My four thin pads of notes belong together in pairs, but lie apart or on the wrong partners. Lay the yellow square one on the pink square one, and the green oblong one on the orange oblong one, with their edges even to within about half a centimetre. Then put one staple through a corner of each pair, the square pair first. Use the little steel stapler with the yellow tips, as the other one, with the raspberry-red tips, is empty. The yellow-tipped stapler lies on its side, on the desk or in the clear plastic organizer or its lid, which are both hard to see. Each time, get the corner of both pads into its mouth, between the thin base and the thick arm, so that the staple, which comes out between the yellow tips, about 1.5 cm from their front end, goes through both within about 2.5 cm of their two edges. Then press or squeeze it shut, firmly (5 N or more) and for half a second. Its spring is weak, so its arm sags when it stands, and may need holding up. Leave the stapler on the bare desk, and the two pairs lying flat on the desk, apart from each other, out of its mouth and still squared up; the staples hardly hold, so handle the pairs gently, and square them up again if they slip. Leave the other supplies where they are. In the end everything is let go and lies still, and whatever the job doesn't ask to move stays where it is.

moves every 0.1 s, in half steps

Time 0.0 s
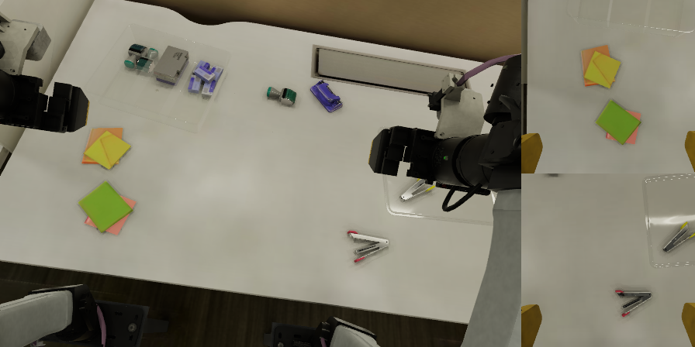C564 R570605306506587548599501487094 L432607321504589545599501488094

L498514504500502500500
L497528508500506500500
L493554519500512500500
L492564529504518500500
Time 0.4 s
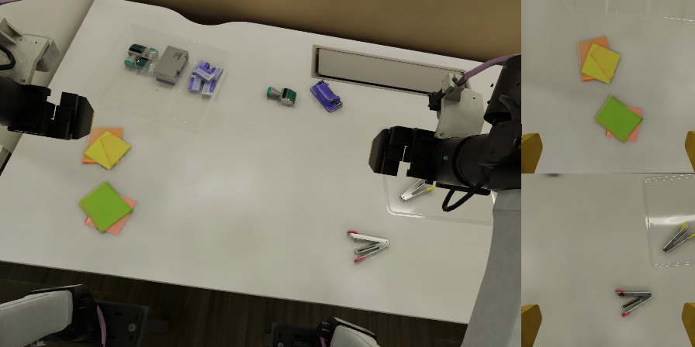C564 R570605306506587548599501487094 L431615321505591540599500486094

L492552531508518499500
L495548535512520499500
L495550540514522499500
L497548536512522499500
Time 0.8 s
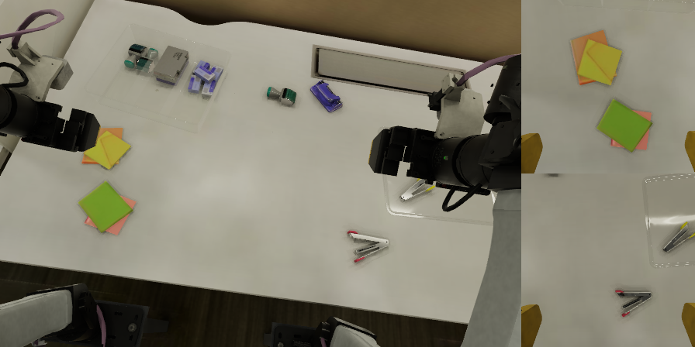C564 R570605306506587548599501487094 L429627324508592538598500479094

L495552540512522499500
L493558545512524499500
L495560540510522497500
L495564540508522497500
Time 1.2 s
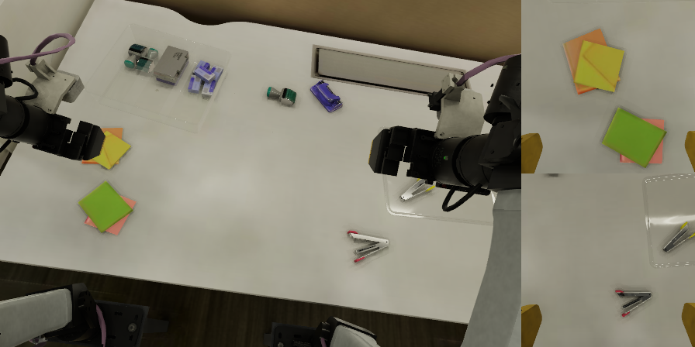C564 R570605306506587548599501487094 L428638327512592538596499471094

L495564544510524497500
L495558540510522497500
L493564541508522497500
L493566541510522497500
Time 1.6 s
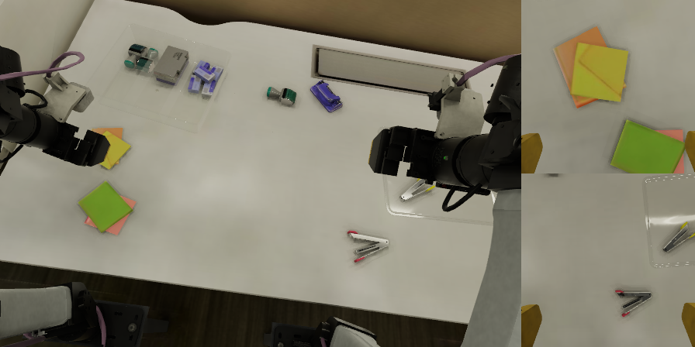C564 R570605306506587548599501487094 L426649331516592536593498463094

L495558538510522497500
L497556534508520497500
L497544534510520499500
L498540530510516497500
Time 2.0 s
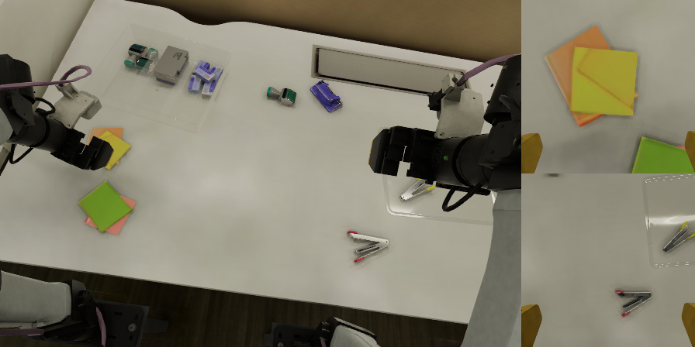C564 R570605306506587548599501487094 L425659335518592535590499456094

L498536524508514497500
L500528520506512498500
L501520516506510498500
L503518514506510496500
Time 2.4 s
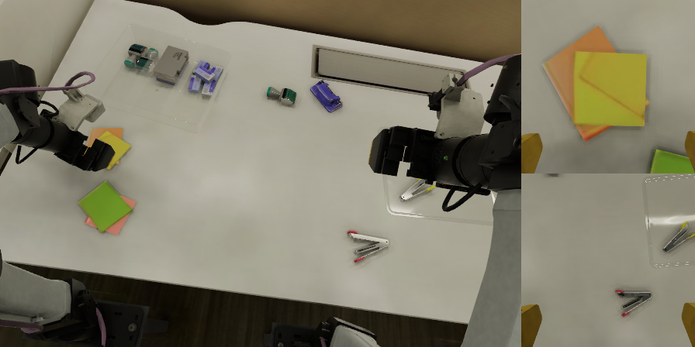C564 R570605306506587548599501487094 L424663337519592536588500452094

L503518510504508496500
L503520510502508496500
L503522508502508494500
L503522508502508494500
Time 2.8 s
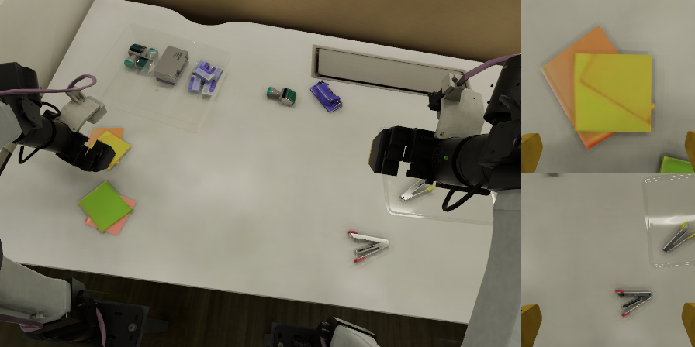C564 R570605306506587548599501487094 L424666339520591535587500451094

L504516506502508494500
L506510504504506496500
L508504503504506496500
L506504502502504496500
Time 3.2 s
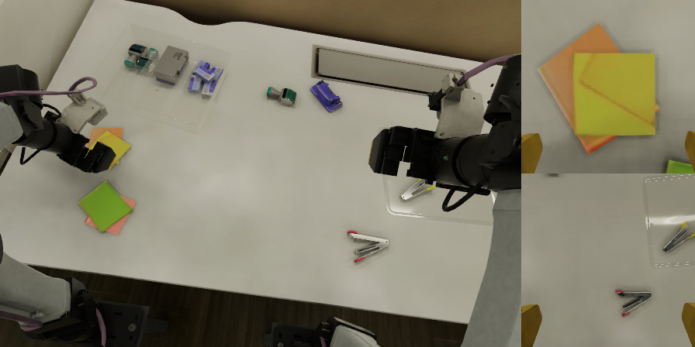C564 R570605306506587548599501487094 L424667339520591535586500450094

L506500504502504496500
L506500504502504494500
L506500504502504494500
L506500504502504496500
L506500504502504496500
L506500504502504496500
L506500504502504496500
L506500504502504496500
L506500504
L504502502
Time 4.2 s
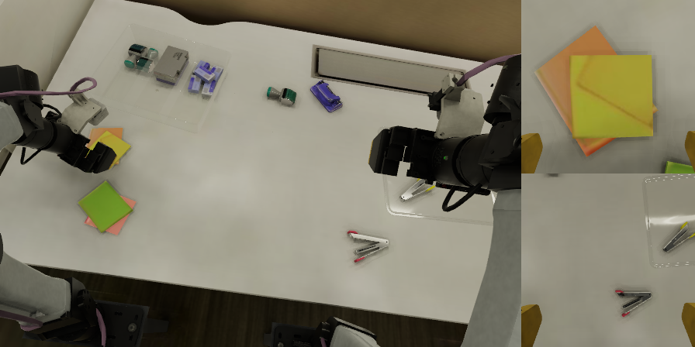C564 R570605306506587548599501487094 L424667339522591535586499448094

hold
hold
hold
hold
L501506508
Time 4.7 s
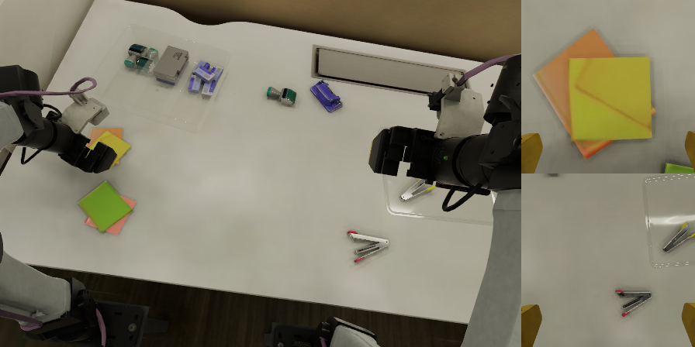C564 R570605306506587548599501487094 L425667339523591535585499448094

L505512512502498500500
L507518517
L509518519504498504500
L509522517
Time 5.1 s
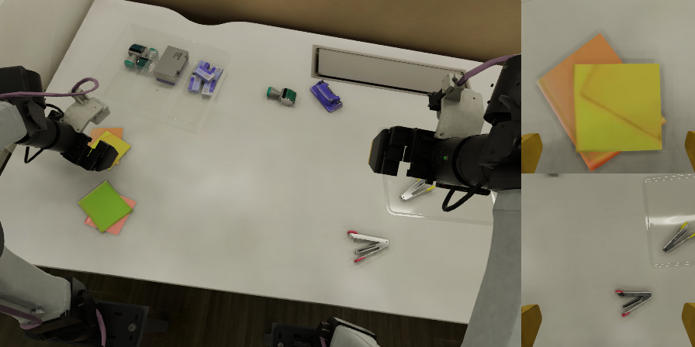C564 R570605306506587548599501487094 L425669342523590537585500448094

L513522517
L511524517500496506500
L509524517500494506500
L505526512500494506500
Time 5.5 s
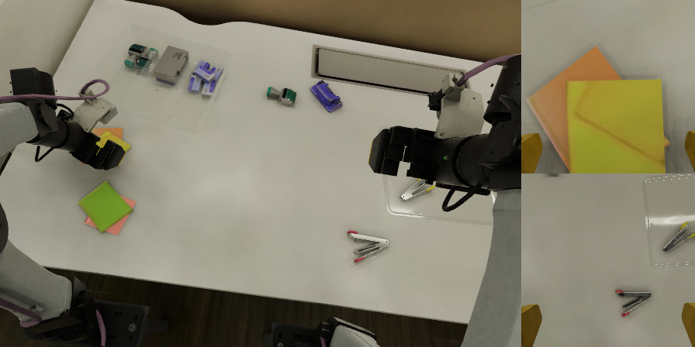C564 R570605306506587548599501487094 L427672345523590538585501447094

L500530504500494506500
L496532500498496506500
L498532500498496506500
L496526502498496506500
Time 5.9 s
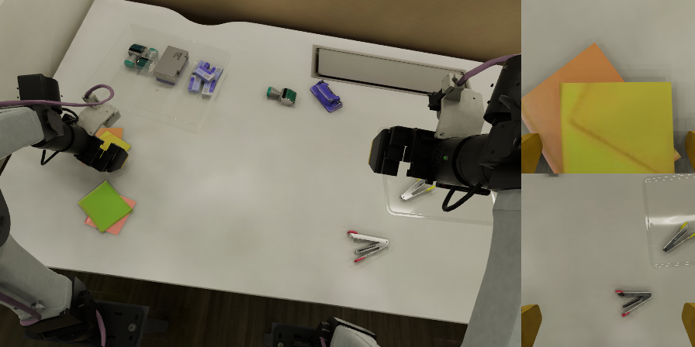C564 R570605306506587548599501487094 L427677345522590538585501448094

L498522500498496506500
L498516500498496504500
L500514498
L501522486492496505500
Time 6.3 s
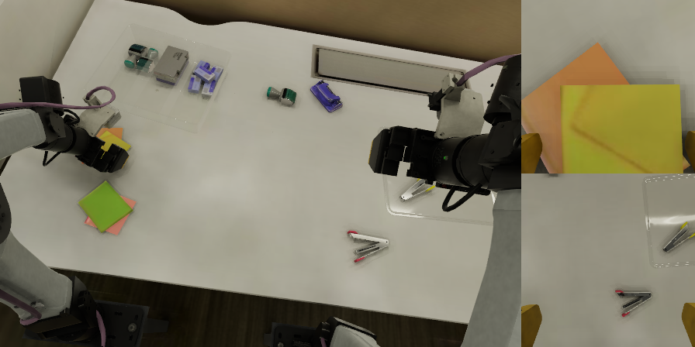C564 R570605306506587548599501487094 L427678346522589539586502448094

L502528476488496503500
L502532468484496503500
L502532468484496503500
L503536464480496503500
L503540460478496504500
L505544454476496504500
L504548450474496504500
L504550446472496502500
L504552444472496502500
L504552444472496502500
L506552443472496502500
L506552443472496502500
L504552444472496502500
L504552444472496502500
L506550443472496502500
L506552443472496502500
L506552443472496502500
L504552444472496502463
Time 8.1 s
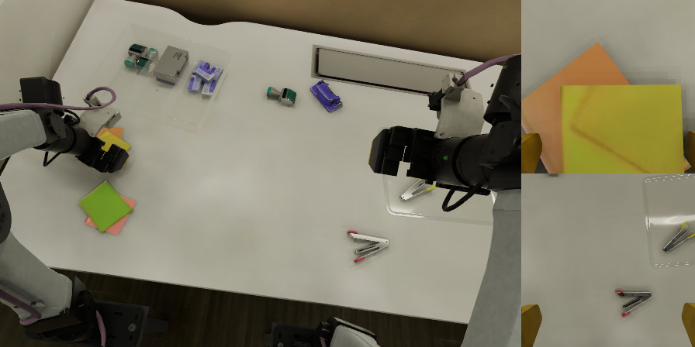C564 R570605306506587548599501487094 L427678346521589540586503448086

L504552444470496502463
L506550443470496502480
L504552444470496504483
L504552444470496504483
L504552444470496504483
L504552444470496504490
L504552444470496504490
L504552444470496504490
L504552444470496504490
L504552444470496504490
L504552444470496504490
L504552444470496504490
L504552444470496504490
L502516472484498501490
L500480500500500500490
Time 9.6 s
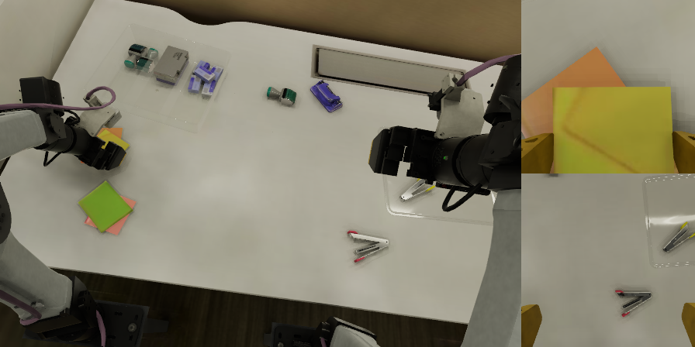C564 R570605306506587548599501487094 L427678346522589540585502448075

L502460498
L506442494
L531426490
L553416488502496502490
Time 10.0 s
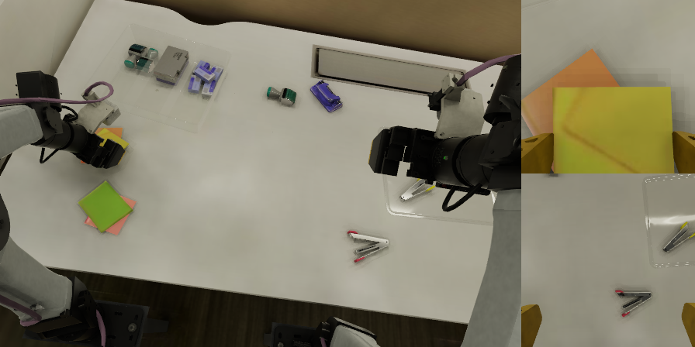C564 R570605306506587548599501487094 L429673345523589539585501447075

L579432482502494502490
L584454476500488502490
L568476475498484504490
L562500469494482504490
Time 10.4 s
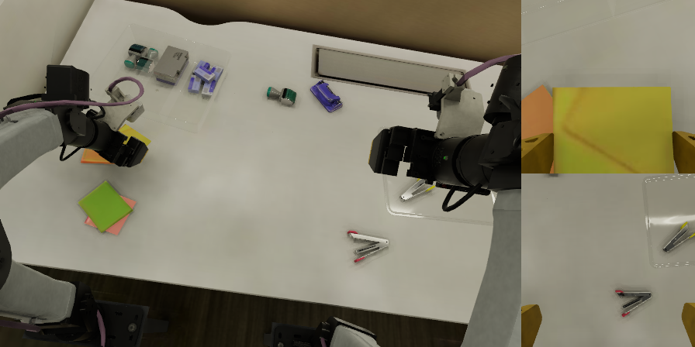C564 R570605306506587548599501487094 L444666342524589539584501446075

L558510474496482504490
L555510480500482506490
L541514489504482506490
L526514500508484505490
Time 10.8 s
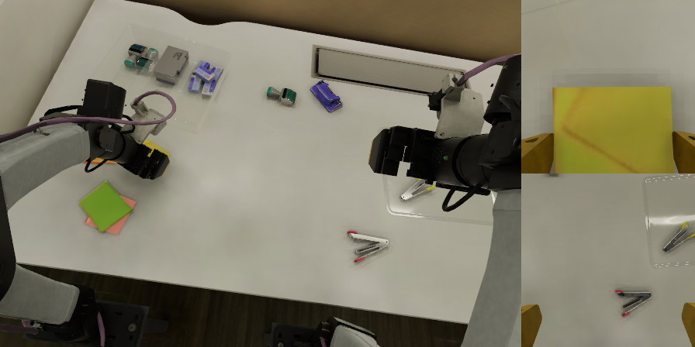C564 R570605306506587548599501487094 L454671337522591535586499449075

L515514507510484505490
L511512509510488505490
L509512509508490503490
L507512508506490504490
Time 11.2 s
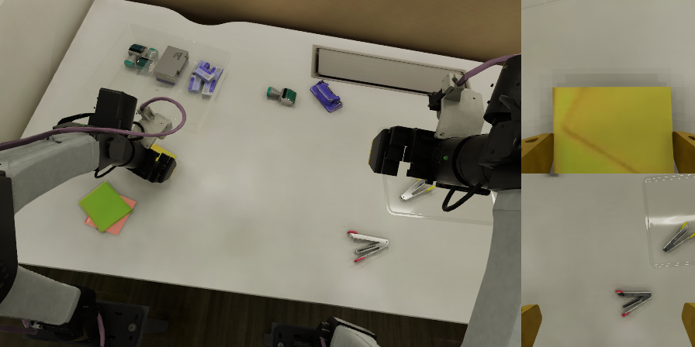C564 R570605306506587548599501487094 L457674337521590538588500452076

L502516506504492506490
L500518504504494506490
L496518504504494506490
L496518504504494506490
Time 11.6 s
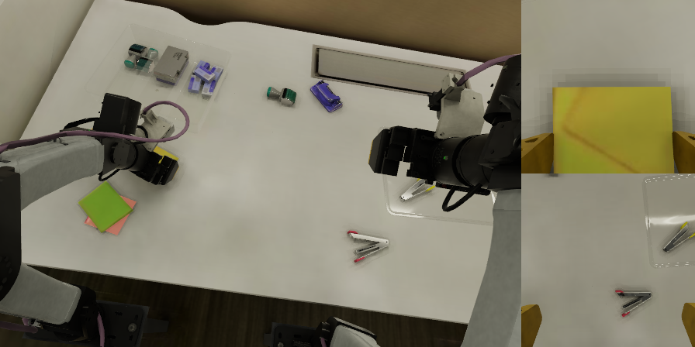C564 R570605306506587548599501487094 L457676337521590539588500453076

L496514504504494506490
L496508506504494504490
L496502504504496504490
L496500504502496504490
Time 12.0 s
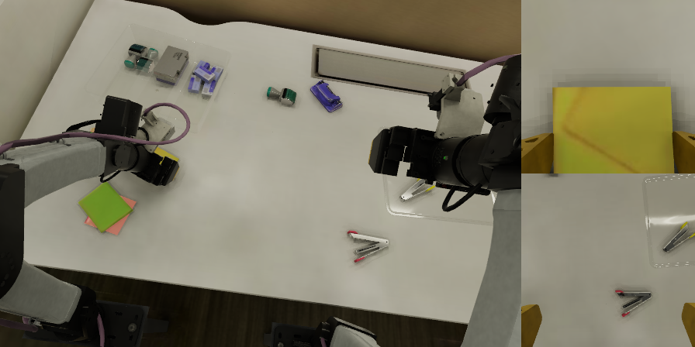C564 R570605306506587548599501487094 L457678337521590539588500453076

L496502502502496506490
L496502502502496506490
L496502502502496506490
L496502502502496506490
L496502500502496506490
hold
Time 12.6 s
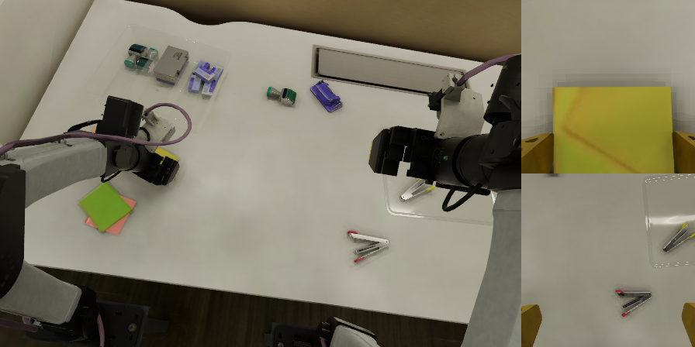C564 R570605306506587548599501487094 L457678337519589540588502453076

hold
hold
hold
hold
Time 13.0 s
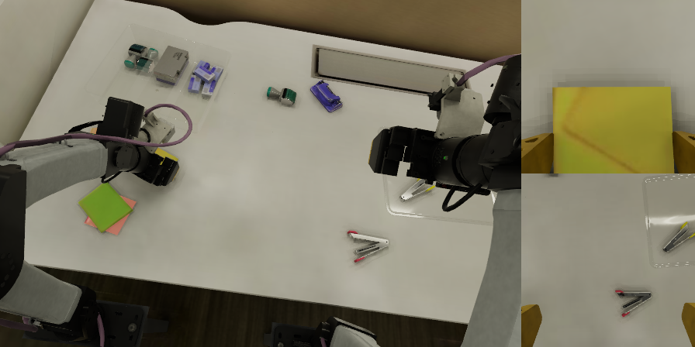C564 R570605306506587548599501487094 L457678337518590541589503454076

hold
hold
hold
L500498500500500500519
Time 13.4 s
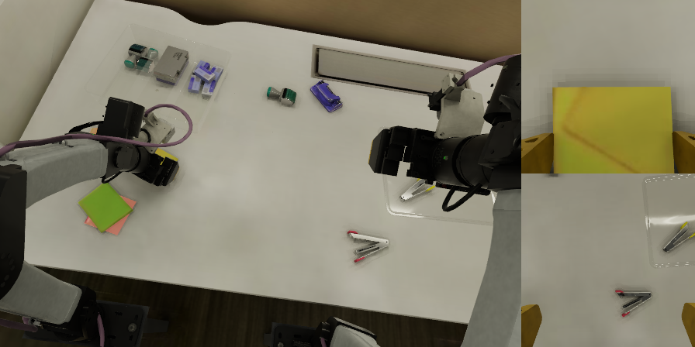C564 R570605306506587548599501487094 L457678337518590541589503454077

L500498500500500500519
L500498500500500500515
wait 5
L500490500
L500482500
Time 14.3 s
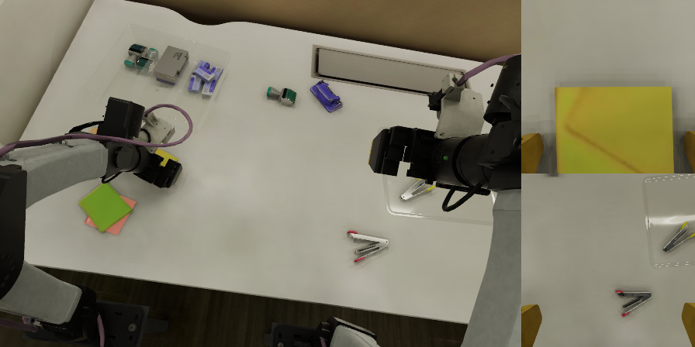C564 R570605306506587548599501487094 L457678337517590540589503455093

L500472500
L500462504
L500448504502496498500
L498440500504490498500
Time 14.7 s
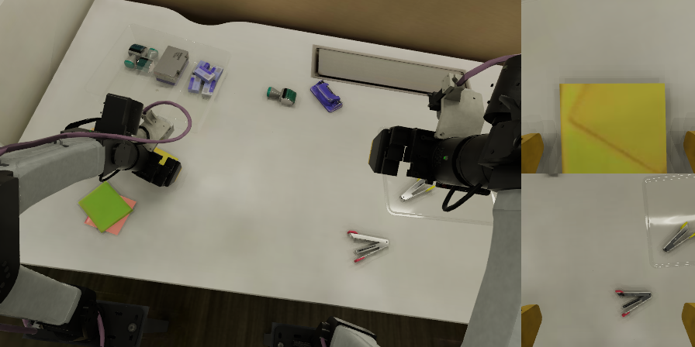C564 R570605306506587548599501487094 L457674337517590540589503455093

L489452485502478498500
L482466473500466500500
L475482462496456500500
L468498452494450500500
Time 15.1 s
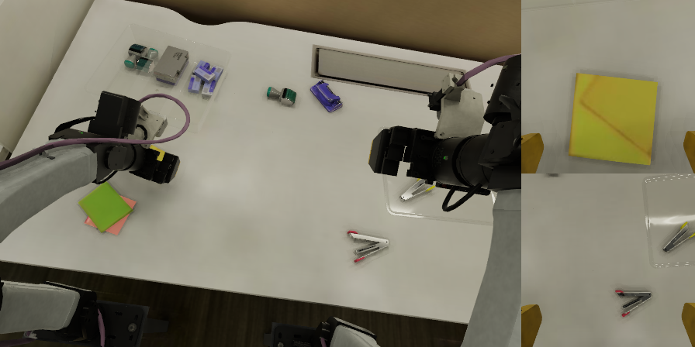C564 R570605306506587548599501487094 L455668333512589544595502469093

L464504449492446501500
L462502451494444500500
L462498453496444500500
L462498453498442500500
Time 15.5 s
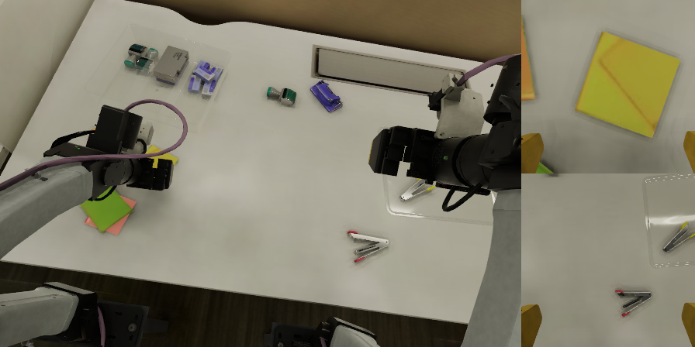C564 R570605306506587548599501487094 L452668326502590544600501493093

L460498451496442500500
L460500449496442500500
L458500449496442500500
L458502447496442502500
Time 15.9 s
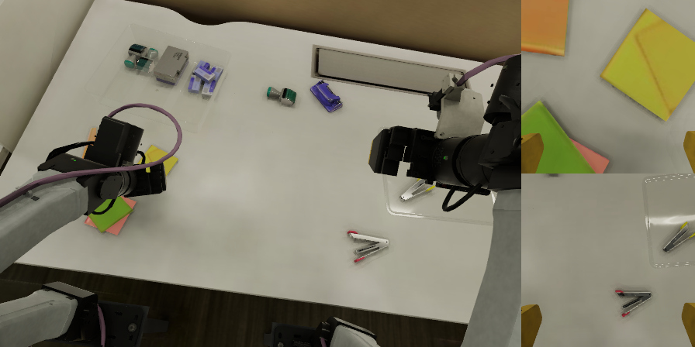C564 R570605306506587548599501487094 L448668319492590543598500519093

L458502445496442502500
L458502445496442502500
L458502443494442502500
L460500447494446504500
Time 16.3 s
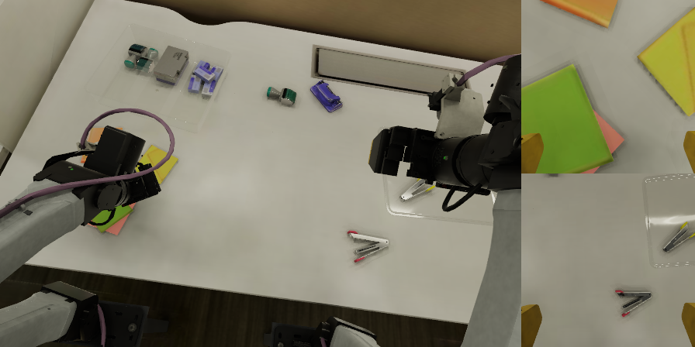C564 R570605306506587548599501487094 L444667313482590539590499544093

L464502455494456504500
L467502458494462504500
L469502462496468506500
L471500464496472506500
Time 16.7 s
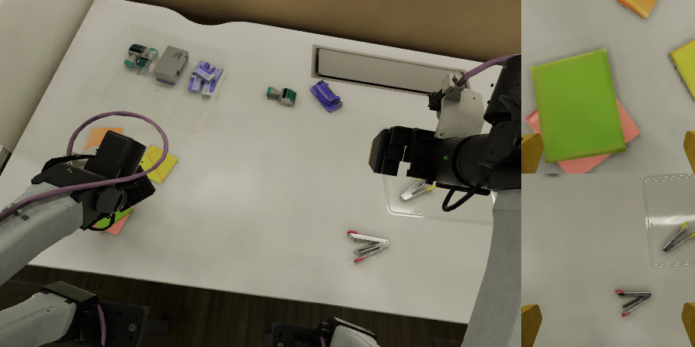C564 R570605306506587548599501487094 L442667309477591535581498559093

L473502466496474506500
L476500472494478506500
L476500470494478506500
L476500470494478506500
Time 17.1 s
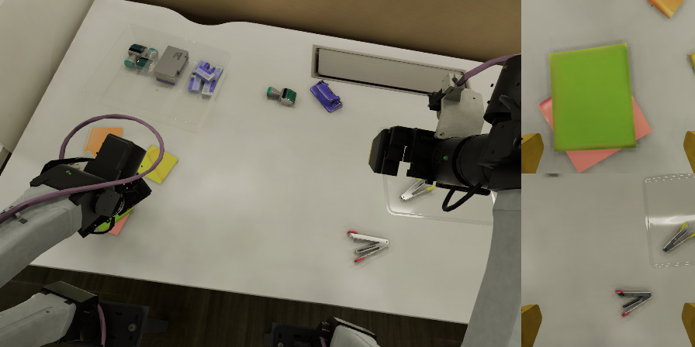C564 R570605306506587548599501487094 L441667306474591532574498567093

L478500474496482506500
L480498479497488508500
L483500483497494508500
L485500483495496508500
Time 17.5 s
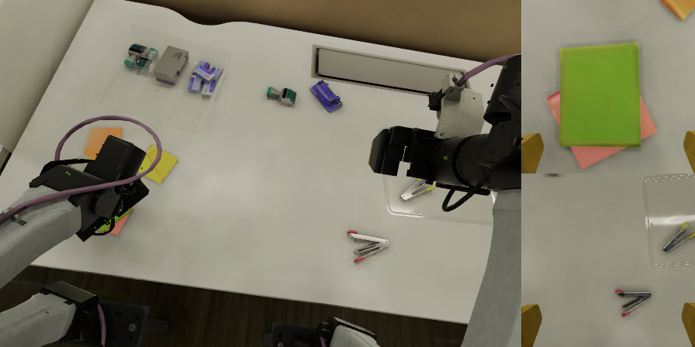C564 R570605306506587548599501487094 L440667305472591531570498571093

L485500485495498508500
L485500485495498508500
L485500487495498508500
L485500487495498508500
L485500487495498508500
L485500487495498508500
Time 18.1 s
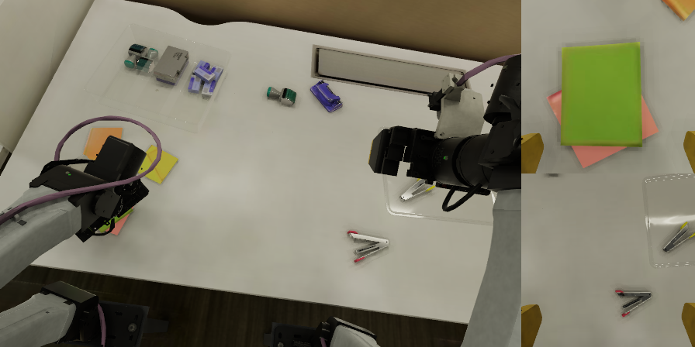C564 R570605306506587548599501487094 L440667304472591530570498571093

L485500487495498508500
L487500489496498506500
L491500493
L496500496
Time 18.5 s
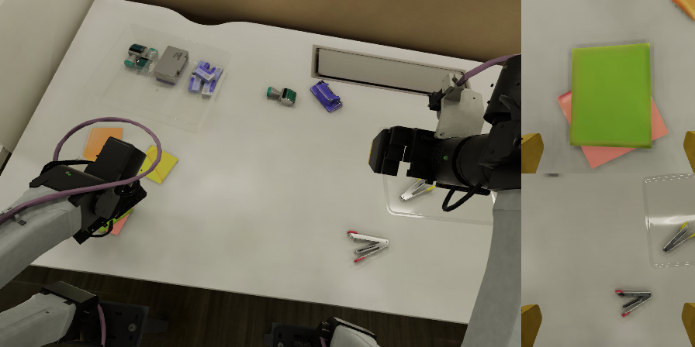C564 R570605306506587548599501487094 L439667303469591529570501572093

L496500496
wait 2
L494508502500500500492
L490518507500500500492
L489524511500500500495
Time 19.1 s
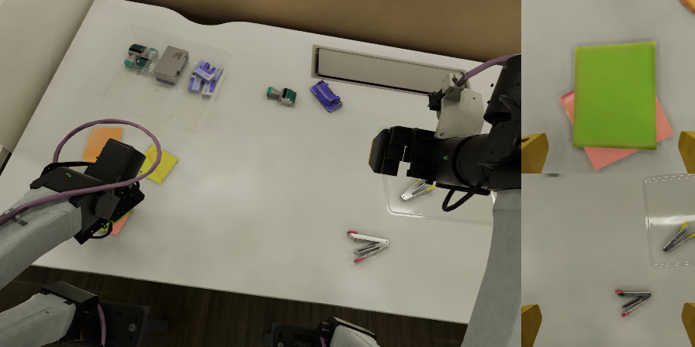C564 R570605306506587548599501487094 L438668303468591528569502572086

L489528517
L490530521
L492530523
L496528520
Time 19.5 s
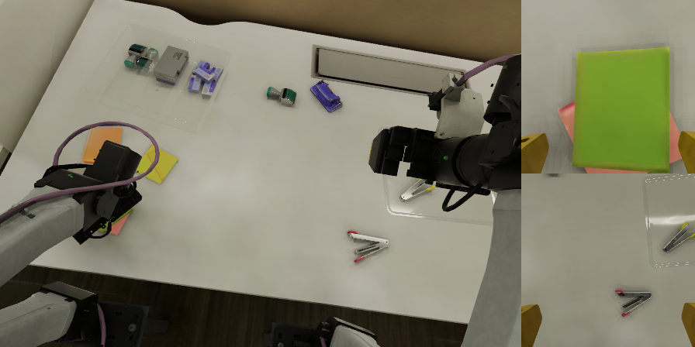C564 R570605306506587548599501487094 L435673304467591527569503573086

L501528518
L503528514
L503530512
L503524512
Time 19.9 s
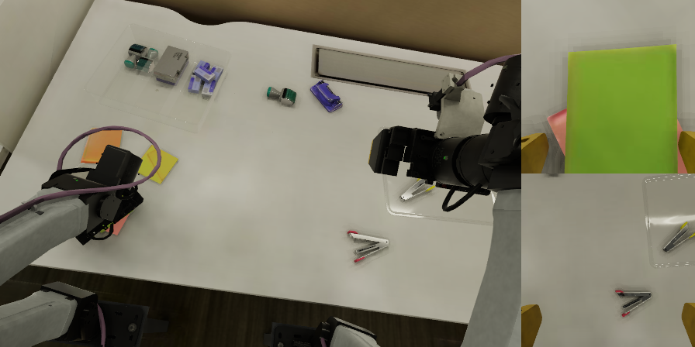C564 R570605306506587548599501487094 L435677304467590527569503572086

L505520512
L505516510
L502518506
L504516498496502496500
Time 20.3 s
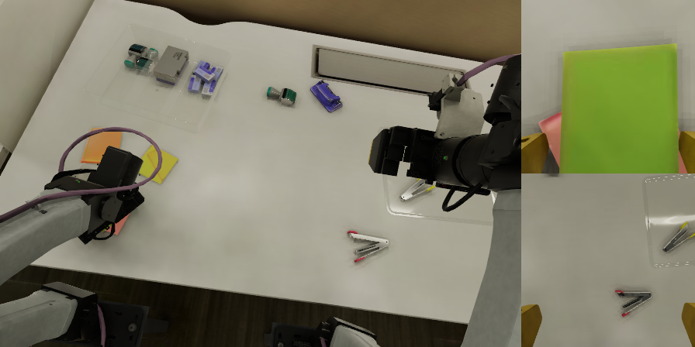C564 R570605306506587548599501487094 L435678305468590529569502572086

L503520490494502496500
L503522484490502497500
L502524478488502495500
L502526474484502495500
L504528468482502495500
L503530466482502495500
L504528468482502495500
L504528470482502495500
L504528468482502495500
L504528470482502495500
L504528470482502495500
L504528468482502495500
L504528470482502495500
L504528470482502495500
L504528470482502495472
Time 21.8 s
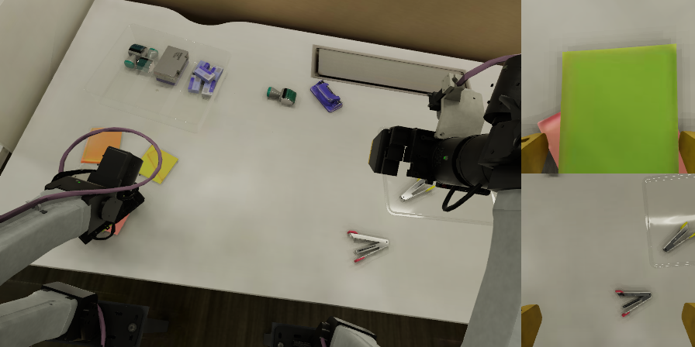C564 R570605306506587548599501487094 L436678305468590529569501572080

L504528468482502495472
L501528464480502498483
L501528464480502496483
L499528464480502496483
L499528464480502496490
L501528464480502496490
L501528464480504496490
L501528464480504496490
L501528464480502496490
L501528464480502496490
L501528464480502496490
L501528464480502496490
L501504482490502499490
L500478500500500500490
L498458502
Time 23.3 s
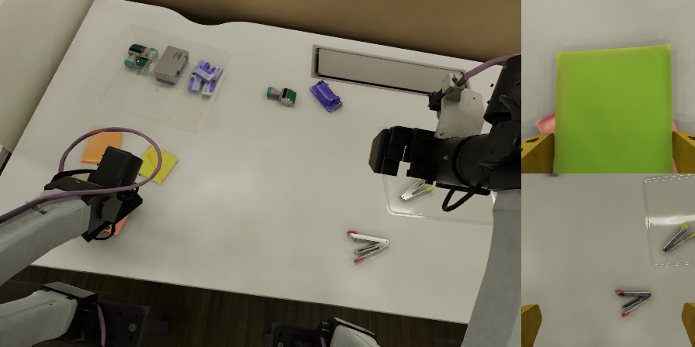C564 R570605306506587548599501487094 L435677305468590528569502572075

L499436508500504500490
L494432531502516498490
L489442541500528500490
L482462550496540500490
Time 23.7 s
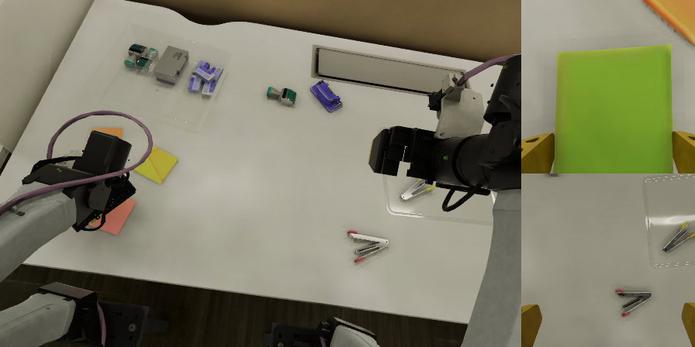C564 R570605306506587548599501487094 L433668308468590531573502569075

L488474559496550498490
L491480571498558496490
L496486583502562494490
L499488590506564494490
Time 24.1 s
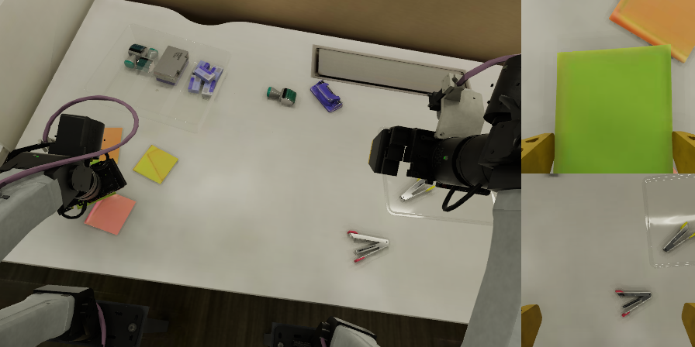C564 R570605306506587548599501487094 L428667315475591532585505552075

L499488594508566493490
L499488598510566493490
L499490594512562493490
L504488580514550495490
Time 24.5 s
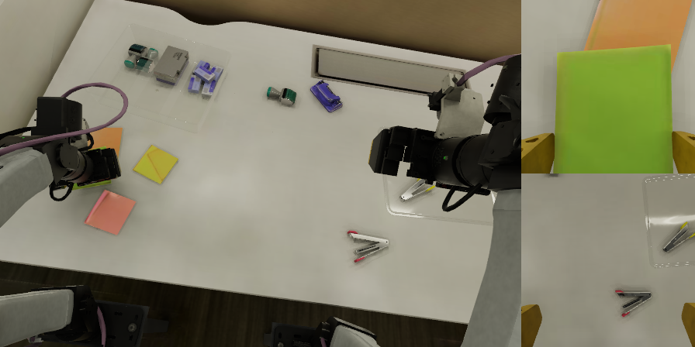C564 R570605306506587548599501487094 L425668324486593535596504529075

L505492570514544495490
L505494564514538495490
L501496562514532493490
L502494558514528493490
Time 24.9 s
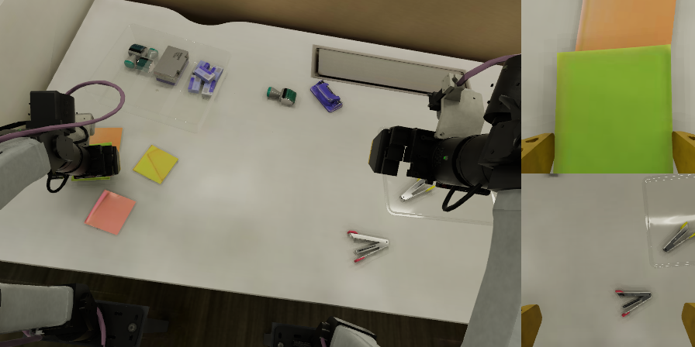C564 R570605306506587548599501487094 L424671329492593536599503515075

L502492554514526495490
L504488550516520495490
L503490546514516495490
L503494544514514495490
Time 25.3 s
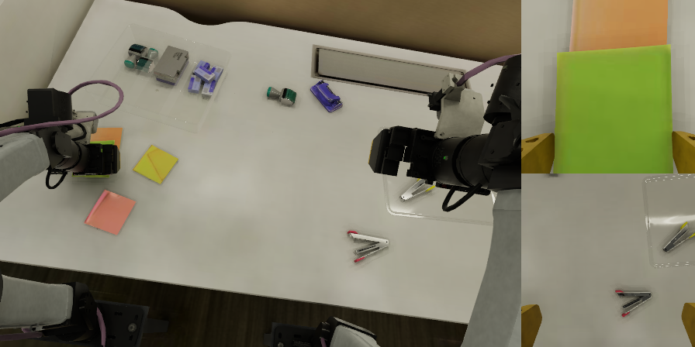C564 R570605306506587548599501487094 L424672331495593537600503508075

L501498544514514493490
L501496542514512493490
L503490538514510495490
L505486538514508495490
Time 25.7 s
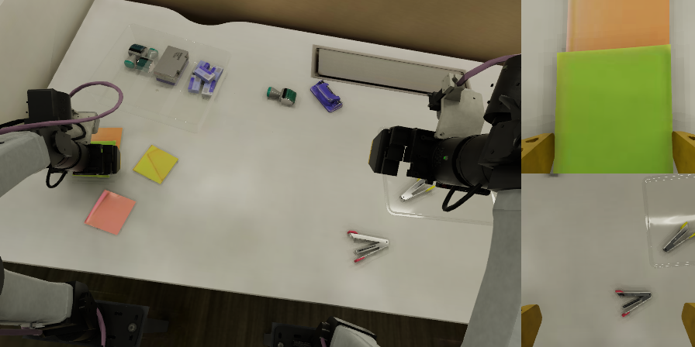C564 R570605306506587548599501487094 L424673332496593537600503505075

L505484536514508495490
L505486534514508495490
L505486534514506493490
L507486534514506493490
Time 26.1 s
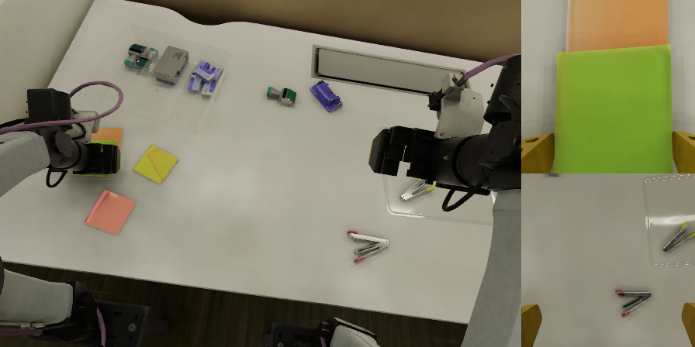C564 R570605306506587548599501487094 L424673333496593537600503504075

L506486532512506493490
L504486532512506493490
L504486532512506495490
L504486532512506495490
L504486532512504495490
L504486532512504495490
L504486532512504495490
L504486532512504495490
L504486532512504495490
L504488528512504495490
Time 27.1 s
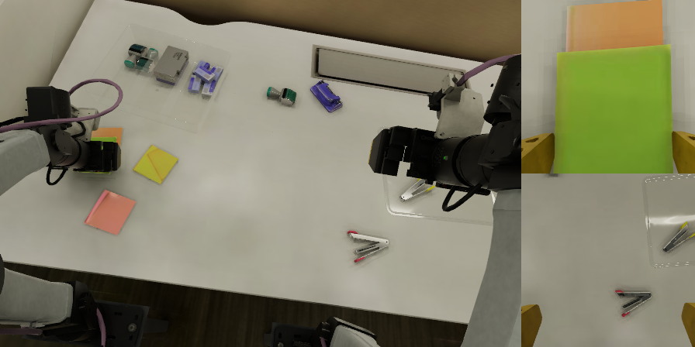C564 R570605306506587548599501487094 L424672335497592540600502503075

L503492520508504495490
L501496510504504498490
L500498506
hold
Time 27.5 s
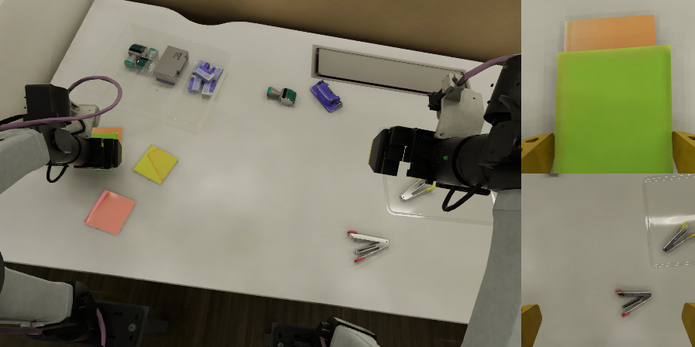C564 R570605306506587548599501487094 L425672336499591542600500502075

hold
hold
hold
hold
hold
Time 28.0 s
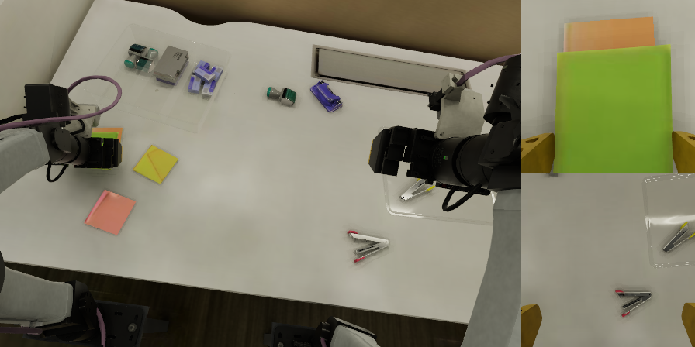C564 R570605306506587548599501487094 L425672337499591542600500502075

hold
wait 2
L499506512
L498510522
L498510522
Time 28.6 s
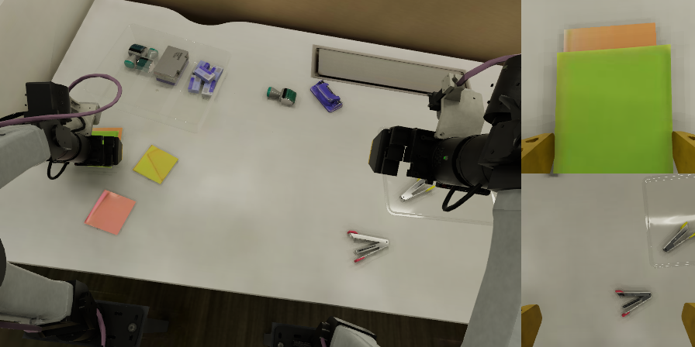C564 R570605306506587548599501487094 L424673339499591542600500501075

L500510520
L499508518
L500508520
L501510518
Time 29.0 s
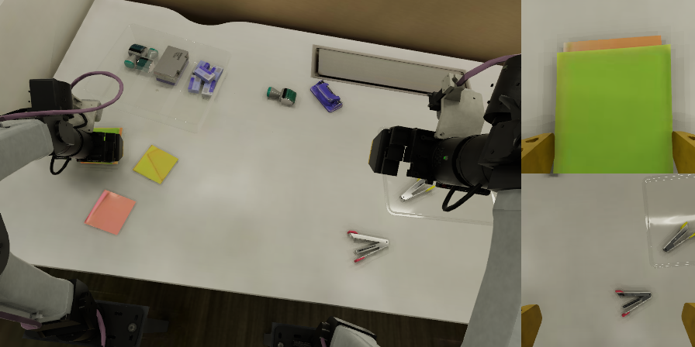C564 R570605306506587548599501487094 L424674342499591542600500501075

L501510516
L503506512
L503508508
L504510504
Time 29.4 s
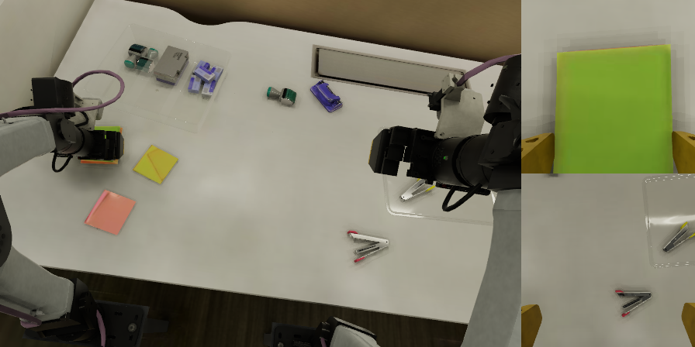C564 R570605306506587548599501487094 L423676344499591542600500501075

L504510502
L504510500
L504508496
L504506496
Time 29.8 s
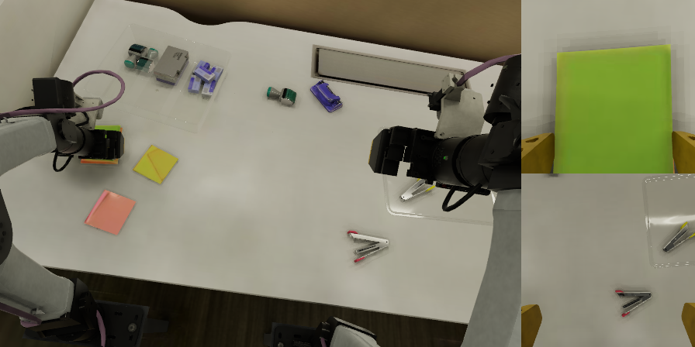C564 R570605306506587548599501487094 L423676345499590543600500501075

L504506494
L504506494
L506506494
L506506494
L506506494
L504506494
L504506494
L504506494
L504506494
L502506494
L502506494
L502506494
L504506494
L502506494
L502506494
L502506494
L504506494
L504506494
L502506494
L502506494
L502506494
L502506494
L502506494
L502506494
L502506494
L502504496
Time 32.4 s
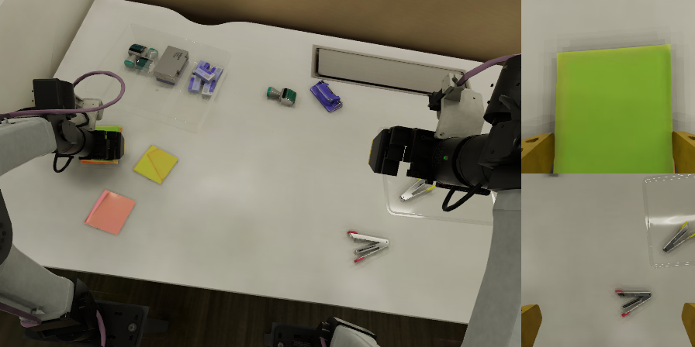C564 R570605306506587548599501487094 L423676344499590543600500502075

L500502498
hold
hold
L500502498500500500520
L500502498500500500520
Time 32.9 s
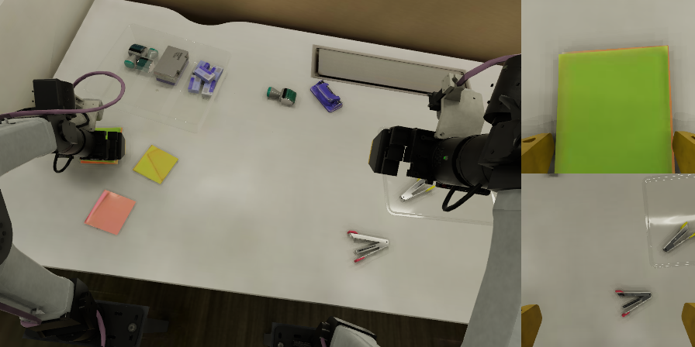C564 R570605306506587548599501487094 L423677344499590543600500502086

L500502498500500500516
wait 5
L500490500
L500482500
L500474500
L500464500
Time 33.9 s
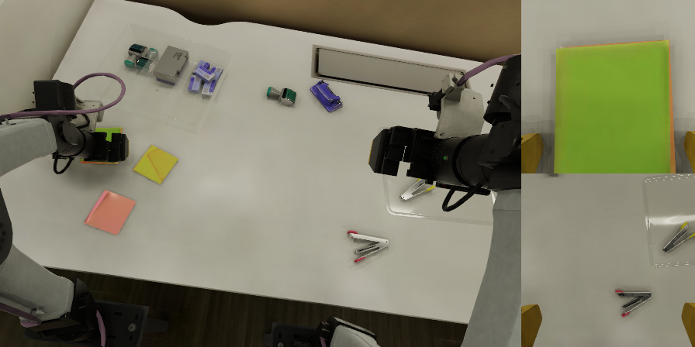C564 R570605306506587548599501487094 L424677343500591541600500502093

L510444501502504500500
L518424505504510500500
L546422501506520502500
L570432493504532500500
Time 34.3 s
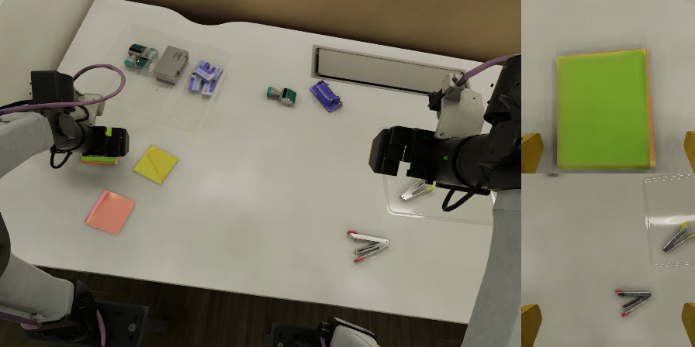C564 R570605306506587548599501487094 L427670343501591542600500498093

L561456487500528500500
L565468483500532500500
L571474483500534500500
L563472485502530500500
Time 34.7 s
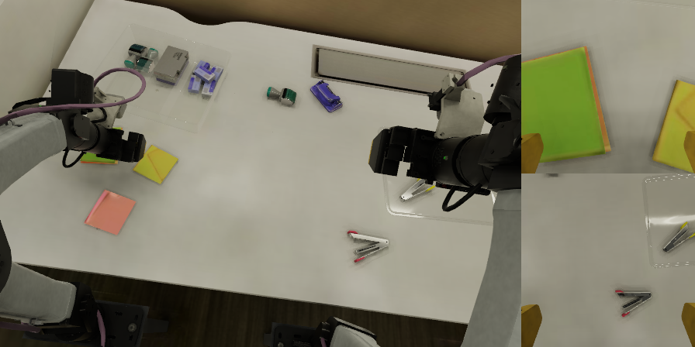C564 R570605306506587548599501487094 L438668341507591540598500482093

L571480483502532498500
L569488479502532498500
L562492477500530498500
L555500480502528498500
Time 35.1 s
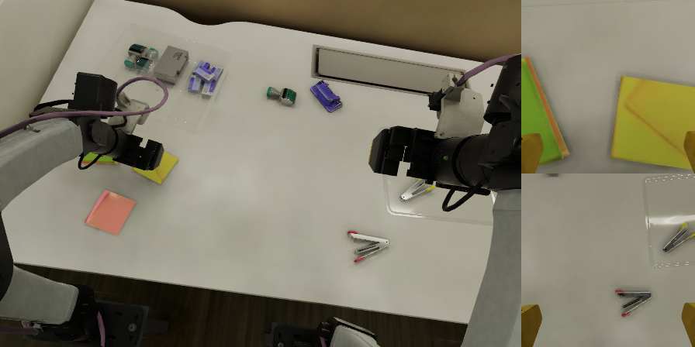C564 R570605306506587548599501487094 L447668339513591538595500468093

L543504487502522498500
L539506489504520498500
L538504495504518498500
L532502498506516498500
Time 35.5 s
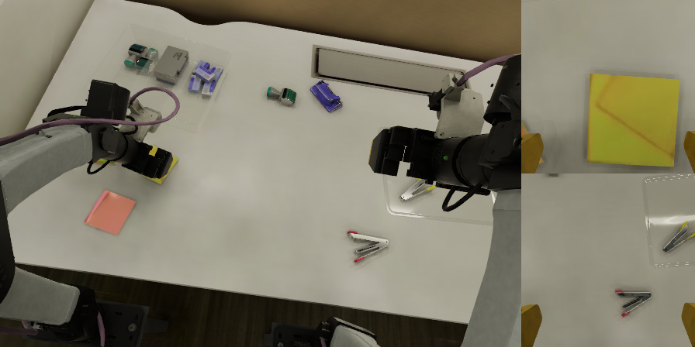C564 R570605306506587548599501487094 L452670337516592537592500461093

L526502500504514498500
L520506500504512498500
L516508501502510498500
L516514499502508498500
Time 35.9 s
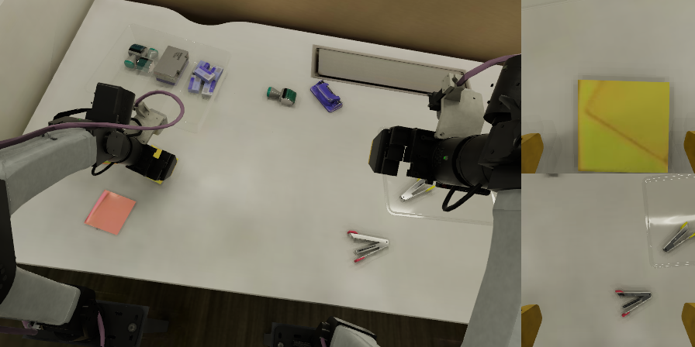C564 R570605306506587548599501487094 L454672337517591538591500458093

L516516497500508498500
L514512499500508498500
L512506501502506498500
L510500501502506498500
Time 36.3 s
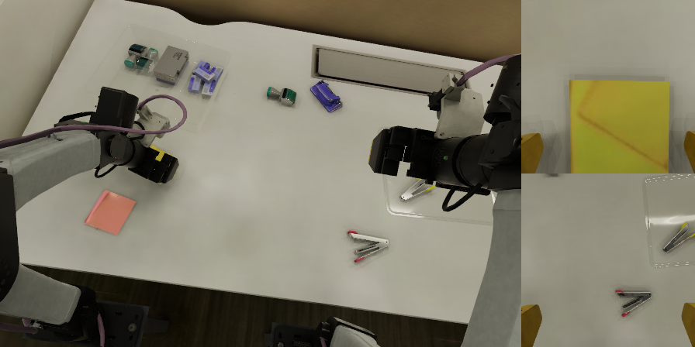C564 R570605306506587548599501487094 L455674337518591537590500457093

L510498499502506498500
L508498501502506498500
L508498499502506498500
L508498499500506498500
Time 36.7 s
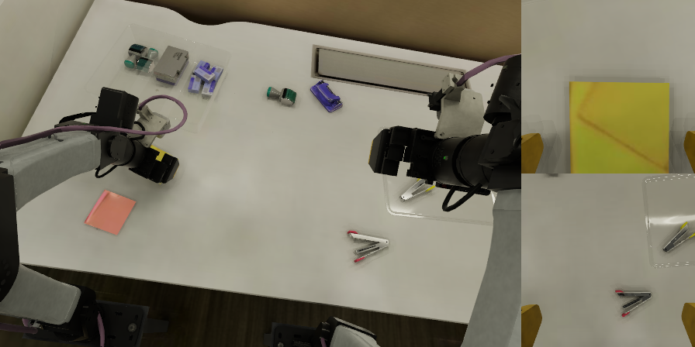C564 R570605306506587548599501487094 L455674337518591538590500456093

L508498497
L508498499
L508498499
L508498499
L508498499
L508498499
L508498499
L506496500
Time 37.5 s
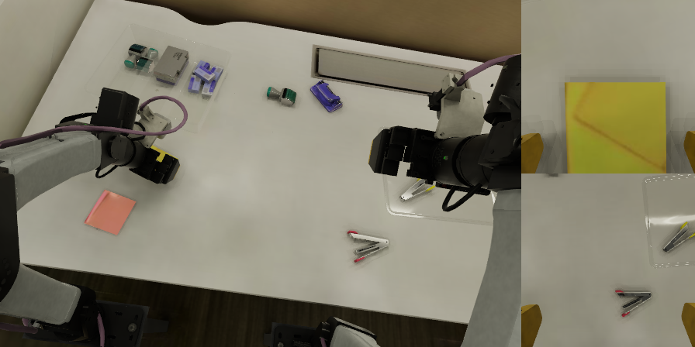C564 R570605306506587548599501487094 L456674337519591537589500455093

L504496500
L502496500
hold
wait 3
L500496502
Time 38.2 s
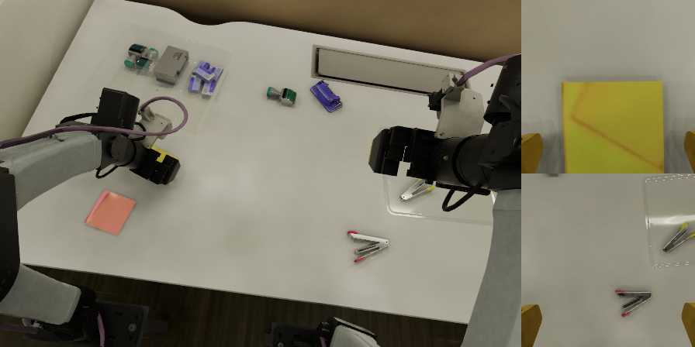C564 R570605306506587548599501487094 L456674336520591536589499454093

L500496502
L500496504
L500496504
L500496504
L500506504
L500516504
L500524504
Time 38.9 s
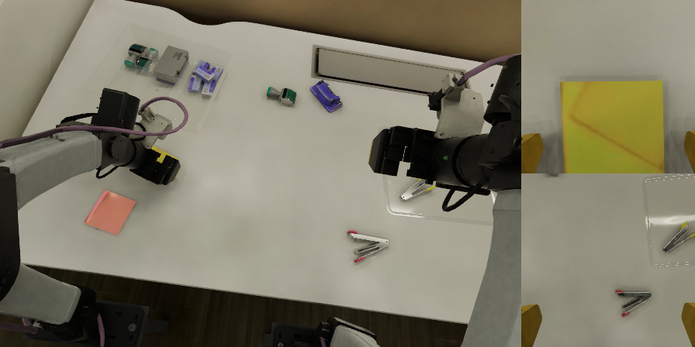C564 R570605306506587548599501487094 L456675337520591536589499454093

L500532502
L500532500
L500526500
L500518502
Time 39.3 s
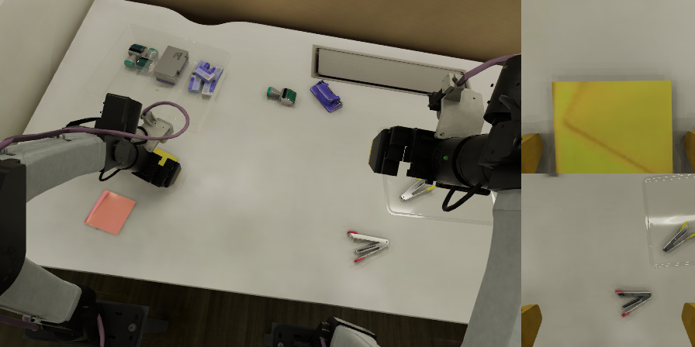C564 R570605306506587548599501487094 L456678337519591536589499454093

L500514502
L497526486496498502500
L494534472488498503500
L491540463484498505500
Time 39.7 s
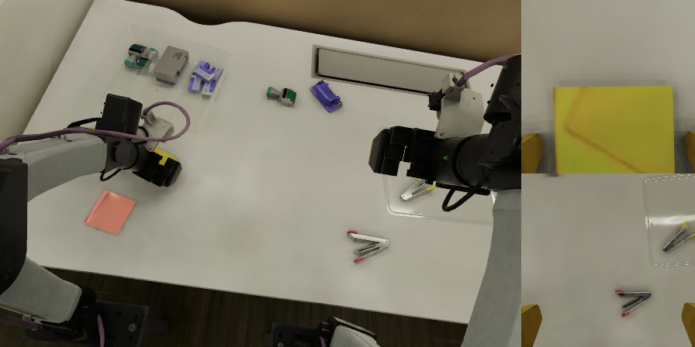C564 R570605306506587548599501487094 L457678337520591537589500454093

L491540461484498503500
L489546455480498505500
L488550449478498506500
L486554443474498506500
L485556439472498506500
L485560435470496506500
L483564431468496506500
L482566427466496507500
L482566427466496507500
L483566429468496506500
L483564429468496506500
L483564429468496506500
L483564429468496506500
L483564429468496506500
L483564429468496506500
L483564429468496506500
L483564429468496506465
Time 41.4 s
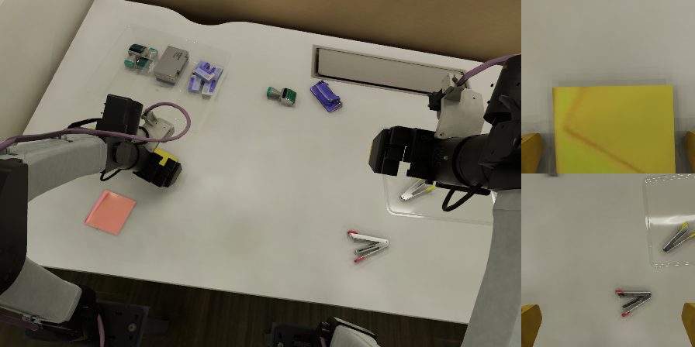C564 R570605306506587548599501487094 L456679337519591538588501453086

L483564429468496506465
L485564429466496507481
L482564427466496507484
L483564429466496507484
L484564427466496507484
L485564429466496507490
L482564427466496507490
L482564427466496507490
L483564429466496507490
L482564427466496507490
L483564429466496507490
L485564429466496507490
L483564429466496507490
L488544445476496504490
L491522465484498503490
L497502480492500503490
L500482498500500500490
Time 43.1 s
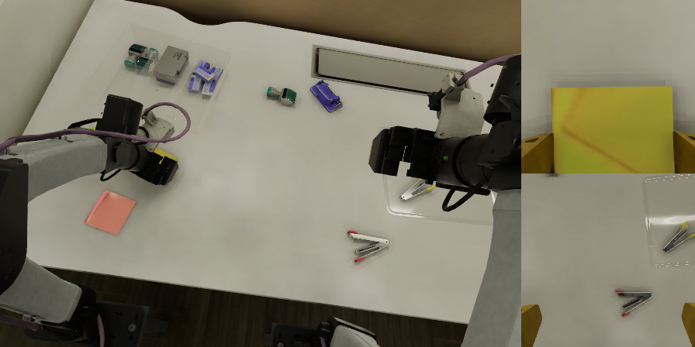C564 R570605306506587548599501487094 L456679337519591537588501453075

L498460496
L496438494
L486414479502496500490
L475402464504494500490
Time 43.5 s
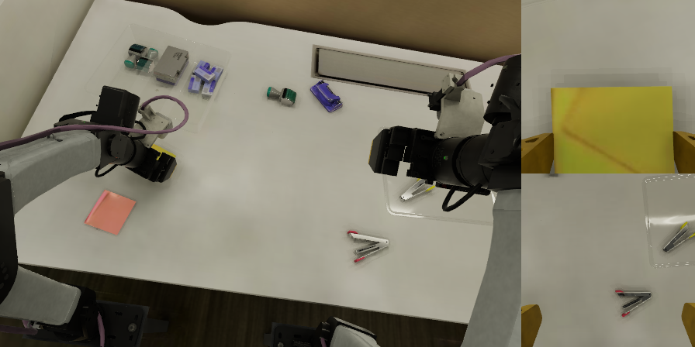C564 R570605306506587548599501487094 L456670335519591537588501453075

L461418441500492500490
L452440427498490500490
L450462428494490500490
L450488416492490501490
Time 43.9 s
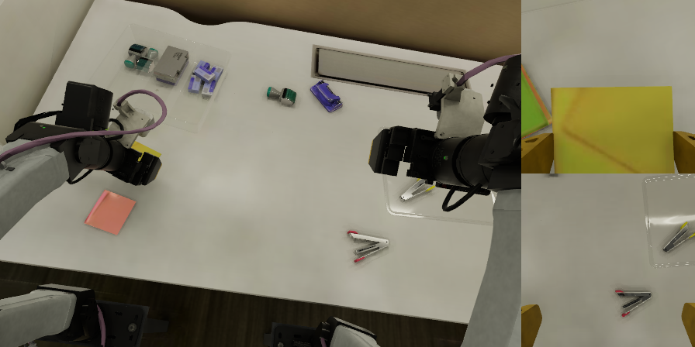C564 R570605306506587548599501487094 L450658327518589541590502457075

L449504410490492501490
L453510413492492501490
L454518417494492500490
L456526421496492500490
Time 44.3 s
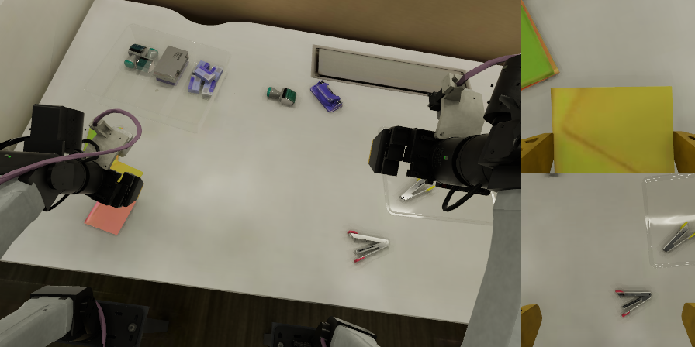C564 R570605306506587548599501487094 L443659315516590540592501461075

L460532427496494500490
L469538438496496500490
L476540454
L481542463498498500490
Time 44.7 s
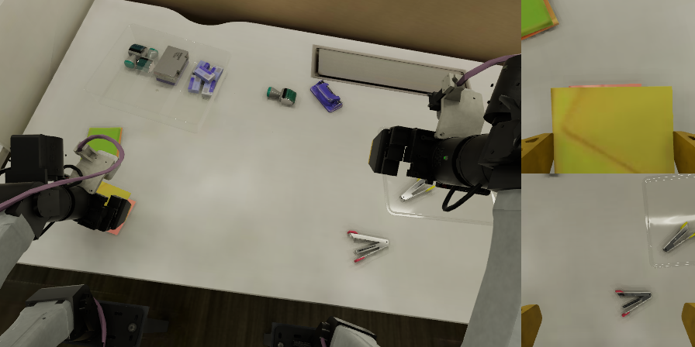C564 R570605306506587548599501487094 L438665305514591538593500464075

L484536473
L489524483
L489516493508498499490
L490516497508498499490
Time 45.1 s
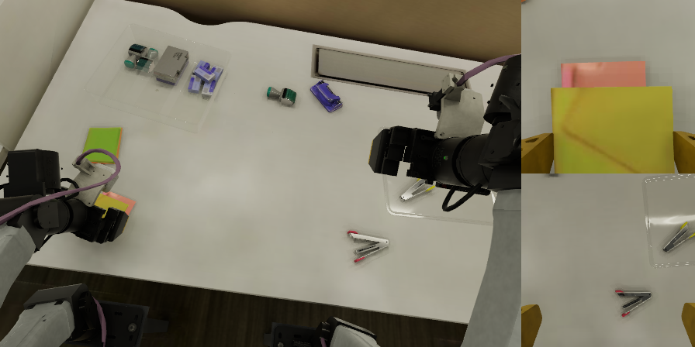C564 R570605306506587548599501487094 L436669302514592537594500465075

L492516497506498500490
L492518499
L492518499
L492516499506498500490
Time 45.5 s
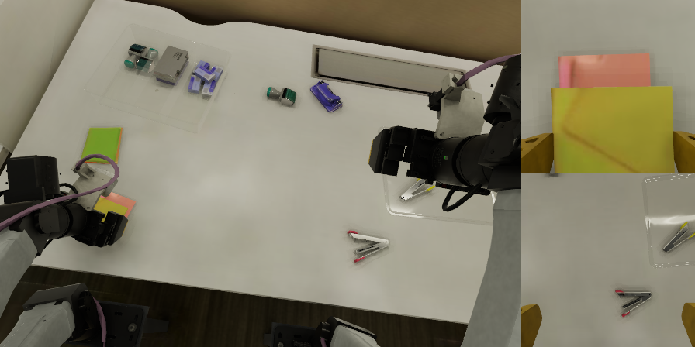C564 R570605306506587548599501487094 L436671301514592537594500465075

L494510500
L496504502
L496500504506498500490
L496502504
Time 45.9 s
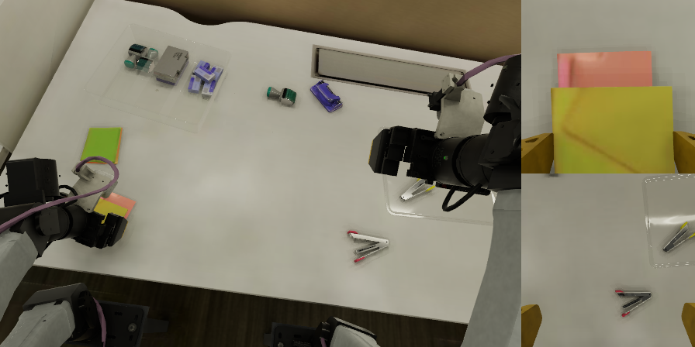C564 R570605306506587548599501487094 L435672300515592537593500464075

L496502502
L496502502
L496502502
L496502502
L496504500
L496502502
L496502502
L496502500
L496502502
L496502502
L496504500
L496502502
L496504500
L496504500
L496502502
L496502502
L496502502
L496502502
L496502502
L496502500
hold
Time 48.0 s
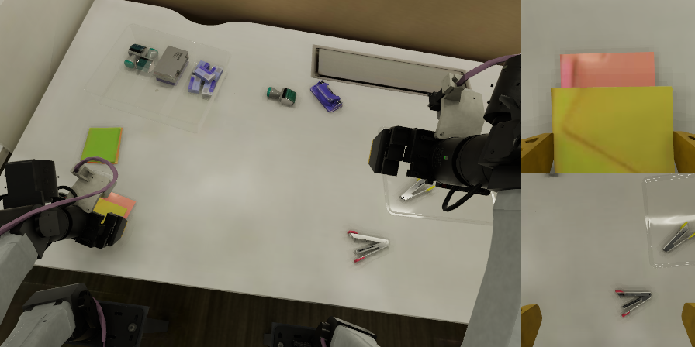C564 R570605306506587548599501487094 L435672301514591539594500465075

hold
hold
hold
L503508510
L505512520
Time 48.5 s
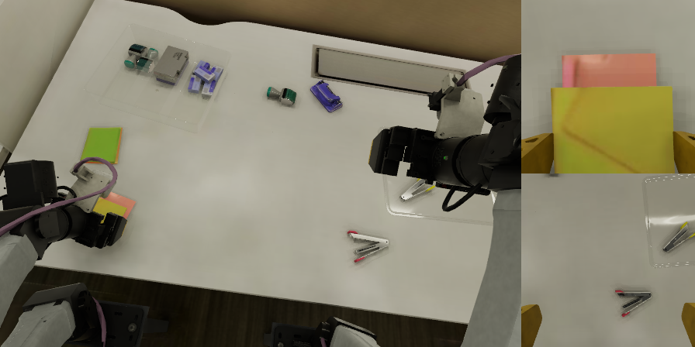C564 R570605306506587548599501487094 L435672301514591540594500466075

L505512520
L506512522500502500490
L503512520
L504510522
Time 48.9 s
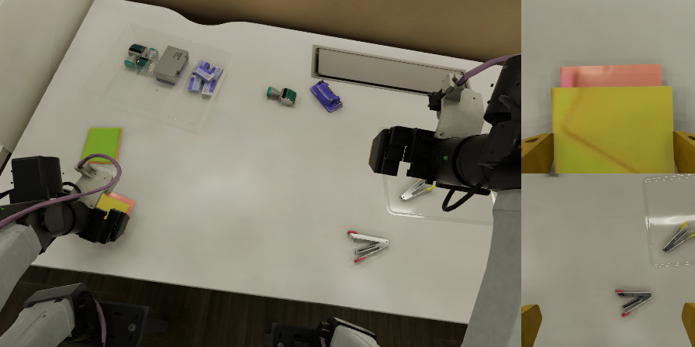C564 R570605306506587548599501487094 L435675304515591539593500464075

L505510520
L505510520
L503512514
L501516508
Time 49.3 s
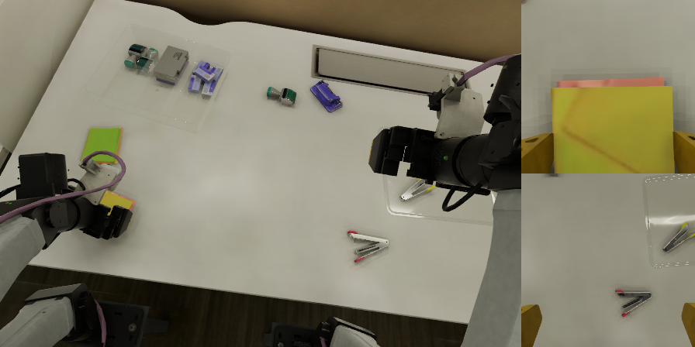C564 R570605306506587548599501487094 L436676306516590540593499464075

L500512504
L500508502
L500504502
L500504500
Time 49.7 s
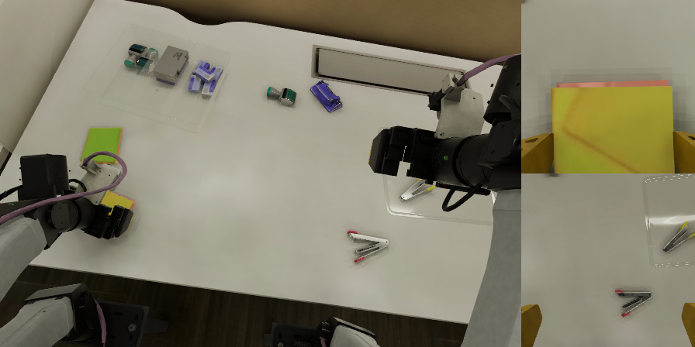C564 R570605306506587548599501487094 L436677307516590540593500464075

L500506500
L500506500
L500506498
L500506498
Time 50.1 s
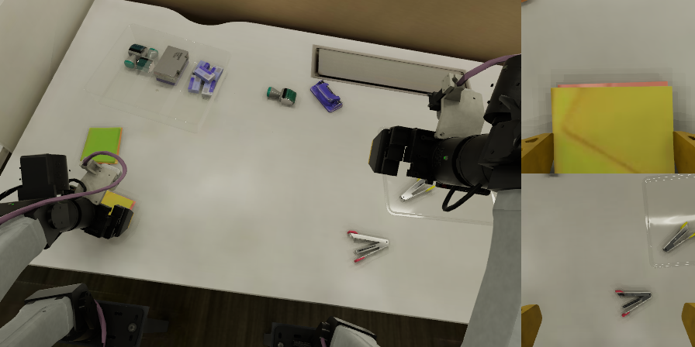C564 R570605306506587548599501487094 L436677307516590541593500464075

L500506498
L500506498
L500506498
L500506498
L500504498
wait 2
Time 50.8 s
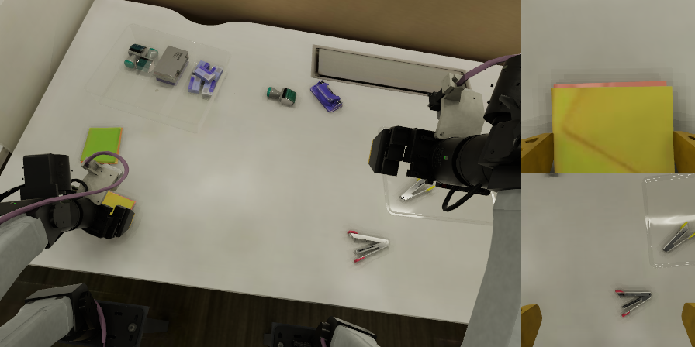C564 R570605306506587548599501487094 L437677307516591540593499464075

hold
hold
R508512503498506500460 L498500500498502502520
R519524507494510500460 L498500500498502502520
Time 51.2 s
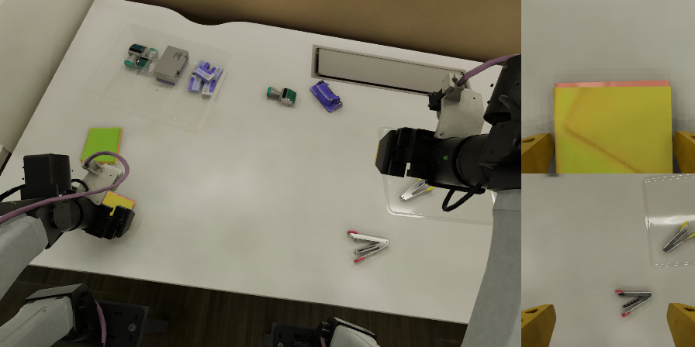C564 R570606306506587548599501486065 L436678306515591539594500465086

R535546515488520503466 L498500500500502502515
R550562522484528503486
R548560522486526503493
R552562522486528501500 L500490502
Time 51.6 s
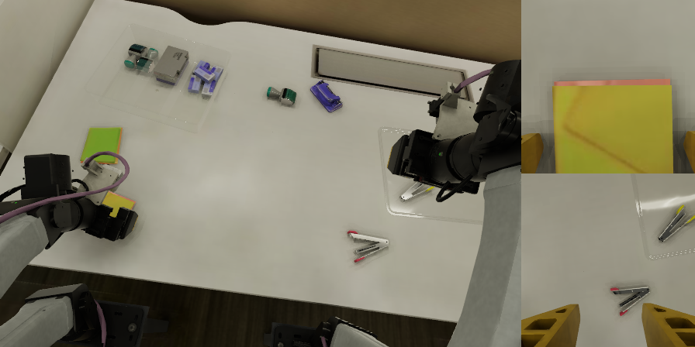C564 R576614309508591540597502476042 L436678306515591539594500465093

R554560522488532501500 L500484502
R550552520490528501500 L500480502
R552560522488530503500 L500474502
R556564522486532503500 L500470504
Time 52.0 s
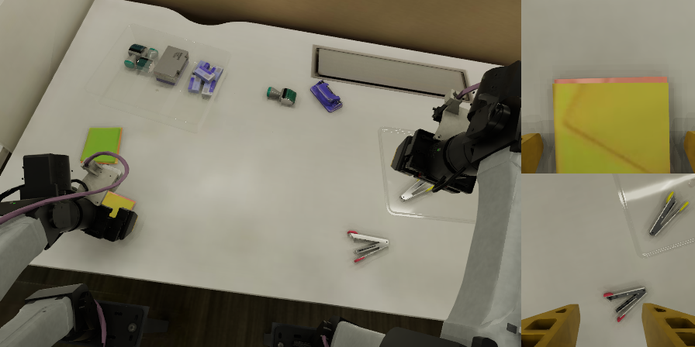C564 R583623312512594533593501463042 L436677306515591539594500465093

R550558520488530503500 L500470504
R552564518486530505500 L500460502502500500500
R554564518486532505500 L500450500500496500500
R547558515486528505500 L500450500
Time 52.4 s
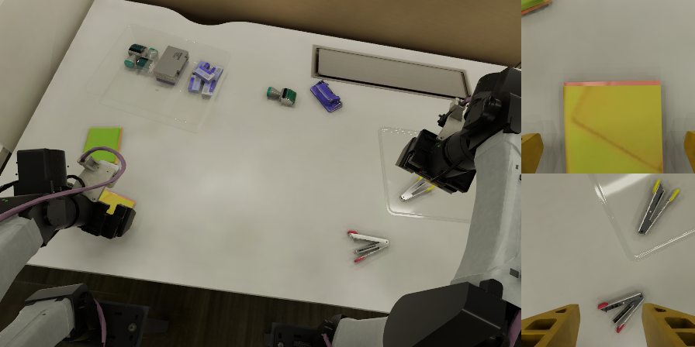C564 R590632315512596524587501450042 L436672307514590540594501465093

R549562516486530507500 L502446494502488498500
R552562520486532507500 L503446484502482496500
R550550518490530505500 L503450482502480496500
R552552520490530505500 L503444482504476496500
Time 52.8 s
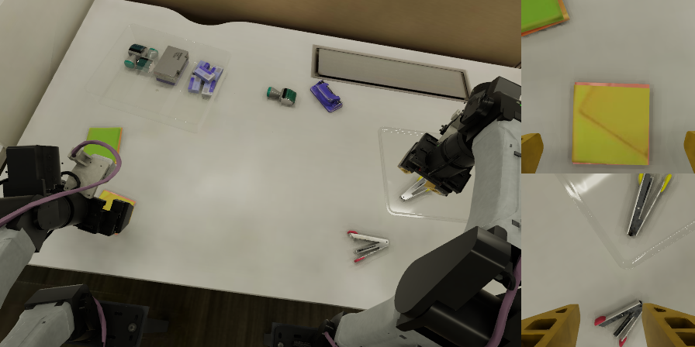C564 R597643318510598515579501438042 L437664306512589544596501471093

R552552520490532505500 L502444480504472496500
R550546518490528505500 L501450482504474496500
R552554518488530507500 L499446482504472498500
R549556516489532509500 L499446480504470498500
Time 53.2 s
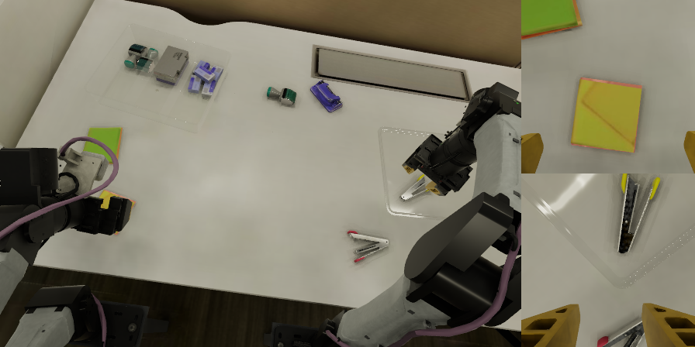C564 R605651321508599509569501428042 L438657303508587548598501482093

R545550515489528509500 L499450482504472498500
R539550509489526509500 L495460484504476498500
R531542506491524509500 L491472487500480498500
R526538504491522509500 L493478490500484500500
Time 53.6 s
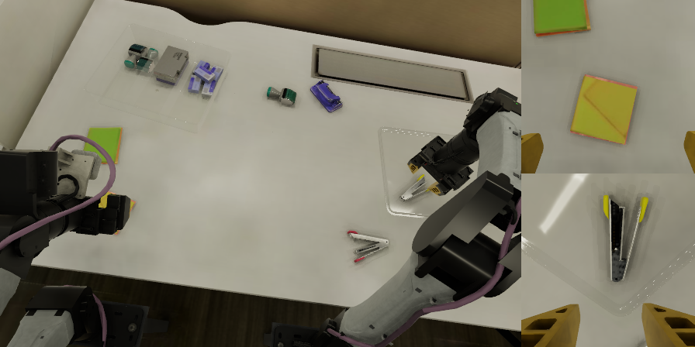C564 R612659325506600505560501420042 L438652301505586551600500491093

R522534502491520509500 L496478494500488500500
R516530501491516509500 L496476496502490500500
R508522495493512509500 L494478498504492500500
R503518492493510509500 L496480500504494502500
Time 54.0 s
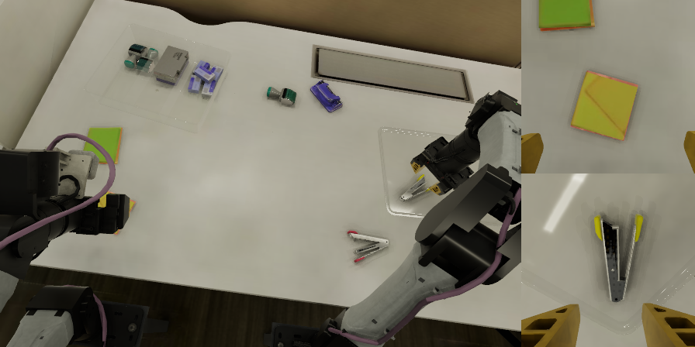C564 R615663326504600503554500416042 L438651301503586551600499495093

R503518492493508509500 L496482500
R506520494493510509500 L496484500
R506524494491510509500 L496484500
R506524494491510509500 L496482502
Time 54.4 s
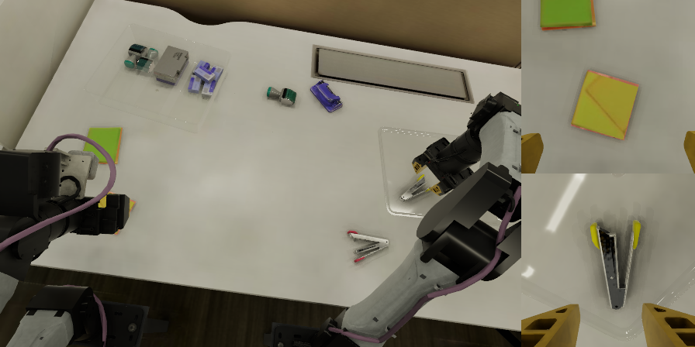C564 R617664327503600503551501414042 L438651300503586551600500496093

R501520492491506509500 L496482502
R499514490492504507500 L496482502
R495510488492504507500 L498482502
R495508488492504507500 L498482502
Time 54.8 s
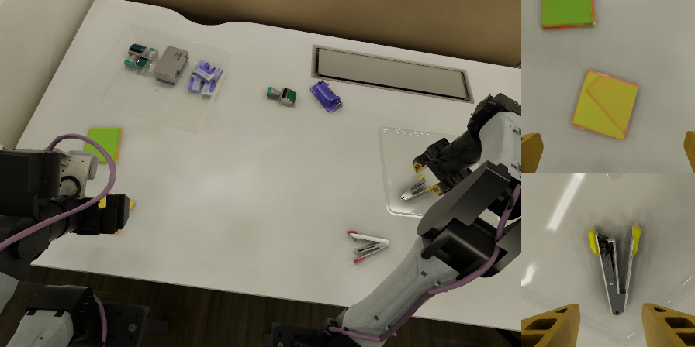C564 R618665327502600502550501413042 L438651300503586551600500496093

R495508488492502507500 L496482502
R495510488492502505500 L496482502
R495512488492502505500 L496482502
R495512486492502505500 L496482502
R495512488492502507500 L496482502
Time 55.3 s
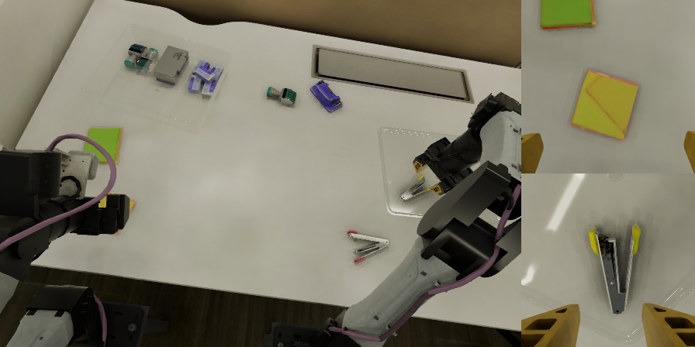C564 R618665327502600502550501413042 L438651300503586551600500496093

R493512488492502507500 L496482502
R493512488492502507500 L496486502
R495512488492502507500 L498492500
R495512488492502505500
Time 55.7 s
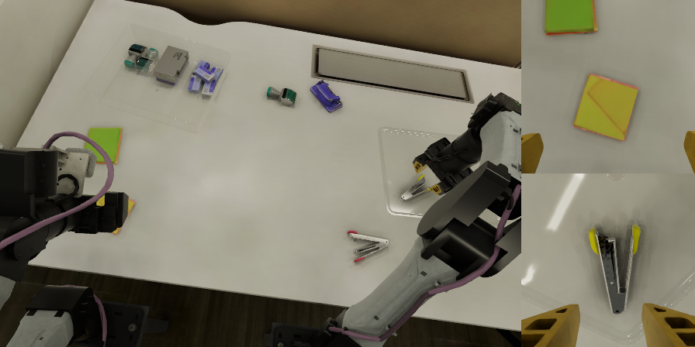C564 R618665327502600502550501413042 L438649301502585552600500496093

R495512488492502505500
R495512488492502505500
R495512488494502506500
R495512488494502506500
R495510488494502504500
R495510488494502504500
R495512488494502504500
R495510488494502504500
R495510488494502504500
R495510488494502504500
R495510488494502504500
R495510488494502504500
R495510490494500504500
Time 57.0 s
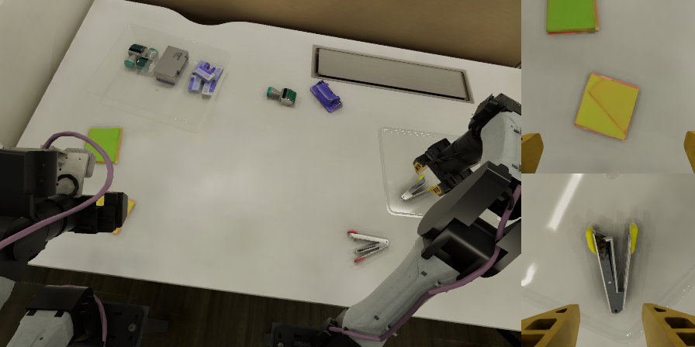C564 R618665327501600501549500413042 L438649301502585552600500496093

R495510492494500504500
R496508494
R498504498
hold
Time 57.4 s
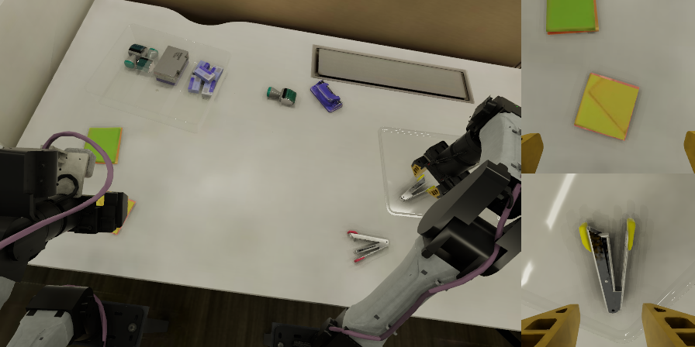C564 R617667326500600499549499413042 L438649301502585552600500496093

hold
R498508496
R496518494
R495530492
R498530496500498500500
R502522502
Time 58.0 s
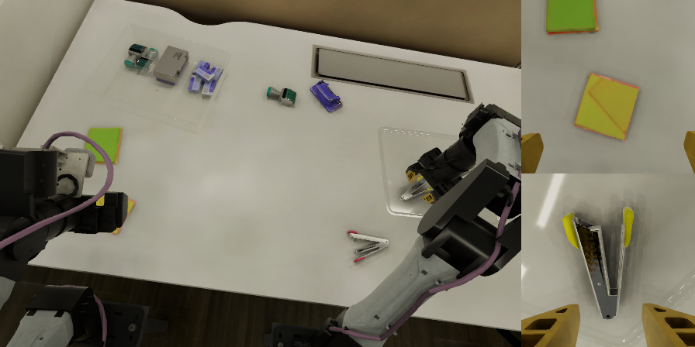C564 R616671324498600497549498413042 L438649301502585552600500496093

R504518506
R504516504
R504516504
R504516504
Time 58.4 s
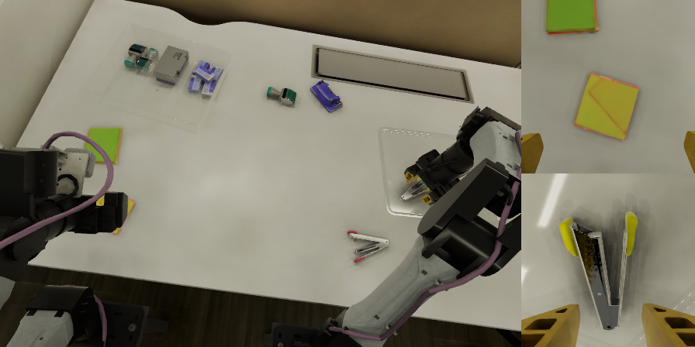C564 R616674324499600497549498413042 L438649301502585552600500496093

R502520504
R502518502
R502512504
R502510502
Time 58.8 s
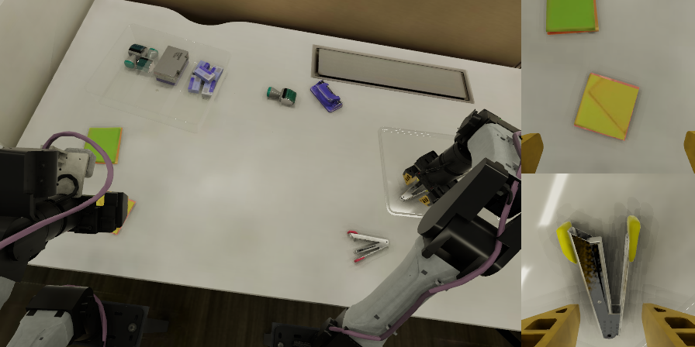C564 R616675324499600498549499413042 L438649301502585552600500496093

R502508502
R500508500
R500508500
R500508500
R500508500
R500508500
R500508498
R500506498
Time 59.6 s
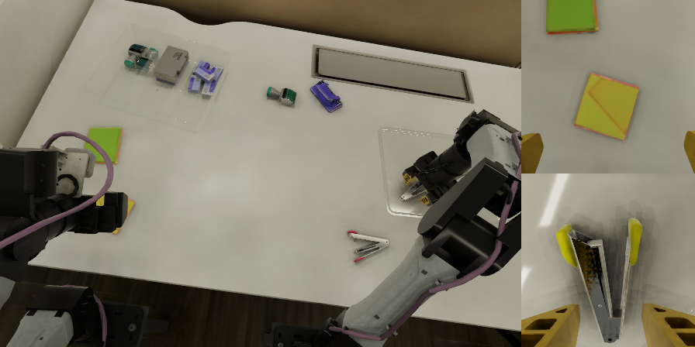C564 R616676324499600498549499413041 L438649301502585552600500496093

hold
hold
hold
R500506502
R502512502
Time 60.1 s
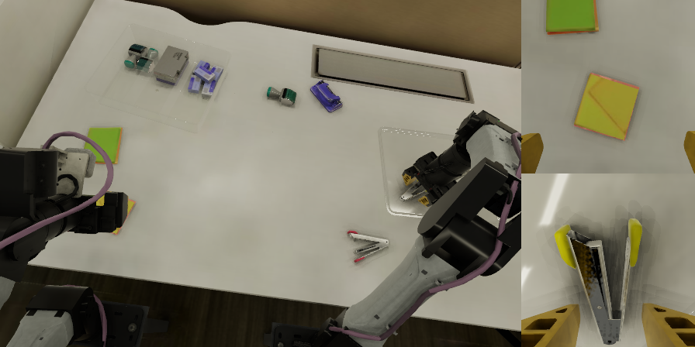C564 R616676324499600498549499413041 L438649301502585552600500496093

R502512502
R502514502
R502516504502500498500
R502512504
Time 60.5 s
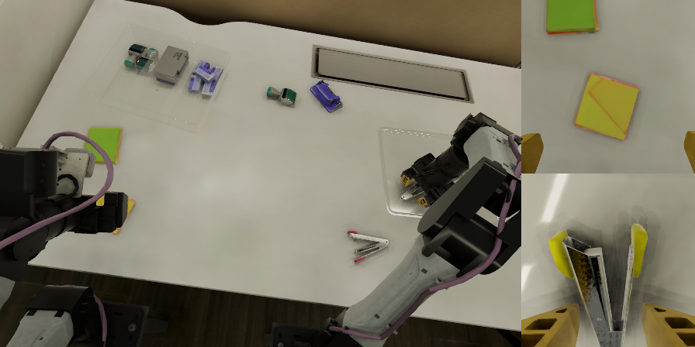C564 R616679324499600498549499413041 L438649301502585552600500496093

R500512500500500500500
R498514498
R496516496
R500500500
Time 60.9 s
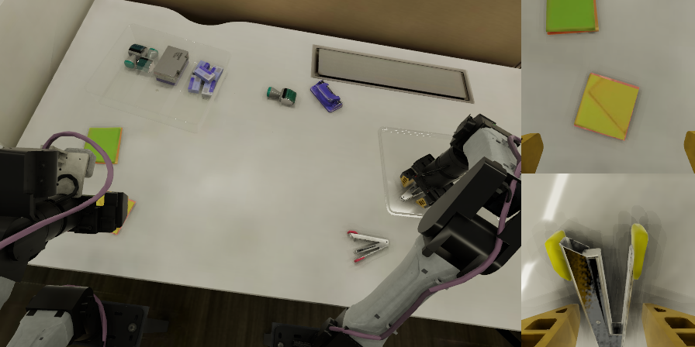C564 R616679324499600499549499413041 L438649301502585552600500496093

hold
R500498500
hold
R502498502502500500495
R502498502502500500495
R502498502500500498495
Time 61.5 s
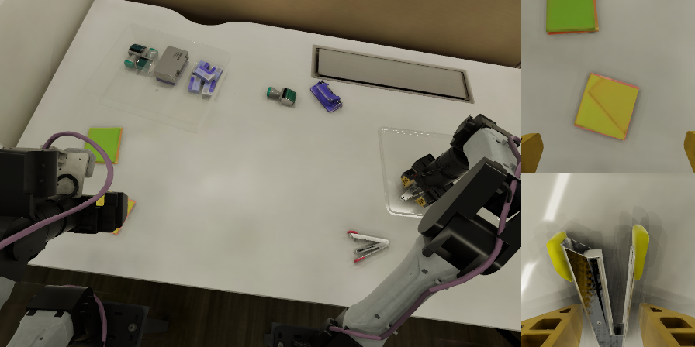C564 R616679325499600499549500413037 L438649301502585552600500496093

R502498500500500498495
R502498500500500498495
R500498502500500498495
R500498502500500498495
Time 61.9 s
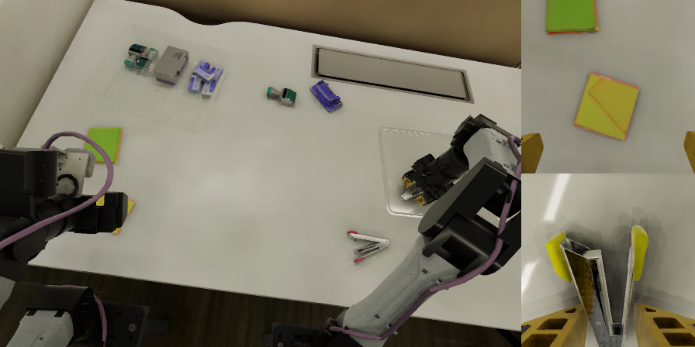C564 R616679325499600499549500413030 L438649301502585552600500496093

R500498500500500498495
R500498500500500498495
R500498500500500500495
R500498500500500500495
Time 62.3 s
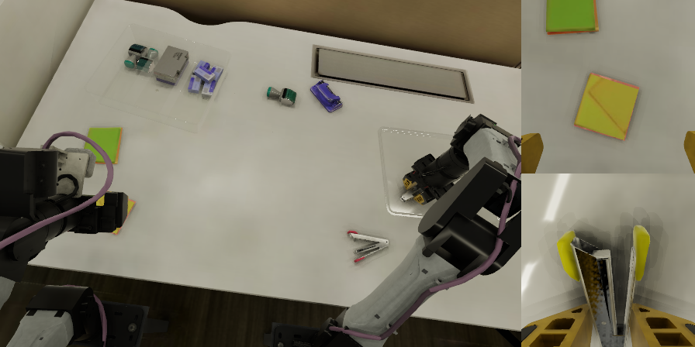C564 R616679325499600499549500413023 L438649301502585552600500496093

R500498500500500500495
R500498500500500500495
R500498502500500500495
R500498500500500500495
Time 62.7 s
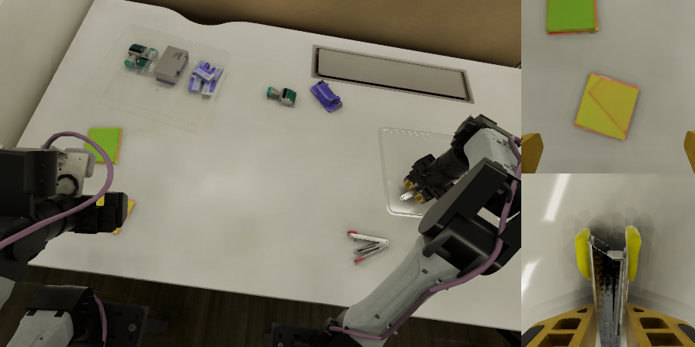C564 R616679324499600499548500413018 L438649301502585552600500496093

R500498502500500498495
R500498500500500500495
R500498500500500500495
R500498502500500500508
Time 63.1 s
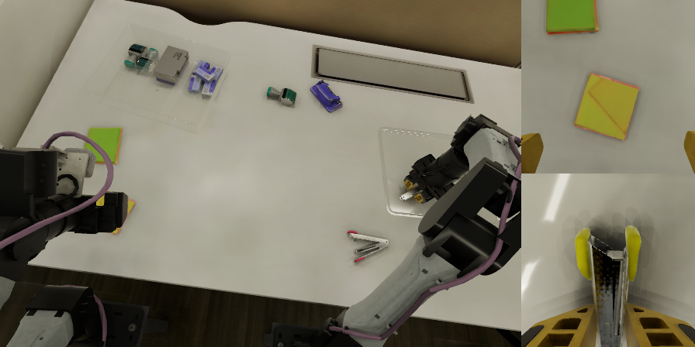C564 R616679324499600499548500413018 L438649301502585552600500496093

R500498502
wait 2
R500490500
R500480500
R494460500500496498500
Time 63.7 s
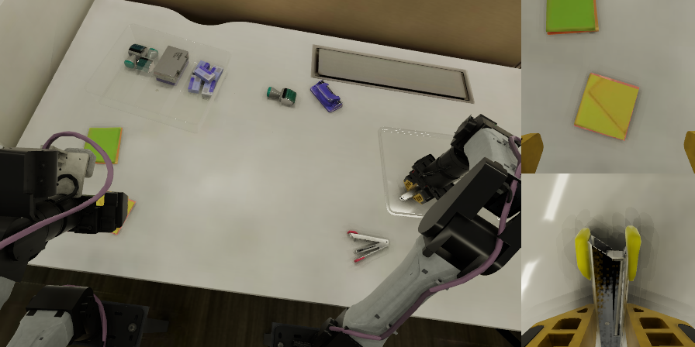C564 R616679324498600499548500413018 L438649301502585552600500496093

R490438503500494498500
R472430504502480498500
R454426503504466496500
R432428503504452496500
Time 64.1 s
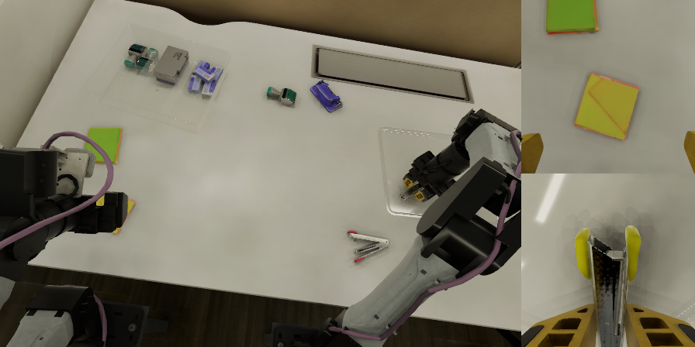C564 R612674324497600497556499417018 L438649301502585552600500496093

R420428502506444496500
R420434500506442496500
R422442498506442496500
R423446496504442496500
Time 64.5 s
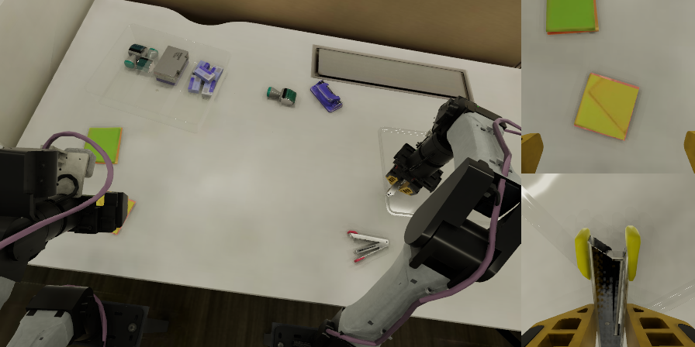C564 R599669324498600497577500436018 L438649301502585552600500496093

R421448496504442496500
R424450498506440496500
R423452496506440496500
R425456496506442496500
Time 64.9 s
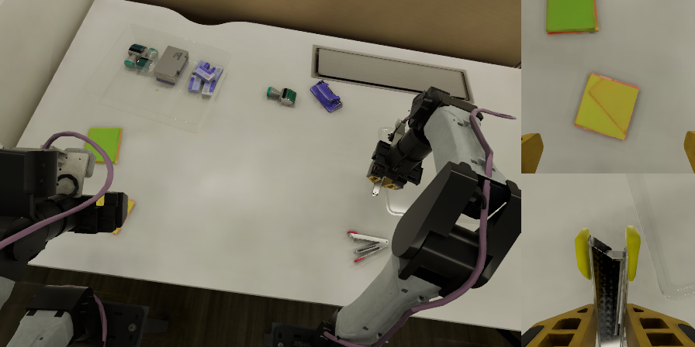C564 R586665324498600497592501461018 L438649301502585552600500496093

R423460494506442496500
R423464494506442498500
R425468494506442498500
R425470496506442498500
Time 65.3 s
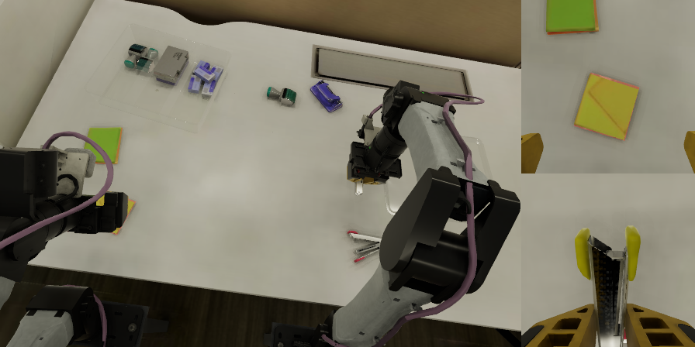C564 R573663324498600496599501490018 L438649301502585552600500496093

R425472496506442498500
R424474498508442497500
R426474498508442497500
R426474498508442497500
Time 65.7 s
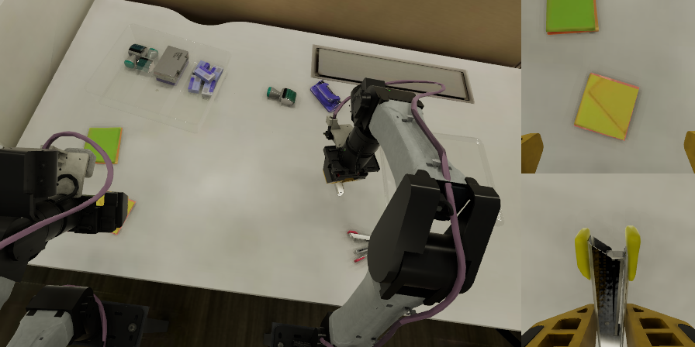C564 R560663323499600495598502519018 L438649301502585552600500496093

R426474500510442497500
R426474500510442497500
R426474500510442499500
R428474501510442499500
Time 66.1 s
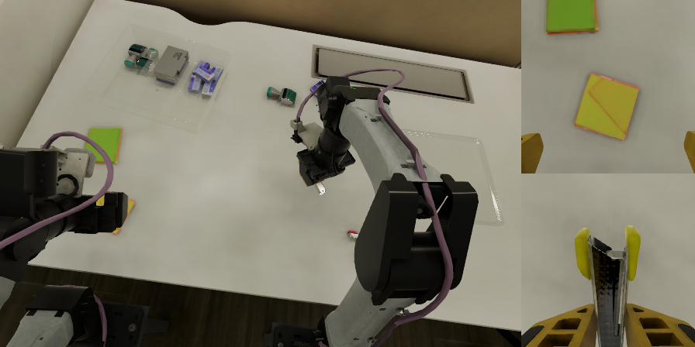C564 R547663322500600495588502547018 L438649301502585552600500496093

R426476502510442499500
R426476502510442499500
R424476504508442501500
R424476506508442501500
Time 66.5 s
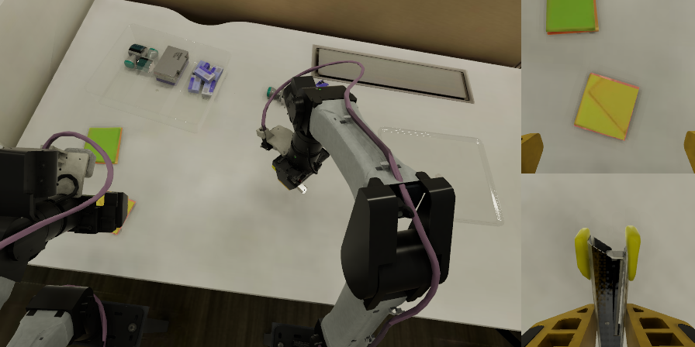C564 R535663321501600496570502571018 L438649301502585552600500496093

R425478510508444501500
R424486508506444502500
R424496504504442500500
R424502502502442500500
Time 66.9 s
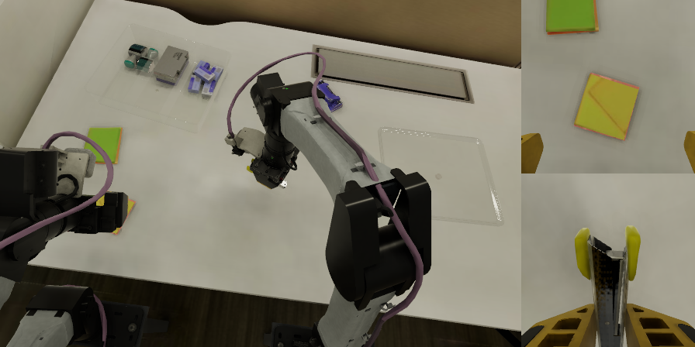C564 R522662321501600498547501588018 L438649301502585552600500496093

R422502504502442500500
R422506506504442502500
R422510506504442502500
R422516506504442502500
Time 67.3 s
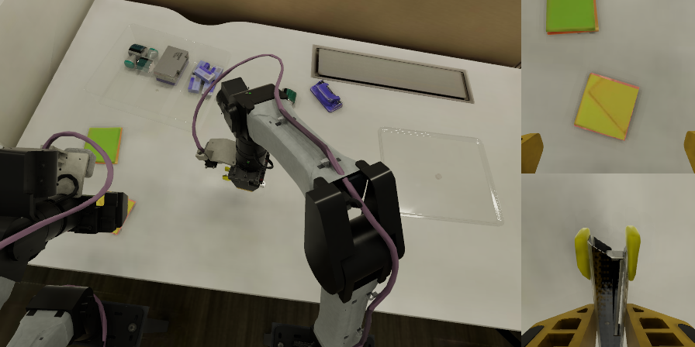C564 R511666320502600497520502598018 L438649301502585552600500496093

R418518508504442502500
R419522510506442502500
R421522510506442504500
R445510510506458504500
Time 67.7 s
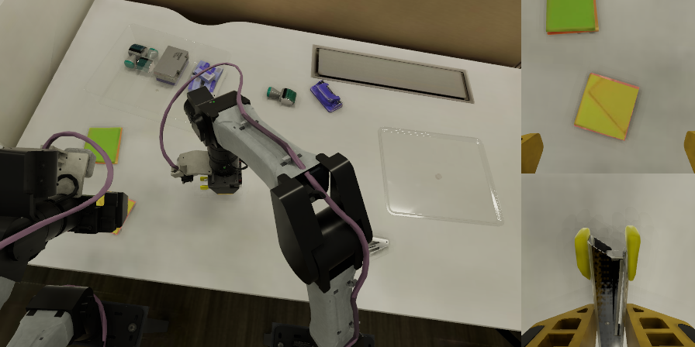C564 R499672320503600497491503600018 L438649301502585552600500496093

R451508510506462504500
R453506510506466504500
R453508510504466504500
R458506505504472502500
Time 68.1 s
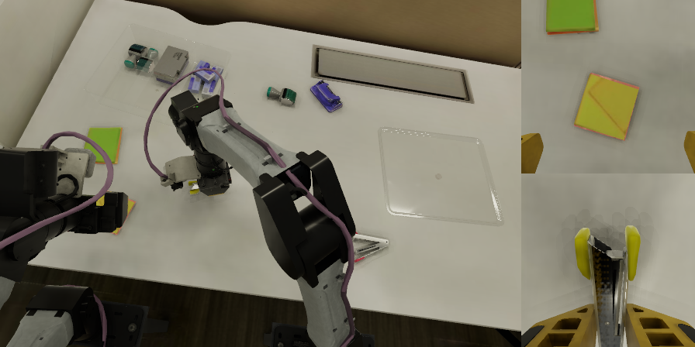C564 R493675321503600498476502597018 L438649301502585552600500496093

R470506504504480502500
R478506506504486502500
R481506507504488502500
R481508507504490502500
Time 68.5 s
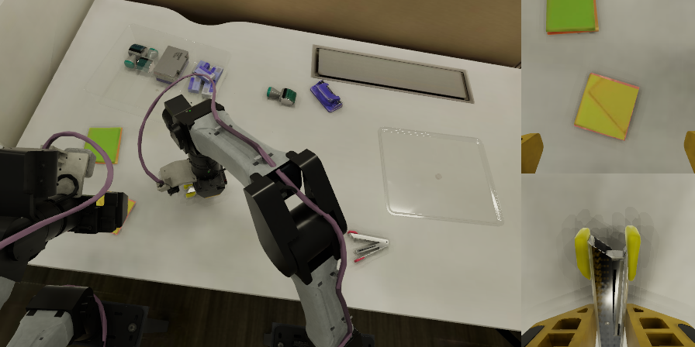C564 R491678321503600498469503595018 L438649301502585552600500496093

R482506505504490502500
R484504505504492504500
R486506505504494504500
R490508503
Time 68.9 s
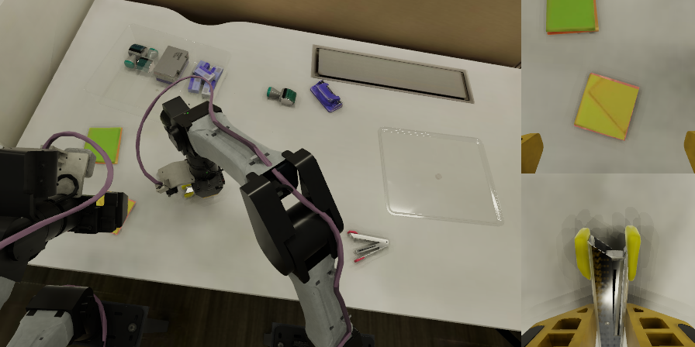C564 R489679322502600500467501594018 L438649301502585552600500496093

R492508499
R496506494
R496502494
R498502494
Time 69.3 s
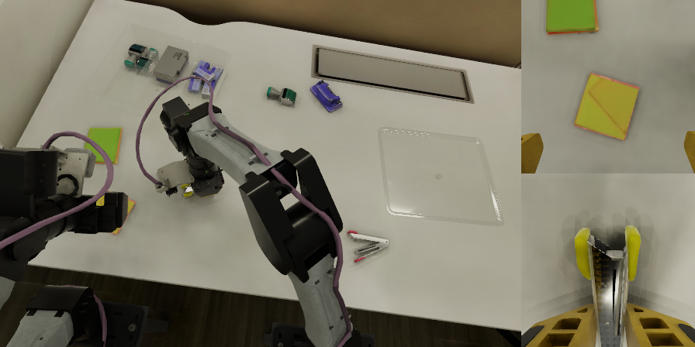C564 R489680322501600500467500594018 L438649301502585552600500496093

R498500494
R496500494
R498500494
R498500494
R498500494
R498500494
R497500492
R498500494
R498500494
R498500494
R498500494
R498500494
R498500494
R498500494
R498500494
R498500494
R498500494
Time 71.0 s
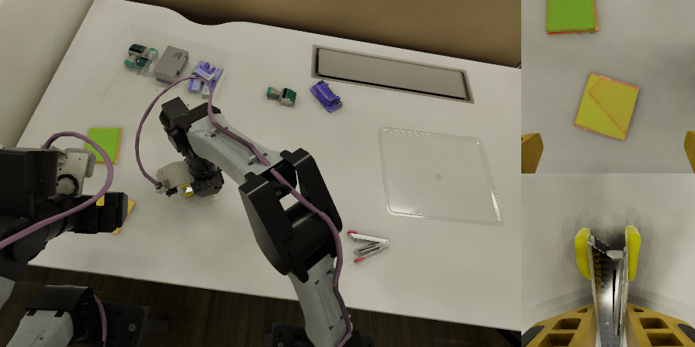C564 R489680322502600501466500594018 L438649301502585552600500496093

R498500494498500500524 L500500500500500500460
R498500494498500500524 L500500500500500500460
R498500498500500502514 L500500500500500500471
R496502506 L500500500500500500491
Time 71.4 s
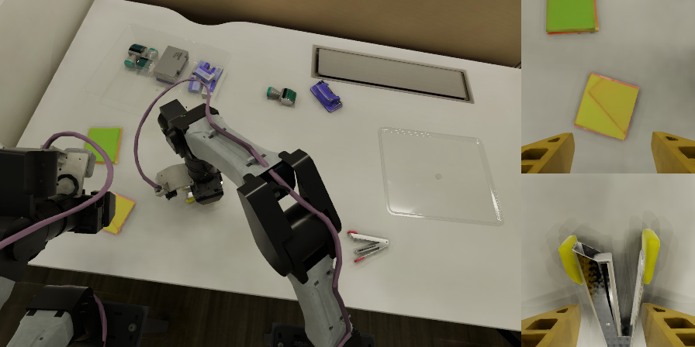C564 R489680320504600499465502594041 L438649301502585552600500496049

R497502508 L500500500500500500495
R497502508
R497502508
R497502508
R497502508
R497502508
R497494508
R497486508
R495476508
R495466508
R497444508502504504500
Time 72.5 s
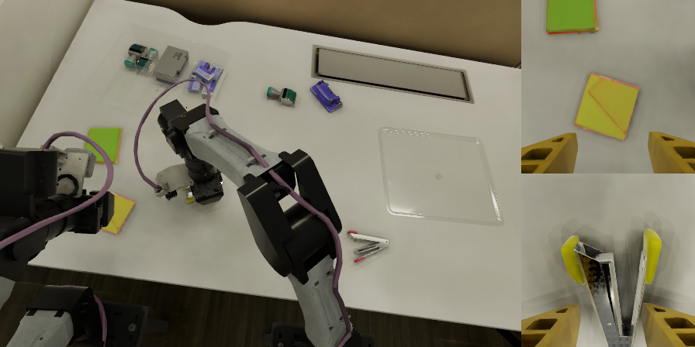C564 R489679320504600498465503594041 L438649301502585552600500496046

R498424506502506506500
R512412497503518510500
R527410486501530514500
R540412475501544518500 L508504503498506500500
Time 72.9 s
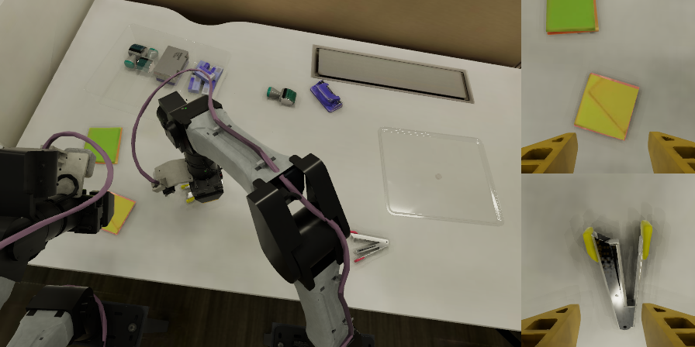C564 R490671318500600498470502595041 L438649301502585552600500496046

R550422470500552520500 L517506507494512500500
R552438470500556520500 L537512515488522501500
R546448474502558522500 L550516524486532501500
R540458477506558524500 L560516530484538503500
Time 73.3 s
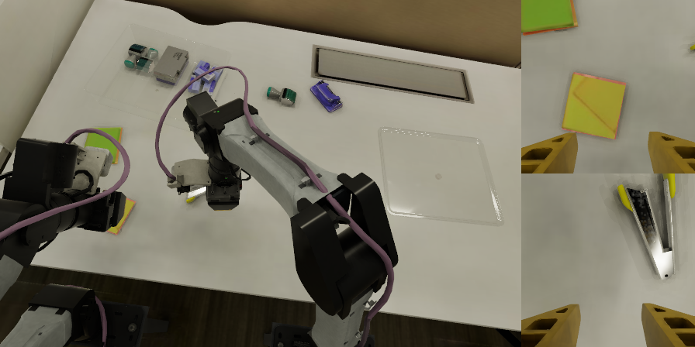C564 R499664311494600496494503600041 L443652302506589544599501485046

R539464481508558525500 L563512533486540501500
R537468485512558525500 L567510535488540501500
R533470489514558525500 L567510535490540501500
R533472491514558525500 L569512533488542503500
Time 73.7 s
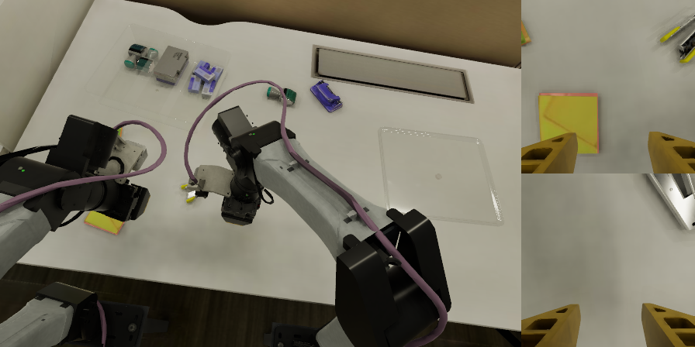C564 R507663303486599500519503598041 L453655307511594533594501465046

R534472493516558525500 L569512531488542503500
R534470493516558525500 L569514531488544505500
R534466493518558525500 L568516529486544505500
R534460493520558525500 L568518527486544507500
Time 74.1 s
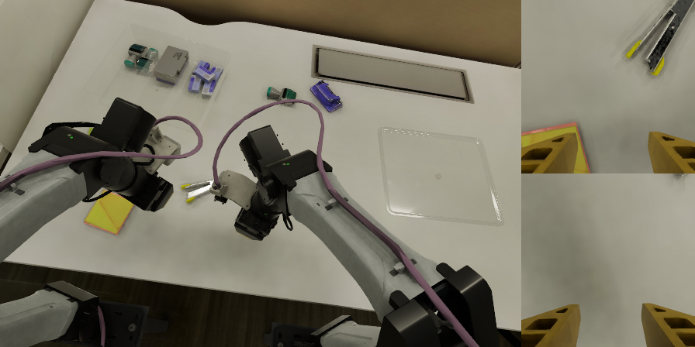C564 R514662298479597508544502590041 L464657312514596523584501445046

R536460493520558523500 L566518525484544507500
R538458493520558523500 L564520521485544509500
R540460493520558521500 L561522517483544511500
R542460493522558520500 L559524512481544513500
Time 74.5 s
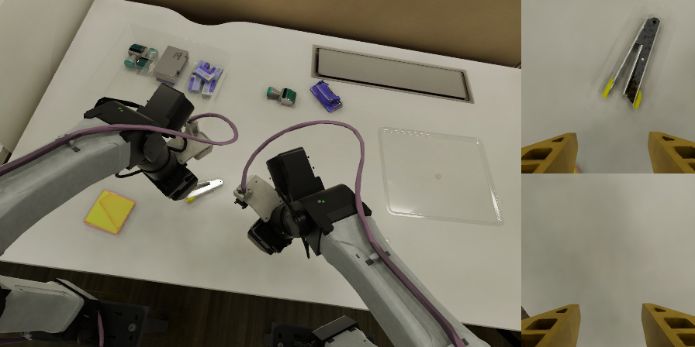C564 R520658292475595521565500576041 L475659319513598515570502428046

R544462493521558518500 L557526510481544515500
R548462492521558514500 L553526506481542517500
R546464495521556512500 L546526505483540517500
R538470499517546509500 L528522498485532515500
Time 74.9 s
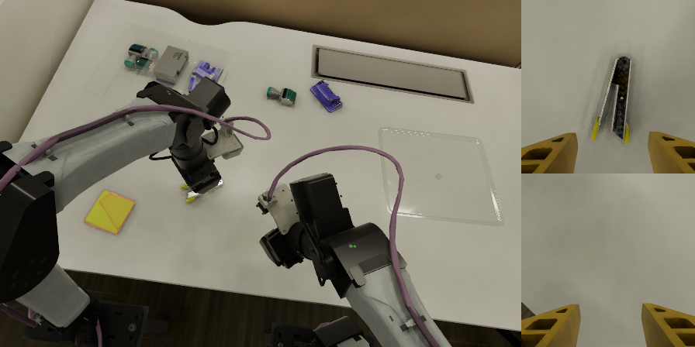C564 R526654289475590535581500559041 L486662323510599507553501415046

R536476499515542507500 L518522497485526515500
R534480501512538505500 L510520495487522517500
R532480502512534505500 L512520495487522515500
R530478504512530503500 L509520491489520515500
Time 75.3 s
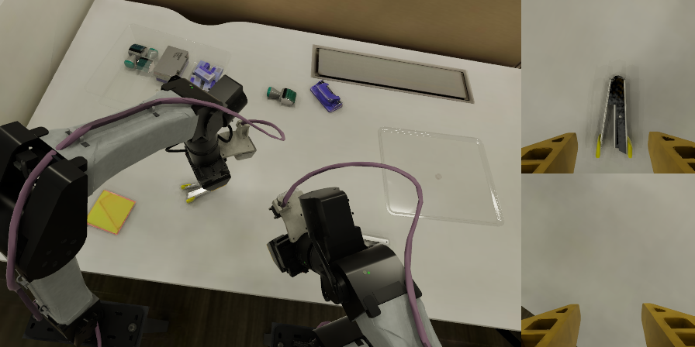C564 R530653286478589541588500548041 L491663325506600504544501410046

R526478504512528503500 L503518492489516513500
R521480506510522503500 L497516490489512513500
R521482506510522503500 L497516492489510511500
R521480508510522503500 L499518490489510513500
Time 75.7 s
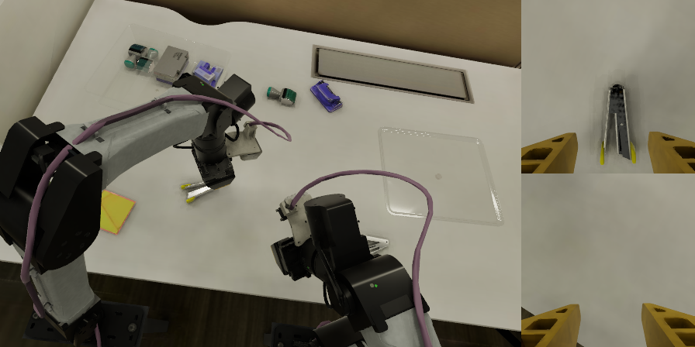C564 R531653285480588543591500541041 L493664327504600503539501408046

R523480506512522503500 L503518492489512513500
R521480508512520501500 L501518490489512511500
R517482511510518501500 L493516488491508511500
R513484513510514501500 L487516485491504509500
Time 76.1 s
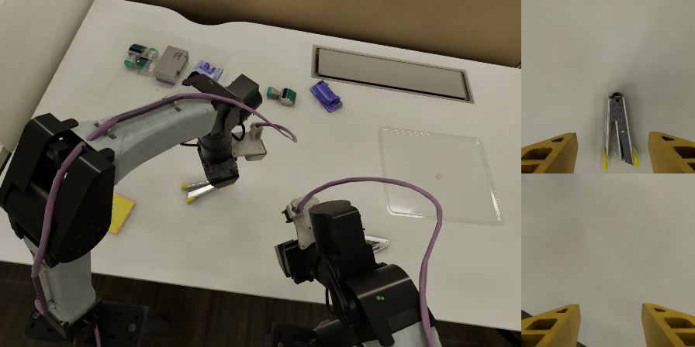C564 R533652284482587546593500537041 L495664327503600503535501406046

R511484513510512501500 L487514485491504509500
R509484513510510501500 L489514487491502509500
R509482515510510501500 L489514487491502509500
R509480515510510501500 L489516487490502507500
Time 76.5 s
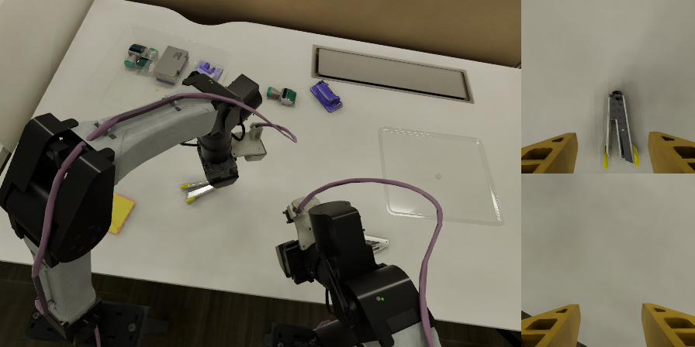C564 R533652284482587546593500536041 L495664327502600502534501406046

R509482515510510501500 L489516487492502507500
R509480515510510501500 L489516487490502507500
R507480517510510501500 L489516485490502507500
R507480516510508501500 L489516485490502507500
R507480517510508501500 L489516487490502507500
R507480517510508501500 L489516487490502507500
R507480517510508501500 L489516487490502507500
R507480517510508501500 L489516487490502507500
R507480516510508501500 L489516487490502507500
R505480516510508501500 L491514487492502507500
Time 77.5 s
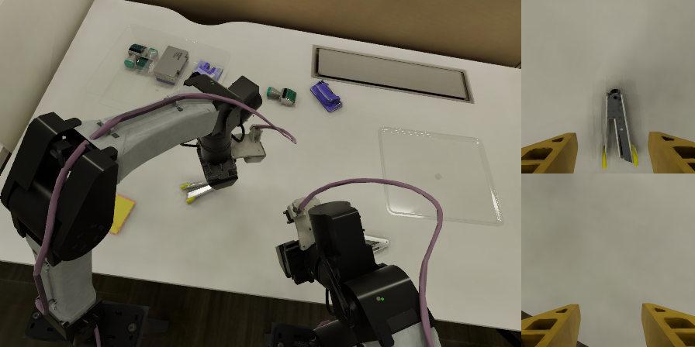C564 R534652284483587546594500535041 L494665326501600500534500406046

R505480516510508501500 L493508490494500504500
R507480517510508503500 L496504494
R507480517510508503500 L498502496
R505480518510508503500 L498502496
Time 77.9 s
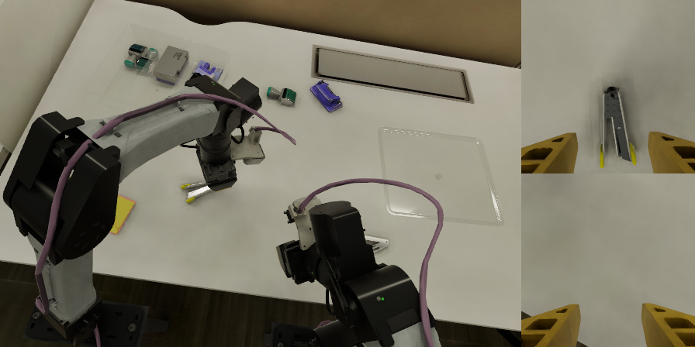C564 R534652284483587546594500535041 L494666326500600499534499406046

R505480518510508501500 L498502496
R505480518510508501500
R505480518510506501500
R505480518510508503500
R505480518510508503500
R505480516510506501500 L502516498
R505480518510506501500 L504528500
R505480518510506501500 L504542502
R505480518510508501500 L504548500
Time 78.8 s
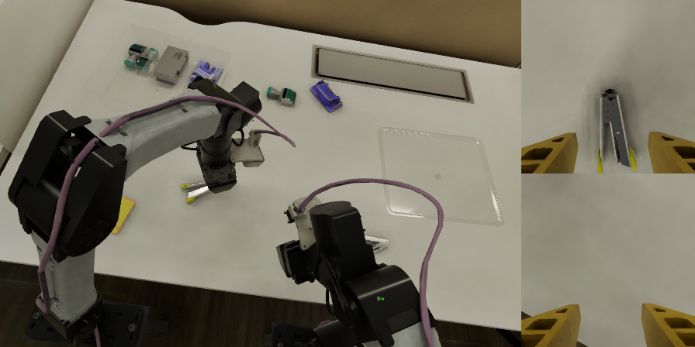C564 R534652284483587546594500535041 L493669325498600497533498406046

R505480518510508501500 L506544502
R505480518510508501500 L508536503
R505480518510508503500 L508526503
R505480518510508503500 L506524504
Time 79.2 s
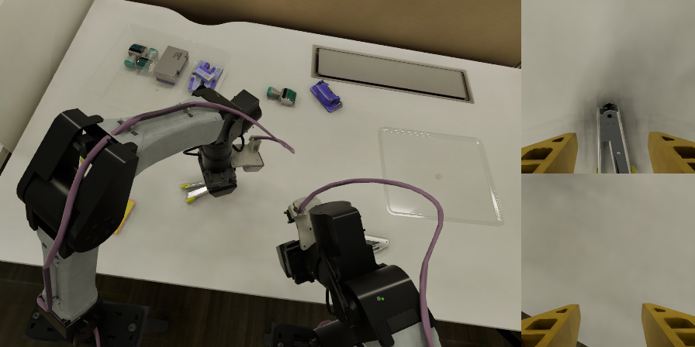C564 R534652284483587546594500535041 L494674325498600497533498406046

R505480516510506503500 L504524502
R505480516510506501500 L502526502
R505480518510506501500 L502528500
R505480518510508501500 L502526500
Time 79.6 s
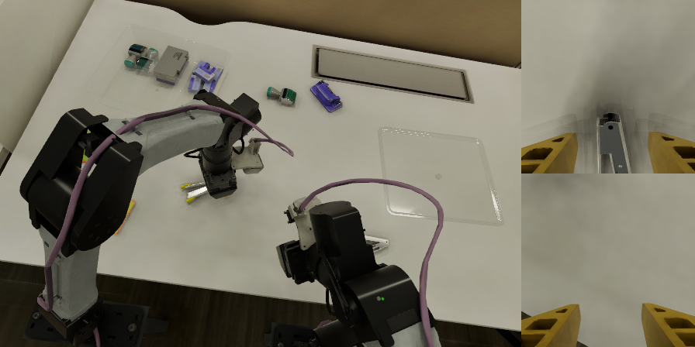C564 R534652284483587546594500535041 L494676325498600497533498406046

R505480518510508501500 L502520500
R505480518510506501500 L502514500
R505480518510508503500 L502510500
R505480516510506503500 L500510500
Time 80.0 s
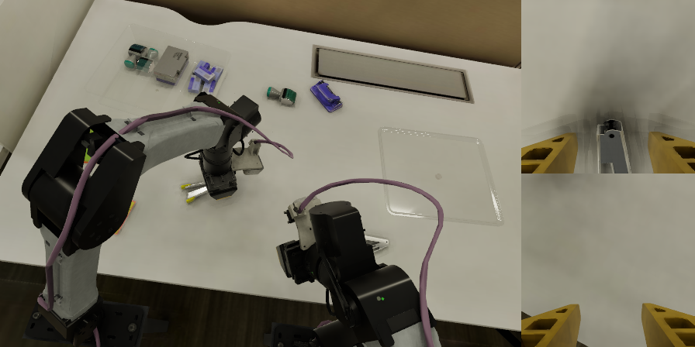C564 R534652284483587546594500535041 L494678326499600498533498406046

R505480516510506501500 L500508498
R505480518510508501500 L500504498
R505480518510508501500
R505480518510508501500
R505480518510506503500
R505480518510506503500
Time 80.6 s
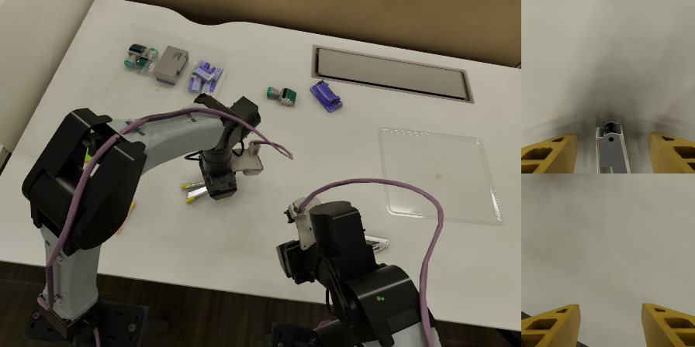C564 R534652284483587546594500535041 L494678325499600498533498406046

R505480518510506503500
R503480516510506501500
R503480516512506501500
R503480516510506501500
R505480518510506501500
R505480518510506503500
R505480516510506503500
R503480516510506501500
R503480516510506501500
R505480516510506501500
R505480518510506501500
R503480516510506501500
R503480518510506503500
R505480518510506503500
R505480518510506503500
R503480516512506501500 L500500502500500500495
R503480516510506501500 L500500500500500500495
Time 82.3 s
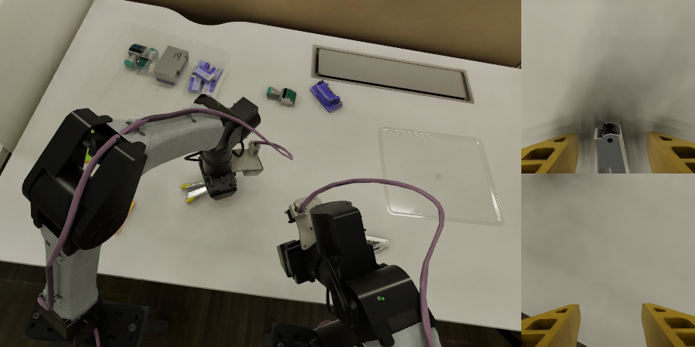C564 R534652284483587546594500534041 L494678325499600498534498406043

R503480516510506501500 L500500500500500500494
R503480516510506503500 L500500500500500500494
R503480516510506503500 L500500500500500500494
R503480516510506503500 L500500500500500500494
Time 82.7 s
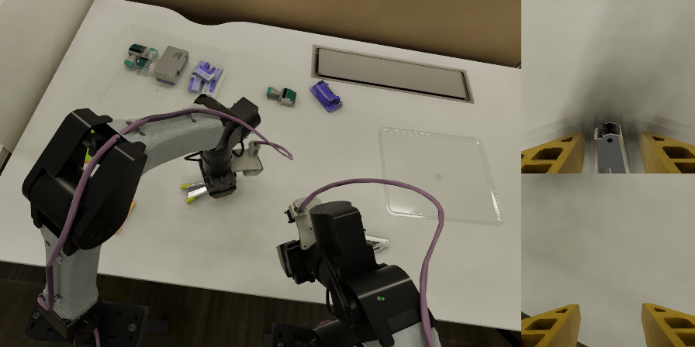C564 R534652284483587546594500534041 L494678325499600498534498406035

R505480518512506501500 L500500502500500500494
R505480518512506501500 L500500500500500500494
R503480516510506501500 L500500502500500500494
R503480516510506503500 L500500500500500500494
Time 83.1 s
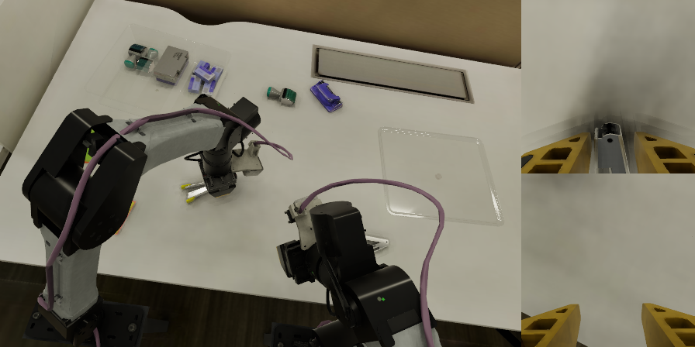C564 R534652284483587546594500534041 L494678325499600498534498406027

R503480516510506501500 L500500500500500500494
R503480516510506501500 L500500500500500500494
R503480516510506501500 L500500500500500500494
R503480516510506503500 L500500500500500500494
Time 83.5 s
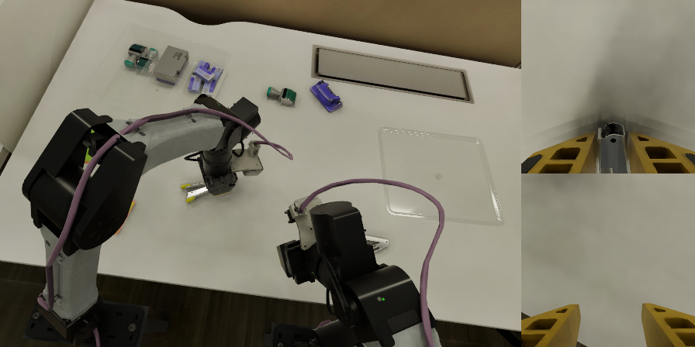C564 R534652284483587547594500534041 L494678325499600498534498406019

R503480516510506503500 L500500500500500500494
R501480516510504503500 L500500500500500500494
R501482516510504501500 L500500500500500500494
R501482516510504501500 L500500500500500500495
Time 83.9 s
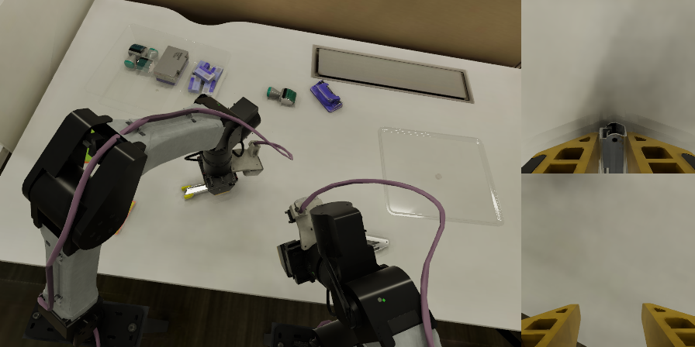C564 R534652284484587547594499534041 L494678325499600498534499406017

R501482516510504501500 L500500500500500500495
R501482516508504503500 L500500500500500500507
R501482516508504503500
R499482514508504503500
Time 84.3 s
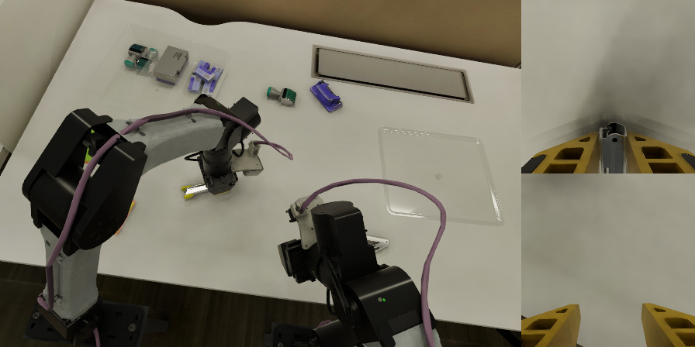C564 R535652285484587547594499533041 L494678325499600498534499406017

R499484512508502503500
R499484512508502503500
R499484510508502501500
R499486510506502502500
R499486510506502502500
R499486510506502502500
R499486510506502502500
R499486510506502502500
R499486510506502502500
R499486510506502502500
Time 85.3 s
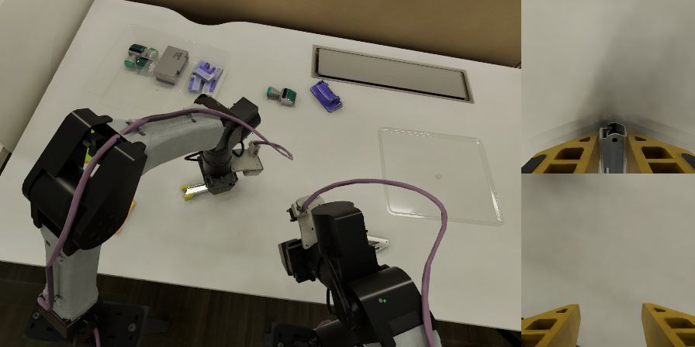C564 R535651285484586548595499532041 L494678325499600498534499406017

R499486510506502502500
R499488508
R498490506
R498494504
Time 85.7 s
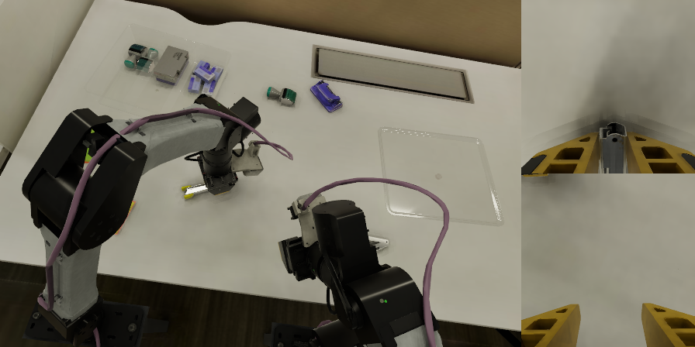C564 R535650286484585550595499532041 L494678325499600498534499406017

R498494504
R498494502
R498494502
R498496502
R498496502
R498496502
R498496502
R498496502
R494494506501498508495 L500490500
R491492511499498512495 L500480500
R477488520496498524495 L502460502500496498500
R466488525495496535495 L504440502500492496500
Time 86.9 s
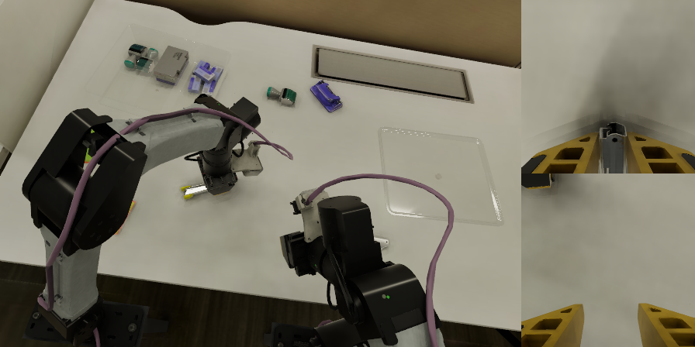C564 R534649288480584550595505529035 L494678325498600497534498406017

R456488527491492545495 L506426504501480490500
R452486530492492549500 L510420505501470484500
R448480530494490553500 L510416503500462480500
R444478530496488552500 L512414503500458478500
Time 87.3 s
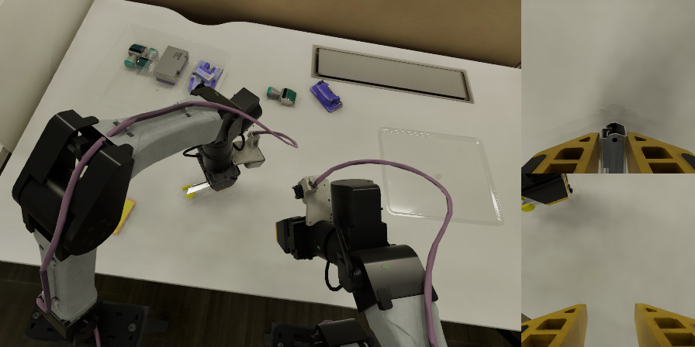C564 R529648293463581546592526528032 L495671325502600497545496411017

R444476528496490554500 L510416505500454476500
R444474528494490555500 L508416505500452476500
R446470530494492557500 L509416507502452474500
R446470530494492557500 L511414507504452474500
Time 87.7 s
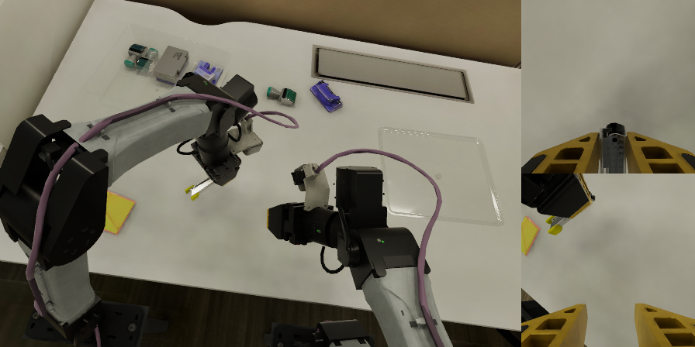C564 R523646298444572541583548528032 L496663324511599498562492422017

R448470530494492557500 L511414507506452473500
R448468530494492557500 L511416507506452473500
R452470530492494557500 L509418507506452473500
R452472528492494557500 L509420509506452475500
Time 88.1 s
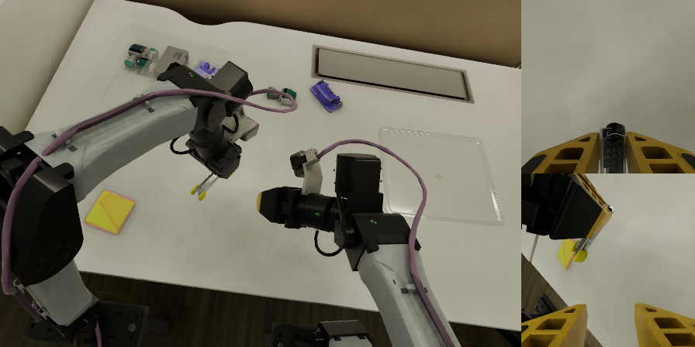C564 R516642304428558539569568527032 L497654324519598503577487437017

R456476525490494555500 L507422510508452475500
R459482519490492551500 L509426511508456475500
R469486512491492541500 L509436511508466479500
R473488508493494537500 L509444511509470481500
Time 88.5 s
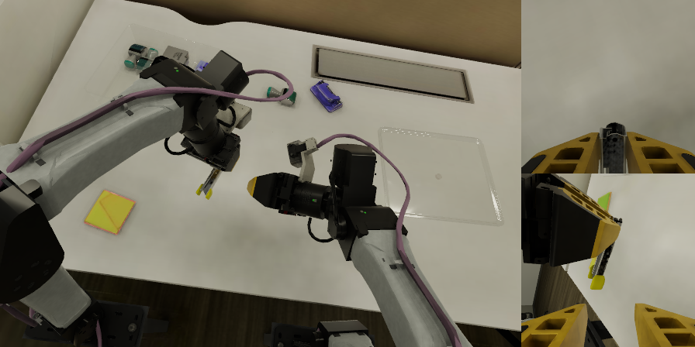C564 R512639308417543537553581524032 L497648323524597509587483453017

R476490504492494533500 L509448511509474483500
R478494502492494529500 L507448514511476483500
R480496501492494527500 L507446514513478483500
R482498499494492523500 L507450514513482485500
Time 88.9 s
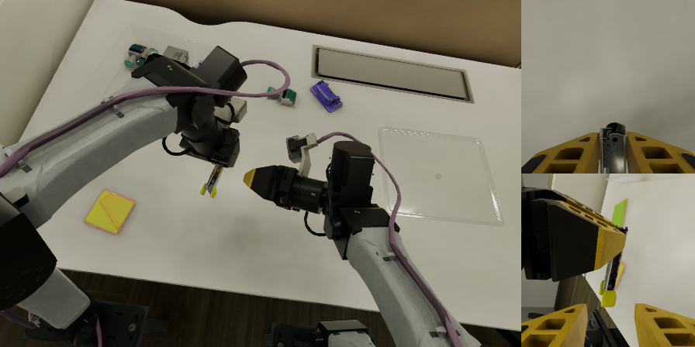C564 R510637311413533537543588522032 L497644324526596513591480463017

R482500497494492523500 L507452514513482487500
R482500497494492521500 L505454512513482487500
R484502495495494518500 L505458512513486489500
R489504493495494512500 L505460512513490489500
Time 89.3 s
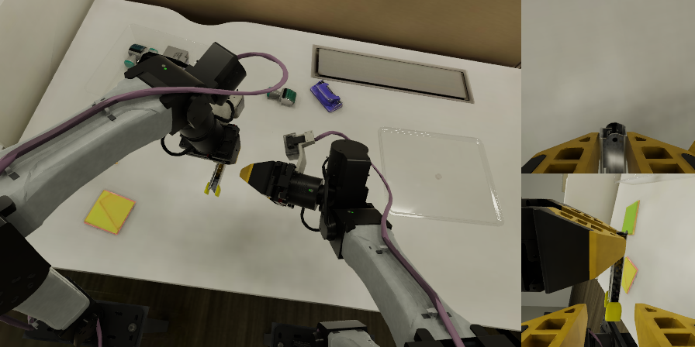C564 R508636313410526536535591521032 L498642324528595516592477469017

R493506488497494508500 L503466512514494493500
R495508488496494506500 L503472512512496493500
R495510486496494504500 L503472510512498493500
R497514486496494504500 L503472510512498493500
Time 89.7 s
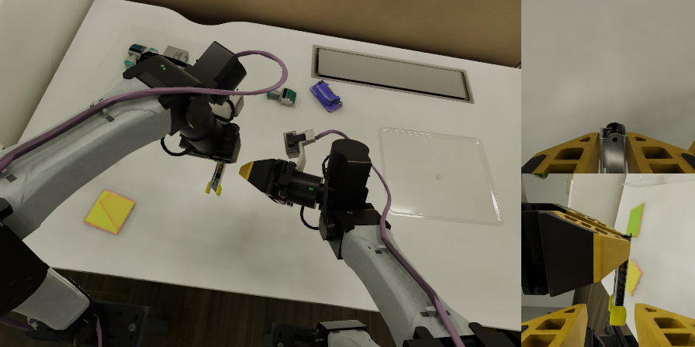C564 R507635313410524536534592522032 L498641324528594516593477471017

R497516484494494502500 L503474510512500493500
R497516484494494502500 L503472510512500493500
R497518484494494502500 L503472510512500493500
R497518484494494502500 L503470510512500493500
R497518484494494502500 L503470510512500493500
R497518484494494502500 L503472510512498493500
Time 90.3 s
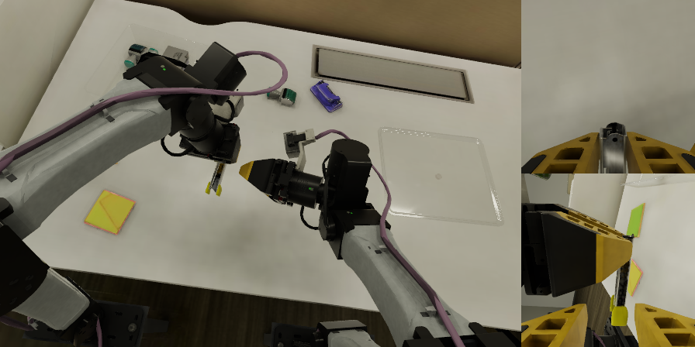C564 R507635313410524536533592522032 L498642324528594516593477471017

R497518484494494502500 L503470510512498493500
R497514486496494502500 L503470510512500493500
R499508492 L503472510512500493500
R500502496 L503472510512500493500
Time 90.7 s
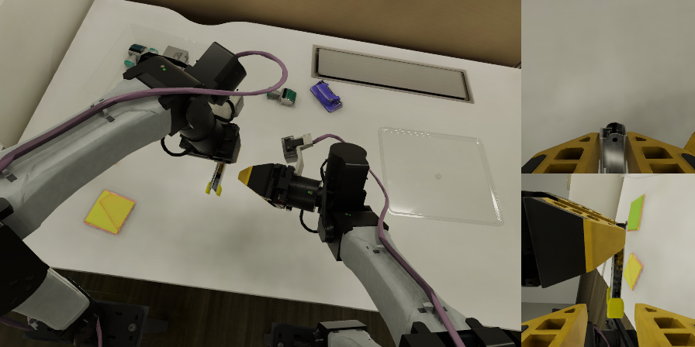C564 R507637311409524533532593520032 L498642324528594516593477471017

L503472510512500493500
L503470510512500493500
L503470510512500493500
L503474508510500495500
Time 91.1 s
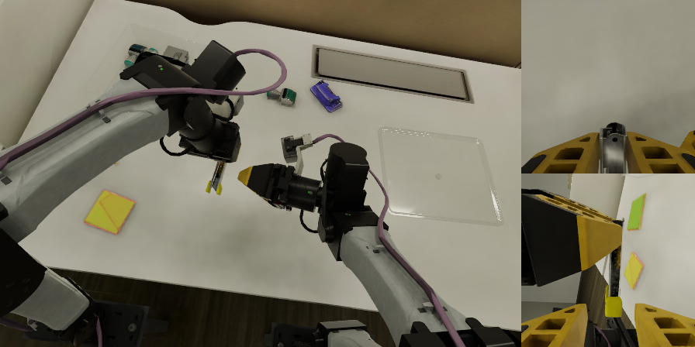C564 R507637311409524533531593520032 L498640324529594518593477470017

L503480508508500495500
L503482508508500497500
L503482508508500497500
L503482508508500497500
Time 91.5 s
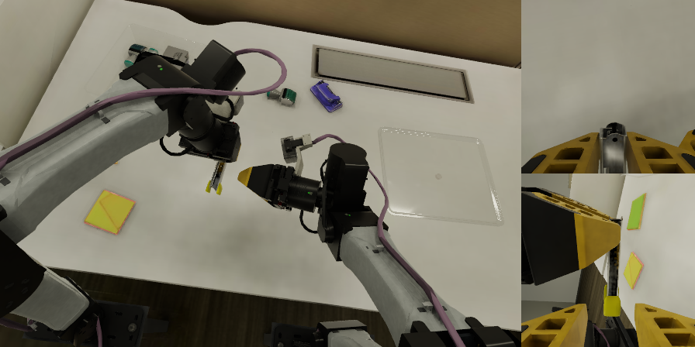C564 R507637311408524533531593521032 L498640324529594518593477470017

L503482508508500495500
L503482508508500495500
R488502503 L503482508506500496500
R476502504 L501484508506500498500
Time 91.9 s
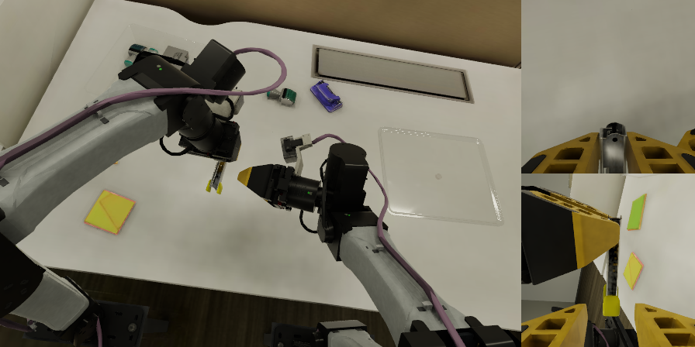C564 R506637311408523532531592522032 L498640324530594519593477470017

R468504506 L500486506506500498500
R469504510 L500486506506500498500
R475504516498508498500 L500486506
R481504517498508498500 L502486506506500498500
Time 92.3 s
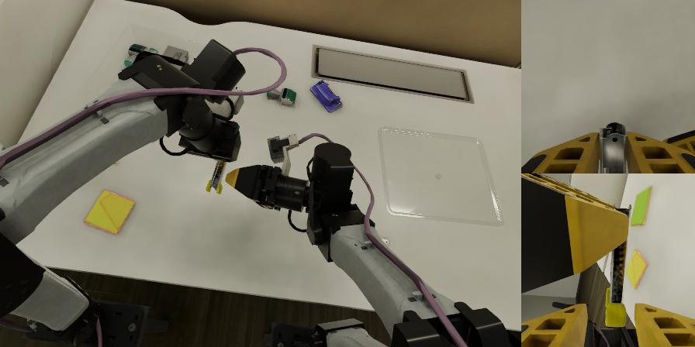C564 R501638311407524530531592522032 L498640324530594519593477470017

R487502517498508498500 L500486506
R489502517498508500500 L502486506
R487500517500508500500 L502486506
R485500517500506500500 L502488506
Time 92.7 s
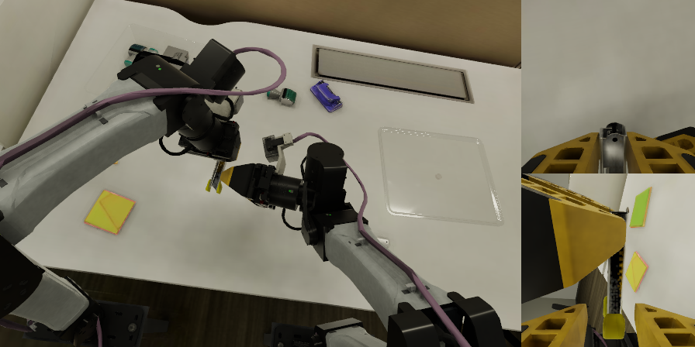C564 R498639312408524530531593522032 L498640324530594519593477470017

R487500515500506500500 L502488506
R493500515500506500500 L502488506
R497496512500506500500 L502488506
R499496510500506500500 L502488506
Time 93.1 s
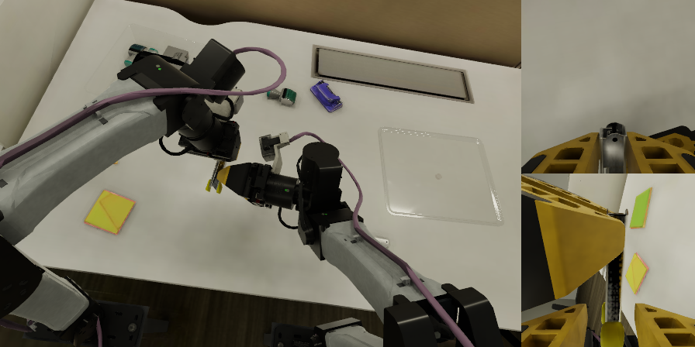C564 R497639312408524531531593522032 L498639324530593520593477470017

R499496510500506498500 L502488506
R499496508500506498500 L502490504
R499496508 L502492504
R499496508 L502494504
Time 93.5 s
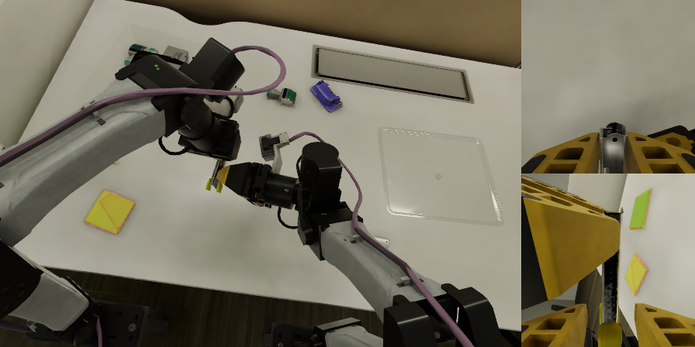C564 R497640312408524531531592522032 L498639324530593520593477470017

R501496508 L502494504
R501496508 L502494504
R501496508 L502494504
R501496508 L502494504
R501496508 L502494504
R501496508 L502496502
R498496506
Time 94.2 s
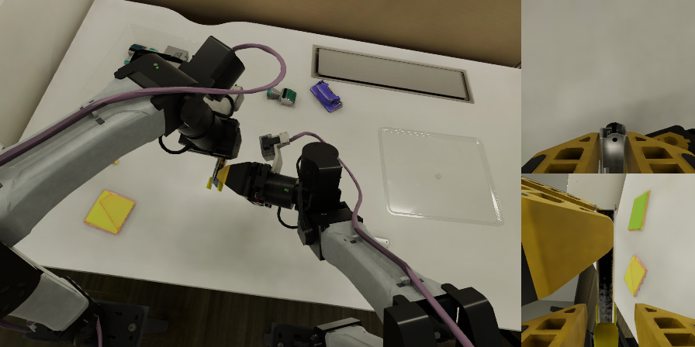C564 R497640313408524532532592522032 L498638325531593521592476470017

R498494504
R498494504
R500494504
R500494502
R500492502
R500494502
R500494502
R500492502
R500492502
R500494502
R500492502
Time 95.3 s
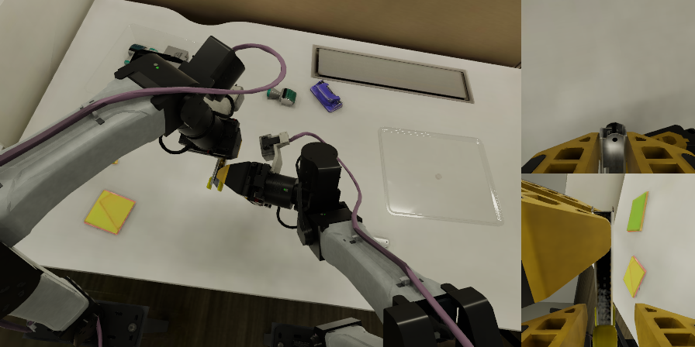C564 R497640313409525533532592521032 L499638325531593521592476470017

R500494502500500502468
R500494502500500502468
R500496502498500500488
R500496502498502500489
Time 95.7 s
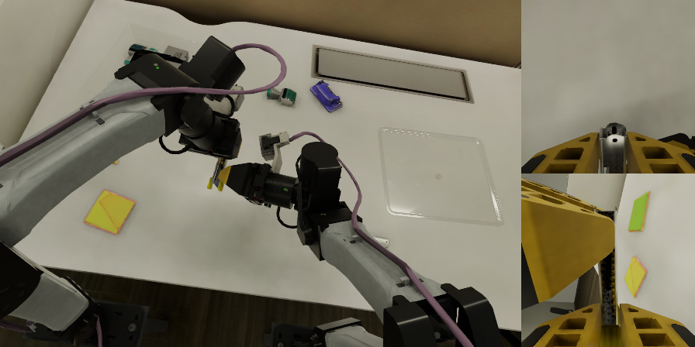C564 R497640313409524532532592521012 L499638325531593521592477470017

R500496502498502500489
R500496502
R500496502
R500496502
R500496502
R500496502
R500496502
R500496502
R500496502
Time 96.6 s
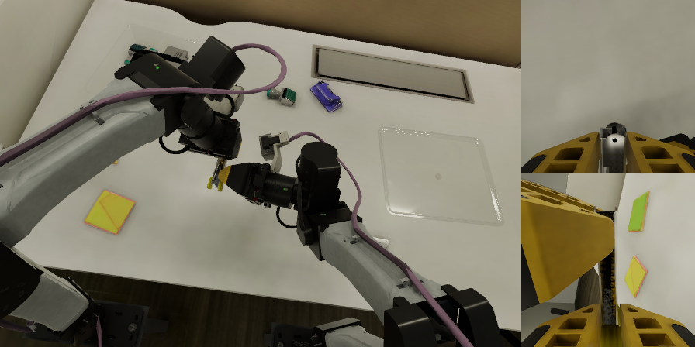C564 R497639313409525533532592520012 L498638325530593522592477470017

R500498502
hold
hold
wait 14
L498500500498500500515
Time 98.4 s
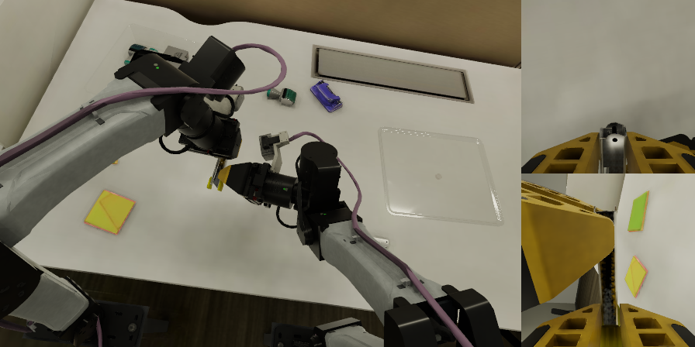C564 R497639313409525533532593520012 L498638325530593522592477470019

L498500500498500500515
L498500500500500500510
hold
hold
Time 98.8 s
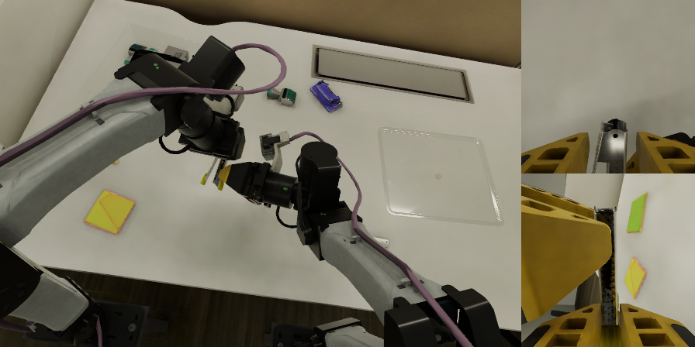C564 R497639314409525534532593519012 L498638325530593522592477470031

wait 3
L494490496
L491478493
L481458487500498500500
L475440484500496500500
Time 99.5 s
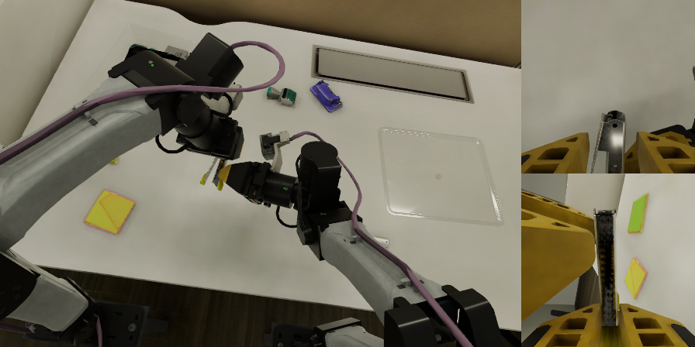C564 R497639314409525533532593520011 L498635324531593522592477470031

L462460481504482502500
R500500500500498500491 L448490480506470504500
R504504504498502494491 L438528479506458506500
R507510508493504490491 L439548485509452507500
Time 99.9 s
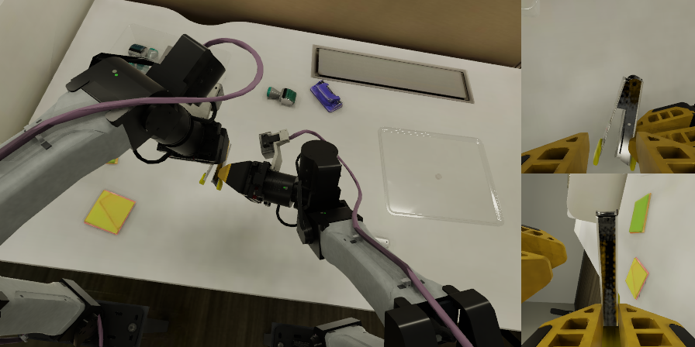C564 R497638314409524533532592521010 L490632319527592528595478480031

R511524513484510479491 L444552496515448507500
R517536517476516470491 L446546504519444507500
R524548520469520462491 L448542506521444506500
R529558518463522457491 L448538506521444508500
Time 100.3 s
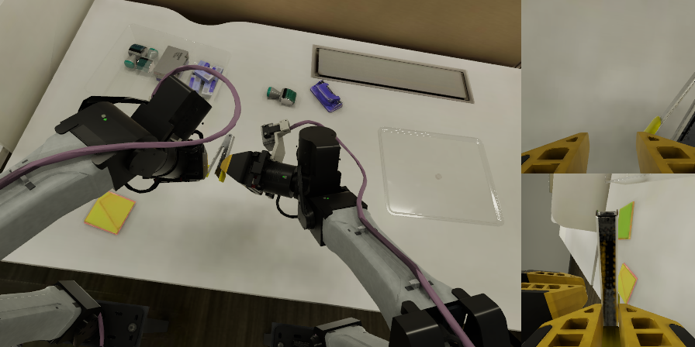C564 R498638319414536536543589514010 L481640315514591539599483503031

R529566514459522455491 L446540506521444508500
R531574510455522455491 L444542502519442511500
R533576506453522455491 L442542500519442513500
R534574503453522455491 L440542499517442513500
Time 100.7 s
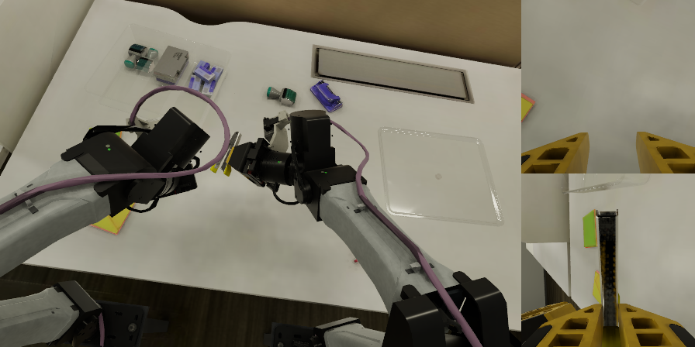C564 R501644324426556537559581496010 L473647313498588547596488527031

R534570501453522455491 L438542497517442515500
R536566499455522457491 L433542493517442515500
R538566499453522457491 L433542491515442517500
R538564497451524458491 L431542489515444519500
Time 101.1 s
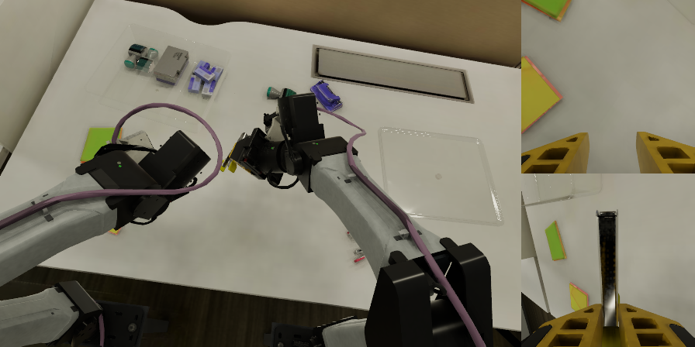C564 R504650329440574532571567478010 L465653311481585549586490551031

R538562495449524460491 L431544487514444521500
R537560491447524460491 L429550483508444523500
R541560489447524460491 L426552479506444526500
R541558487445524460491 L424550476504444526500
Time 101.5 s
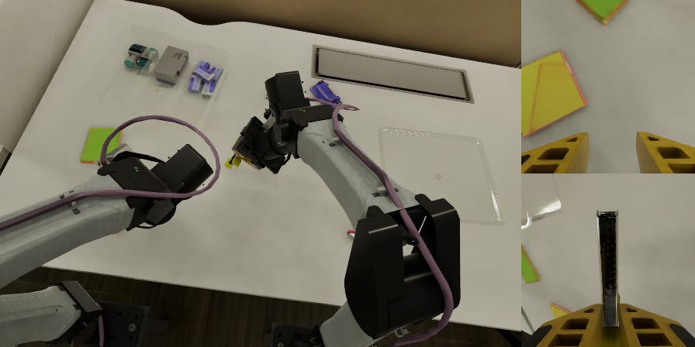C564 R507656334455586523577550461010 L458660310463581545571492570031

R543556481443524462490 L420550474504444526500
R542554477443524462490 L418548472502444528500
R536544467454518469490 L434534477500460524500
R537542463454518471490 L440530476498464524500
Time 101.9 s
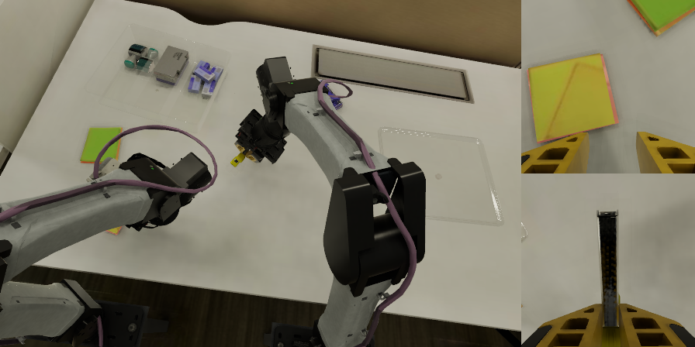C564 R510661338467594510578533447010 L450667307449578536552495585031

R535538463456516473490 L442526476498468522500
R534534471456516473490 L440528472496468524500
R532530466464512477490 L450520474494478523500
R533532461462512477490 L458516477494484521500
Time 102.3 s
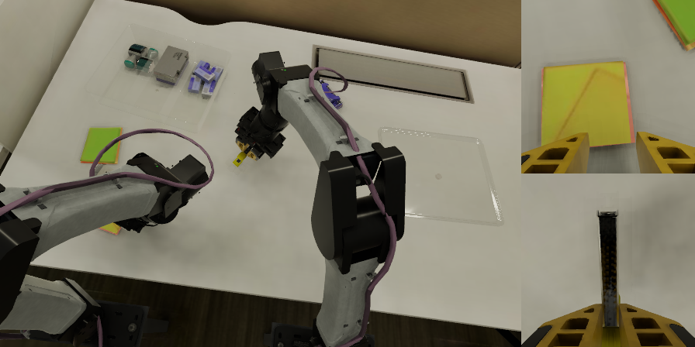C564 R511664340473596502577523441010 L446670306442576530540495591031

R533530459462514477490 L462514479493488519500
R532532468462514479490 L462516479492490521500
R532534466462512479490 L464516479489490519500
R531532460464510481490 L469512482491494519500
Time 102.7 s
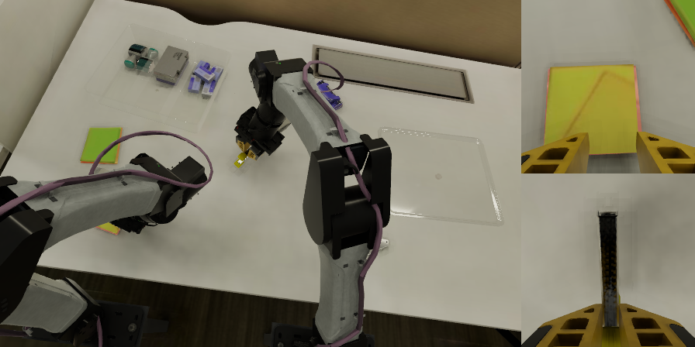C564 R511667341477597495576515436010 L445672306439575527536496593031

R531530460468510480490 L471508482491496517500
R531530458471510482490 L475504484493498517500
R529524460475508484490 L475504484491498517500
R527520460477506486490 L475504484491498517500
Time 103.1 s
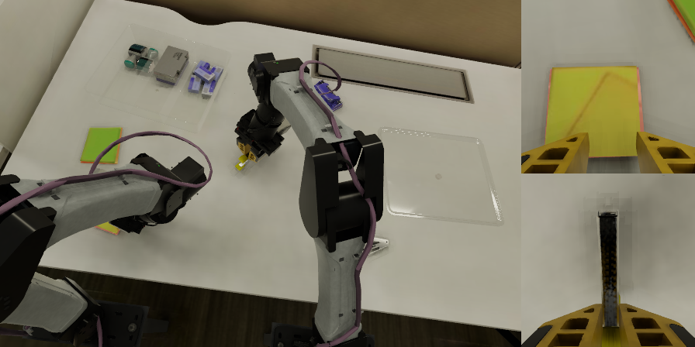C564 R512669341479597491575510435010 L444672305439575526535496594031

R525514462479506486490 L475504484491500517500
R525514462479506486490 L475504484491500515500
R525514462479506488490 L475504484491500515500
R525514462479504488490 L475504486491500515500
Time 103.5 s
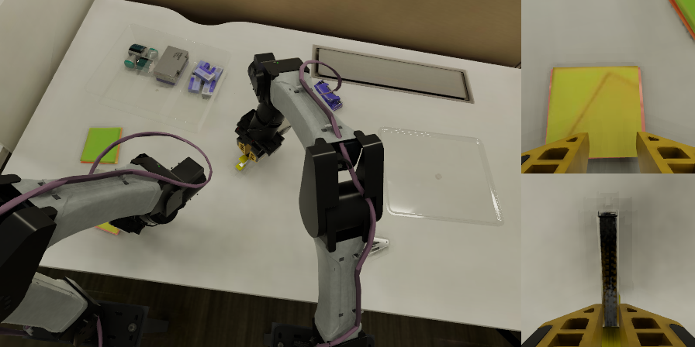C564 R512669341479597491575510434010 L444672305439575526535496594031

R523514462479504488490 L477502486491500515500
R523514462479504488490 L477502486491500515500
R523514462479504488490 L477502486491500515500
R523516462479504488490 L477502486491500515500
R523516462479504488490 L477502486491500515500
R522512466481504487490 L479502486491500515500
R520510468483504489490 L483502487493500513500
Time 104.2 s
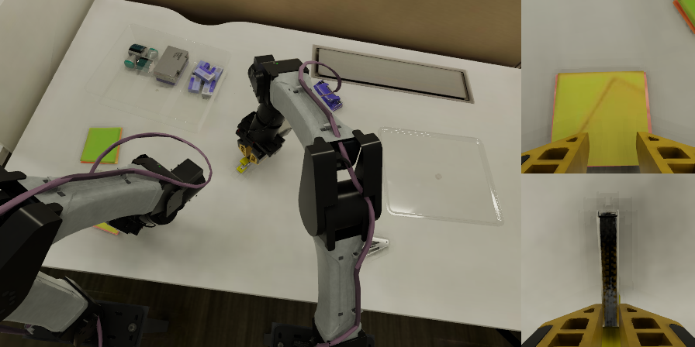C564 R513670340481597488575507434010 L443673305436573524535499594031

R518508471485504489490 L487500491495500508500
R518508471485504491490 L491498493
R518508471485504491490 L493498492
R518508471485504491490 L493498492
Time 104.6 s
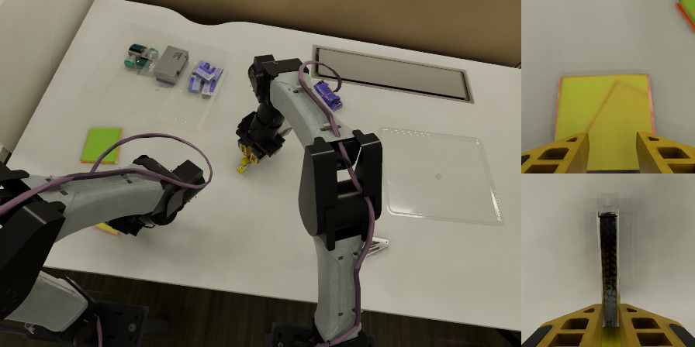C564 R513670340481597488574507434010 L442673304435572524535500594031

R518508471485504491490 L494500494
R518508471485504491490 L496500494
R518508471485502491490 L496500494
R518508471485502491490 L496500494
R516508473485502493490 L496500494
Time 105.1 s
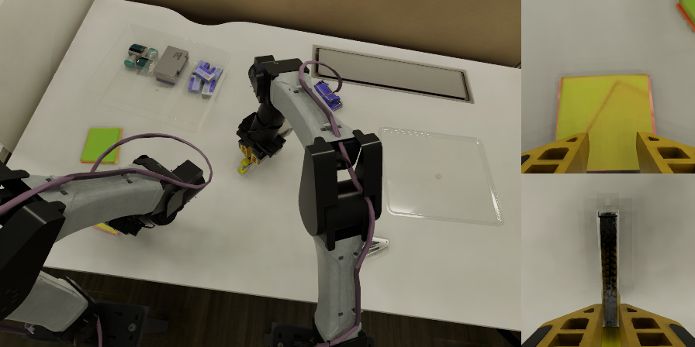C564 R514670339482597487574505433010 L442673304435572524535501594031

R514508475487502493490 L496500494
R512508477487502493490 L496500494
R510508477487502493490 L496498496
R510508477487502493490
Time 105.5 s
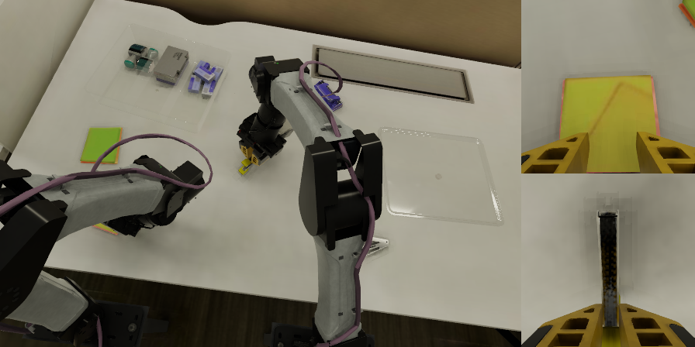C564 R514670339482597486574504433010 L441673304434571523535502594031

R510506477489502493490
R510504479490502495490
R510504479490502495490
R510508475489502493490 L500500498500500500540
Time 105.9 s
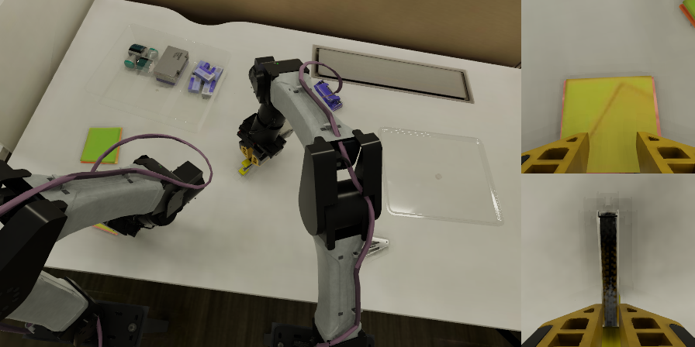C564 R514671338482597486574504433010 L441673304434571523535502594040

R512514471487502493490 L500500500500500500540
R514516469485502493490 L500500500500500500540
R514522467485502493490 L500500500502500500524
R514524469485502493490 L500500500502500500514
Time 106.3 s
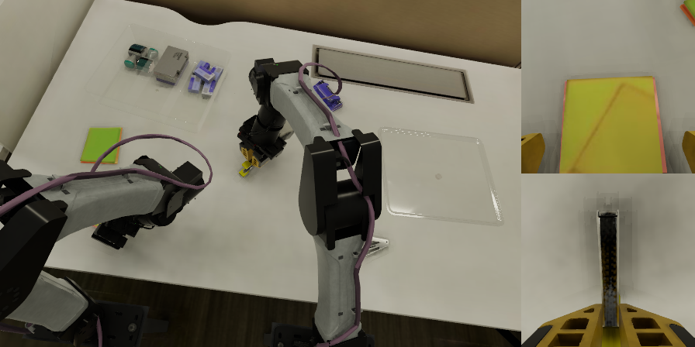C564 R515672337483597485574502433010 L441673303433571523535502594092

R514524471485502493490
R512524473485502493490
R514528473485502491490 L504498504
R514528473485502491490 L504500502
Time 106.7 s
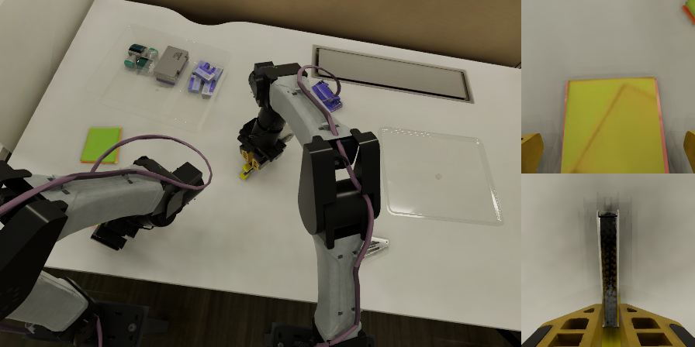C564 R515673337483597483574501432010 L441673303433571523535502594093

R514530473485502491490 L504500502
R516534471483502491490 L502500502
R516534471483500491490
R500500500500500500490 L500500500
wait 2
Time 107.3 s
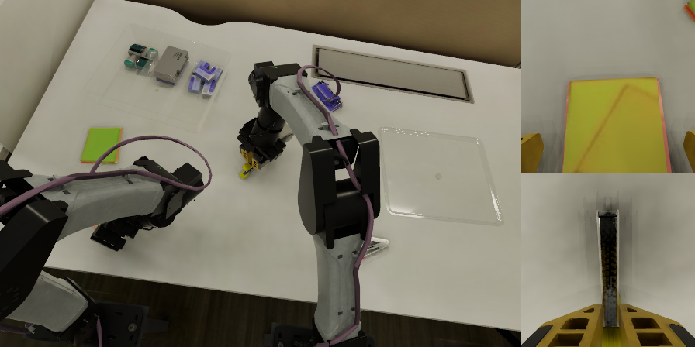C564 R515673337483597484574502432010 L441673303433570523534503594093

R502502496
R503502492
R503502492
R505502492 L504504504
R503502492 L506512504
R503500492 L508516503
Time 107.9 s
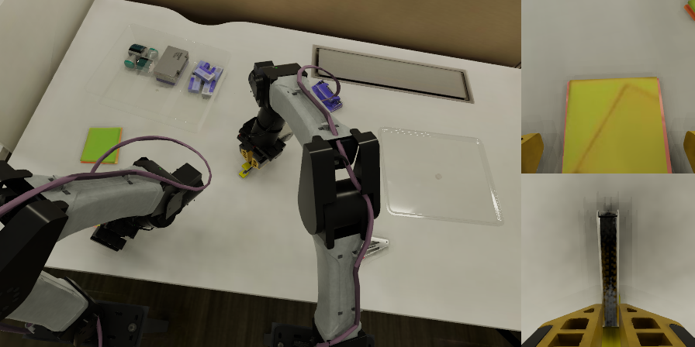C564 R515673338483597485574502432010 L441673303433571523534502594093

R503500492 L508522503502498496500
R503500492 L506530504
R503502492 L506536502
R503500492 L506534502
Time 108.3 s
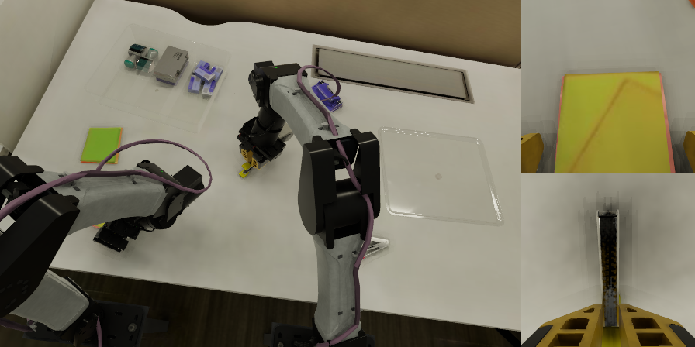C564 R515673338483597485574502432010 L441676303433571523534502594093

R503500492 L506530502
R503500492 L506522504
R503500492 L506518502
R503500492 L508522493496498494500
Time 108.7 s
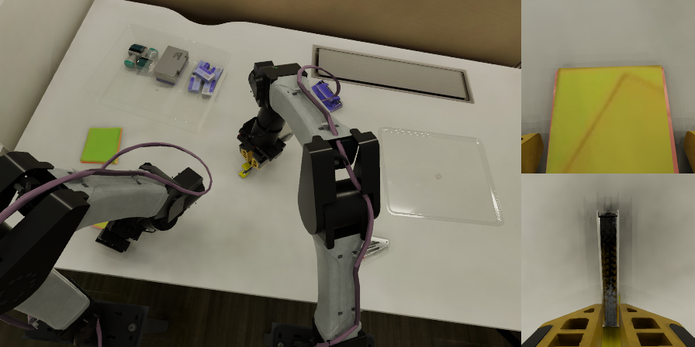C564 R515673338483597485574502432010 L441678303433571524534501594093

R503500492 L509524487491498493500
R502500494 L509528483489496491500
R502502496 L510532479487496489500
L512536475485494487500
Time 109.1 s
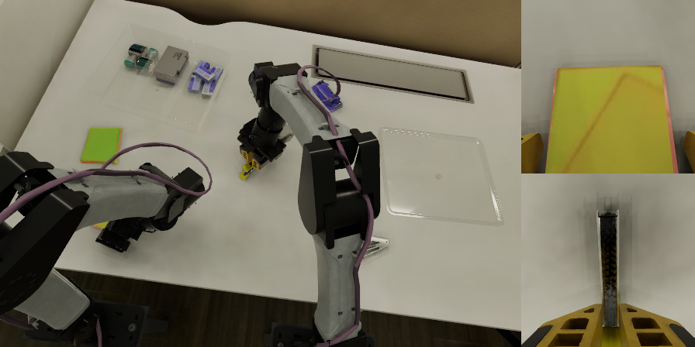C564 R515673337483597483574501432010 L441678304433571524534501594093

L514542471483494485500
L514544469483494485500
L514542469483494485500
L514542469483494485500
L514542471483494485500
L514542471483494485500
L514542471483494485500
L514542471483494485500
L514542471483494485500
L514542469483494485500
L514542471483494485472
L514542471483494485472
L516542471483494483484
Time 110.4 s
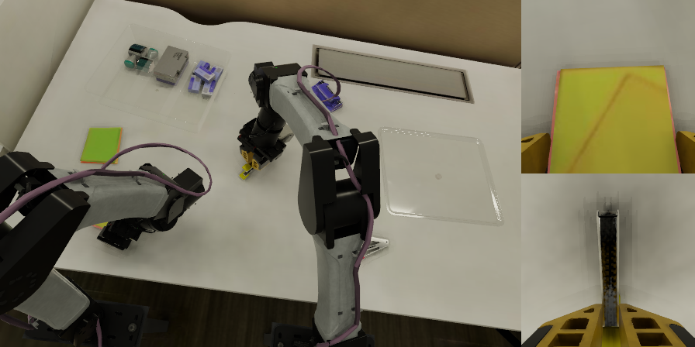C564 R515673337483597483574501432010 L441678303433570524534501594081

L516542471483494483484
L516542471483494483484
L516542471483494483490
L516542471483494483490
L516542471483494483490
L516542471483494483490
L516542471483494483490
L516542471483494483490
L516542471483494483490
L516542471483494483490
L509512487491496491490
L502480504500500500490
L504460502
L506442502500502498490
L515442507500512498490
L520452504498522498490
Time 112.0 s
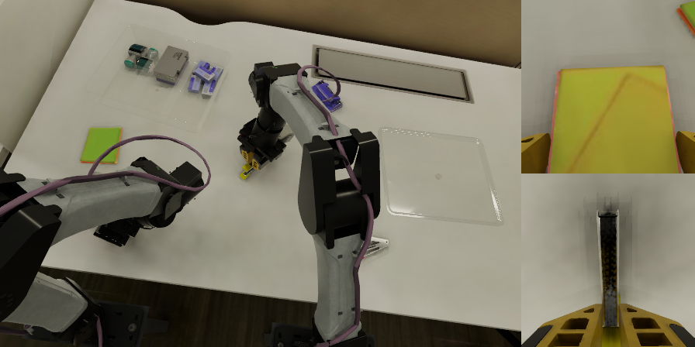C564 R515673337483597483574501432010 L442672304435571526536498593081

L531472506494536502490
L537484511494546502490
L539494513496554504490
L541498517498556502490
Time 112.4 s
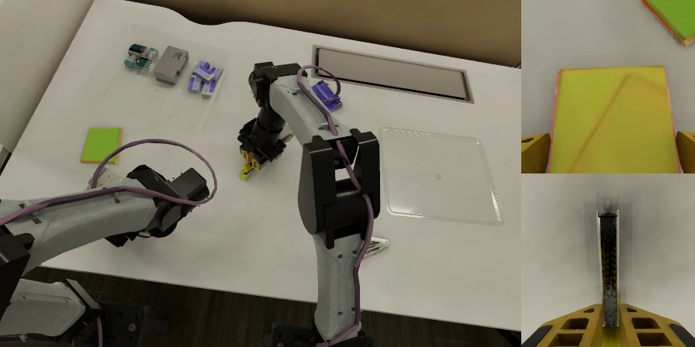C564 R515673337483597483574501432010 L446669304441572538555501584081

L548498522500558502490
L554496528502558500490
L554496530504558500490
L556496530504558500490
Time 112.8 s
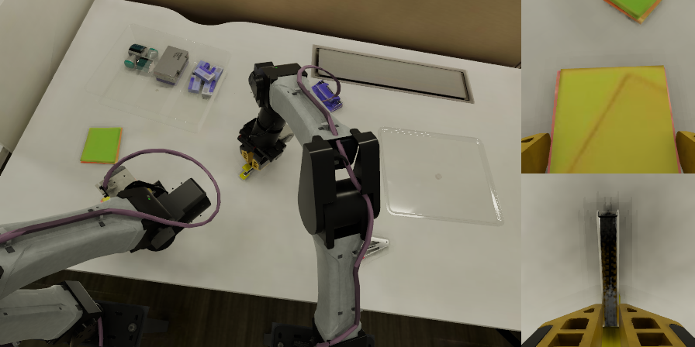C564 R515673337483597483574501432010 L451670306453572551575502566081

L558494530504558498490
L562494529504560498490
L564494529504560496490
L570496527502562494490
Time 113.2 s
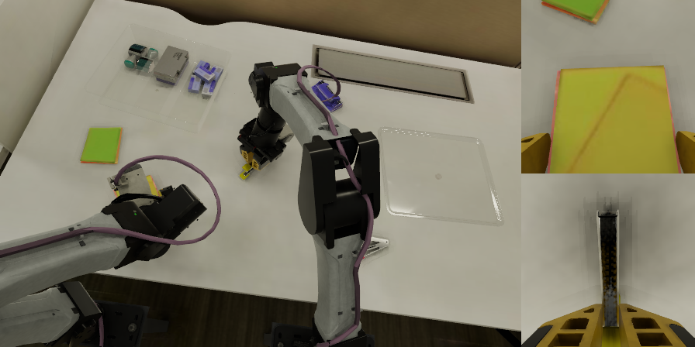C564 R515673337483597483574501432010 L455670308467571562590504544081

L574496527501564492490
L576494526501564492490
L578492526503564492490
L580490528503564490490
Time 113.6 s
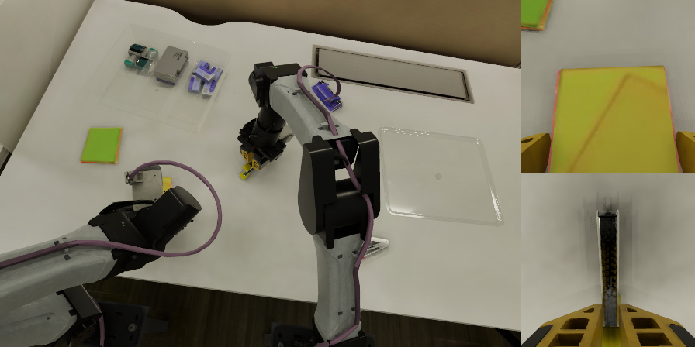C564 R515673337483597483574501432010 L462671309485573567598506516081

L578488528503564488490
L578486528505564488490
L580484528505566488490
L584482526507568485490
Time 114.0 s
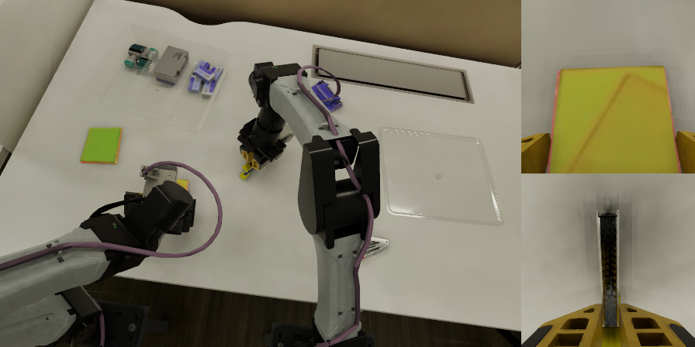C564 R515673337483597483574501432010 L467672312503575566599506490081

L584480528507568485490
L584482526509568485490
L584484524509570485490
L584486522509570485490
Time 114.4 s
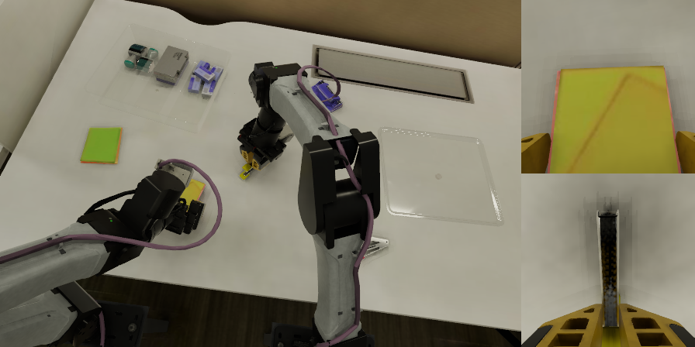C564 R515673337483597483574501432010 L474673314521576561593504463081

L586484522509570485490
L586482524511568483490
L585474532513556481490
L581462542516544479490
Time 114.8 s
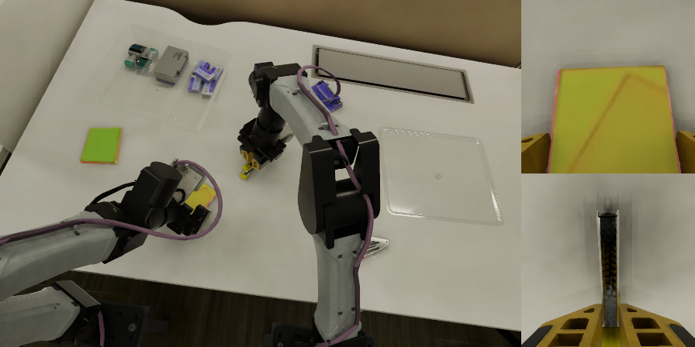C564 R515673337483597483574501432010 L479677315535578551581502442081

L575462538515536481490
L565462537515528481490
L557462534515522483490
L553462534515516483490
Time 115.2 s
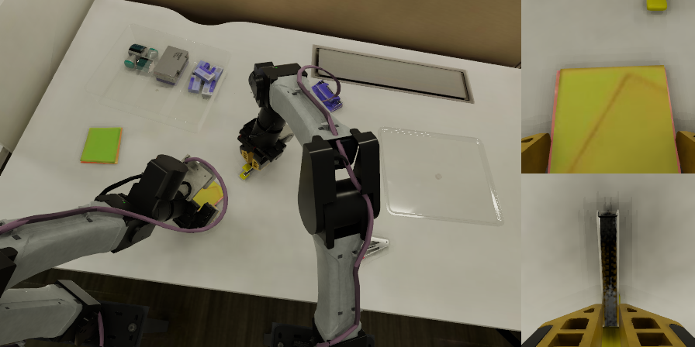C564 R515673337483597483574501432010 L484677317540578548576501435081

L551464536513514483490
L551464538513512483490
L549464536513510483490
L544464531513510483490
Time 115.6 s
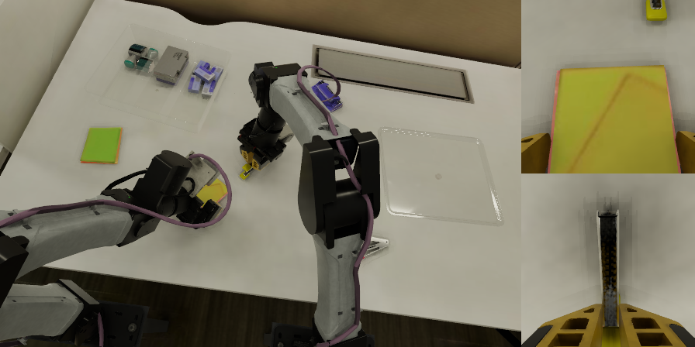C564 R515673337483597483574501432010 L485677319541578548575501434081

L540464527513510483490
L538464525513510483490
L538464525513510483490
L538464525513510483490
L538464525513510483490
L540464525513510483490
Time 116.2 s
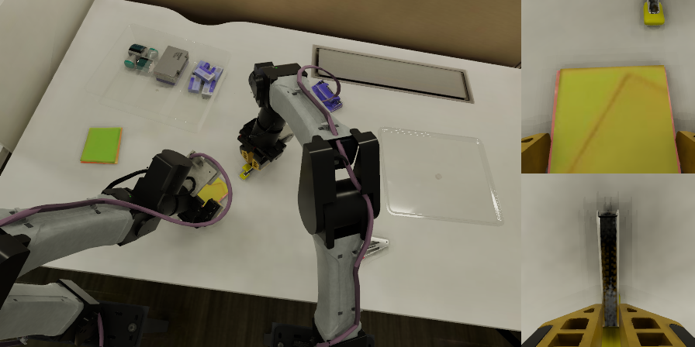C564 R515673337483597483574501432010 L486677319542577548574500433081

L536466521513508483490
L527472518511506487490
L519480513507504491490
L515482511507504491490
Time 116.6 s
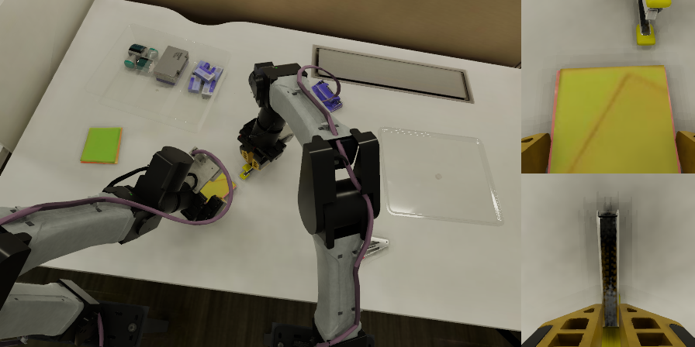C564 R515673337483597483574501432010 L488675321545575549573500432081

L515484511506504494490
L515484511508504493490
L515484511506504494490
L513484511506502494490
L513484511506502494490
L515484511506502494490
L513484511506502494490
L513484511506502494490
L513486511506502494490
L513486509506502494490
L513486511506502494490
L513486511506502494490
L513486511506502494490
L513486509506502494490
L517484515507502491490
L521484518507502491490
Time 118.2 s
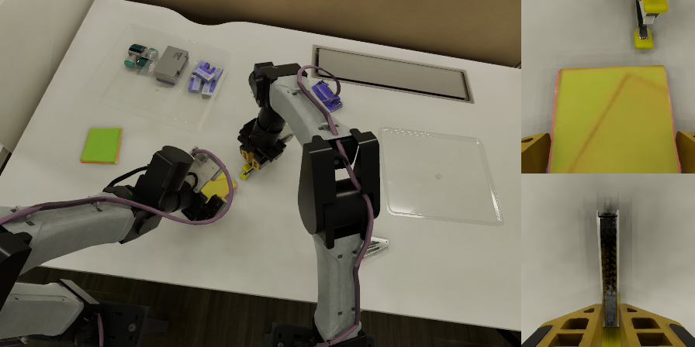C564 R515673337483597483574501432010 L489675321546574549573500432081

L524484520507502491490
L521482518506502494490
L521482518506502494490
L523484518506502494490
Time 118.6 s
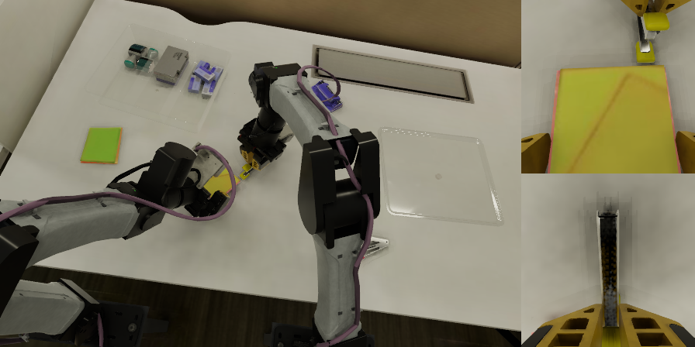C564 R515673337483597483574501432010 L491674324547573550573500432081

L523490516504502494490
L523490516504502494490
L525488518504502494490
L525486516506502494490
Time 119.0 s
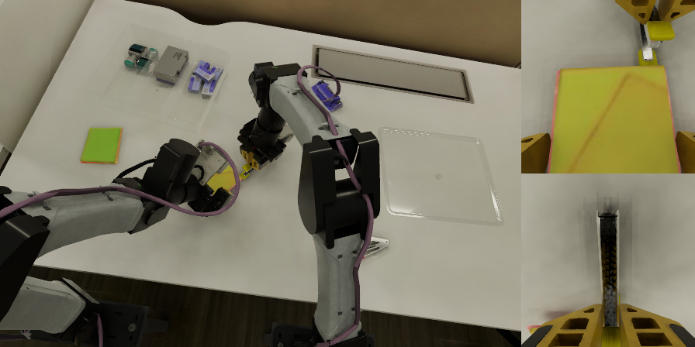C564 R515673337483597483574501432010 L492674326547573550573500431081

L525488516506502494490
L525490516504502494490
L523490516504502494490
L521492514504500494490
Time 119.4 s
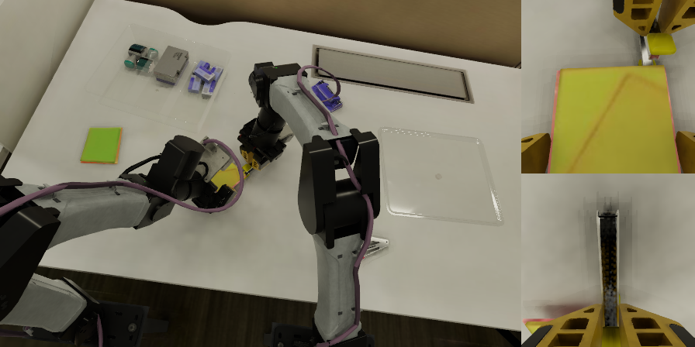C564 R515673337483597483574501432010 L494674327548573550572500431081

L519498511504500494490
L517502507504500494490
L515504507504500494490
L514502505504500494490
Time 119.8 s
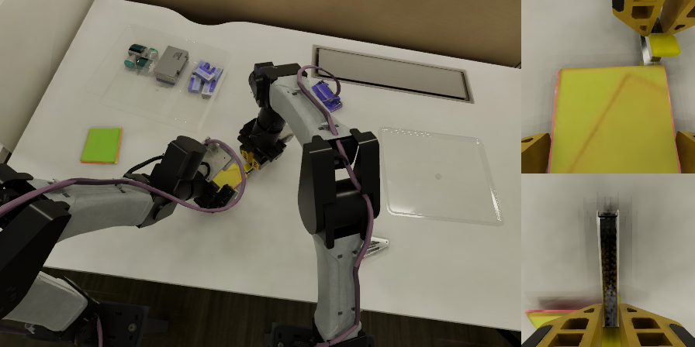C564 R515673337483597483574501432010 L495676328548572550572500431081

L512504503504500496490
L508506499
L504510496500500498490
L502510494
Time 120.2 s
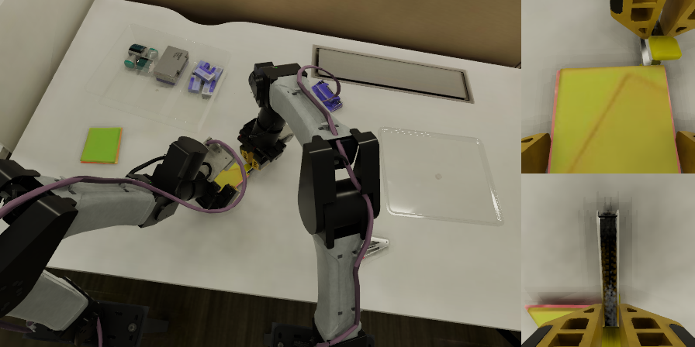C564 R515673337483597483574501432010 L496676328548572550572500431081

L499514490496500500490
L497518486
L495518486496500502490
L495520484494500502490
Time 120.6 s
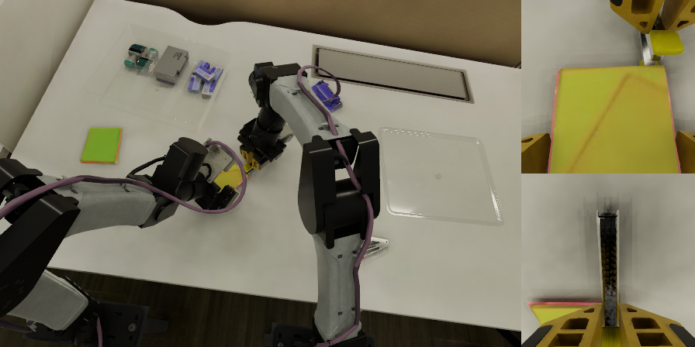C564 R515673337483597483574501432010 L495677328548572550572500431081

L493524483492500503490
L493526481492500505490
L490530479490500505490
L500500500500500500490
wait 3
L502502502
L506502504
L511502507
L513502511
L511502507
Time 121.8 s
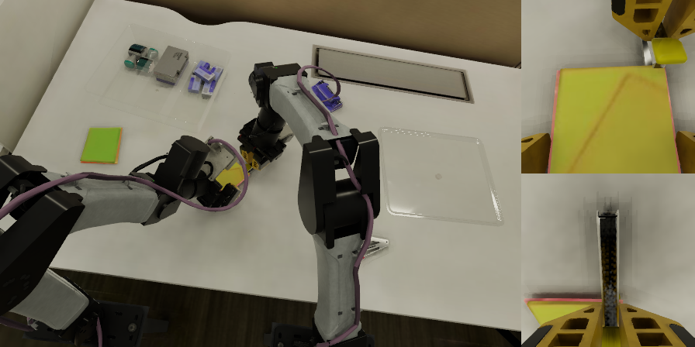C564 R515673337483597483574501432010 L496677330548572550572500431081

L510502505
L510502503
L510502503
L506502502
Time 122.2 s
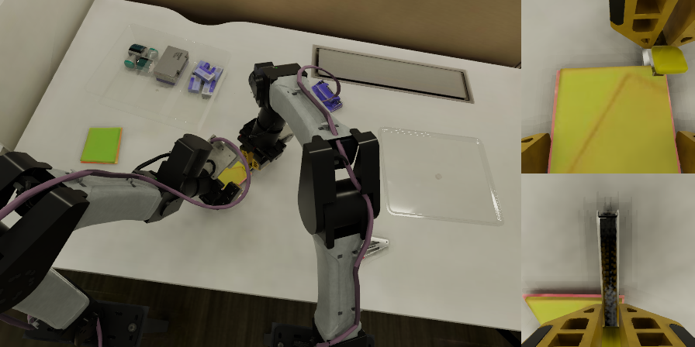C564 R515673337483597483574501432010 L497677330548572550572500430081

L504502500
L504502500
L504502500
L504502500
L504502500
L504502500
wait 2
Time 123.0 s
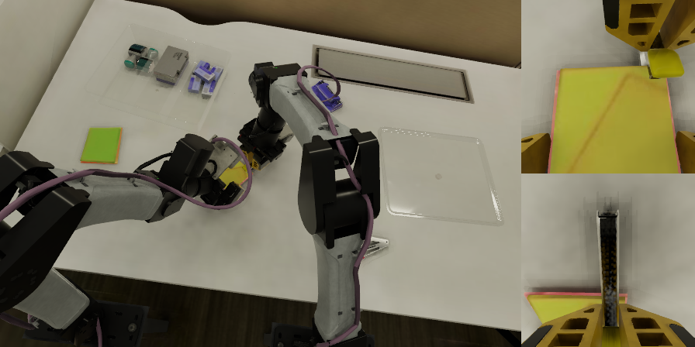C564 R515673337483597483574501432010 L498677330549572549572499430081

hold
hold
R498504502506500494490
R496506504511500487490
R498510504515500481490
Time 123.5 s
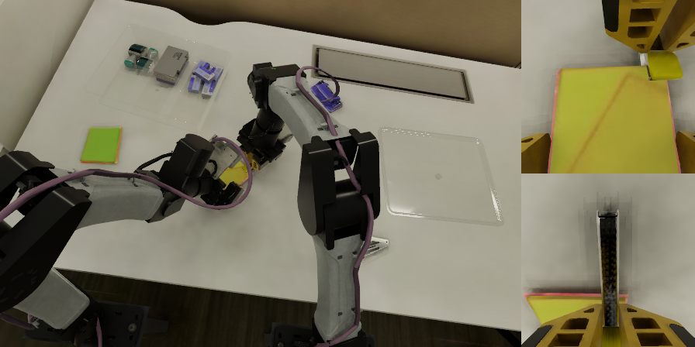C564 R515674337486598485574500432010 L498677330549572549572499431081

R500512504518500477490
R504520502513500481490
R508526499505500484490
R512534495499500486490
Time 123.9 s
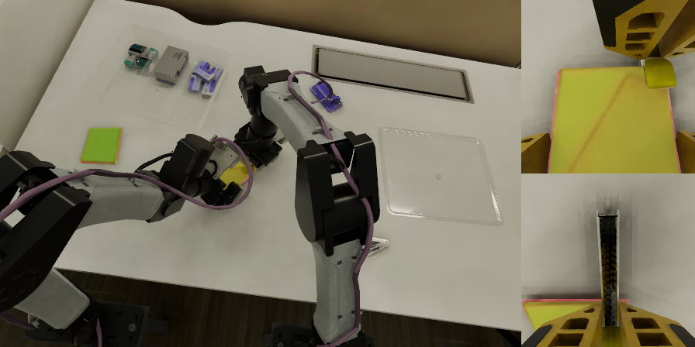C564 R515675337492599490574499432010 L498677330548572549572499431081

R515544491495500484491
R519554487493500484491
R525564482491500481491
R525564482491500483491
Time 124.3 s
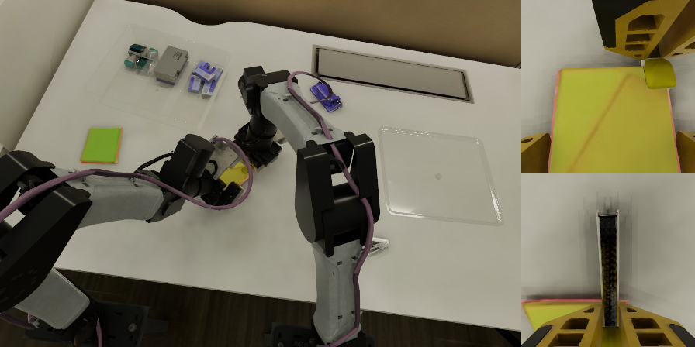C564 R515675337492599490574499432010 L498677330548572549572499431081

R527570480488500479491
R529576480486500479491
R528580478486500477491
R530580478486500477491
R532584478484500477491
R532590476484500475491
R534596473482500475491
R536600471482500473491
R536600471482500473491
R536598471482500473491
R536598471482500475491
R536598471482500475491
R536598471482500475491
R536598471482500475491
R536598471482498475491
R536598471482498475491
R536598471482498475491
R536598471482498475491
R536598471482498475491
R534598471482498475491
R534598471482498475491
R536598471482498475490
R530580476484500479490
R525562482487500483490
R517546487489500487490
R511528489493500490491
R506514494496500494491
R500496500498500500490
R502486502491500511490
R502476502484500523490
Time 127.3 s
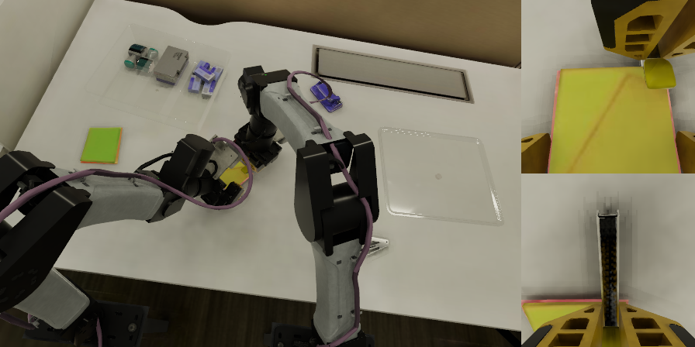C564 R515675337491599488574498432010 L498677330548572550572499431081

R502478500486500521491
R500482498491500515491
R500486498496498506490
R498488498
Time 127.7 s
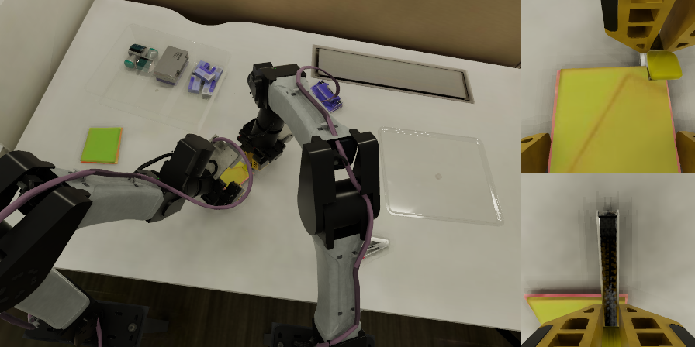C564 R515674337485598484573500432010 L498677330548572550572499431081

R500488498 L498500498
R500488498
R500488498 L496498494
R500488498 L491496491
R500488498 L485492481
R500488498 L478488476
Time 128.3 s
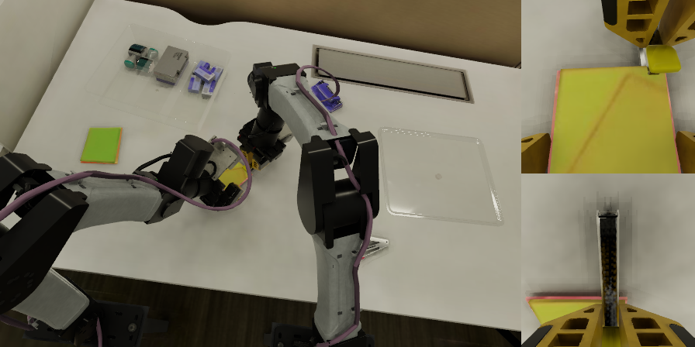C564 R515673337485597483573500432010 L497677329548573549572499431081

R500490500 L474482470
R500490500 L474476470
R498492502 L470470474502498498490
R496492504 L466466480
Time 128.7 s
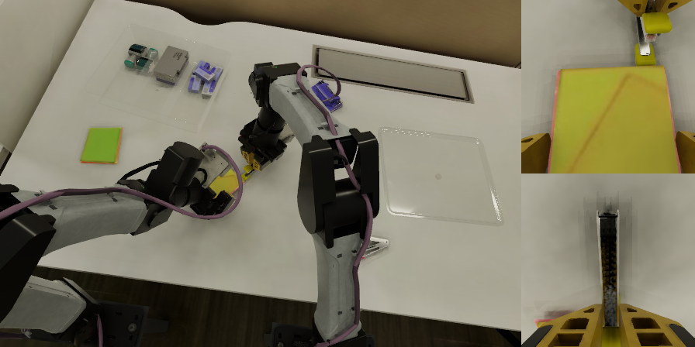C564 R516673336485597482574499432010 L492675323547574548573499431081

R496494504 L450464500504494496490
R496498504 L435468515504490498490
R496498504 L439472521504490498490
R496498504 L439482521502492498490
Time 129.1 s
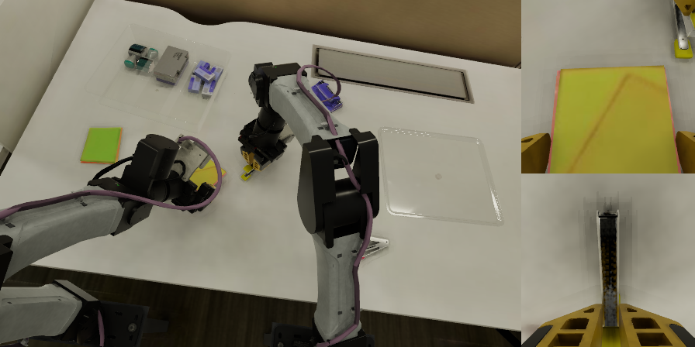C564 R516673336485597482574499432010 L481671326542574553579500438081

R496498504 L437488519502492496490
R496498504 L429490521502492496490
R496498504 L430496523504492496490
R496498504 L438498525506494496490
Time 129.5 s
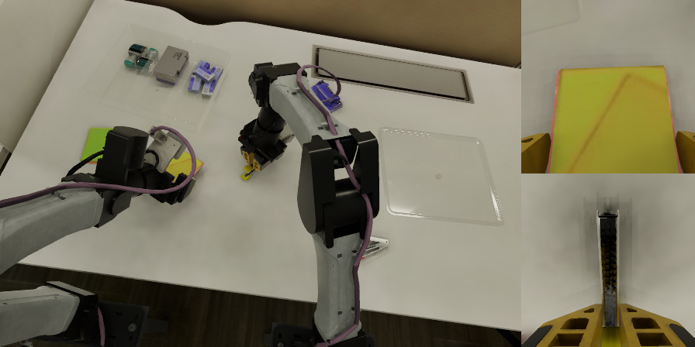C564 R516673336485597482574499432010 L468672330536575556585499447081

R496498504 L449500522506496496490
R496498504 L469500516508500495490
L483508515508504495490
L489512515508504495490
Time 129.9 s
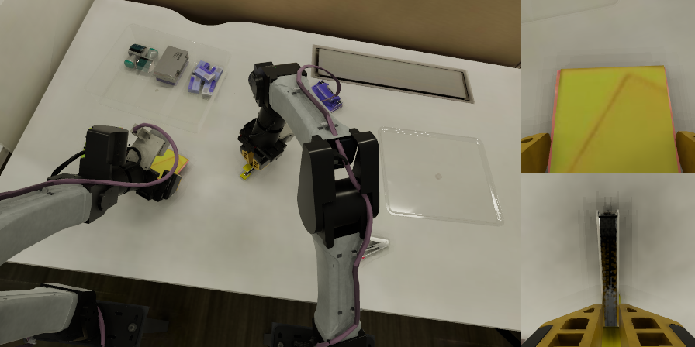C564 R515673337484597483574500432010 L460674331533575557587498451081

L491512517508504495490
L493506519510504495490
L497500518512504495490
L501496518512504495490
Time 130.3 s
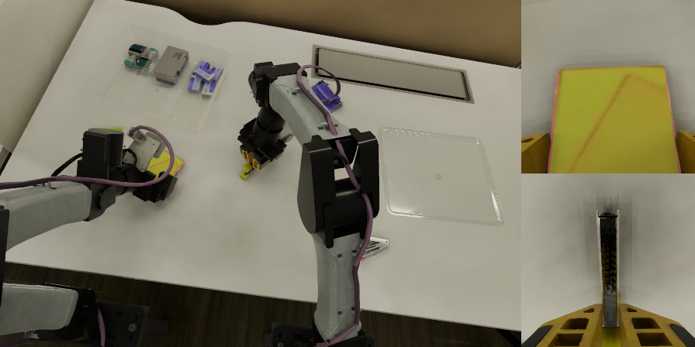C564 R515673337484597483574500432010 L458677332532576557588498452081

L505498516512506495490
L507504514510506495490
L507508510510506495490
L506508506506504496490
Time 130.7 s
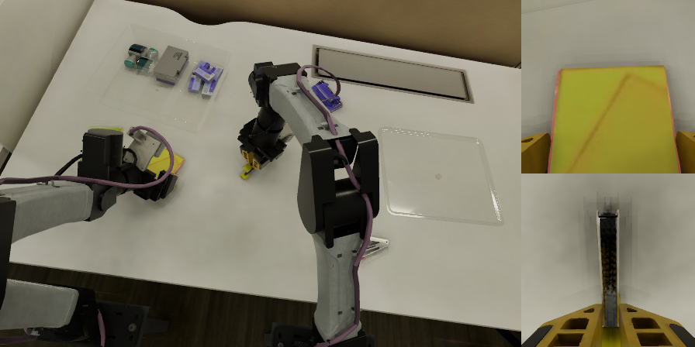C564 R515673337484597483574500432010 L458678334533573559587500451081

L506506502504504496490
L504506500
L506506498
L506506498
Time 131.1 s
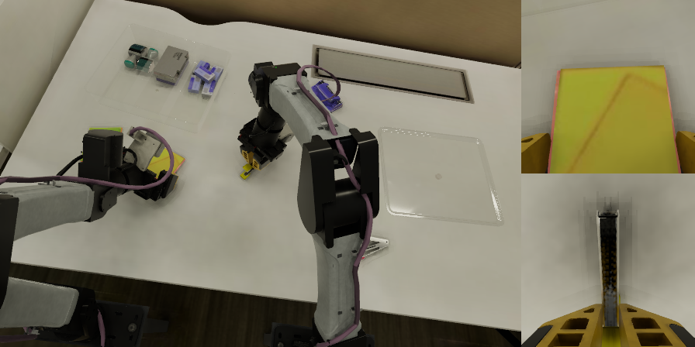C564 R515673337484597483574500432010 L458678334533573560587500451081

L504506498
L504504498
L506504498
L506504498
L504504498
L504504498
L506504498
L506504498
L504504496
L504504498
L506504498
L506504498
L506504498
L504504498
L504504498
L504504496
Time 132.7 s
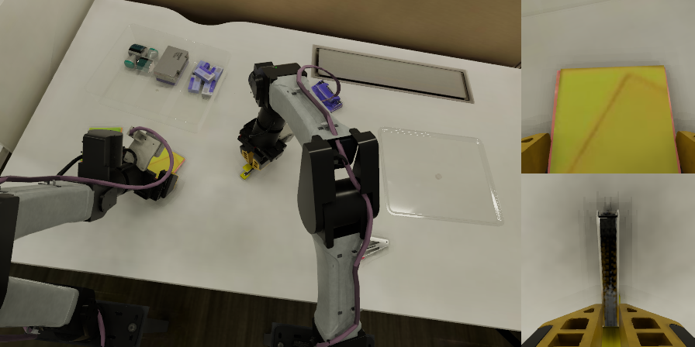C564 R515673337484597483574500432010 L458678334534572560587500451081

L504504496
L504504496
L504504496
L504504496
L504504496
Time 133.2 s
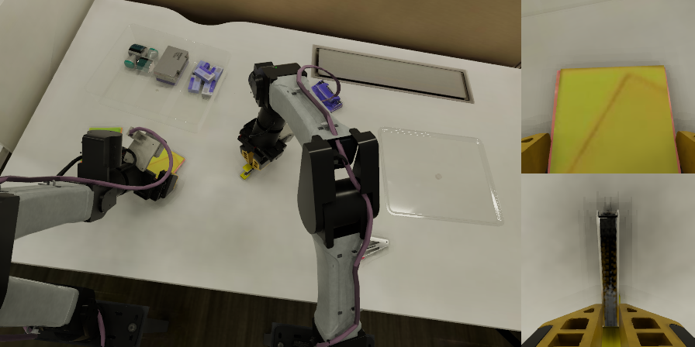C564 R515673337484597483574500432010 L458678334534572560587499451081

L504504498
L504504498
L504504498
L504504496
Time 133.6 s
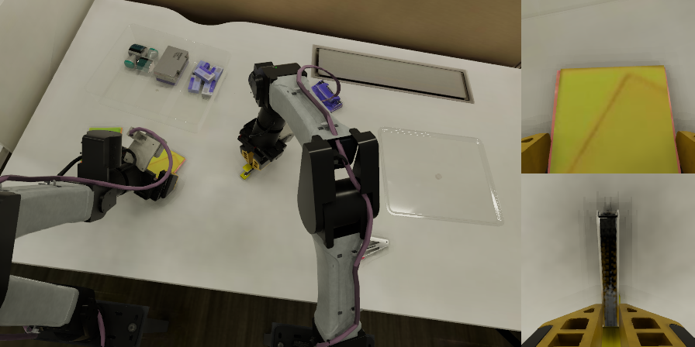C564 R515673337484597483574500432010 L458678334535572560587499450081

L502504496
L502504496498500500514
L502504496498500500514
L502504496498500500511
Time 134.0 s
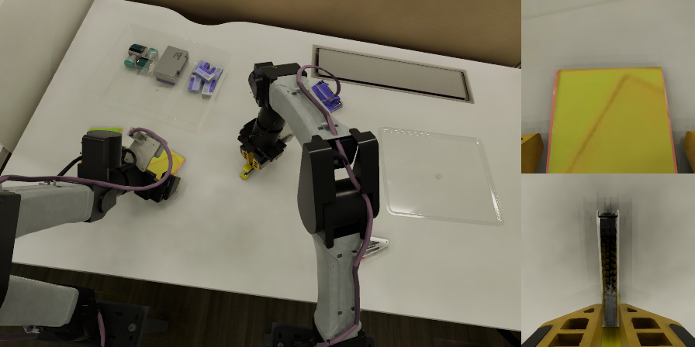C564 R515673337484597483574500432010 L458678334536571560586499450093

L500504496
L500504496
L500504496
L498504496
L498504496
L498496496
L500488496
L498478496
L498468498
L488448505500494500500
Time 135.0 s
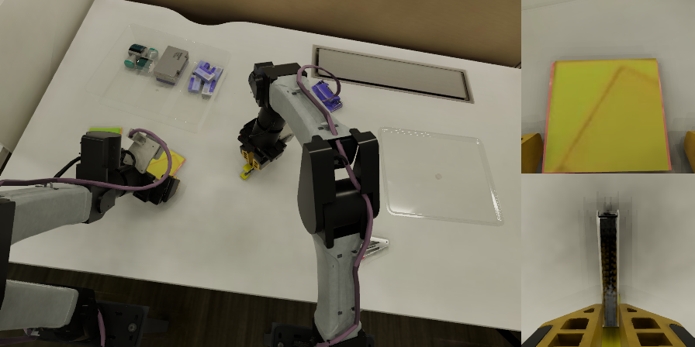C564 R515673337484597483574500432010 L458678332536574558586498450093

L479428518502490500500
L454420532506478500500
L433426539506468502500
L438448531504470502500
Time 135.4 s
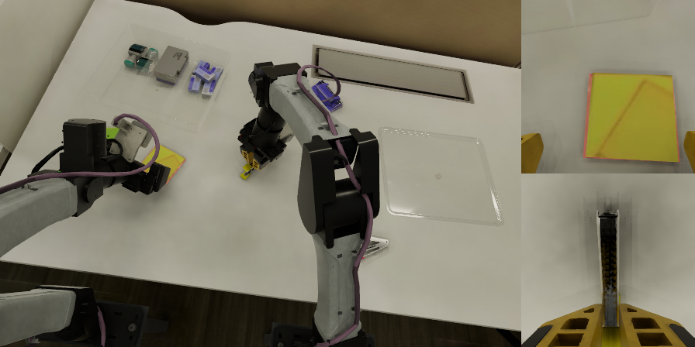C564 R515673337484597483574500432010 L452670335531573561590497457093

L430464531502466502500
L420468536504460504500
L427466540508464503500
L423470544508462505500
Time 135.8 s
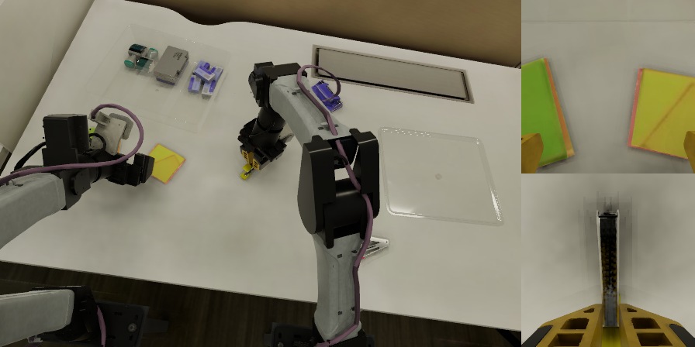C564 R515673337484597483574500432010 L442669337521575563596497472093

L421476544508462505500
L425478544508462505500
L431480543510466505500
L441480545514470505500
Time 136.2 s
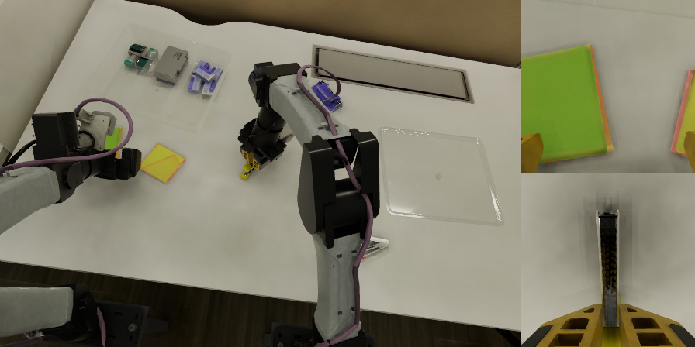C564 R515673337484597483574500432010 L433672338511577563599497487093

L443480544515474507500
L449478544517478507500
L457474541517480507500
L463470541517482507500
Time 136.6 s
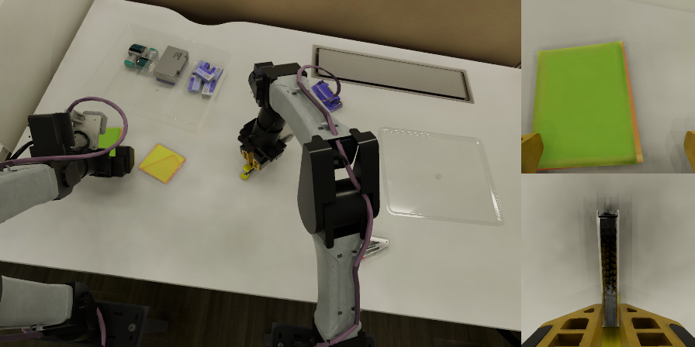C564 R515673337484597483574500432010 L429674340505577564600497495093

L469472536515486507500
L468476534515486507500
L470480534514488505500
L472482534514488505500
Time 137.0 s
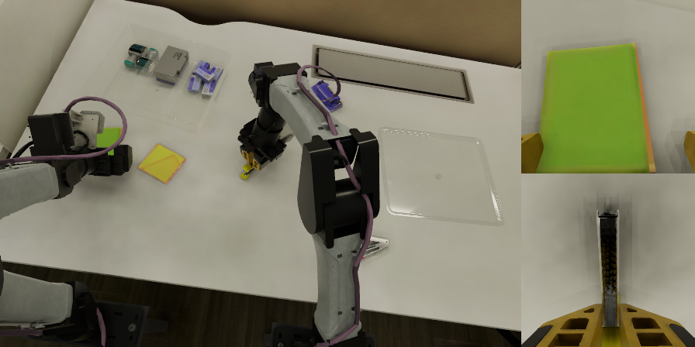C564 R515673337484597483574500432010 L427676341503576564600498498093

L476478532514490505500
L480474528512490505500
L480472526513492507500
L480472524513492507500
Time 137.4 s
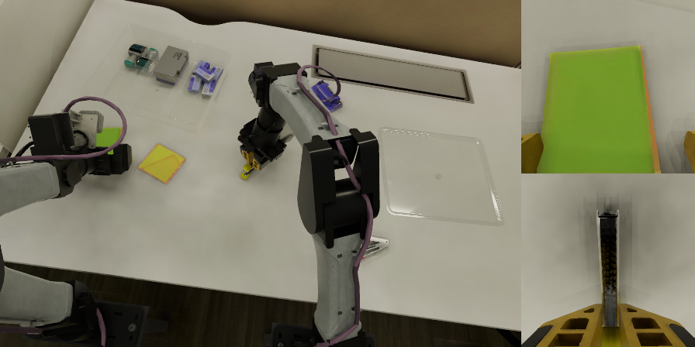C564 R515673337484597483574500432010 L426676342502576565600498499093

L482474523512492505500
L482474523510492505500
L482474521510492505500
L484476521510492505500
L484476521510492505500
L484476521510492505500
L484476521510492505500
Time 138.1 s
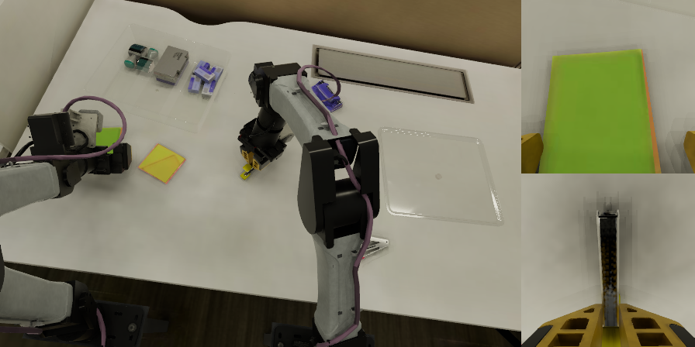C564 R515673337484597483574500432010 L426676342502575566600498500093

L484476521510492505500
L485478519508494505500
L489480517508496503500
L493484513506498502500
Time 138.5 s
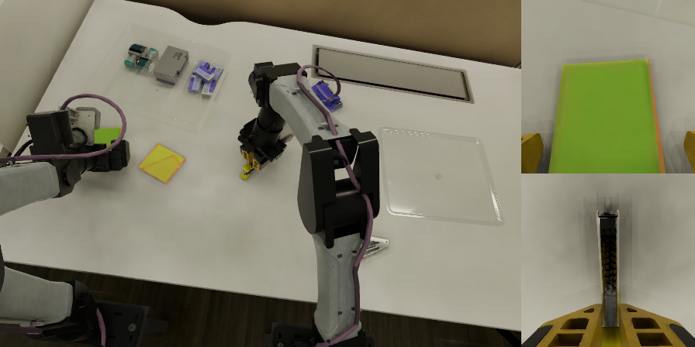C564 R515673337484597483574500432010 L425674343499574568600499502093

L495486510
L495488508
L497488508
L497488508
L497488508
L497488508
L497488508
L497488508
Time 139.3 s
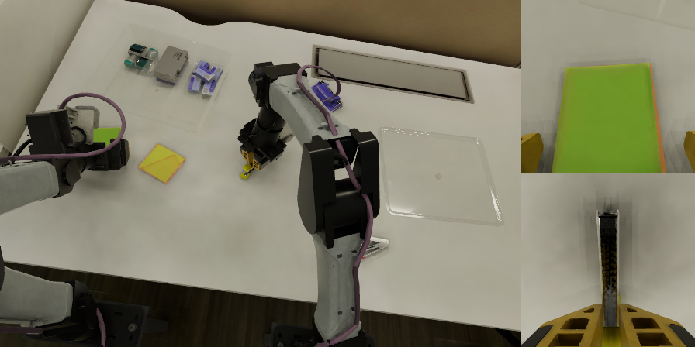C564 R515673337484597483574500432010 L424674344499573568600499502093

L498490506
L498494502
hold
L500496502
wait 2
L500504500
L498510500
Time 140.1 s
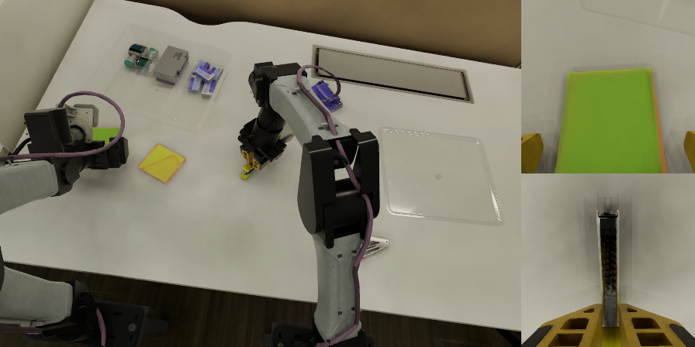C564 R515673337484597483574500432010 L424673345499572569600499503093

L498518500
L498528496498498502500
L499538492
L501542490
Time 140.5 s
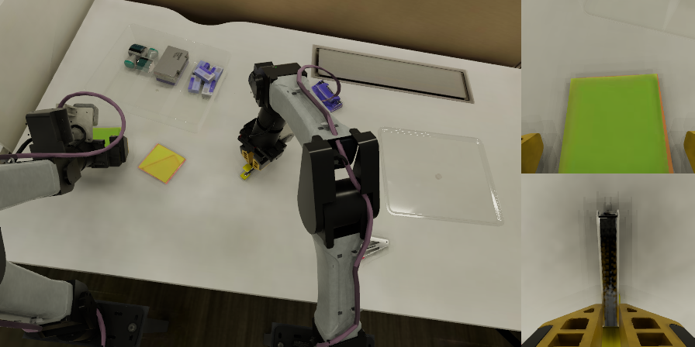C564 R515673337484597483574500432010 L423675346498571570600500503093

L503540488
L505534488
L505526488
L505524488
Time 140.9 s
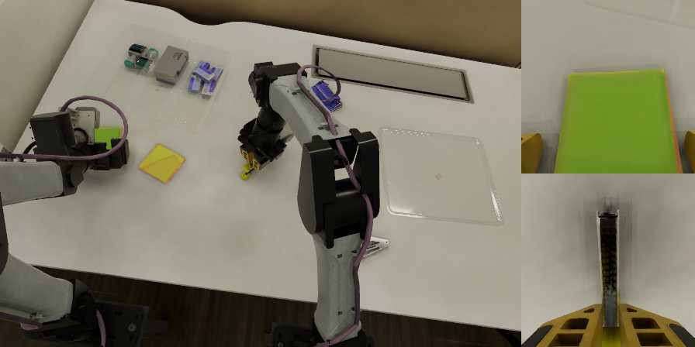C564 R515673337484597483574500432010 L423677346497571570600500504093

L508536471488502497500
L509546459482502495500
L510552451478502496500
L509550455480500498500
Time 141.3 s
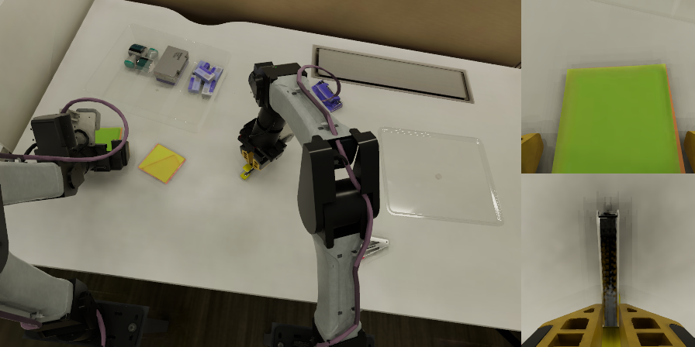C564 R515673337484597483574500432010 L423678346497571570600500504093

L510554451478500496500
L512560445474500496500
L512562441471500494500
L513566437469500494500
L515572433467500494500
L515576429465500493500
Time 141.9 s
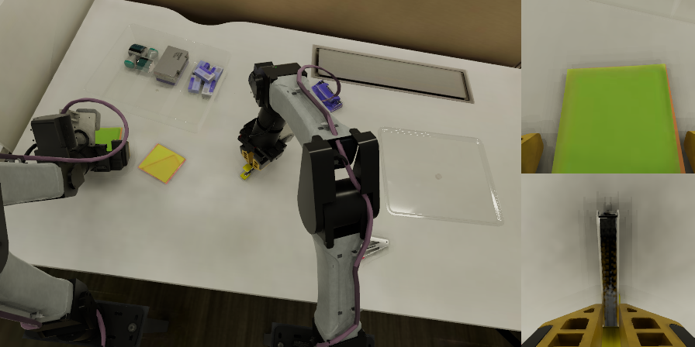C564 R515673337484597483574500432010 L423678346497571570600501504093

L517578427463500493500
L517578427463500493500
L515578427463500493500
L517578427463500493500
L517578427463500493500
L517578427463500493500
L517578427463500493500
L517578427463500493500
L515578427463500493500
L517578427463500493468
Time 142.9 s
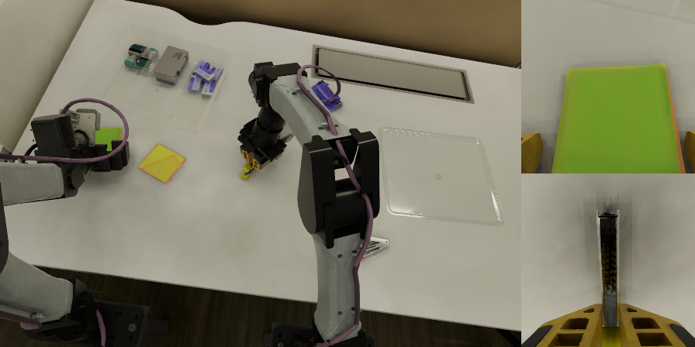C564 R515673337484597483574500432010 L423678346497571570600501504086

L517578427463500493468
L517578427463502493482
L517578427463502493483
L517578427463502493483
L517578427463502493483
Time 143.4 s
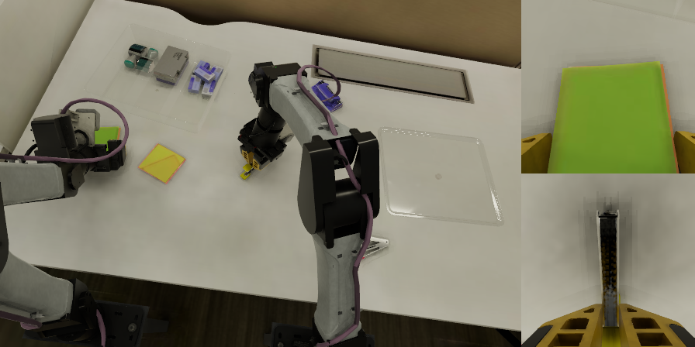C564 R515673337484597483574500432010 L423678346496571570600501504079

L517578427463502493490
L517574429463502493490
L517574429463502493490
L517574429463500493490
L517574429463500493490
L517574429463502493490
L517574429463502493490
L517574429463502493490
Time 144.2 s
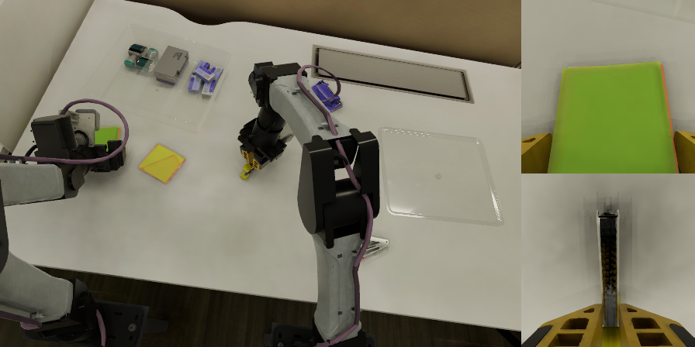C564 R515673337484597483574500432010 L423678346496571571600501504079

L512556445471500494514
L507538463482500495513
L504520480490500499511
L500504496498498500500
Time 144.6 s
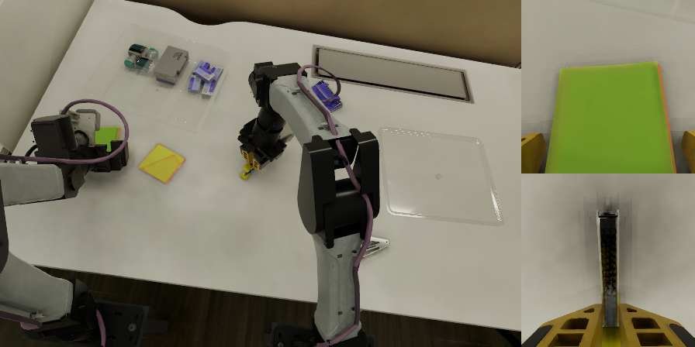C564 R515673337484597483574500432010 L423678346497570571600501504090

L500504494
L500506494
L500504500
L500502506
L500500522
L498500532
L498500530
L500500526
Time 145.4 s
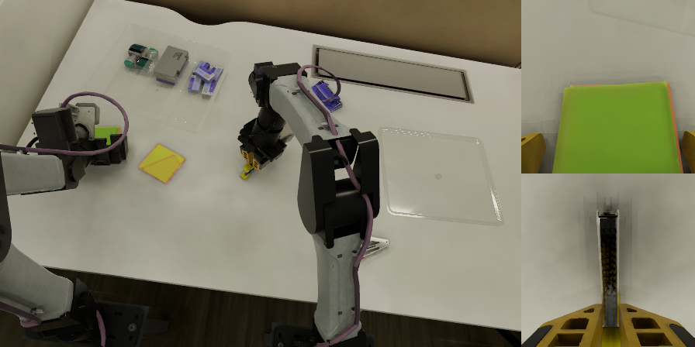C564 R515673337484597483574500432010 L422678350496571571600501505090

L502500522
L504500522
L506500522
L505502518
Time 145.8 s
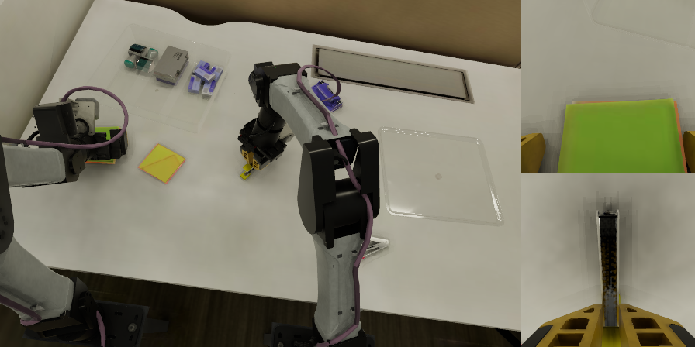C564 R515673337484597483574500432010 L421678353495571571600501506090

L507502519
L507504519
L509504513
L509504507
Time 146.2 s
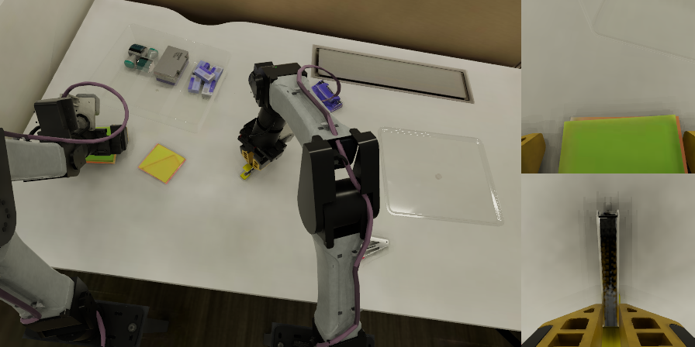C564 R515673337484597483574500432010 L421678356495570571600501506090

L510504501
L510504501
L510504501
L510504501
L510504501
L508504501
L506504500
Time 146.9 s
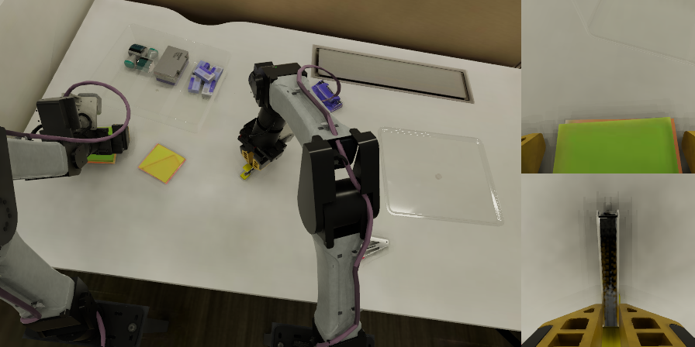C564 R515673337484597483574500432010 L421678356495571571600501506090

L502504498
L502504498
L502504498
L502504498
L502504498
L502504498
L502504498
L502504498
L502504498
L502504498
L502504498
L500504498
L500504496
L500504496
L500504496
L500504496
L500504496
L500504496498500500478
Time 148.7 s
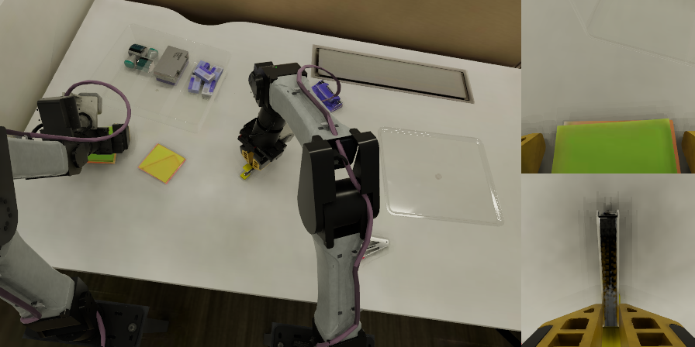C564 R515673337484597483574500432010 L422678356495571570600501505086

L500504496498500500478
L500504496498500498488
L500504496498500498495
L500504496498500500495
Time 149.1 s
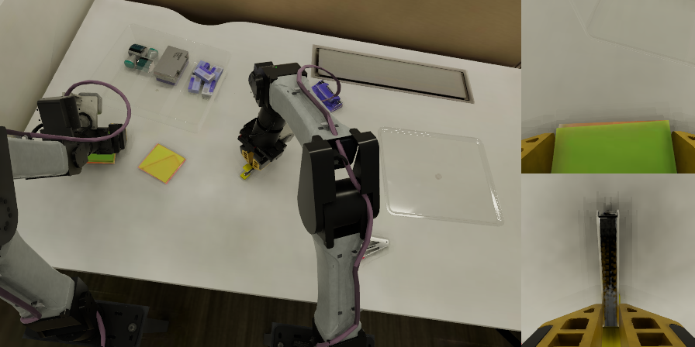C564 R515673337484597483574500432010 L422678356495571570600501506075

L500504496498500500494
L500504496498500500505
L500504496
L500504496
L500504496
L500504496
L500504496
L500504496
L500504496
L500504496
L500504496
L500504496
L500504496
L500504496
L500504496
L500504496
L500504496
L500504496
L500504496
L500502498498500500517
L500504496498500500517
L500502498498500500511
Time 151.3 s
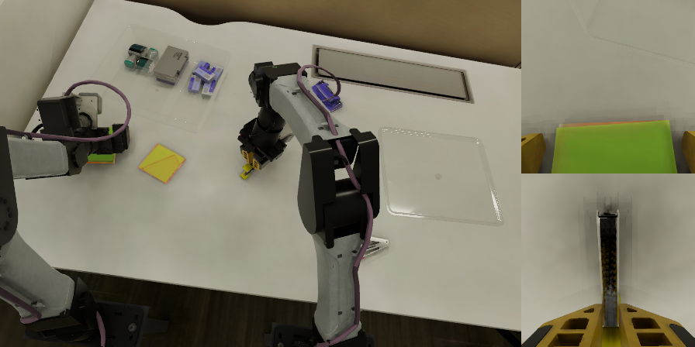C564 R515673337484597483574500432010 L422678356495571570600501506090

L500504498
hold
L500502498
L500502498
L500502498
L499500492
L501498486
L502498470
L502498452
L502500442
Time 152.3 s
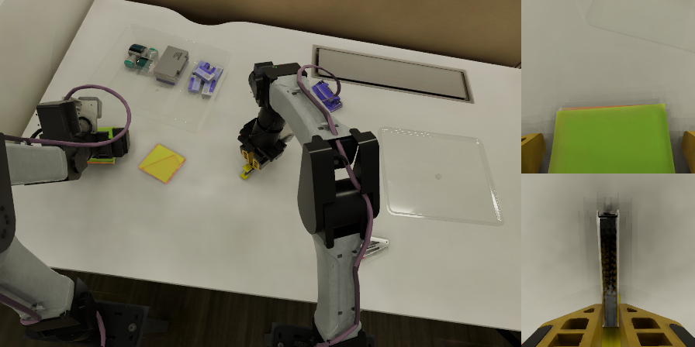C564 R515673337484597483574500432010 L422678352495571570600501505090

L504502442
L503504456
L499504466
L497510480
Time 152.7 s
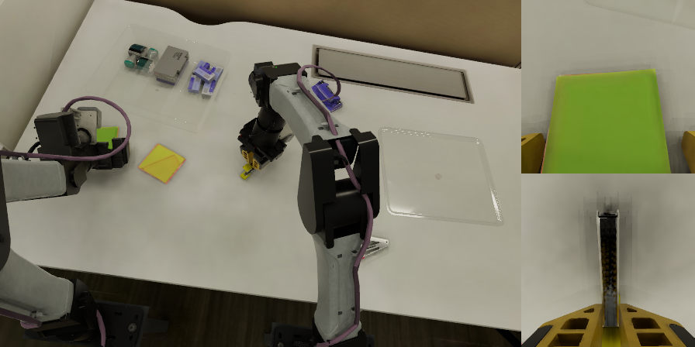C564 R515673337484597483574500432010 L423678347496571571600501505090

L497514484
L500528472490500499500
L501538462484500497500
L503546454480500498500
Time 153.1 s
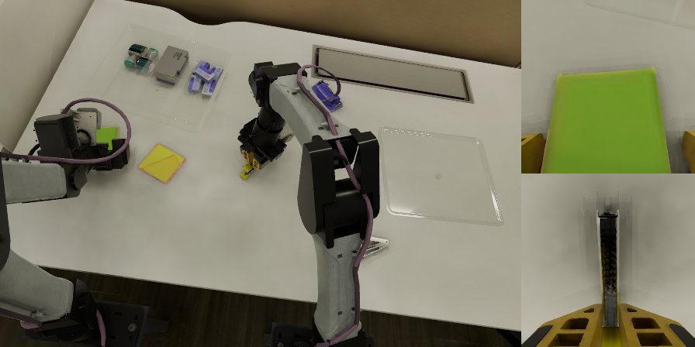C564 R515673337484597483574500432010 L423678347496569572600501505090

L501544456480500498500
L502550450476500496500
L504556446474500496500
L504560442472500496500
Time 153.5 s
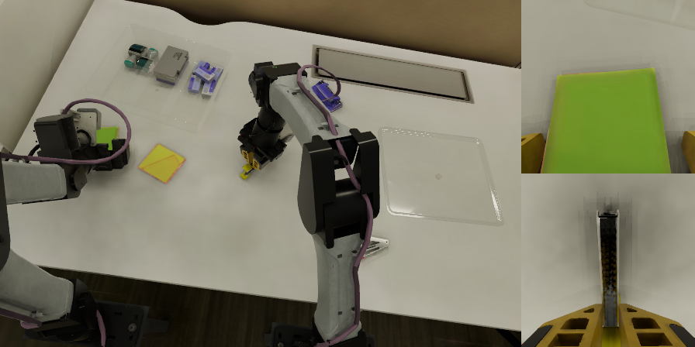C564 R515673337484597483574500432010 L423678347496569572600501505090

L505564437467500494500
L505568433465500495500
L507572429464500495500
L506576425462500495500
L506576425462500495500
L506576425462500495500
L506574425462500495500
L506574425462500495500
L506576425462500495500
L506576425462500495500
L506576425462500495500
L506574425462500495500
L506576425462500495472
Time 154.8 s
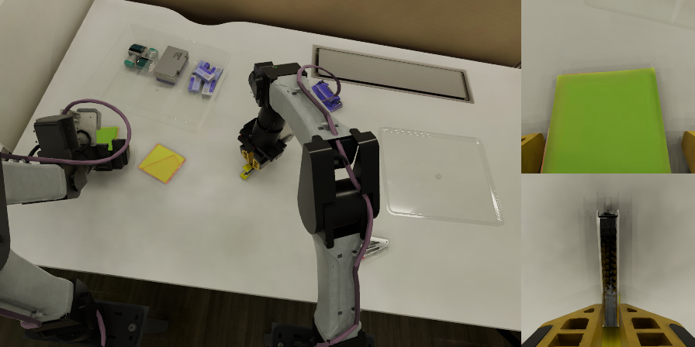C564 R515673337484597483574500432010 L423678347496569572600501505084

L506576425462500495472
L506576425461500493484
L507574427461500493485
L506574425461498493485
L506576425462498495490
L504576425462498495490
L507574427462498495490
L506576425461500493490
L507574427461500493490
L507574427461500493490
L506576425462498495490
L504574425462498495490
L506574425462498495490
L504550444471500494490
L503526462482500497490
L500502480490500499490
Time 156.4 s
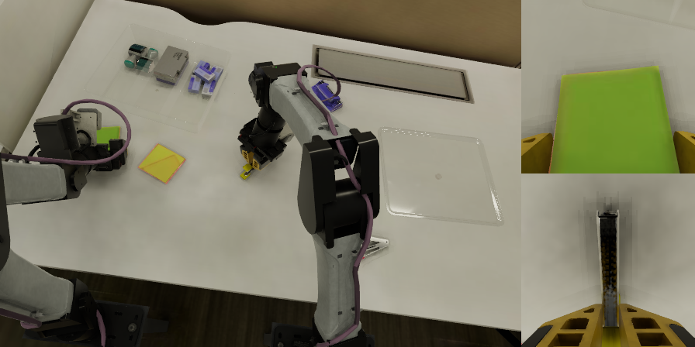C564 R515673337484597483574500432010 L423678347496569572600501504078

L498478496498500500490
L498448498
L498416502
L500390504
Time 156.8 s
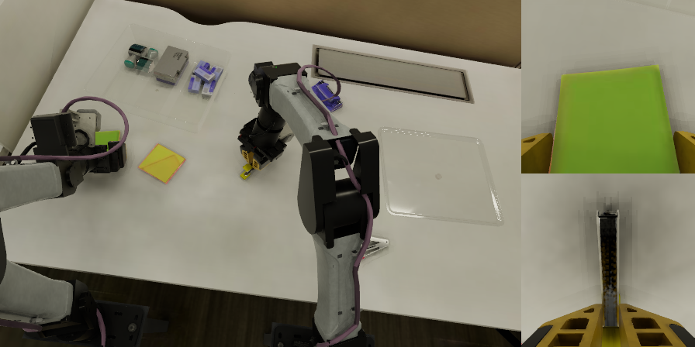C564 R515673337484597483574500432010 L424676343497575566600500504078

L501366514512500501490
L525374512518510503490
L548394500518518503490
L546424501516518503490
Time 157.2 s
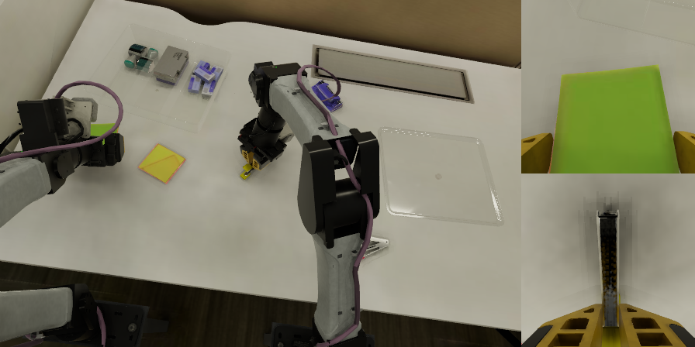C564 R515673337484597483574500432010 L428664340500576565600501500078

L556440498518522501490
L562446495520524500490
L581448490522530498490
L589444487522532496490
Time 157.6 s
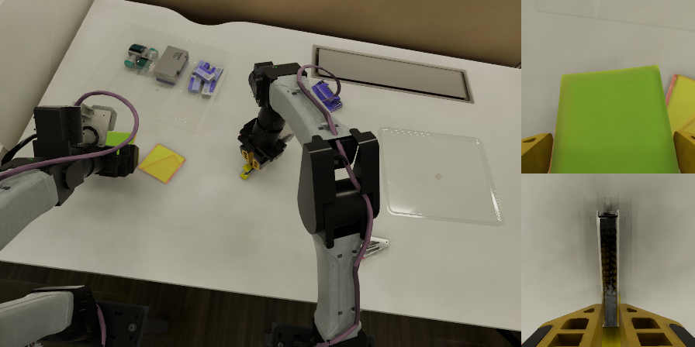C564 R515673337484597483574500432010 L438664335507577563599501488078

L589444489524532496490
L587446489524532496490
L587448487524532494490
L589450487522532494490
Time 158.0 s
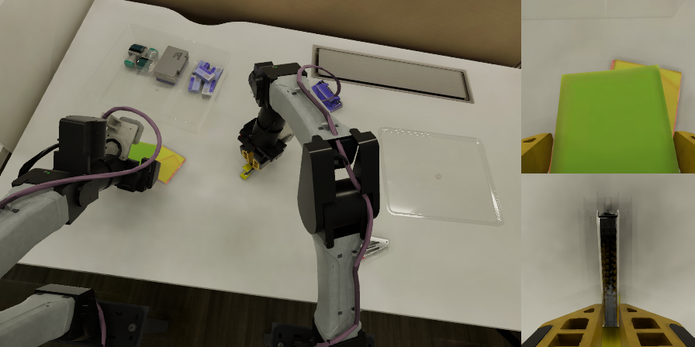C564 R515673337484597483574500432010 L451663329518577561596501471078

L589450489521532492490
L591454489521532492490
L589458487521530490490
L587460487521528490490
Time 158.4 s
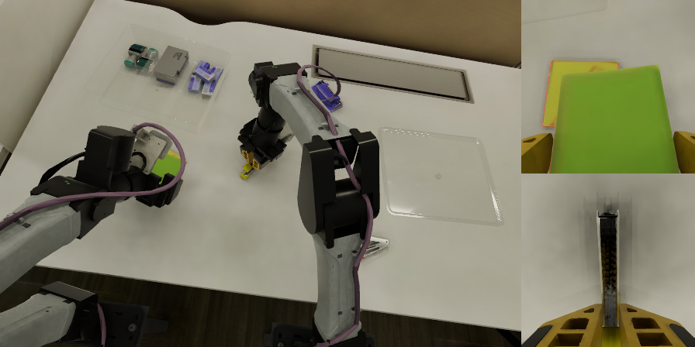C564 R515673337484597483574500432010 L464664323529578556589500454078

L584470492523526488490
L582480496523524486490
L576484502525520486490
L577490512525518484490
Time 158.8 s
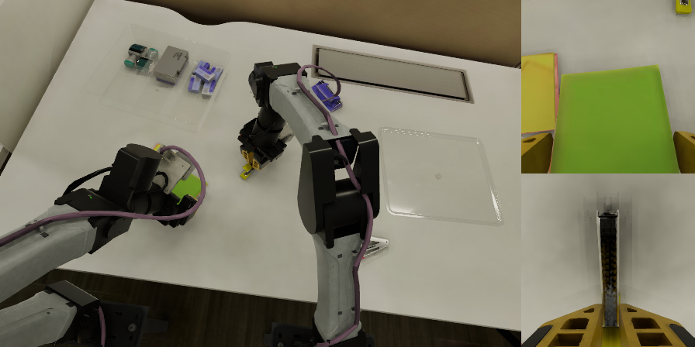C564 R515673337484597483574500432010 L475670315536579549580500440078

L574490521527514482490
L570486527527512482490
L561472534529508480490
L560460546531504480490
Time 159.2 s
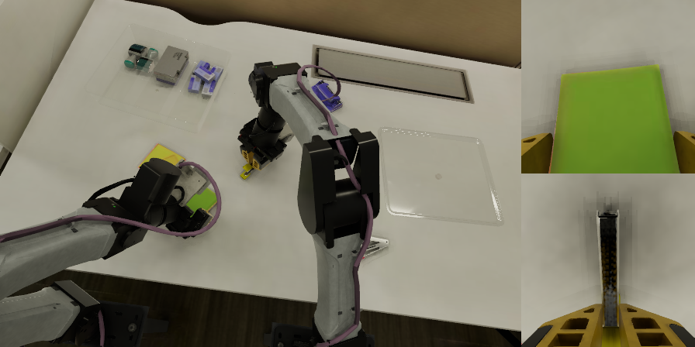C564 R515673337484597483574500432010 L481677313540580545575500434078

L556458550528502478490
L554460548525502480490
L547460545523502480490
L545460541521502482490
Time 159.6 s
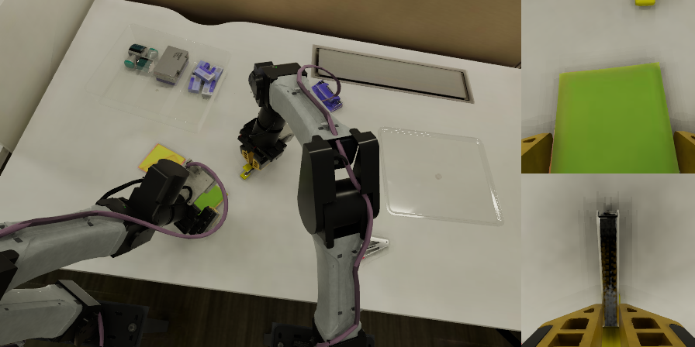C564 R515673337484597483574500432010 L485678315542577548574501433078

L541460537519502485490
L541458539517500485490
L539456541517500485490
L539456543517500485490
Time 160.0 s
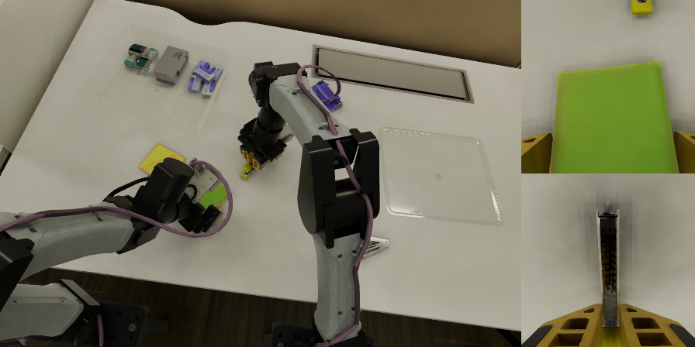C564 R515673337484597483574500432010 L487679317543577548574501432078

L535456539517500485490
L533456534517500485490
L528456530515500485490
L528456528515500485490
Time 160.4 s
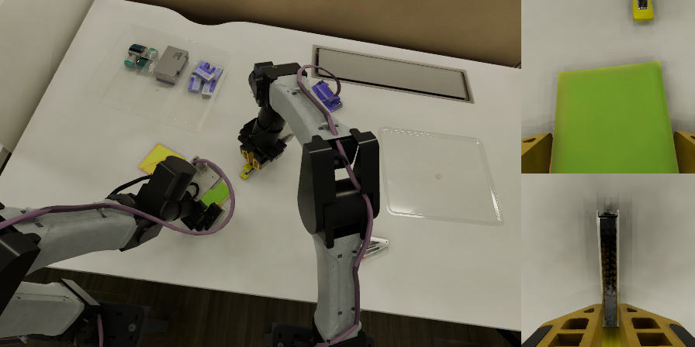C564 R515673337484597483574500432010 L488679318543576548574501432078

L528456528515500485490
L528456528515500485490
L528456528515500485490
L528456530515500485490
L526456528515500487490
L524460526515500487490
L522464522513500489490
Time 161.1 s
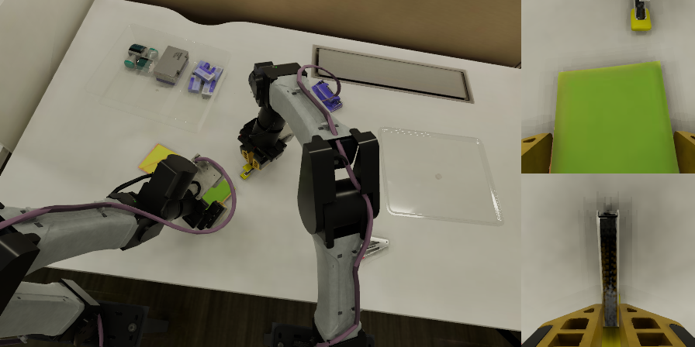C564 R515673337484597483574500432010 L489677318544575549574501432078

L520466523513500489490
L518466523513500489490
L518466523513500489490
L518466523513500489490
L518466523513500489490
L518466523513500489490
L518466523513500489490
L516470521511500489490
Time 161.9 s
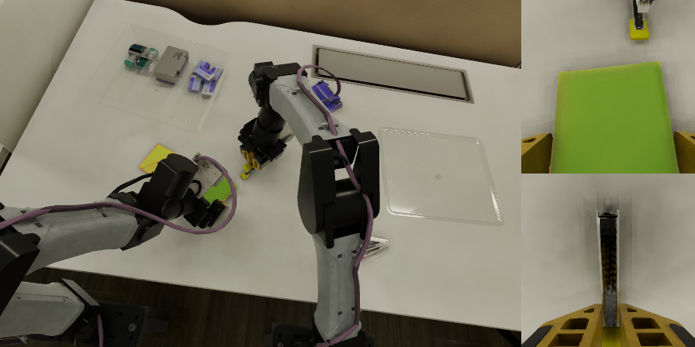C564 R515673337484597483574500432010 L490676320545573551574501432078

L511474517509500491490
L507484510506500496490
L504488506
L504490504
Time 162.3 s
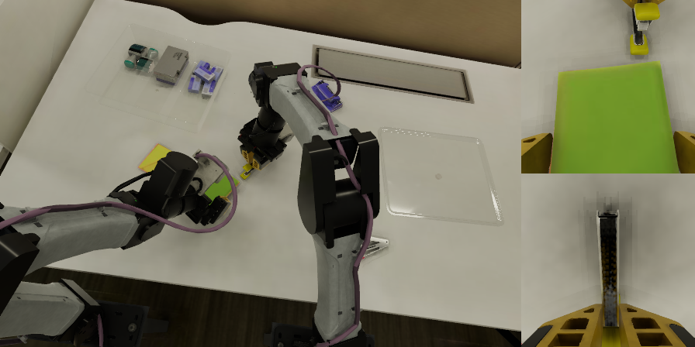C564 R515673337484597483574500432010 L491674321547571552574501432078

L502490504
L502492502
L502492502
L506494506
L511494509
L511494509
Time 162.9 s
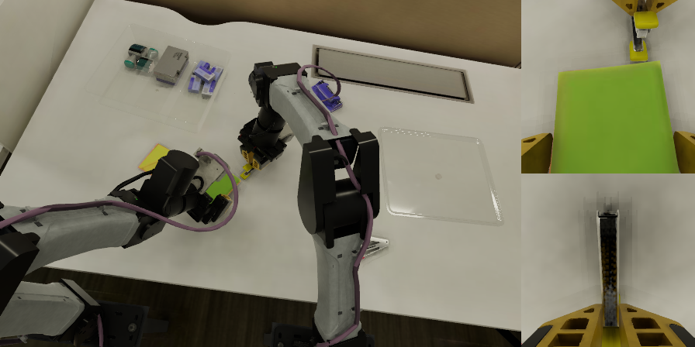C564 R515673337484597483574500432010 L492674322547571553574501432078

L511500509
L511502509
L509502509
L511500511
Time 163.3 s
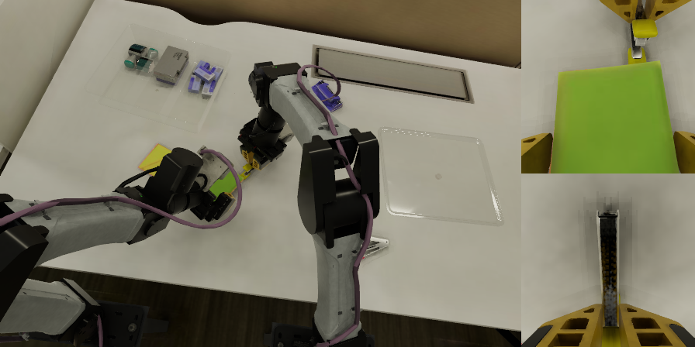C564 R515673337484597483574500432010 L494674323547571552573501432078

L513500511
L509502509
L509502509
L509502511
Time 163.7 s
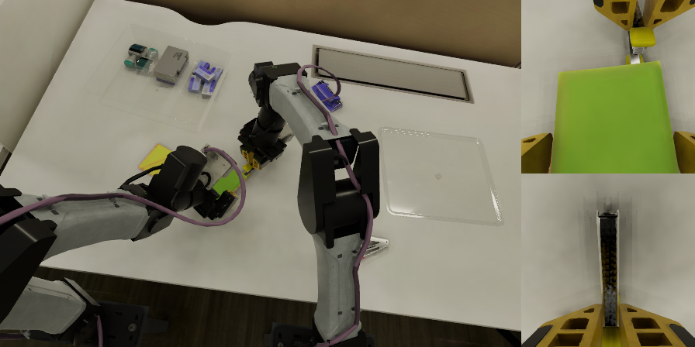C564 R515673337484597483574500432010 L495674324548571552573501432078

L509500511
L507504510
L502510506
L500514504
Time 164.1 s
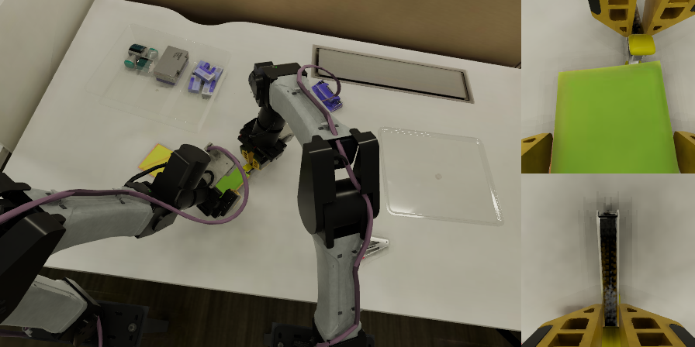C564 R515673337484597483574500432010 L497675325548570552573500432078

L500516504
L498514502
L498516500
L494518496498498502490
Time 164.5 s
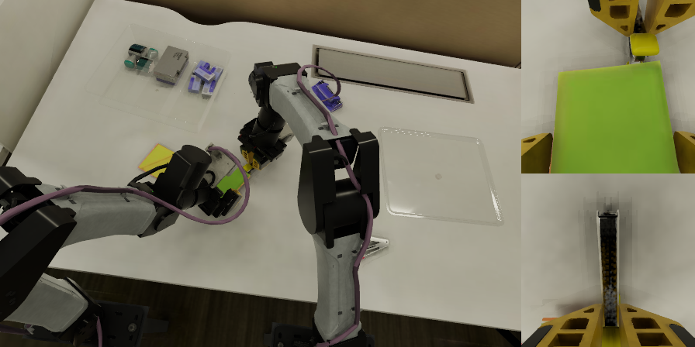C564 R515673337484597483574500432010 L497676326549570552573500432078

L491522491
L489522489496498504490
L487526485494498506490
L483530483493498509490
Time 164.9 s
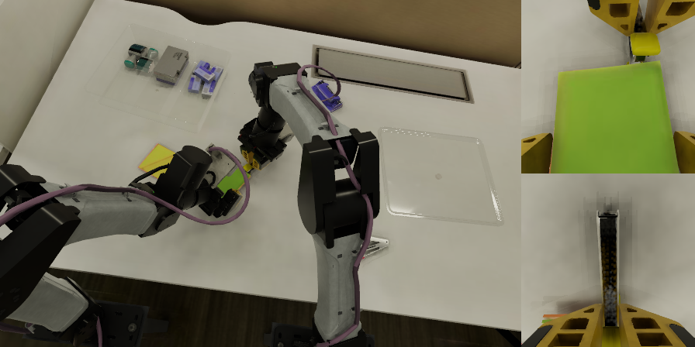C564 R515673337484597483574500432010 L497677326549570552573500432078

L483530483493498509490
L478534480491498509490
L478536478491498511490
L478536478491498511490
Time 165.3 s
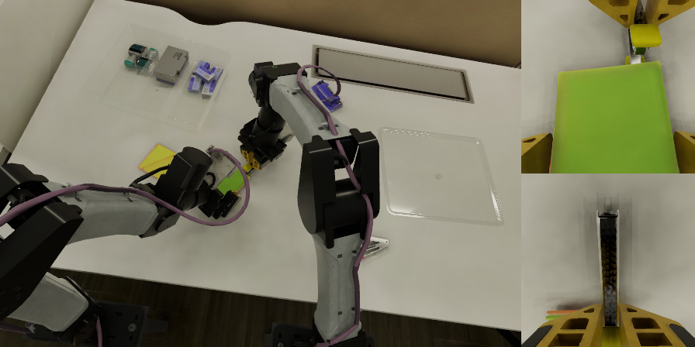C564 R515673337484597483574500432010 L497678325548571552573500432078

L476538476489498511490
L474540474487498511490
L474540474487498511490
L472544470485498513490
L470550468485498515490
L467550466483498515490
L500500500500500500490
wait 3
L500502504
L503502508
L505502512502498502490
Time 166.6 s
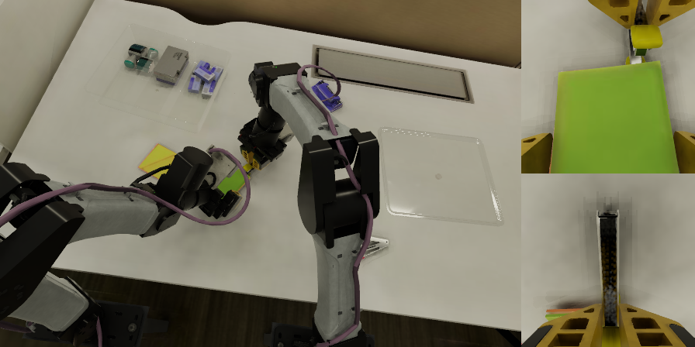C564 R515673337484597483574500432010 L497678326548571552573500432078

L507504516
L505504512
L505504512
L505504510
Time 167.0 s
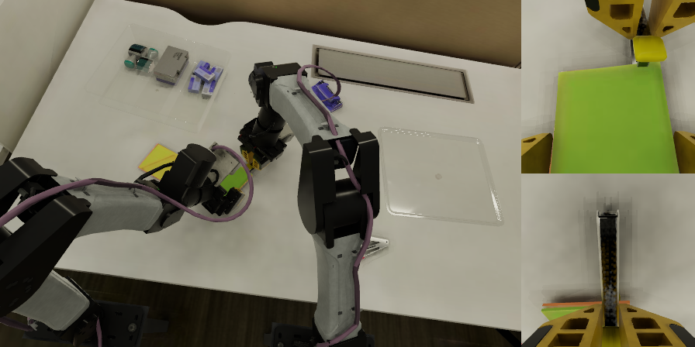C564 R515673337484597483574500432010 L499678327548571552573500432078

L503504508
L500504506
L498504502
L498504502
L498504502
L498504502
L498504502
L498504502
L498504502
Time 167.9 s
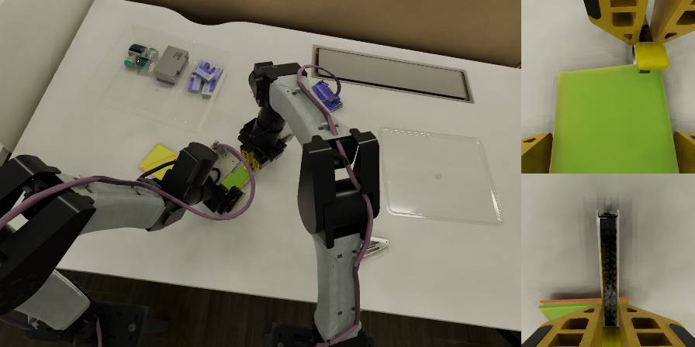C564 R515673337484597483574500432010 L499678328548570552573501432078

L498504500
L498504500
L498504498
L498504498
R498506504508500495490 L498504498
R497510508513500489490 L498504498
R497514508517502483490 L498504498
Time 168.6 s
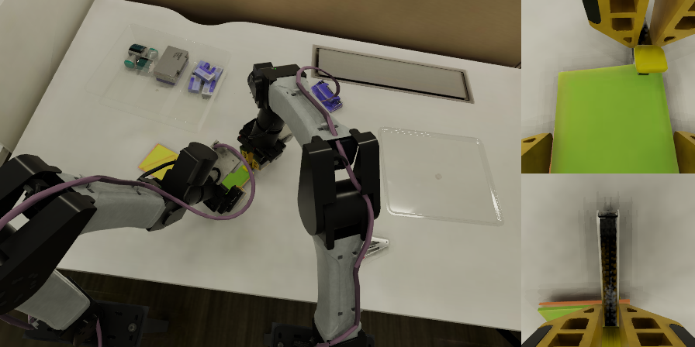C564 R515674337486598485574500432010 L499678329548570553573501432078

R496514506518500479490 L498504498
R500522504513500481490 L498504498
R506532500505500486490 L498504498
R510542495499502488490 L498504498
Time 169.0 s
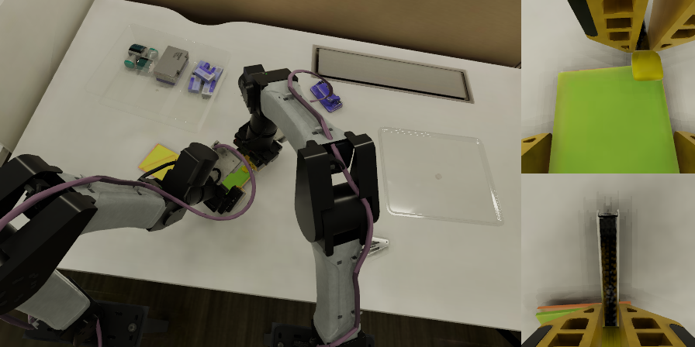C564 R515674337493599490574499433010 L499678329547570553573501432078

R515550491495502486490
R519560487493500484490
R521570482489500483490
R524578478487500481490
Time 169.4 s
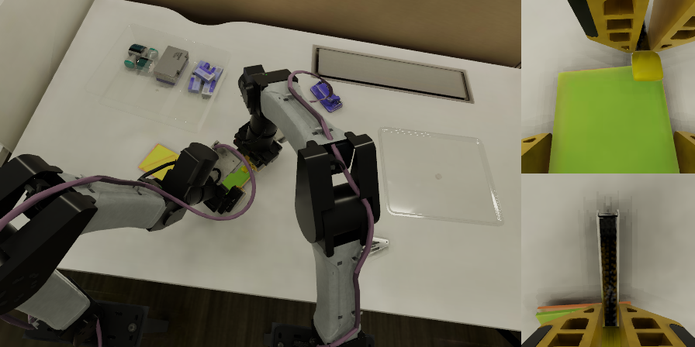C564 R515674337493599491574499433010 L499678329547570553573501432078

R526584476484500479490
R528588474484500479490
R530588474484500479491
R532594472482500477491
R534598469480500475491
R536604467478500476491
R535608465478500474491
R535608465478500474491
R537608465478500474491
R535608465478500474491
R535608465478500474491
R535608465478500474491
R535608465478500476491
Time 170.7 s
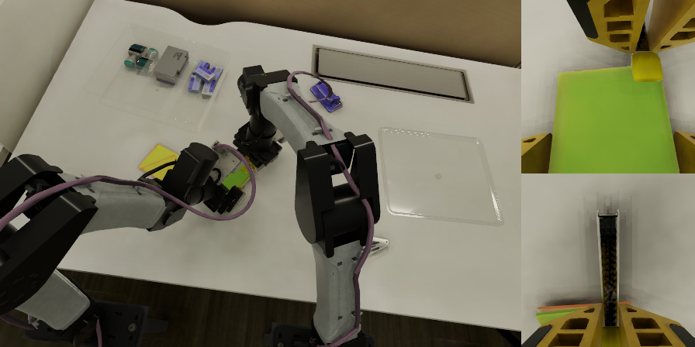C564 R515674337494599491574499433010 L499678329547570553574501432078

R535608465478500476491
R535608465478500476491
R535608465478500476491
R535608465478500476491
R537608465478500476491
R535608465478500476491
R535608465478500476491
R535606465478500476491
R530590470480500479491
R524572476483500483491
R519554481487500487491
R513536487489500493491
R508520493494502496491
R502502498496502500491
R500492498489500511491
R502482498482500523491
R502488498482500521491
R500502494485500515491 L496506494
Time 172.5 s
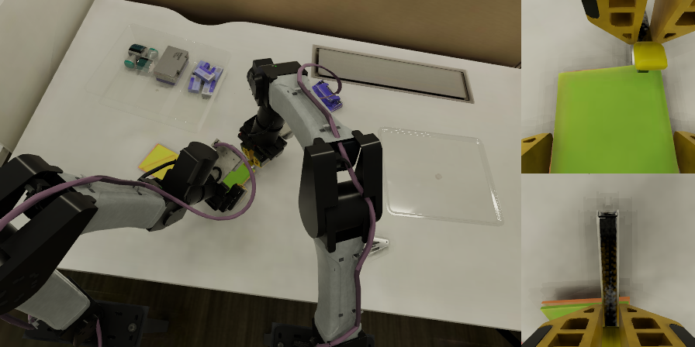C564 R516672338487598488573501431010 L500677330549568554574501432078

R493506488489498509490 L493510490
R495506488492496505490 L493512490496500504490
R493506488492496505490 L493510490496500504490
R493506488492498505490 L491508493496500504490
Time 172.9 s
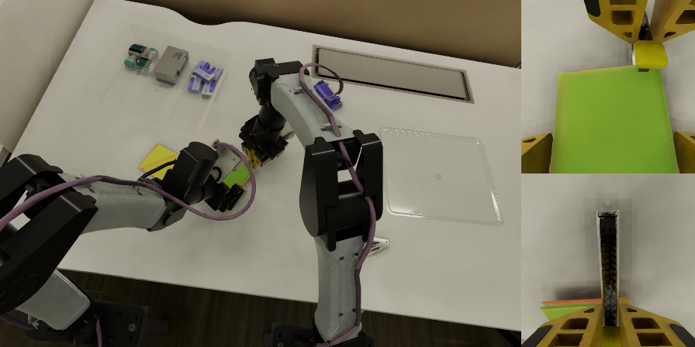C564 R516672338486598487573501431010 L500677330549568554574501432078

R493506488492498505490 L489506489496500504490
R493506488492498505490 L487504485496500504490
R493506488492498505490 L480500475494500504490
R493506488492498505490 L474496470494500504490
R495506492492498505490 L467492464494500504490
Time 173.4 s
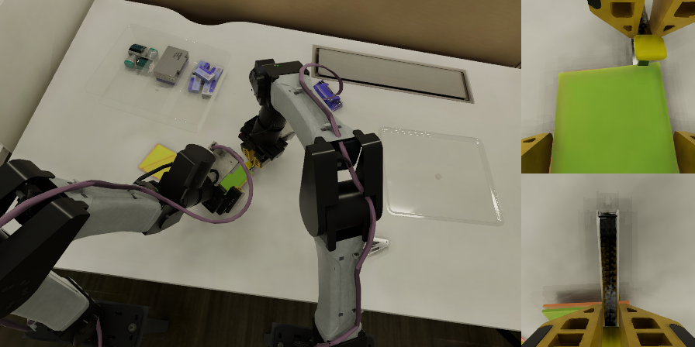C564 R516671337484598485573501431010 L498676327548569554574501432078

R498506496494498502490 L467486462
R498506500 L465486461
R500506502 L463486461
R500510502 L465490465
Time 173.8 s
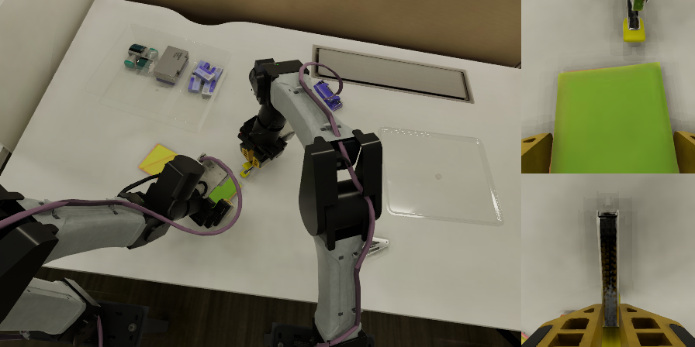C564 R515671337483597484573501432010 L492678319545573551574501433078

R502516500 L474484476508500495490
R502518500 L483482485510502493490
R502518500 L490482495510502493490
R502518500 L492486497508502495490
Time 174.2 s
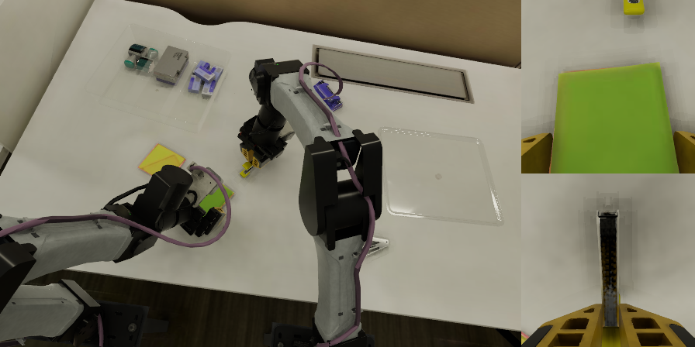C564 R515671337483597484573501432010 L488678315546572552574501433078

R502518500 L494490494506502496490
R502518500 L491492491506502498490
R502516500 L489496489
R502512500 L489498489
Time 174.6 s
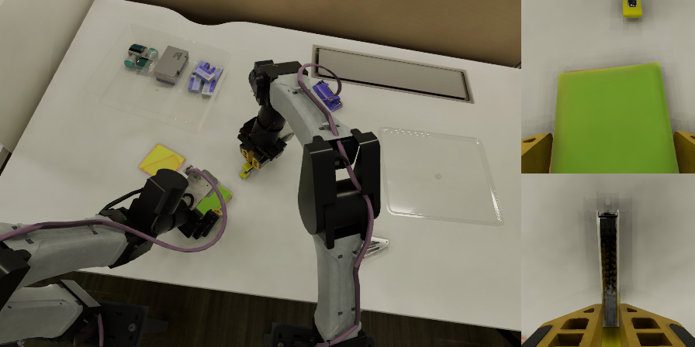C564 R515672337483597483573501432010 L487678314547570553574501433078

R502508500 L489502491
R502504498 L489508489
R502504498 L489508491
R502504498 L489508491
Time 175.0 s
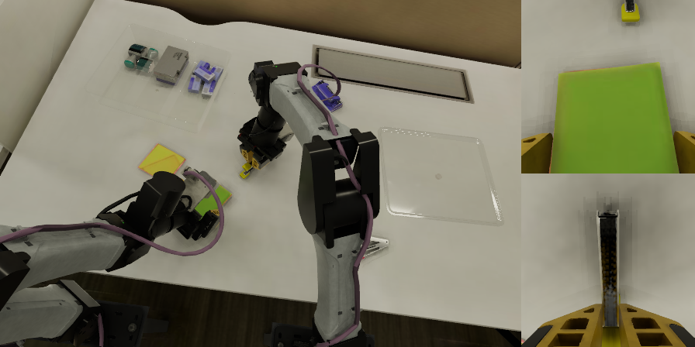C564 R515673337483597483574501432010 L487678314548569554574501433078

R502502498 L489510491
R502502498 L489510491
R502502498 L489510491
R502502498 L489510491
R502502498 L489510491
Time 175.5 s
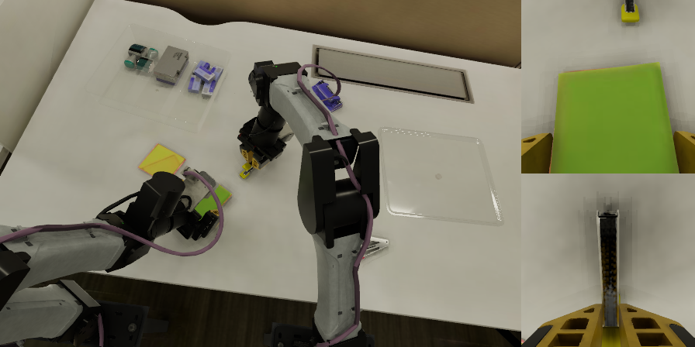C564 R515673337483597483574501432010 L487678314549568554574501433078

R502502498 L489510491
R502502498 L489510491
R502502498 L491510491
L493510492
L493510492
L493510492
L493510492
L493510492
L493510492
L493508492
L493508492
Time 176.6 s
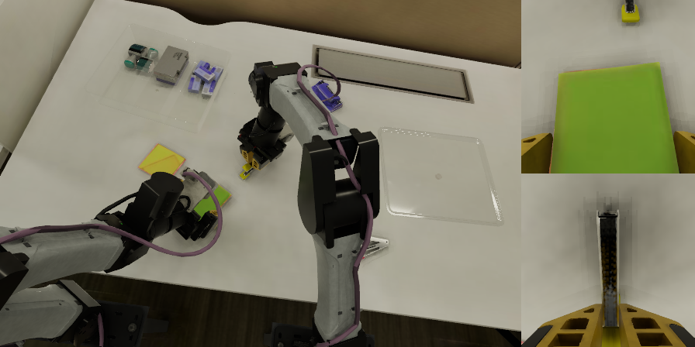C564 R515673337483597483573501432010 L487678314549568554573501432078

R500500500500500500526 L495508492496500502517
R500500500500500500526 L496508494496500502517
R500500500500500500520 L498504496498500500513
hold
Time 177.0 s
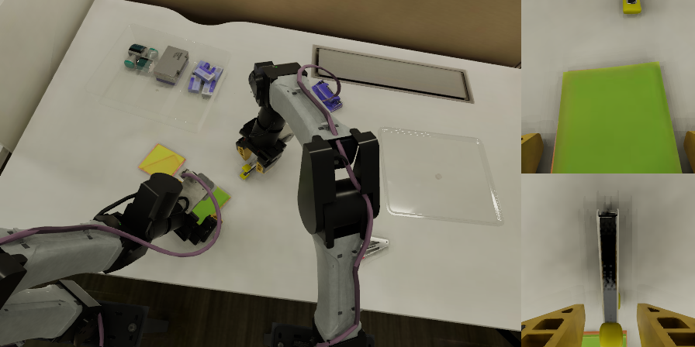C564 R515673337483597483573501432035 L486678313548570553573501432093

hold
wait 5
R500490500 L500492498
R500480500 L498484496
R500454500 L493460492
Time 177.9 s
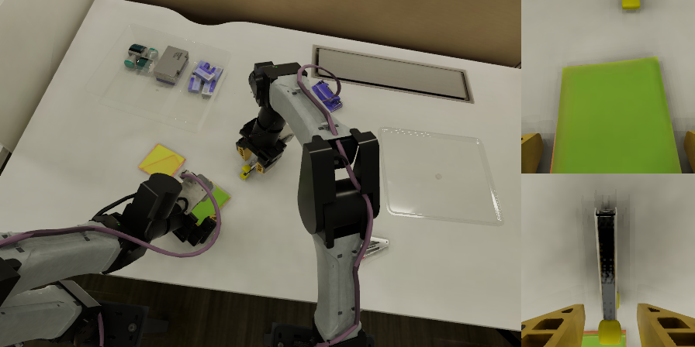C564 R515673336484597482573500432035 L484678312547571552573502432093

R498428502 L493438492
R498402504 L496408496504498496500
R500388498 L502382504507498491500
R503418490 L509392515511498489500
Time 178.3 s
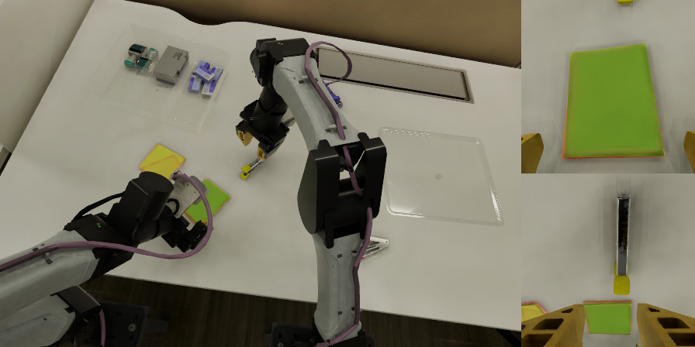C564 R514658340482598487573504432035 L481670308545574550573502431093

R505458482492500499500 L511414517509498489500
R506492475488500497500 L511442515507498491500
R505500484492500497500 L515442519509498489500
R501500492 L522426526515498485500
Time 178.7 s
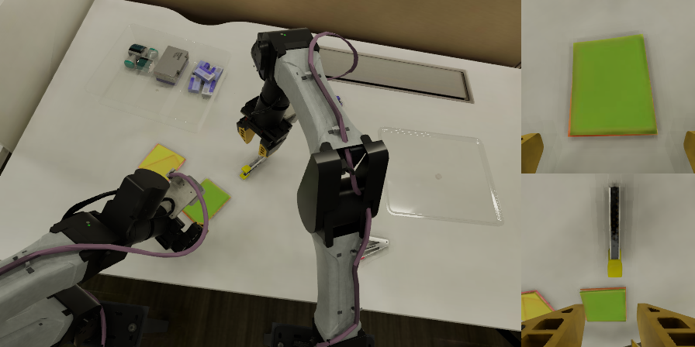C564 R515655338483597484573502432035 L478669305542578546573502431093

R500498496 L529422534519498481500
R500498496 L529426538521498480500
R500498496 L529434538521498480500
R500498496 L531434538521498480500
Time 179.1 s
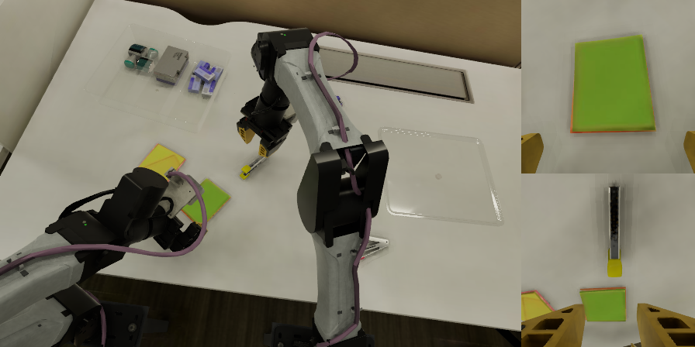C564 R515655338483597484573501432035 L478668304542579546573502431093

R500498496 L531432538521498480500
R500498496 L531432538521498480500
R500498496 L533432540521498480500
R500498496 L533432540523498480500
L533430540522498478500
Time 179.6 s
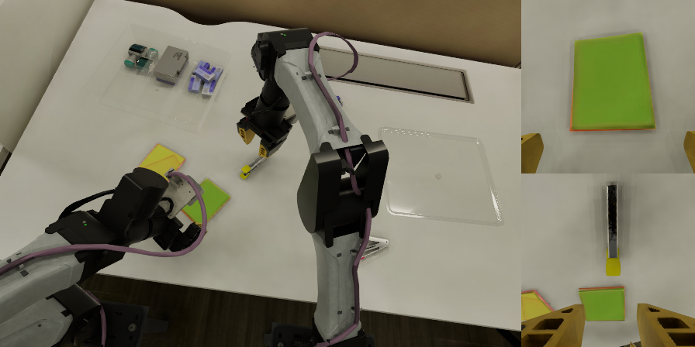C564 R515655337483597483573501432035 L478668304541579545573502431093

L533430542522498478500
L533430540522498478500
L533430540523498480500
L533432540523498480500
L533432540523498480500
L533432542523498480500
L533432542522498478500
L533432540523498480500
L533432540523498480500
L533432540523498480500
L533432542522498478500
L533432542522498478500
L531436538521498480500
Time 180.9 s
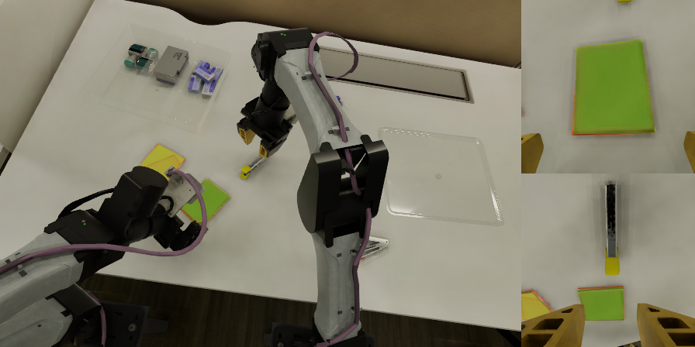C564 R515655337483597483573501432035 L478667305542578547573502431093

L529440534519498483500
L529442534519498483500
L527444534519498483500
L526448532517498483500
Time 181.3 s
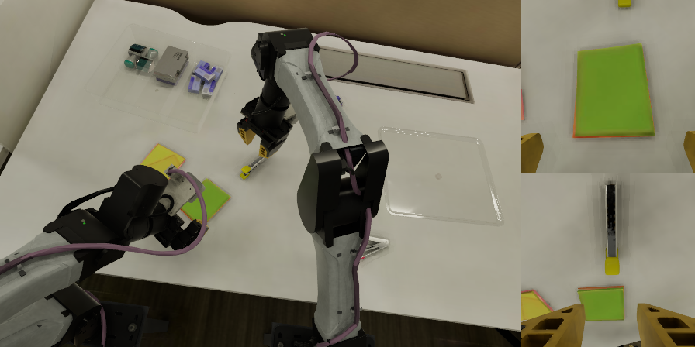C564 R515655337483597483573501432035 L479666305542577547573502431093

L526448532517498483500
L526448530517498483500
L526448530517498483500
L526448530517498483500
L526448530517498483500
L526448532517498483500
L524450530517498485500
L520464523513500487500
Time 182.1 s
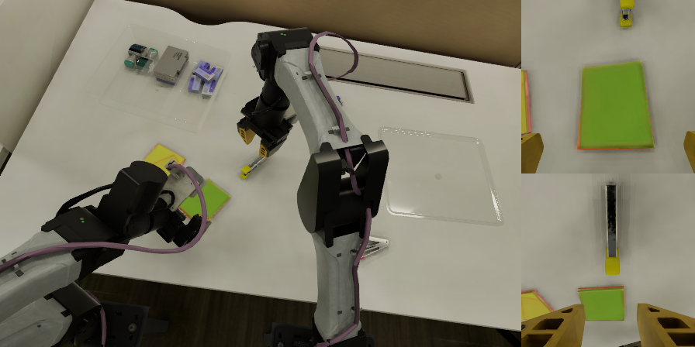C564 R515655337483597483573501432035 L480662308545574550573502432093

L513476515509500489500
L513478513507500491500
L513480511507500491500
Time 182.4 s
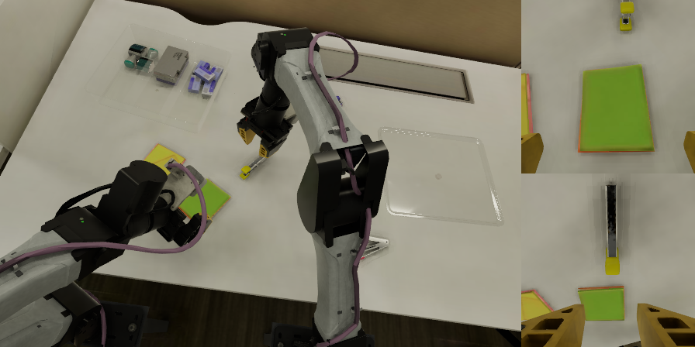C564 R515655337483597483573501432035 L481662308545573551573502432093

done
